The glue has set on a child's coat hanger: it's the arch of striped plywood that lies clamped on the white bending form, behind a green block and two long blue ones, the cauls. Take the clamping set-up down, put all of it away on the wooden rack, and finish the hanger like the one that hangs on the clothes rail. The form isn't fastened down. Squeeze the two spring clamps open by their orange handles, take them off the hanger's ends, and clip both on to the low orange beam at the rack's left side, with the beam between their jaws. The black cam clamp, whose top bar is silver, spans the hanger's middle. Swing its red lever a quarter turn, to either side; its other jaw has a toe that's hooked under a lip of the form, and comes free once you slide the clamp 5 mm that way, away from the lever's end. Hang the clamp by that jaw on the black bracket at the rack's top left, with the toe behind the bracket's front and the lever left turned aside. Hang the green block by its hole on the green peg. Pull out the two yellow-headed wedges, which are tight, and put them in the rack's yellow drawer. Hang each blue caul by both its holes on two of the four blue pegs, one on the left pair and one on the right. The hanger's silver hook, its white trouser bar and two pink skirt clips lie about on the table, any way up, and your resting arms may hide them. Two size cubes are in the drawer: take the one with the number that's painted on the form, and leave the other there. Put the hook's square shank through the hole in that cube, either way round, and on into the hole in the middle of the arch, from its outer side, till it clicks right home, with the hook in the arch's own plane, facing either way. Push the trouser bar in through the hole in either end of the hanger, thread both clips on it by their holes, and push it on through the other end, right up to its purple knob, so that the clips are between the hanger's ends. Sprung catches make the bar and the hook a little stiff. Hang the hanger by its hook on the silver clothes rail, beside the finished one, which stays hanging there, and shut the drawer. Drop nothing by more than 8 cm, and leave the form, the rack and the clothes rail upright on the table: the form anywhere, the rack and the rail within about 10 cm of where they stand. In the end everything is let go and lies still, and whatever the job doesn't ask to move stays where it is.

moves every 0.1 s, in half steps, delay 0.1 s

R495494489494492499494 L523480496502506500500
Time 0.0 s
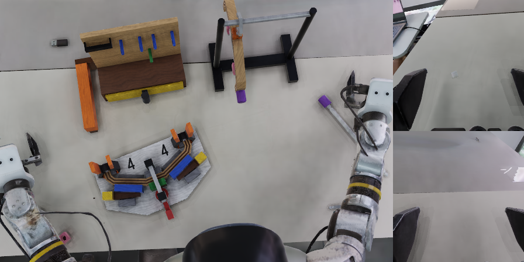C577 R594734337522532592597481483082e568704252 L399730301460535585592523533081e446707225

R490488479488482499494 L545460491504510498500
R487480472486476498500 L561444491508514497500
R488482485490482501500 L543456497508510497500
R486484482490482501494 L543454495508510497500
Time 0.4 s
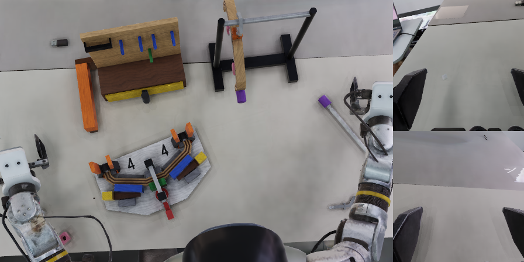C577 R593731333513538591598479495076e571704248 L406723300466533588594522527081e447707220

R486486476488480501494 L549452491506510497500
R487480470484476498500 L562442487509514495500
R490484481490484501500 L543458493506510497500
R490484481490484501493 L545462493506510497494
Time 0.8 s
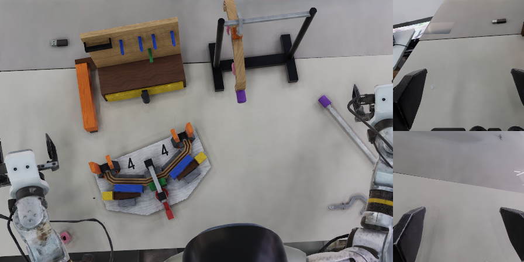C577 R591728330502545589597478509070e575701245 L415715299473530592596520521081e448707216

R489488475488482503493 L553462492507510495494
R491480469484478500500 L566452489509512495500
R494484479490486501500 L545466491506508497500
R494482479490486501500 L549470493506510497500
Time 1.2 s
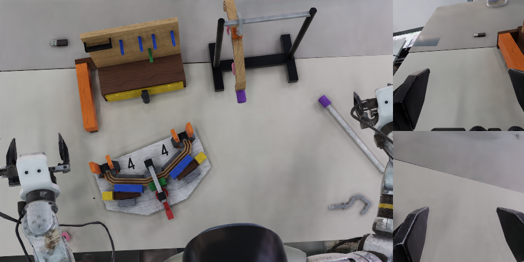C577 R589726326492552585595479522064e579698242 L425708298480526595597518515076e449707213

R493484473488482501500 L557472494507510495500
R495478467486478498500 L571466494509512493500
R498484478492486501500 L551478493507508495500
R496482477490486501487 L557484496505510494494
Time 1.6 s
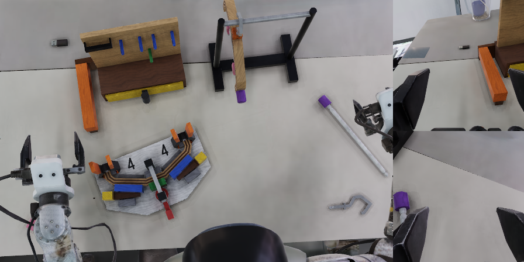C577 R587724321482559579591480536064e582694241 L434702297487521597598516510076e451707212

R497482474488484501487 L564484501505510494494
R495476469486480498493 L580480503505510492500
R498484480492488501500 L558488502503508494500
R498482480490486501500 L560492502501506494494e499502508
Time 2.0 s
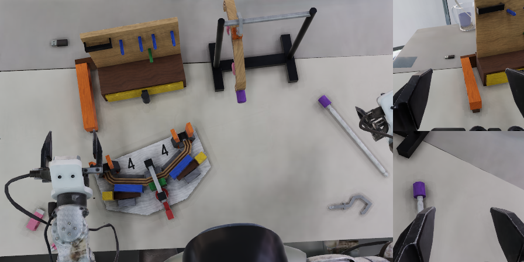C577 R585721317474565572586482547052e584690240 L445697298492517598599514506070e451708213

R497480474488484501500 L568492507501504494494e466480502
R497476468486480498500 L587488509503506492500
R498484478490488501500 L570492506503508492500
R498480480492486501489 L572492506502506486500
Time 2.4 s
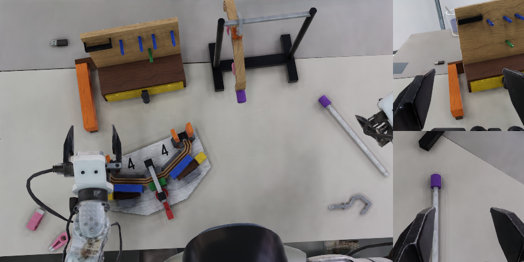C577 R583719313466570563580486558052e586686239 L455695300494516599599514504065e444704217

R497480475488484501489 L573490512502500486500
R497474472486480498494 L591490516501502490500
R502482480492488501500 L566504505497500490500
R500484478490488501500 L564518503493496491494
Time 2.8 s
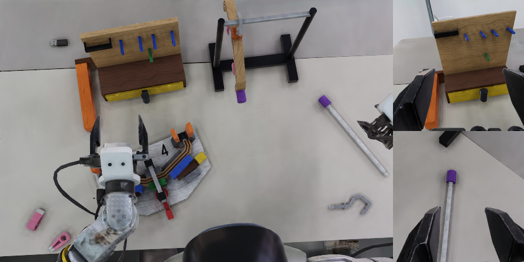C577 R581716309460575553572490569041e588682240 L467692304494512599600508505065e441702228

R499482474488484501500 L568522505491490493494
R497474470486480498500 L585520513493486493500
R496474465484478500500 L572544508486478497500
R495476467484478500500 L558554502484474498500e591538530
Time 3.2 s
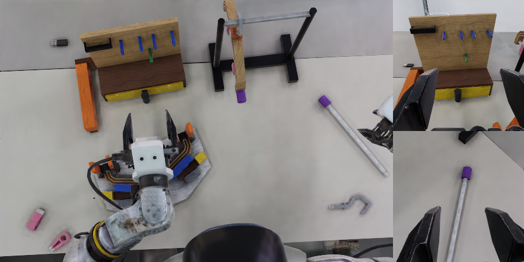C577 R580713304455579542563495577041e589679240 L479694305489516598599501511059e450708239

R497478472486482500500 L540550500488474501500
R500484482492488501500 L528530501494482503500
R503488492 L522524500496486502500
R506494499e502478498 L522520500496488500500e556516484
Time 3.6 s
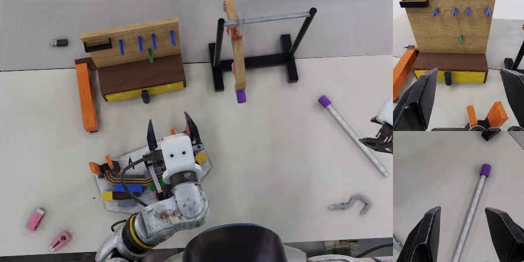C577 R578711300451582530553501585041e589675240 L485702305475523594597502525059e463713242

R508494501e502476496 L522520500496488498500e561516478
R508494503 L516516500498488500500
R506494505502506504500 L510510501500488504500
R508494505 L516512500498492500500
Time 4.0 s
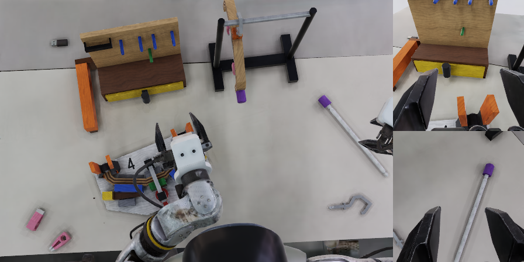C577 R578711299451582530553501585041e590672240 L487705306468525591594501533059e470714240

R506496503e500488500 L516508498e527502491
R502496502 L514506498498496500500e525502491
Re500490498 L512502499e512500497
L514506500500498500500
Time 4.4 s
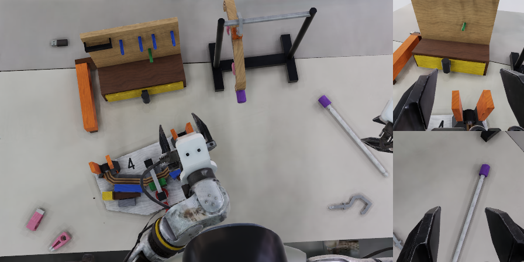C577 R579710300451581531554501584041e590671240 L489706306465527590593501536059e473715239

L514506500
L516504498
L512500497
L510498497
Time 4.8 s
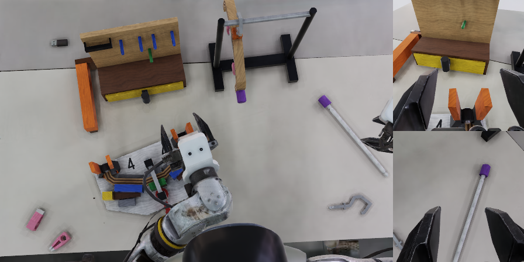C577 R579710300451582530554501584041e590671240 L489707306464527589593501537059e474715239

L510498497
L510498497
L506498499
L504500500
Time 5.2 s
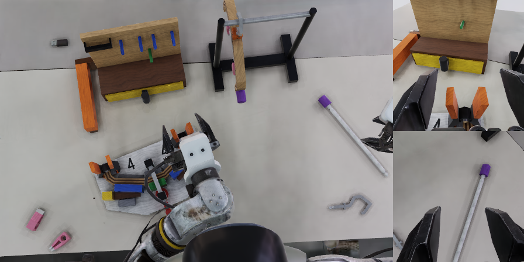C577 R579710300451582530554501584041e590671240 L490707305464526590593501537059e474715239

hold
hold
hold
hold
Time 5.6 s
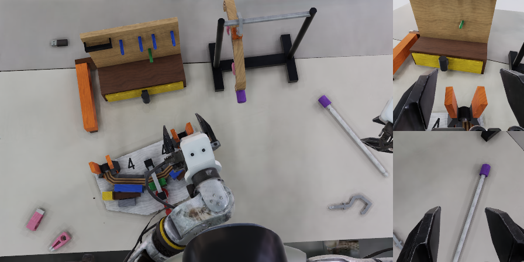C577 R579710300451582530554501584041e590671240 L490707305464526590593501537059e474715239

L496510496
L491518491500498500500
L491516493
Re500500500 L496506498e495502493
L500510500
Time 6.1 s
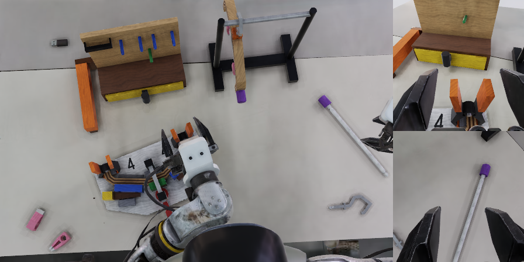C577 R579710300451582530554501584041e590671240 L489709304464527589593501538059e473715237

L498518498
L498520496
L498514498
L500514498
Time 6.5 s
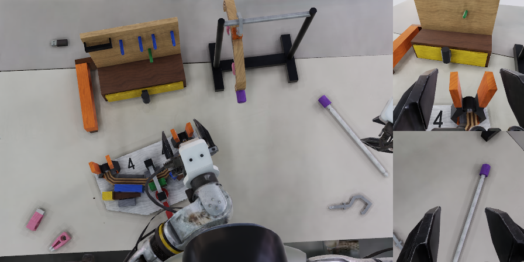C577 R579710300451582530554501584041e590671240 L489712304464527589593501538059e472715236

Re500500500 L500510498e490500501
L498512498
L500508498
L500510498
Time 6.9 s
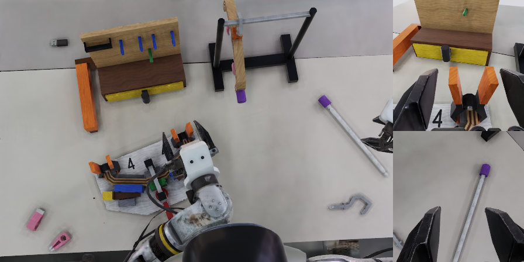C577 R579710300451582530554501584041e590671240 L489714304463526589593501538059e471715235

L500508498
L500508498
L498506500
L498506500
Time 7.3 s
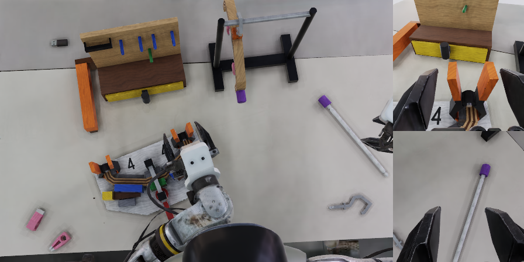C577 R579710300451582530554501584041e590671240 L490715303463526589593501538059e471715235

L498504500
hold
hold
hold
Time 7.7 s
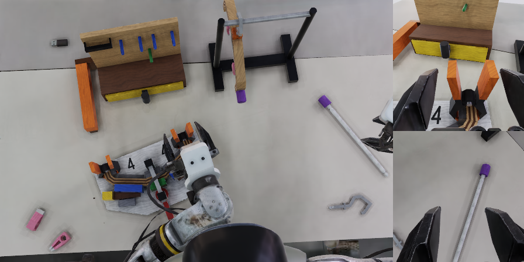C577 R579710300451582530554501584041e590671240 L490715303463526589593501538059e471715235

L498500500500500500460
L498500500500500500460
L498500500500500500474
L500500500500500500490
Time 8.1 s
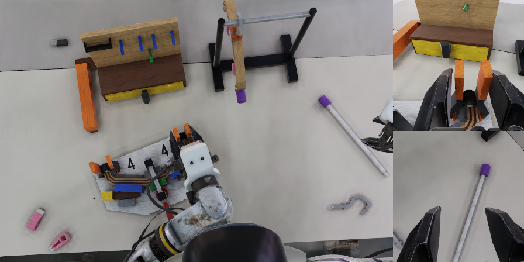C577 R579710300451582530554501584041e590671240 L489715303463526589593501538030e470715235

L500500500500500500490
L500500500500500500490
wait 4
L500470502
L498440504
L473424527500508498490
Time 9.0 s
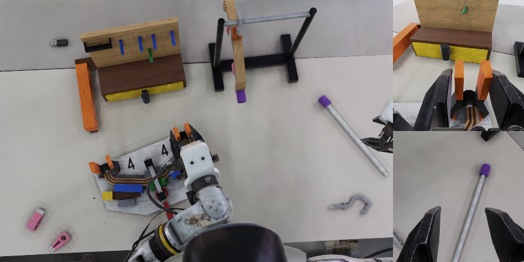C577 R579710300451582530554501584041e590671240 L490710304464525590593501537030e470715237

L446426549498514500490
L426452550498514502490e481490530
L421474540498512500490e472494513
L416488531498508500490
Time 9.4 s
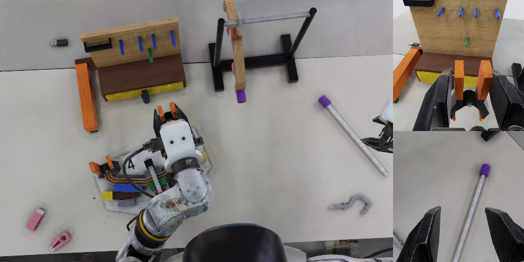C577 R579710300451582530554501584041e590671240 L480701311471526592595501530030e468713243

L443490522500506500490
L446492520500506498490
L437496521500506498490
L417496525500506500490
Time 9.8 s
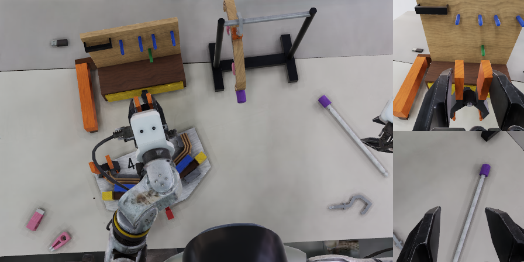C577 R579710300451582530554501584041e590671240 L469700315475526593597502525030e461712243

L442498518
L440498516500502496490
L434502517500504496490
L415502519
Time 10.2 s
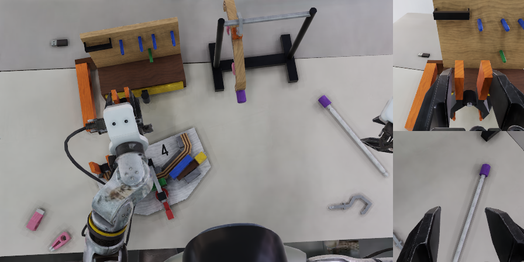C577 R579710300451582530554501584041e590671240 L459701318479527594598502521030e453709241

L438498515502502496490
L446496512
L449498509
L447496508502498500490
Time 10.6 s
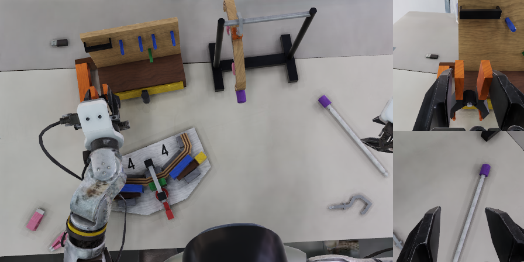C577 R579710300451582530554501584041e590671240 L450703320482528594598500518030e447707238

L453494509
L457492507
L461492506
L463492504504496500490
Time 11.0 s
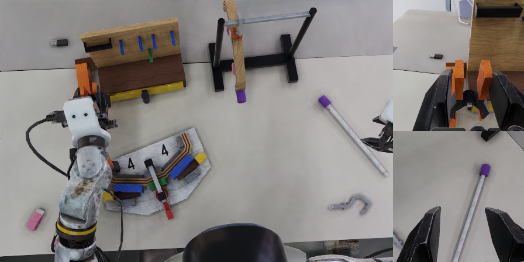C577 R579710300451582530554501584041e590671240 L446704321484529594599499517030e445705237

L463490504
L463490504504496502490
L465490504504496502490
L470490503504496502490
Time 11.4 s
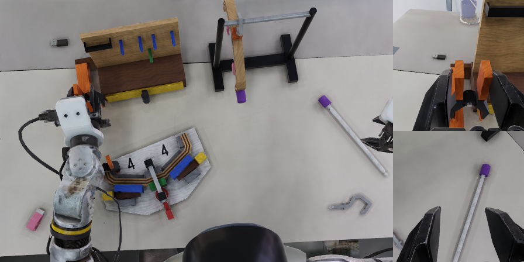C577 R579710300451582530554501584041e590671240 L443704321485529595599499516030e444705236

L476488501504496502490
L480486500504494502490
L482486500504494502490
L482486500504494502490
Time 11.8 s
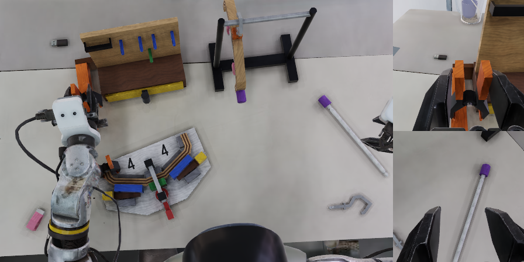C577 R579710300451582530554501584041e590671240 L442704321485529595599499516030e443704236

L484486500504496502490
L486490500
L490492501
L494496501
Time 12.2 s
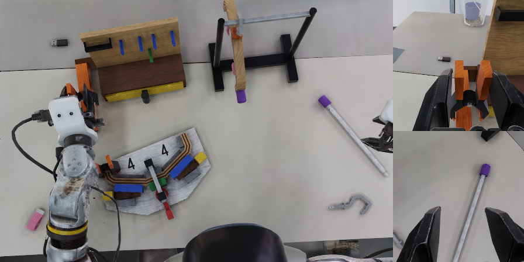C577 R579710300451582530554501584041e590671240 L440703321483528595598500518030e443704236

hold
hold
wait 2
L498500500502500500490
L498500500
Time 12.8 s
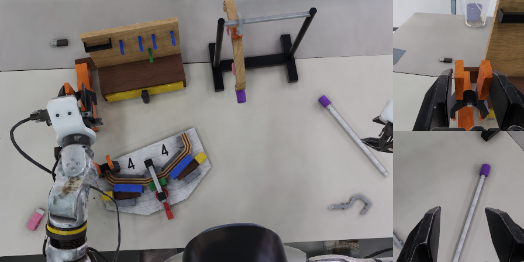C577 R579710300451582530554501584041e590671240 L440703321483527595598500518030e443704235

L498508500
L498518498
L500524498
L504526500
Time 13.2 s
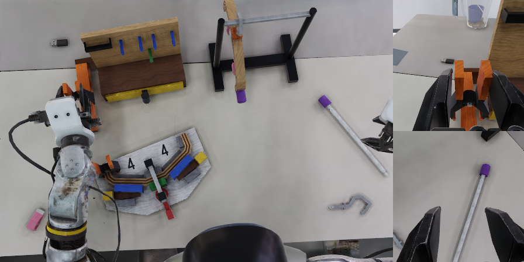C577 R579710300451582530554501584041e590671240 L439704321482526595598500519030e443704235

L506524501
L506522501
L506520501
L504516500
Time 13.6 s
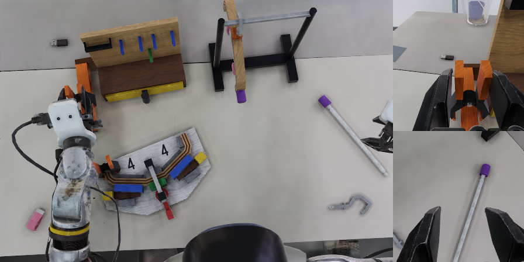C577 R579710300451582530554501584041e590671240 L439707321482526595598500519030e444705234

L504514498
L506512499
L506510499
L506508499500502498525
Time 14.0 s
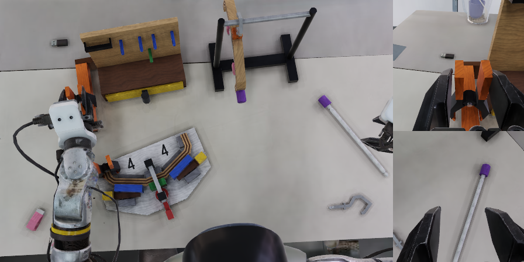C577 R579710300451582530554501584041e590671240 L439708321482526595598500519030e444705233

L504506498500502500525
L504506498500502500516
L504506498
L504506498
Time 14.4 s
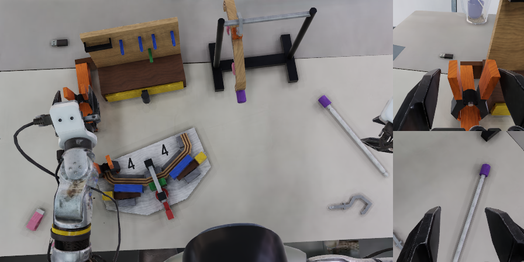C577 R579710300451582530554501584041e590671240 L439709321483525595598500518054e444706233

L504504500
hold
hold
hold
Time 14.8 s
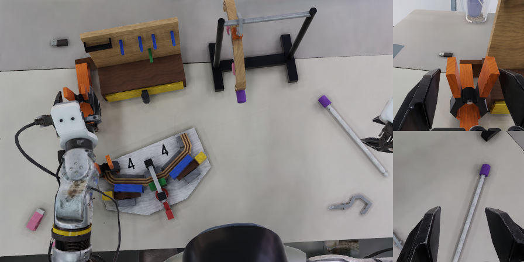C577 R579710300451582530554501584041e590671240 L439709321483526595598500518054e444705233

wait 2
L502466502502502502500
L504432502502504504500
L517416476507516513500
L528422449510526519500
L522444428514526520500
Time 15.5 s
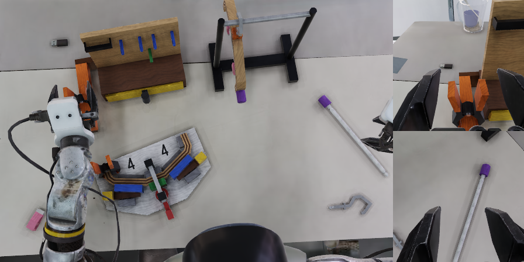C577 R579710300451582530554501584041e590671240 L441699318488522597599508511054e441702230

L512452425521522514500
L500458424525518511500
L500460424529512509500
L504468422527508507500
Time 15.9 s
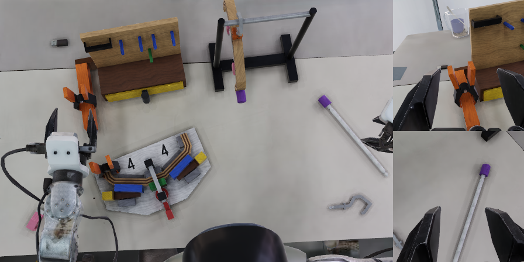C577 R579710300451582530554501584041e590671240 L443695304499513599599512499054e442700214

L509474420526506505500
L508478447520504504500
L514488449516498502500
L522504442512494497500
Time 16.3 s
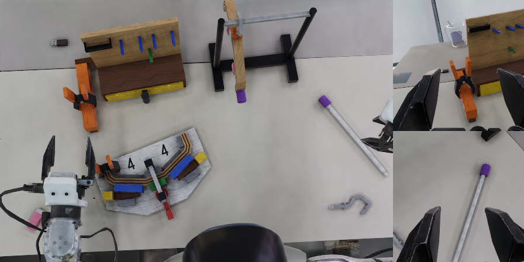C577 R579710300451582530554501584041e590671240 L444692293500501600599513500054e451699200

L528516427511490495500
L525506450510494497500
L530522465503486494505e548484465
L533542471493478489505e551486471
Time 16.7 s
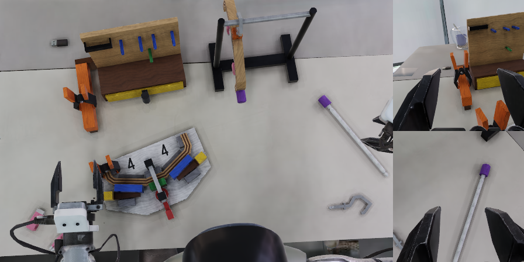C577 R579710300451582530554501584041e590671240 L447695283493497600599510508056e462698191

L527542475491480489500
L526538487491480489500
L521540494489480491500
L521546494485478488500
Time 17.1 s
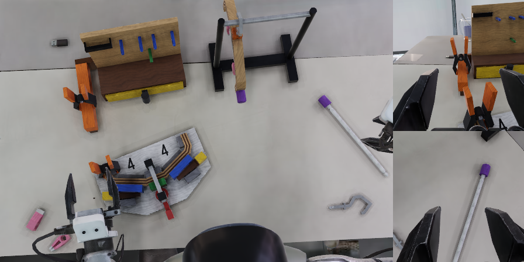C577 R579710300451582530554501584041e590671240 L450702280480502598598506520058e468697189

L517534494487488493500
L515528496489490493500
L513524495491490493500
L513526495491488491500
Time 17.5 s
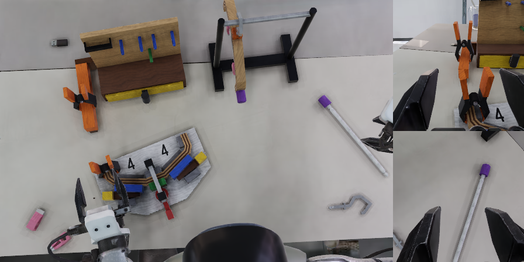C577 R579710300451582530554501584041e590671240 L452708280470509595595504530058e473699190

L513524495493490493500e506500501
L513524495493492493500e504500500
L513524495491492493500
L511522495493492491500
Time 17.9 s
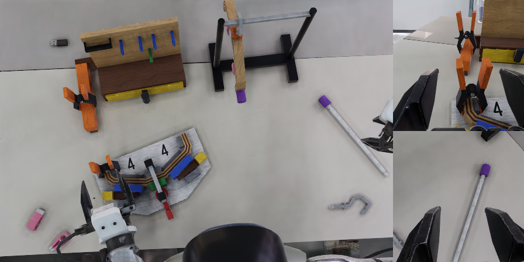C577 R579710300451582530554501584041e590671240 L453711280465512593594503535058e474699190

L510518497493494493500
L510512497496498496500
L508508497
L506506497
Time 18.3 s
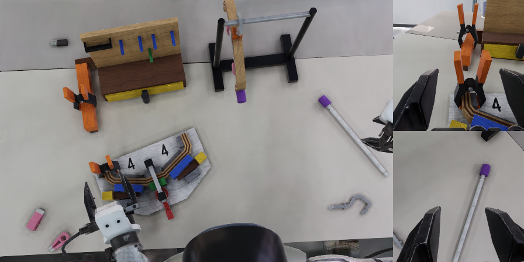C577 R579710300451582530554501584041e590671240 L454713280463515592593502537058e475700191

L506504497
L506504497
L504502496
hold
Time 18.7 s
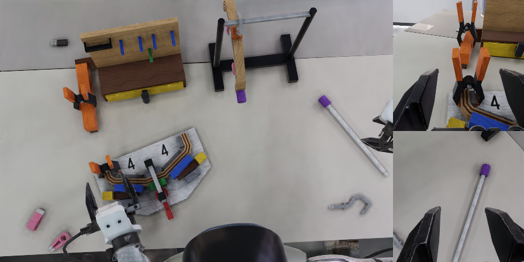C577 R579710300451582530554501584041e590671240 L454713279463516592593502537058e476700191

hold
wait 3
L498502504
L497502508
L494506515
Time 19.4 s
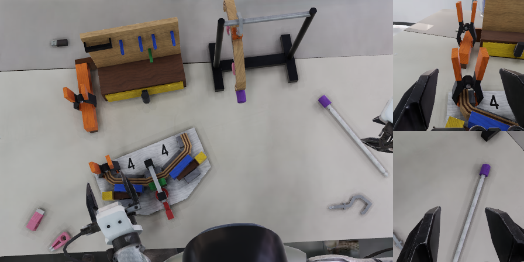C577 R579710300451582530554501584041e590671240 L455713280463515592593501537058e475700191

L492508519
L488510521498498498500
L488512519
L491510511
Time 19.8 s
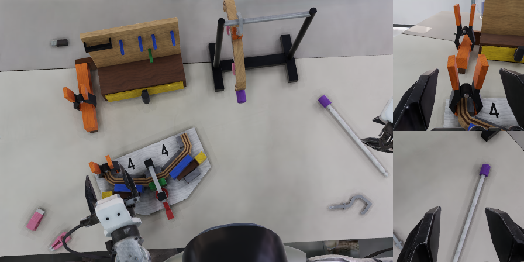C577 R579710300451582530554501584041e590671240 L453713284463515592593501537058e475703194

L491510509
L491508511
L491508513
L493508511
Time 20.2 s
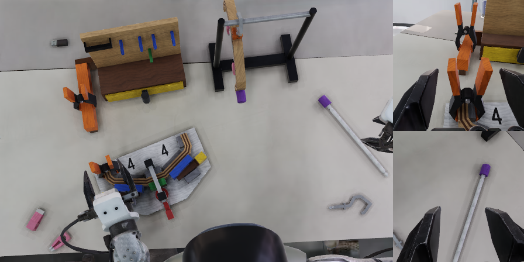C577 R579710300451582530554501584041e590671240 L452713286463515592593501537058e474705196

L493508511
L493508509
L493508507
L495506506
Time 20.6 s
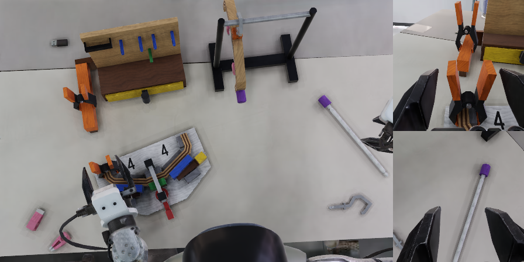C577 R579710300451582530554501584041e590671240 L451714287463516591593501538058e473706198

L498504504
L498504502
hold
L498502502500500498461
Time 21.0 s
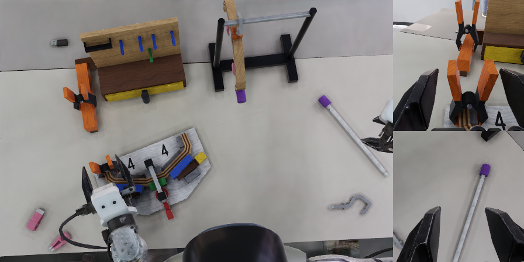C577 R579710300451582530554501584041e590671240 L451715287463516591593501538058e473707198

L498500502500500498461
L498500502500500498474
L500502500498500498490
L500502500498500500490
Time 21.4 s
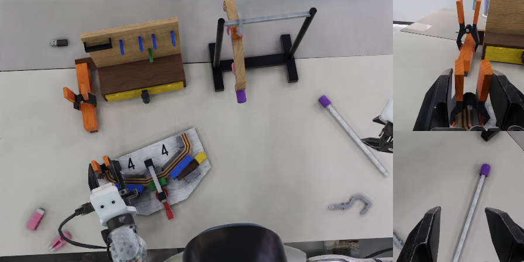C577 R579710300451582530554501584041e590671240 L451715287463516591593500538030e473707199

L500500500500500500490
hold
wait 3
L500474500
L500448502
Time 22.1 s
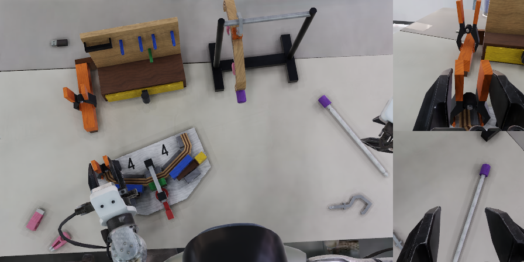C577 R579710300451582530554501584041e590671240 L451714288463517591593500538030e472708201

L487430531500506500490
L476432558498514500490
L466456571496516502490
L469472563494516499490
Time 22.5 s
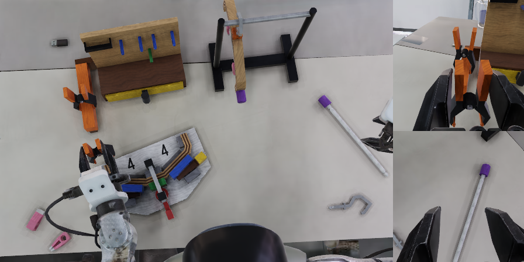C577 R579710300451582530554501584041e590671240 L448702297470515594595501530030e464712211

L468490555494510495490
L474500535494506499490
L477506530496506500490
L481506530498506502490
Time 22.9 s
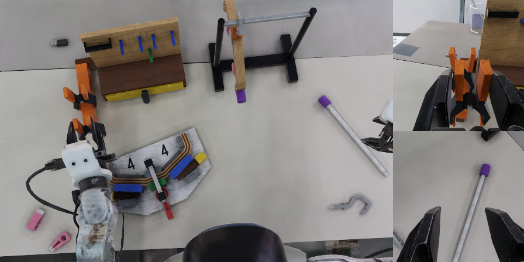C577 R579710300451582530554501584041e590671240 L445701305475518595597499525030e456712222

L480500534500506502490
L483498528
L484498522502502502490e478490514
L484496518502502502490e479490510
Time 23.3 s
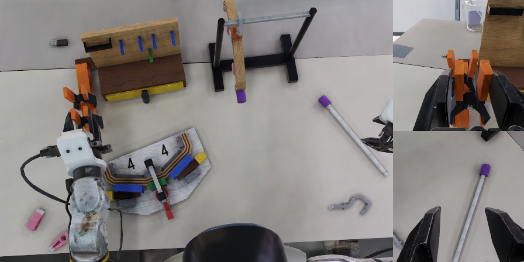C577 R579710300451582530554501584041e590671240 L443702309479519596598499522030e453711225

L488494519
L490494519502504500490
L490494519
L490494515
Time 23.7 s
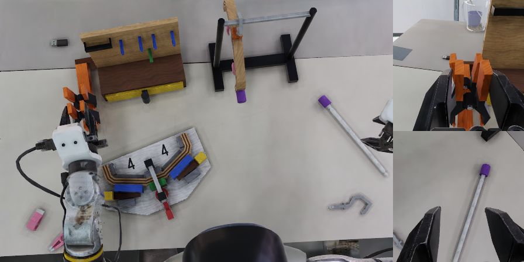C577 R579710300451582530554501584041e590671240 L442703312481519596598499519030e451710226

L493492509
L493490505
L493488505
L494488503
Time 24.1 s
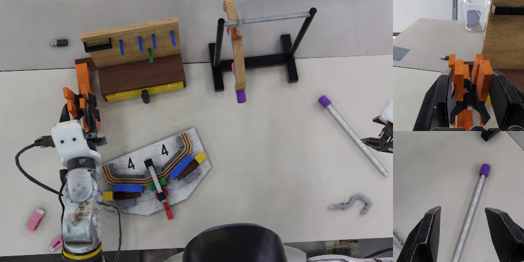C577 R579710300451582530554501584041e590671240 L441703313482519596598498519030e451710227

L494488503
L494492501
L496492502
L496496502
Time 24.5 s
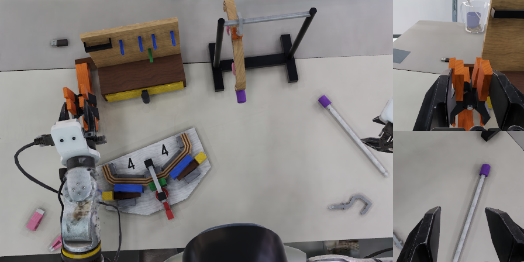C577 R579710300451582530554501584041e590671240 L441702313482518597598499519030e450710227

L496498500
hold
hold
hold
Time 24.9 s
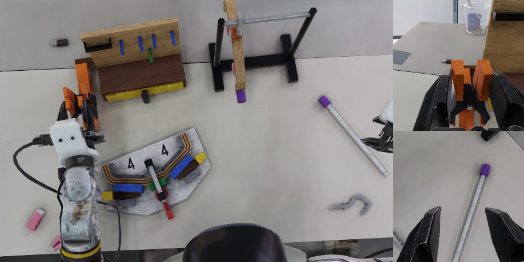C577 R579710300451582530554501584041e590671240 L441702313481518597598499519030e450710227

hold
L500504500
L500508500500502500490
L502514500
L502518500
L502518502502502500490
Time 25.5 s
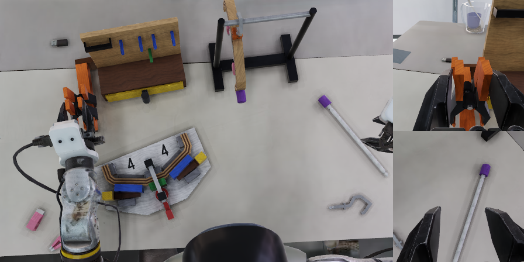C577 R579710300451582530554501584041e590671240 L441703313482518597598499518030e450710226

L504520502
L504514500
L504514500
L504516500502502502490
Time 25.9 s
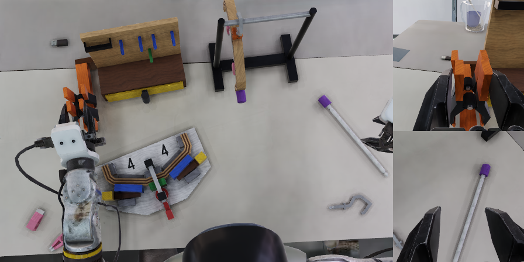C577 R579710300451582530554501584041e590671240 L441706313483517597598499518030e451710225

L504514500
L504512500
L504510502
L504512500
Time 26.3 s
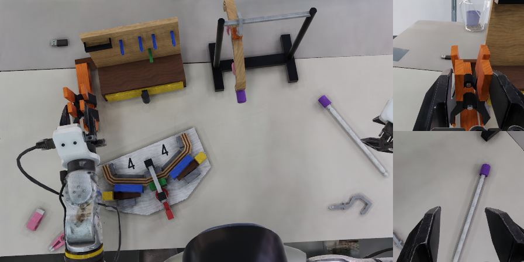C577 R579710300451582530554501584041e590671240 L440708313483516597598500517030e452711224

L504510500
L504506500
L504504500
L504504500500502500525
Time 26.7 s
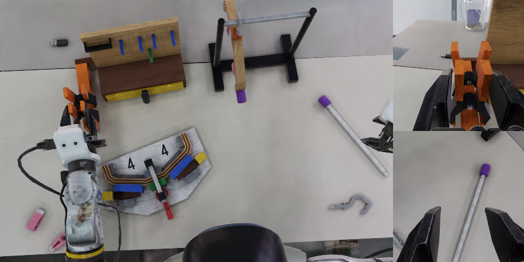C577 R579710300451582530554501584041e590671240 L440709313483516597598500517030e452711224

L504504500500502500525
L504504500500500500516
L504504500
hold
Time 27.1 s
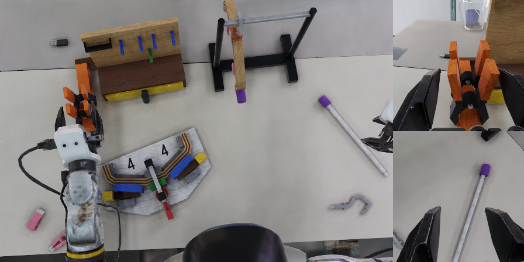C577 R579710300451582530554501584041e590671240 L441709313484516597599499517054e452711224

hold
hold
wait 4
L499466506498500498500
L500434514496498496500
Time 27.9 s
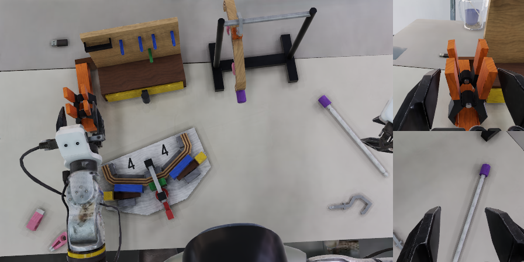C577 R579710300451582530554501584041e590671240 L441708314483516597598500517054e452710227

L510420523486494484495
L519432528477488475495
L537472526463490474492
L552510524454494475495
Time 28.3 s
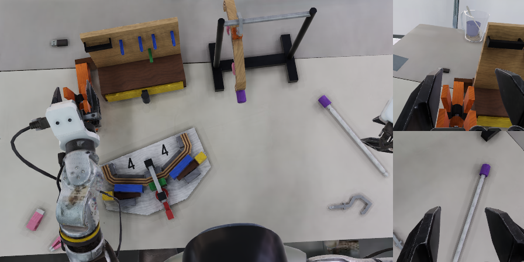C577 R579710300451582530554501584041e590671240 L444692320479524595597490524047e453708243

L562544519451500485492
L569558517455506491494
L563552513464508496500
L569548513472514501495
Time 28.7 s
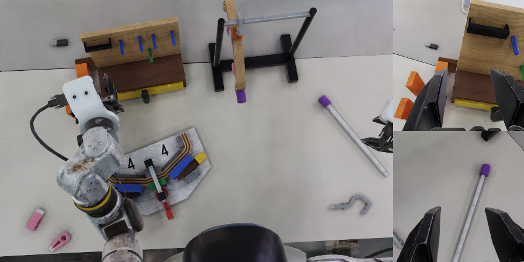C577 R579710300451582530554501584041e590671240 L452698323479546586595488530040e462704257

L573552514475516503495
L569554513479516506500e500504496
L549538509485512506500e488502495
L540534506489512505500
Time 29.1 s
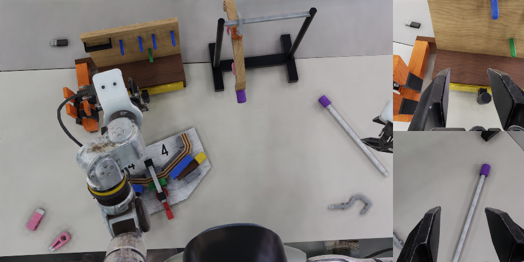C577 R579710300451582530554501584041e590671240 L461709324482559579596495526035e464705258

L542530507494514501500
L534532506494510503500
L523524507495508506500
L521520506496506504500e486498497
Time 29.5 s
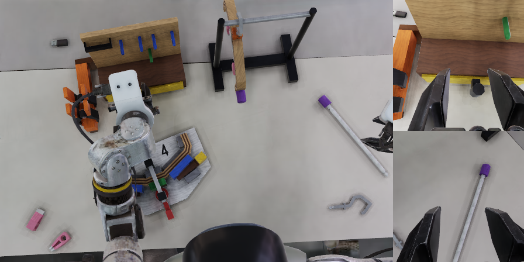C577 R579710300451582530554501584041e590671240 L467714325486562577598497521035e462705257

L520516504498506504500e484496498
L518514504498506502500
L522512502498506500500
L518512504496506500500
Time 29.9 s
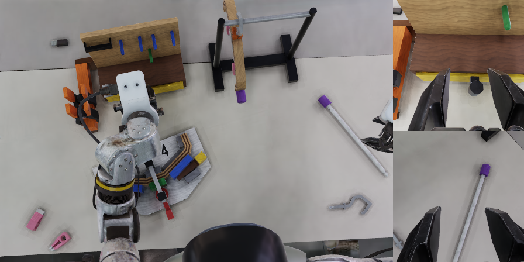C577 R579710300451582530554501584041e590671240 L469717325485563576598499519035e461705256

L516512504496506502500
L514508503
L508500503
L506496503
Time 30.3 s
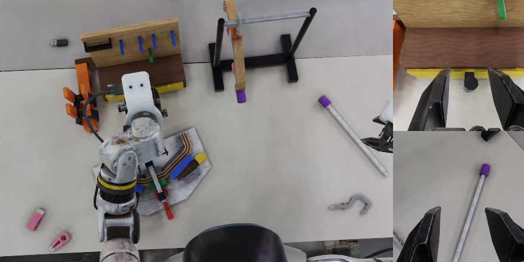C577 R579710300451582530554501584041e590671240 L470720325487565575598500517035e461705256

L506496503
L506496505
L506496505
L504496502
L502496502
hold
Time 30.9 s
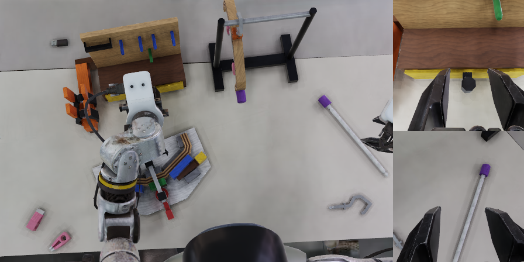C577 R579710300451582530554501584041e590671240 L471719325487565575599500517035e461705256

hold
hold
hold
L498512498502498500500
L496522498
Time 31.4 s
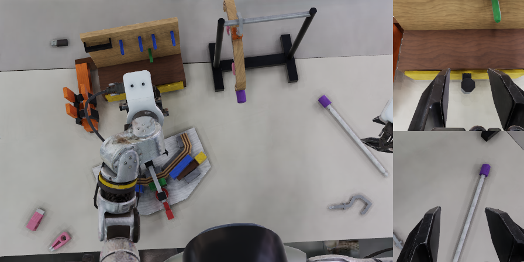C577 R579710300451582530554501584041e590671240 L471720325488565575599500516035e461705256

L494526497
L496522500
L498522498
L498520498
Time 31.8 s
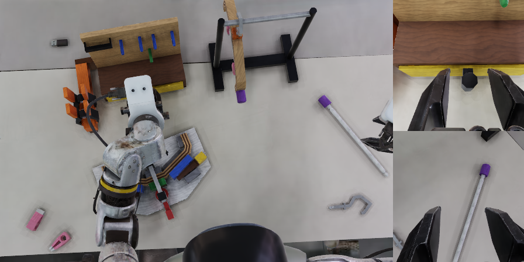C577 R579710300451582530554501584041e590671240 L471724325487564576599500517035e460707253

L496518498
L496512500
L496512500
L496514500
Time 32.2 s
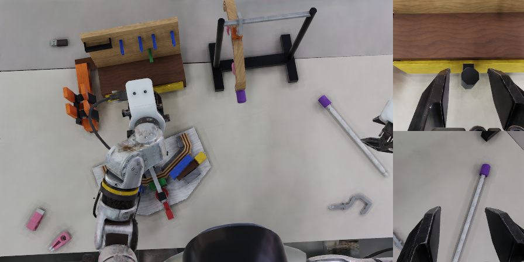C577 R579710300451582530554501584041e590671240 L471726325487564576599500517035e460707252

L496514498
L494512497
L496508498
L496506500
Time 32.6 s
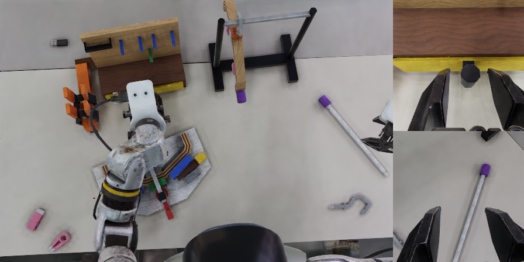C577 R579710300451582530554501584041e590671240 L471728324487564576599500517035e460708251

L496504500
L496502500
L496502498500498498473
L496502498500498500473
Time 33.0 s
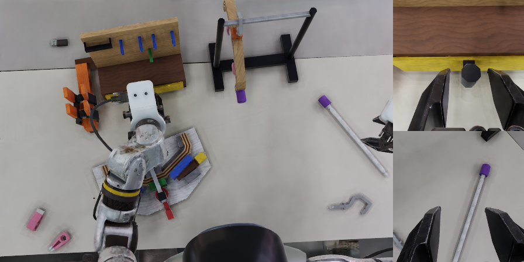C577 R579710300451582530554501584041e590671240 L471728324487564576599500517023e460708251

L496500500500498500485
L498498500500500498493
L500500500500500498493
L500500500500500498493
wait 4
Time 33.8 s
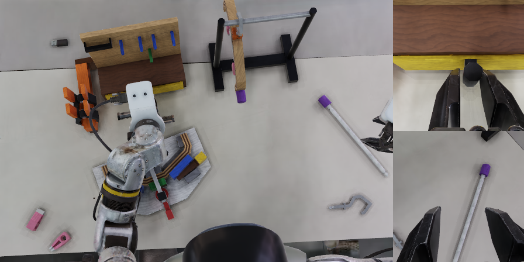C577 R579710300451582530554501584041e590671240 L471729324487564576598500517016e460708250

L502500484
L506500466
L509498455
L509498453
L505498468
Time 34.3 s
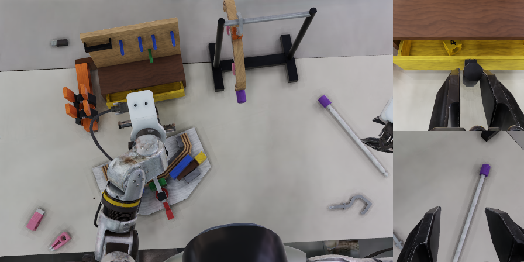C577 R579710300451582530554501584041e590671240 L472729318487564576598499517016e460710246

L505498472
L505500474
L505500474
L504500478
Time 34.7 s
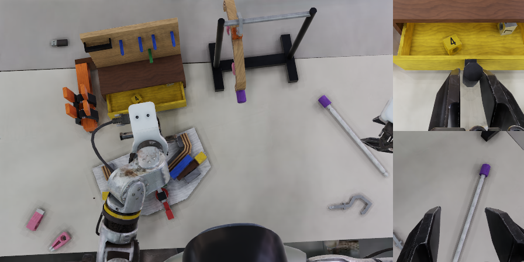C577 R579710300451582530554501584041e590671240 L472729313487564576599499517016e460712242

L504500482
L504500482
L504500484
L504500484
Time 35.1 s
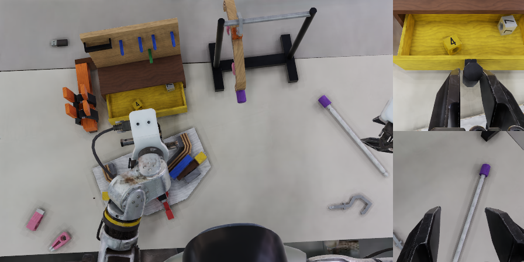C577 R579710300451582530554501584041e590671240 L473729310488564576599499517016e461713240

L503500486
L503500490
L503500492
L503500494500498502520
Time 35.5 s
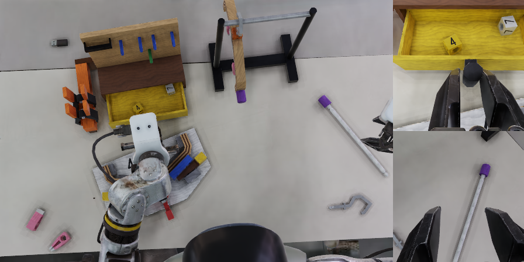C577 R579710300451582530554501584041e590671240 L473728309487564576598499517016e461713239

L502500496500500502520
L504502496498502500513
L506504497
L506504497
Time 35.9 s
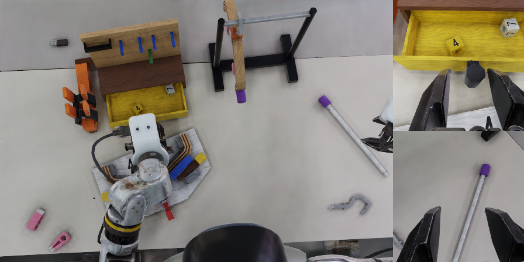C577 R579710300451582530554501584041e590671240 L473728309486563576598499518034e461713238

L504502498
L504502498
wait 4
L505480474500506500500
L510460449502510498500
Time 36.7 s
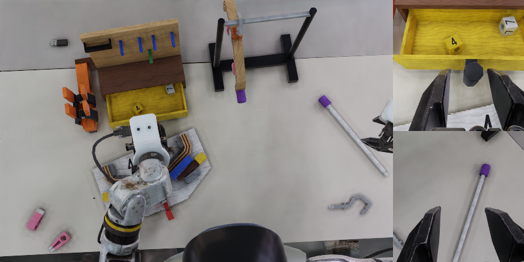C577 R579710300451582530554501584041e590671240 L473728307487564576599500517034e460713237

L505450454511522493500
L499450474519530490500
L493458487523536490500
L497458494526536487500e423466447
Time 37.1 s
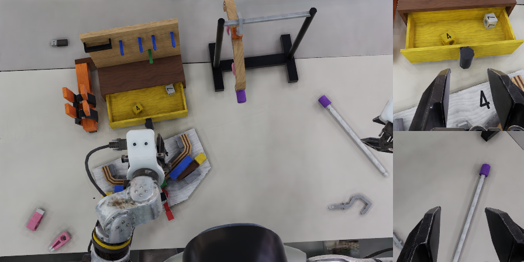C577 R579710300451582530554501584041e590671240 L475721300505559580600494498034e455711231

L492460501529536491500e427458446
L489460507531534493500
L489464511534534500500
L486466515536534504500
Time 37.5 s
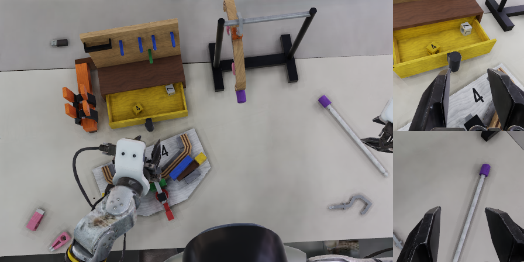C577 R579710300451582530554501584041e590671240 L476717299528547584596490474034e444705223

L482472516535534510500
L486478515533536512500
L485482512531534515500
L485484512530534517500
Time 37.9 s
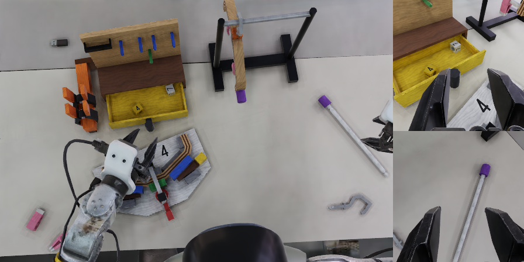C577 R579710300451582530554501584041e590671240 L475714300545534583588499452034e440701219

L485488510528536521500
L485490510528536523500
L485492510527536525500
L485494510525534527500
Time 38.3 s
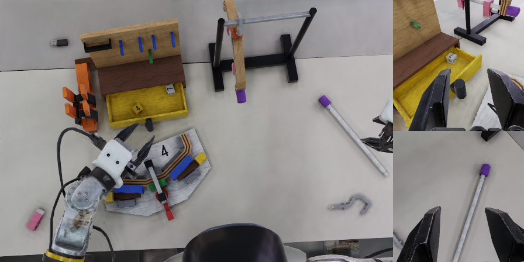C577 R579710300451582530554501584041e590671240 L474713301561527575574515434034e438699221

L485496510523534529500
L485498508523534531500
L485502508521534532500
L483502510518532534500
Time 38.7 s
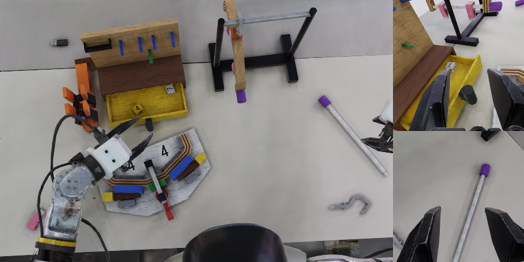C577 R579710300451582530554501584041e590671240 L474712302572528563554533423034e437698228

L483504510516532534500
L483504510516530536500
L481506510514530538500
L481508510514530538500
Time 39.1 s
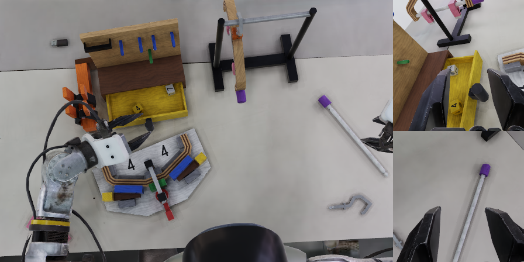C577 R579710300451582530554501584041e590671240 L474713304578537550530549418034e436696235

L481508510512528539500
L481508510510526539500
L483508510510526541500
L481508512510526541500
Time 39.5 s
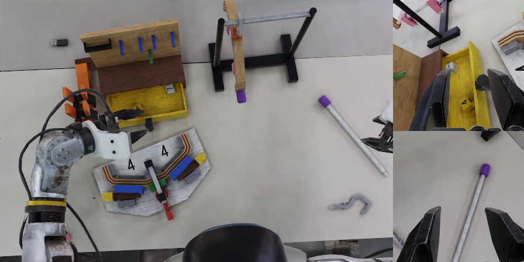C577 R579710300451582530554501584041e590671240 L473715305577551538503557418034e436693243

L478510514507524543496
L478510514505522543495
L480510514505520543500
L482510516503520543500
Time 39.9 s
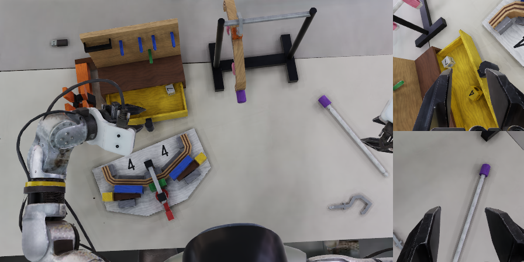C577 R579710300451582530554501584041e590671240 L471717307568568528476556421030e437689251

L482512518503518545500
L482512518501518546500
L482514518501516546500
L482512520501514546500
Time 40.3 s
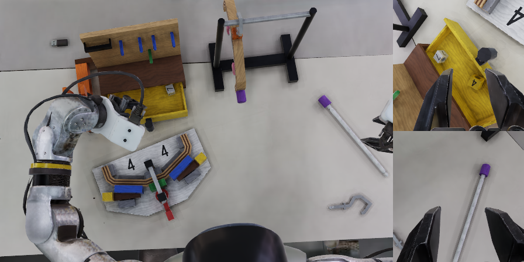C577 R579710300451582530554501584041e590671240 L470720310551584520452547426029e440686257

L480512520499512546500
L480512522499510548500e517466532
L480512522499510548500e519464532
L480514522499508548500
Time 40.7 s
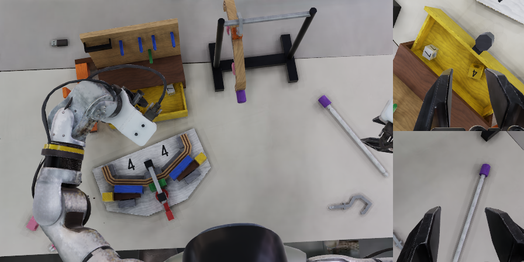C577 R579710300451582530554501584041e590671240 L469722312528595515433531432029e444682263

L482508516501502530500
L484504516501502528500
L482498518501502528500
L484498520501504530500
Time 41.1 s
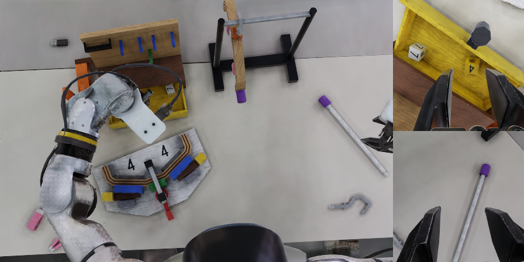C577 R579710300451582530554501584041e590671240 L468725314511599512426516435029e447679267

L482500520501504530500
L482500520503504532500e524474521
L484498520503504532500e526474521
L484498514502500520500
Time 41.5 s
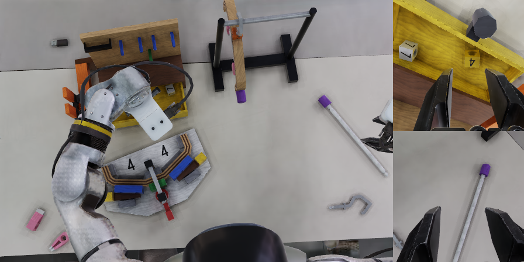C577 R579710300451582530554501584041e590671240 L466726316492599512421501439029e451677270

L489496509501498508500
L491488511
L495486512
L495486512
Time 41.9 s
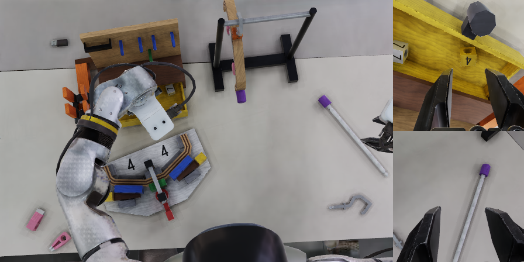C577 R579710300451582530554501584041e590671240 L465727316489599510421497438029e453676271

L495486512
L495488510
L497490508
L498494504
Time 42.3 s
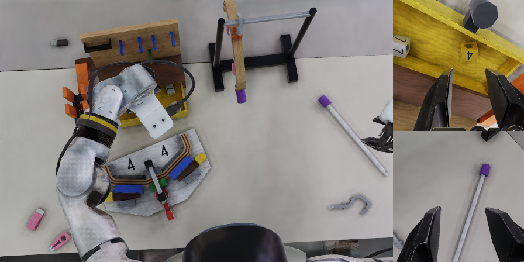C577 R579710300451582530554501584041e590671240 L465726317489599511422498438029e453676272

hold
hold
hold
L500514500
L500528500
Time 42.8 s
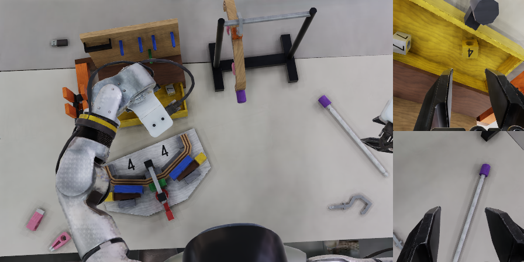C577 R579710300451582530554501584041e590671240 L465726318489599512422499438029e453676272

L500526498
L500528496500498502500
L500528496
L502530498
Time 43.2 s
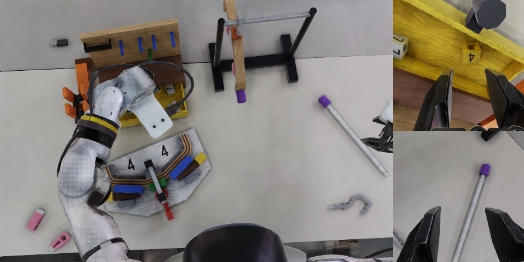C577 R579710300451582530554501584041e590671240 L464730318489598513423499437029e453677271

L502524498
L500522496
L499522494
L500522496
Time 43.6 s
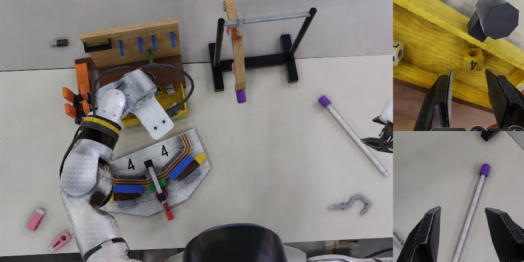C577 R579710300451582530554501584041e590671240 L465732318489598513423500437029e454678271

L500518496
L502518496498500500500
L501514494
L501512494
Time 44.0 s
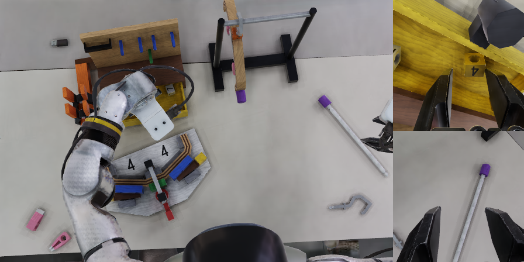C577 R579710300451582530554501584041e590671240 L465734318489598513423500436029e455679271

L500510496
L500508496
L498508496498500502479
L500506496498500502479
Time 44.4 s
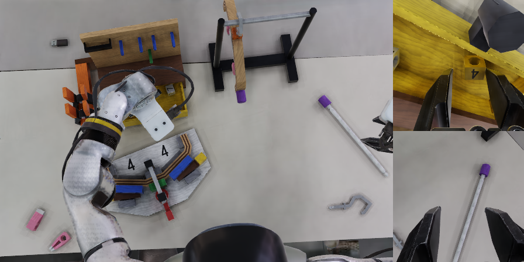C577 R579710300451582530554501584041e590671240 L465735318489599513423500436020e455679271

L500506496500500502489
L500506496500500502493
L500504498500500500493
L500504498498500500492
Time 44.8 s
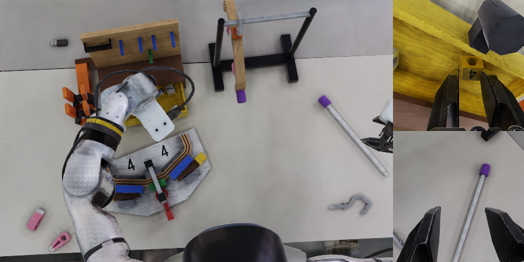C577 R579710300451582530554501584041e590671240 L465735318488598514423499436017e455679271

L500504498
L500504496
L500504496
L500504496
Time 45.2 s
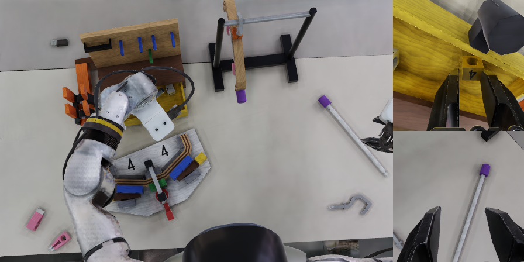C577 R579710300451582530554501584041e590671240 L465735318488598514423499436017e455679271

L500504496
L500504496
L500504496
L500504498
L500474496
L500444496
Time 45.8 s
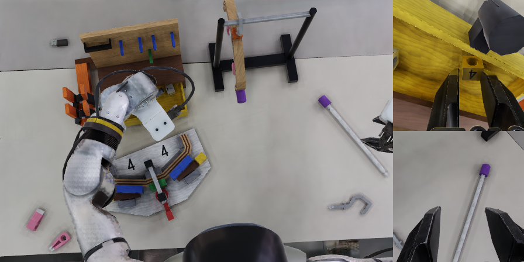C577 R579710300451582530554501584041e590671240 L464734318487598513423498436017e454678271

L534412500502500486490
L569394510505498472490
L600396505504496464490
L611402500502496464490
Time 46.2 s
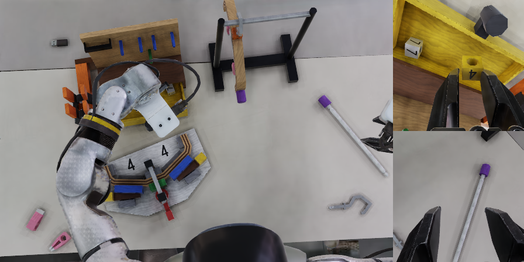C577 R579710300451582530554501584041e590671240 L472721317495599512423504436017e454675272

L610428488499496470490e517464512
L597448480497494475490e515466510
L583468473494494481490
L560482480495494487490
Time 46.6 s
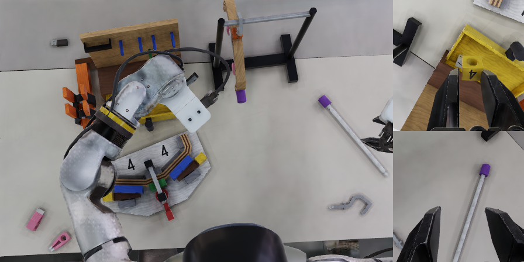C577 R579710300451582530554501584041e590671240 L487712315508599511426513434017e456671274

L563484479497496492490
L567486473496494496490
L578488466496494496490e531474511
L555488476498494496490e521468508
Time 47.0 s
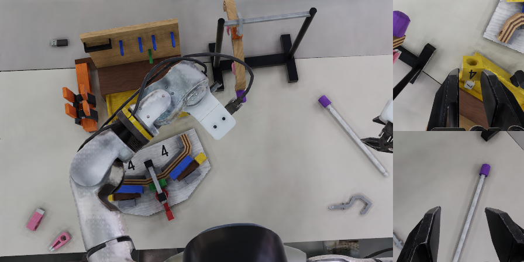C577 R579710300451582530554501584041e590671240 L499711310511599508428514432017e460670275

L551500471498492500490
L558512464496492502490
L571510461497490506490
L549502475500490504490e542478507
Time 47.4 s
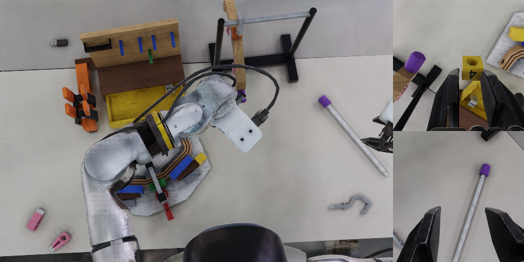C577 R579710300451582530554501584041e590671240 L511713303509599505429510430017e467667277

L545508475501490506490e544476503
L544520467501490508490
L557530458501490510490
L539518472503490508490
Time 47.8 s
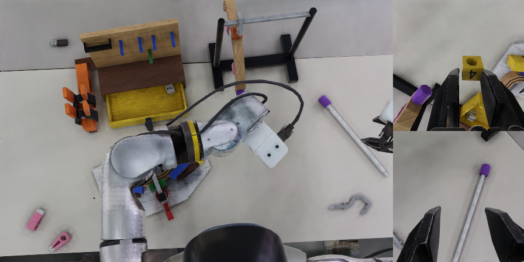C577 R579710300451582530554501584041e590671240 L520717296503600505431506428017e477666277

L537520476505488509490
L537528474507488511490e560498488
L544534465507490513490e572500482
L529526475505490511490
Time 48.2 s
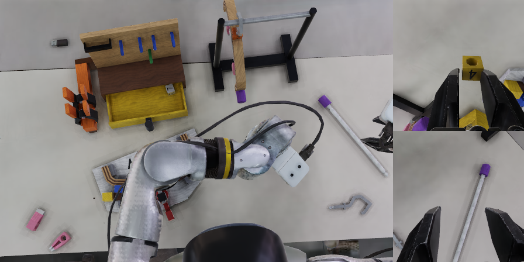C577 R579710300451582530554501584041e590671240 L528723289495600508432503426017e487668275

L522524480503488506490
L522520486505490507490
L522520484503492506490
L517516490504492504490
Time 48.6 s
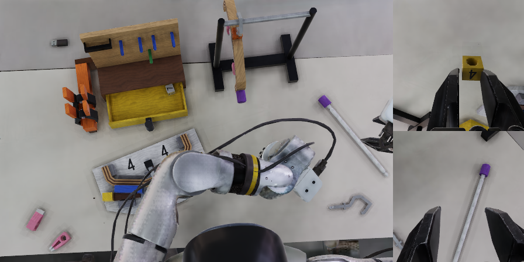C577 R579710300451582530554501584041e590671240 L532727284490599510435501424017e495669272

L513512493504492502490
L511510493504494502490
L509508495502494502490
L509508495502494502490
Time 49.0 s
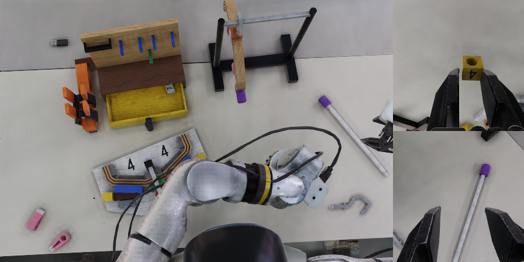C577 R579710300451582530554501584041e590671240 L534730282487599510437500423017e500671269

L509508495502494502490
L509508495502496502490e520498486
L504506498e515494490
hold
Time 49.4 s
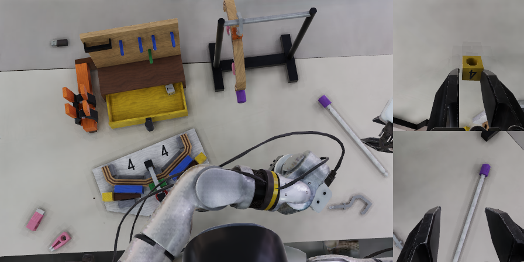C577 R579710300451582530554501584041e590671240 L535731281486598512438500422017e502672268

hold
hold
L502498504
L502498502
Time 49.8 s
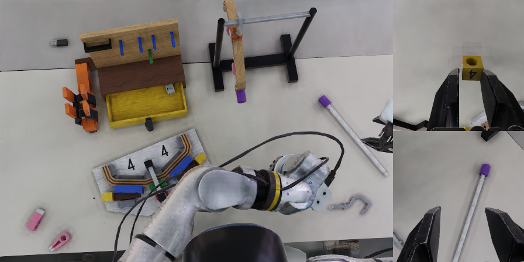C577 R579710300451582530554501584041e590671240 L535731281485598511438500421017e503671267

hold
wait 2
L502504500
L502510500500498500490
L500516502500496500490
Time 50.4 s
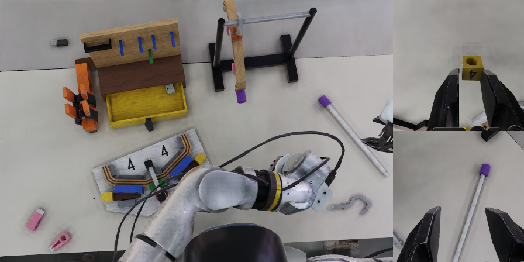C577 R579710300451582530554501584041e590671240 L536731281486598511438500421017e503671267

L498520504
L498520504500496500490
L498514502
L498514502
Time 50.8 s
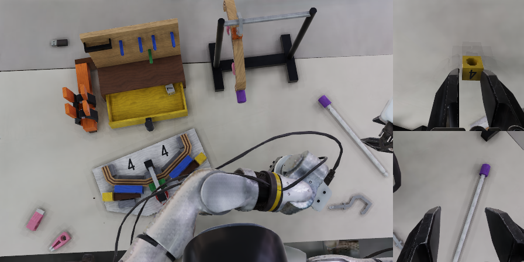C577 R579710300451582530554501584041e590671240 L536735281486599510441500420017e504673266

L498516502500498500490
L498516502
L498512502
L498506502
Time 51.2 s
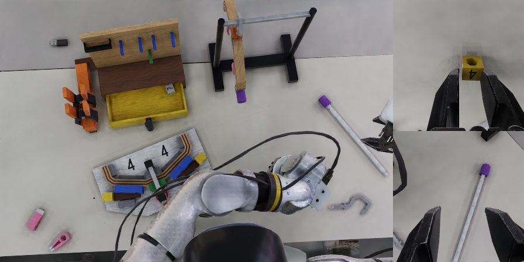C577 R579710300451582530554501584041e590671240 L536737281486599510442500419017e504675266

L498506500
L498504500500500500514
L498504500500500500514
L498502500500500500511
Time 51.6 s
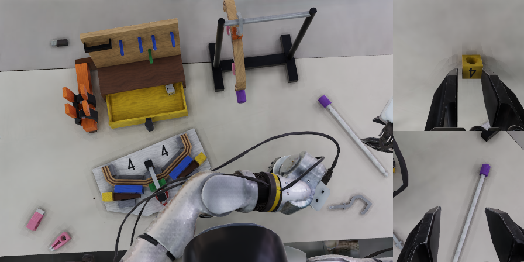C577 R579710300451582530554501584041e590671240 L536737281487599510442500419028e504675266

hold
hold
hold
hold
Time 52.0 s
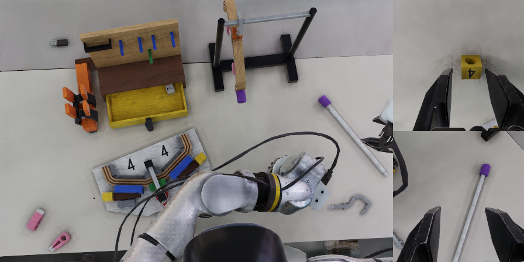C577 R579710300451582530554501584041e590671240 L535737281486599509442500418030e503674266

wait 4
L503470494498500500500
L505442488496500498500
L508442485492500495500
L500446462479494486500
L491444449468490478500
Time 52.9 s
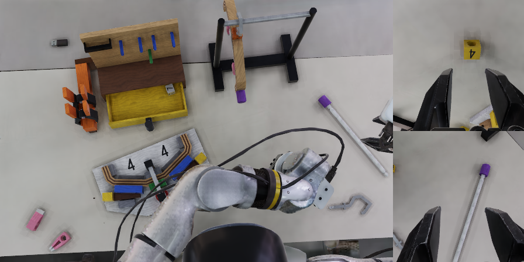C577 R579710300451582530554501584041e590671240 L535729280489599508442500418030e500670269

R470506497500486498500 L488438442465488474500
R440512494500472498500 L495440439465492474500
R437514491500470498500e499492508 L497454449472494479500
R433518491500468498500e499494512 L495454455474492477500
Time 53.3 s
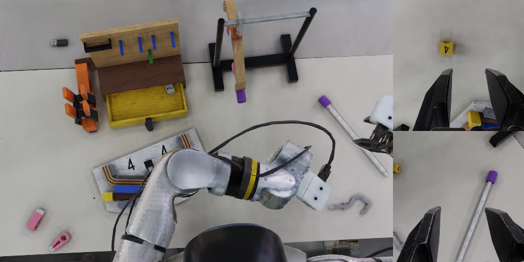C577 R572711299449582526545500589041e589671241 L532719273502599490449492414030e491667274

R425518488500464498500 L493450455473492475500
R431516490500468500500 L494454463476492477500
R431520487498468498494 L492454465476492477500
R427522486496466498494 L488452466477490475500
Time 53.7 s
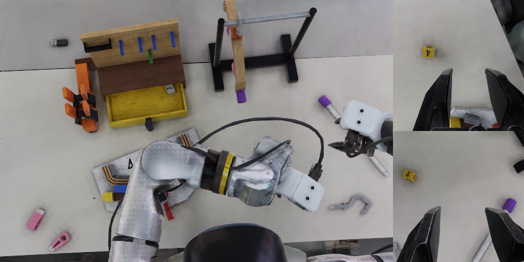C577 R560713299445582516527499596039e589671245 L530713267514596477453486413030e483668276

R435520487496470496500 L487456474480490476500
R435524485496468496500 L484456478483490474500
R431524483496466496500 L480456482481486472500e444510500
R437520485498470496500 L481460486484488476500e448506498
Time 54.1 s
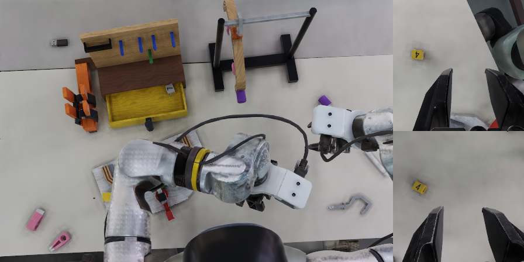C577 R547715298444582506508498600036e587675250 L526707265530590468460482410030e474671277

R437522485497468494500 L477462487484488476500
R429522486498466496500 L471466491485486472500
R435518487498468496500 L470470497489484475500
R439520485497468494500 L462470498493484475500
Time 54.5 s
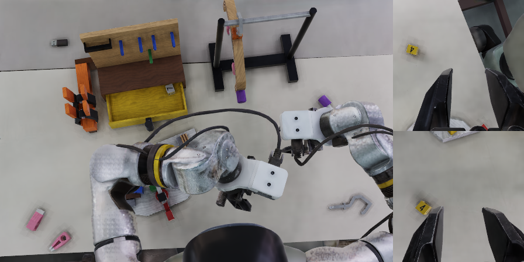C577 R535718296445583495489498599036e583680258 L520703264545582465468478408030e462675275

R431520487499464494500 L449470503495480475500e415512465
R437518489498468496500e467506545 L451476507494480477500e418504463
R447520488499472494493e470500539 L450480501498484480500
R445518488498472496493 L445484502500484480500
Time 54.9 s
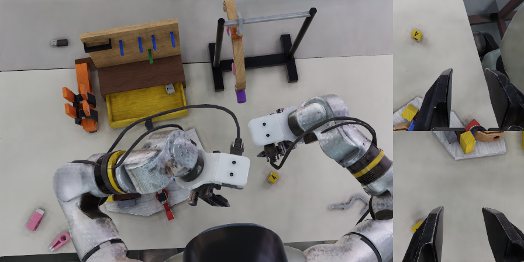C577 R525720295449585485471499596033e576682265 L511701266558575469479477405030e448678267

R431518487498468498500 L431488509504480482500
R437516491500468496500 L431490507507484487500
R439516491502468496500 L429494508511484491500
R441516492502468496500 L428498510515484494500
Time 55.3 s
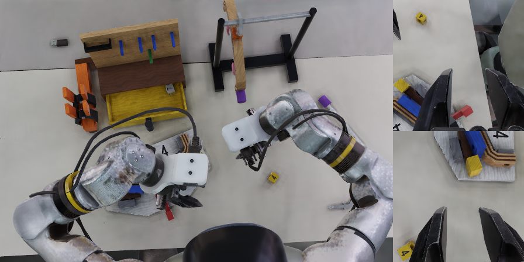C577 R513723293453585475454500589029e569683272 L497702267566572478492477403030e435678254

R456510495502478496500e463488528 L451494509513490495500
R458510495502478496500e461484530 L453496509516494500500
R451510493500474498500 L443502508516492504500
R435514487498468498500 L423510508515488508500e479454415
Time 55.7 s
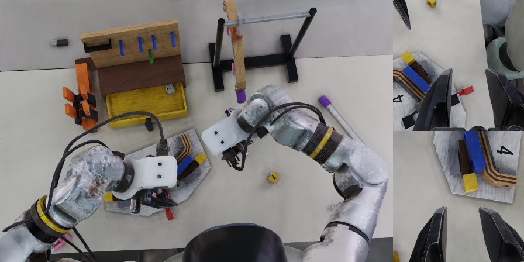C577 R505725292458586470442500581029e562683276 L486705267567573486501480402030e429675241

R454510493500476498500 L448500513516492504500e488462442
R480504500502488498500 L450502515517496506500
R496500502e495482508 L446512512517498510500
R494496499e497478508 L426524512518496518500
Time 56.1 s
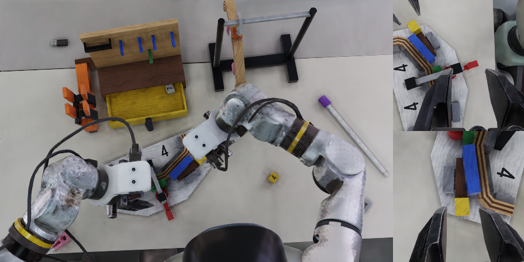C577 R500726292462586466435501576029e555683279 L475709267563577493508484402030e427670230

R494496495 L448508515519500512500
R493496493 L452514519518502518500
R492494497 L449526521516506522500
R494494499 L444538514511504525500
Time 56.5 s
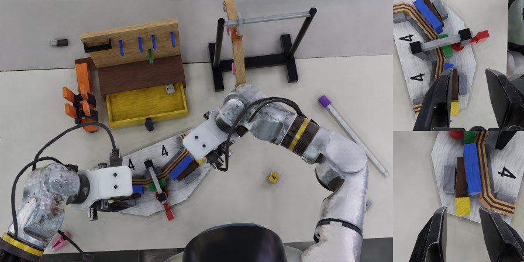C577 R500726292462586466434501576029e555681279 L465713269555584499510493401030e427668226

R496496500 L457532507506504519500
R496498498 L467528505506504517500
Re497484506 L473524507506504515500
Re499484506 L475524505504504515500
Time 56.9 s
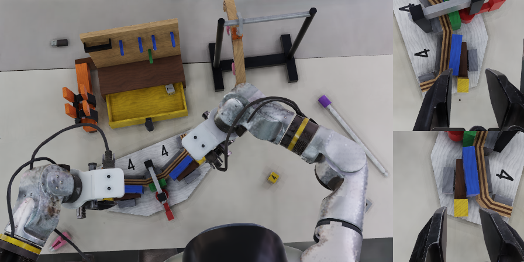C577 R499726292462586467434500575029e555681280 L458719269544590501508497400030e427669226

L479520504503504510500
R502504498 L483516504503504508500
L487514505503502506500
L489510505503502506500
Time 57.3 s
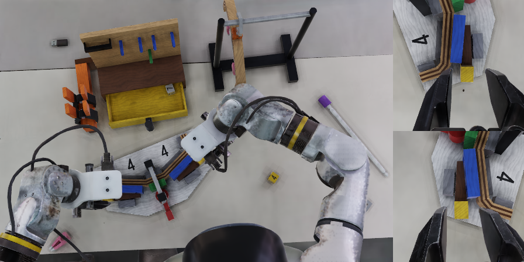C577 R499726291462586466433500575029e555679280 L455723270539592501507498400030e427669226

L490510503503502506500
L490510503503502506500
L494506503
L498502504
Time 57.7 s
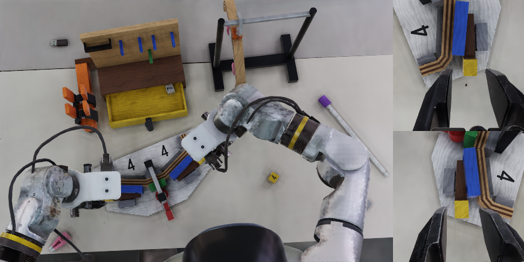C577 R499726291462586466434500575029e555679280 L453725270535594502506499400030e427670226

Re498490504 L500498504
Re498490504
hold
hold
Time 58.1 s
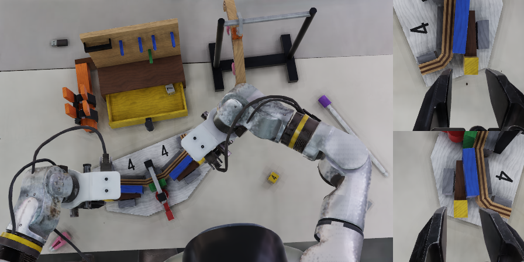C577 R499726291462586466433500575029e555678281 L452725270535594502506500400030e427670226

hold
L502498502
hold
hold
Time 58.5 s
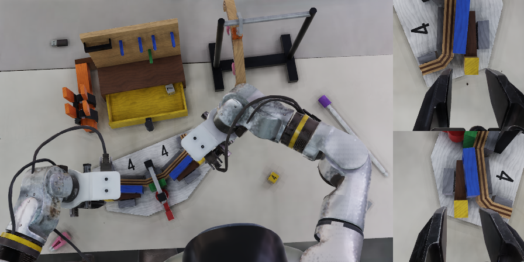C577 R499726291462586466434500575029e555678281 L452725270535594502506500400030e427670226

hold
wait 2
R500510500502498498500 L500510498
R500520498 L502522496498502500500
R500532498 L500528496
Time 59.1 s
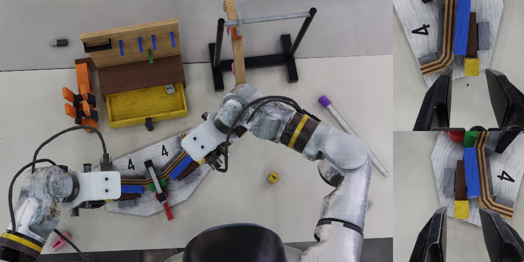C577 R499727291462586466433500575029e555678280 L453726271536593503506500400030e427671226

R500536498 L498526496
R500528500 L496518496
R500520500 L498518498
R500516500 L498518500
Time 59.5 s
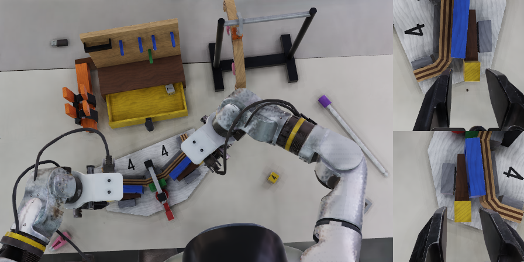C577 R499732291463586467433500575029e554681280 L453730270536593501505500400030e427674226

R500516498 L498520498
R500512498 L498514498
R500510498 L498514498
R500510498 L498516500
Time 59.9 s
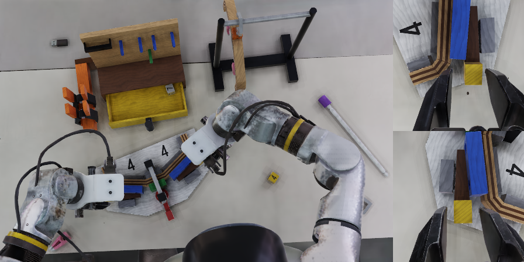C577 R499733291463587467433500575029e554681280 L453732270536593501505499400030e427675227

R500508498 L500514500
R500506498 L498512498
R500506498 L498510498
R500506496 L498508498
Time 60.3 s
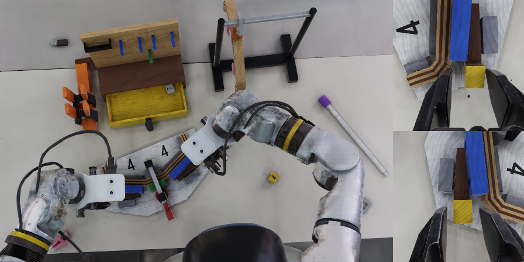C577 R499734291463587467433500574029e553682280 L453734270535594502506500400030e428677227

R500504498 L500506498
R500502498500498500478
R500500498500500500478
R500500500500500500490
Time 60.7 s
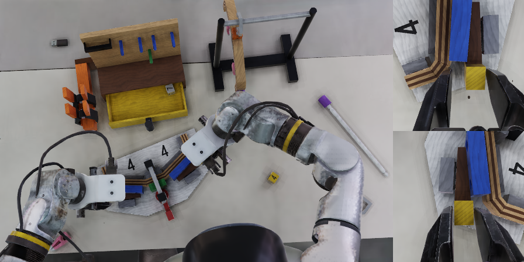C577 R499735291463587467433500574015e553682280 L453734270535593501505500400030e428677227

R500500500500500500493
R500500498500500500493
R500500500500500500493
L500500500500500502478
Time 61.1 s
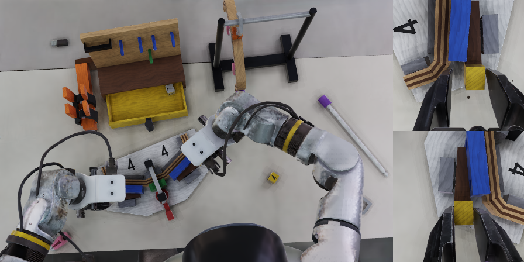C577 R499735291463587467433500574015e553682280 L453735270535594501505499400030e428677227

L500500500500500502478
L500500500500500500488
L500500502502500500493
L500500500502500500493
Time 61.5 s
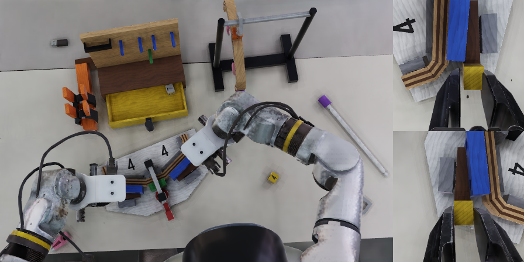C577 R499735291463587467433500574016e553682280 L453735270535594501505499400015e428677227

L500500500502500500493
hold
hold
hold
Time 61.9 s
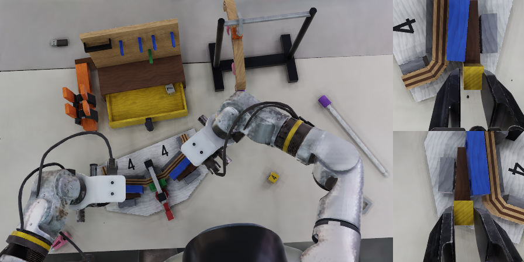C577 R499735291463587467433500574016e553682280 L453735270534594501505499400015e428677227

hold
R500506500 L500504500
R500510500 L500510500
R504510502 L494510499
R507508507 L490508501
R511508509 L486508500
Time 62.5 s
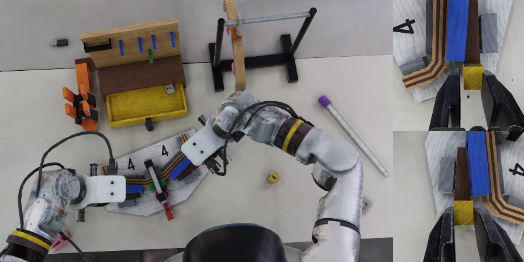C577 R499735291462586466432499573016e553682280 L453735270535594501503500400015e428677227

R515508512 L480508500
R519508514 L476508499
R522508518502504496490 L472508499498492502490
R526508521503506494490 L468508499498492504490
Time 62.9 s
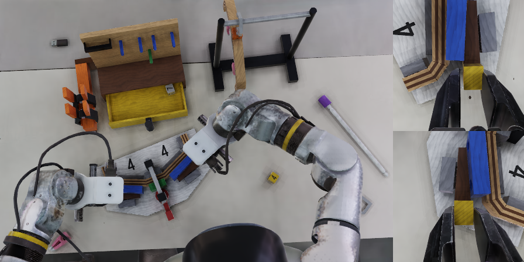C577 R499735291461585464430498571015e553683280 L453735270538592501500501400015e428677227

R528506523503508494490 L462508498497490508490
R526506521501508492490 L464508496497490510490
R526508517501506492490 L468508495495490510490
R521502512501506492490 L470504495495492510490
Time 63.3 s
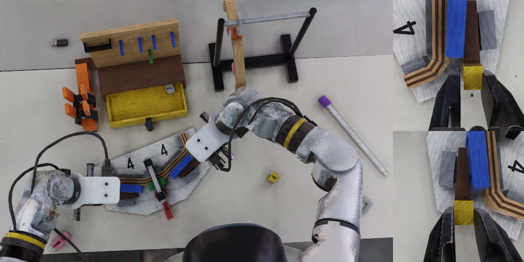C577 R500735293460585465431497572015e553683280 L452735271539592502500502400015e428677226

R521498510501506492490 L470498495495490510490
R519498510501506492490 L470498495495490510490
R511498507 L479500494495494508490
R504498502 L492500497
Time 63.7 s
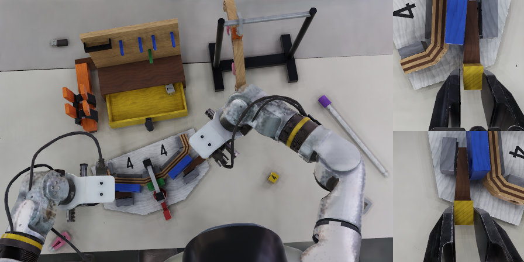C577 R502735294462586466433500574015e554682280 L448735270535593503505501400015e427676226

R504498502 L494500497
R504500502 L494500497
R504500502 L494500497
L496500498
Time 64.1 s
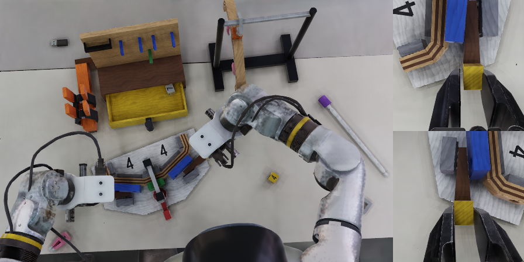C577 R503735294462586466433500574015e554682280 L448735270535594503505501400015e427676226

L496500498
hold
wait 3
R513498511 L478500500
R526498521 L456500499
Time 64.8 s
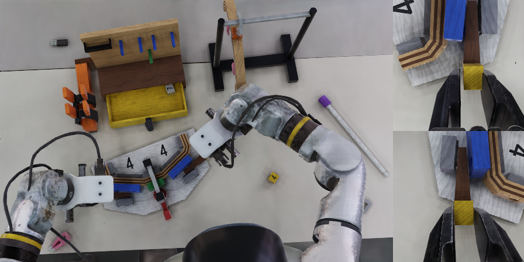C577 R503735295463587467433500574015e554682280 L447735270535594502505500400015e427675226

R537488530 L440484500
R541478535 L436470499
R529450527 L462436502510504501490
R512426519 L491410505518510502490
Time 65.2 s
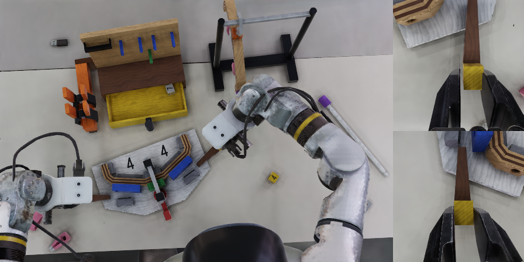C577 R510733299465588467433502574015e556680280 L436732268532595500505498400015e427673225

R499442508 L515408510531518507490
R492472499499500506490 L535414528546526507490
R492492497e500484504 L532416540555528508490
R494494499e500484504 L516416538554530518490
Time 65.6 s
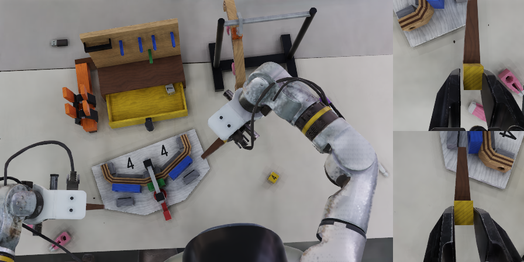C577 R512725301464587467433500574015e558676280 L438719267528595513495515401015e428665218

R494498497 L514436520543532515490
R494500497 L517448514537536510490
R494496501 L517460512532538505490
R496496502 L519466514530540503490e500496496
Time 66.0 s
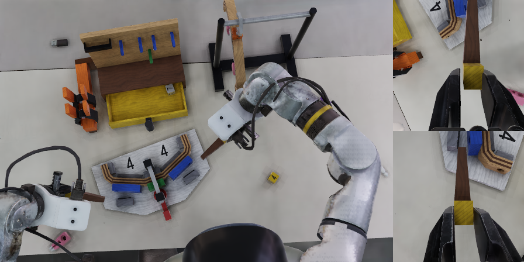C577 R511725301464587467433500574015e558675280 L440710270525593528474534410015e429669213

L518470516528542501490e497490506
L516472518526542499490
Re496486504 L518474518525544497490
Re496484504 L520482516521544496490
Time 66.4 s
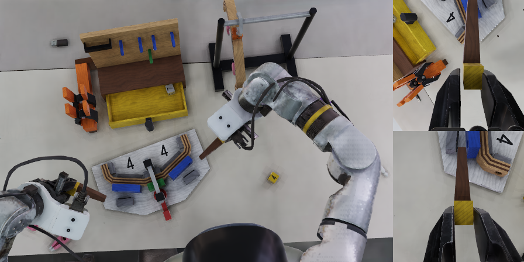C577 R510724301463587467433499574015e557674281 L442705273531589535452546426015e429668215

L523488515516544498490
R502504498 L521490514516544500490
L521492514514544500490
L521494512512544499490
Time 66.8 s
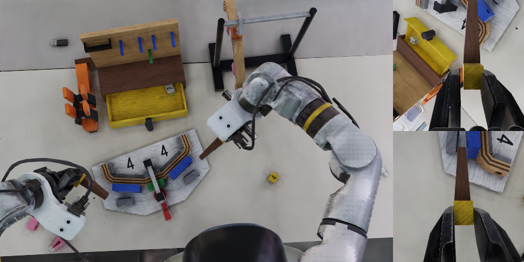C577 R511725301463587467433500574015e557673281 L445702278539585535433552447015e428664221

L521500510510542501490
L517504506506536501490
L514510502502528500490
L507516495496522502490
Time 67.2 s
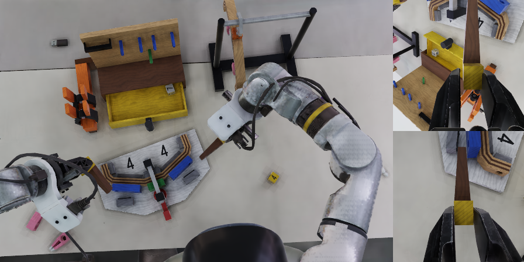C577 R511725301463587467433500574015e557673281 L449699282544584533421553470015e428659228

L508518497494520499490e489548527
Re496488504 L517520496492522497490
Re496488504 L511524489488520501490
L511508495496514500490
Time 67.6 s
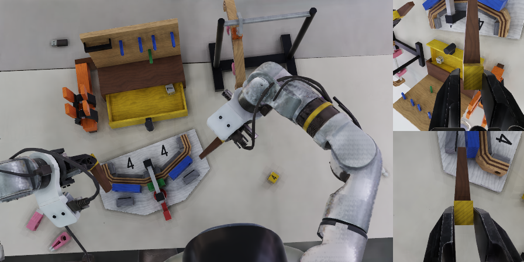C577 R511724301463587467433499574015e557672281 L450702282545585527416550481015e428662233

R502504498 L510500497498508496490
L509500495
L510494499
L510494501
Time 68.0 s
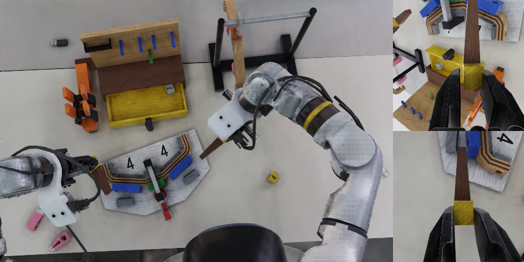C577 R511725301463587467433500574015e557671281 L450702282545586525415550482015e428664234

L510494501
L508494501
L506498501
L504498500
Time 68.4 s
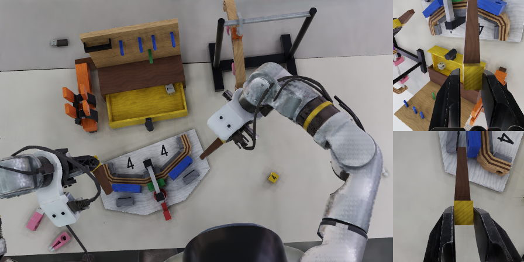C577 R511725301463587467433500574015e557671281 L451702282547585525416551483015e428664234

hold
hold
hold
L509500509502514504490
L518500518505530511490
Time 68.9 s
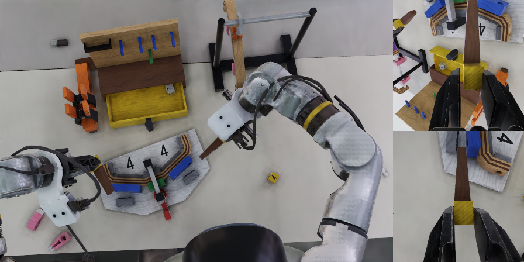C577 R511725301463587467433500574015e557671281 L452701283547584525416552486015e428663237

L522508520504540517490
L518516516500540520490
L512522517497540526490
L502536514493538531490e527450551
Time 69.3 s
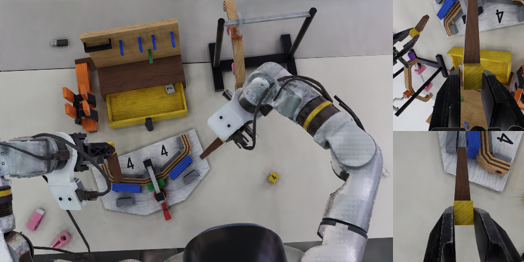C577 R511725301463587467433500574015e557671281 L459697290547585521412545514015e431661246

L499550512486534535490
L504542519490534533490
L507532529496536534490
L503530530500534536490
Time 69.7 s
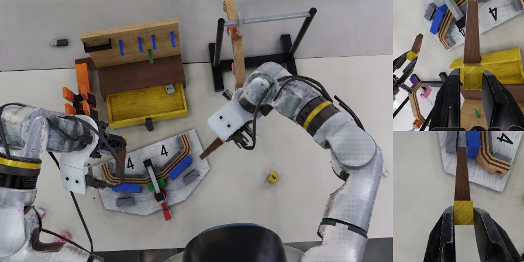C577 R511725301463587467433500574015e557671281 L463702293536593506411533532015e436655255

L500528534502534536490
L500526538502534536490
Re496490504 L497526542504534539490
Re494490503 L495528544506534539490e554480540
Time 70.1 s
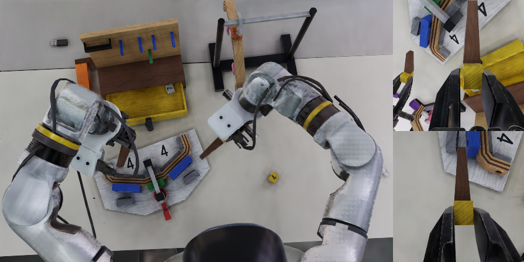C577 R511724301463587467433499574015e557671281 L466707298520598498416518552015e444654264

L493528546506532539490e557478534
R500504498 L491532545504532539490
L489536545504532539490
L487530549506532539490
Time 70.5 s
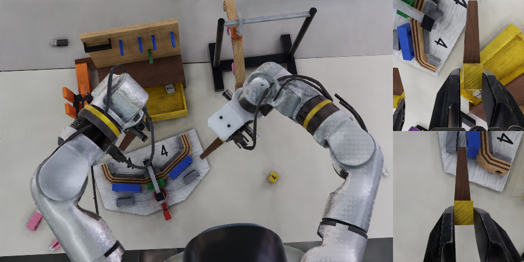C577 R511725301463587467433500574015e556670282 L467713303500600496427503568015e455653271

L488526551508534539490
L486526551508534541490
L483524548508530537490
L483516546508526533490
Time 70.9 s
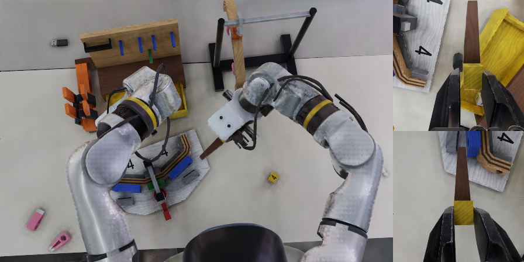C577 R511725301463587467433500574015e556670282 L469720309482598498443491582015e466655275

L481508542509522529490
L482498532508514521490
L483496530508512519490
L483498528508512519490
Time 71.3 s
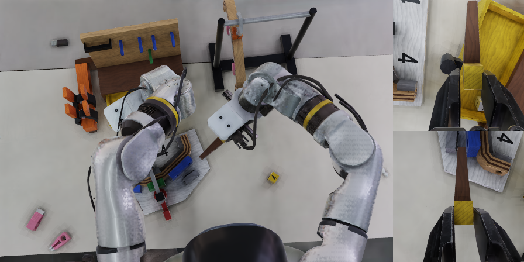C577 R511725301463587467433500574015e556670282 L469723313473596501451486586015e473657277

L487500529508514521490
L483498528508514521490
L483496530508514521490
L483496528506514519490
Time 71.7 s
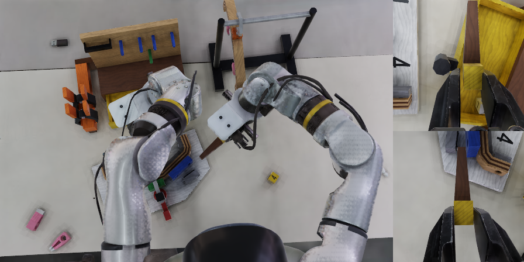C577 R511725301463587467433500574016e556670282 L470725315467594503459482590015e477660277

L483492524506510515490
L484488522509506511490e516498498
L484488518507504509490e512496497
L484488514507502509490
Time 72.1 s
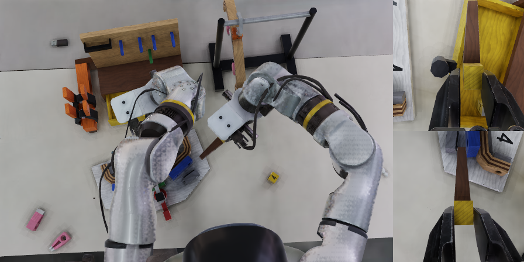C577 R511725301463587467433500574016e556670282 L469725316464593505463480591015e480661277

L486488515505502509490
L486488515505504509490
L489488513505502507490
L491492509504502504490
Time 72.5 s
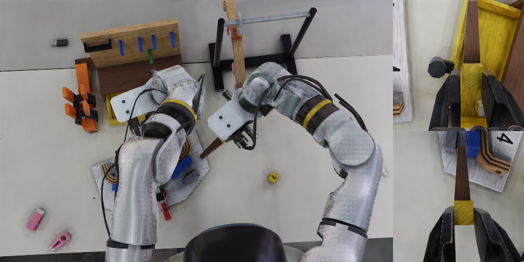C577 R511725301463587467433500574016e556670282 L469725317462592506463479591015e481661277

L493492507
L495494506
L500496504
hold
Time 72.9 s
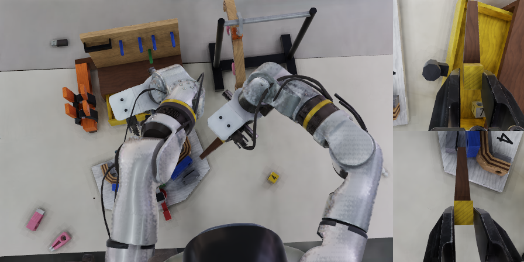C577 R511725301463587467433500574016e556670282 L468724318461592507464478591015e481661277

hold
hold
hold
L495508506498516498490
L491514511494530495490
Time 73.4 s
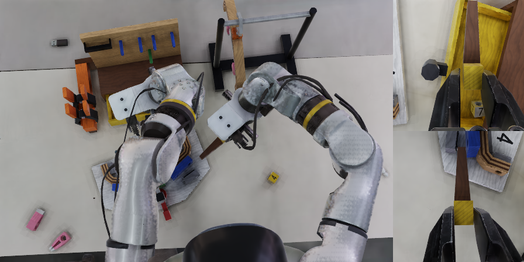C577 R511725301463587467433500574016e556670282 L468724318462592508465478591015e480661277

L491528509494528495490
L497536506496520498490
L500534502498510500490
L500526500
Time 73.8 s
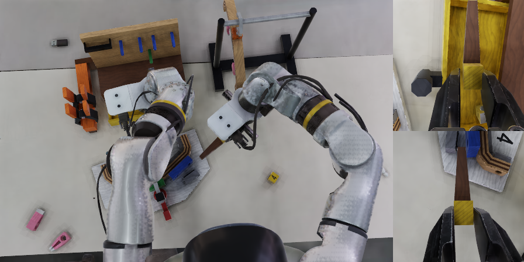C577 R511725301463587467433500574016e556670282 L466729320465593510477480595015e477661277

L502522496
L503522492
L505518490
L505516487
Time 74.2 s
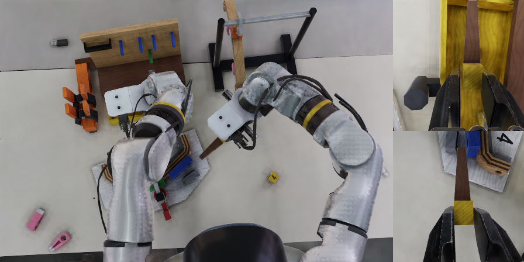C577 R511725301463587467433500574016e556670282 L466731320464592512479479595015e477663277

L508512483
L510512479
L508510479
L508510481496498496490
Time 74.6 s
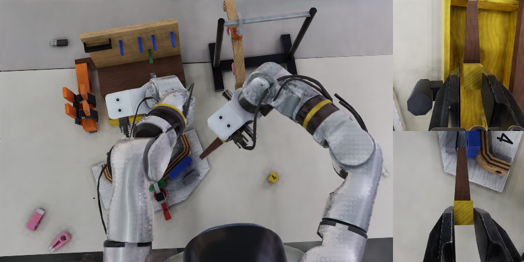C577 R511725301463587467433500574016e556670282 L466732319462592514481477595015e477663277

L508510483494498495490
L505510487494498495514
L505510488494496495509
L505508488494496495506
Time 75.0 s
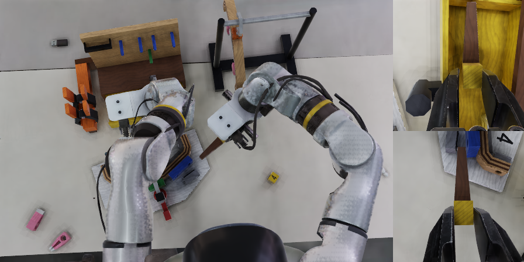C577 R511725301463587467433500574016e556670282 L466732318463592514481477595021e477662277

L507508489496498496500
L507508491
L505506492
L502502496
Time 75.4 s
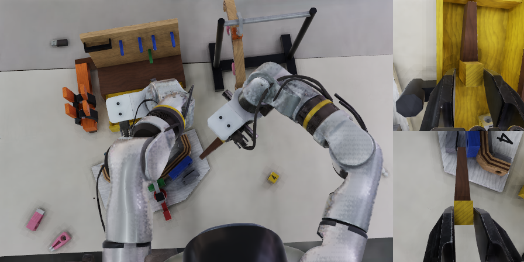C577 R511725301463587467433500574016e556670282 L466733317464592513480479596024e477662277

L502502496
L502502496
L502502498
hold
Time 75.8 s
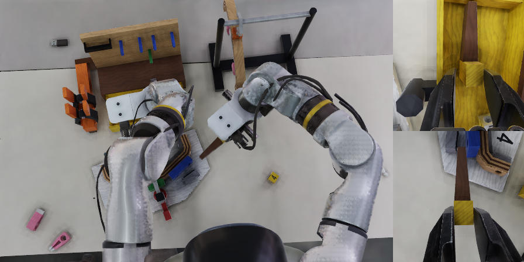C577 R511725301463587467433500574016e556670282 L467733317464592513479479595023e477661277

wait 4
L511474495
L521446492
L517448492
L490442501
L471432507
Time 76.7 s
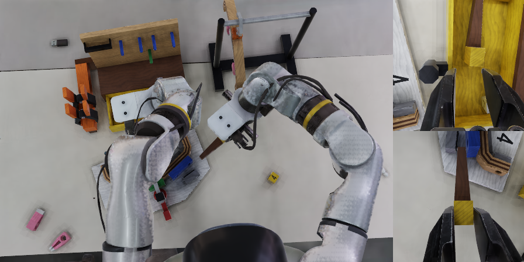C577 R511725301463587467433500574016e556670282 L470726315466593509479483596023e477655276

L462420512
R485490510506506501490 L453440489504502504500
R468478521512514501490 L444458464505502507500
R457472526516520502490 L440472445503502506500
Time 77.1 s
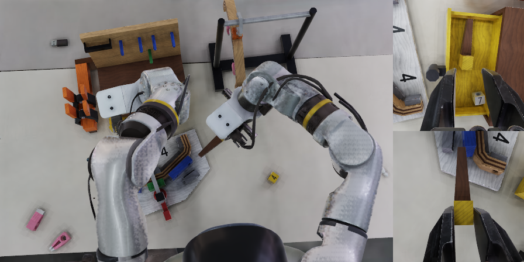C577 R509723303462588472436497576016e556669282 L464715313466594510478482596023e472646273

R468482515510514501490 L460484459
R470488515510514503490 L469502456
R466488518510518505490 L471512449506500505500
R457484524513520505490 L465516432506498503500
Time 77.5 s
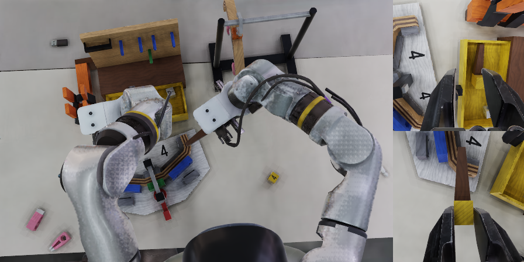C577 R503720307459589482443490582016e554666282 L457715303465593510479482596023e466640269

R468488517510516505490 L475512451
R470490517508516505490 L481518452
R468490519507520507490 L482524448
R461488524509524507490 L477532433e447524490
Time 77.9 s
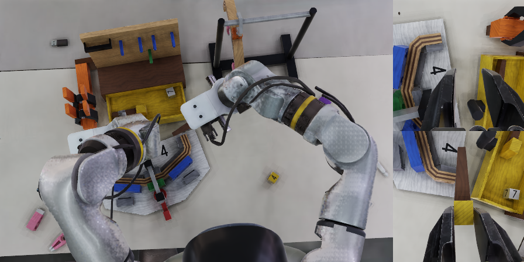C577 R498719309456589490451485586016e552665283 L454718295465593511478481596023e460639267

R472492517508518505490 L483524450e452526493
R463494522507522507490 L492508479
R455492529509530509490 L502494504506506505500
R444494536509538511490 L499496506
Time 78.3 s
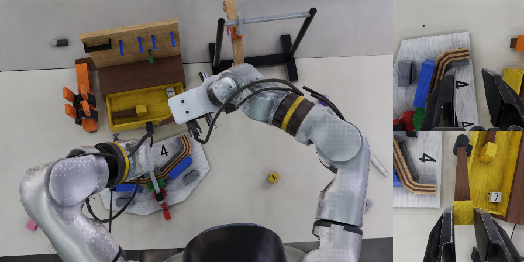C577 R491718313451587502465479591016e548665283 L452722287465593510478481596023e454642266

R447496543507544509490 L500496504
R467498529503530506490 L499496506
R473502527504528504490 L499498506e488510499
R477502530504528504490 L499498506e488510499
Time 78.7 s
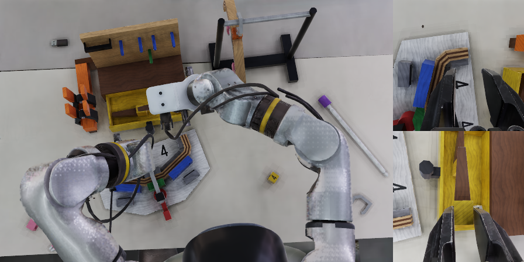C577 R484718318450585514484475595016e541666284 L452722286464593510478481596023e453643266

R471506527502528504490 L499496506
R486504521500520504490 L499494508
R492510515500514502490
R497514512500510500490
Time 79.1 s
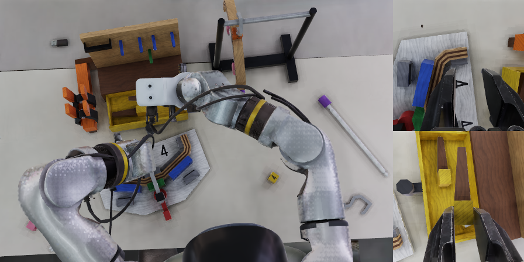C577 R479719321450584521497474597016e536668283 L452721287464593511479480596023e453643265

R493518507500508500490
R497516510502508500490
R497516508502506502490
R497516508502506500490
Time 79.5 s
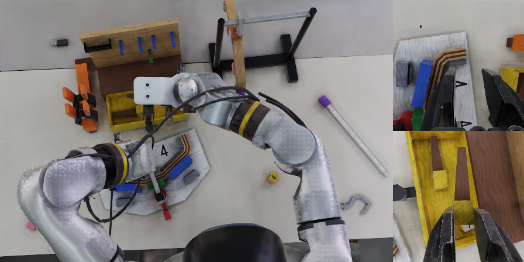C577 R478722322451584522500474597016e534670283 L452721287464593512479480596023e452643265

R495514508500506500490
R495508506
R502506504
R504504502
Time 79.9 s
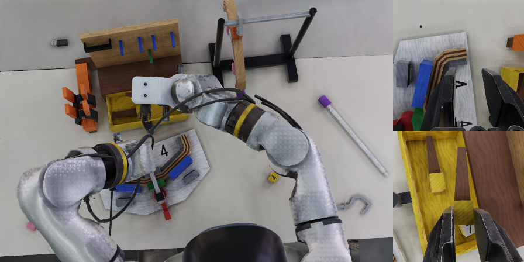C577 R477724323451584524504475597016e532671282 L452721287464593512479480596023e452643265

hold
hold
hold
hold
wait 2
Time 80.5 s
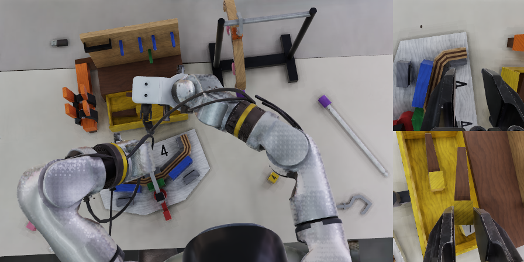C577 R477724323451584524503475597016e532671282 L452721287464593512479480596023e452643265

hold
R499502488506498505490
R498506478511494509490
R496514479507494507490
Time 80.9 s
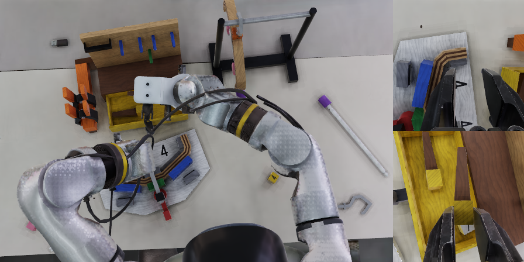C577 R479725323450582527504471596016e534672283 L452721287464593512479480596023e452643265

R489518487504494504490
R490516499
R499518506
R499516506
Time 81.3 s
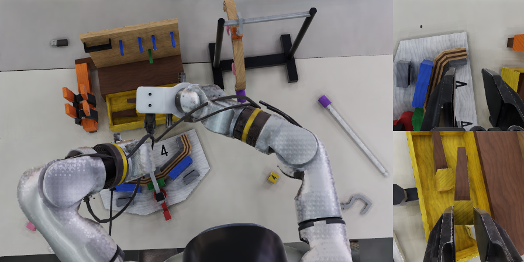C577 R478728321448581527503470595016e536674283 L452721287464593512479480596023e452643265

R500518504
R500516504
R500516504
R500516504
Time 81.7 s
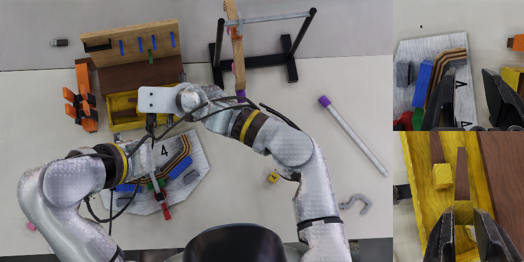C577 R478730322447581527503470595016e535676282 L452721287464593512479480596023e452643265

R500516504
R500512504
R500510502
R500508500
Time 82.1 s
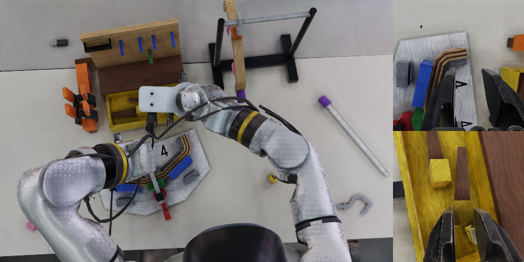C577 R478732323447581527503470595016e534678282 L452721287464593512479480596023e452643265

R500508498
R498504498
R498504498
R498504498500500500514
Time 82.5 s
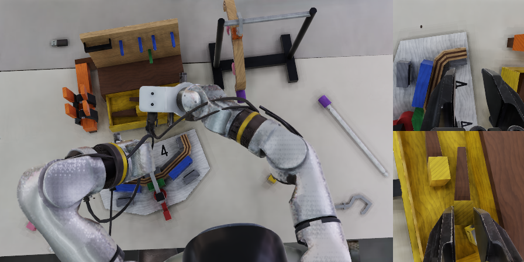C577 R478733323447581527503470595016e533678281 L452721287464593512479480596023e452643265

R498502498500498500509
R498502498500500500506
hold
hold
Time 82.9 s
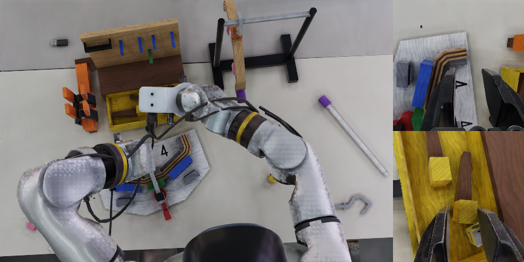C577 R478733323447581527503470595024e533678281 L452721287464593512479480596023e452643265

hold
hold
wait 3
R497474490 L497496470
R492446481 L492490441
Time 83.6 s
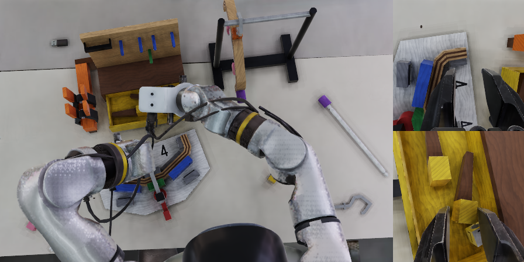C577 R478733323448581528503469595024e534677282 L452721287464592513479478595023e451643264

R488446479 L493490439
R485444468499504512500 L472492447
R490440461502508522500 L449494452
R494436463503510525500 L440494457e440512439
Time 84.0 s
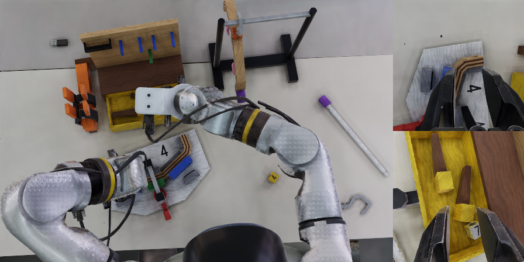C577 R477725320447579530506469595024e537673283 L449719278465593512477479595023e447642260

R485436450503510530504 L465498474e464514464
R485432448504514537500 L485500490498504504500
R489434451504520541506
R487438454503524543500
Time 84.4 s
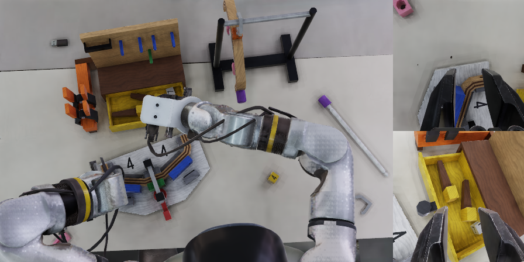C577 R477715313437569537520468593028e547674283 L443719274465593511477480595023e440643253

R486450462502528540505
R489456471500530538500
R490466477497534532500
R490472479495536532500e488556481
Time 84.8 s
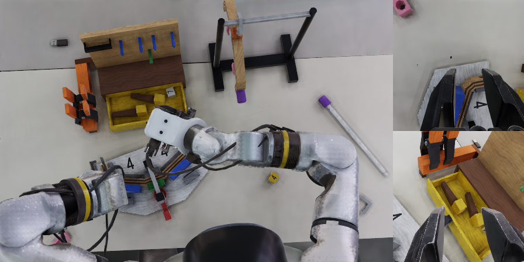C577 R476710306433554551545475586034e550682280 L443719274465593511477480595023e440643253

R494482483493538527505e480558478
R497486488491540523505
R499492494490540519500
R499500492488540517500
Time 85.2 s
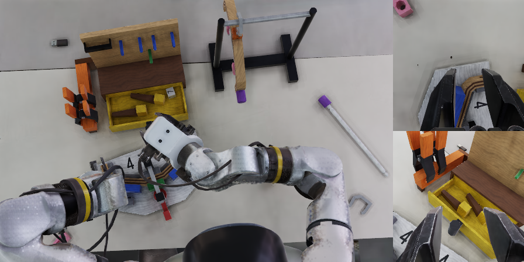C577 R475709303440549563566487574038e546691277 L443719274465593511477480595023e440644253

R500510496487542513500
R502516500483544508500
R504528504481544504505
R503536506480544502505
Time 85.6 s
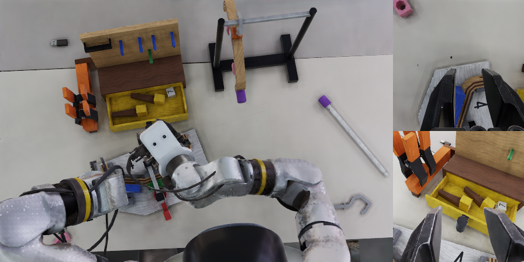C577 R474712302454552572583496556040e539697273 L443719274464593511478480595023e440644253

R503546510480542498500
R501552512480542496500
R502558516481542494500
R502562516479542492500
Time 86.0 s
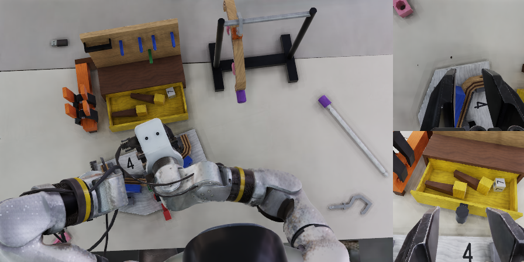C577 R474721303474563573594499534043e531699269 L443719274464593511478480595023e440644253

R501564528483532494500
R498564540488522497500e465496484
R494540558496510500500e470484499
R487514561
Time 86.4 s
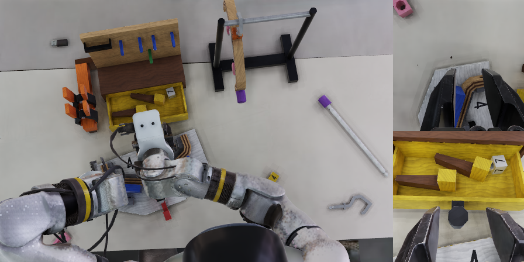C577 R474731308487570571598498520043e525699267 L443719274464593511478480595023e440644253

R493500546
R494500538
R491498531
R488496533
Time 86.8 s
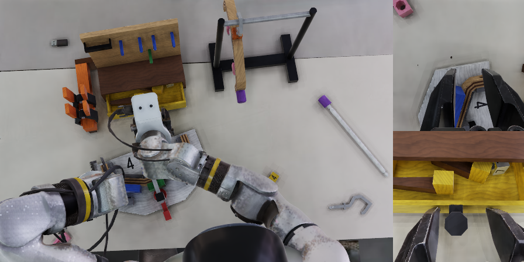C577 R473732317488570570598498518043e521694268 L443719274464593511478480595023e440644253

R489496527
R492496519
R492496515
R492496515
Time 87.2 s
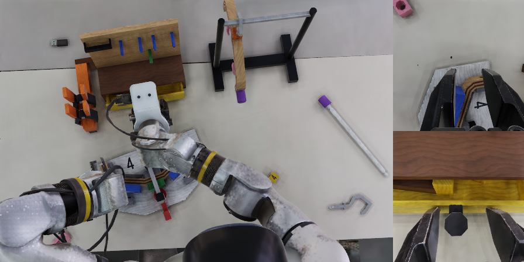C577 R473732321489571570598498518043e518690269 L443719274464593511478480595023e440644253

R491494513
R491494513
R490494515
R492494515
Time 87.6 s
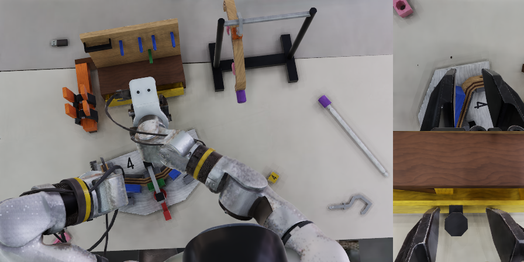C577 R472732323489571570598498518043e516687269 L443719274464593511478480595023e440644253

R493496509
R495496506
R496494504
R492492501
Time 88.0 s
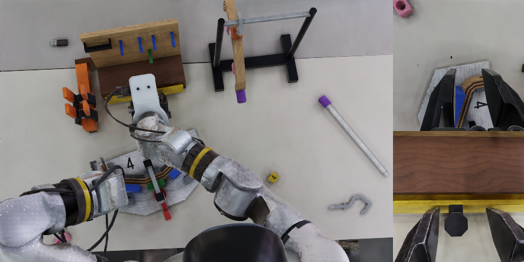C577 R472733324489571569598499517043e514685269 L443719274464593511478480595023e440644253

R492492501
R494492503
R494492501
R496494502
R496496500
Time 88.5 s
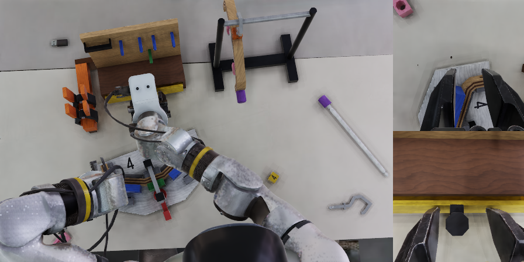C577 R471732325487570570598499519043e514685269 L443719274464593511478480595023e440644253

hold
hold
hold
hold
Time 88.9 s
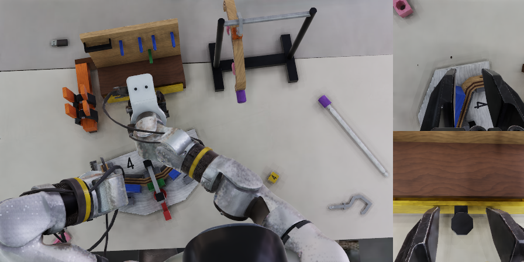C577 R471732325487570571598499519043e514685269 L443719274464593511478480595023e440644253

R500502504
R499500510
R503502510
R505502507e481480492
R504502504e488488495
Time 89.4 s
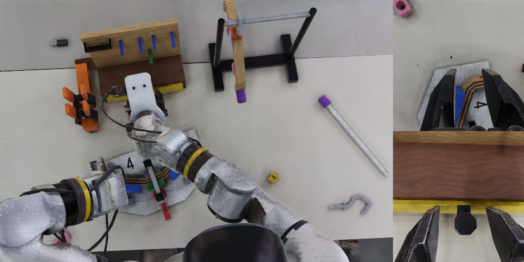C577 R470732325487570570598499520043e512682268 L443719274464593511478480595023e440644253

R506500505e490490495
R506500505
R504500504e492492495
R504498504e490492495
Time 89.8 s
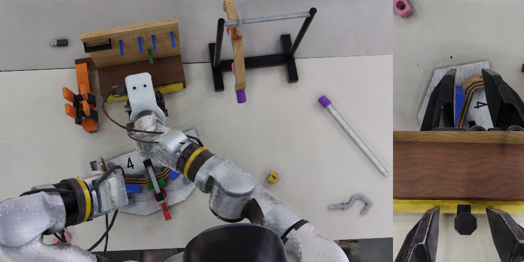C577 R470732325487570570598499520043e511682268 L443719274464593511478480595023e440644253

R504498504
R504498504
R504498504
R502498504
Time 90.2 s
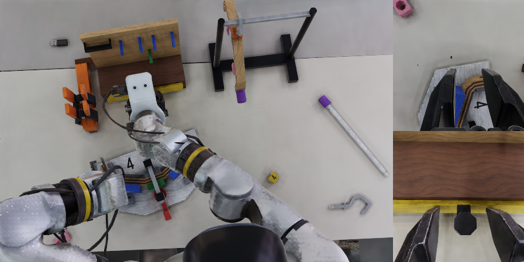C577 R470732325487570570598500519043e511682268 L443719274464593511478480595023e440644253

R502498504
R502498502
hold
hold
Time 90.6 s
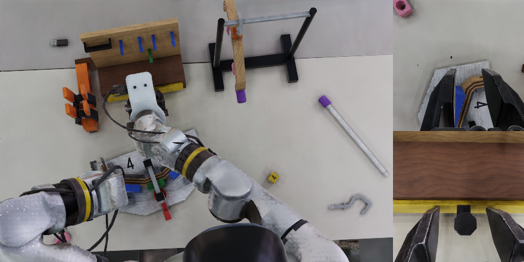C577 R470732325487570570598500519043e511681268 L443719274464593511478480595023e440644253

hold
hold
hold
R501494488
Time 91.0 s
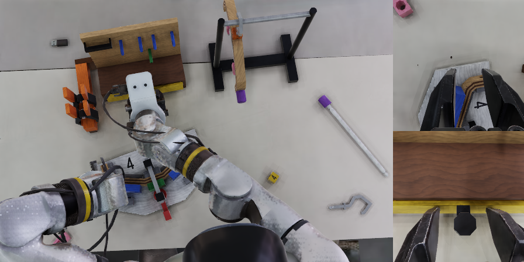C577 R470732325487570570598499519043e512682269 L443719274464593511478480595023e440644253

R500490478
R497490474500500500500
R488474464
R488466461
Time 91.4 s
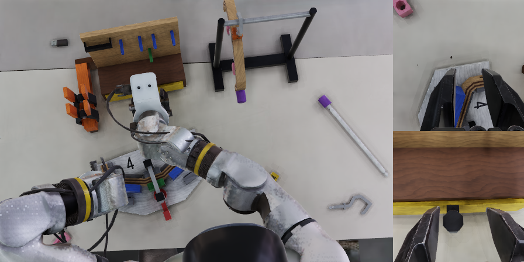C577 R473729324490568573599497516043e518685272 L443719274464593511478480595023e440644253

R490474467496494502500
R489490475494494503500
R490502483494496503500
R491504487494498503500
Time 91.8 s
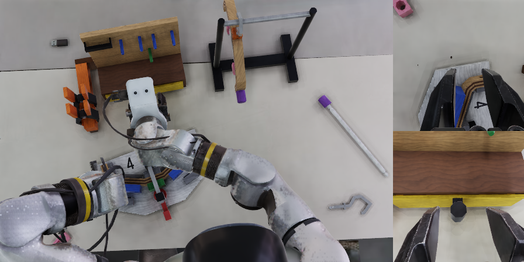C577 R472725322489568573598497518043e520686273 L443719274464593511478480595023e440644253

R493506489494498501500
R491506489494498501500
R493504491
R496504496
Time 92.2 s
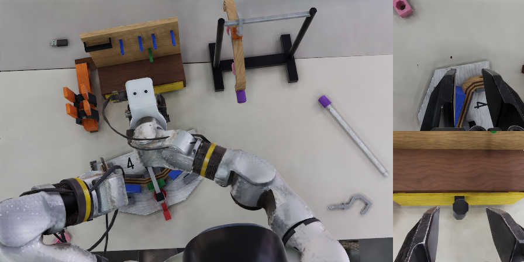C577 R472725321488569572598498518043e520686273 L443719274464593511478480595023e440644253

hold
hold
hold
hold
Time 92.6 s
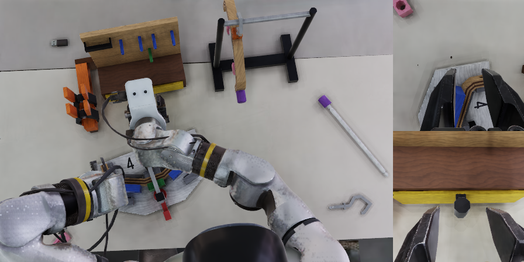C577 R472726321488569571598498518043e520686273 L443719274464593511478480595023e440644253

R506470499 L502502504500488496500
R510440499 L503504506501478494500
R508422497 L505506509501470492500
R532448497 L507506509501468488505
R559476498 L507506511503464488505
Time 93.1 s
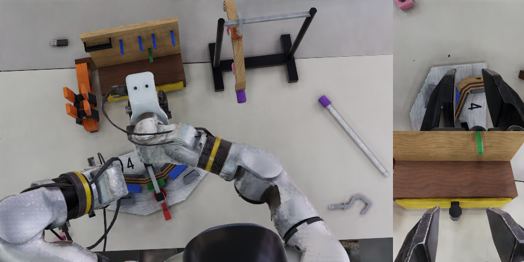C577 R475716321489569571598498518043e525685276 L443720275466594507464480591025e440644254

R562490501 L507504511503468488500
R553506496 L507504509503468488500
R553522498e553538492 L509504509505470488500
R556532502e554538486 L509504509505470488500
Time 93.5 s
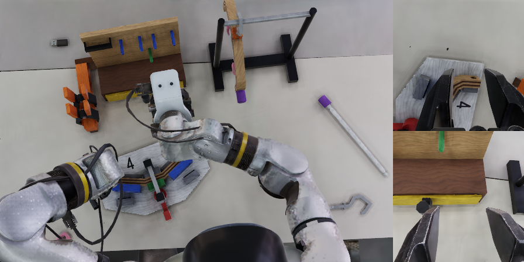C577 R487720321490571570598497517043e535688278 L443721276470595503447481583028e440645255

R532512505 L507502507503478492500
R511494507506498503500 L507502509503472490500
R498492504 L509504511505464488500
R498494502 L511506513508456485505
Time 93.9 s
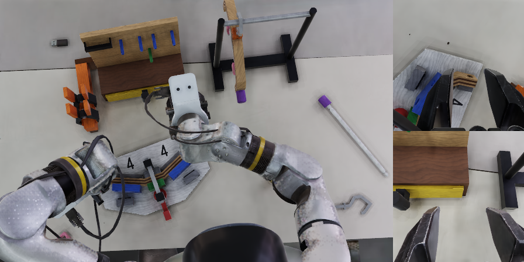C577 R491722321488570570598498519043e540692276 L444722277474597500434482573028e440646255

R502496502 L511506513508454485505e492514499
R502496502 L510506515507452487506
R500496502 L510504517507450487500
L512502517507450489500
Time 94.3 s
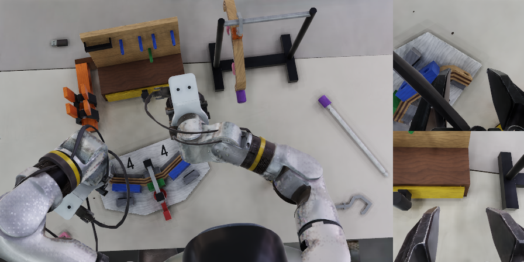C577 R491721321487569571598498519043e540692276 L444723279481598497416485552035e439648256

L512504515507450487500
L511506513505450488500
L509506513505450488500
L509504513503450490505
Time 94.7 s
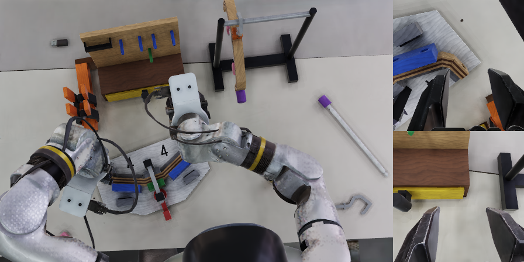C577 R491721321487569571598498519043e540692276 L446724281487599496404489526035e439649256

L509504513503450490505
L509504513501448490500
L508504515501448490500
L508504515501448490500e494516501
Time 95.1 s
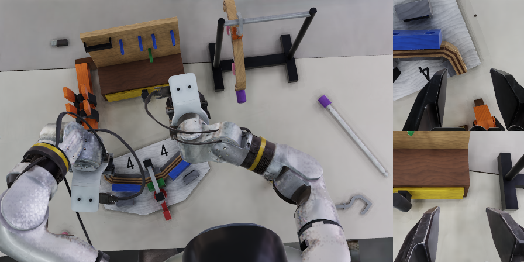C577 R491721321487569571598498519043e540692276 L446725282492600494400492502040e439650257

L508504515501448490500e492518499
L512502519501450488500
L513498526503450490500
L510498519503466492500
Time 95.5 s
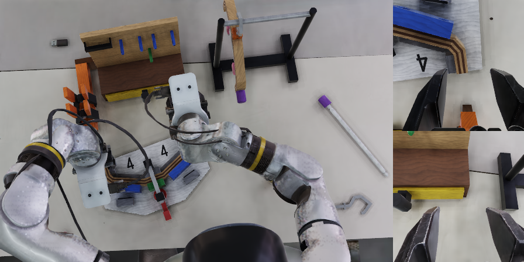C577 R491721321487569571598498519043e540692276 L448727284499600491404497471040e439652258

L505496511503480494500
L501496506502492498500
L502496504
L502496504
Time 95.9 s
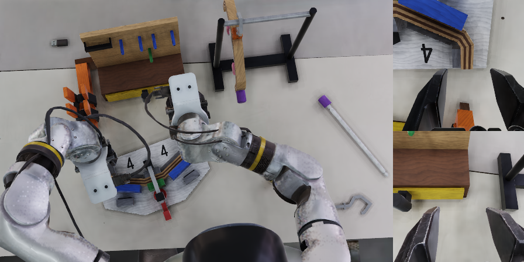C577 R491721321487569571598498519043e540692276 L448727284500600491406497465040e439653258

L504496504
L502496504
L500498504
hold
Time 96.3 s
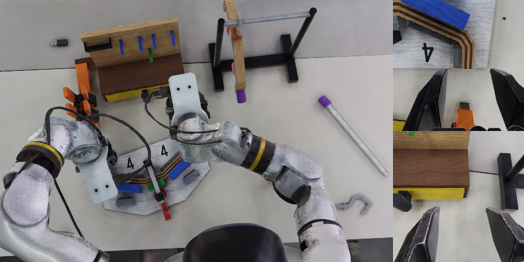C577 R491721321487569571598498519043e540692276 L449727285501600492407498463040e439653258

hold
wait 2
L506510501
L512522503498502498500
L512534499
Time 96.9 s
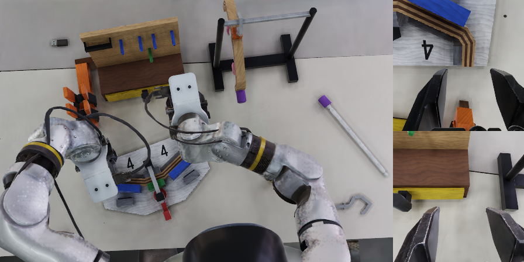C577 R491721321487569571598498519043e540692276 L449728285501600492407498462040e439654258

L508540499
L504532502
L502526502
L500516504
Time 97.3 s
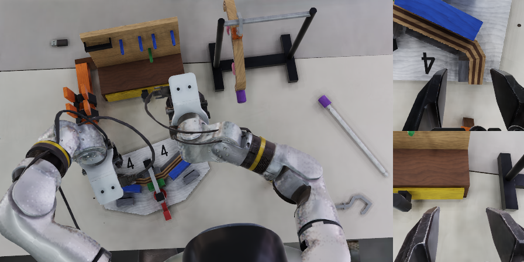C577 R491721321487569571598498519043e540692276 L451734284503600491407499462040e440656261

L500512502
L500508502
L500506500
L500504500
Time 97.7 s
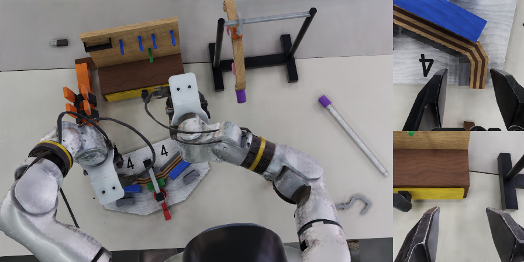C577 R491721321487569571598498519043e540692276 L450736284503600491407499462040e440657261

hold
L502502500500502502474
L502502500500502502474
L502502500500502500485
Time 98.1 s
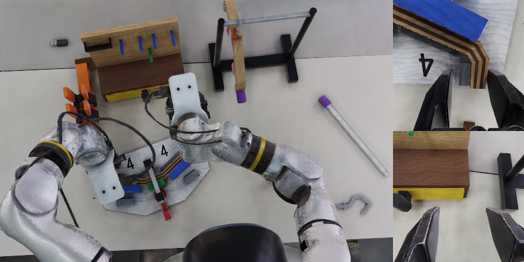C577 R491721321487569571598498519043e540692276 L450736285502600492407499462024e440657261

L502502498500502500491
L500502498500502500491
L500502498498500500491
hold
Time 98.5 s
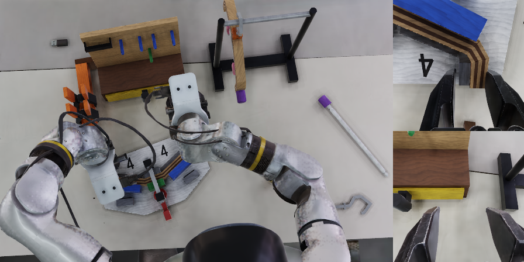C577 R491721321487569571598498519043e540692276 L450736285502600492407499463024e440657261

hold
L488502501500496500490
L474502503500494500490
L463502506500490500490
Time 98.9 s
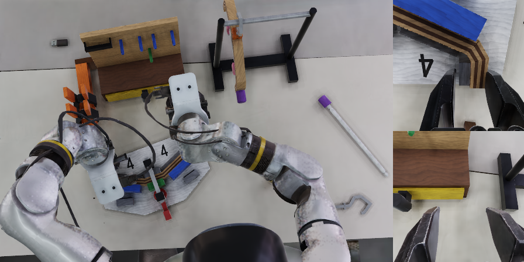C577 R491721321487569571598498519043e540692276 L450736285504600491407500463024e440658261

L453502507500488504490
L449502509499488506490
L447500506499488506490e492516495
L449500505499488506490e492516495
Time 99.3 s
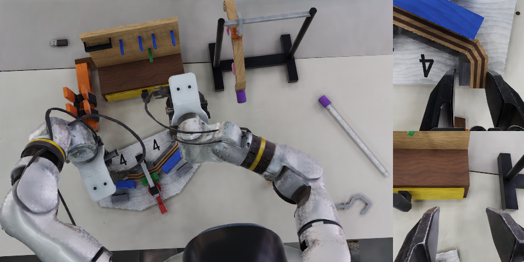C577 R491721321487569571598498519043e540692276 L446736286506599491409502459024e440659261

L451500507501490506490
L453500505501492508490
L466500502501494508490
L470500501499494508490
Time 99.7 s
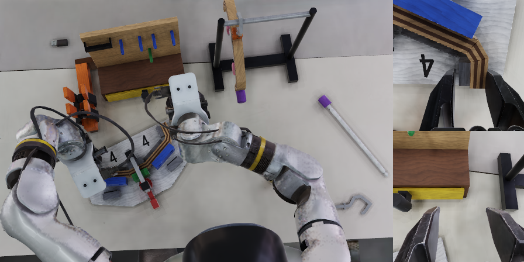C577 R491721321487569571598498519043e540692276 L441736287506599491411502455024e439661261

L472500501499494506490
L468500501499492506490
L470500501499492506490
L472500501500494504490
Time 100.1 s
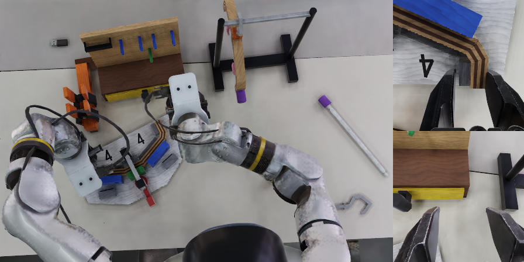C577 R491721321487569571598498519043e540692276 L439736287506599491412501453024e439662262

L476500499500496504490
L478500500501496506490
L482500498501496506528
L482502498499496506528
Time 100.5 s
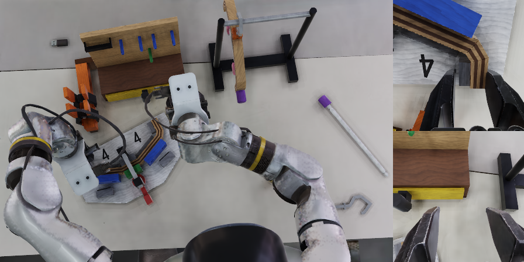C577 R491721321487569571598498519043e540692276 L437736288505600492412501452031e440663262

L486500497500498502520
L490498497
L492498495
L496500498
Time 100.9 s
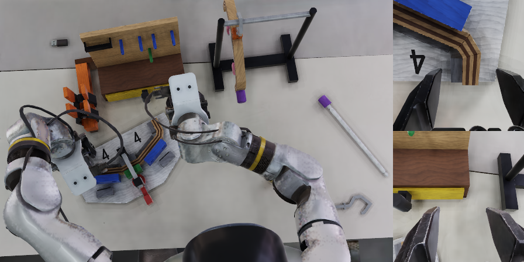C577 R491721321487569571598498519043e540692276 L435736288504600492413499451051e440663262

hold
hold
hold
hold
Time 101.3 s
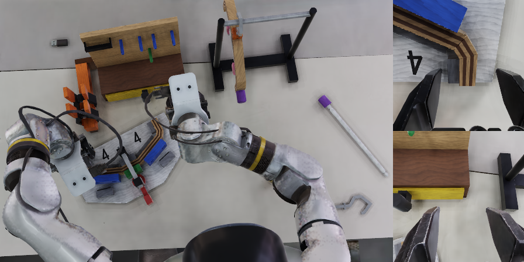C577 R491721321487569571598498519043e540692276 L435736287504600492413499451051e439662261

hold
L502468504500498496500
L501436506503494492500
L515436512504486480500
L531456513506478466500
L540472518508476461500
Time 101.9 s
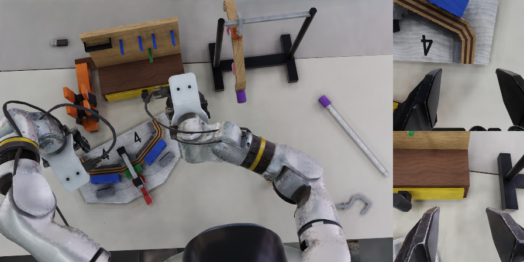C577 R491721321487569571598498519043e540692276 L436727289512599495416507446051e439660260

L542472521510474459500
L536476516508472461505
L529478509508468463505
L522480502506466464500
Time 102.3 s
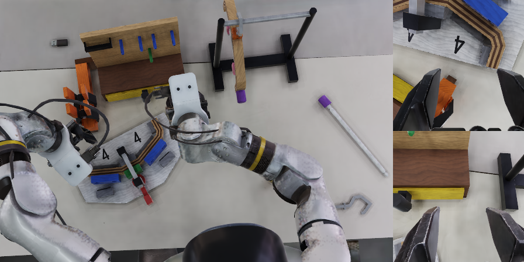C577 R491721321487569571598498519043e540692276 L442724292533594503430526434055e438661259

L518482500506464464500
L516488498504464466500
L511488493503462468500
L509490491503462468500e475504453
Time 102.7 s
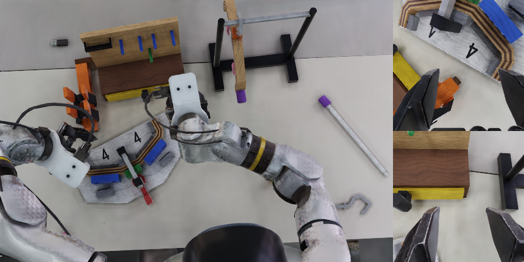C577 R491721321487569571598498519043e540692276 L444721291546588512448538423056e435661255

L507492489503462468500e475506451
L511488495507462469505
L514484500509464469505
L511488495507462469500
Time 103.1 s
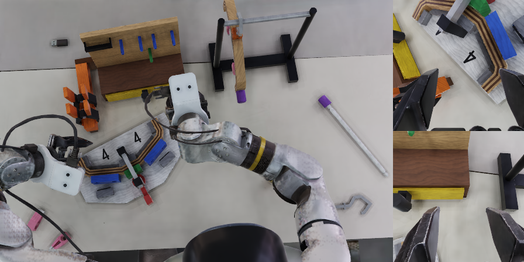C577 R491721321487569571598498519043e540692276 L444721287557578526476546414060e431661246

L509492493505462468500
L507494491505462468500
L507496491505460468500
L505496490507460471500
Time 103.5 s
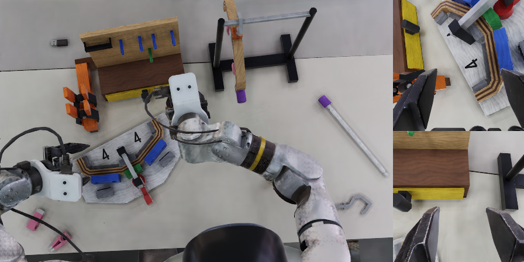C577 R491721321487569571598498519043e540692276 L445720285562568539500550413060e429661241

L503498490507460471500
L503500490507460471505
L503500488507460473505
L503500488507458473500
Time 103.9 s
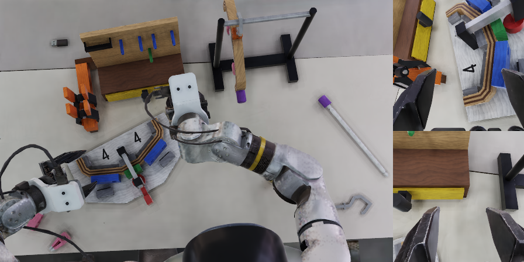C577 R491721321487569571598498519043e540692276 L447720283561555558530551420065e428661236

L502504486507458473500
L502508482505460474500
L502506482507462475500
L506506483507462475500
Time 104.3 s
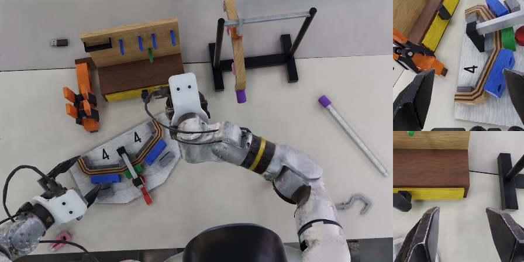C577 R491721321487569571598498519043e540692276 L447721282551543574556548433065e428663234

L504510480507462475500
L506510479507460475500
L506512479507462473500
L506510481507462473505
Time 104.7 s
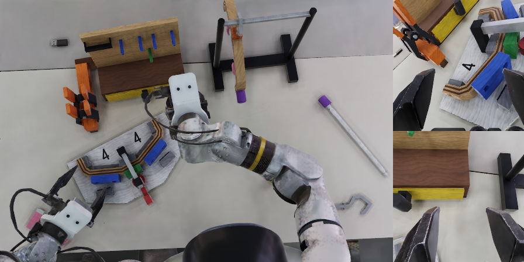C577 R491721321487569571598498519043e540692276 L447722279539534585574543448065e427666234

L508510483507462473505e499538492
L508510483507462473500e499538488
L508508485509462473500
L511508487509464473500
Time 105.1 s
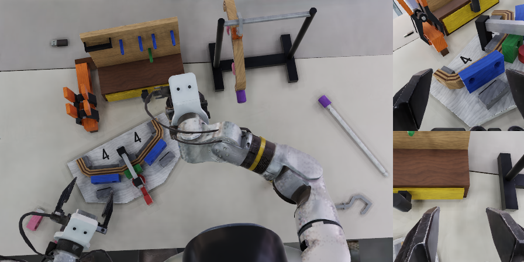C577 R491721321487569571598498519043e540692276 L448725276523526594590531469069e428674233

L510512481505464470500
L512516479505468472500
L512514481503472474500
L510512483502478478500e507532471
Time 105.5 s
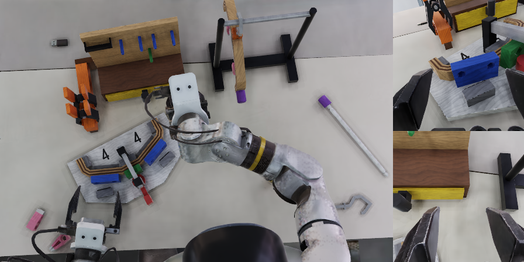C577 R491721321487569571598498519043e540692276 L450727274505518598599515492069e429682232

L508510485502480480500e508526465
L507508489502480480500
L509506495504482482500
L505510487500484484500
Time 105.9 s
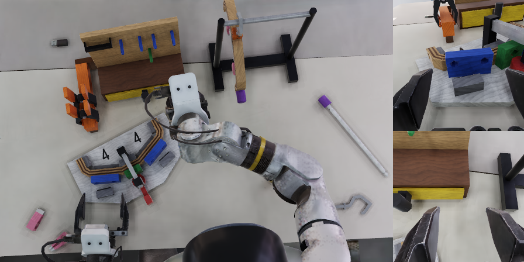C577 R491721321487569571598498519043e540692276 L452729273496515599600505503069e431687228

L503508486499490488500
L503504488499496494500e502504480
L503502490e500500480
L503502492
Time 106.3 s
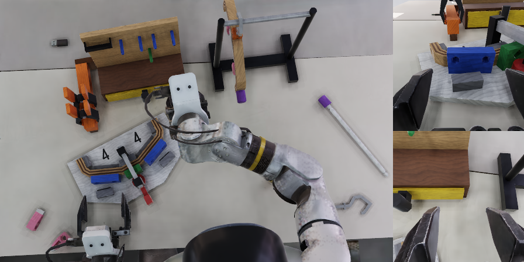C577 R491721321487569571598498519043e540692276 L452730272493514599600501507069e432690227

L503500494
L501504490494498497500
L501504490
L499504494
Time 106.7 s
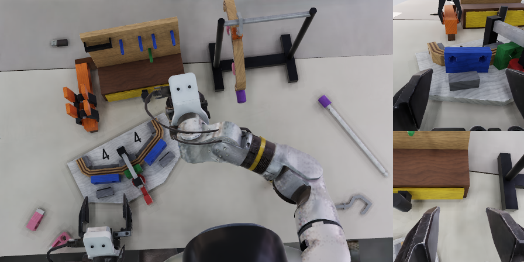C577 R491721321487569571598498519043e540692276 L452729272492515599600500508069e432690225

L500502496
hold
hold
hold
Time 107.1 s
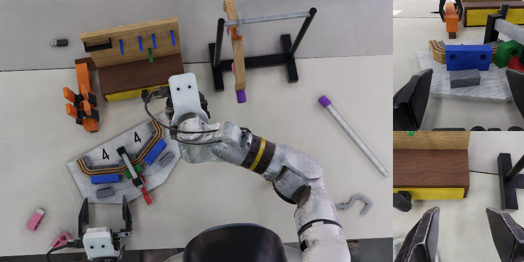C577 R491721321487569571598498519043e540692276 L452730271492516598600500508069e432689225

hold
L497504512
L495506524
L495508530498498500500
L497508526
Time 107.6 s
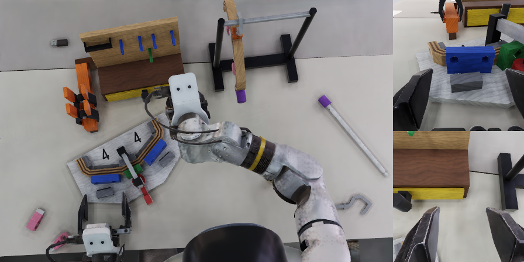C577 R491721321487569571598498519043e540692276 L451730275492516598600501508069e432689226

L498506516e501502492
L500504514e501502490
L498500522502496500500
L497496528
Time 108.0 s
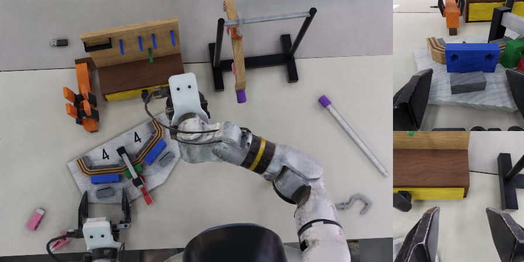C577 R491721321487569571598498519043e540692276 L451732277491518598600501509069e432690226

L498500522
L500500520
L500500516
L501500512
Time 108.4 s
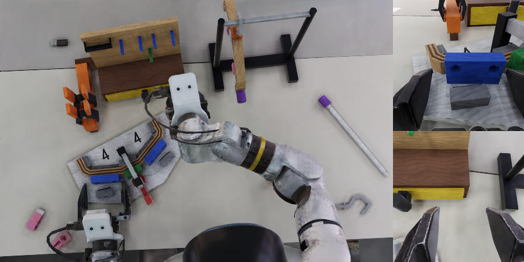C577 R491721321487569571598498519043e540692276 L451732280490518598600501510069e432690227

L501500508
L501500506
L501500506
L502500504
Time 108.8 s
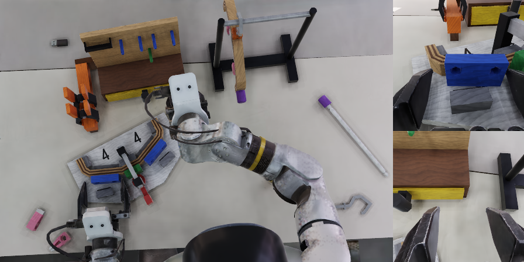C577 R491721321487569571598498519043e540692276 L450732280490518598600501510069e432690228

L502498504500500500476
L502498504500500500476
L502498502500500500486
L500500502500500500491
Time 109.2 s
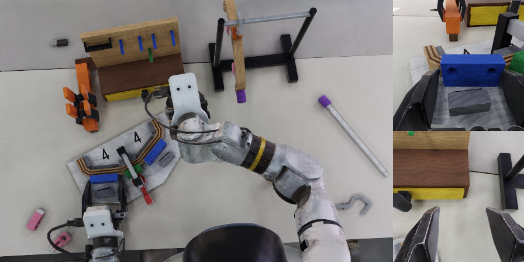C577 R491721321487569571598498519043e541693276 L451732281490518598600501510055e432689228

L500500500500500500491
L500500500500500500491
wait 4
R524502480500502504500 L500482500
R548504463497504506500 L500466500
R562502448497504510500 L500454500
R534494463499500508500 L504468500
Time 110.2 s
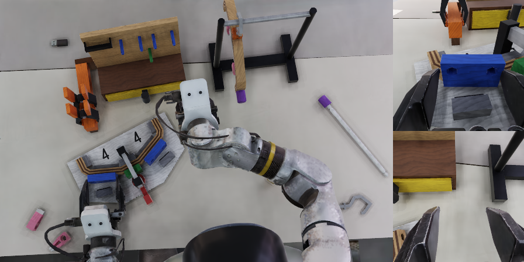C577 R497723318489570571599500516043e546695274 L450729281489519598599501510055e431687228

R537490470501500506500 L512458505504500502490
R553490474 L519444510507498507490
R574492468 L520426516511498509490
R545490477 L519446512510498505490
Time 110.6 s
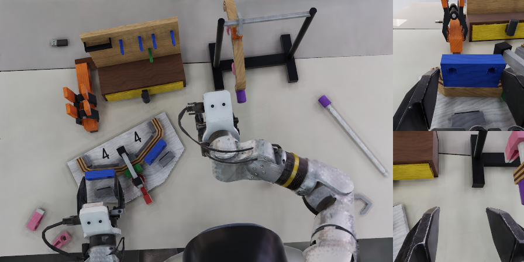C577 R509722312489569571599502514043e557697270 L451720282487516598599504513055e429681229

R544488485500496500500 L520446520509496507490
R557488494500494496500 L525440531511494509490e498492500
R579488496501494492500 L528426541513494511490e498492504
R547490495500494496500 L517448530509494507490
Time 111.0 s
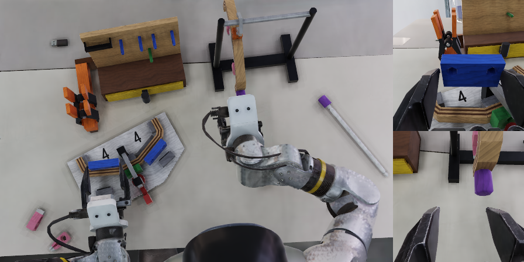C577 R520719311489569572599499516043e566695267 L455710286484510598598508516055e428679230

R519496496e516500486 L518452542508494505490
R498502496e499510492 L520456554506492503490
R502504496 L527450567504490502490
R506502499 L517470544502492502490
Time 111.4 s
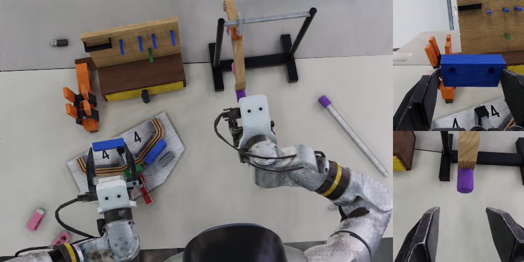C577 R521718311487569572598499519043e569694265 L459702296479506598597510520055e429680234

R506504499 L515478546498494500490e510522523
R504502498 L516478558498496496490e513526530
L522468577499496494490
L512472558
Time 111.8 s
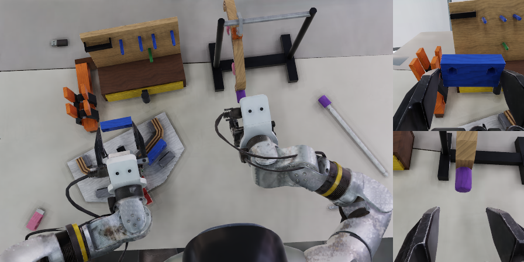C577 R522719311487569571598499518043e569694265 L462700305477509597597509522055e431684240

L510486557499498494490
L511494566497500492490
L516490578497502490490
L508490559499500494490
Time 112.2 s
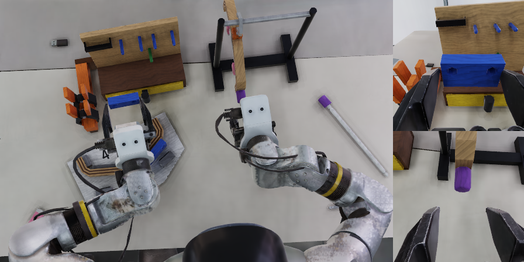C577 R522719311487569571598499518043e570694264 L465700316478514597597506521055e434686247

L505492551499500494490e518514522
L503492547501500494490e516516518
L503488547503502492490
L500486540503500494490
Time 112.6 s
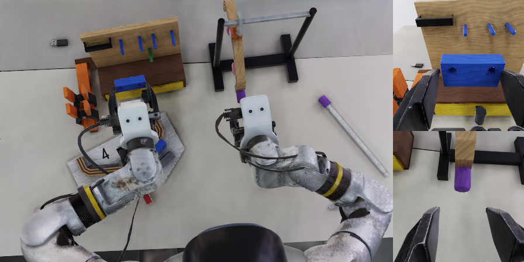C577 R522719311487569571598499518043e570694264 L466702322479518596598504520055e437688251

L502484534505500494490
L503482528505500494490
L501482526506500497490
L501480526506500497490
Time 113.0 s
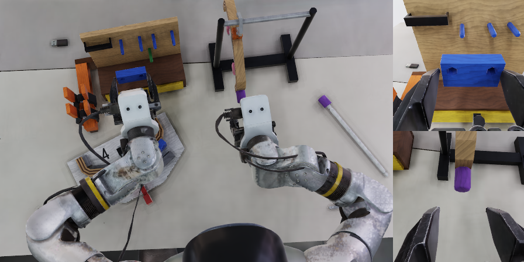C577 R522719311487569571598499518043e570694264 L467703326480520596598503519055e439689253

L503480525507500495490
L501480524505500494490
Re494510497 L502478518507500495490
Re494510497 L500476514506500497490
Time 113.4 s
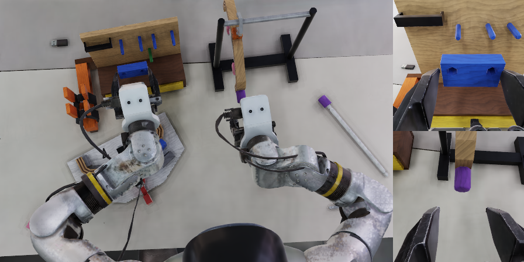C577 R522719310487569571598499519043e569694264 L467704329481521596598502519055e440689254

L501474510508500497490
R502498504 L499474510508500497490
L499474508508500497490
L499474508508498497490
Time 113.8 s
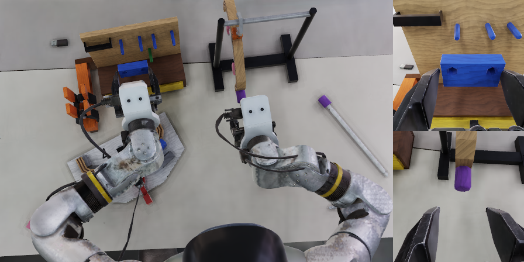C577 R522719311487569571598499519043e569695264 L467704330482521596598502518055e440689255

L499478506506498499490
L502484504
L500492502
hold
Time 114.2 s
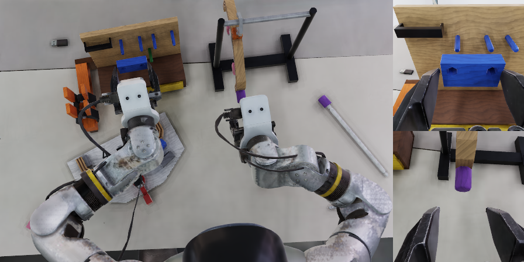C577 R522719311487569571598499519043e569695264 L467701331481519596598500519055e440688255

hold
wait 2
L501498506
L503494510
L501496512
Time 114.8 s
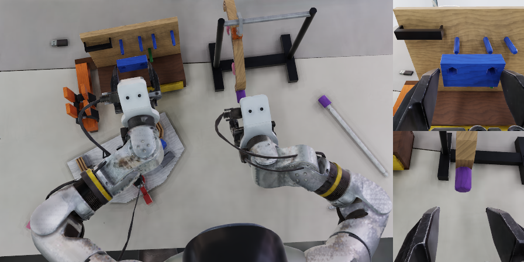C577 R522719311487569571598499519043e569695264 L468701331481518597598500519055e440688255

L499500508498500498490
L499502506
L500502504
L500502504
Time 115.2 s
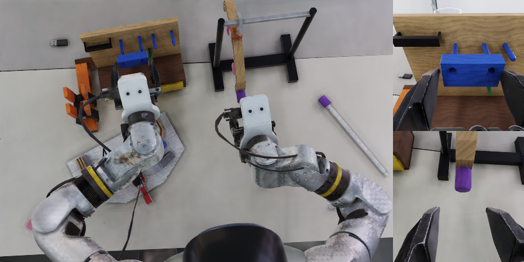C577 R522719311487569571598499519043e569695264 L468700333482518597598500519055e441688257

L499502508
L498502514
L497504512
L497504512
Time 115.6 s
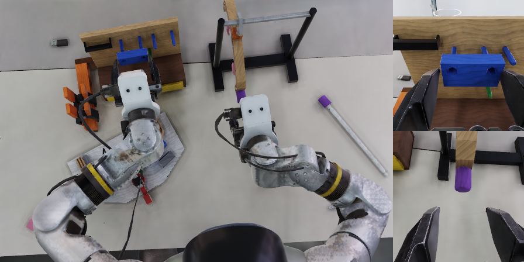C577 R522719311487569571598499519043e569695264 L468700334482518597598500519055e441688257

L495502513
L497502512
L497502514
L496502516
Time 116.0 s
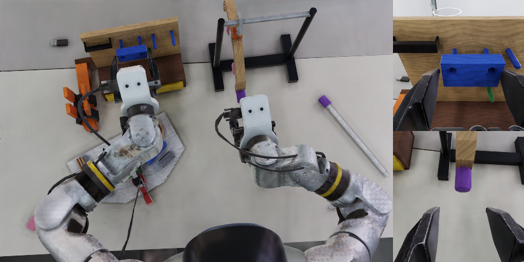C577 R522719311487569571598499519043e569695264 L467700336482518597598500518055e442688258

L497502514
L495502513
L497502514
L497502512
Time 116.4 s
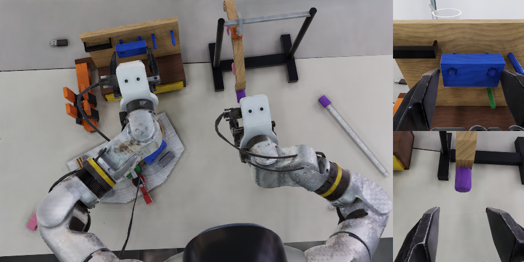C577 R522719311487569571598499519043e569695264 L467700338482518597598500518055e443688259

L497502510
L497502510
L497502510
L497502508
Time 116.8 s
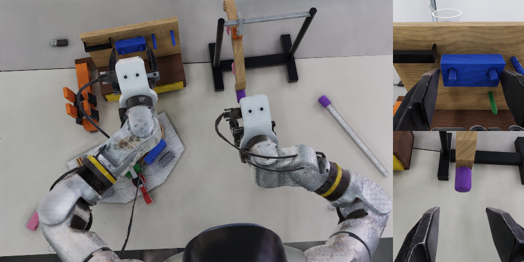C577 R522719311487569571598499519043e569695264 L467700340482518597598500519055e443687260

L497502506
hold
hold
hold
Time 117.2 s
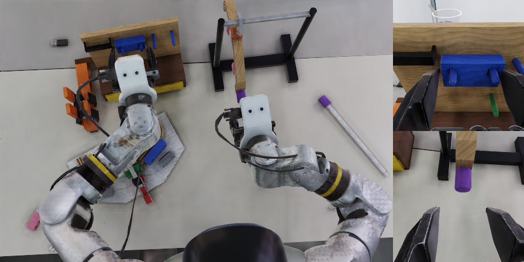C577 R522719311487569571598499519043e569695264 L466700341482518597598500518055e444687260

hold
hold
R477508487508488505505 L498500500500500500514
R456514475517476510505 L498500500500500500508
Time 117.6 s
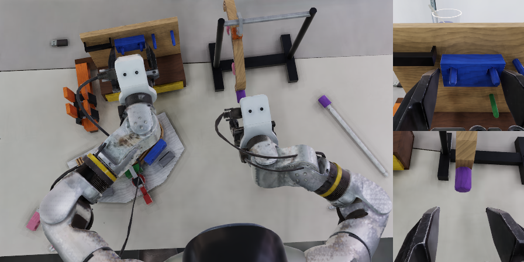C577 R521719310486569572598499519045e569696263 L466700341482518597598500519058e444687260

R439518465525466515505
R435514467529464515500
R435512467529464515509 L505500470
R435510465529466513508 L512500441
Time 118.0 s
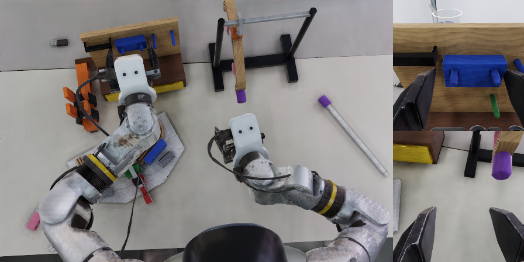C577 R511724305467557575592503538053e569700257 L466700340482518597598500519063e443687259

R453506473519476510500 L514498445
R451508473519474510506 L511498471
R447514468521470512506 L503502490
R438520459525466515508 L498506496
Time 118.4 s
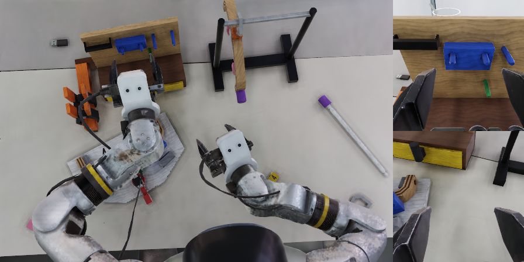C577 R504725302454546576586504550061e569703253 L468699334482518597598499518063e441688257

R434518457527464515505 L498506496
R453512469517474510500 L498506496
R459512469515476508500 L498506496
R461512470513478509500 L498506498
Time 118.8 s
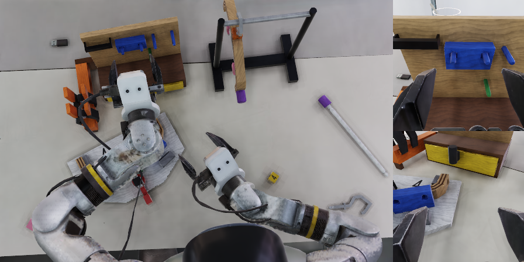C577 R495728297438532572576501565067e567706250 L468699333482518597598499518063e441688257

R457514467515476510500 L498504498
R471510475509484507500
R477508475508486505500
R477506475505486507500
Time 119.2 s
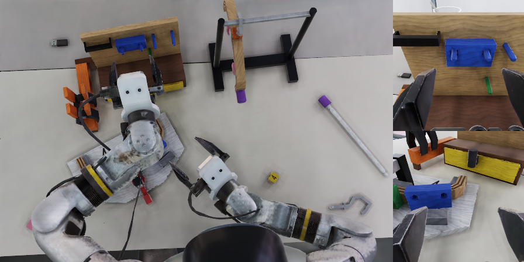C577 R490730295431524568570499571067e565707249 L468700333482519597598500518063e441688257

R477508475505486507500
R478506478506488505500
R480506478504488504500
R480506478504488504500
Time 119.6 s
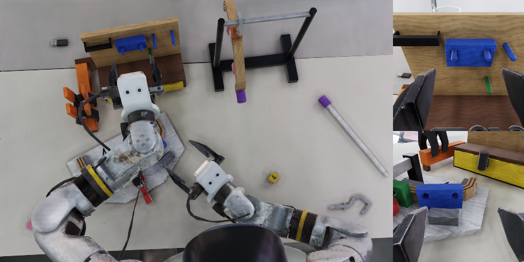C577 R487730293427520565566497575067e564708249 L468700333482519597598500518063e441688257

R480506480504488504500
R482504482504490504500
R488502485502492504500
R491500487
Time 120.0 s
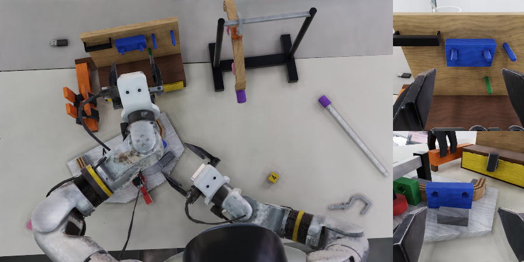C577 R485731292423517562562496578067e562709249 L468700333482519597598500518063e441688257

R493498487
R493500487
R493498487
R495498489
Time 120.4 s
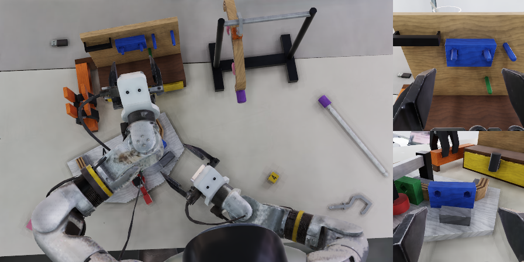C577 R484732291423517561561497579067e562709249 L468700333482519597598500518063e441688257

R497498492
R498498496
hold
hold
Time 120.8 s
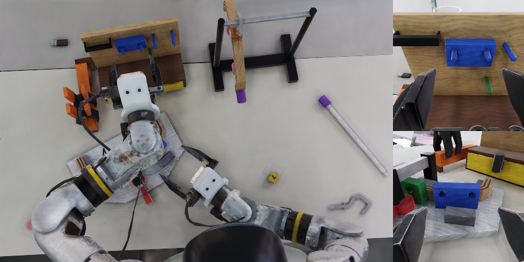C577 R484731290422516560561497579067e562709249 L468700333482519597598500518063e441688257

hold
R488502503498504500500
R477504506496506500500
R477506508496506500500
R489510513
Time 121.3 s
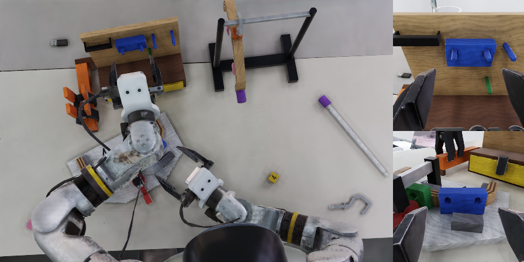C577 R481731290423516561562499578067e559710249 L468700333482519597598500518063e441688257

R490510515
R488508517
R493506513
R493506513
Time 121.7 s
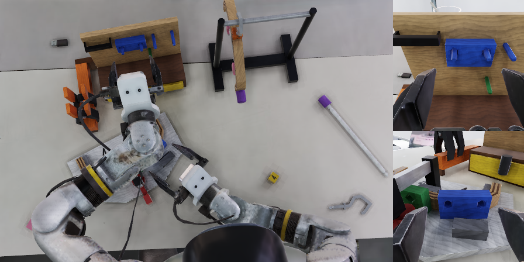C577 R479732292423517562562499578067e557710250 L468700333482519597598500518063e441688257

R493506513
R490504515
R493504513
R493502513
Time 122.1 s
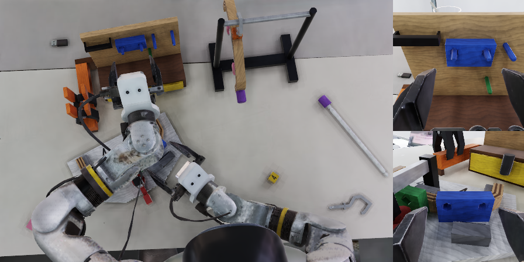C577 R477733293423517562563499578067e555711251 L468700333482519597598500518063e441688257

R495502512
R497502510
R499500508
R499500508
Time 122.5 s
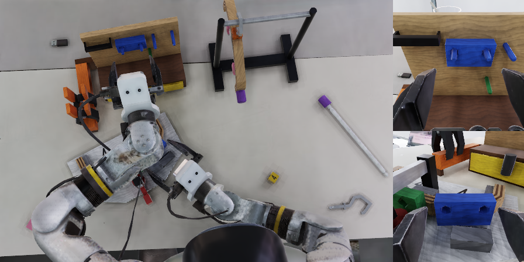C577 R476733294423517562563499578067e554711251 L468700333482519597598500518063e441688257

R499500506
R499500506
R500500504500500500478
R500500504500500500478
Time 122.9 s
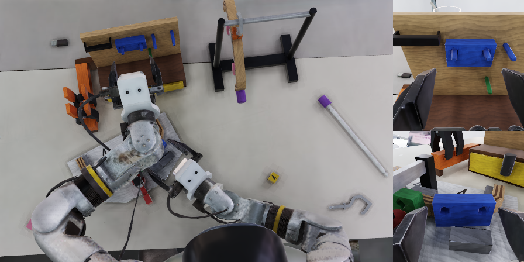C577 R476733294423517562563499578058e554711252 L468700333482519597598500518063e441688257

R500500502500500500487
R500498500500500500490
R500500500500500500490
R500500500500500500490
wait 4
R500476500 L480474482
R500454500 L458448463
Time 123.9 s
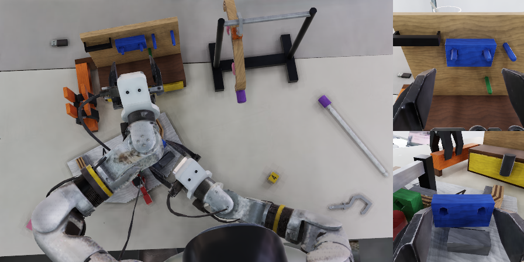C577 R476732295424518562563499578055e554710253 L467699332482518597598501518063e439686255

R500438520502508500490 L437434465
R501438542504518500490 L438434475
R505448565504526500490 L437450503499502494500
R508456575504530500490 L437464523499502494500
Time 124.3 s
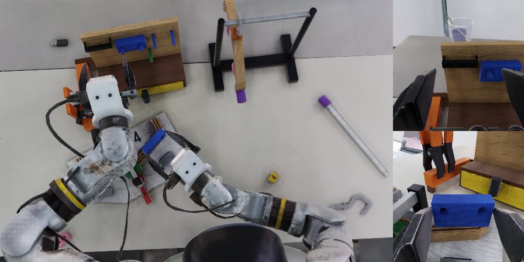C577 R476722301429516568569497573055e553709256 L454687328481517597598502519063e432678249

R509468567504528500490 L446480532
R513472570504530498490 L461486522
R516470572504534498490 L483494510
R515470562502528500490 L494496503
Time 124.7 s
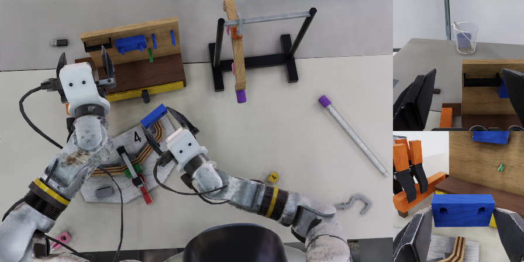C577 R477715312441513580580495560055e548708260 L448685331482518597598501518063e431674247

R517468562500532500490 L496496502
R521466567500534500490e462492514 L496494502
R516470554500528500490e465494510 L496496502
R521474549500528500490 L498498502
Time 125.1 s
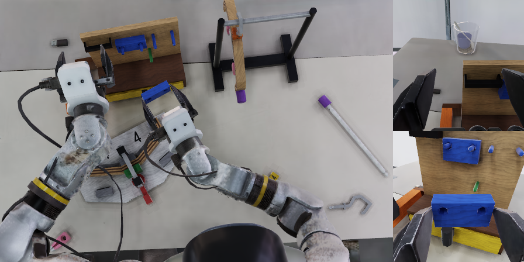C577 R479710322455513588589497545055e542706263 L448685332482518597598500518063e431674247

R519472544500526500490 L498500500
R514470540498524502490
R515480532498520500490
R514484524496518500490
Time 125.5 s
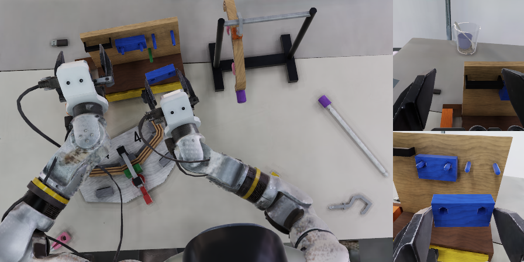C577 R481705328468514594594498533055e538704265 L448685332482518597598500518063e431674247

R510484519498516500490
R508484517498514500490
R506486517498512500490
R506486515498512500490
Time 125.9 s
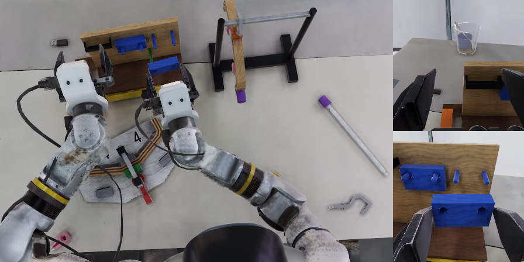C577 R483703331475516596597499525055e535703266 L448685332482518597598500518063e431674247

R506486515498512500490
R507488513498510500490
R505492511498506500490
R502494504
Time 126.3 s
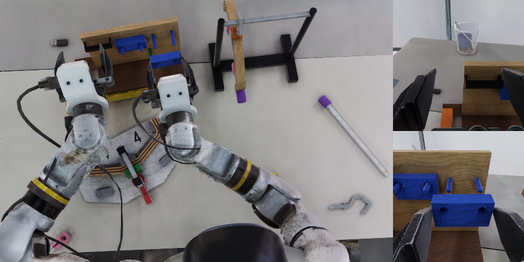C577 R484702333481517597598500520055e533701267 L448685332482518597598500518063e431674247

R500496502
R498496502
R498494502
R498494502
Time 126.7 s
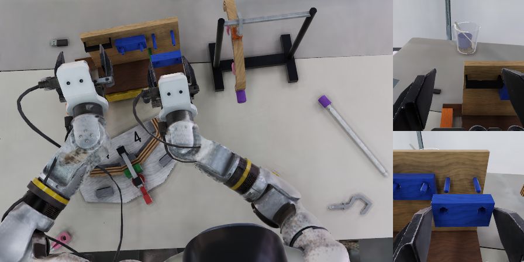C577 R484702333481518597598500519055e533701267 L448685332482518597598500518063e431674247

R500494500
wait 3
R500498504
R499498508
R501500512
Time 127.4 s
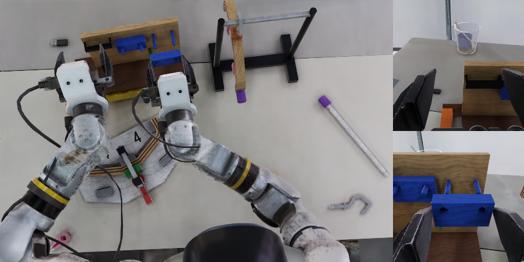C577 R484701333481517597598500519055e532701268 L448685332482518597598500518063e431674247

R500502514
R501502510500502498490
R501500508
R500500504
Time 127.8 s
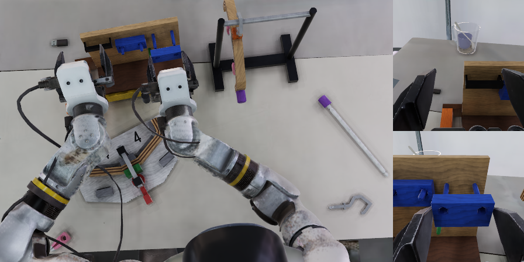C577 R484701335482517597598499519055e532700268 L448685332482518597598500518063e431674247

hold
R500502504
R499500506
R499500510
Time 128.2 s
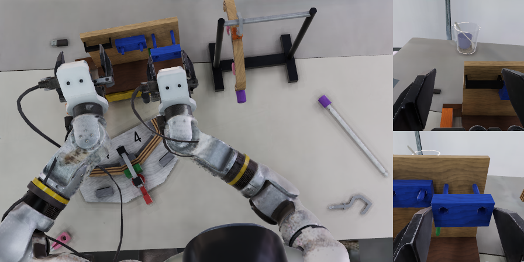C577 R484701336482517597598499518055e531699269 L448685332482518597598500518063e431674247

R497500514
R496502516
R498502516
R498500514
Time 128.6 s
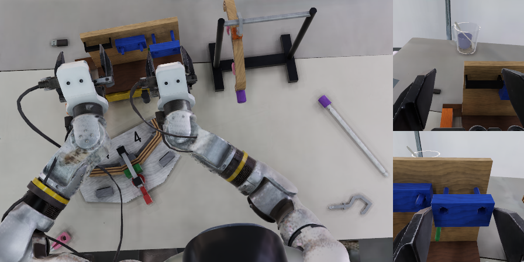C577 R483701338482517597598499518055e530698269 L448685332482518597598500518063e431674247

R498500514
R499500512
R499502510
R499500508
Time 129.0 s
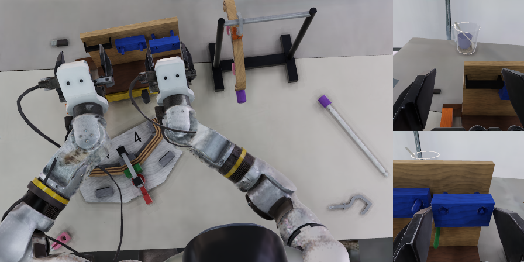C577 R483701340482517597598499518055e530697270 L448685332482518597598500518063e431674247

R499500506
R500500504
hold
hold
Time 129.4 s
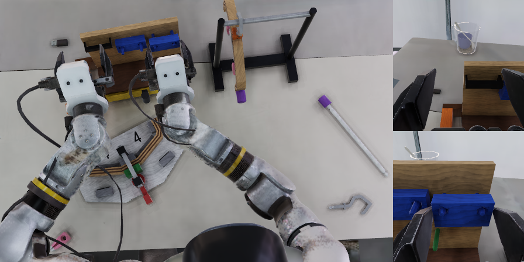C577 R483701341482517597598499518055e529697270 L448685332482518597598500518063e431674247

hold
hold
hold
R500498500500500500514 L509498495489510507500
R502498500502500500508 L515498488477520512500
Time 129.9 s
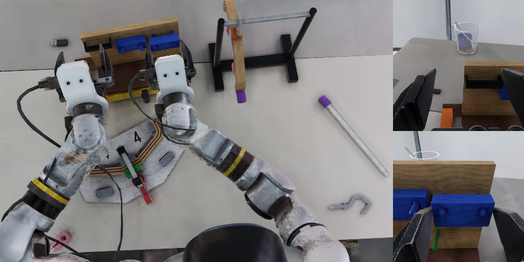C577 R483701341482517597598499518058e529697270 L448685332483519597598501517063e430673247

L522502480468528515493
L527510477464530514493
R507498471 L527514473464530514495
R514496443 L526518469462530516500
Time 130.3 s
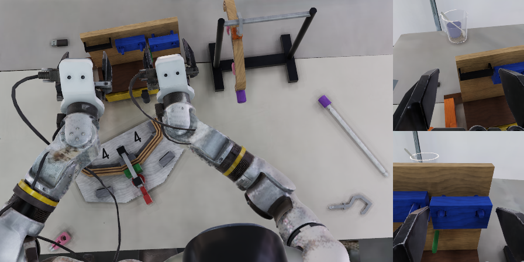C577 R483701340482517597598499518063e531697270 L452683328497535594599512499056e430667245

R528472449 L520526464464526514493
R539450470 L516530464468524513494
R544444487 L512530467473518511500
R541440492 L518530462470522513500
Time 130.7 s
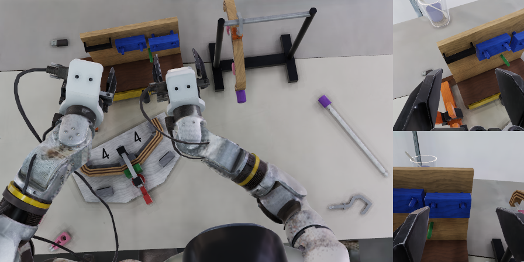C577 R490694334482515597598498518063e536700270 L455686322507550586597518481050e430662244

R533432493 L521534454466526514500
R520452498 L520542446462528516494e500498502
R510482499 L518546442462528516494e502502504
R506502501 L518542442466528516491
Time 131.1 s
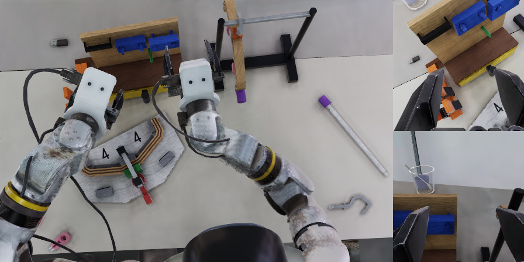C577 R493685333482515597598498519063e538698272 L460691314516565574591519464046e430661244

R504502500 L519540440468528519494
L519544438466528518500
L517548433466528518500
L518556429464528518494
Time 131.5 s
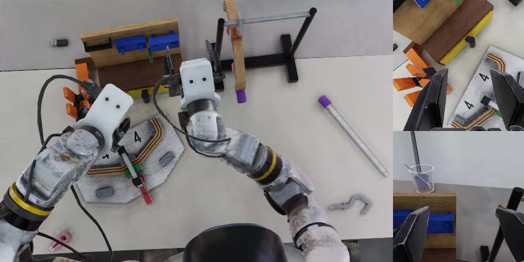C577 R494685333482516597598499519063e538697272 L464698302521581555580518442039e430660245

L518558428466528518494
L512542449474518513500
L510542449477516512500
L512546443475518511500
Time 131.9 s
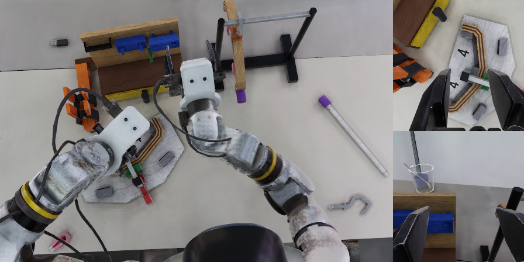C577 R494685333482516597598499519063e538697272 L466705293520589540570516430033e430661246

L514546443475518509500
L515550439475518509500
L513552435475518511500e503498508
L515554433475518511500e505496511
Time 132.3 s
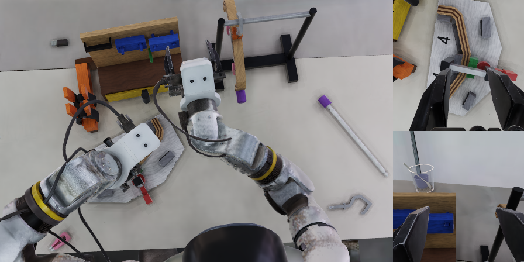C577 R494685333482516597598499519063e538697272 L469712283518595527560511421033e431661247

L511540451479512506500
L507538454479508506500
L508532461483510504500
L508532459483510504500
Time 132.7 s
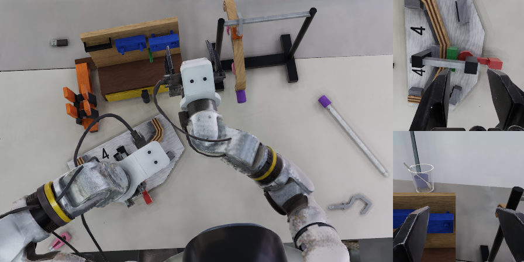C577 R494685333482516597598499519063e538698272 L470716277516597519555508417033e431661248

L504528464485508504500
L503524470487506505500e505494509
L503520472487506505500e505490509
L503520472488504503500
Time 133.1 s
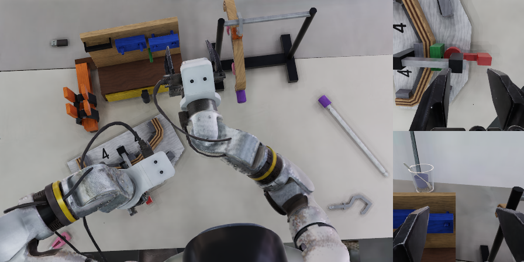C577 R494686333482516597598499519063e538698272 L471719273514598514550505414033e432661250

L501522470486502502500
L505520474490504503500
L505518476490504503500
L502514482490502501500
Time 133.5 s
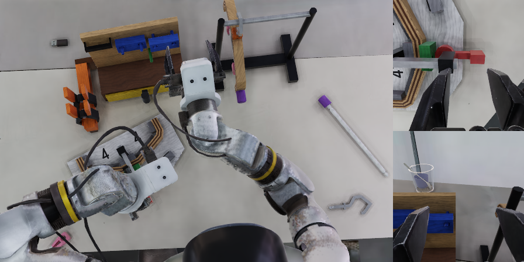C577 R494686333482516597598499519063e538698272 L472722270513599511548503412033e432661251

L500510486492500501500
L499508490494500501500
L499506490
L499506490494500501500
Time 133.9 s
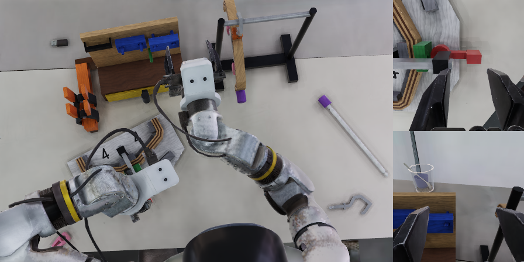C577 R494686333482516597598499519063e538698272 L472722270513599510548502412033e432661251

L499506490494500501500
L499504494
L498502496
hold
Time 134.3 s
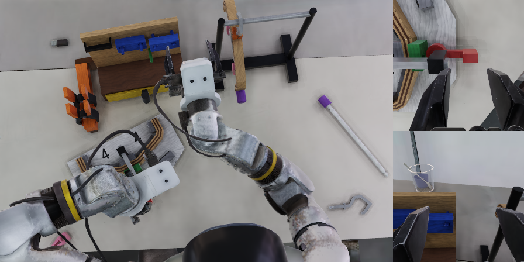C577 R494686333482516597598499519063e538698272 L472723268512599507548500412033e433662251

hold
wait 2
L502508500
L502514500
L504524502
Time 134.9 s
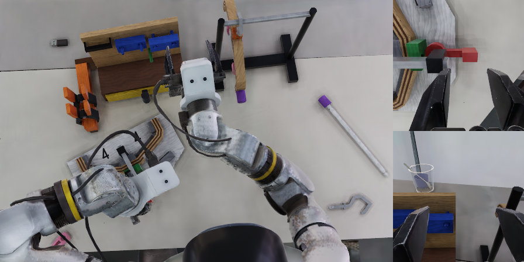C577 R494686333482516597598499519063e538698272 L472724268512599506548499412033e433662252

L502528504
L501520508
L499518508504502498500
L501516506
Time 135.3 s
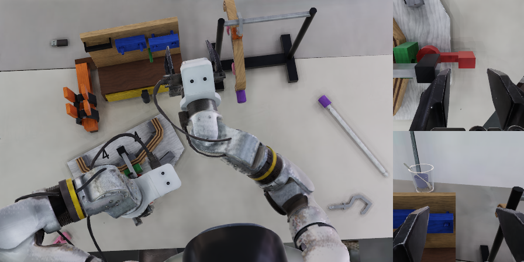C577 R494686333482516597598499519063e538698272 L473728268513599506548499412033e433665253

L502518504
L501512506
L499514508
L499514508
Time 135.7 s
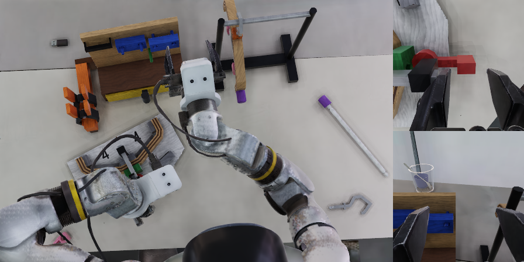C577 R494686333482516597598499519063e538698272 L473730267514599505547498412033e433666253

L499512508
L499508508
L497508508
L497506508
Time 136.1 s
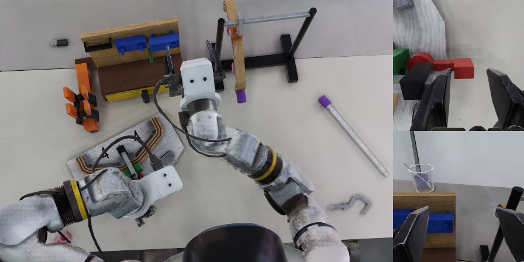C577 R494686333482516597598499519063e538698272 L473732267514599505547498412033e433667253

L497506508
L497504508
L497504508
L497504508502498502477
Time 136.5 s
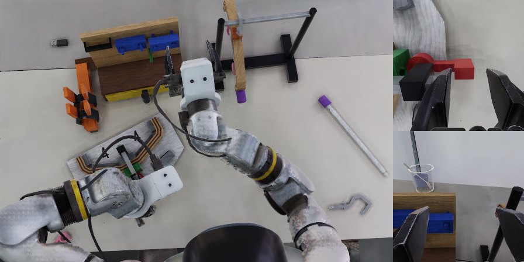C577 R494686333482516597598499519063e538698272 L474732267514599505547498412032e433668253

L497504508502498500477
L500502500500500500487
L500502498500502500493
L500502498500500500493
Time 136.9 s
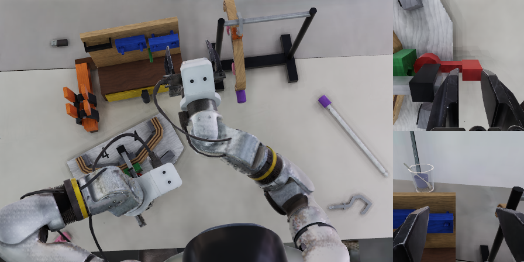C577 R494686333482516597598499519063e538698272 L473732269513599507548500412017e433668253

L500502496500500500492
hold
L502502496
hold
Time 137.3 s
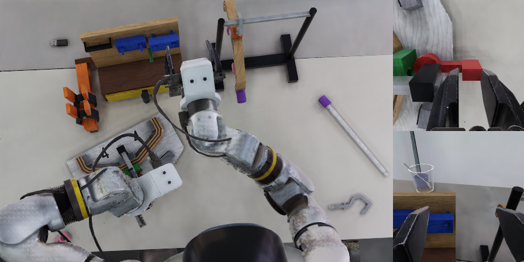C577 R494686333482516597598499519063e538698272 L473732269513599507548500412017e433668253

hold
L496502498500516500490
L490502495500532500490
L487502493500544500490
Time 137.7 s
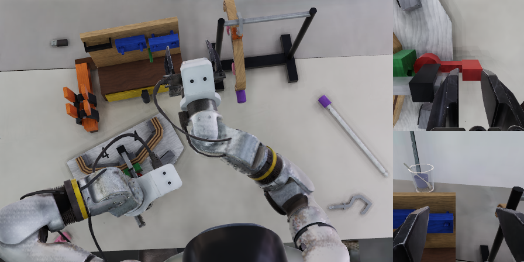C577 R494686333482516597598499519063e538698272 L472732269513599506542500409017e433667253

L487502493500548500490
L487502495500548502490
L485502494500548502490
L484502496500548502490
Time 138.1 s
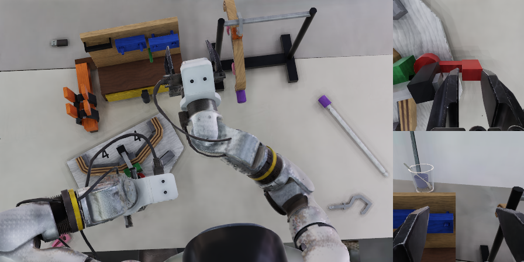C577 R494686333482516597598499519063e538698272 L470732268514599502516500401017e432665250

L484502496500548500490
L486502498500548500490
L486502498500548500490
L484502500500548502490
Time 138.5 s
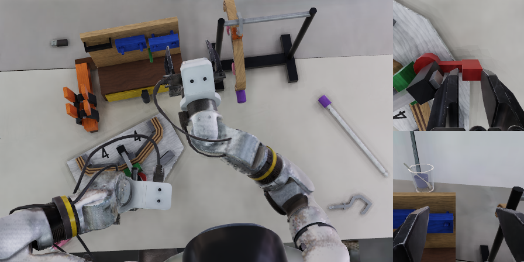C577 R494686333482516597598499519063e538698272 L467732268515599498488500401017e431663247

L484502500500548502490
L484502500500548502490
L484502502502548500490
L486502502500548500490
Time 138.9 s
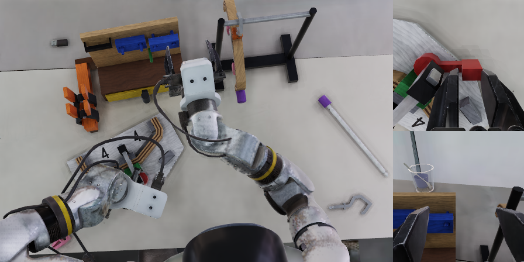C577 R494686333482516597598499519063e538698272 L464732269513599495462500408017e430662245

L485502504500548502490
L485502504500548502490
L485502504500548502490
L487502507500548502490
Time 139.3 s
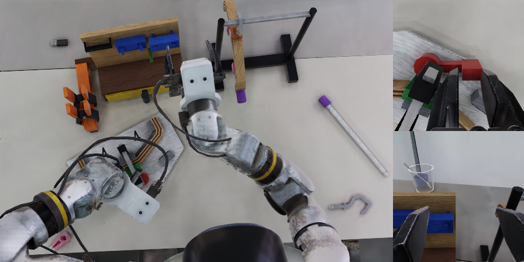C577 R494686333482516597598499519063e538698272 L462732270511599492438501422017e430661246

L487500507500548502490
L489502509500548502490
L489502509500548500490
L489502509500548500490
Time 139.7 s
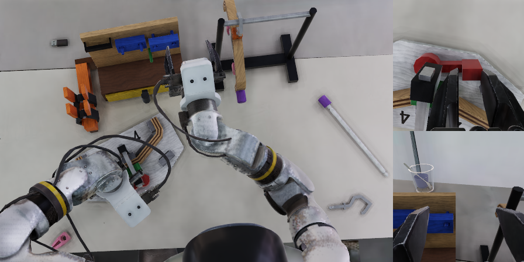C577 R494686333482516597598499519063e538698272 L460732272508599489418500442017e431662248

L489500507498548502490
L491500509498548502490
L493502509498548502490e508516519
L495502506500532500490e503514510
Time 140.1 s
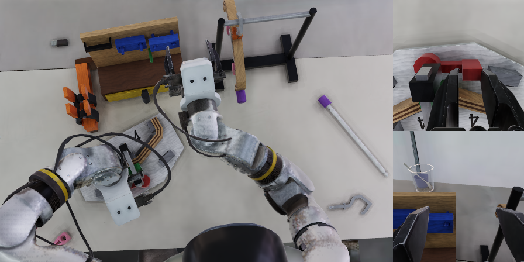C577 R494686333482516597598499519063e538698272 L458732274505599487406500466017e433662251

L498500502500516500490
L500500498500506500514
L500500496498504500514
L500500498500502500511
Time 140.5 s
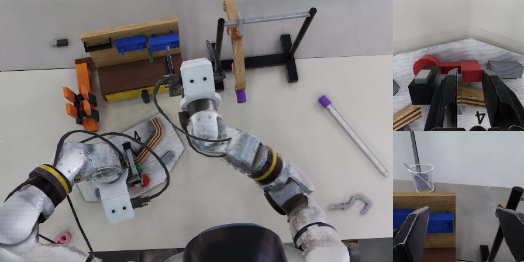C577 R494686333482516597598499519063e538698272 L458733274504599486404500472029e433664252

hold
hold
hold
hold
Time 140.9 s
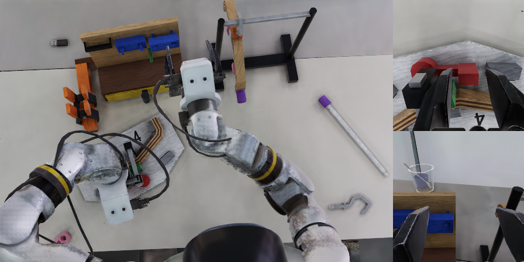C577 R494686333482516597598499519063e538698272 L458733274503599487404500473030e433663252

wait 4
L495468506
L493436511
L484412533496496498500
L480410552492494495500
L500446552492494495500
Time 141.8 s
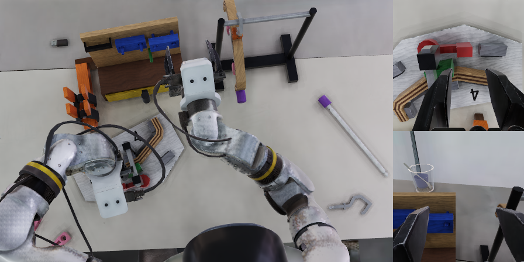C577 R494686333482516597598499519063e538698272 L455720280502599487404498472031e434660253

L520480536494494495500
L528504521494494497500
L524504521496494498500
L522504518
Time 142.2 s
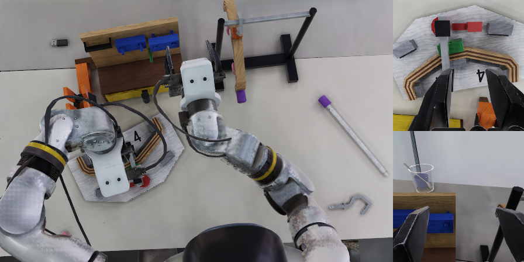C577 R494686333482516597598499519063e538698272 L458718286504599485404499470031e437659258

L517502514
L515502512
L515502512
L515502512
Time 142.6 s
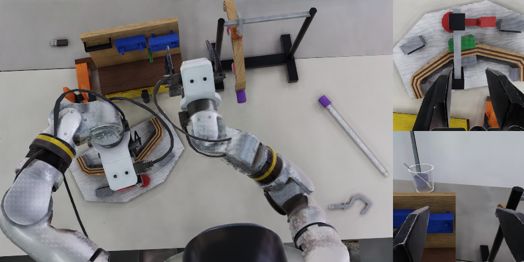C577 R494686333482516597598499519063e538698272 L461719287504599484405499470031e439660260

L515502512498496500500
L509500507
L506498505
hold
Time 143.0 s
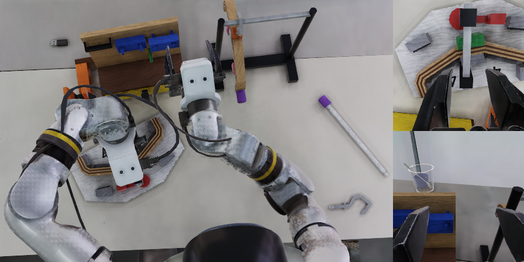C577 R494686333482516597598499519063e538698272 L463720289504599484405499469031e440661262

hold
L504498500
L504498500
hold
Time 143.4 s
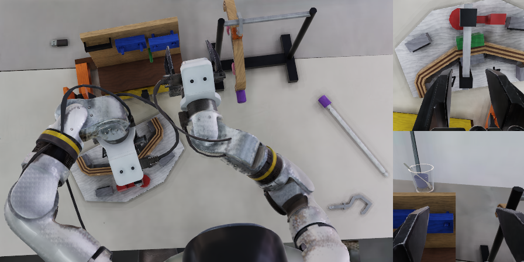C577 R494686333482516597598499519063e538698272 L463720289504599483405499468031e440661262

hold
hold
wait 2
L502510500500502500500
L506522501
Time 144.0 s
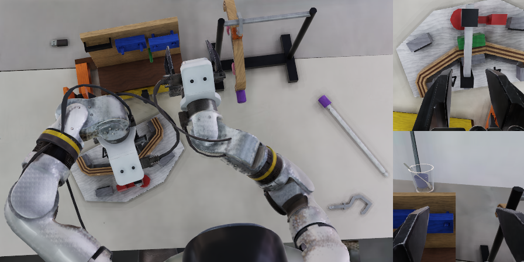C577 R494686333482516597598499519063e538698272 L463719289505598483405499468031e440661263

L504532500
L498536500
L496532500
L496528500
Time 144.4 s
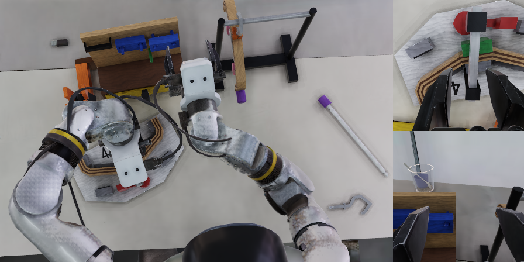C577 R494686333482516597598499519063e538698272 L464725288505598482405499469031e441663263

L498520502
L498514502
L498508502
L498506502
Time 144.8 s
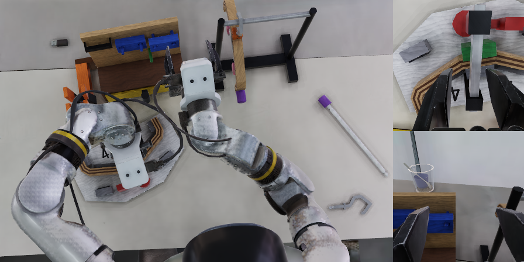C577 R494686333482516597598499519063e538698272 L464727288505598482405499469031e441665264

L498504502
L498504502
L498504502502502500470
L498504500502502500470
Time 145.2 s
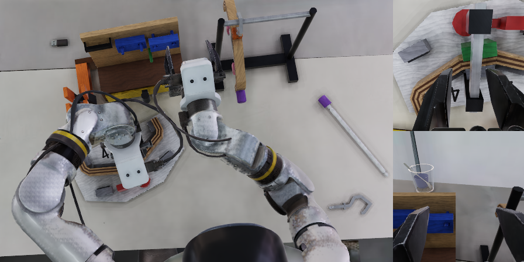C577 R494686333482516597598499519063e538698272 L464728288505598483405499469024e441665264

L498502500500502500483
L500500500500502500494
L500500500500502500494
L500500500500500500494
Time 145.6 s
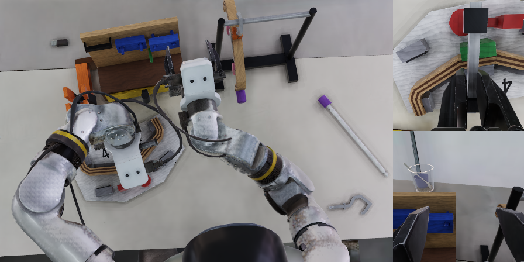C577 R494686333482516597598499519063e538698272 L464728288505598483405499469008e441665264

L496500498500490500494
L492500495500478500494
L488500495500470500494
L487502495500466500494
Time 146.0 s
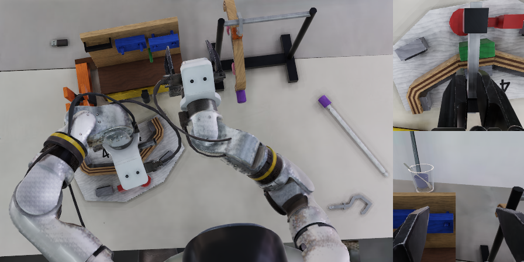C577 R494686333482516597598499519063e538698272 L463728288506599484408500462008e440665262

L488502499498478500494
L489502505498488500494
L493502505
L496500502
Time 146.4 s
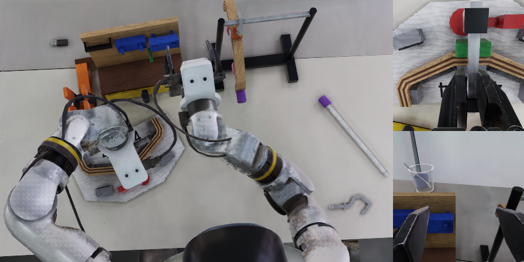C577 R494686333482516597598499519063e538698272 L462728288508599485411500454008e439664261

L496494498
L498488498
L498484498
L500480500
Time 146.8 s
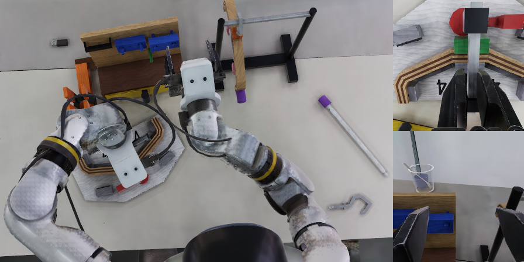C577 R494686333482516597598499519063e538698272 L461727289507599485411499453008e439664261

L500486500
L500490498
L500494498
L500496498
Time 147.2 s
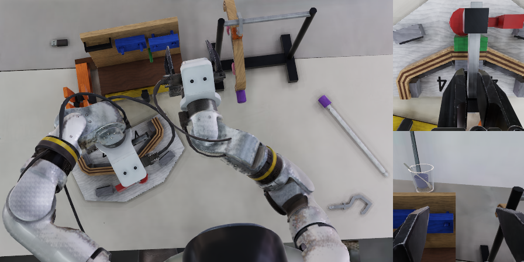C577 R494686333482516597598499519063e538698272 L461726289507599485412499453008e439663261

L502496500
L502496500
hold
hold
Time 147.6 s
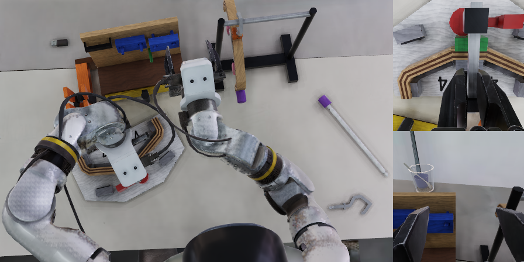C577 R494686333482516597598499519063e538698272 L461725289508599485412500453008e439663261

hold
hold
L500478500
L500456500
L498438518512502503494
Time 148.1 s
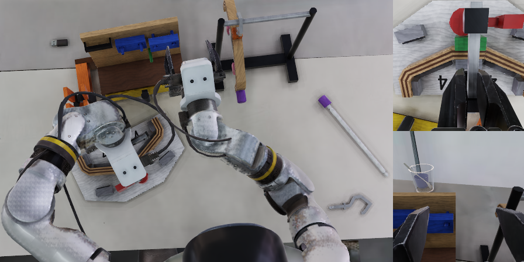C577 R494686333482516597598499519063e538698272 L461722289507599485412499453008e439661260

L498434538521504506494
L498434560533506512494
L496436572539506514494
L490442575544506517494
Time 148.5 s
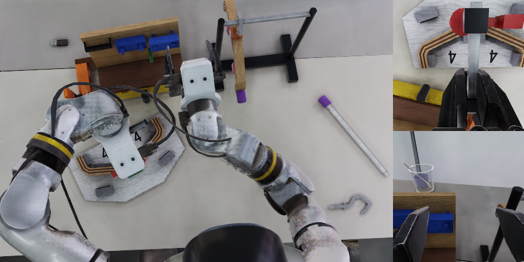C577 R494686333482516597598499519063e538698272 L461710297503600501410502456008e439656259

L490446573544506517494
L490452569546506517494
L491456563546506517494
L494462560548508517494
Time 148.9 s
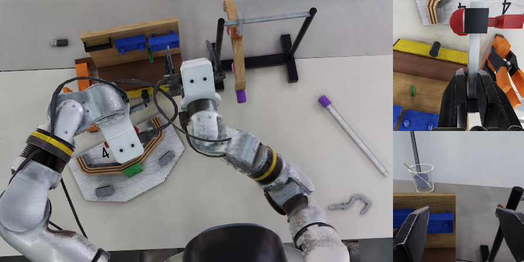C577 R494686333482516597598499519063e538698272 L459702308494597525408504461008e439653259

L492462557548506517494
L492464553550506518494
L494464552550506518494
L495466548550508518494
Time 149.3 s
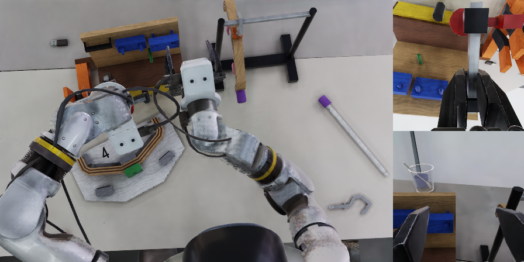C577 R494686333482516597598499519063e538698272 L458697316486586550406505466008e438653257

L495470544550508518494
L494472540550508518494
L498472538552508518494
L499476532552508518494
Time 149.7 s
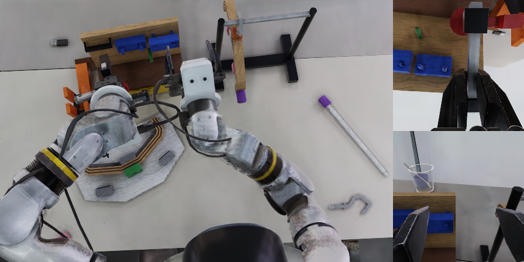C577 R494686333482516597598499519063e538698272 L457695322482569570404504471008e436655255

L499480526552508518494
L498488518552508518494
L500490514554510518494
L503490508550510518494
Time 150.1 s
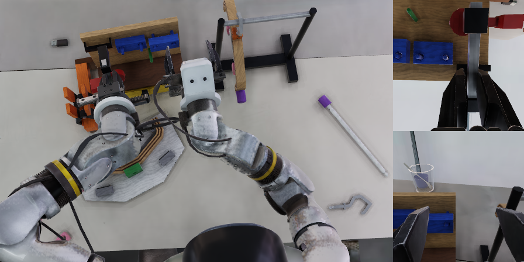C577 R494686333482516597598499519063e538698272 L456696324479547586403501475008e434660254

L506488505547510515494
L510488503541510512494
L510488503527508507494
L510484505518506504494
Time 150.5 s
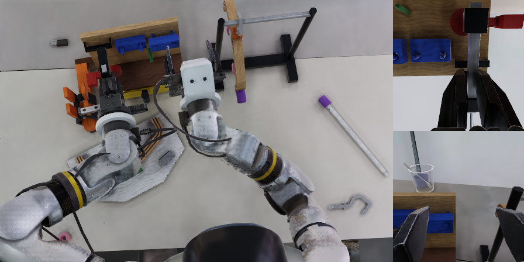C577 R494686333482516597598499519063e538698272 L456697324480527594402499479008e433665254

L508486505510504501494
L508490503506504501494
L508492501
L508494501
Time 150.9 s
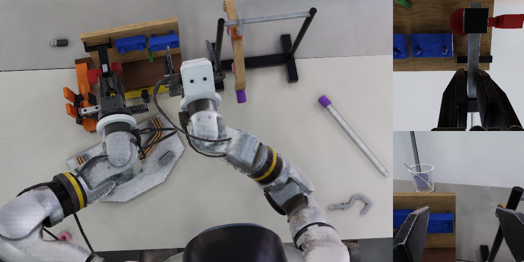C577 R494686333482516597598499519063e538698272 L456696324480525595402499479008e434666254

L506494503
L504496502
L502496500
hold
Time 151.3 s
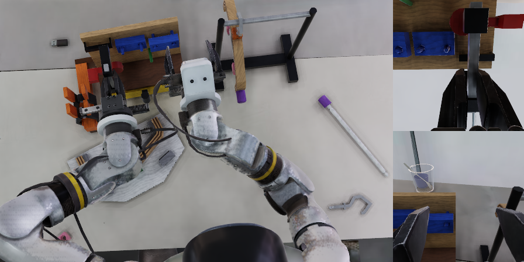C577 R494686333482516597598499519063e538698272 L456695324481523595402499480008e434666254

hold
L495500508
L492504517
L487508523
L485512523500500498494
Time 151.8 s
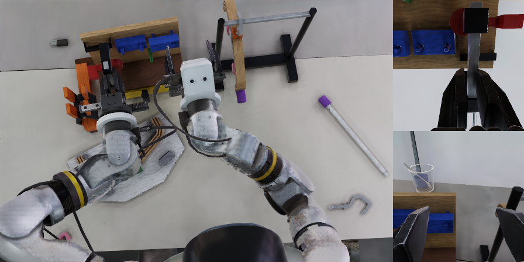C577 R494686333482516597598499519063e538698272 L456695326481522596402499481008e434666254

L486510521
L490506519
L492504517
L492502515
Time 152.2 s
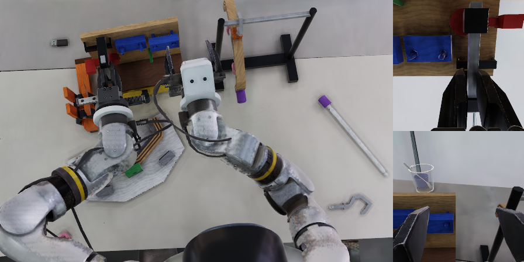C577 R494686333482516597598499519063e538698272 L454697329482522596402499482008e434667255

L493502511
L497502506
L500504502
L500508502
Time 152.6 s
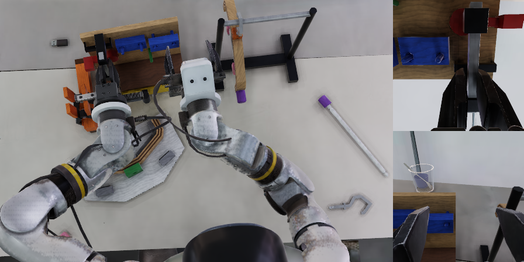C577 R494686333482516597598499519063e538698272 L454697331482522596402499481008e435668256

L500514502
L500516502
L500512500
L498508500
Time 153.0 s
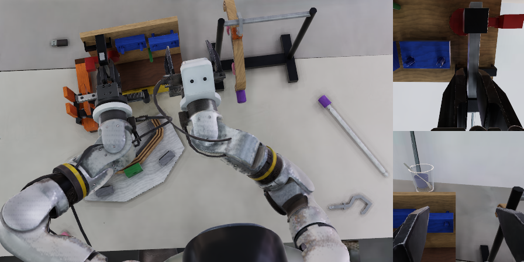C577 R494686333482516597598499519063e538698272 L454699331482522596402500481008e435669256

L498506500498500500520
L498506500498500500520
L498504500498498500515
L498506498
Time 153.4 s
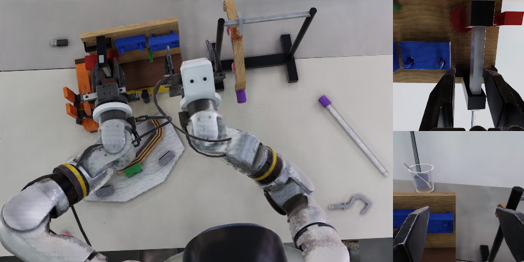C577 R494686333482516597598499519063e538698272 L454699331482522596402500481026e435669256

L498506498
L500504500
L500504500
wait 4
L505500470
L508500445498500500500
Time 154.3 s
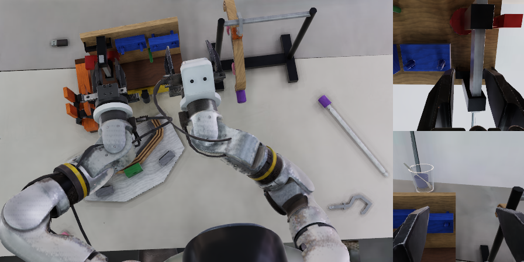C577 R494686333482516597598499519063e538698272 L453699330480523595402500480026e435668255

L512498445
L514496465494510485500
L512496481487514472500
L505496488482516462500
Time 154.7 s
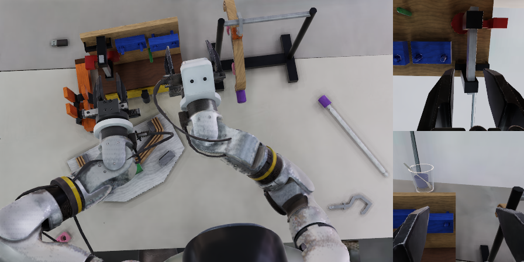C577 R494686333482516597598499519063e538698272 L454699323485528595402505483026e432666251

L512494497480518460500
L510496499480518458505
L510496499480516458505
L506496501480514458505
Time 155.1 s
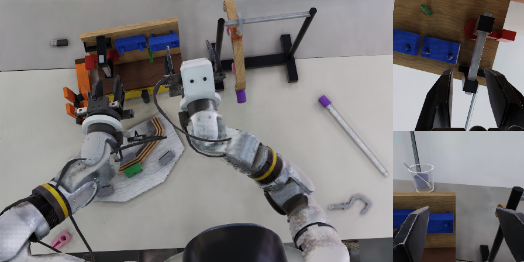C577 R494686333482516597598499519063e538698272 L456699322503540591404527491031e430662246

L508494501480514460500
L506496499482514458500
L504496498482514458500
L502494498485512456500
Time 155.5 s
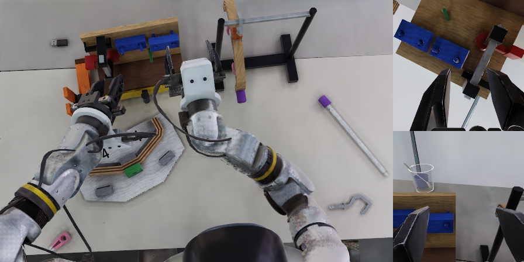C577 R494686333482516597598499519063e538698272 L458699322522548585413548495033e430659244

L502492498485510456500
L502494496485506454500
L502492496487506454500
L505492494489506453500
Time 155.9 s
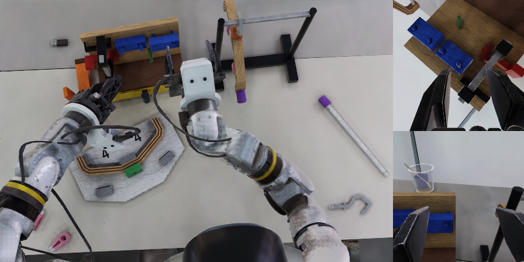C577 R494686333482516597598499519063e538698272 L458699322538548579427568494033e430659243

L507496495487506452500
L507498493487502452508
L505498492487500452508
L503498492489498453506
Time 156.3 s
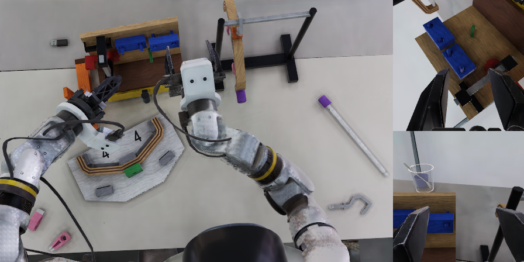C577 R494686333482516597598499519063e538698272 L460699320552542574448584489040e430661245

L503500492489498451500
L503500490489496451500
L501500490489496451500
L501500490489494453500
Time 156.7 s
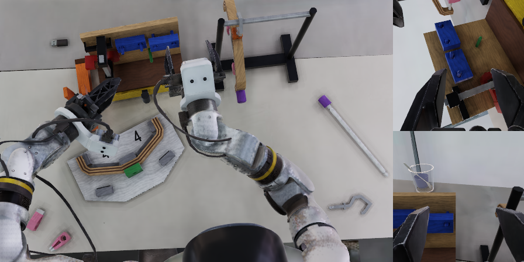C577 R494686333482516597598499519063e538698272 L461700318561531572473595482042e430664245

L501500492489492453500e496528498
L499500490489488453500e495526491
L503490494493486451500
L502484496497484453500
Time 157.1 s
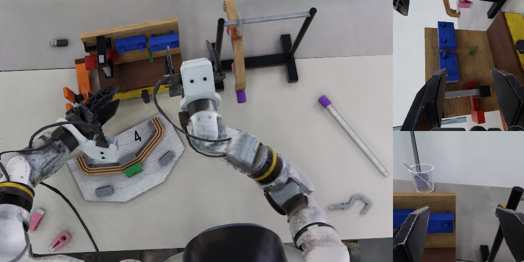C577 R494686333482516597598499519063e538698272 L461702316564523573496596474042e430667245

L503492492493484453500
L500494496495490467500
L498496500498494482500
L498498500501498494500
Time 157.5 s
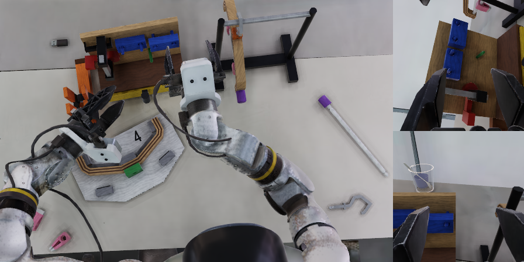C577 R494686333482516597598499519063e538698272 L463701315563510577519594472042e429669244

L494500499
L494500499
L494502499
L496502500
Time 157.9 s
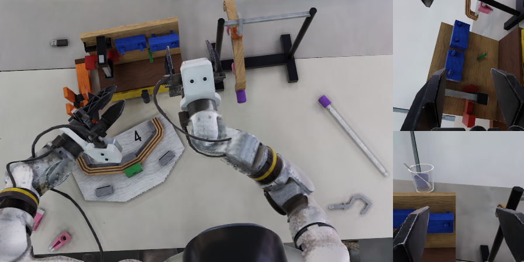C577 R494686333482516597598499519063e538698272 L462701315563510577520594472042e429670244

hold
hold
hold
L498502496496492485508
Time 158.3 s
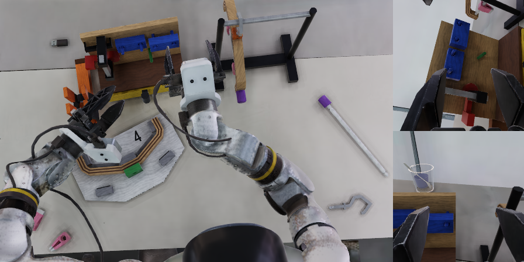C577 R494686333482516597598499519063e538698272 L462701315562510578520594472042e429670244

L499506490491486471508
L502508486490482461506
L503506488490482459500
L503506488490480461500
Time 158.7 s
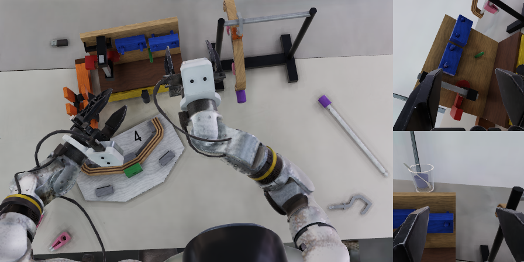C577 R494686333482516597598499519063e538698272 L462702313555503583541586470051e429671242

L505506487490480461500
L508510485488478461500
L506510485488478462500
L506512483486476462500
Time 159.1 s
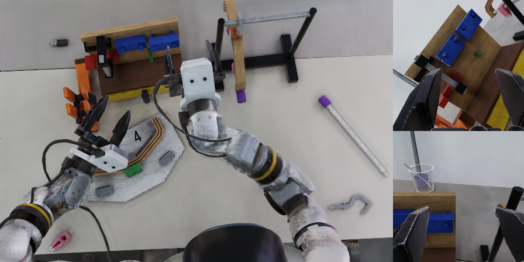C577 R494686333482516597598499519063e538698272 L462704311543497590564572472051e429673241

L506514481486476464500
L508516479486474464506
L508518479486474466506
L510518479486474466505
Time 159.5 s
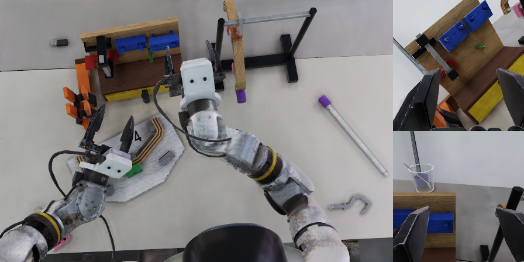C577 R494686333482516597598499519063e538698272 L462706308526496596581555480056e429675239

L511518477483474468500
L511520475483474468500
L511522473483472468500
L511524471481472470500
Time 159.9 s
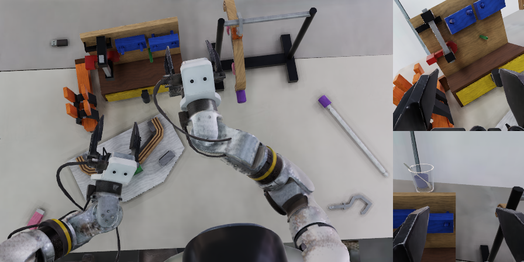C577 R494686333482516597598499519063e538698272 L462709305508502600593537492058e429678239

L511524471481472472500
L511524469481472472500e507532493
L514526467481472472500e509538493
L513518469483470474500
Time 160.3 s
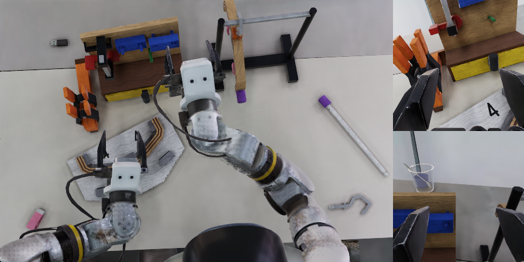C577 R494686333482516597598499519063e538698272 L462714299489515598597521508058e430682239

L513516473483472474500
L514522467480472476500
L512524465479470476500
L512522467480472478500e520546486
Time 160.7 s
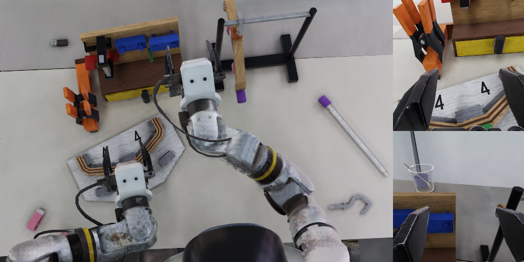C577 R494686333482516597598499519063e538698272 L463718295472530591596509526058e433689238

L509518471484476480500e520550468
L508510479490480485500
L509494495497490490500
L508494497499494492500
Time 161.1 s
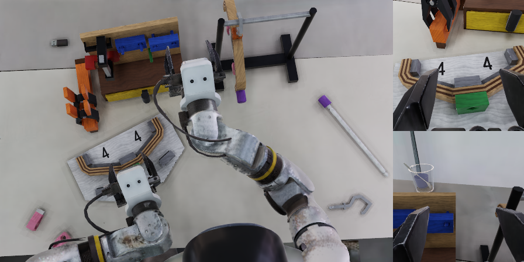C577 R494686333482516597598499519063e538698272 L463723290463542583592504539058e436696234

L507498493497492492500
L509504487495490489500
L509500489497490490500
L507498493497490492500
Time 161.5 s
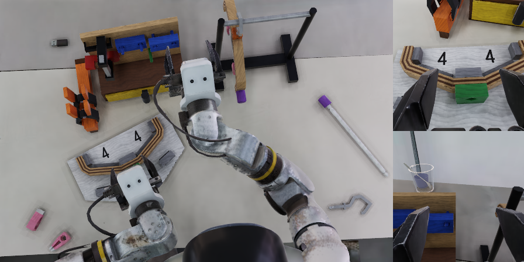C577 R494686333482516597598499519063e538698272 L463725288460548578589502545058e440701229

L507496495499494494500e527526475
L506492499
L506490501
L510492501504502496500
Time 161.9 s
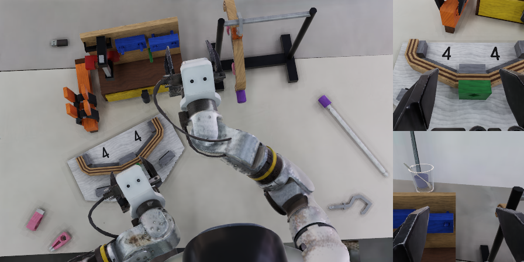C577 R494686333482516597598499519063e538698272 L462725287457550575587502549058e443704226

L510492499504502496500
L510494499504502496500
L506494499
L504496500
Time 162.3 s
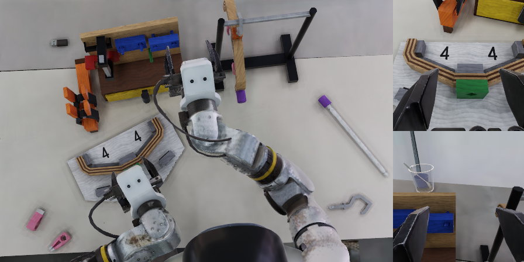C577 R494686333482516597598499519063e538698272 L463725287458550576587501549058e443705226

L504498500
hold
hold
hold
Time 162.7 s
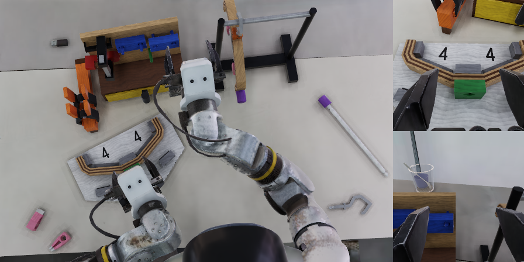C577 R494686333482516597598499519063e538698272 L464724287458549576588500548058e443705226

hold
L500506498
L500512498
L500520496
L502524496498502500500e519512470
L502526496e524514464
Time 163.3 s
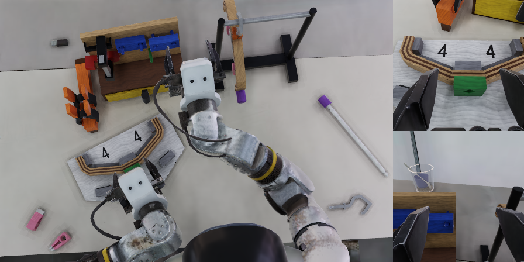C577 R494686333482516597598499519063e538698272 L465727286459550576588499547058e444705224

L496520500
L494514503
L496510500
L498510498e516506480
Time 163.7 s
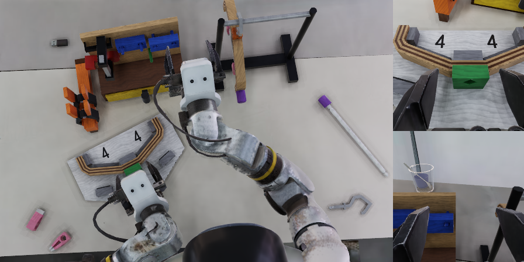C577 R494686333482516597598499519063e538698272 L464730286459550577588499547058e447707219

L500514496e519508476
L496512498
L494508501
L496506500
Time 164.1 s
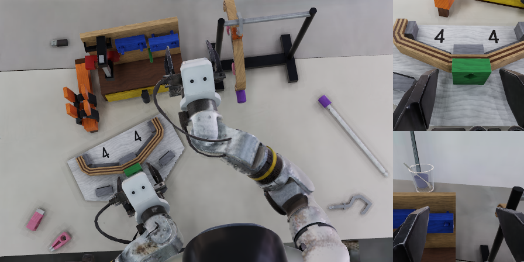C577 R494686333482516597598499519063e538698272 L465732286460550577588499547058e449708217

L498506500
L498504500e511504489
Le511504489
L496502500500500502465
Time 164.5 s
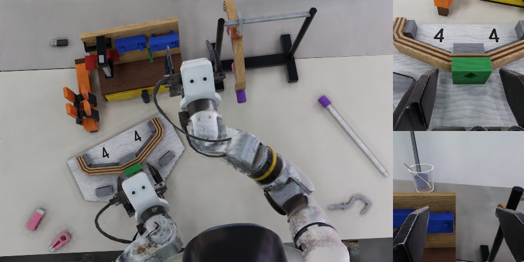C577 R494686333482516597598499519063e538698272 L465733285460550576588499547058e450708216

L498500500500500502465
L500500500500500500478
L500500500500500500491
L500500500500500500491
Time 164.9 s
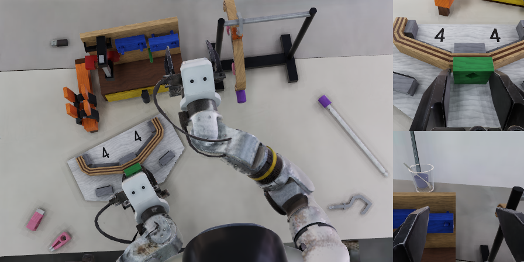C577 R494686333482516597598499519063e538698272 L465733286459550577588500547033e451708216

L500500500500500500491
hold
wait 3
R530470501 L500474498
R558438502 L500448498
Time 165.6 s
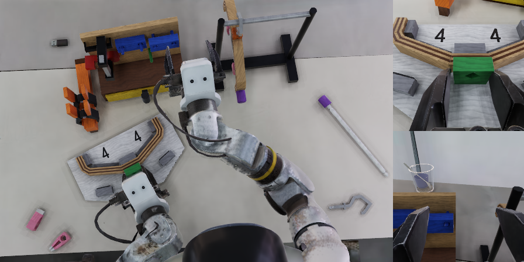C577 R495685333482517597598499519063e539696273 L465732286459549577588500547033e450708217

R558424500 L484440520504504504490
R536432498 L467448541507508509490
R523446496 L456458552509510513490e473488523
R514466500 L470476535505506507490e489494509
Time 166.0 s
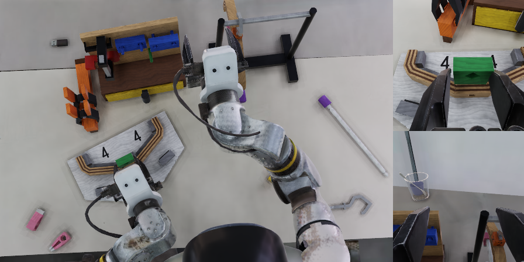C577 R503672333481516597598499519063e541693276 L460721291459543580590503544033e447707221

R508486501 L479478546505506507490
R504498500 L485476563507510507490
L484474577507512509490
L484486551501506506490
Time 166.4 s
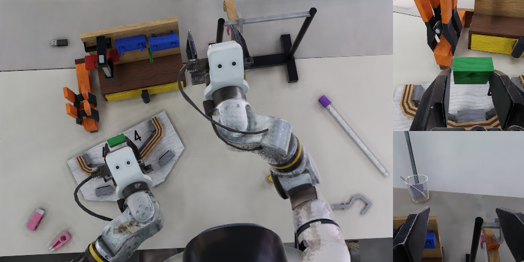C577 R503671333481516597598499519063e540691277 L458717301463537585592504539033e445706227

L496490552498506504490
L509490563496508502490
L516488578494512499490
L510498555494508499490
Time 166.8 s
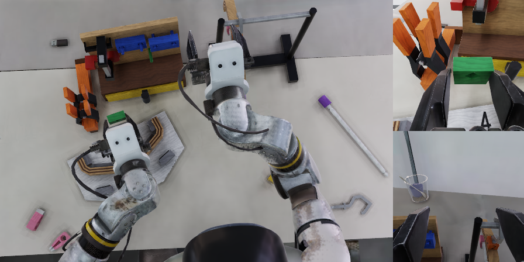C577 R504671333482516597598499519063e540691277 L460714312467536587594506533033e445705237

L519504550490508495490
L534502556491510493490
L545500563489514491490
L533506546488510495490
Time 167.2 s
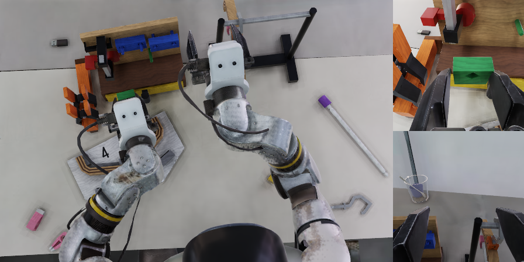C577 R504671333482516597598499519063e540691277 L465713322474541588596504526033e448704246

L530508535490508495490
L531506531493506493490
L531504530495506493490
L525502525495506493490
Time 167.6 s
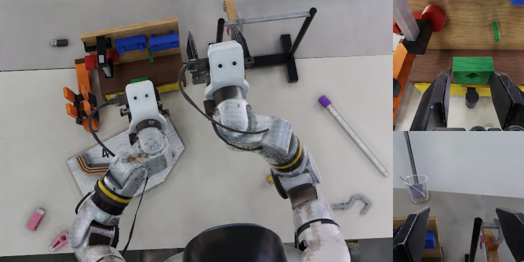C577 R504671333482516597598499519063e540691277 L471715327479546587598503522033e452703252

L520500522496506496490
L518496520496504496490
L516496518
L516494516498504496490
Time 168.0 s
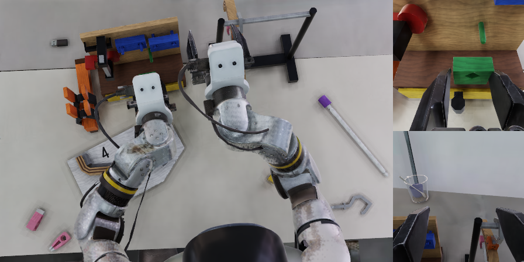C577 R504671333482516597598499519063e540691277 L474716330482548586598502519033e454702255

L514494516
L514492516498504496490
L513492513
L507492511
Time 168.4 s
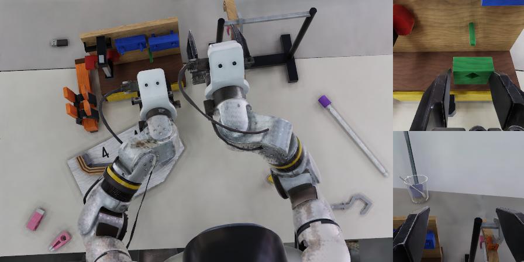C577 R504671333482516597598499519063e540691277 L476717331484550585598501518033e455702257

L505492507
L503490506
L503488506
L503488506
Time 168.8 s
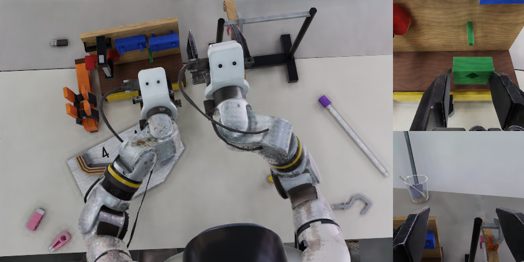C577 R504671333482516597598499519063e540691277 L476717332485550585598501517033e456702257

L502492504
L500494504
L498496502
L498496502
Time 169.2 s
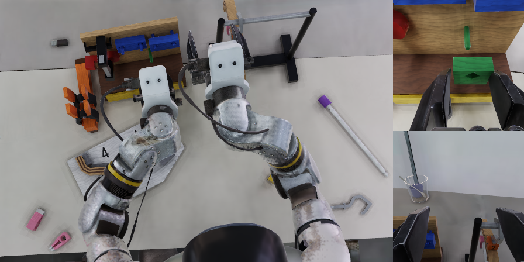C577 R504671333482516597598499519063e540691277 L477716332485550585599500517033e456701258

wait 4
L497500506
L497500510
L493500511500498500490
L493500511
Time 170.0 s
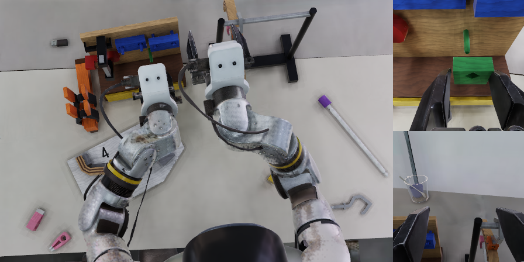C577 R504671333482516597598499519063e540691277 L476716333486550585599499517033e456700259

L493500509
L495500508
L497500506
L498500504
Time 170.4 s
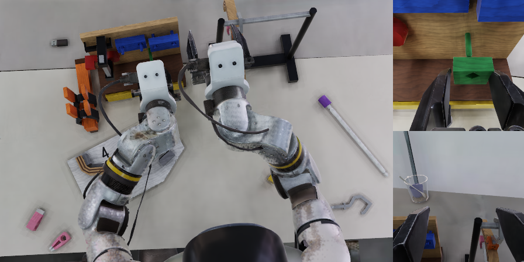C577 R504671333482516597598499519063e540691277 L476716335486551585599499517033e456700260

L495498508
L497498514
L495498513
L495500513
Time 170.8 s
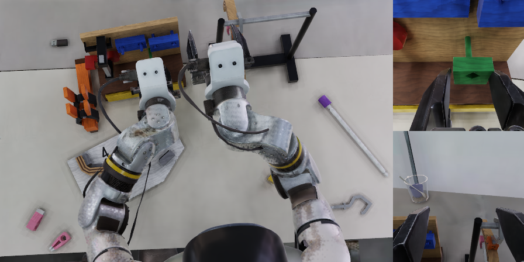C577 R504671333482516597598499519063e540691277 L475716336486551585598499517033e456699260

L497502514
L496500518
L498500518
L498500516
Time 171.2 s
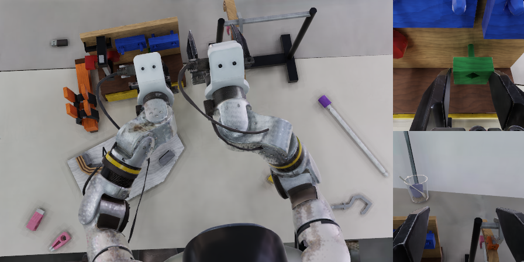C577 R504671333482516597598499519063e540691277 L475715338486551585598499518033e456698262

L498502514
L499502512
L501502512
L501500508
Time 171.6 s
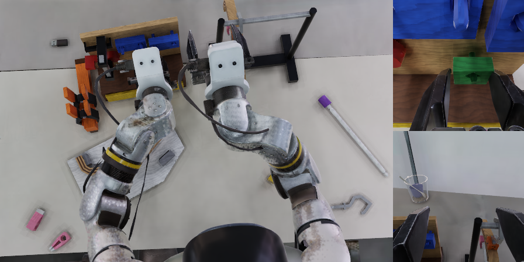C577 R504671333482516597598499519063e540691277 L474716341485551585598498518033e457697263

L501500506
L502500504
L502500504
hold
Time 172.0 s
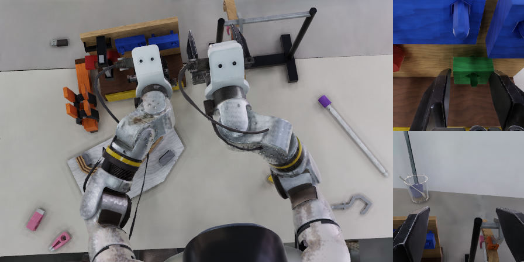C577 R504671333482516597598499519063e540691277 L474716342486551585598498518033e457696264

hold
hold
hold
hold
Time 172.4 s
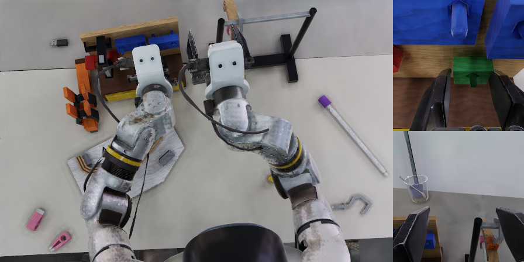C577 R504671333482516597598499519063e540691277 L474716342485551585598499518033e457696264

hold
hold
L500498500502498502514
L500498500502498502508
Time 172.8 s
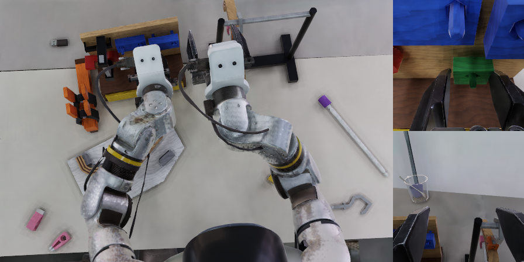C577 R504671333482516597598499519063e540691277 L474716342485550585598499518036e458696264

hold
hold
L503500470
L506502440500502500500
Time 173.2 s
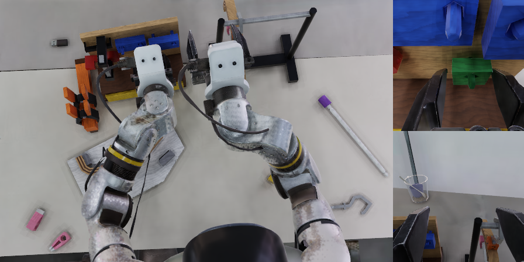C577 R504671333482516597598499519063e540691277 L474716341484549585598500519041e457698262

L510500443
L498498441498510498500
L487506436496516500500
L478512421492520501500
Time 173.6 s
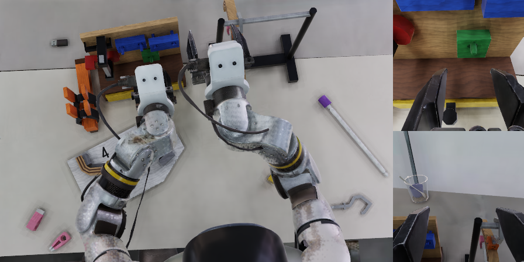C577 R504671333482516597598499519063e540691277 L474716332486549586599501515041e454701257

L494504447496516498500
L489502449496516498500
L478508441494516497500
L464512426492518499500
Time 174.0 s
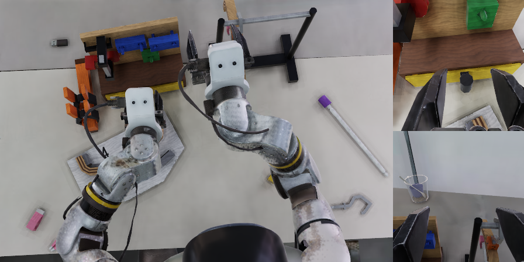C577 R504671333482516597598499519063e540691277 L469718319494552585600503505041e445701246

L481504450494514497500
L477502453496514498500
L468508446494516497500
L451512432494516499500
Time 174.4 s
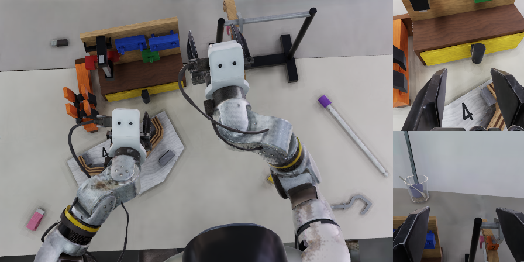C577 R504671333482516597598499519063e540691277 L466720310502556583600503496041e438698237

L470498459500512498500
L468494462502512500500
L459498455500514500500
L442504441496514504500
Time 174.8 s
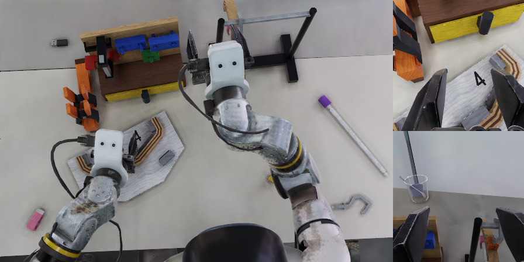C577 R504671333482516597598499519063e540691277 L458723298511560579599502486041e432690224

L461492468502510500500
L459488469504510502495e501470452
L450496458502512502495
L434504445497514506500
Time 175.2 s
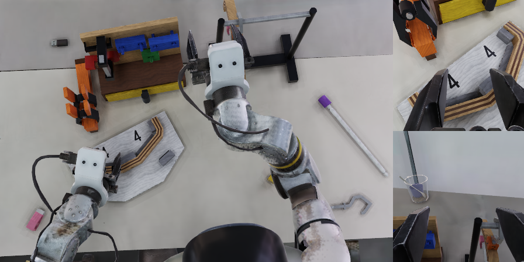C577 R504671333482516597598499519063e540691277 L452724289518562577598500478036e431683213

L451494469502510504500
L449494468501510506500
L444502458500512504500
L430508442495512506500
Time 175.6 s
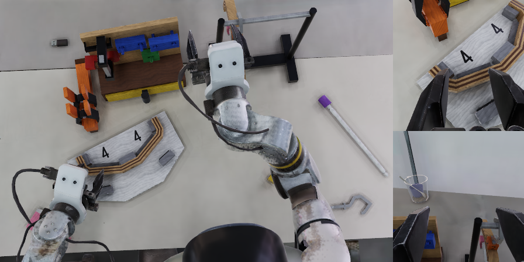C577 R504671333482516597598499519063e540691277 L445725282523562575595500470036e433678206

L448502462497508506500
L446502462497508506500
L441506453496510504500
L424512439494510503500
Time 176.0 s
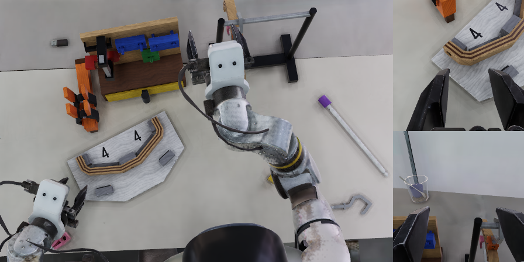C577 R504671333482516597598499519063e540691277 L438725276528563573593501463036e434676202

L442508456496506504500
L441508453496506504500
L437508447494508503500
L426510442493508505500
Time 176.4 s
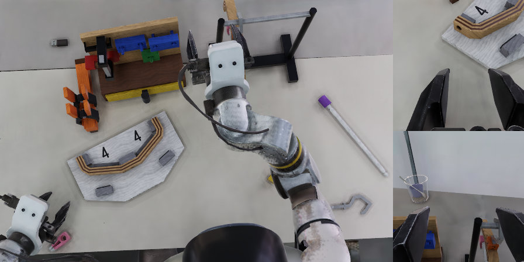C577 R504671333482516597598499519063e540691277 L428727268533564569590501456036e435677201

L441508453494504503500
L448508456494502503500
L456510457492502501500
L456508459492502501500
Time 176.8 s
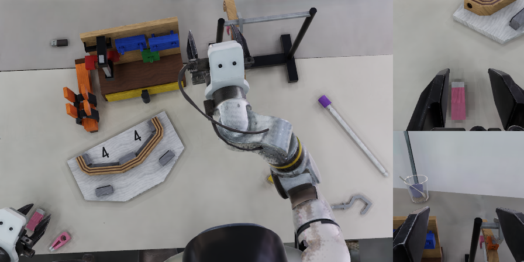C577 R504671333482516597598499519063e540691277 L420727263536565567587502451036e434679203

L462508462492500501500
L468508464494500501500
L471506469494500503500
L475504471494498501500
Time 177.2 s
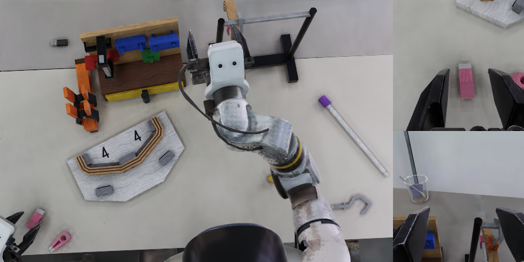C577 R504671333482516597598499519063e540691277 L416728259538566565586502448036e434681205

L477504471494498501500
L477504475494498501500
L475504473494498501500
L480504476494498501500
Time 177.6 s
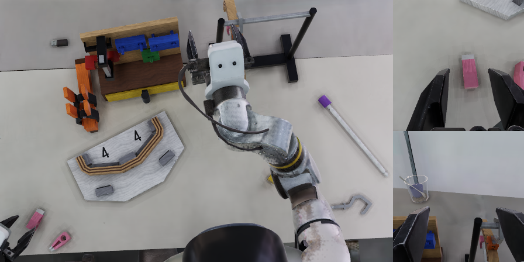C577 R504671333482516597598499519063e540691277 L414729257539566564585501447036e433683207

L484502478494496501500
L490502483494496501500
L492500485496496502500
L492502485496496502500
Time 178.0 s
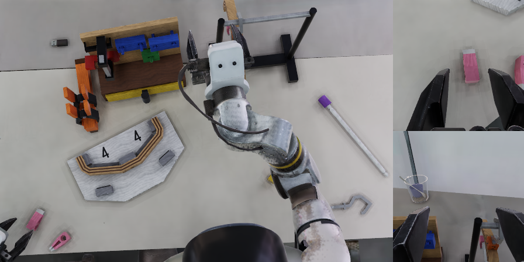C577 R504671333482516597598499519063e540691277 L413729257539566564585501447036e433683208

L492500485496496502500
L491498491
L492498495
L494496499
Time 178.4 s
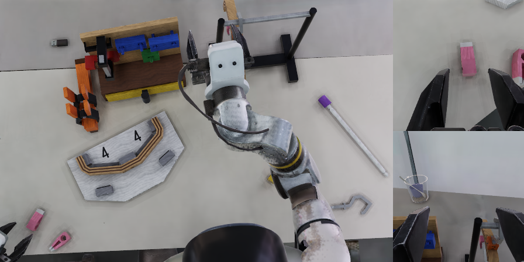C577 R504671333482516597598499519063e540691277 L413730254538568562585500448036e433683207

L498496502
hold
hold
hold
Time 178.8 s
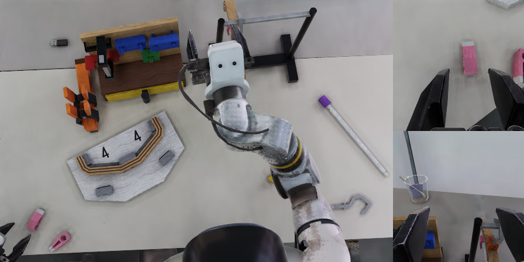C577 R504671333482516597598499519063e540691277 L412729255538568563585501448036e433682207

hold
L507510509498492500500
L512520517496484502500
L518526524496488500500
L518526524498494498500
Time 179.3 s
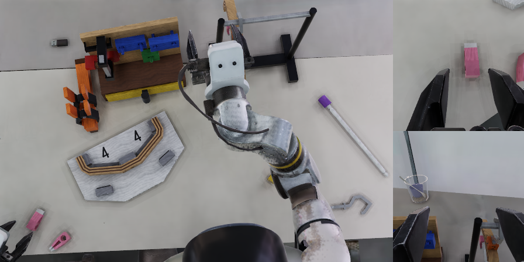C577 R504671333482516597598499519063e540691277 L413731257533569564588501453036e433682206

L513522513
L512524505
L510522505
L509522507
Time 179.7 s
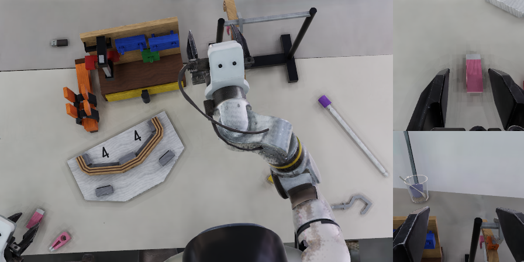C577 R504671333482516597598499519063e540691277 L415733261533568565589501454036e433683207

L508518503
L508520501
L508520503
L508516501
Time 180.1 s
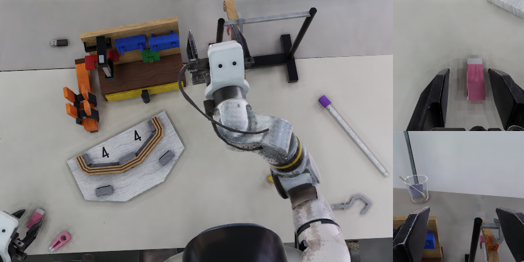C577 R504671333482516597598499519063e540691277 L416735262533568565589501454036e433684208

L506514499
L506512499
L506512499
L506512499
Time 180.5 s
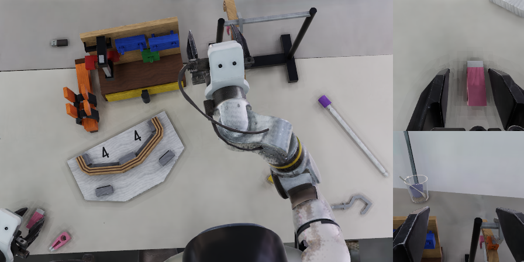C577 R504671333482516597598499519063e540691277 L416736263533568565589500454036e434684208

L504510496
L504510496
L503508494498500500472
L503508494498500500472
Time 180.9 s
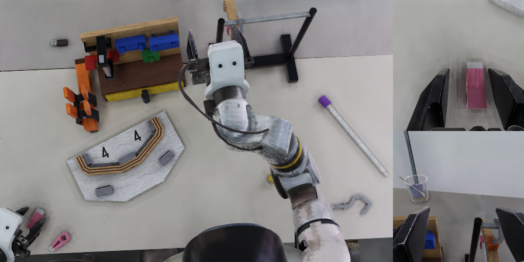C577 R504671333482516597598499519063e540691277 L417736263533568565589500454024e434685208

L502506496498500500484
L502504498498500500494
L502504498498500500494
L500504498498500500494
L500504498
L500504496
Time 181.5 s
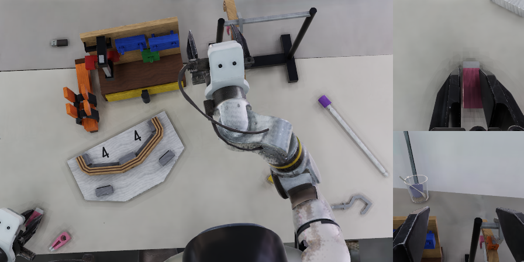C577 R504671333482516597598499519063e540691277 L417736263534569565589500454015e434685208

L500504496
L500504496
L500504498
L500504498
L500504498
L500504496
L510476505
L519448514498496500490
L538440538502494500490
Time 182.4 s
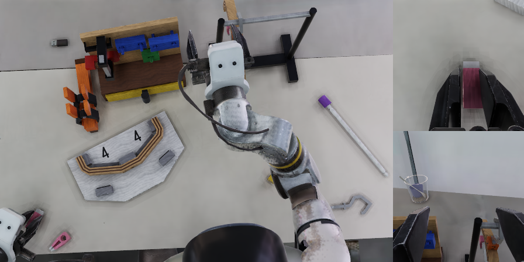C577 R504671333482516597598499519063e540691277 L417736262533571562589499454015e433683207

L549440572510492499490
L558452577510492499490
L541466553506494499490
L543470547504492498490
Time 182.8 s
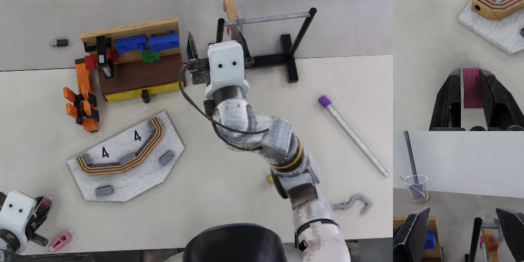C577 R504671333482516597598499519063e540691277 L426728271529571564591500458015e432676205

L547470551504490498490
L560468561504490498490
L543474545504494498490
L548478541502494498490
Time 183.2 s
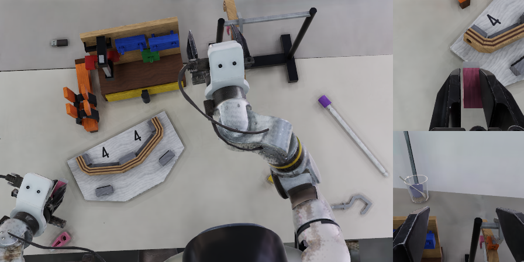C577 R504671333482516597598499519063e540691277 L433724279525570567593501463015e431674208

L554482542502492498490
L571480552502490498490
L551488532498492496490
L554494526496492496490
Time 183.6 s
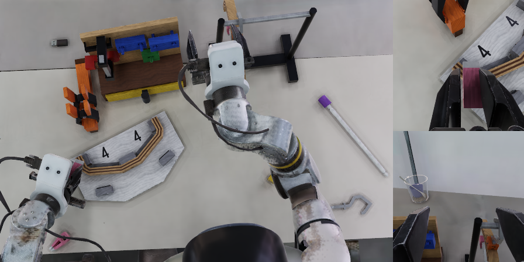C577 R504671333482516597598499519063e540691277 L442721287522569569595502468015e429674213

L559496531498490498490
L576492540500490498490
L556502520496494496490e498524540
L555510514492494495490e501534542
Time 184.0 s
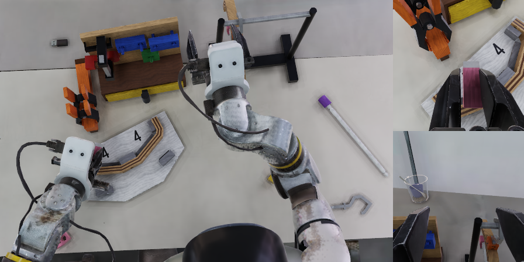C577 R504671333482516597598499519063e540691277 L452719295518567572596502473015e428678222

L560508523494490497490
L577502532496490498490
L557512512492494499490
L555516510492494499490
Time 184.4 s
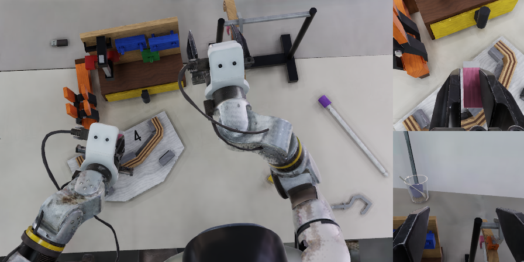C577 R504671333482516597598499519063e540691277 L462719300515568572598501479015e430685232

L560510519496490502490
L581506529498490498490
L553508516496494500490
L553512514496492500490
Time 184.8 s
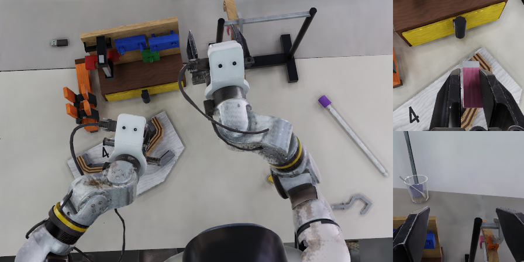C577 R504671333482516597598499519063e540691277 L472720304511568572599500484015e435692241

L558510520500490502490
L581508529500490498490
L550506520500492502490
L551510516502492502490
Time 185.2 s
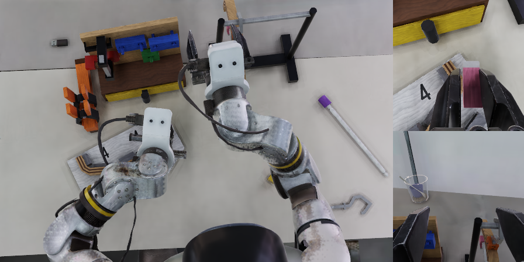C577 R504671333482516597598499519063e540691277 L485723308508571571600499490015e445699250

L559512516504488502490
L576512518506490499490
L553508516506490501490
L541506512506492503490
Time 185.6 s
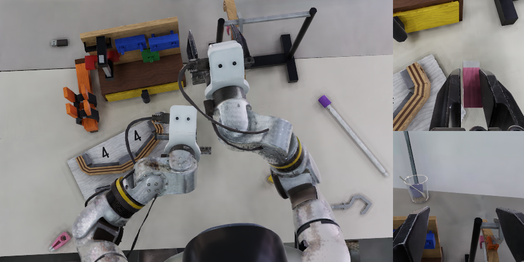C577 R504671333482516597598499519063e540691277 L494727309502571570600500497015e455703254

L541504512506494501490
L543502511506496499490
L535500510506496501490
L531496509506498499490
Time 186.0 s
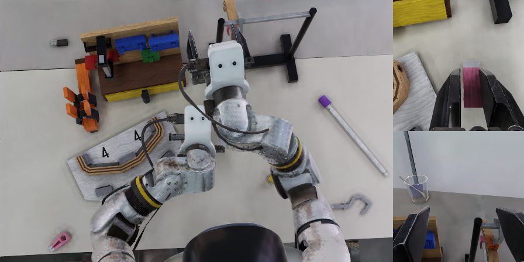C577 R504671333482516597598499519063e540691277 L499730310498571570600502501015e461706255

L529494507e530508501
L525492507506500499490e528508499
L525492507
L521492510506498499490
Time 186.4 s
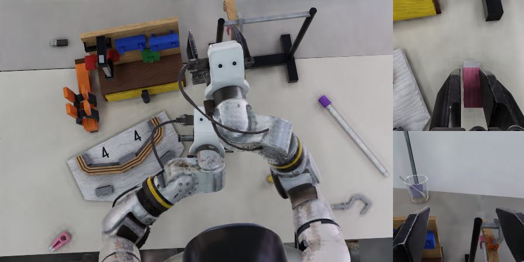C577 R504671333482516597598499519063e540691277 L502732310496571571600502503015e465707255

L523492509
L523490507
L517486506506502499490
L515484506506502499490
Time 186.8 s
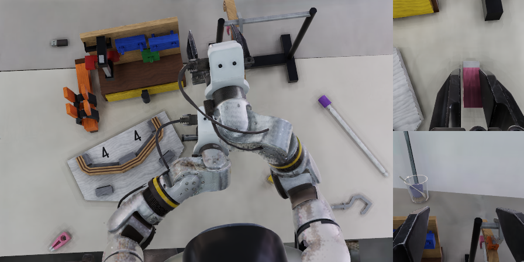C577 R504671333482516597598499519063e540691277 L503733311494571570600503505015e467707255

L515484506506504497490
L516484504506504497490
L516482504506504497490
L512486503
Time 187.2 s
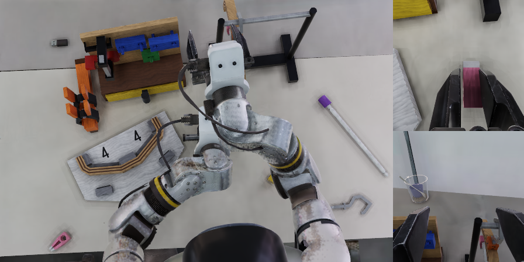C577 R504671333482516597598499519063e540691277 L504732311495570571600502504015e467707255

L508490503
L504496500
hold
hold
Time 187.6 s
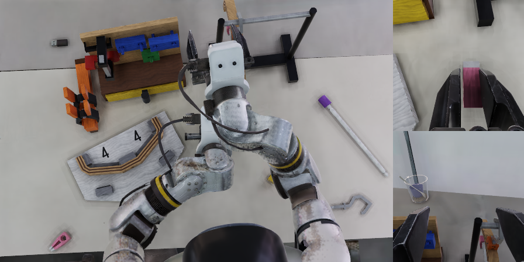C577 R504671333482516597598499519063e540691277 L505731311496569572600501504015e468707256

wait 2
L500508502
L500516502
L498522502
L496520500498498500490
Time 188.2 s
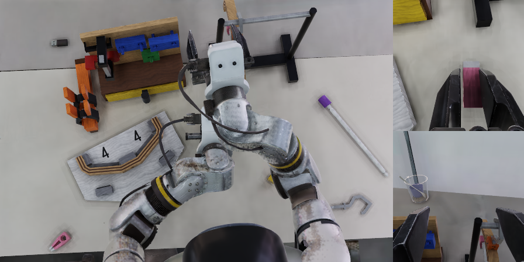C577 R504671333482516597598499519063e540691277 L506732312497569573600501503015e468707255

L496518502
L494520501
L494518499
L494516499
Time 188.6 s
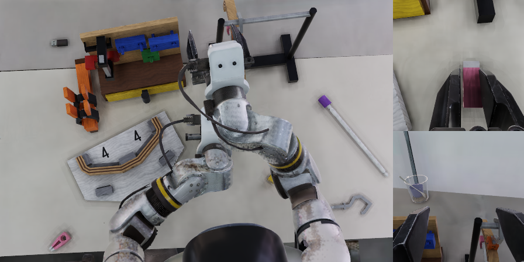C577 R504671333482516597598499519063e540691277 L506735312497569572600500504015e468708255

L494512499
L494512499
L494510499498498500490e503508490
L494508499498498500514e505506490
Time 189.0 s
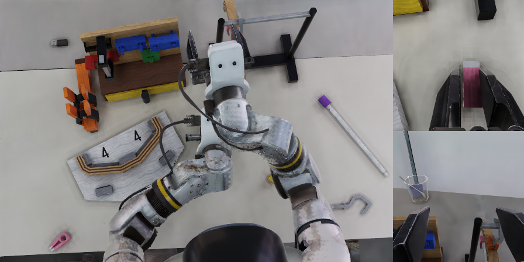C577 R504671333482516597598499519063e540691277 L506736312497569573600500504015e468708254

L494504501498498500514
L494502501500500502511
L496504500
L496504500
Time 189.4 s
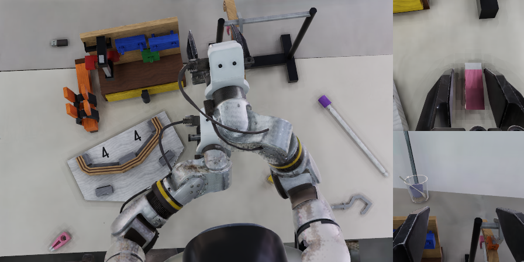C577 R504671333482516597598499519063e540691277 L505736312497569572600500504028e468708253

L496502500
L496502500
hold
hold
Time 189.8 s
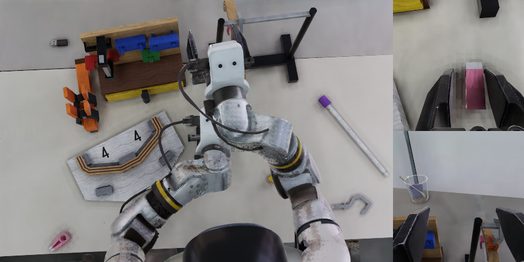C577 R504671333482516597598499519063e540691277 L505737312497569572600500504028e468708254

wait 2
L494470501500498498500
L486440500
L465442486498494498500
L447464472496492498500
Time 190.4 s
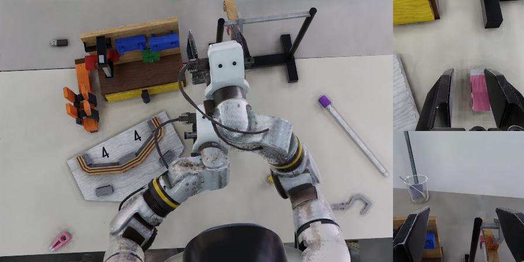C577 R504671333482516597598499519063e540691277 L502730312495569573600501506028e466708253

L436480463496490496500
L434482463498490496508
L436480461499490494508e467510456
L436482461498490496500e467508456
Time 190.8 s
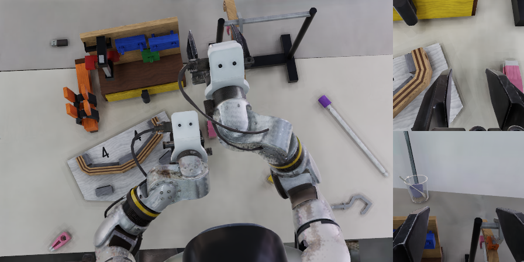C577 R504671333482516597598499519063e540691277 L490728306490570571599501513033e460709249

L434482461498490496500
L432484460500490498500
L434486459498490496500
L436486457498488496508
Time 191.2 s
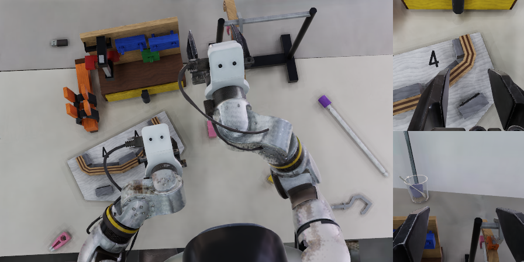C577 R504671333482516597598499519063e540691277 L476725298485571569598500522035e452709239

L436486457499486494508
L436488455499486494505
L436490455499486494500
L436490455498484496500
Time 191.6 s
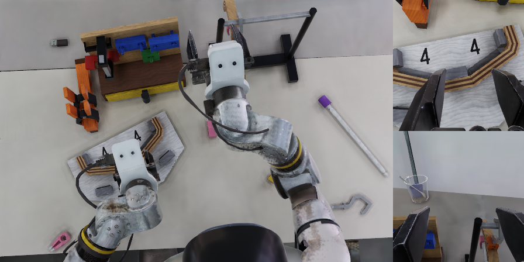C577 R504671333482516597598499519063e540691277 L465724291480572566596500529043e445706230

L436490455500484496500e455452431
L437490453500484496510e460442425
L435490453501482494510
L440490455503482492505
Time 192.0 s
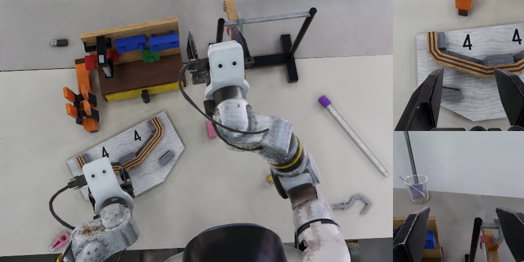C577 R504671333482516597598499519063e540691277 L451724280473574562592500540052e438697215

L434490455502480496500
L435490453502480498500
L433490452502480500500
L435494449500480500509
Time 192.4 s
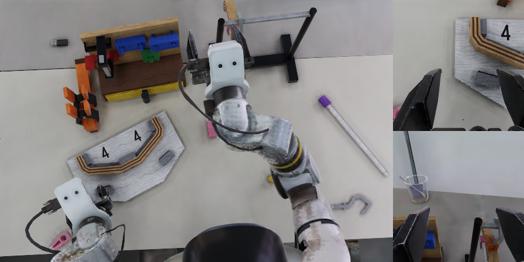C577 R504671333482516597598499519063e540691277 L441724271468576557586498550052e440690202

L438498445500478500509e527458439
L440502445498478502505
L454500463500484502500
L465502468500486502500
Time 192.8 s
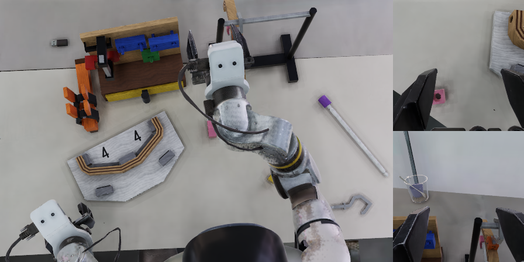C577 R504671333482516597598499519063e540691277 L432724262463576553580498559061e444684193

L472506465498486500500
L472510459498484500500
L476508465498488502500
L479506470498490502500
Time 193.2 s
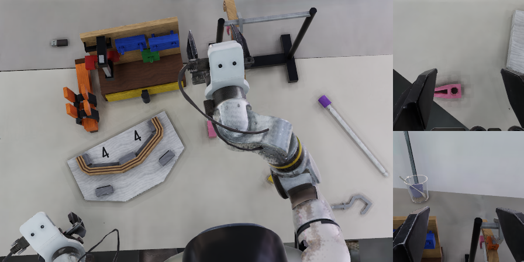C577 R504671333482516597598499519063e540691277 L429725257460576551576497565061e448683189

L481504474496492502500
L482504476496490502500
L484506476496490502500
L484506476496490500500
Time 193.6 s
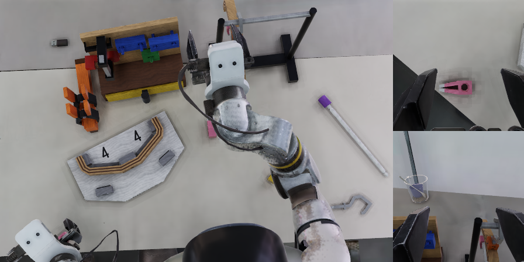C577 R504671333482516597598499519063e540691277 L427726255459576549574497567061e450682187

L485506474496492500500
L486504480496494500500
L490502485
L491502489
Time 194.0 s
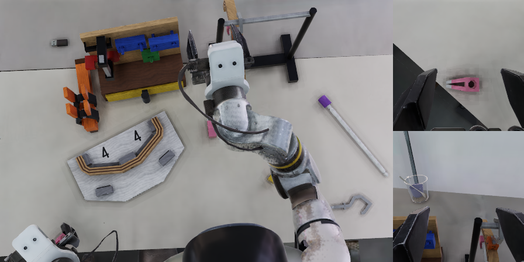C577 R504671333482516597598499519063e540691277 L426726253458577548572497569061e451681186

L493502489
L493502489
L493502489
L495502493
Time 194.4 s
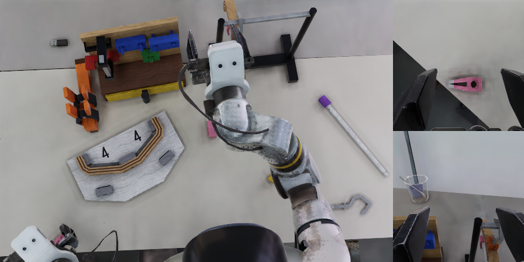C577 R504671333482516597598499519063e540691277 L426726252457577547572498569061e451681186

L498502496
hold
hold
hold
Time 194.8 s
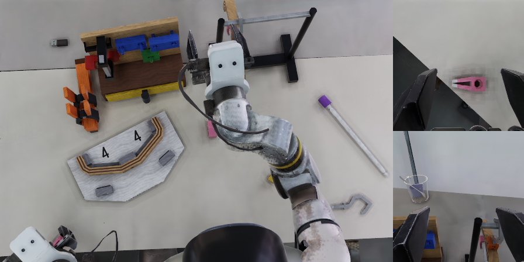C577 R504671333482516597598499519063e540691277 L425726251457577546571498570061e451681186

hold
L502514498500506502500
L504528496498512502500
L503534494496510502500
L505530494496506502500
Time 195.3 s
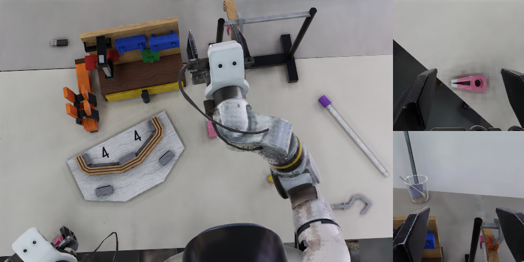C577 R504671333482516597598499519063e540691277 L426730251458577548574499567061e452682186

L505528494
L505526494
L502518498
L504516498
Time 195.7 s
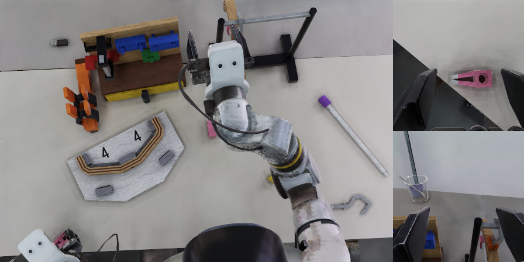C577 R504671333482516597598499519063e540691277 L426734250458578547575500566061e454684186

L504516498
L504516498
L502514498
L502514498
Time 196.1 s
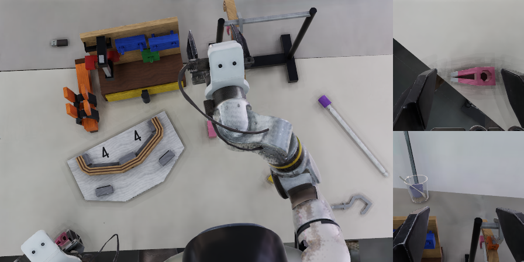C577 R504671333482516597598499519063e540691277 L426736250458578547575500566061e455685186

L504512498
L504510500
L504506500
L502504502e494494501
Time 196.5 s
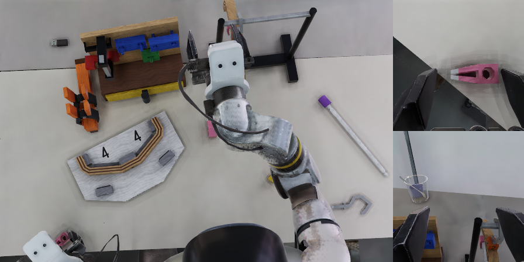C577 R504671333482516597598499519063e540691277 L427738250458578547575500566061e455686186

Le494494499
hold
L504502498500498498471
L504502498500500498471
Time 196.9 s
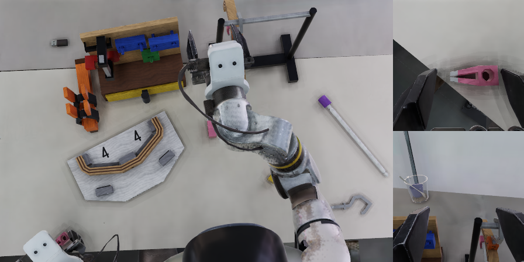C577 R504671333482516597598499519063e540691277 L426738250458577548575500566050e455685186

L504502500500500498483
L504502500500500500491
L502502500500500500491
L502502500500500500491
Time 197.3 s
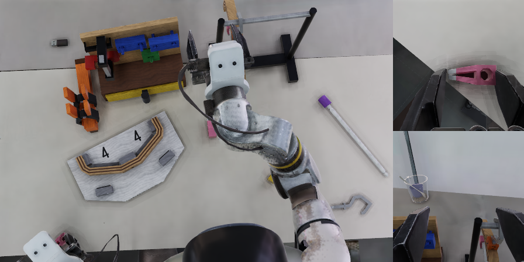C577 R504671333482516597598499519063e540691277 L426738250457577547574500567042e455685186

hold
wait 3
L507474509504504500490
L512446517510508501490
L523438545523514507490
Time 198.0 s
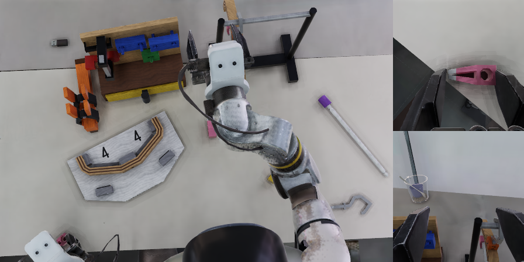C577 R504671333482516597598499519063e540691277 L428735250459577549576499565042e455685186

L531448566535518510490
L521470551527512509490
L523476549527514511490
L530472560531520513490
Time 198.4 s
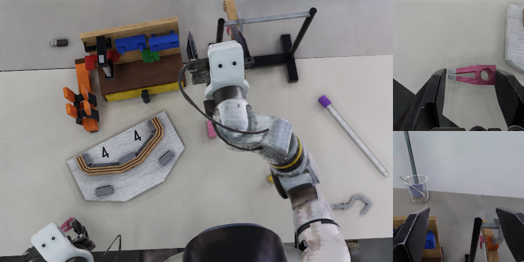C577 R504671333482516597598499519063e540691277 L433729259461567564581492558042e457687186

L539468571536526516490e503526512
L541470569536528516490e497522514
L541474565535530516490
L540476561533530516490
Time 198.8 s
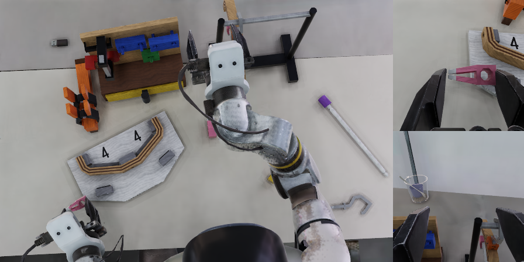C577 R504671333482516597598499519063e540691277 L439725270467551580589489544042e457690188

L538478556530532517490
L539480552528534517490
L539484548526536519490
L539486544526538521490
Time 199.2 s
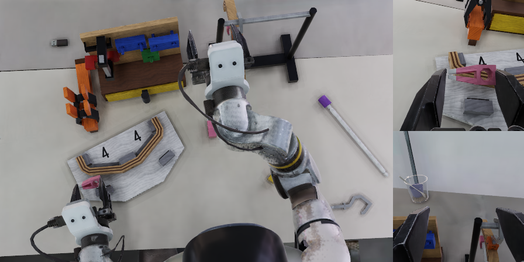C577 R504671333482516597598499519063e540691277 L446722279481534592597491524042e456695191

L538486542524538521490
L538486540524538523490
L536488538522538522490
L536490536520538522490
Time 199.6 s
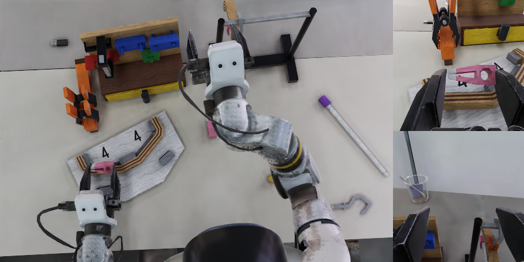C577 R504671333482516597598499519063e540691277 L453721288502518598600502498042e453700197

L535492534518540524490
L535490534518540524490
L533492530517538526490
L533492530515538526490
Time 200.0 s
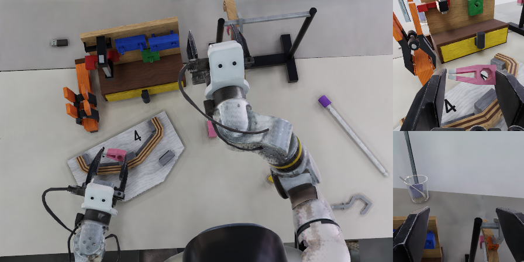C577 R504671333482516597598499519063e540691277 L459720294523511597596516475042e449702205

L531494528515538526490
L529494527515538526490
L529496525513538528490
L528496523513536528490
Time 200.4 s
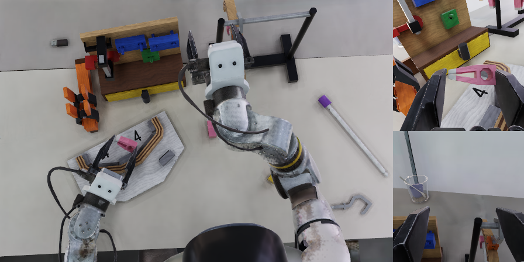C577 R504671333481516597598499519063e540691277 L464720298543509590584532456042e446704212

L519496514510524519490
L515496514508522517490
L517494514508522519490
L516490518510522519490
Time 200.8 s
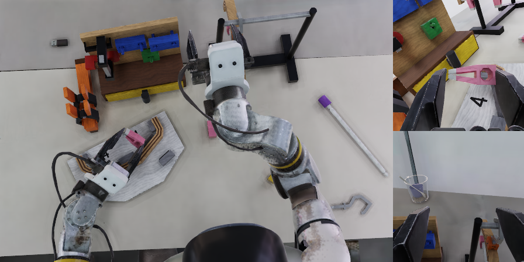C577 R504671333481516597598499519063e540691277 L468720301555511582572543446042e444704218

L511492511509514513490
L507492511507512513490
L509490511509514513490
L510490515510518517490
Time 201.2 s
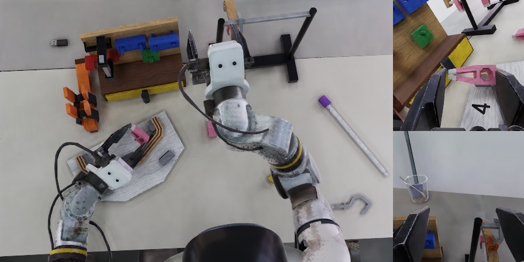C577 R504671333481516597598499519063e540691277 L470721302561514578565548441042e443704222

L512490515510518517490
L507492511507512511490
L503490506506506505490
L499488506
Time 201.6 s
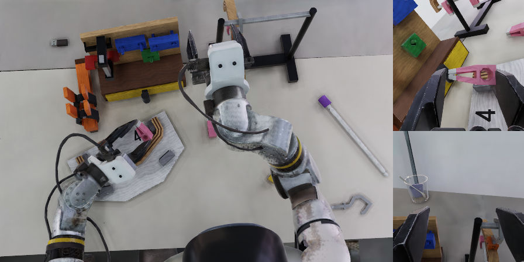C577 R504671333481516597598499519063e540691277 L472722303566517573555554437042e442704226

L499484506506502503490
L497484506
L497484506506500501490
L499488506
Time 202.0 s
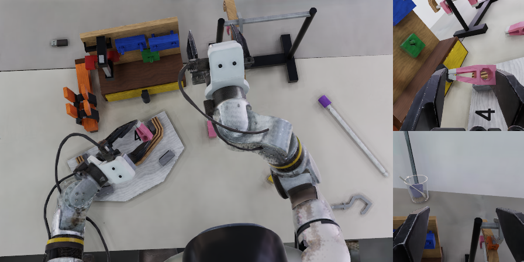C577 R504671333481516597598499519063e540691277 L472722303567518572554555437042e442703226

L499490506
L498492504
L498496502
hold
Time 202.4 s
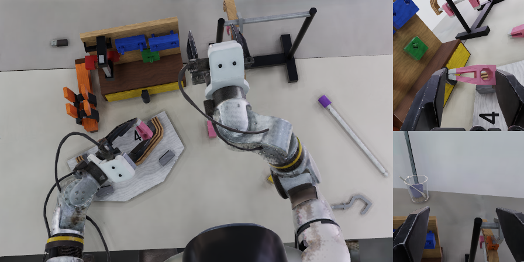C577 R504671333481516597598499519063e540691277 L472721304567516573554556438042e441703227

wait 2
L509500507503512512490
L519502514506524523490
L524510517507530533490
L525520513502532536490
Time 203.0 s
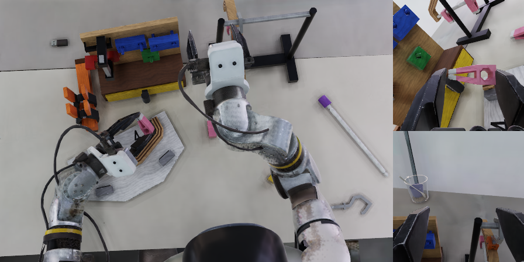C577 R504671333481516597598499519063e540691277 L474719307572519567542564436042e441702232

L523522511502530538490
L523520511502530538490
L521522510502530538490
L521520510504530539490
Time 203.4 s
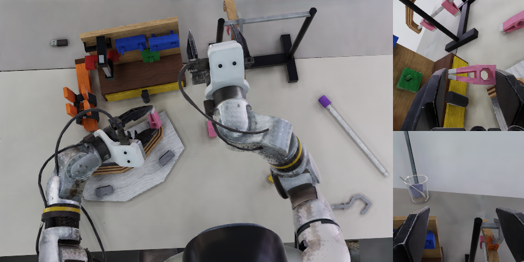C577 R504671333481516597598499519063e540691277 L478720310578533554515573433042e441700241

L519522510504528541490
L519522510504526541490
L519522510504524541490
L521520510504524541490
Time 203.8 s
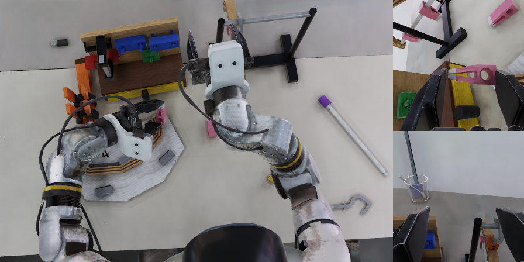C577 R504671333481516597598499519063e540691277 L482722312576549543487576436042e442696249

L521520510503524543490
L521520510503522543490
L519520510505520545490
L517520512505518545490
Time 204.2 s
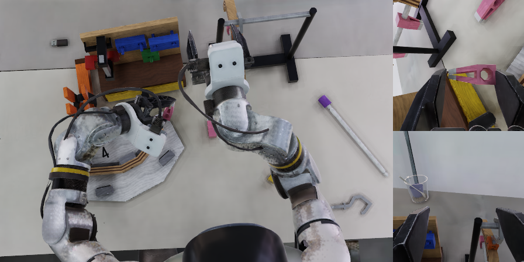C577 R504671333481516597598499519063e540691277 L485724314568565535461572442042e444693256

L517516512507518545490
L517516512507518545490
L517516512507516545490
L517516514509516547490
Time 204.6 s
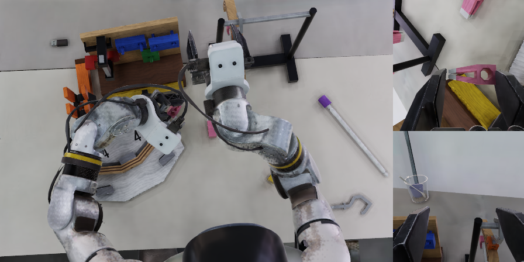C577 R504671333481516597598499519063e540691277 L488726316553579531437561452042e447691261

L515514514509514547490
L515514514511514547490
L515514514511512547490
L515512514511512547490
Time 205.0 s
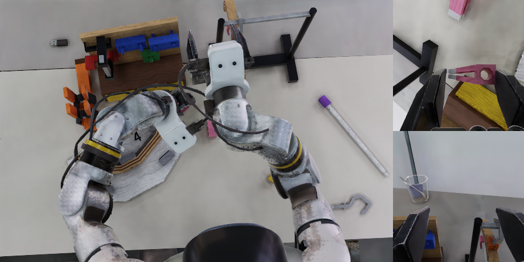C577 R504671333481516597598499519063e540691277 L492729317534589531419545462042e452689266

L512510515511510547490
L510510515513510548490
L505508513508506533490
L501506512509506529490
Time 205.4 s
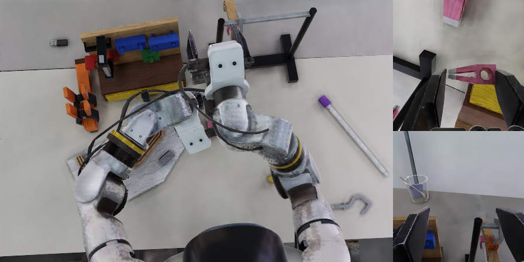C577 R504671333481516597598499519063e540691277 L495731318515593534408525470042e458688270

L503504512509506529490
L507502513509506531490
L506502515509506531490
L504504515510506533490
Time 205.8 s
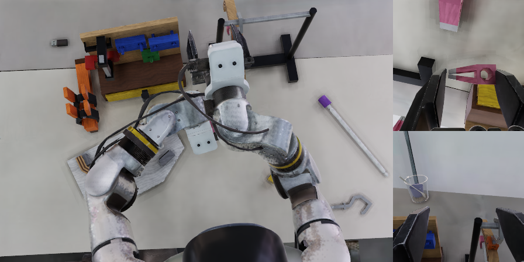C577 R504671333481516597598499519063e540691277 L496732319502593536404512476042e463687271

L504504515510506533490
L501500512510504523490
L495496512507500513490
L493494509505498507490
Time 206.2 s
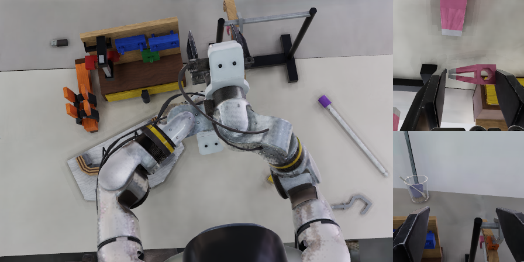C577 R504671333481516597598499519063e540691277 L497733320493592539402501479042e467686273

L495492510504498504490
L497492510504498504490
L497492510
L499494506
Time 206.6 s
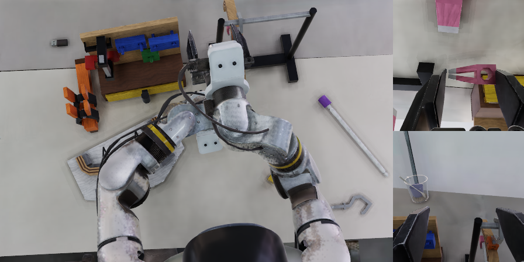C577 R504671333481516597598499519063e540691277 L497732321491591540402500479042e467686273

L500498504
hold
hold
hold
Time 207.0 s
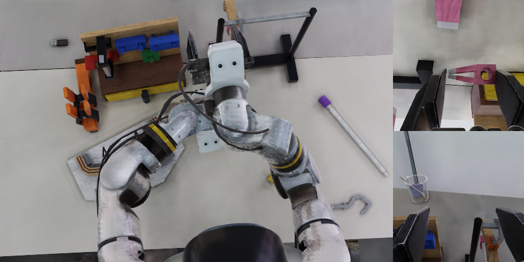C577 R504671333481516597598499519063e540691277 L496732321490591541402499478042e468686273

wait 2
L496502500500496498490
L494506501501492494490
L494512501501494494490
L496512504
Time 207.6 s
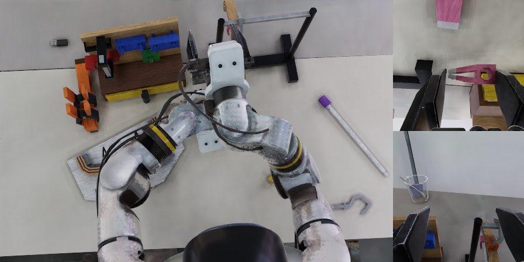C577 R504671333481516597598499519063e540691277 L496733321490591541403500476042e468686273

L497514506
L495518506
L498518504
L498516502
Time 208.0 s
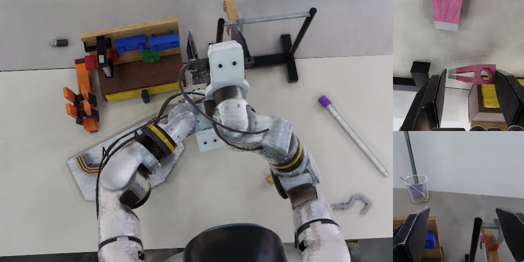C577 R504671333481516597598499519063e540691277 L496735322491591541403502475042e468686273

L498516502
L498514500
L498512500
L498508500
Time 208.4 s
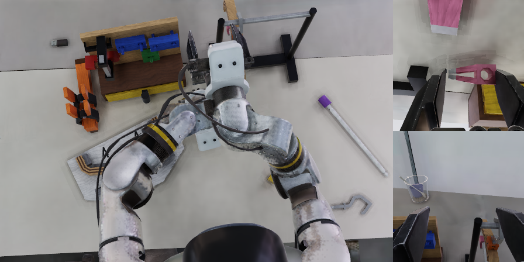C577 R504671333481516597598499519063e540691277 L496737323491591541403502475042e469687273

L498508498
L498506498500500502514
L500504498500500502514
L500504496500500500510
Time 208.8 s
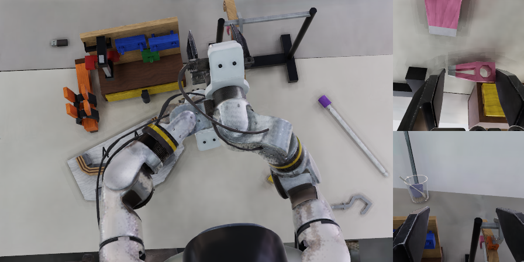C577 R504671333481516597598499519063e540691277 L496737323491591541403501475054e469687273

L498504496
hold
hold
hold
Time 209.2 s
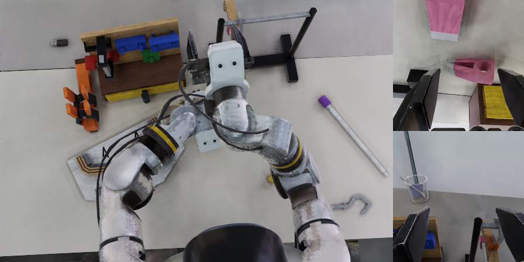C577 R504671333481516597598499519063e541691277 L496738323491591541403502475055e469687273

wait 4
R525514507496500502495 L500480500
R553528512491498505495 L500460500
R573536514489498507500 L502446500
R548520507493496505500 L508460497
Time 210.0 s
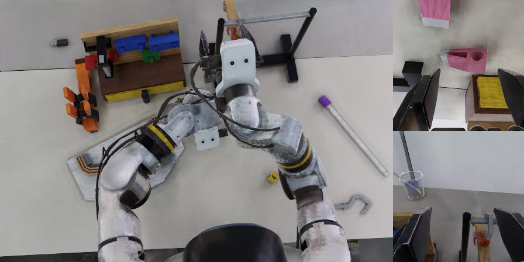C577 R510674335482519596598500518058e545692276 L494734323489590542403500474055e468686273

R544520503496494504500 L508480497
R550530501494494503500 L508492497
R570540502492496501500 L506494499
R544522499496494504500 L506494501
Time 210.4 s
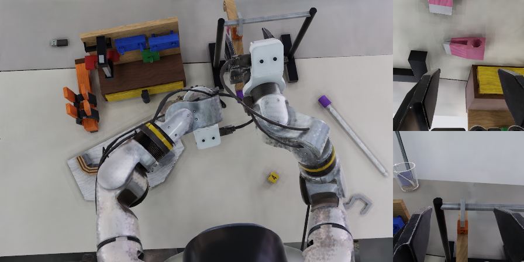C577 R521681336479525595598503521058e555695272 L495731323489590542403500475055e467685273

R545522495496494500489 L506494501
R549530491494492497489 L504496500
R568540489494492495494
R543522491498494500500
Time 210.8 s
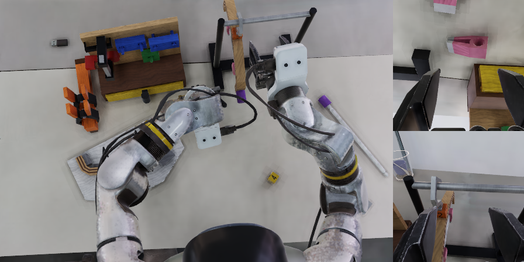C577 R530688334476530592597502525048e564696266 L495730323490590542403501475055e467685273

R543520491498494498495
R552526487495492493495
R570542483491492489500
R547522489497494494500
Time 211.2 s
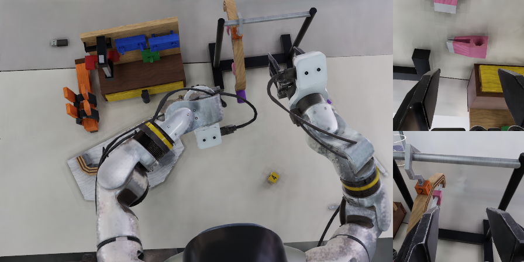C577 R539695331472536589595499530043e572696259 L495730323490590542403501475055e467685273

R547524489495494493500
R556530484491492491500
R573544480487490487500 Le500490504
R550524487493494491500 Le498488504
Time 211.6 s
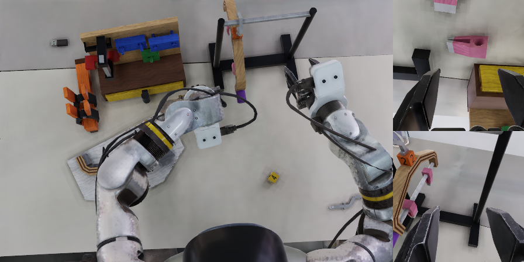C577 R546700328469542585593497535043e578694253 L495730323490590542403501475055e467684273

R550522487491492491492 L498504498
R554532480487490491492 L500506498
R573544474484490484500
R550524485491494491500
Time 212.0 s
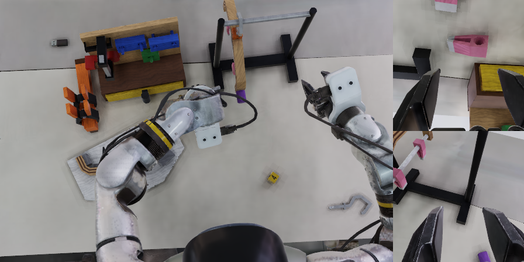C577 R555709324465553577590495544036e583689247 L495730323491590542403501475055e467683274

R548522483489494491500
R553532476483492490500
R566542469479490486500
R564542467477490487500
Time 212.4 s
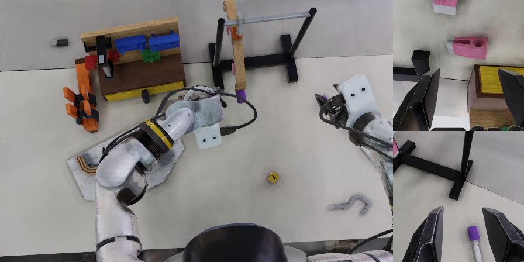C577 R563715319464562570587495550036e586685244 L495731323490591541403501475055e467683274

R560544462477490489500
R558540464477492489500
R543526476485494492500
R536520482489496493500
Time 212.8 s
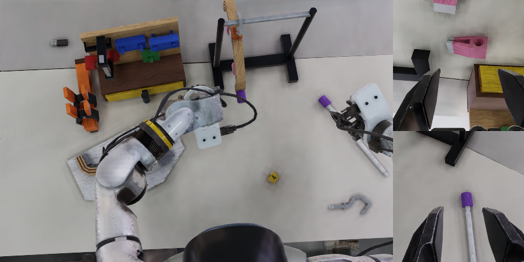C577 R571722313463572558583498556036e587682242 L495730323490590542403501475055e467683274

R532520481489496493500
R534518482489498493500
R532516481491498493500
R530512485492500495500
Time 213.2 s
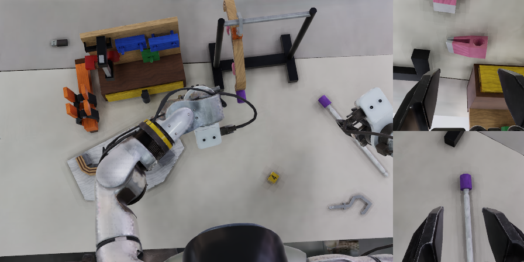C577 R574725310462577552581500559036e588681242 L495730323490590542403501475055e467683274

R527510489492500495500
R525508491492500495500
R523508490495500493500
R523506490495500493500
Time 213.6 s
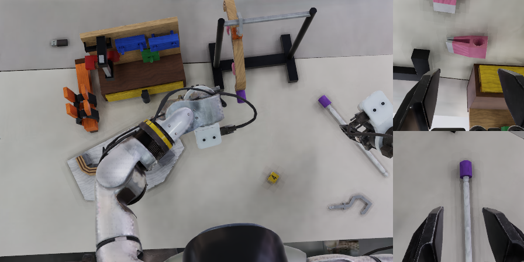C577 R576727308462579548580501560036e588680242 L495730323490590542403501475055e467683274

R521504492
R519502494
R514498500 Le500490504
R514498500 Le500490504
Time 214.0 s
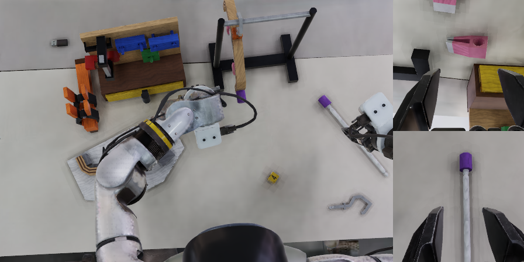C577 R577728307463580547579501561036e588680242 L495730323490590542403501475055e466683274

R514498500
R512496499 L504502496
R512496499
R510494501
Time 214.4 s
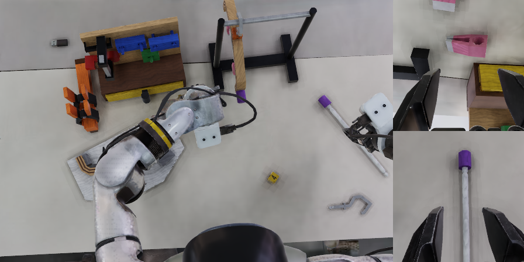C577 R578729307464581546580501561036e588680242 L495730323490590542403501475055e466682274

R508496503
R504498500
hold
hold
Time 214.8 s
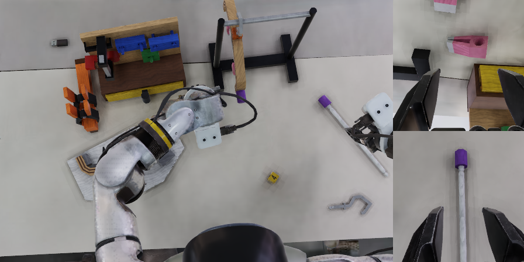C577 R579728307464581547580501560036e588680242 L495730323490590542403501475055e466682274

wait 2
R500510498
R502520496
R505532494
R507538493
R505530494
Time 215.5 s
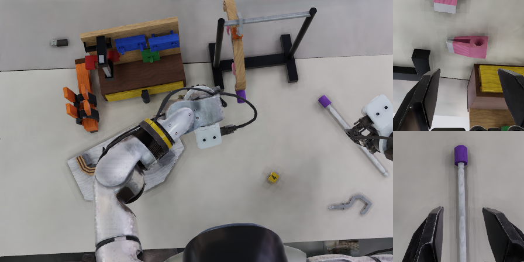C577 R579732307464580547580500560036e588682242 L495730323490590542403501475055e466682274

R503526494498498498500
R500522496
R500522496
R500518498
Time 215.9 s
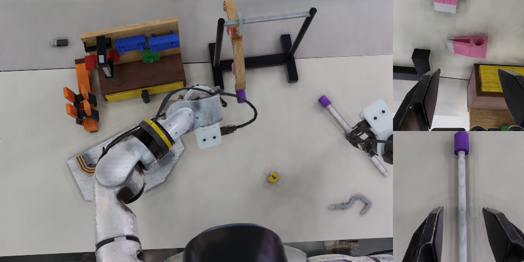C577 R580735306465581547579500561036e587683242 L495730323490590542403501475055e466682274

R502516498
R500518498
R500516498
R498512498
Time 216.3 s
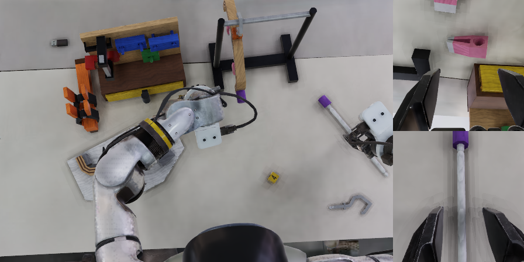C577 R580738306465581547580500561036e587685242 L495730323490590542403501475055e466682274

R500510498
R498510498
R498510498
R496506498
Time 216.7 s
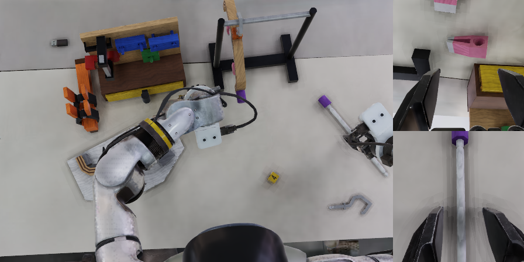C577 R581739306465581547580499560036e586685242 L495730323490590542403501475055e466682274

R496504500
R496504500500500500464
R496504498500500500464
R496502498500500500479
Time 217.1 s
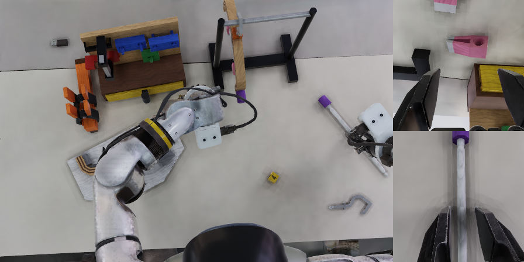C577 R581739306465581547580499560007e586685242 L495730323490590542403501475055e466682274

R496502498498500500494
R498502498498500500494
R500502498498500500494
hold
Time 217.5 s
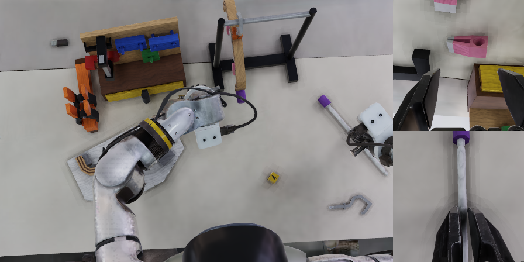C577 R580739306465581547580499561007e587685241 L495730323490590542403501475055e465682274

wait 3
R489476493498498502494 L470476497
R475450487495498506494 L442452496
R448448482495496512494 L446452494
R425458486496494516494 L477466493
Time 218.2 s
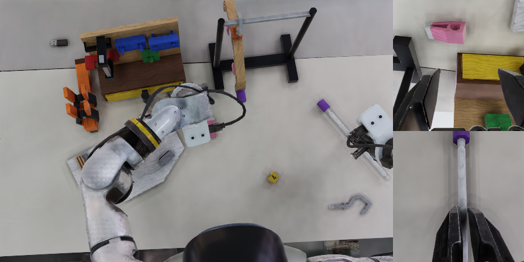C577 R577734303464583543579503561007e588682240 L486725323488590542404500473055e460680273

R416474479494492517494 L488478495
R443480486497494512494 L490484499
R443482484497494510494 L496490500
R438482481497492510494 L502496500
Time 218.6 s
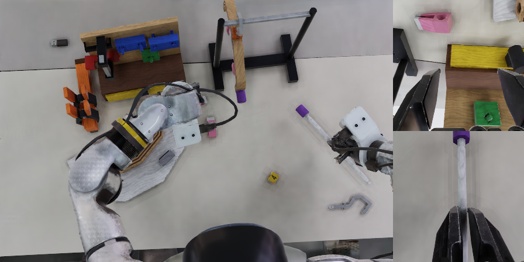C577 R566732299456582537576512564007e588681239 L485722322490590542403501475055e457678273

R422482474495488513494
R445484484497492510494 Le498486502
R443488484495490510494 Le498484502
R434488481495488510494
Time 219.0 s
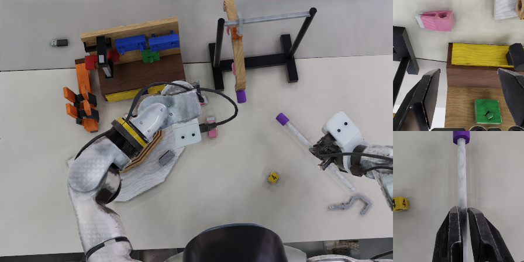C577 R556730295449580531571519568007e588681239 L485721323490590542403501475055e457677273

R419490471493484511494 L500506496
R442494476495488508494
R440496475497488508494
R434496475497484508494
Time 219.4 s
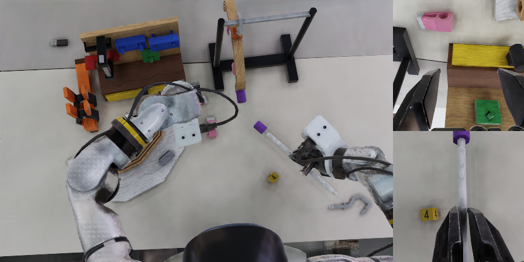C577 R545729290444579524565525572007e587683242 L485722322490590542403501475055e457676273

R417494469497480510494
R442496476497486506494
R441498471498484504494
R435498473498480504494
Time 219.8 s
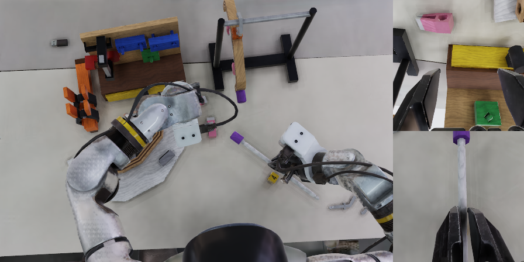C577 R534729286439578517557528577007e585686245 L485722322490590541403501475055e457676273

R417496465497474506494
R445502472498482504494 Le500488502
R445502470498482502494 Le500486502
R437502471502478500494
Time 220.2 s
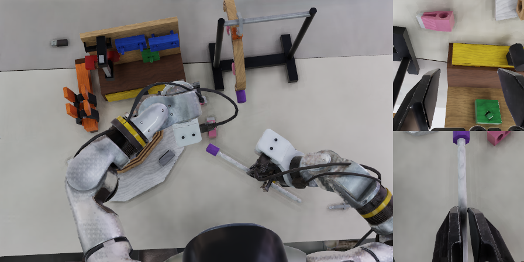C577 R523729282437577509547529583007e581690251 L485721322490590542403501475055e457675273

R418498463502472502494
R445502470500480500494
R445504468502480500494
R439504469506476499494
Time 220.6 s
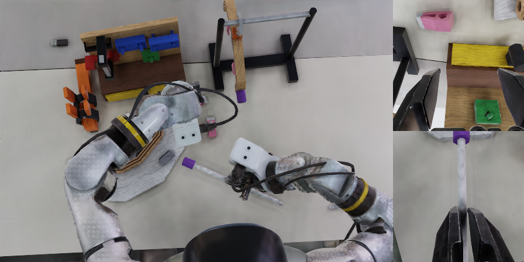C577 R512729278436577502536528589007e574695257 L485722322490590542403501475055e456675273

R419500463508470501494
R421504463508468499494
R424508462510468497494
R431510468511472495494
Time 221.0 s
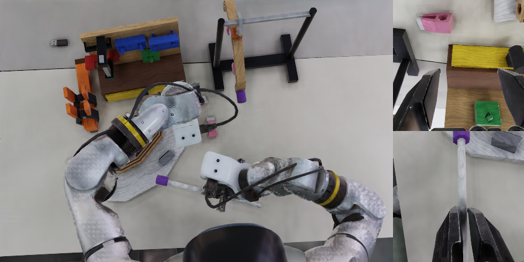C577 R498729272436576493517523596007e564698264 L485722322490590541403501475055e456675273

R431512468513472495494
R429512470515472496494e434492537
R437512473514474498494e442486534
R433510469514474498494
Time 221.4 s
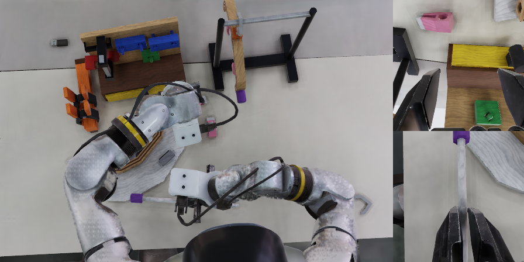C577 R488730268440579490504515599007e554699269 L485722322490590542403501475055e456675273

R433510467514474500494
R437508473516476500494
R461506486512486499494
R465502486510488501494
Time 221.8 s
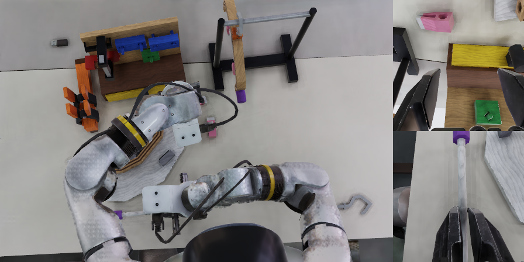C577 R477733263443582487489507599007e543697273 L485722322490590542403501475055e456674273

R465500488510488501494
R463500488510486503494 Le502490502
R467498488508488503494 Le502488502
R473498491506492503494
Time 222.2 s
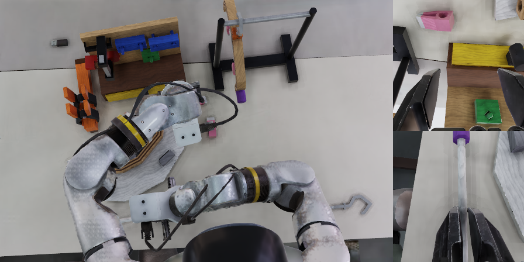C577 R473734262445583488483503598007e538696273 L485721322490590542403501475055e456674273

R473494489506492503494
R475496491506492503494
R473494491506492505494
R475496491506492505494
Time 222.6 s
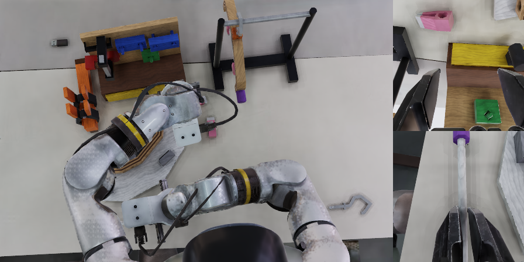C577 R470734261446584488479501598007e535695273 L485722322490590542403501475055e456673273

R481494494504494504494
R485492494504496504494
R488490497
R488490497502498504494
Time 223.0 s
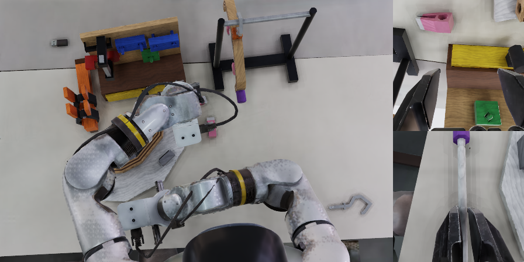C577 R469735260447584488478500597007e533694273 L485722322490590541403501475055e456673273

R490490497
R488490497
R490492497
R494494499
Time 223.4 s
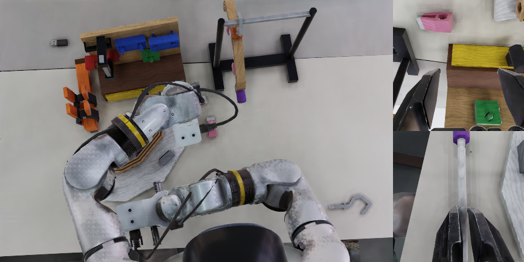C577 R468734260446583488477499597007e533694273 L485722322490590542403501475055e456673273

R496496500
R498498500
hold
hold
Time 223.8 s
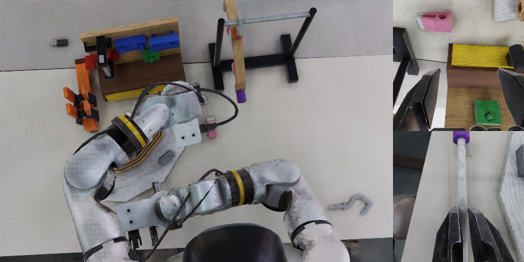C577 R468733260445583488477499597007e533694273 L485722322490590542403501475055e456673273

hold
R499500508502500502494
R497502514504502504494
R497510512
R498516504
R502522502
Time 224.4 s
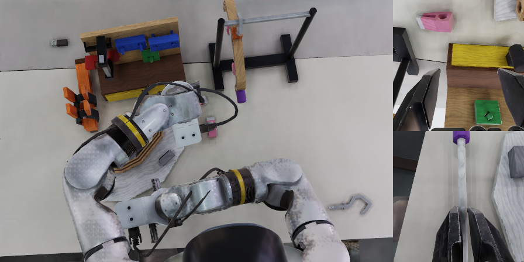C577 R467734262443582490478497597007e533694274 L485722322490590542403501475055e456673273

R502518500
R502518500
R502518498
R502516498
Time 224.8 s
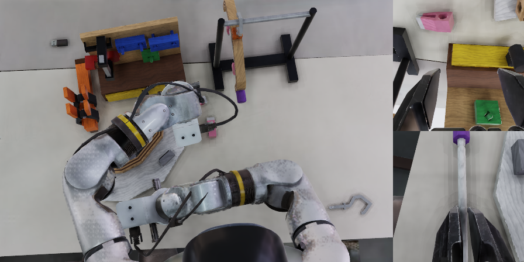C577 R467737262443582490478497597007e534695273 L485722322490590542403501475055e456673273

R502512500
R502508500
R502508498
R502506498498500500514
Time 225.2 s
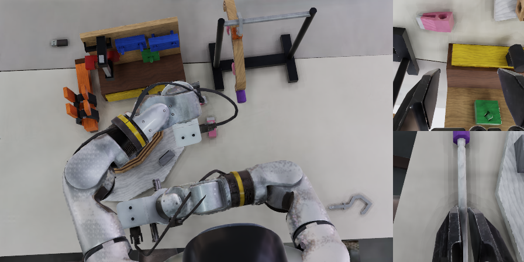C577 R467738262443582490478497597007e534695273 L485722322490590542403501475055e456673273

R502504498498500500514
R502504498498500500511
R502504498
hold
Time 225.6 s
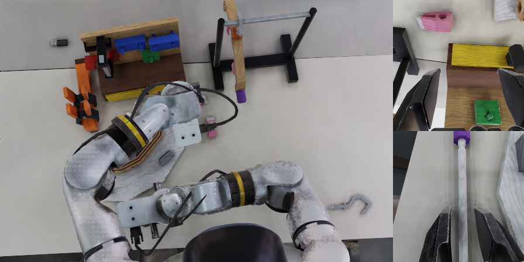C577 R467738262443582489478497597020e534695273 L485722322490590542403501475055e456673273

hold
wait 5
R500470500 L489502487489490493500
R500440498 L479504472479480486500
R500444496 L472504461472474479500
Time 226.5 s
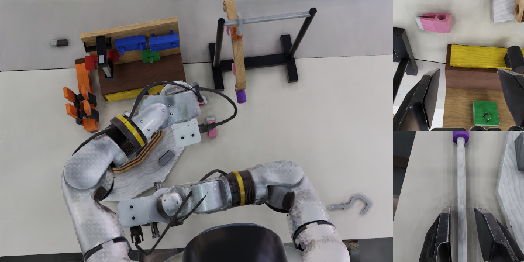C577 R468735262444582490479497598020e534695273 L483722320491592537405503470055e455673273

R499468494 L474506457472474477500
R500492498 L479504455473474475495
R500494498 L479504455473472475495
R498494498 L478502459473472475500
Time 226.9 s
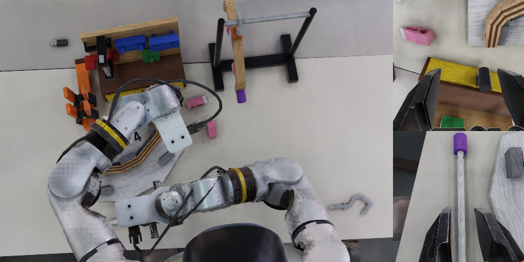C577 R468732262444582489478498598020e533694274 L478723313498598520412508453050e449673270

R498494498 L478504459473472475500e472492481
L478504461475470475500e470490479
L474506459475470475500
L480506460475470475494
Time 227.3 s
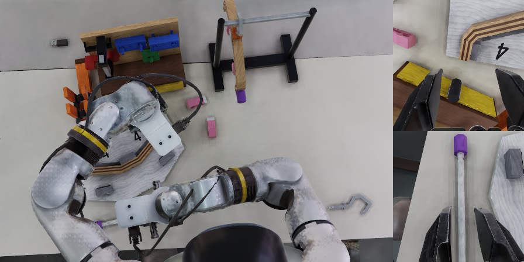C577 R468731262443582489478498598020e533693274 L472723306509599506423511437050e444673266

L478506459475470475494
L478502463477468473500
L476500465479468474500
L475498467481468474500
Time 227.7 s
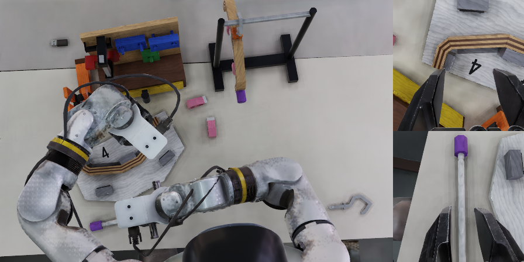C577 R467731262443582489478498597020e533693274 L467725299522597495439510422045e439673261

L475498469481468474500
L473496469481466472494e477490469
L473496471483466472494e477488467
L469500469483464474494
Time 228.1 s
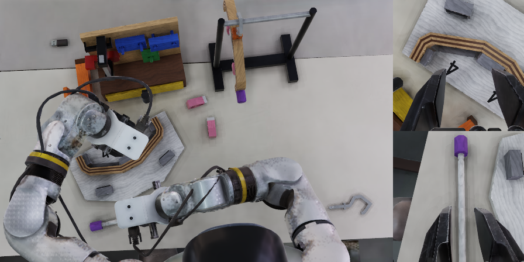C577 R467731262443582489478498597020e533693274 L462724294537592492457509410039e435673255

L471502469483466472500
L465500470485464472500
L463498474489464473500
L462498480493464475500
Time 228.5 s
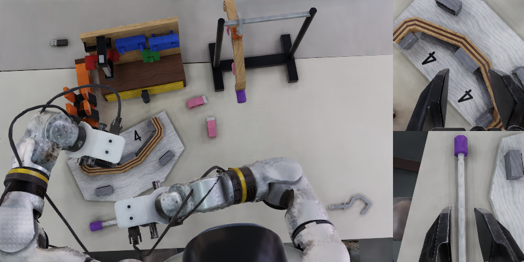C577 R467731262443582489478498597020e533693274 L456725288552585492478505402037e431672249

L467500484494470479500
L471502487496474481500
L475502489498478486500
L477502491499482490500
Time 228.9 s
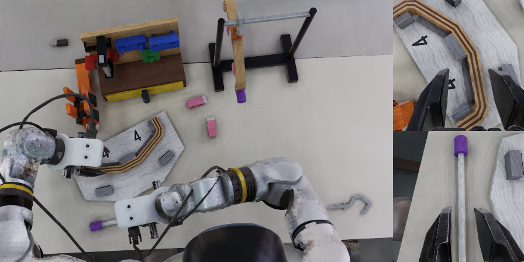C577 R467731262443582489478498597020e533693274 L452725285562579499495503400037e430673245

L481500494499486492500
L481502492499486492500
L481502492499486492500
L481502492499486492500
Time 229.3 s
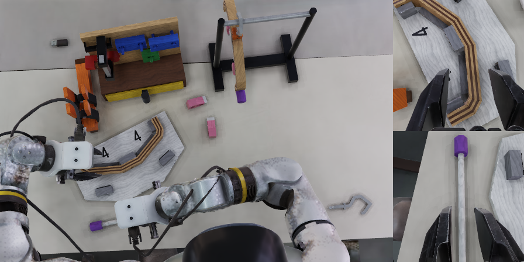C577 R467731262443582489478498597020e533693274 L449726284565576503502502400037e429674243

L485502494499488494500
L488502495498492496500
L492500495
L492500495
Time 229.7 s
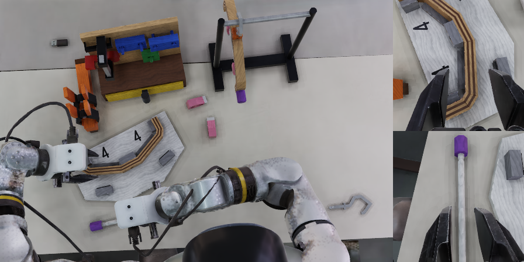C577 R467731262443582489478498597020e533693274 L448726284567574505506502400037e429674243

L494502495
L494502495
L496502498
hold
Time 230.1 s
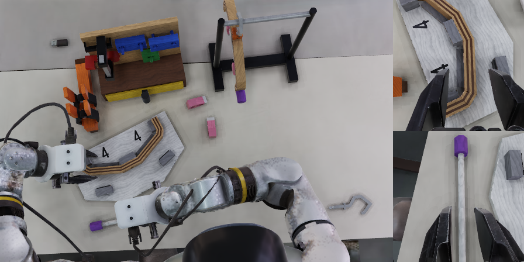C577 R467731262443582489478498597020e533693274 L448726284567574505507501400037e429674242

hold
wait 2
L504506500
L508514501
L514524502
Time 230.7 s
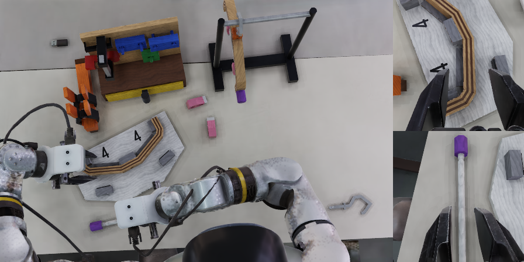C577 R467731262443582489478498597020e533693274 L448726284567574506508501400037e429675242

L516530500
L516530498
L511526495496502504500
L509522495
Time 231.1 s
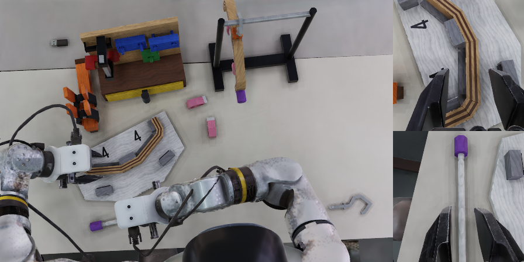C577 R467731262443582489478498597020e533693274 L450730284568573507508502400037e430677243

L509522495
L512522497
L509518495
L507516495
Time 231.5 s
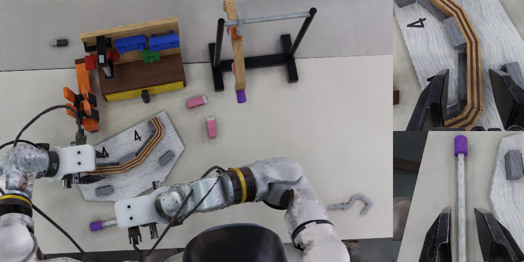C577 R467731262443582489478498597020e533693274 L451732285567574506508501400037e430678244

L507516495
L507514495
L505514494
L503510494
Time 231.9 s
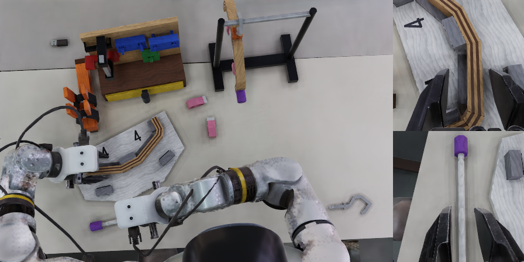C577 R467731262443582489478498597020e533693274 L452733285567574506508501400037e430678244

L503508494
L503508494496502502470
L501508494496502502470
L500506496498502502483
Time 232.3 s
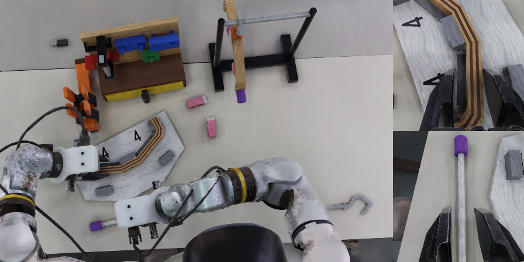C577 R467731262443582489478498597020e533694274 L452734284567574505507500400013e430679244

L502504498498500500494
L502502500500500500494
L502502500500500500494
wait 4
R521498508491510507500
R541494514480520514500
R552488518472526519500
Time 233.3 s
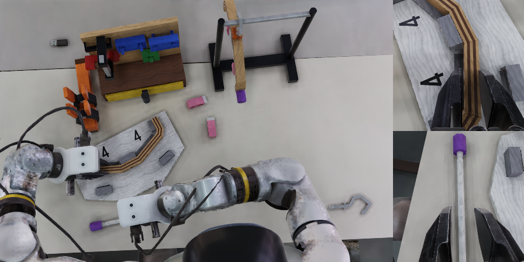C577 R472732264441580489484502599020e538695273 L452734284567574505507500400013e430679244

R547482513471524523500
R547480515471524525500
R547480513471524525500
R549478515473524525500 L504474500
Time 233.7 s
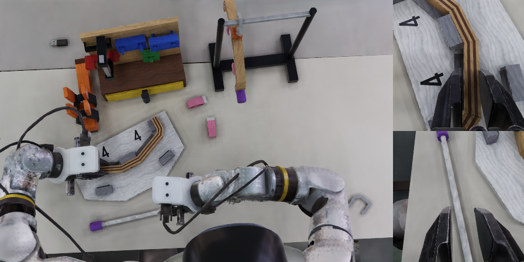C577 R481731267430570487500518598020e555699268 L452734284567574505507500400013e430677243

R551478516475526525500 L506444501
R549480513479524524500 L530434497500496500490
R543482511482522520500 L556436500500492496490
R537484510486520519500 L573446498500492496490
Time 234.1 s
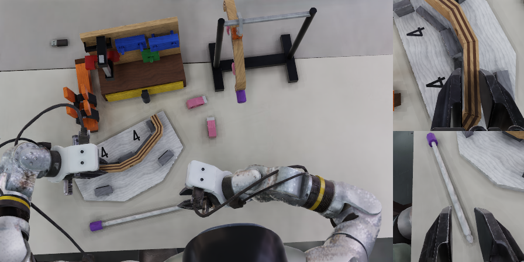C577 R491729269420559490513533594020e568699260 L455726284565576506509500400013e429671241

R539486508486520517500 L577450498500492496490
R543488509488522517500 L577452496500492496490
R545488509488522517500 L579452498500492496490
R547488509490522515500 L581454497500490496490
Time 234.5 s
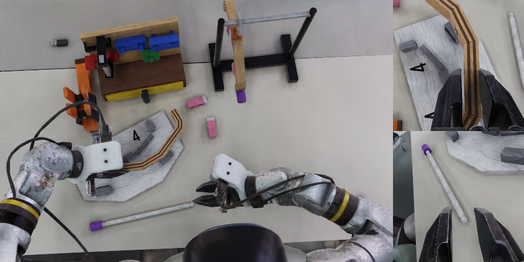C577 R499728271414552498523542588020e577696251 L468718283565575509514500401013e428665238

R549488509490524515500 L581458497500490498490
R551488508493524513500 L581462493500490498490
R555488508495526513500 L583470493500490498490
R561490511497526512500 L586476489500488498490
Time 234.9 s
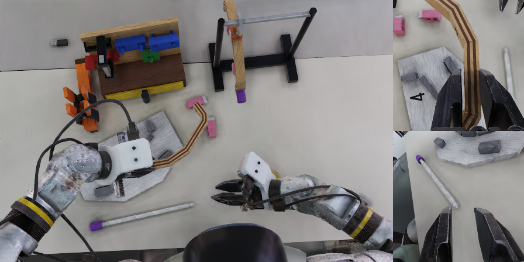C577 R508727272412546509533548581020e583692241 L482712283565575514521500402013e429663241

R561490511497528512500 L584480489498488500490
R569492513499528508500 L582486487498486500490
R575494512502530504500 L584492487498486500490
R579496511502530500500 L580498485498486500490e533536570
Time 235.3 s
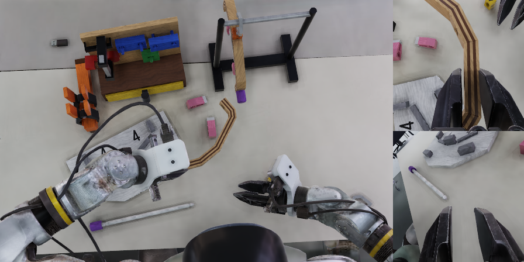C577 R520727273412542523544551573020e587685232 L497710282564574520529501404013e432666250

R581496511506528499500 L578506484498486500490e540544573
R586496509509524495500 L574512488500484500490
R587498509509524491500 L574516490500482500490
R560498506507516493500 L547510493500488500490
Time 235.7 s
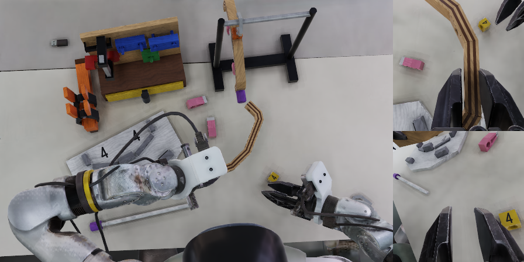C577 R535727274419544538557548567020e588677225 L511712279562574525536501407013e439673261

R558500504507512491500 L539524492498488500490
R568504499505510487500 L541538496500484498490
R587508493506512481500 L558550488498484496490
R563504499505508487500 L537534496500488498490
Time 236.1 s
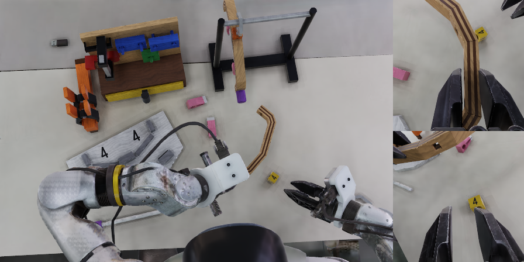C577 R546726275425547546565541564020e589673221 L519719277560575528544499410013e447680266

R563506497506504483500 L528538499504490500490
R571510492504502478500 L526550501504488498490
R588514485507504473500e494486479 L537564492502488496490
R561510491504502480500e496494483 L526540499504490496490
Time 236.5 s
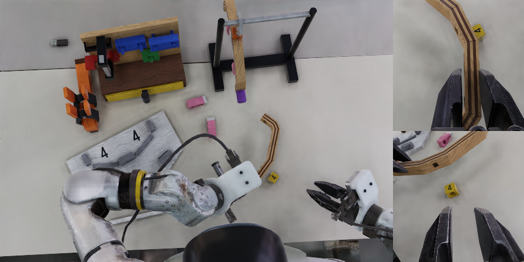C577 R557727275431552551570531564020e588670219 L524729276557576531550498413013e453688267

R564512487502498480500 L512514505506496499490
R573514480499494476500 L508496505
R589518475499494470500 L508492501
R590518471499490468500 L508492501
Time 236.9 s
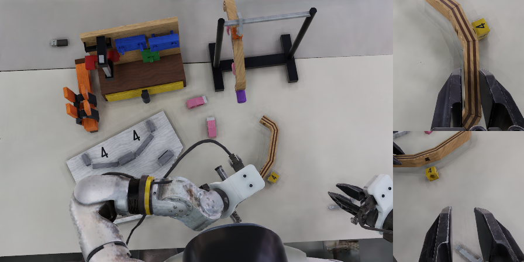C577 R567728274436557551572521566020e588669217 L524732276555576534552500415013e455692265

R586518471499488470500 L508490499
R577518472497488472500 L508492499
R553514478496492481500 L506494499
R545512479496494483500 L504496500
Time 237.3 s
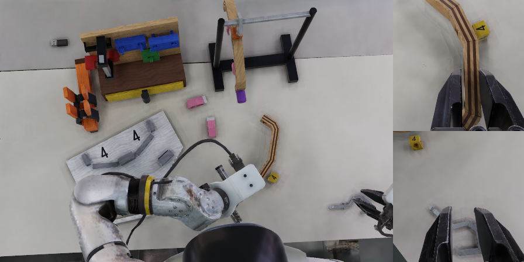C577 R580730271442566548569508572020e588670217 L525731277556575535552501415013e455692266

R541510478496494485500 L502496500
R543512476494494485500
R538512480493496487500
R532510479493498487500
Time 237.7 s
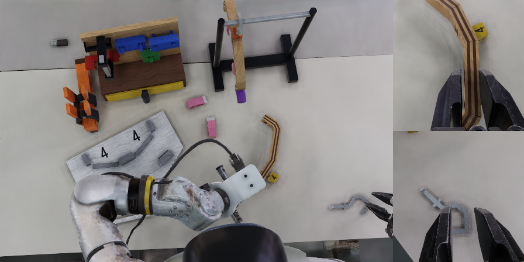C577 R585730269445569546566503575020e588671218 L525731277556575535552501414013e455692266

R528510479495498489500
R526508481495498489500
R528508483495498491500
R526508481493498491500
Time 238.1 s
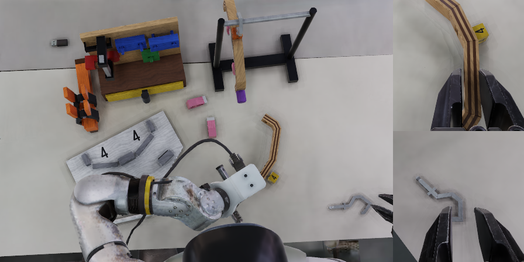C577 R588731268447572545564500577020e588672219 L525731277556575535552501415014e455692266

R522508484495500493500
R516508484492500495500
R511506487494502495500
R512504485494502495500
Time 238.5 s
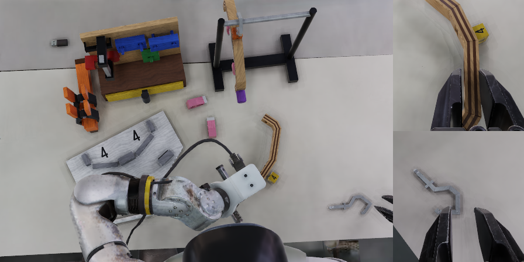C577 R589731268447573544564499577020e588673219 L525731277556575535552501415014e455692266

R509504487494502497500
R509502491
R507502493
R507502495
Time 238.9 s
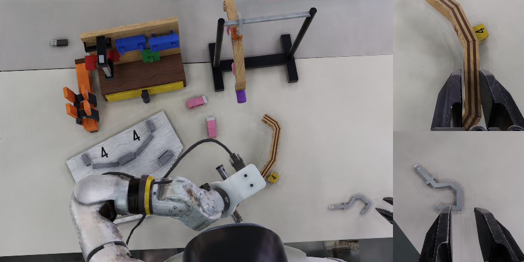C577 R590732267448574543564499577020e588672219 L525731277556575535552501415014e455692266

R504502496
hold
hold
hold
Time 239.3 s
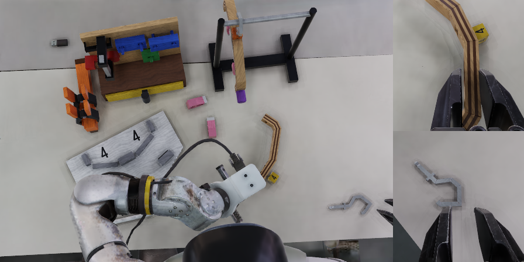C577 R591732266449574543564500577020e588672219 L525731277557575535552500414014e455692265

hold
L503506494
L505512488502498498490
L503520488
L501522494
L500522498
L498518500
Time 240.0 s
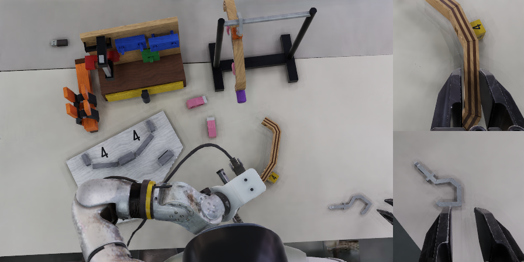C577 R591732266449574543564500577020e588672219 L526733275557574536553501415014e455694264

L498518498
L498518498
L498516498
L498512498
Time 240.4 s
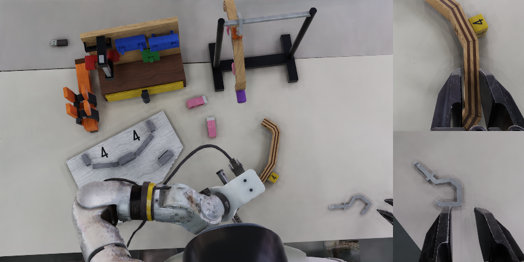C577 R591732266449574543564500577020e588672219 L526736276557574536553501415014e455695263

L498510498
L498510496
L498510496
L498508496
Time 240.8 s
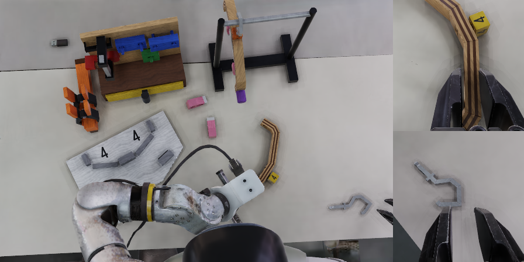C577 R591732266449574543564500577020e588672219 L526736275557574536553501415014e455695263

L498506498
L498504496
L498504496
L498504498
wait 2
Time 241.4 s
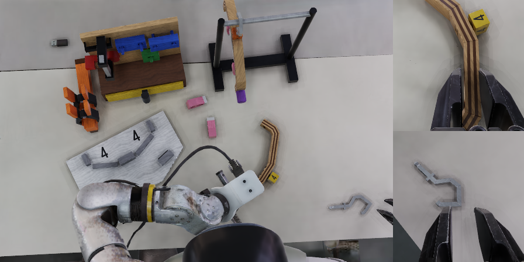C577 R591732266449574543564500577020e588672219 L526737275557574536553501415014e455696263

hold
hold
R492508503506498505500
R483518506511496509500
R481524506509498509500
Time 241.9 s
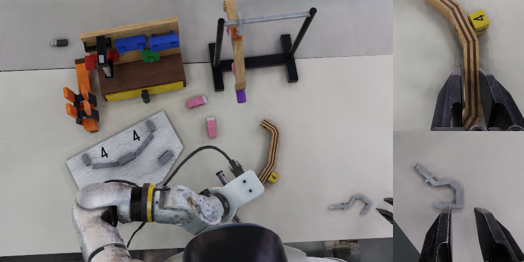C577 R589733268446571546564498577020e588674219 L526737275557574536553501415014e455696263

R484524498
R486522500
R487520505
R487518505
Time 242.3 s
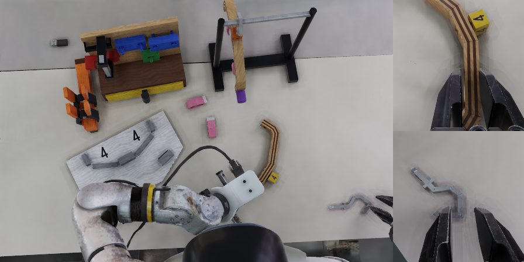C577 R587736269445569547564499577020e587678220 L526737275557574536553501415014e455696263

R492514501
R490512501
R490514503
R490512503
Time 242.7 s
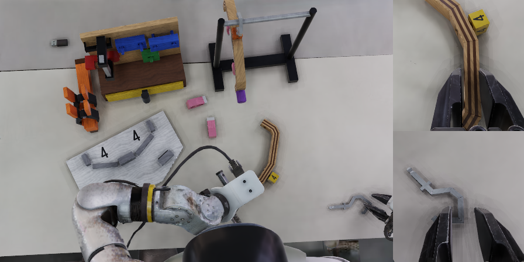C577 R586738270445570546564499577020e587680220 L526737275557574536553501415014e455696263

R492508501
R494508499
R494508499
R494508497
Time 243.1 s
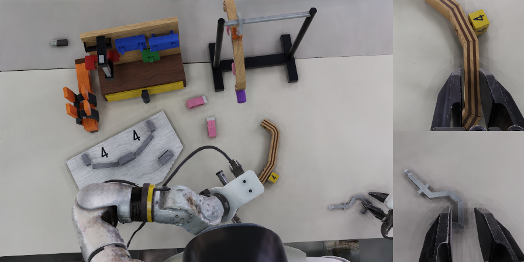C577 R585739271445569547564498577020e587680220 L526737275557574536553501415014e455696263

R496506496
R496506496
R496506496496500500480
R496506496496500500480
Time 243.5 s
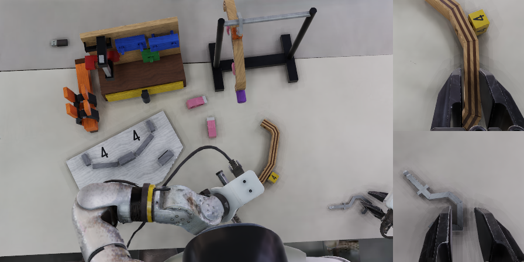C577 R585739271445569547563498577008e587681221 L526737275557574536553501415014e455696263

R498504496498500500492
R498504496
R498504496
R498504496
R498504496
R498504496
R498504496
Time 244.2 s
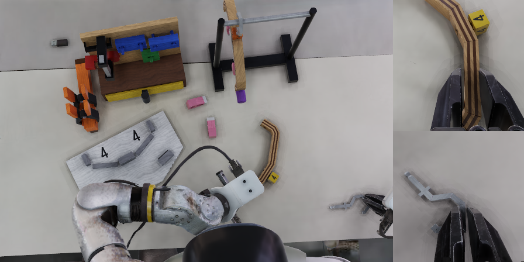C577 R585739271445569547563498577005e587680220 L526737275557574536553501415014e455696263

R498504496
R498504496
R498504496
R498504496
R498504496
R490480497498504502496
R484456498498508504496
R461460508501520508496
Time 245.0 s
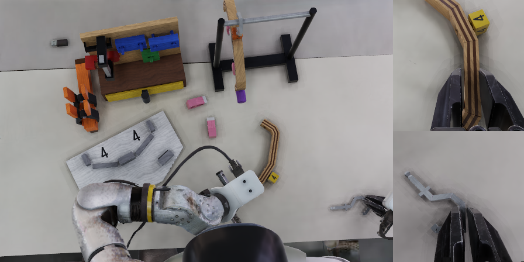C577 R585738267447572544565502576005e587678219 L526737275557574536553501415014e455696263

R442470532511530511496
R433490527509538511496
R436498519507540509496
R438498511505540507496
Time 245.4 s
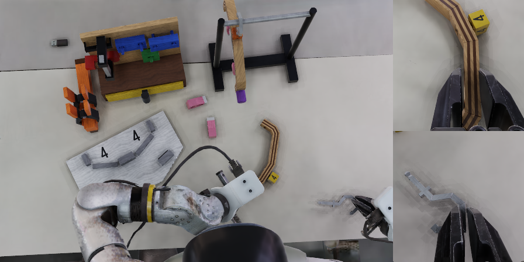C577 R577736270453569555578503563005e587671215 L526737275557574536553501415014e455696263

R441498506502540504496
R444496496500538500496
R446494494500538498496
R460494494500524498496
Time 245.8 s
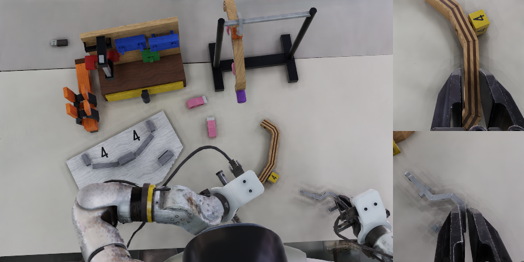C577 R568736270471569567592502538005e585669210 L526737275557574536553501415014e455696263

R464494494500522498496
R469494491500522496496
R469494491500522498496
R472500495500514498496
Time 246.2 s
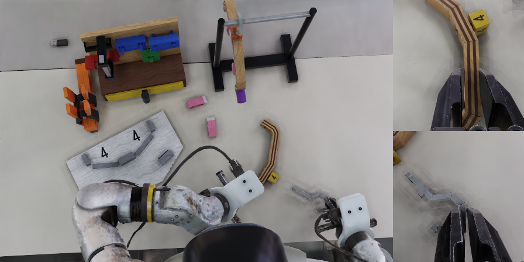C577 R564735269483570570597499524005e583669208 L526737275557574536553501415014e455696263

R476504499500506500496
R477508504
R477508504500502502496
R477508504
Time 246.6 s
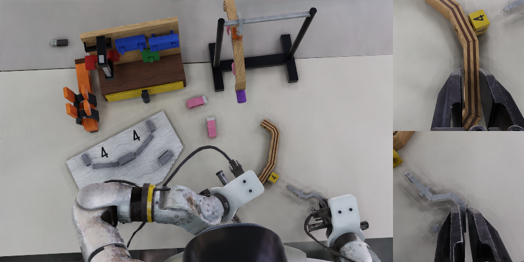C577 R562737270487570570598497521005e583672207 L526737275557574536553501415014e455696263

R480506500
R484502498
R488498499
R490496501
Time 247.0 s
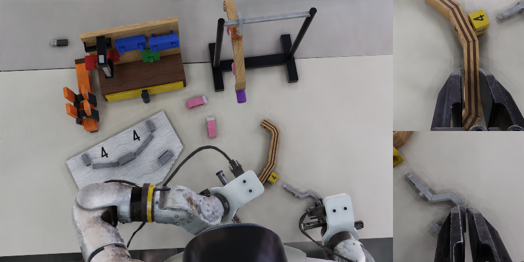C577 R560739269488571570598497520005e583674207 L526737275557574536553501415014e455696263

R490494501
R490494501
R490494501
R494496501
hold
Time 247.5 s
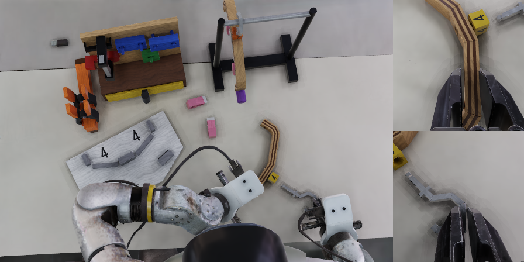C577 R559738270486570570598498521005e583674207 L526737275557574536553501415014e455696263

hold
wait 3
R496498504502504502496
R491494509502506502496
R487496511
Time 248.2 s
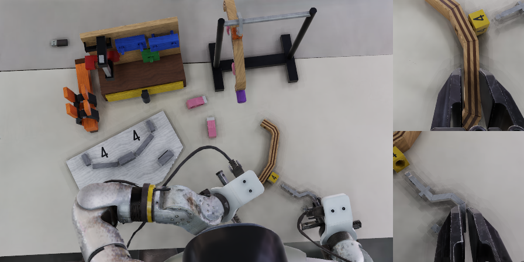C577 R559737271487569571598499519005e583675207 L526737275557574536553501415014e455696263

R487498509
R489502505
R489502505
R489502505
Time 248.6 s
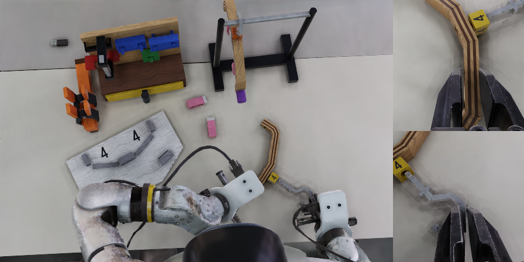C577 R557737272488569571598499518005e583677208 L526737275557574536553501415014e455696263

R487502505
R489502505
R489502505
R489500507
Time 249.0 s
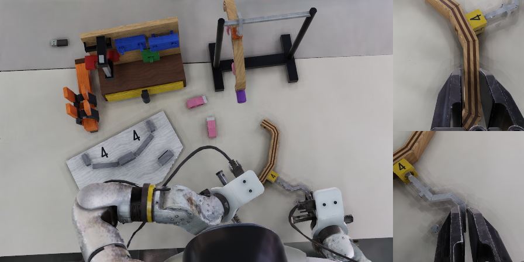C577 R555737273488569571598499518005e583678209 L526737275557574536553501415014e455696263

R489500507e506504515
R487500507e508506517
R485502506
R485500506
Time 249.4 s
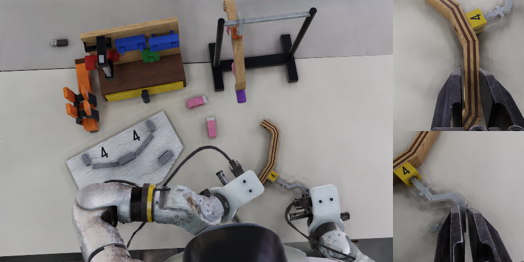C577 R553737275488569571598499518005e584680211 L526737275557574536553501415014e455696263

R485502504
R485500506
R485500508
R485498508
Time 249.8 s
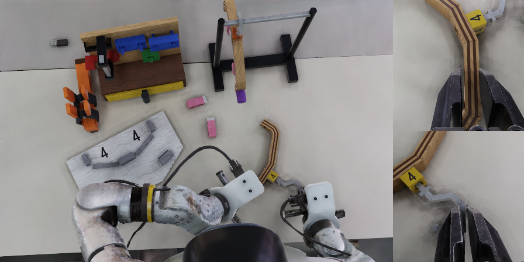C577 R551737276488569571598498518005e584682213 L526737275557574536553501415014e455696263

R483498508
R483498508
R483498510e504510519
R487500505e504504517
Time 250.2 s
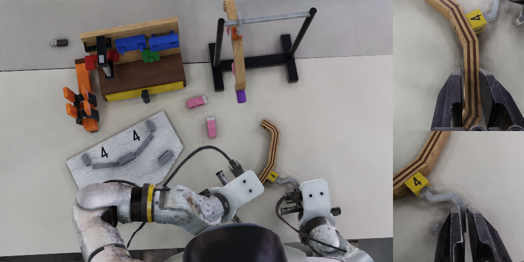C577 R550737277489570571598498518005e584684214 L526737275557574537553501415014e455696263

R490498503
R490498503
R490498503
R492498503
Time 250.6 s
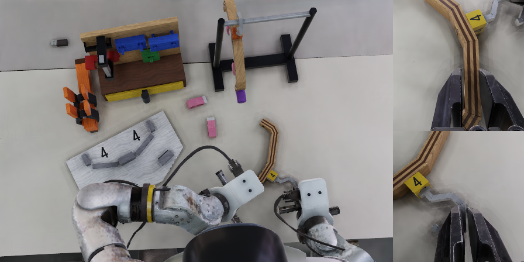C577 R550737277490570571599497517005e584684216 L525737276557574537553501415013e455696263

R492498503
R492498503
R492498503
R492498503
R492498503
R498496498
R507494493504498502496
R505492494504498502516
R502494502504498500516
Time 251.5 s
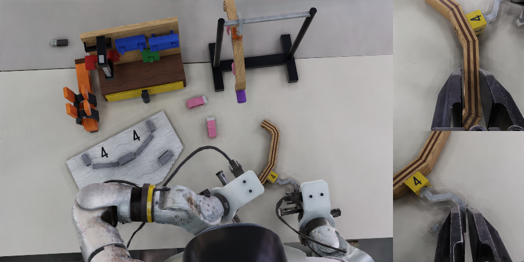C577 R550737275488570571599499517008e584682215 L526737275558574536552500415013e455696263

R499496506502498500512
R500498504
hold
hold
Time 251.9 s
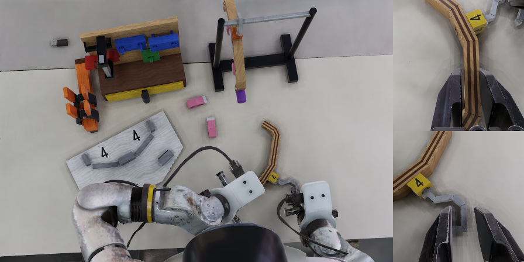C577 R550737276488569571598499517020e585681214 L526737275558574536552500415013e455696263

hold
R510476497
R521452490
R541448488
R559456496506500503500
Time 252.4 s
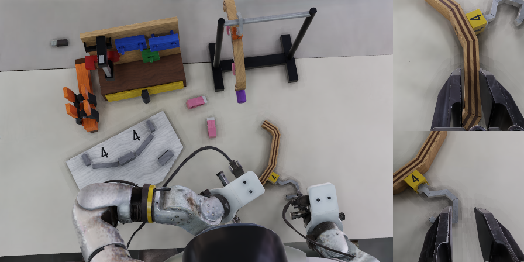C577 R554732272488571569598498518020e586673213 L526737275558574536552500415013e455696263

R558468502510502501500
R566472501510500499500e493440491 L498490498500508500490
R571474494508500501500e489446489 L496480496500516500490
R567478491 L496476496500518500490
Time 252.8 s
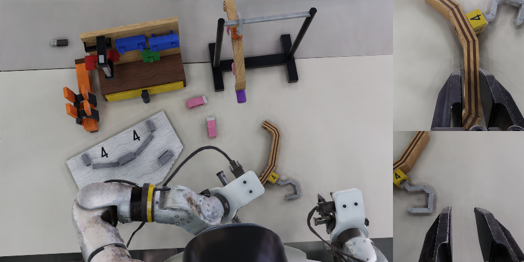C577 R565728269487571569598499519020e584661210 L525737275557575534549502413014e454695263

R550470485506502499500 L499478494500522496490
R533470471 L503482494501524494490
R526470467 L502484498503522494490
R519476476 L504486500505518494490
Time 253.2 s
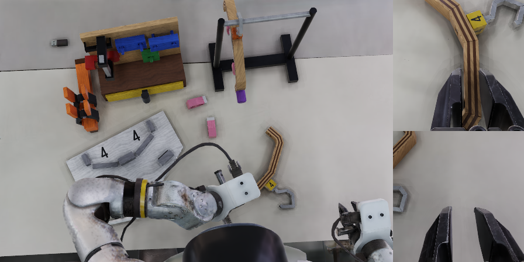C577 R571724266488570571598500517020e582654207 L523736272560576525538500408014e452691264

R513486487 L500488500505524494490
R511496493 L498488498505534494490
R508500497 L497488494505542494490
R511502495 L497488492505542494490
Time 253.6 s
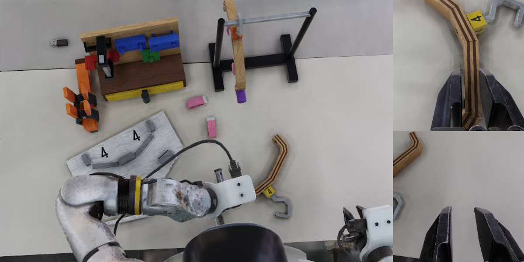C577 R571722264486568572598500519020e579652205 L521736270564576512519499402014e449687265

R511502495 L498492498505534494490
R509504493 L502498500505526494490
R507502495 L504502502505520494490
R504502496 L504502502504514496490
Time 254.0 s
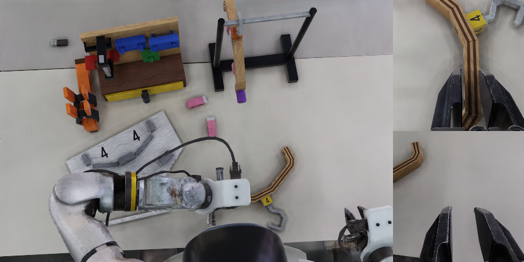C577 R572722264487569572598499518020e579651205 L520737269566575501502500400013e448685266

L502500502502508496490
L502502504
L502500504
L502500504
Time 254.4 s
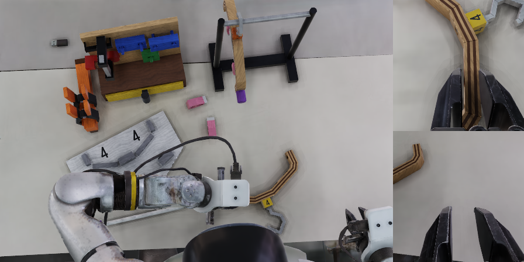C577 R573722263488569571598499518020e579652205 L521737269568574499498500400013e448684266

L502500504
L502500504
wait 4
R491502505507488509500 L500500504502500500522
R483502510512474515500 L500500504502500500522
R479502512516466520500 L502468502502500498516
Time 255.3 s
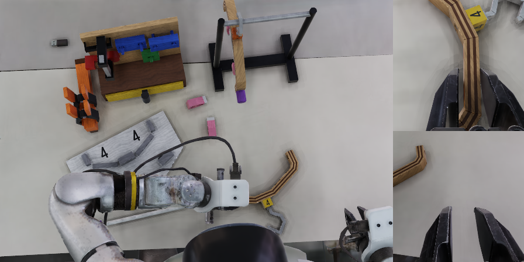C577 R571722265480565573597502524020e580654205 L520738268566575498498499400032e448683266

R479504508514464520500 L504434504
R479504506512466517500 L478426498500492502500
R483506504510468515500 L453438491495486510500
R488504503507476513500 L449454488493484511500
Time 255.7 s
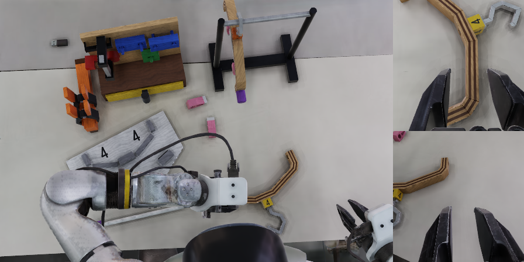C577 R567722267458555572589509545020e582661206 L515729269564577502503500400034e445678265

R487504505507476513500 L445466488495486513500
R485502506509472513500 L435478487494484517500
R487502507509476509500 L437484489496486518500
R490502503507474509500 L437492487496488520500
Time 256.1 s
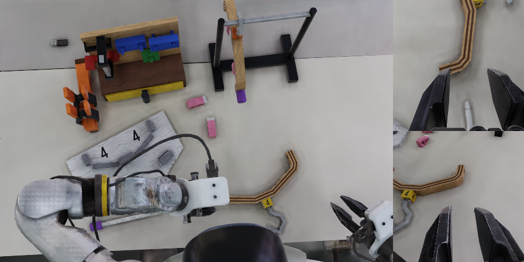C577 R565723268445548568581513557020e584666208 L505726267556583505511498401034e439671261

R485502504507468509500 L431498487497488524500
R491502507507474507500 L443500492498490520500
R489502505507474507506 L443510490498492522500
R487502505507470507506 L437522489497490528500
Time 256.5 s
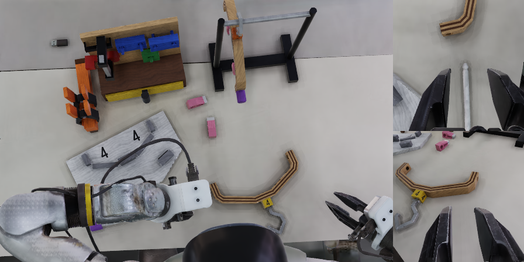C577 R562723270430541559568513572022e585672212 L493726266543590507518499402034e435667256

R491502505508474505500 L447520492499492524500
R492504503506472503500 L472510495499496512500
R489502507508466503500 L492500499
R485502510510460501500
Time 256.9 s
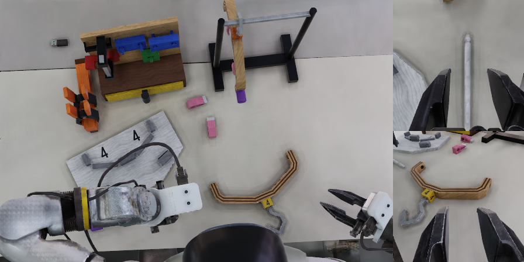C577 R558724271419535546553511584025e586678217 L487729264533594507521500402034e434666254

R485504506510458499500
R485504504510458497500
R487506505511458495500
R487504505511458493505
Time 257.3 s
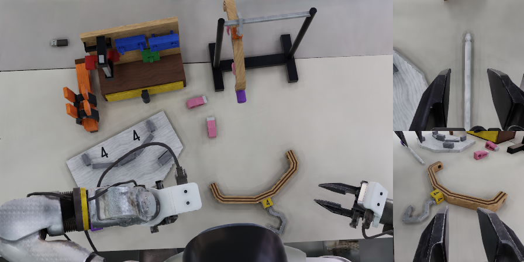C577 R555724273409532526529505595025e586684224 L486728265533594508522500402034e434666254

R487506505509458491505
R487504507509458489500
R489504509509458487500
R489504509512458485500
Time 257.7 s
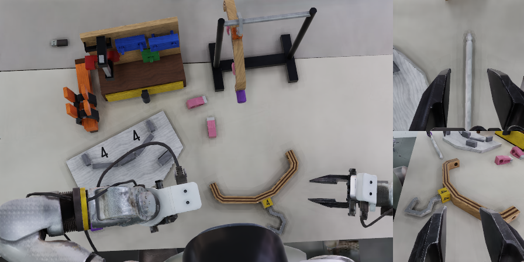C577 R551725274407536504504498600030e586688233 L486728265533594508522500402034e434666254

R489504509512458485500e500492556
R489504509512460483500e502484557
R491504507510462481500
R489504507510464481500
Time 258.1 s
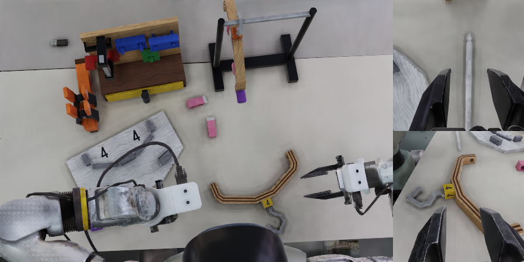C577 R549726275411543486481492598030e585688241 L487728265533594508522500402034e434666254

R491504509513462477500
R491504511513464473500
R491504511513464473500
R489502513513466471500
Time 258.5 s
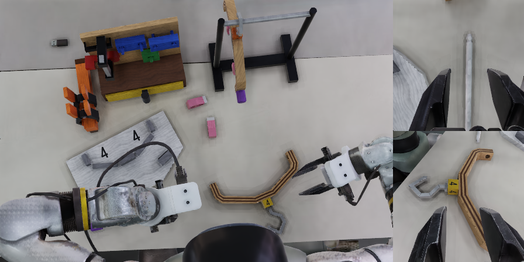C577 R546727276422555470458490590030e584686248 L487728265533594508522500402034e434666254

R488502515513466471500
R493500509510478479500e499470530
R495498512510482481500e499466528
R497498510510482479500
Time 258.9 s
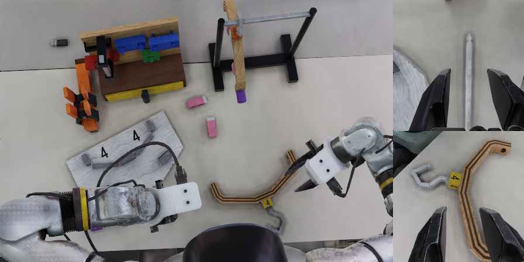C577 R544728278439569460440493580030e583683255 L487728265533594508522500402034e434666254

R491498511510482483500
R493498513510482479500
R490496517513480477500
R490494517512480481500e489474531
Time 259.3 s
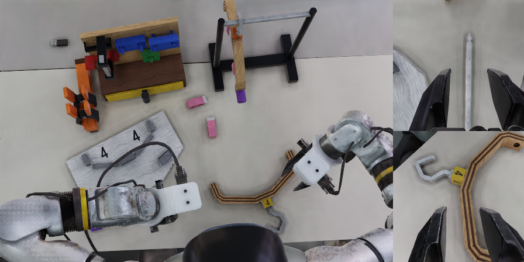C577 R542729278453577457430498572030e582680258 L487728265533594508522500402034e434666254

R497494514509488489500e494474521
R501496508505496494500
R500494504
R499488512
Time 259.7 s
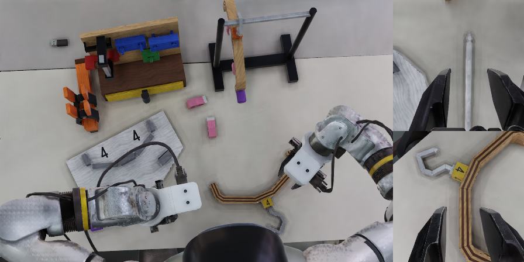C577 R542730278460580455426501567030e581678261 L487728265533594508522500402034e434666254

R498488514506502503500
R498488516506502503500
R499490512
R499492508
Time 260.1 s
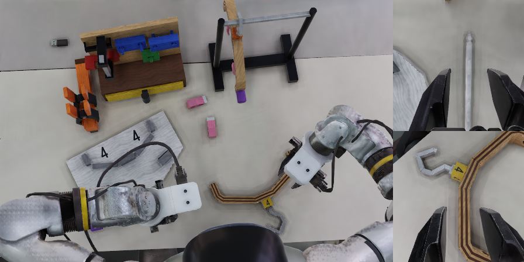C577 R542729279460580456426500568030e581678261 L487728265533594508522500402034e434666254

R500496504
hold
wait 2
R498510500
R498522498
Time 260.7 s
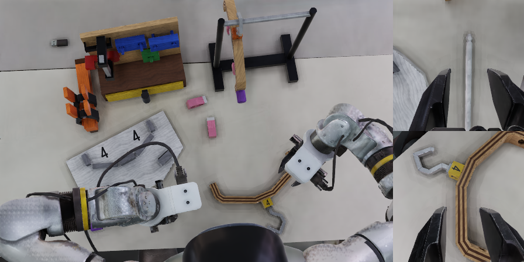C577 R542729280459580457427499568030e581678261 L487728265533594508522500402034e434666254

R498530498
R503532494
R503528494e495498510
R505522494e495492510
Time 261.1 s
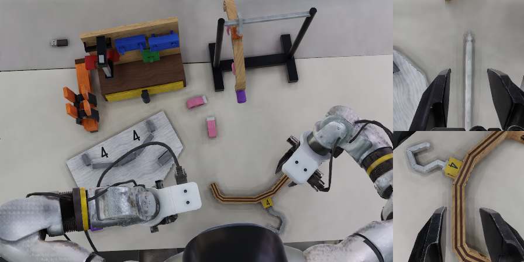C577 R541733280458581458427497568030e580680262 L487728265533594508522500402034e434666254

R505522492
R503522490
R501518494498500498500
R503516492
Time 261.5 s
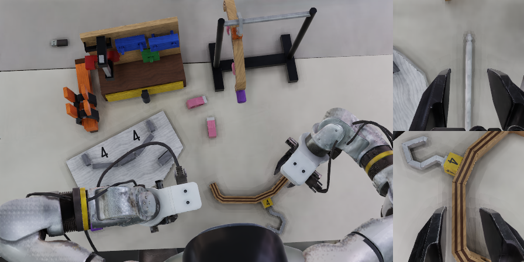C577 R541735280458581458427498568030e579679263 L487728265533594508522500402034e434666254

R503514494
R505514494
R505512494
R505508494e497494506
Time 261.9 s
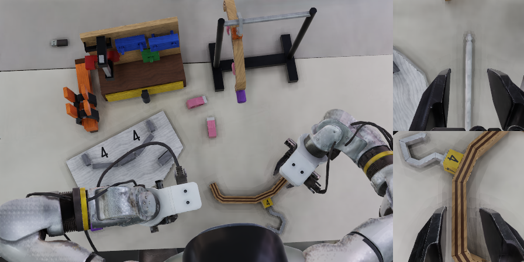C577 R541737280459581458427498568030e579680263 L487728265533594508522500402034e434666254

R503506494e497492506
R503506494498500498476
R503506492496500498476
R502504496498500498488
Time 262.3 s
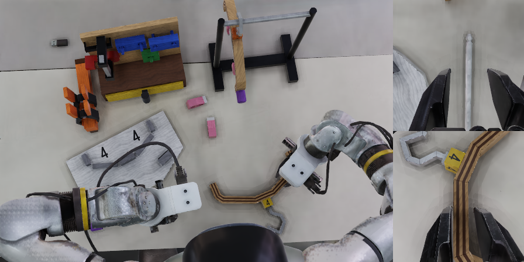C577 R541737280459581458426498568016e579679264 L487728265533594508522500402034e434666254

R502502498498500498494
R502502498498500498493
R502502498498500498493
hold
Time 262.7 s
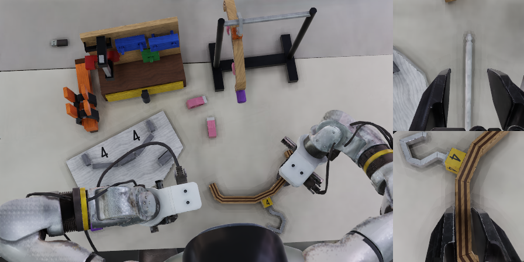C577 R541737280459581458426499568014e579679264 L487728265533594508522500402034e434666254

hold
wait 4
L494514499499500512500
L490528497498500522500
L486532497496500520500
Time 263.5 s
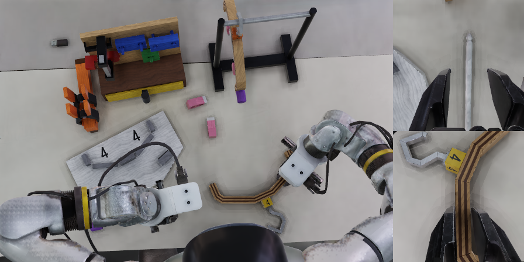C577 R541737280460581458427499568014e579679264 L487730264529595507521501402034e435667256

L484528496497498512500
L486524500
L490524503
L494516503
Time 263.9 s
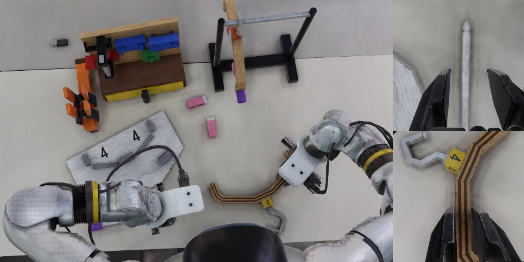C577 R541737280460581458427499568014e579679264 L484735263524597505522499402034e436669258

L496516504
L496516504
L496518504
L496516502
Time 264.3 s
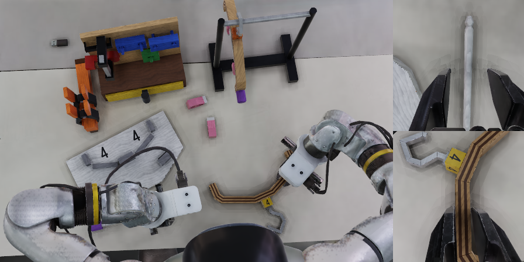C577 R541737280460581458427499568014e579679264 L484737263524597505522500402034e436671258

L496514502
L498512502
L498508504
L498506502
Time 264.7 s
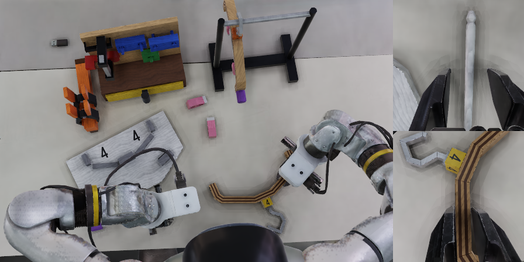C577 R541737280460581458427499568014e579679264 L483739263524597505522500402034e436672257

L500504502
L498504500
L498504500
L498504500500502500467
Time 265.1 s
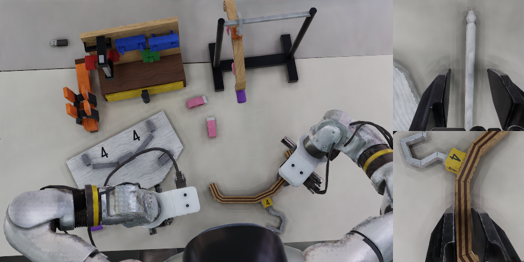C577 R541737280460581458427499568014e579679264 L483739263525597505522500402034e436672257

L498504500500502500467
L498504504504500500480
L495504506504500502494
L495504506504500502494
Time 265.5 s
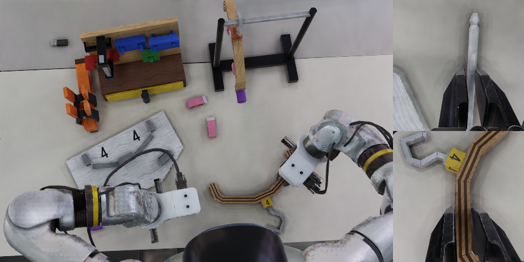C577 R541737280460581458427499568014e579679264 L484739263526597504521498402007e436672257

L495504506504500502494
L495504506
L495504506
L495504506
L495504506
L495504506
L495504506
L495504506
L495504506
L499480508504496502494
L505454511502492500494
L523460513498482496495
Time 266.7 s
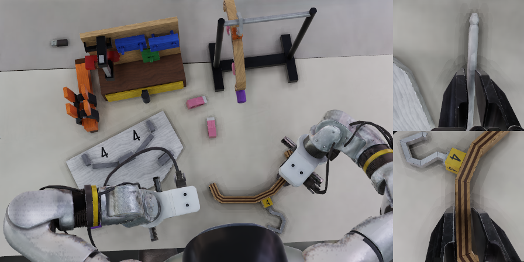C577 R541737280460581457427499568014e579679264 L483736265525597507523501403007e436672258

L531484513497478494495
L533502516496476496494
L524504517500480496495
L521506512500488496495
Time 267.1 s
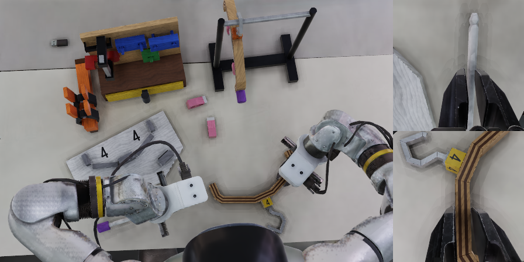C577 R541737280460581457427499568014e579679264 L488735267526596509534499406007e438671260

L515510510500494498495
L515510508
L513512507
L512514505
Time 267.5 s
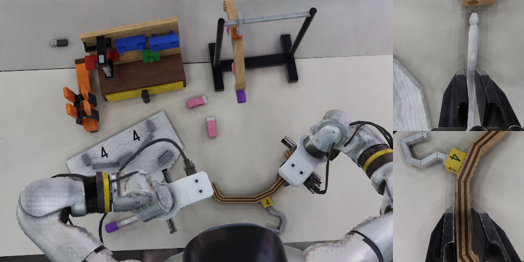C577 R541737280460581457427499568014e579679264 L491736269527596510537499407007e440673262

L512514505
L508508505
L504504504
hold
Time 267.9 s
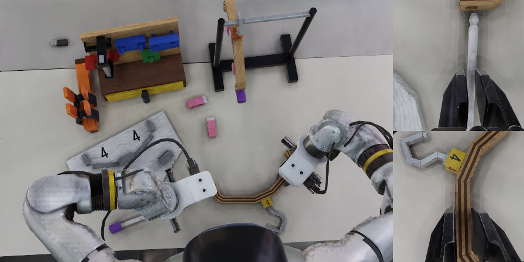C577 R541737280460581457427499568014e579679264 L492738269527596509537498407007e441675263

hold
hold
hold
hold
hold
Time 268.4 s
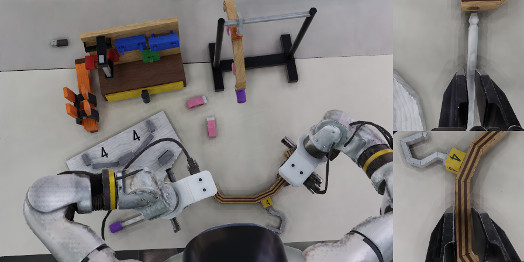C577 R541737280460581457427499568014e579679264 L492738269527596509537498407007e441675263

L500496498500494498495
L498494496500488498495
L504494496500490498495
L512496499
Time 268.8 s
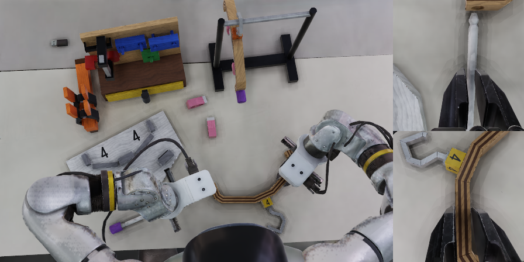C577 R541737280460581457427499568014e579679264 L492738269526596512541500409007e442675263

L516498504
L515498506
L515496508
L515496508
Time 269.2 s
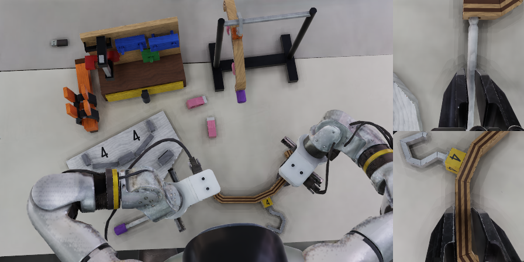C577 R541737280460581457427499568014e579679264 L494738269527596511541499409007e443676264

L511496507
L513496507
L517496508
L515496508
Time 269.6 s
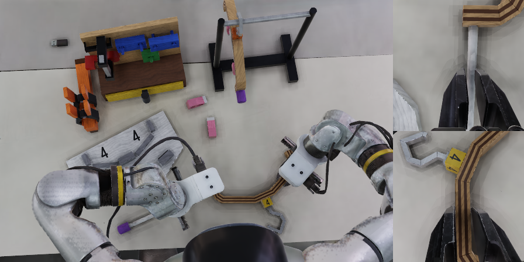C577 R541737280460581457427499568014e579679264 L496738270526596511541499409007e445677266

L515496508
L515496508
L515496508
L515496508
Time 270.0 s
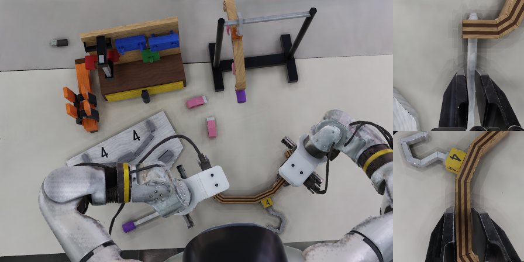C577 R541737280460581457427499568014e579679264 L498738271526596511541499409007e447677267

L515496510
L513496507
L513496507
L517496510
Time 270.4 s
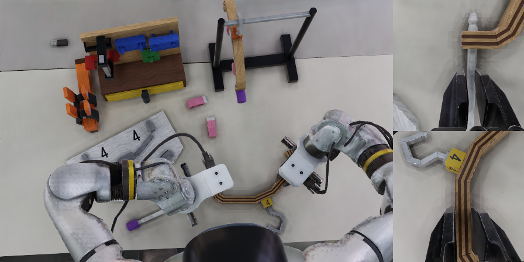C577 R541737280460581457427499568014e579679264 L500738272526596511541499409007e449677269

L515496508
L510496505
L504496504
L504496504
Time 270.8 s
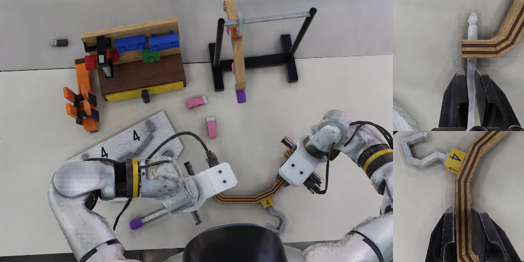C577 R541737279460581457427499568014e579679264 L501738272526596511541499409007e450678269

L504496504
L504496504
L504496504
L504496502
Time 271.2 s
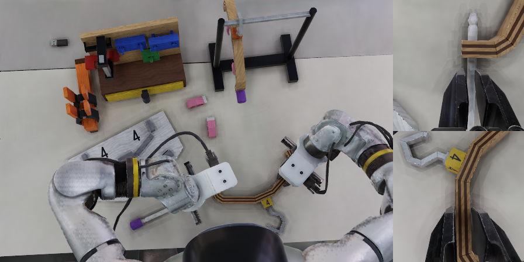C577 R541737279460581457427499568014e579679264 L502738272526596510541498409007e450677269

L504496502
L502498502
hold
hold
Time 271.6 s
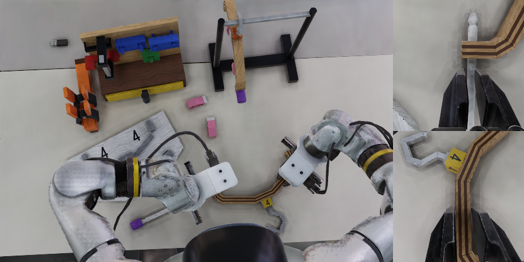C577 R541737279460581457427499568014e579679264 L502738272526596511542499409007e450677269

hold
L502498502500500500525
L502498500500500500525
L496502498500500502518
L493506491
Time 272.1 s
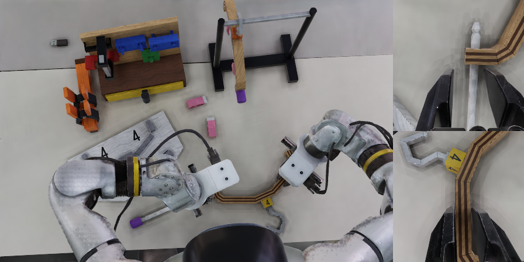C577 R541737279460581457427499568014e579679264 L503737274528595513542500409030e450677270

L495506491
L495504493
L497504494
L471496485498500502505
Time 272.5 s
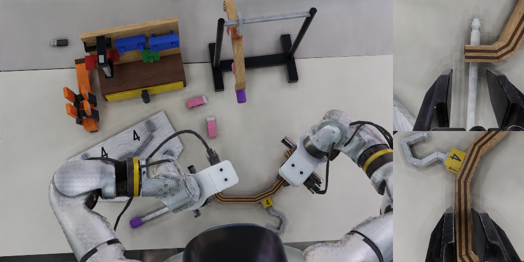C577 R541737279460581457427499568014e579679264 L502737273527596512542500409030e449677268

L446486474498502502505
L441482471
L443486472
L439492473
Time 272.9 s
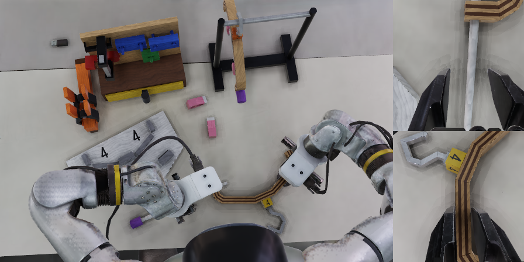C577 R541737279460581457427499568014e579679264 L493736269525596510543498410035e442674264

L438494477504504500500
L440494475506506501500
L440496475504506500500
L440496477506506503500
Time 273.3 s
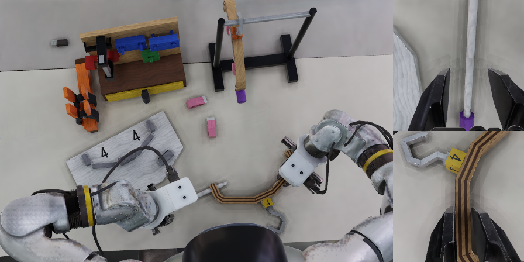C577 R541737279460581457427499568014e579679264 L481735263525597509543498410035e434670254

L467496488506506501500
L473498489504506500500
L473500487
L467500488
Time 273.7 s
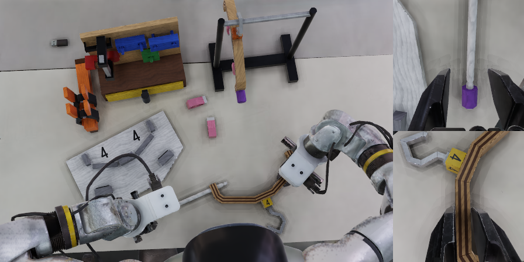C577 R541737279460581457427499568014e579679264 L473734261524597511541500409035e429665243

L477500489
L481502490
L483502490
L483502490
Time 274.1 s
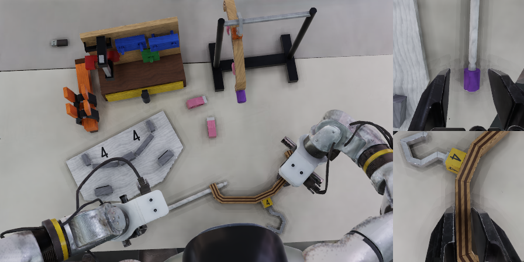C577 R541737279460581457427499568014e579679264 L469734259524596511541500409035e428662237

L485502490
L483502490
L487502493
L492502495
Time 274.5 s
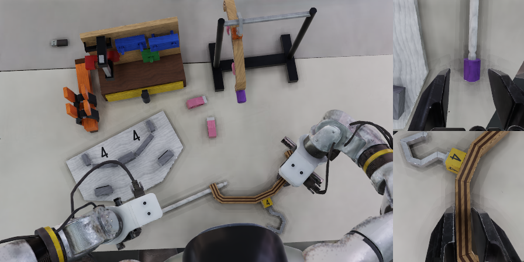C577 R541737279460581457427499568014e579679264 L467734258524596511540500409035e428660234

L496502498
L494502495
L494502497
L496502498
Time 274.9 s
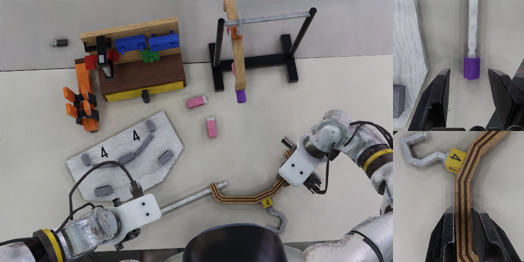C577 R541737279460581457427499568014e579679264 L466734258525596511540500408035e428660234

L498502498
hold
hold
hold
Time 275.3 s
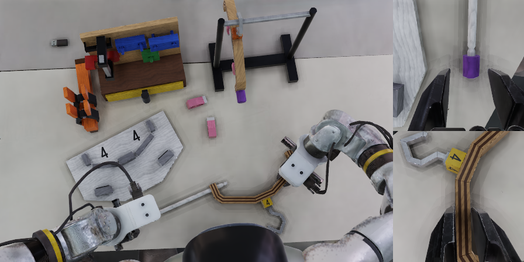C577 R541737279460581457427499568014e579679264 L466734257524596511540500408035e428660234

hold
L500506500
L500512498
L500514500
L500514502500502500500
L502514502
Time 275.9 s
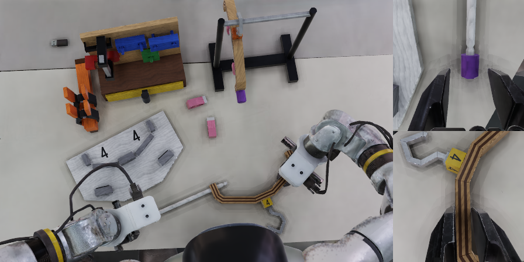C577 R541737279460581457427499568014e579679264 L466736257524597510540500408035e428661234

L502512502
L502508500
L502504502
hold
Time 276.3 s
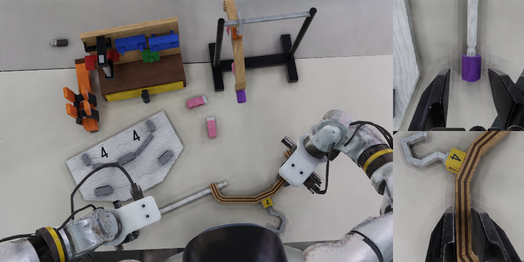C577 R541737279460581457427499568014e579679264 L466738257524597510540499408035e428662235

hold
hold
L502500500500500500474
L502500500500500500474
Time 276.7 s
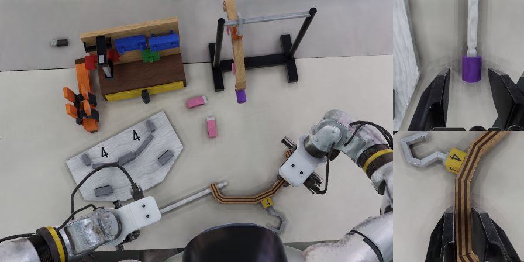C577 R541737279460581457427499568014e579679264 L466738257524597510539500408024e428663235

L502500500498500500485
L500500500498500500493
L500500500500500500493
L500500500500500500493
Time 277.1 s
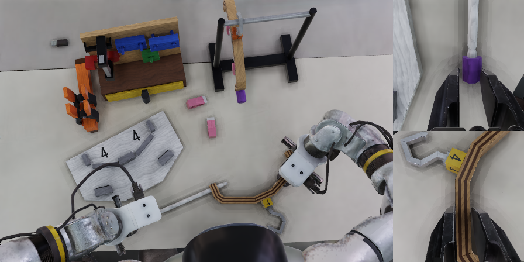C577 R541737279460581457427499568014e579679264 L466738257524597510539500408017e428663236

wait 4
L508500503
L513498505
L523498509
L531498513
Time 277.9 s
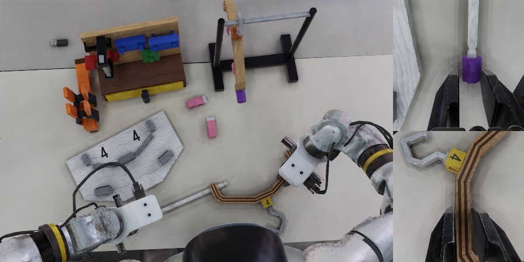C577 R541737279460581457427499568014e579679264 L467738258522597509539500408016e428664238

L533498514
L533498514
L531498513
L533498514
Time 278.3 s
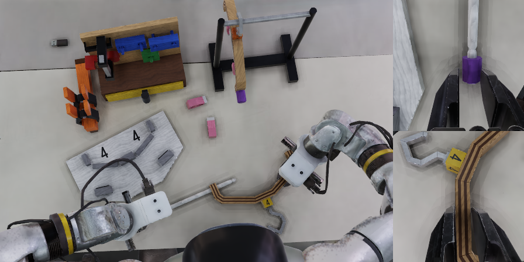C577 R541737279460581457426499568014e579679264 L471738259522597509539500408017e429667242

L531498513
L531498513
L531498513
L533498514
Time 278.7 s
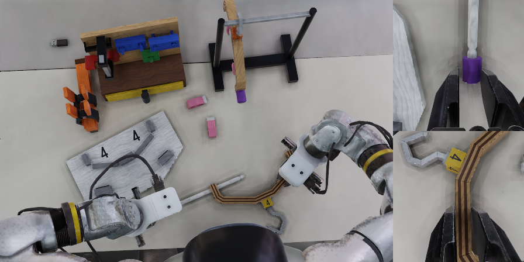C577 R541737279460581457426500568014e579679264 L476738261522597509539500408017e431670248

L533498516
L531498515
L521498510
L521498510
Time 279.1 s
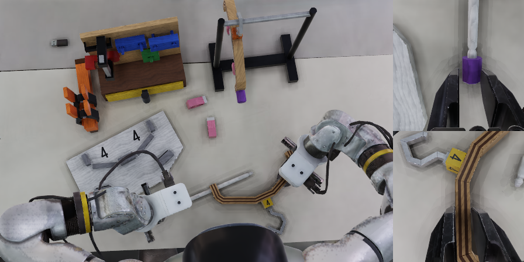C577 R541737279460581457426500568014e579679264 L480738263522597509539500408017e433673253

L523498511
L523498513
L523498513
L523498513
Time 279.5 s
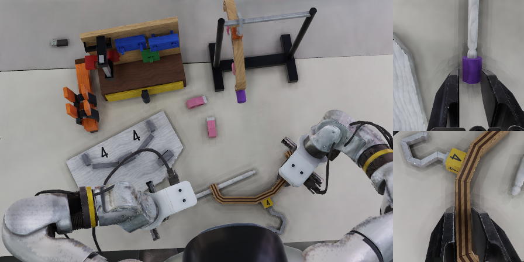C577 R541737279460581457426500568014e579679264 L482738264522597509539500408017e435674255

L523498513
L519498510
L513498507
L509498507
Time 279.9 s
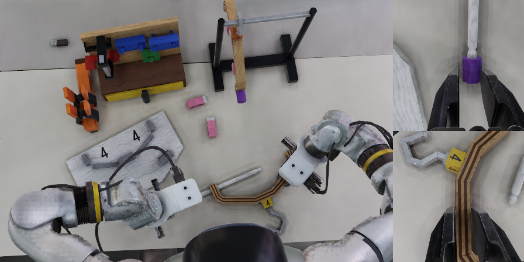C577 R541737279460581457426500568014e579679264 L484738265522597509539499408017e436675257

L509498507
L510498505
L510498505
L509498507
L509498507
L510498505
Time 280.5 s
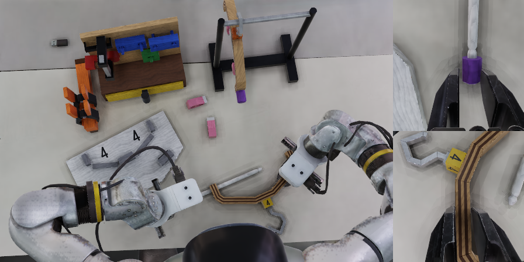C577 R541737279460581457426500568014e579679264 L484738265522597509539499408017e437675258

R498502500502500502521 L510494505
R498502500502500502521 L510492505502496498490
R497468510502502502514 L510492503
R496436520 L506494503
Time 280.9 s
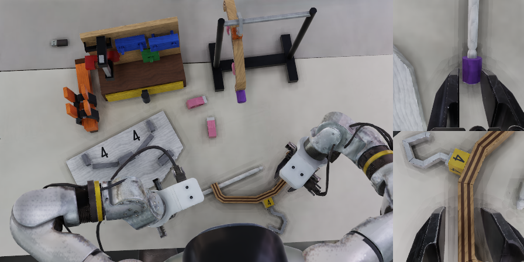C577 R542738279461581457427501568033e579678264 L485738265522597509540499408017e437675258

R494440517 L504494504
R466456518502508502505 L505494507
R441464524500514500505 L505494507
R426460532502518498500 L504496504
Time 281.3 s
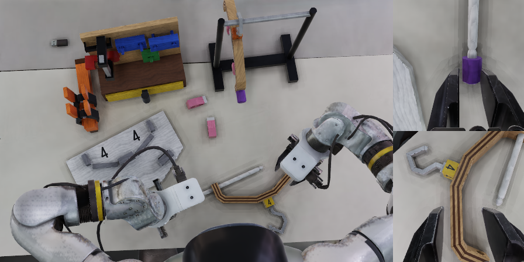C577 R538729282460582458429501571037e579674265 L485738265523597510540500408017e437675258

R445474522500514498500e486480521 L502498502
R445476522502516498500e482482522
R439478524500518496500
R427474528500520496500
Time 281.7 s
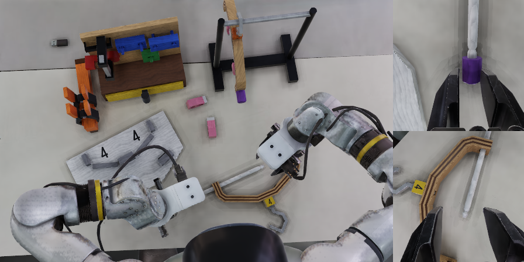C577 R530725286459583462435502576037e576672269 L486737265523597510540500409017e437675258

R447480520500514498500
R449482527502518496510
R440480534505522492510
R425476540505526490506
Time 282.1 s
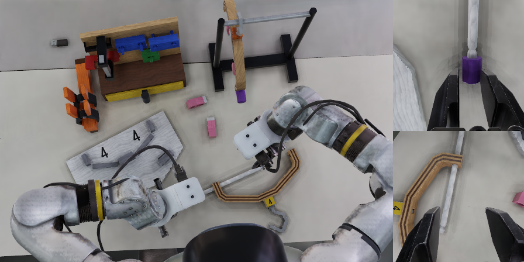C577 R518722291459585467444505583047e570671274 L486737265523597510540500409017e437675258

R429480545505532487507
R430484549507536487506
R451488541507530489500
R461492540509530487505
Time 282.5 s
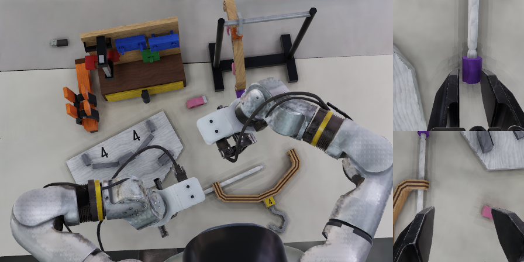C577 R506720297461589477459506591053e560669280 L486737265523597510540500409017e437675258

R465494541512532483505
R470494533511524487500
R488500533514528485500
R496506534516528484500
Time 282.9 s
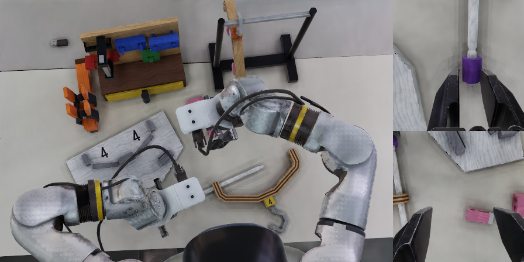C577 R503721302468594486475505597057e553668283 L486737265523597510540500409017e437675258

R493502527513522487500
R501502524511516489500
R506502521511512493500
R506502517511510493500
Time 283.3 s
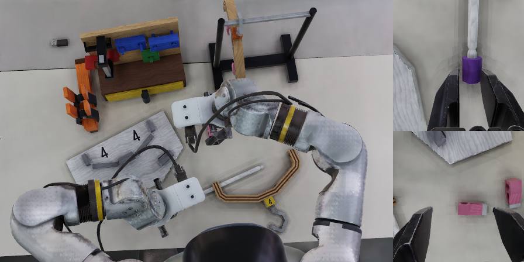C577 R503724305475597494486502599057e550668283 L486737265523597510540500409017e437675258

R504502517511510493500
R504504515511510493500
R503504512511508495500
R503500512508506497500
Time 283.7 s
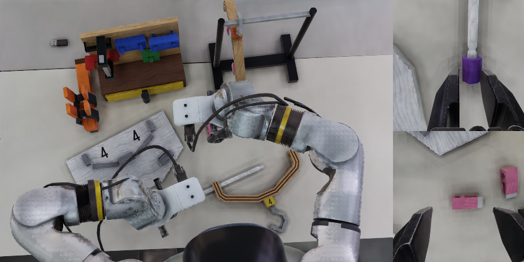C577 R505725307479598500492499600057e549668283 L486737265523597510540500409017e437675258

R495496508
R493494505
R493492507
R495490508
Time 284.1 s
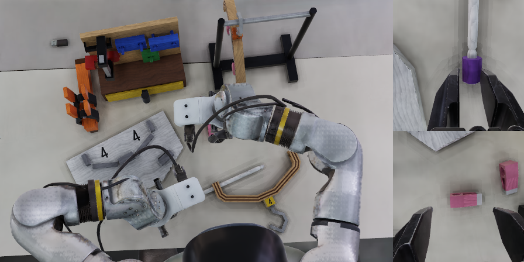C577 R506726307481598501494497600057e548669283 L486737265523597510540500409017e437675258

R495492508
R493492505
R495492506
R496494504
R498496502
hold
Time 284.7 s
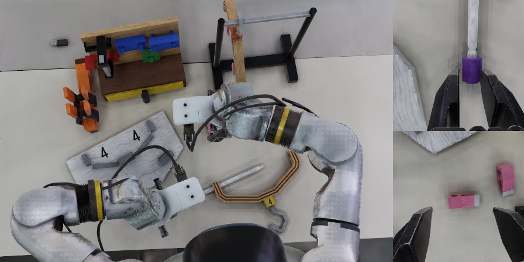C577 R505725307480598502494496600057e548669283 L486737265523597510540500409017e437675258

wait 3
R501516506496496498500
R503530510494492497500
R505540509494492497500
R508542503
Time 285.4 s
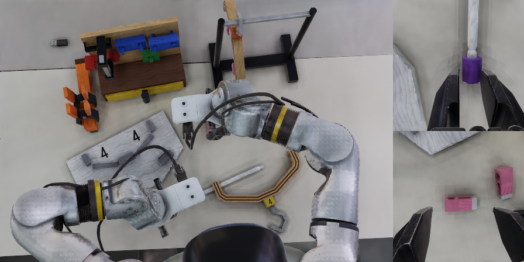C577 R505728309480598500490498600057e547670283 L486737265523597510540500409017e437675258

R506536501
R504532500
R504526500
R504522498
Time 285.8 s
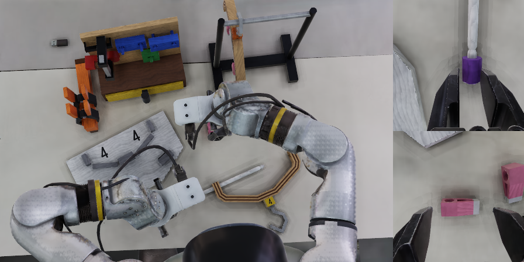C577 R505733309480598499490499599057e547673283 L486737265523597510540500409017e437675258

R504520498
R502522496
R502520496
R502516496
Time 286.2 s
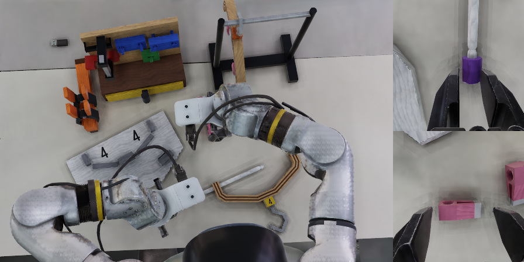C577 R505736309480598499490499599057e546674283 L486737265523597510540500409017e437675258

R504514496
R502512496
R502510496
R502508496
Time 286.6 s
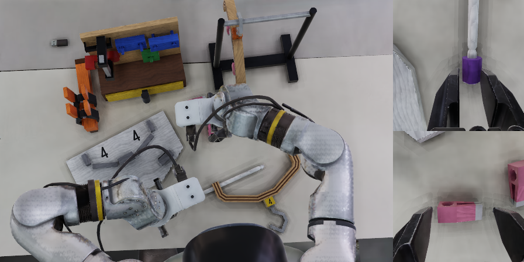C577 R505737310480598500490498599057e546675283 L486737265523597510540500409017e437675258

R503508494
R503508494498500498474
R502506496498500500474
R502504498500500500486
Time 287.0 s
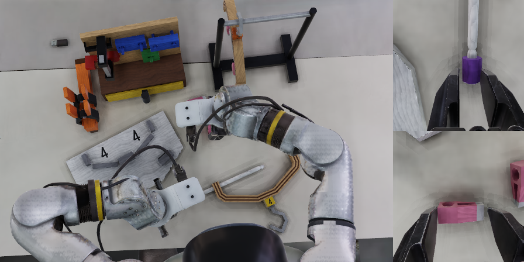C577 R506737309480598499490499599044e546675283 L486737265523597510540500409017e437675258

R500502498500500500491
R500502498500500500491
R502502498500500500491
hold
hold
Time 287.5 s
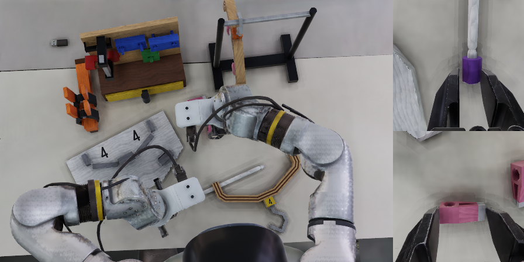C577 R506737309480598499489498599042e546675283 L486737265523597510540500409017e437675258

hold
hold
R500470496
R499436492
R494398479500492504490
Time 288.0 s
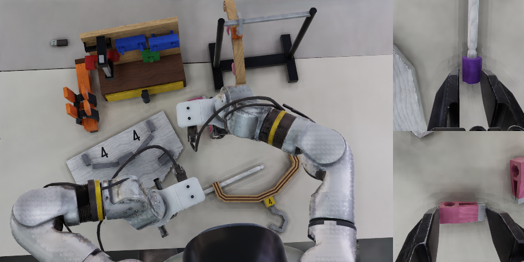C577 R507734309482598500491498600042e548672283 L486737265523597510540500409017e437675258

R486380466499484508490
R509404455499478508490
R530432449497476506490
R541454454499476506490
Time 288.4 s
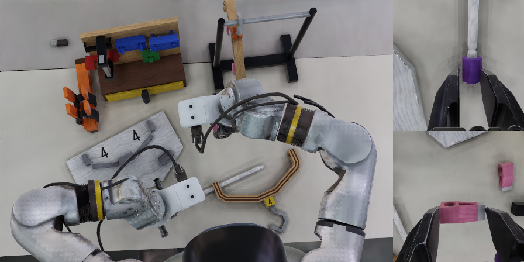C577 R511718304480598498483498598042e555664282 L486737265523597510540500409017e437675258

R543480460502474504490
R550504467502476502490
R558520470502476500490
R559532476502478498490
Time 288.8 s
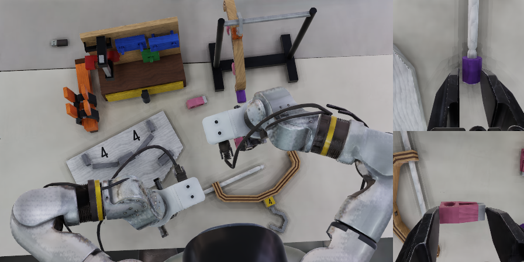C577 R521718298479598495472498596042e566662277 L486737265523597510540500409017e437675258

R554540482502480498490
R552546485502482498490
R531528493504488500490
R525526497504490500490
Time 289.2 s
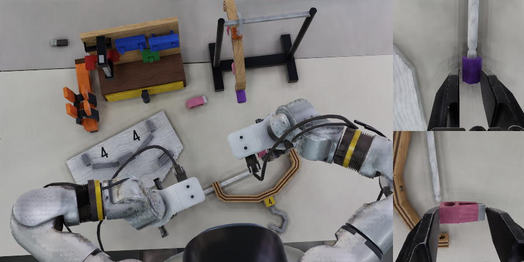C577 R531726295481598494464499593042e573664272 L486737265523597510540500409017e437675258

R521528496502490500490
R528532497502492500490
R524526501502494500490
R520520502502494500490
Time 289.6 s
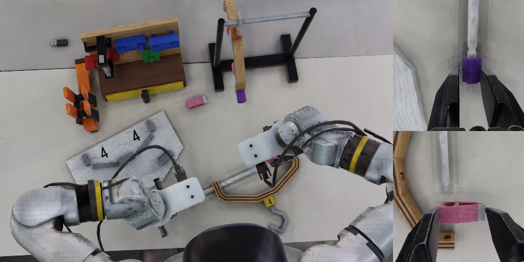C577 R535731293481598493460499592042e576666270 L486737265523597510540500409017e437675258

R510510503
R506510505
R502512504
R500514502
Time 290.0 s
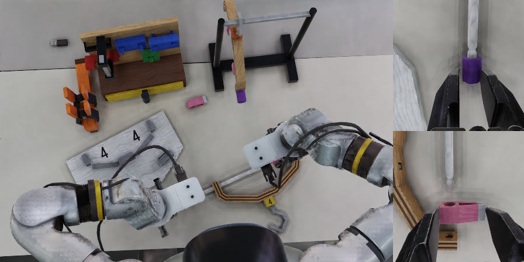C577 R537734293481598493459499591042e576667269 L486737265523597510540500409017e437675258

R496514502
R498514502
R498512504
R498506504
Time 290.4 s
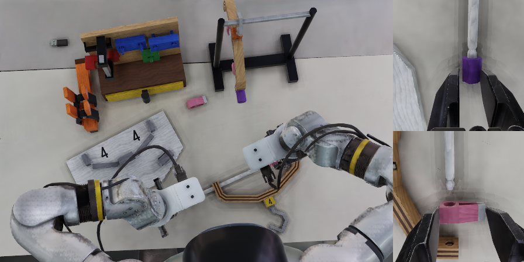C577 R537737293481598493459499591042e576668270 L486737265523597510540500409017e437675258

R498500504
hold
hold
hold
hold
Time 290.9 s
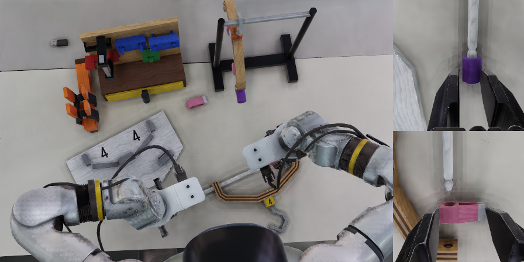C577 R536737293481598493459498591042e576668270 L486737265523597510540500409017e437675258

hold
R494498499
R490496497500502498490
R488496495
R487496493
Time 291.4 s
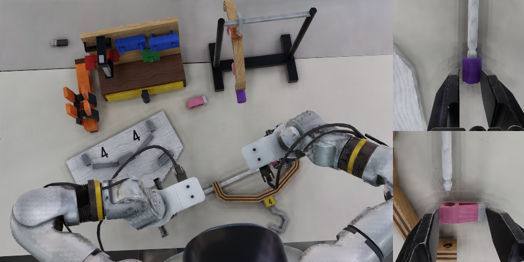C577 R536737293483598494459498591042e575669270 L486737265523597510540500409017e437675258

R487498493
R487498495
R488498495
R488496495
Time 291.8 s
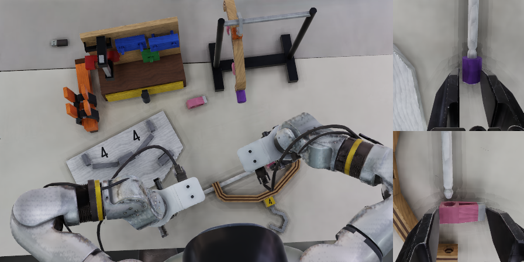C577 R534737292483598494460499591042e575669271 L486737265523597510540500409017e437675258

R488496495
R487496495
R487496495
R487496495
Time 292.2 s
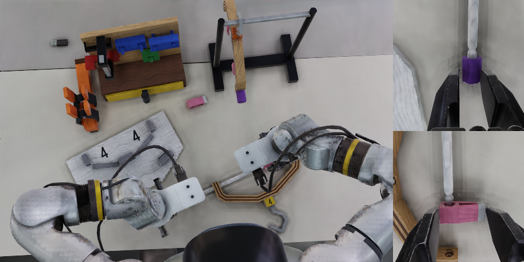C577 R533737292483598494460499591042e574669271 L486737265523597510540500409017e437675258

R487494495
R488494495
R487496495
R483498492
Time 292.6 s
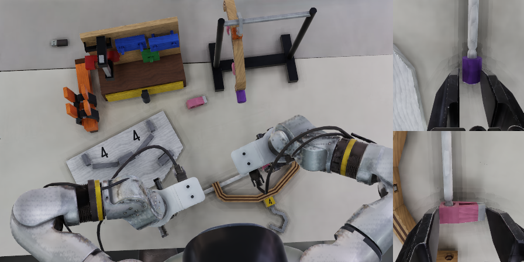C577 R531736291483598494460499592042e573669272 L486737265523597510540500409017e437675258

R481500492
R483500492
R483500492
R481498492
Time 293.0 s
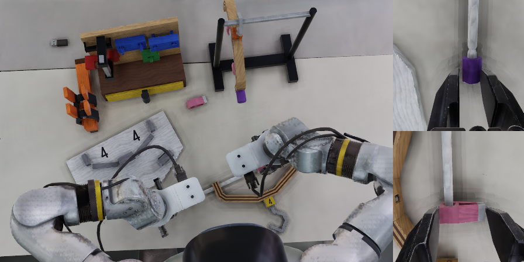C577 R529736290483598494460499592042e572670273 L486737265523597510540500409017e437675258

R481498492
R487498493
R487498493
R485498492
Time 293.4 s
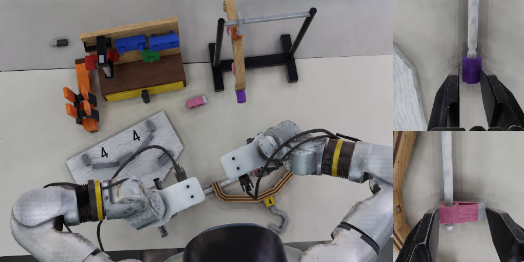C577 R527736289483598494460499592042e570670274 L486737265523597510540500409017e437675258

R481498490
R487498493
R487498493
R485498492
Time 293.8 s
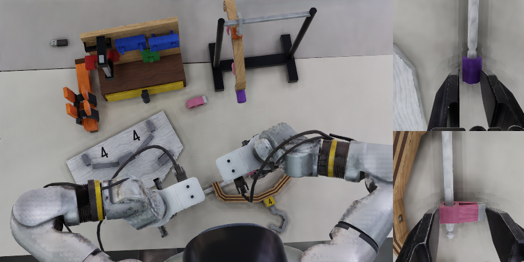C577 R525736288483598494460499592042e569671275 L486737265523597510540500409017e437675258

R481498492
R487498493
R487498493
R485498492
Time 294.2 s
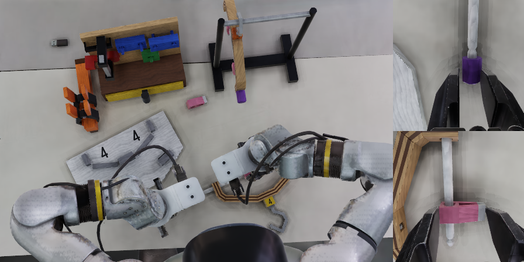C577 R522736287483598494460499592042e568672276 L486737265523597510540500409017e437675258

R481498490
R487498493
R492498495
R496498498
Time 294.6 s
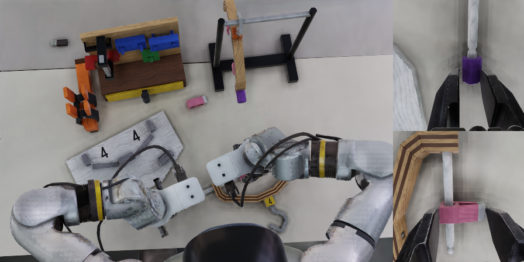C577 R520737286483598494460499592042e566672277 L486737265523597510540500409017e437675258

R496498498
R496498498
hold
hold
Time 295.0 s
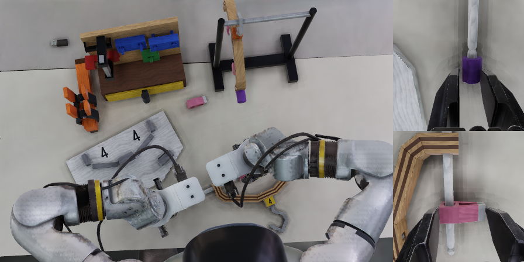C577 R520736286483598494460499592042e566672277 L486737265523597510540500409017e437675258

hold
hold
R500500500500500500514
R500500500500500500511
R500500500500500500507
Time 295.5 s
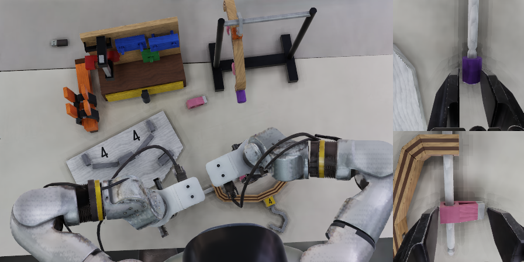C577 R520736286482598494460499591052e566672277 L486737265523597510540500409017e437675258

hold
hold
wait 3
R498470500502504504500
R496440500503506508500
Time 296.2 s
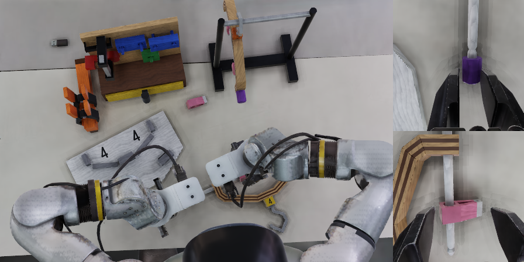C577 R520736286482598494460498592052e567672277 L486737265523597510540500409017e437675258

R490440501508514519500
R484460500511520527500
R479476504514524534500
R477480508516526534500
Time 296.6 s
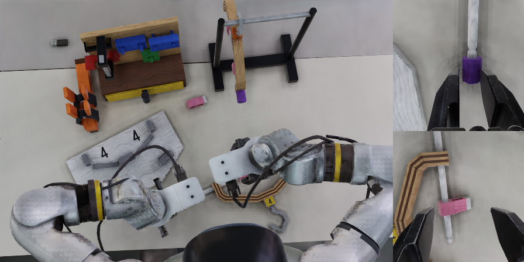C577 R518727287468595503471487595052e572670273 L486737265523597510540500409017e437675258

R476480514516526534500
R478482516514528534500
R480484520512530534500
R478484522513530532500
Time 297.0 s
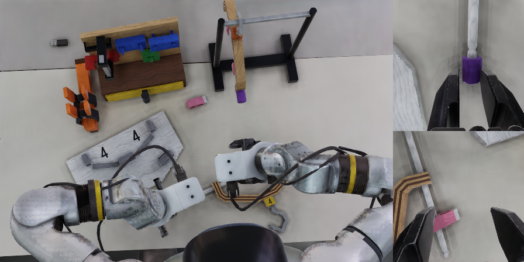C577 R514725289452586518492475597052e576673269 L486737265523597510540500409017e437675258

R477484526511532531500
R479486526509534529500
R479490528507536529500
R481490530507538527500
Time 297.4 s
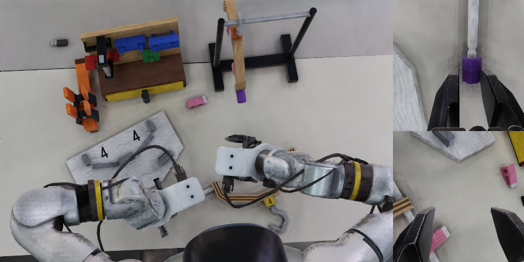C577 R511723293443575533516470594052e577678266 L486737265523597510540500409017e437675258

R482492532503540525506
R484494535501540524506
R486498535498542522500
R488498537498542520500
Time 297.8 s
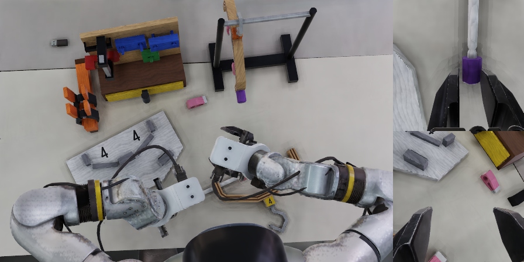C577 R507722298442566548541473587058e575684266 L486737265523597510540500409017e437675258

R486498539496544518500
R490502539492544515500
R490506539489544513500
R492508539487544511500
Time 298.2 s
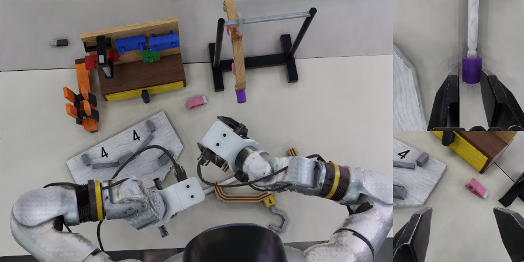C577 R503721305449561560564481574058e569691268 L486737265523597510540500409017e437675258

R492510541485544508500
R491508545485544508500
R491510549483544506500
R491512549479544504500
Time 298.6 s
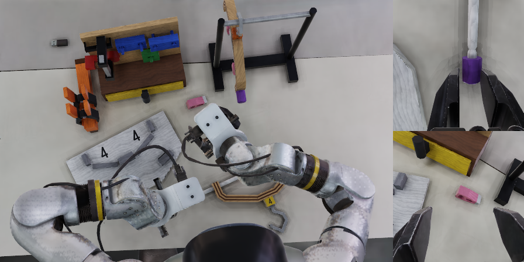C577 R500722311460564566580490559058e561694270 L486737265523597510540500409017e437675258

R493514549480540502500
R495516544480536500500e444502514
R498514536484530500500e455500511
R500508522490518499500
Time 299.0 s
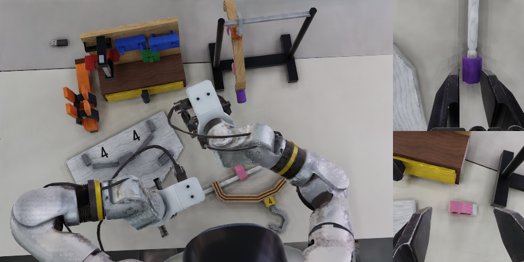C577 R498724319475571566592497538058e551695273 L486737265523597510540500409017e437675258

R502506518492514499500
R496506516492512501500
R494506515492512501500
R492504515492510501500
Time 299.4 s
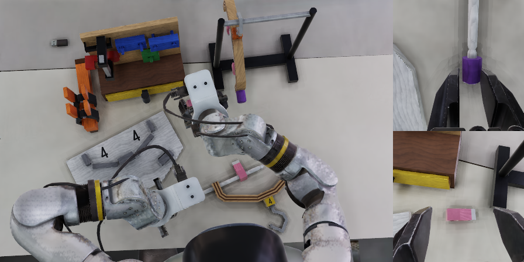C577 R497724322480574564595499531058e546694275 L486737265523597510540500409017e437675258

R496504516494512499500
R494504515494512499500
R495504512494510499500
R497502508496504500500
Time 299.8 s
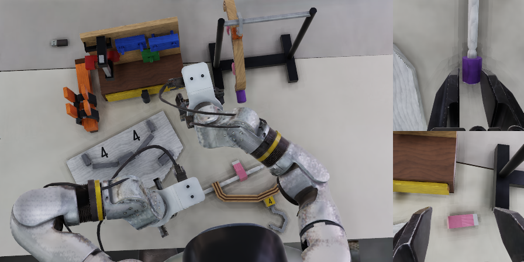C577 R497725325485577562597499524058e543693276 L486737265523597510540500409017e437675258

hold
hold
hold
hold
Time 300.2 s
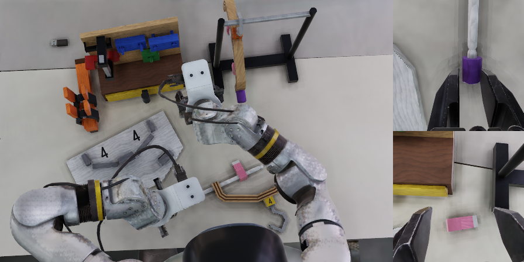C577 R497725325485577561597500524058e542692276 L486737265523597510540500409017e437675258

hold
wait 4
R502514496500486502500
R503530494500472502500
R505538494502476500500
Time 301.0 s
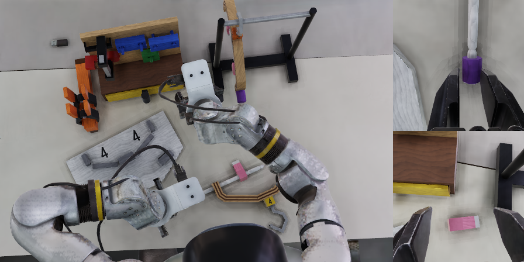C577 R497726325482578560596501528058e543692276 L486737265523597510540500409017e437675258

R499538492500488498500
R499532494
R500528496
R504526496
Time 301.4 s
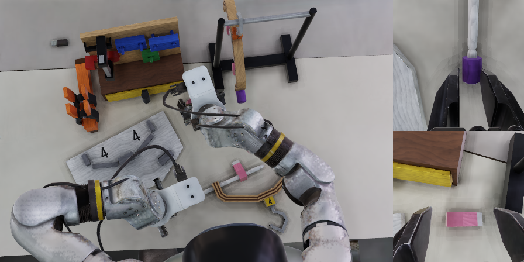C577 R497732324477578559593501536058e545694275 L486737265523597510540500409017e437675258

R502518496
R502516498
R502518498
R504520498
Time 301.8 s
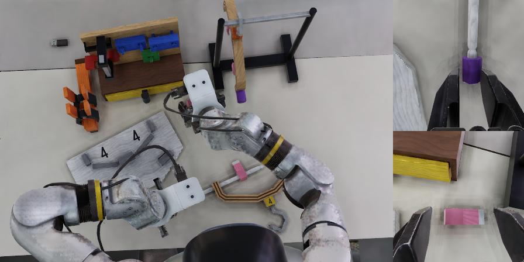C577 R497735323477578559593500536058e546695274 L486737265523597510540500409017e437675258

R502516498
R502514498
R502510498
R502508498
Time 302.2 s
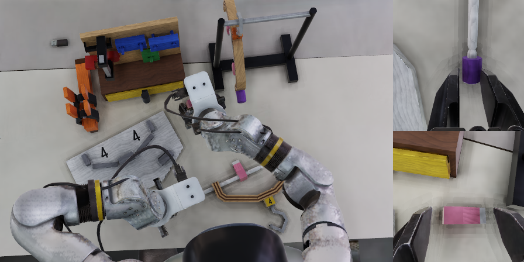C577 R497737323477577559593500536058e546695274 L486737265523597510540500409017e437675258

R502506498
R502506498
R502506498500500500474
R502506498500500500474
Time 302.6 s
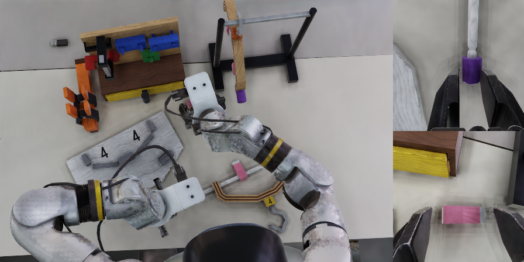C577 R497737323477578559593500536047e546696274 L486737265523597510540500409017e437675258

R500504498500500500485
R500502498500500500490
R502502498500500500490
R500502498500500500490
hold
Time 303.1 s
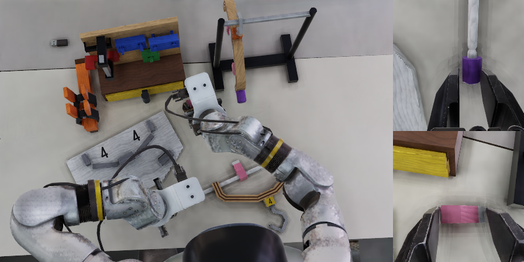C577 R497738323477577559594501535043e547696273 L486737265523597510540500409017e437675258

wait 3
R510478485500492500490
R519454472500486500490
R531450455500476502490
R530458443502468504490
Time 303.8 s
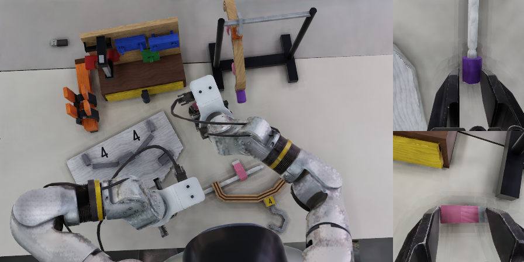C577 R502734319475578557591499542043e552696272 L486737265523597510540500409017e437675258

R533474441502468504490
R529474441502466504490
R531474439502462504490
R527478453502470504490
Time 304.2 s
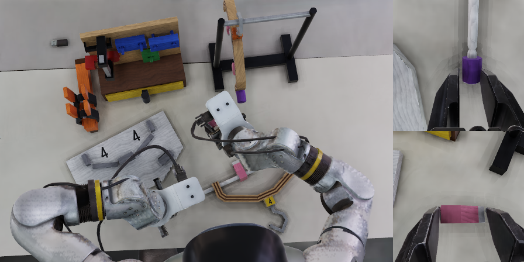C577 R510731308464578551581499559043e565693268 L486737265523597510540500409017e437675258

R527478453502466504490
R531480451503460506490
R545482455504456502490
R535480456506452505490
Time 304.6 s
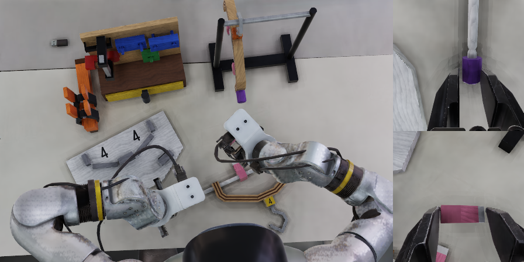C577 R518730298453579540566501575043e576687262 L486737265523597510540500409017e437675258

R530480465506452505490
R534484467506452505490
R531486473506454505490
R531490475506452503490
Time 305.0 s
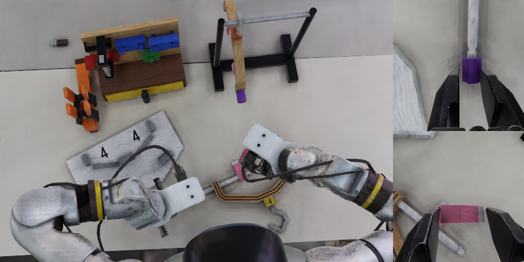C577 R524729291443578525542502591043e584679255 L486737265523597510540500409017e437675258

R528492481506452503490
R534496488504454500490
R533500492504454500490
R533502493504454500490
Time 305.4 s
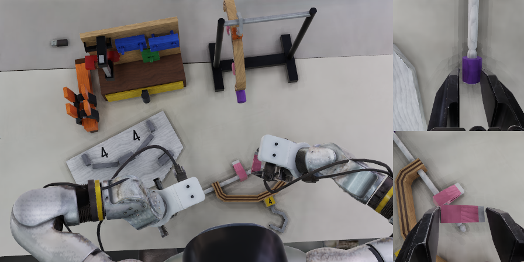C577 R528728288437577511518501598043e586675252 L486737265523597510540500409017e437675258

R532504501504454500490
R530506505502454498490
R526508517504454498490
R526512523504456498490
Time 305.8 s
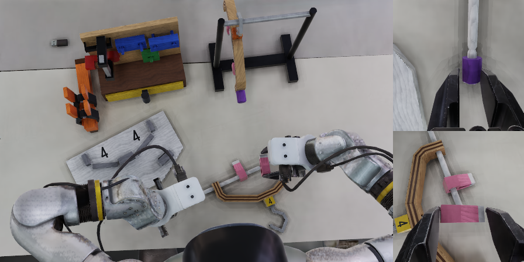C577 R532729287436576490485500599043e584678255 L486737265523597510540500409017e437675258

R523518529502456498490
R521520530502462498490
R519516526502472496490
R518516516502486496490
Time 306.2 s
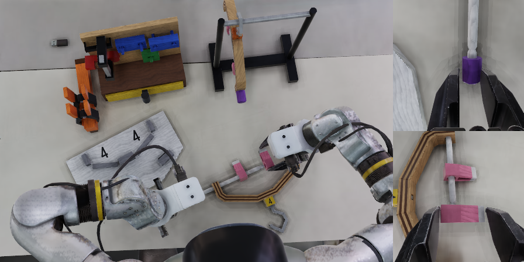C577 R533732291439576475461500592043e579683261 L486737265523597510540500409017e437675258

R513514509502494498490
R507514509
R505512509
R505512509
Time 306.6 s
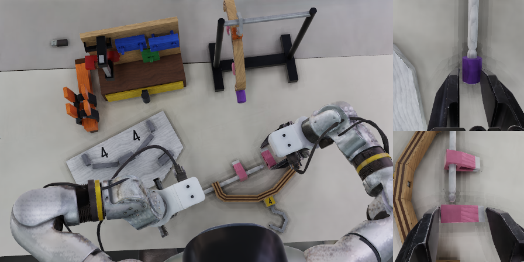C577 R534735292441576473458500591043e577686262 L486737265523597510540500409017e437675258

R505512509502500500490
R505508509
R505502509
R505496509e501488506
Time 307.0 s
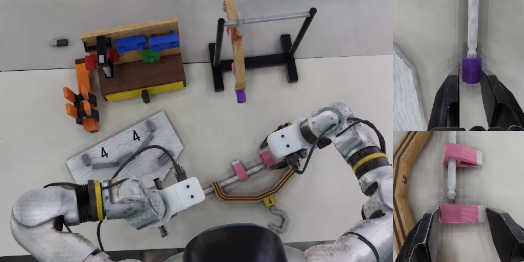C577 R534738292441576472457500590043e576687263 L486737265523597510540500409017e437675258

R505496507e504488504
R506496505
R503496506
R503496506
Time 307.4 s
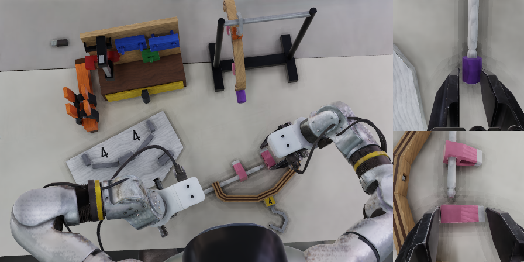C577 R534738292442576472457500590043e576686264 L486737265523597510540500409017e437675258

R503496506
R500496504
hold
hold
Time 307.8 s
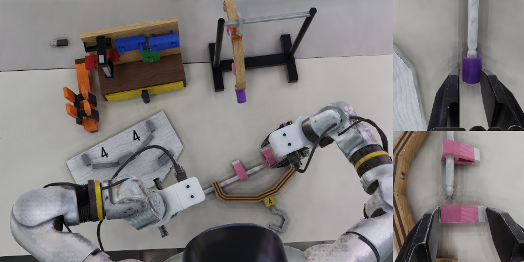C577 R534737293441576473458499591043e576686264 L486737265523597510540500409017e437675258

hold
hold
R496498496
R491494493502500502490
R493496493
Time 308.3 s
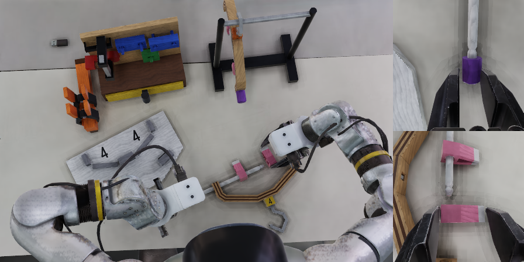C577 R534737293441576474458499591043e576686264 L486737265523597510540500409017e437675258

R493500493
R492502495
R492502495
R493502493
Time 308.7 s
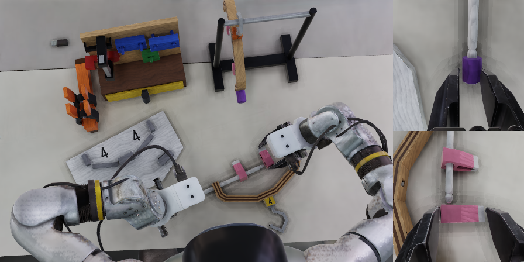C577 R532736292440576474458498591043e577685263 L486737265523597510540500409017e437675258

R493502493
R493502493
R491502493
R489500493
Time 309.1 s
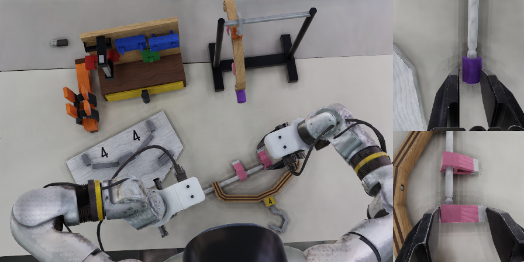C577 R532736291441576475459498591043e577685263 L486737265523597510540500409017e437675258

R487498491
R485496490
R481498490
R481500492e500494504
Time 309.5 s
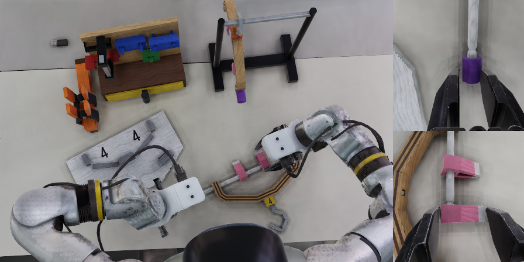C577 R530736290441576474458498591043e577684263 L486737265523597510541500409017e437675258

R483502492e500494504
R483502490
R483502490
R483502490
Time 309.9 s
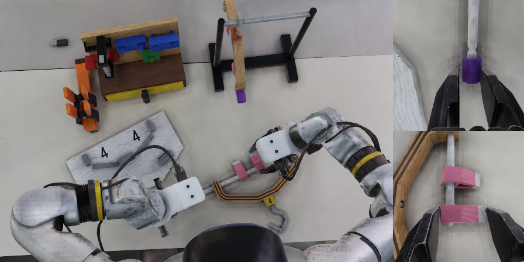C577 R528736289440576474458498591043e577684263 L486737266523597510541500409017e437675258

R483504492
R488502495
R494502497
hold
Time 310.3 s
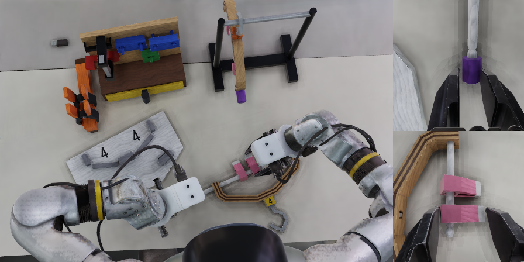C577 R525736288440576474459498591043e577684263 L486737265523597510540500409017e437675258

hold
hold
R498502498500498500514
R498502498500498500511
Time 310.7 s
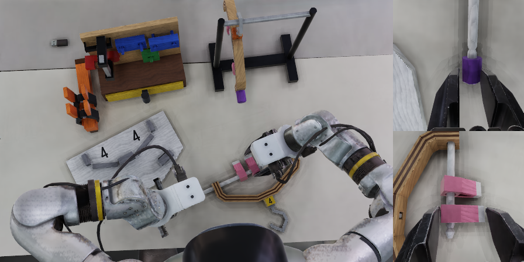C577 R525736288440576474458498591044e577684263 L486737265523597510540500409017e437675258

R500500500500500500507
hold
hold
hold
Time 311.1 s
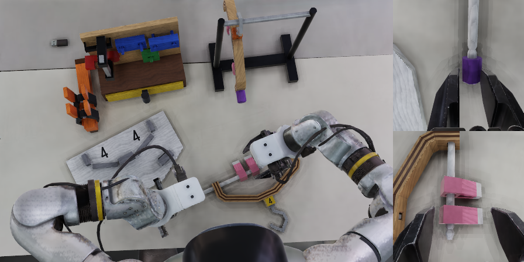C577 R525736288440576474458498591053e577683264 L486737265523597510540500409017e437675258

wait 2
R517474508500496498500
R533448514500494498500
R542450519502480498492
R543468515502466498492
R546488499504460496487
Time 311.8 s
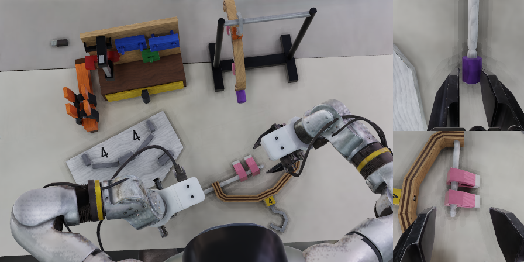C577 R531729290445577468448499585046e578680264 L486737265523597510540500409017e437675258

R550494483505462492490
R538496482505472494495
R526498481502480496500e506478501
R520498478502486496500e508474499
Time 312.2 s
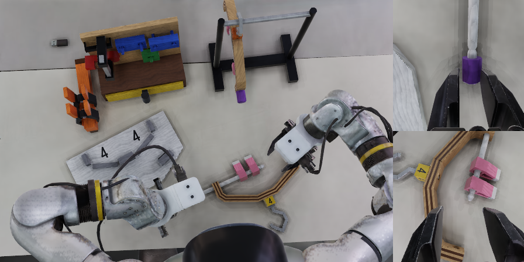C577 R538728288454580461433498574037e578679265 L486737265523597510540500409017e437675258

R519500474500488496500
R511502473498488500500
R508502481498490500500
R512502481498492500500
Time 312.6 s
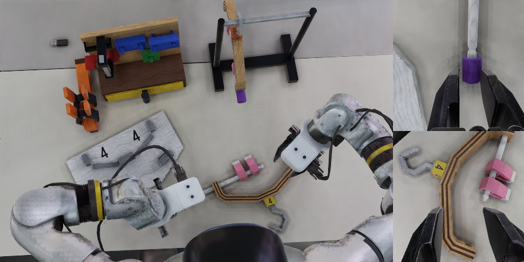C577 R540728284458581458428498569037e579676265 L486737265523597510540500409017e437675258

R512500483500492498500e504480500
R512500483500492498500e504476500
R508502483498492498500
R504506484
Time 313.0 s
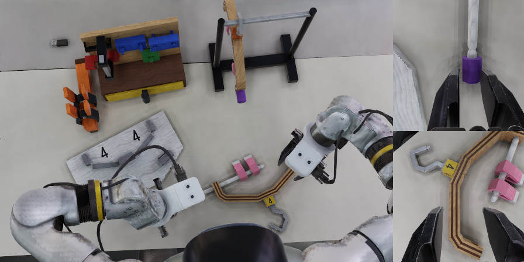C577 R542728282461581457425499566037e580674264 L486737265523597510540500409017e437675258

R503502494
hold
hold
hold
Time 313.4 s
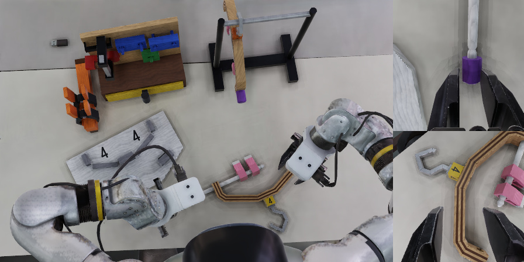C577 R543728281462581456424499565037e580674264 L486737265523597510540500409017e437675258

R502512498500504500500
R502524496500506500500
R502532496
R502532496
R500528498
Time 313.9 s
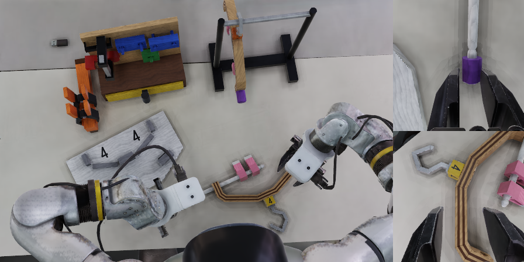C577 R542732281460581457425499566037e579675264 L486737265523597510540500409017e437675258

R502524498
R502518498
R502516496e493500509
R500518496e493500509
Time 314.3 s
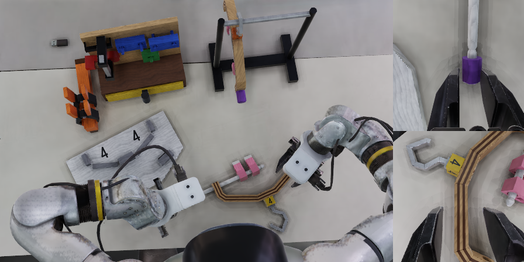C577 R542735281460581457425498566037e579677265 L486737265523597510540500409017e437675258

R503516494
R500514496
R502510498
R502510496
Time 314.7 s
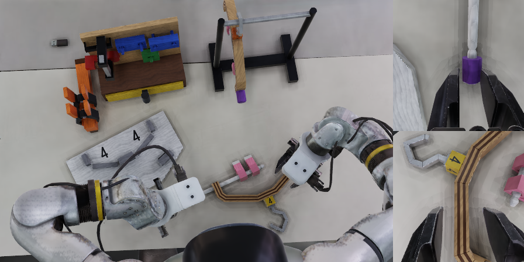C577 R542736281460581457425498566037e578677266 L486737265523597510540500409017e437675258

R502508496
R502506496
R502506496
R502506496498500500470
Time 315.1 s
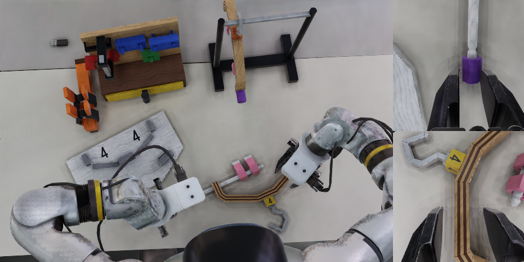C577 R542737280460581457425498566037e578677266 L486737265523597510540500409017e437675258

R502504498498500500470
R500502498498500500483
R500502498498500500493
R500502498498500500493
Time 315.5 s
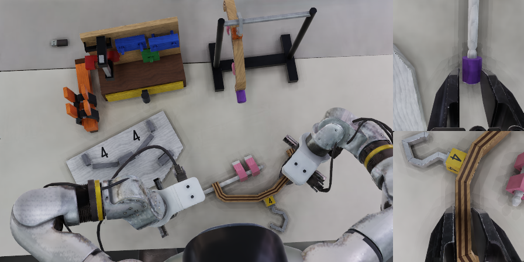C577 R542737280460581457425498566014e578677266 L486737265523597510540500409017e437675258

R500502498498500500493
hold
hold
hold
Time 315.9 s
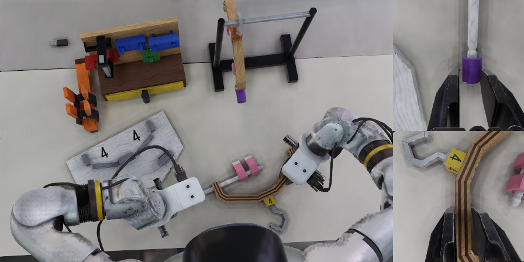C577 R542737280460581457425499566014e578678266 L486737265523597510540500409017e437675258

hold
L506500503
L512500505
L519500508
L523498511
L523498511
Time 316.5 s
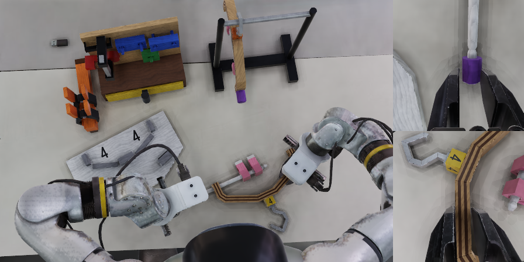C577 R542737280460581457425499567014e578678266 L488738266523597510540500408017e439676261

L523498513
L525498513500500500490
L525498513
L523498513
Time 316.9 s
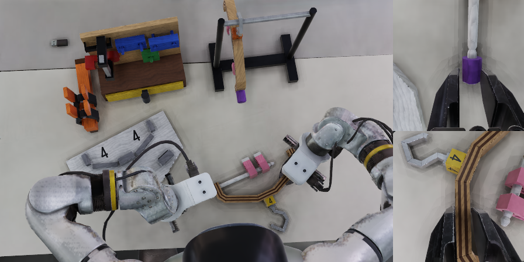C577 R542737280460581456425499567014e578678266 L492738268522597509539500408017e443677264

L521496510
L519496510
L519496510
L519496512
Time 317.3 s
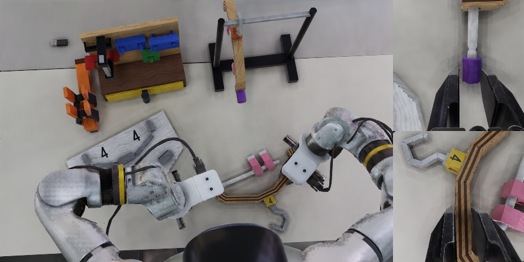C577 R542737280460581456425499566014e578678266 L494738269522597509539500408017e446677266

L519496512500500500490
L515496510
L509496507
L506496505
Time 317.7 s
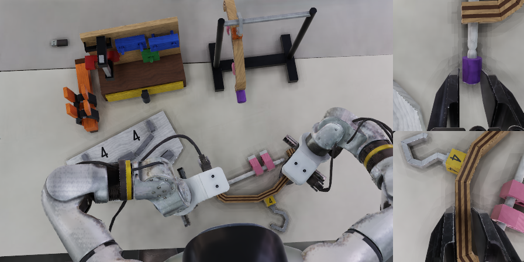C577 R542737280460581456425499566014e578678266 L496738270521597508539499408017e448677268

L506496505
L504496504
L504496504
L504496504
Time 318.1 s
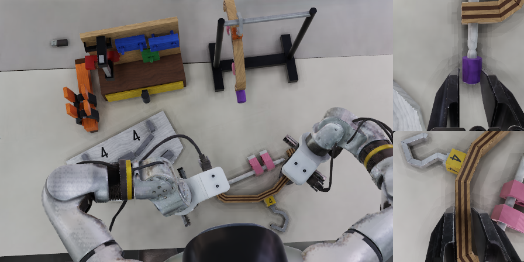C577 R542737280460581456425499567014e578678266 L496737270521597508539499408017e448677268

L504496502
L504498502
L504498502
L504498502
L504498502
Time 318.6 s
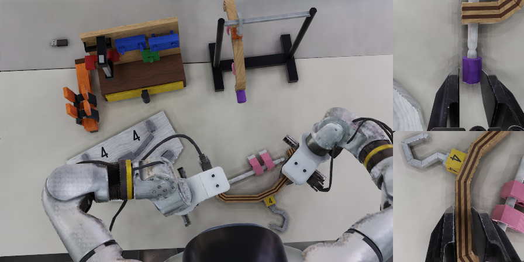C577 R542737280460581457425499567014e578678266 L496737270521597509539500408017e448677268

hold
L506500503500498498490
L508500503500496500490
L510500503500494500490
L510500503498494502490
L506502501
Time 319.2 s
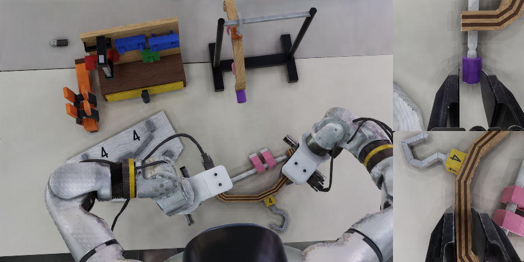C577 R542737280460581457425499567014e578678266 L498737271521597509541500409017e449677269

hold
hold
hold
hold
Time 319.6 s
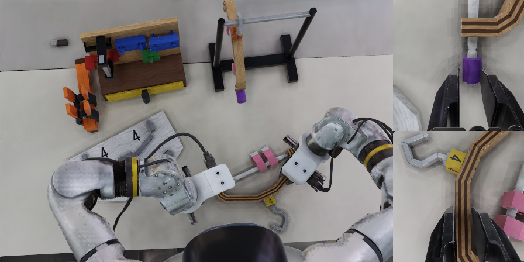C577 R542737280460581457425499567014e578678266 L499737271521597509542499409017e450677270

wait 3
L504502500
L508502503
L510502503
L510502503
L512502505
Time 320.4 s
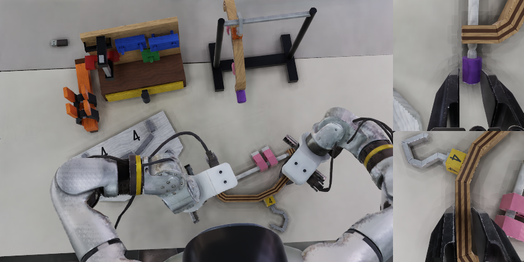C577 R542737280460581457425499567014e578678266 L500737272521597509541500409017e452676271

L512500505
L512500505
L513500505
L513498505
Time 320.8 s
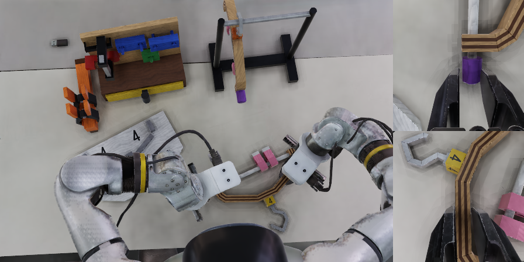C577 R542737280460581457426499567014e578678266 L502738272521597508541499409016e453676271

L515498508
L515496508
L513496505
L512496505
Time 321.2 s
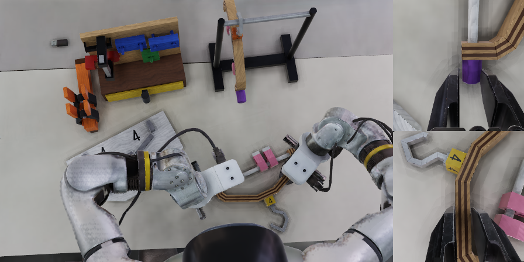C577 R542737280460581457426499567014e578678266 L503738273520598508541499409017e455678272

L510496505
L510494503
L510496503
L510496503
L510496503
L510496503
L510496503
L510496503
L510496503
L502498504502498496521
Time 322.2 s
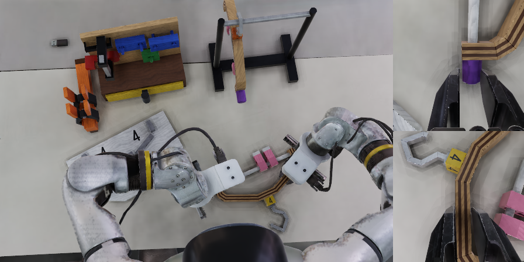C577 R542737281460581457426499567014e578678266 L503738273520598507540499409016e455679272

L495498506502498496521
L494500499502500498515
L487504495
L469484485
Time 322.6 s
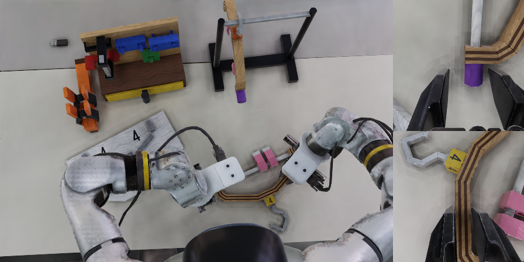C577 R542737281460581457426499567014e578678266 L504738274522597509542499409036e453676271

L448466476
L450466475
R500478498 L448474464492504503500
R500456498 L437478465490502503500
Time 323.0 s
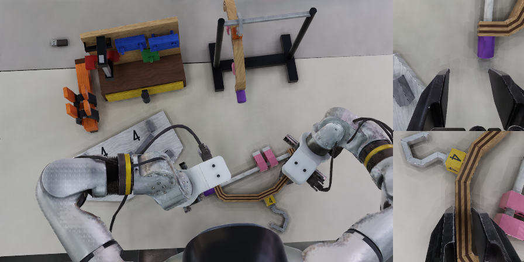C577 R543737280460581457426500567014e578676266 L496731274523596513541502409036e446667267

R498436500 L420474473492500503500
R491440509503508510490 L420470479494504503500
R489452513504514517490 L423466488498506502500
R488458519506520521490 L421466489500506504500
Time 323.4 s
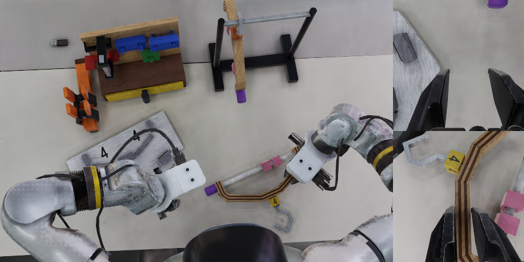C577 R543729280458580457428499570014e580672264 L483725271523597510543498410036e437661258

R488468517504514517490e505480494 L447480492500506504500
R488472521506520521490e505484494 L472494495499506506500
R489478523505528525490 L490504495
R493478529505536529490 L490504497
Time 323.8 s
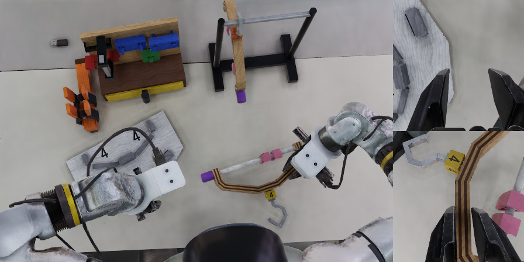C577 R542725282445575464437491578014e582670262 L477722270523597510541499409036e433658251

R490474533507536531490 L490504497
R490472537505538533490 L490504497
R490468539505538533490 L492504497
R490468541503538532490 L494504497
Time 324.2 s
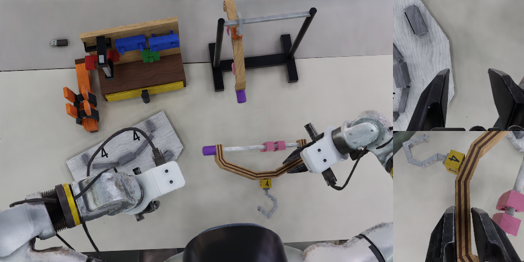C577 R541723286427564477458484589014e583671260 L476722270522597509540500409036e433658251

R492466539501538532490
R494468540499538532490
R494468540498538534490
R494468540496536534490
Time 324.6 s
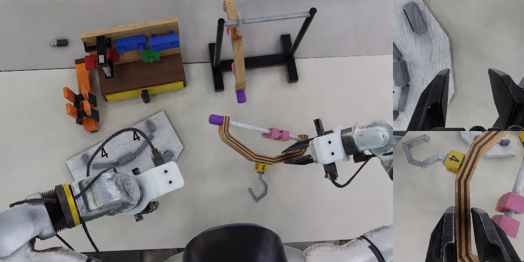C577 R540720291414550492481483597014e584673258 L476722270521597509541499409036e433658251

R492466539494536534490
R494466540490536533490
R496468538488534533490
R494468536486532533490
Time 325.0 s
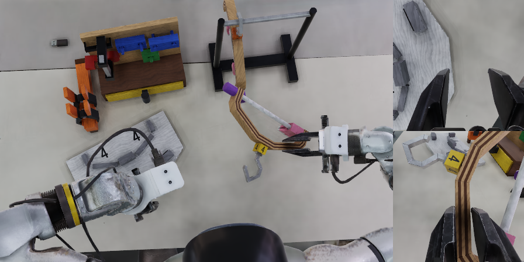C577 R539717296406534508505490599014e584675257 L476722270521597509541499409036e433658251

R496468534484532533490
R496468534482530532490
R496470534482530532490
R496470534480528532490
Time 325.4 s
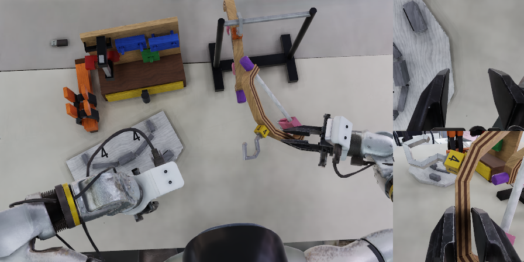C577 R538714299404521520521503598014e584677256 L476722270521597509541499409036e433658251

R497470532478528532490
R497470532476526532490
R497470532476524532490
R499470532474522531490
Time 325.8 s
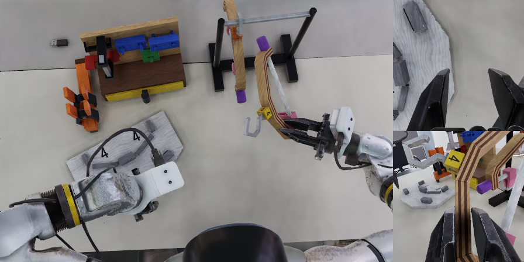C577 R537711304406507534535525590014e584678255 L476722270521597509541499409036e433658250

R497470532474522531490e503510486
R497472530472520531490e504512484
R497466532476518532490
R494458536476514532490
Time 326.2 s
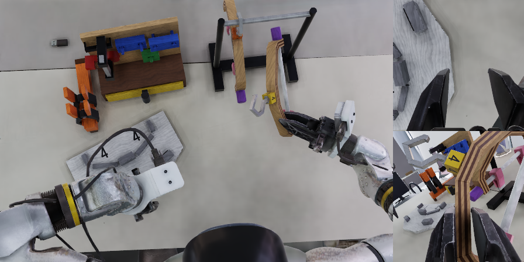C577 R536709308411499546539548578014e585680253 L476722270521597509541499409036e433658250

R497464532474514533490
R497468532472512533490
R497464532472512533490
R496460534474508533490
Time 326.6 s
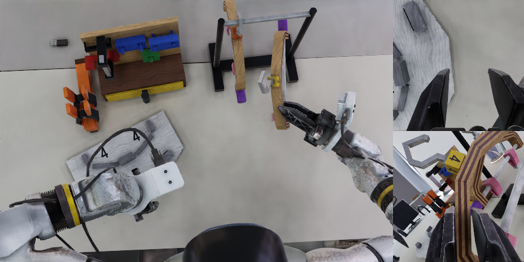C577 R535708312416493554534570563014e584683252 L476722270521597509541499409036e433658250

R496454534476508532490
R498454536476506534490
R502458534476506532490
R503458532478504532490
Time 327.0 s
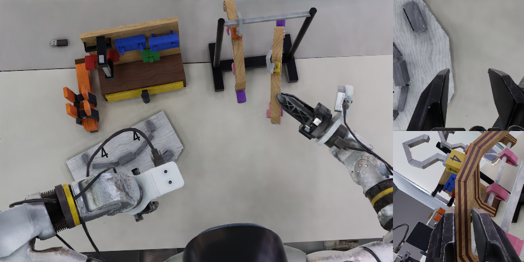C577 R534704317420487559521586546014e582690249 L476722270521597509541499409036e433658250

R505462527481502526490
R504466523485502523490
R506474515493500511490
R504472515495500512490
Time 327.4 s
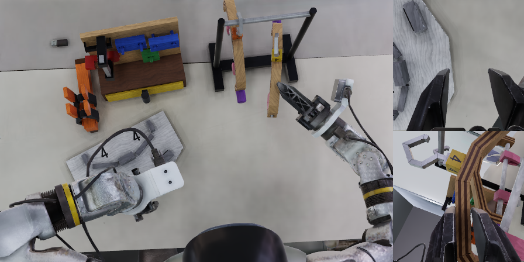C577 R533702320423484562509594534014e578696249 L476722270521597509541499409036e433658250

R504470517495502513490e481520508
R500468518492502519490
R502470516492502515490
R505474511497500510490
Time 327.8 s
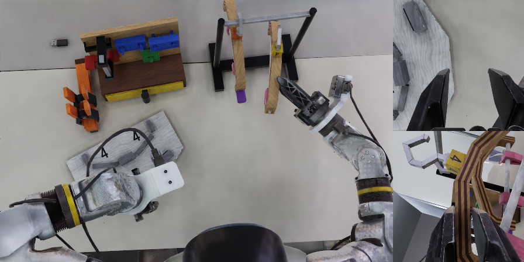C577 R533700323425484564502596526014e575699250 L476722270521597509541499409036e433658250

R504476504503500506490
R504478502506500503490
R502478502506500503490
R502478502506500501490
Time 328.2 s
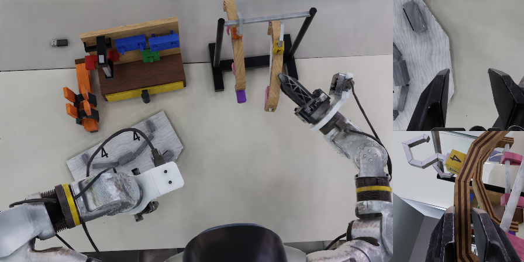C577 R533700323425484564500597524014e574700251 L476722270521597509541499409036e433658250

R502478502508500503490
R500482502506500501490
R500486500
R500492500
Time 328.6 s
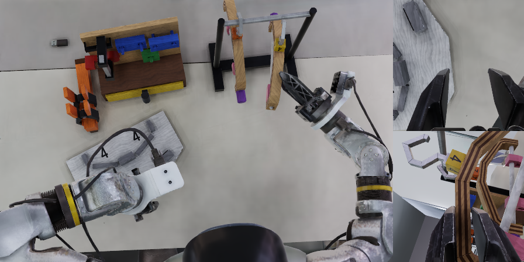C577 R534698323425482564499596527014e574700251 L476722270521597509541499409036e433658250

hold
hold
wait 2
R499500510500500502490
R498500520
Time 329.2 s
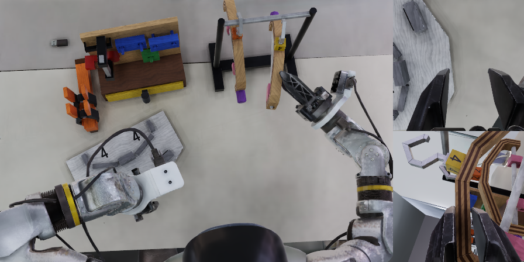C577 R534697324425481564499596528014e574700252 L476722270521597509541499409036e433658250

R499506526498500504490
R497516524496498504490e475506527
R498522522e473508527
R500522520
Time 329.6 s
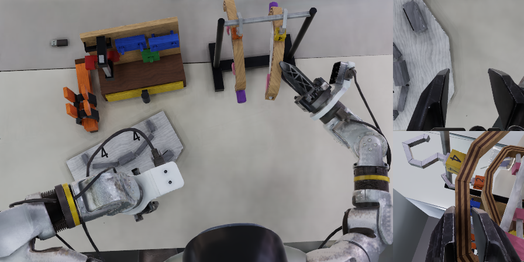C577 R533696329426478563495596528014e571699256 L476722270521597509541499409036e433658250

R504526519
R500528514
R497526510
R495526506e483504510
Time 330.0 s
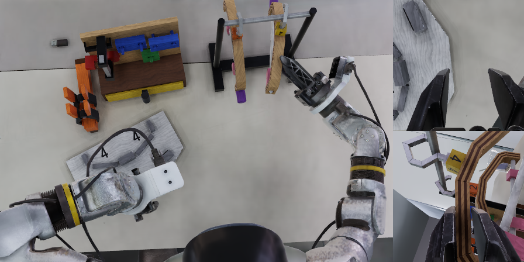C577 R534699332426478564496596528014e569699260 L476722270521597509541499409036e433658250

R494526503e483506510
R496522502
R500520500
R494520497
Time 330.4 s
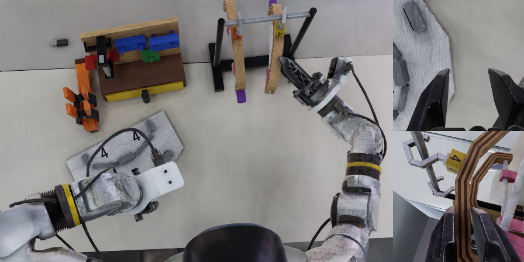C577 R534702332426479564496596527014e567699261 L476722270521597509541499409036e433658250

R492516497
R490512499
R492508499
R492508499
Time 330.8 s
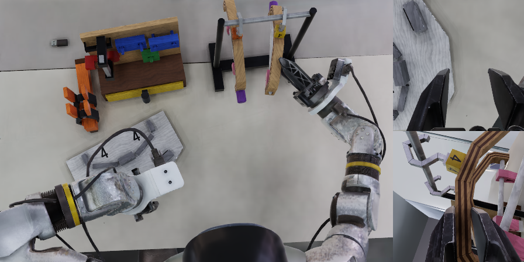C577 R535703332427479564496596528014e567699261 L476722270521597509541499409036e433658250

R492508497
R492508497
R494504497
R496502500
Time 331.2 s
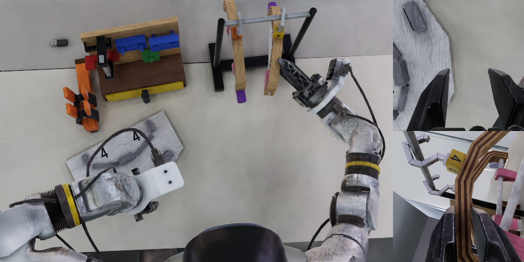C577 R534703332426479564497596527014e567699262 L476722270521597509541499409036e433658250

hold
hold
hold
hold
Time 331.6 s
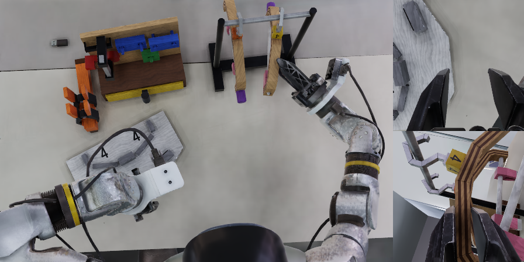C577 R534703332426480564497596527014e567699262 L476722270521597509541499409036e433658250

hold
R500502500500500500527
R500500500500500500527
R500502500500500500520
hold
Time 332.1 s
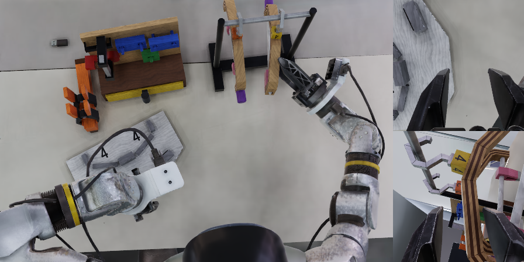C577 R534703332426479563496596527039e567699262 L476722270521597509541499409036e433658250

hold
hold
hold
R518500486
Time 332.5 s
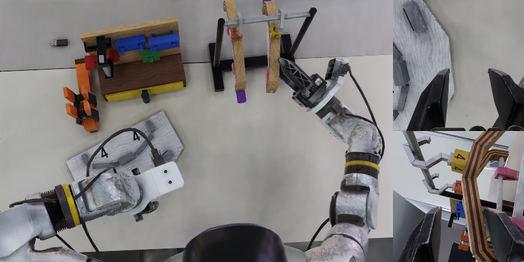C577 R534703332426479564496596527039e567699261 L476722270521597509541499409036e433658250

R537500472
R533496475
R532490479
R531492477
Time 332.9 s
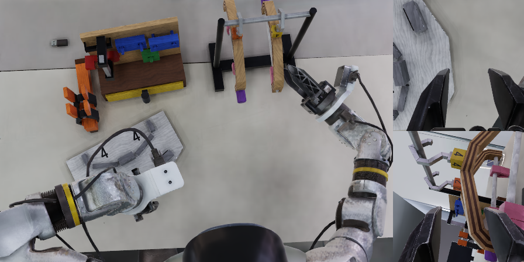C577 R538704328425480564497596527039e570699258 L476722270521597509541499409036e433658250

R537494476
R524492484
R519492488
R519496488
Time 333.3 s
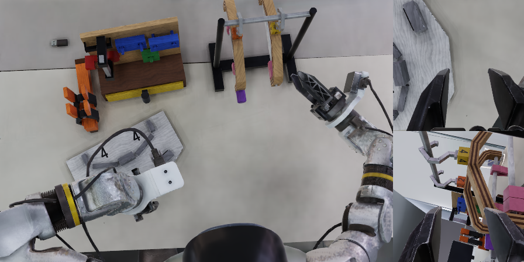C577 R543704325425480563496596527039e572698256 L476722270521597509541499409036e433658250

R522496486
R519496488
R519496488
R519496488
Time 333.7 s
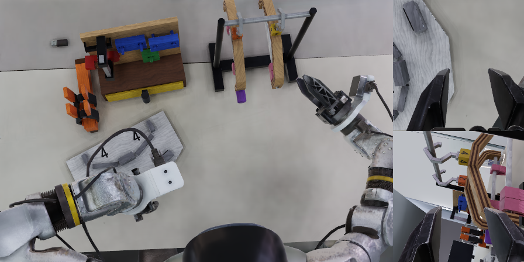C577 R545704323425479563496596527039e574698255 L476722270521597509541499409036e433658250

R519496488
R515496492
R509496495
R506496499
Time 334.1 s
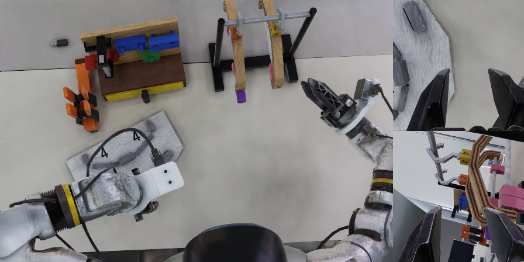C577 R547704322425479563496596527039e575698254 L476722270521597509541499409036e433658250

R506498499
R506498499
R506498499
R506498499
hold
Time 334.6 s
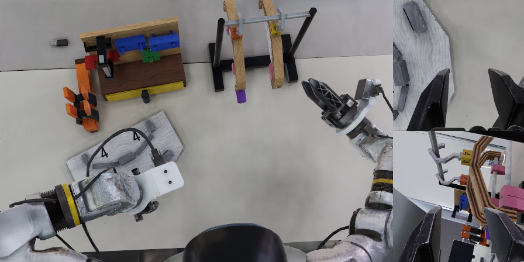C577 R548704322426479563496596527039e575697254 L476722270521597509541499409036e433658250

hold
hold
hold
hold
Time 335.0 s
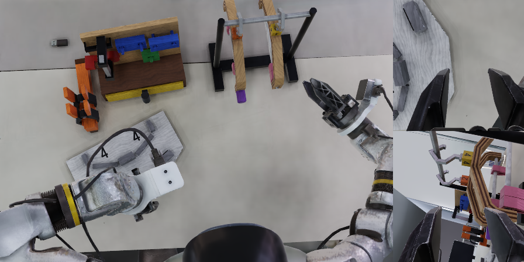C577 R548703322426479564496596527039e575697254 L476722270521597509541499409036e433658250

hold
hold
hold
hold
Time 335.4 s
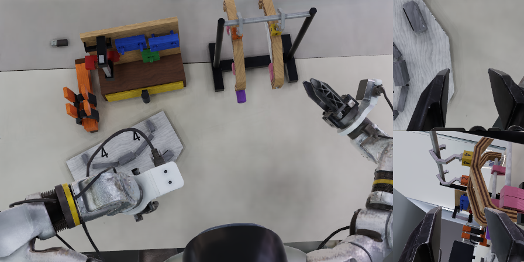C577 R548703322426479564496596527039e575697254 L476722270521597509541499409036e433658250

hold
hold
hold
hold
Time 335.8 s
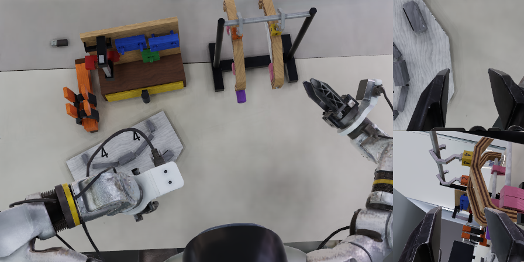C577 R548703322426479564496596527039e575697254 L476722270521597509541499409036e433658250

hold
hold
hold
hold
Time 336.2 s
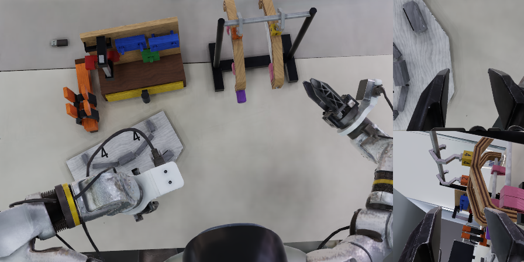C577 R548703322426479564496596527039e575697254 L476722270521597509541499409036e433658250

done
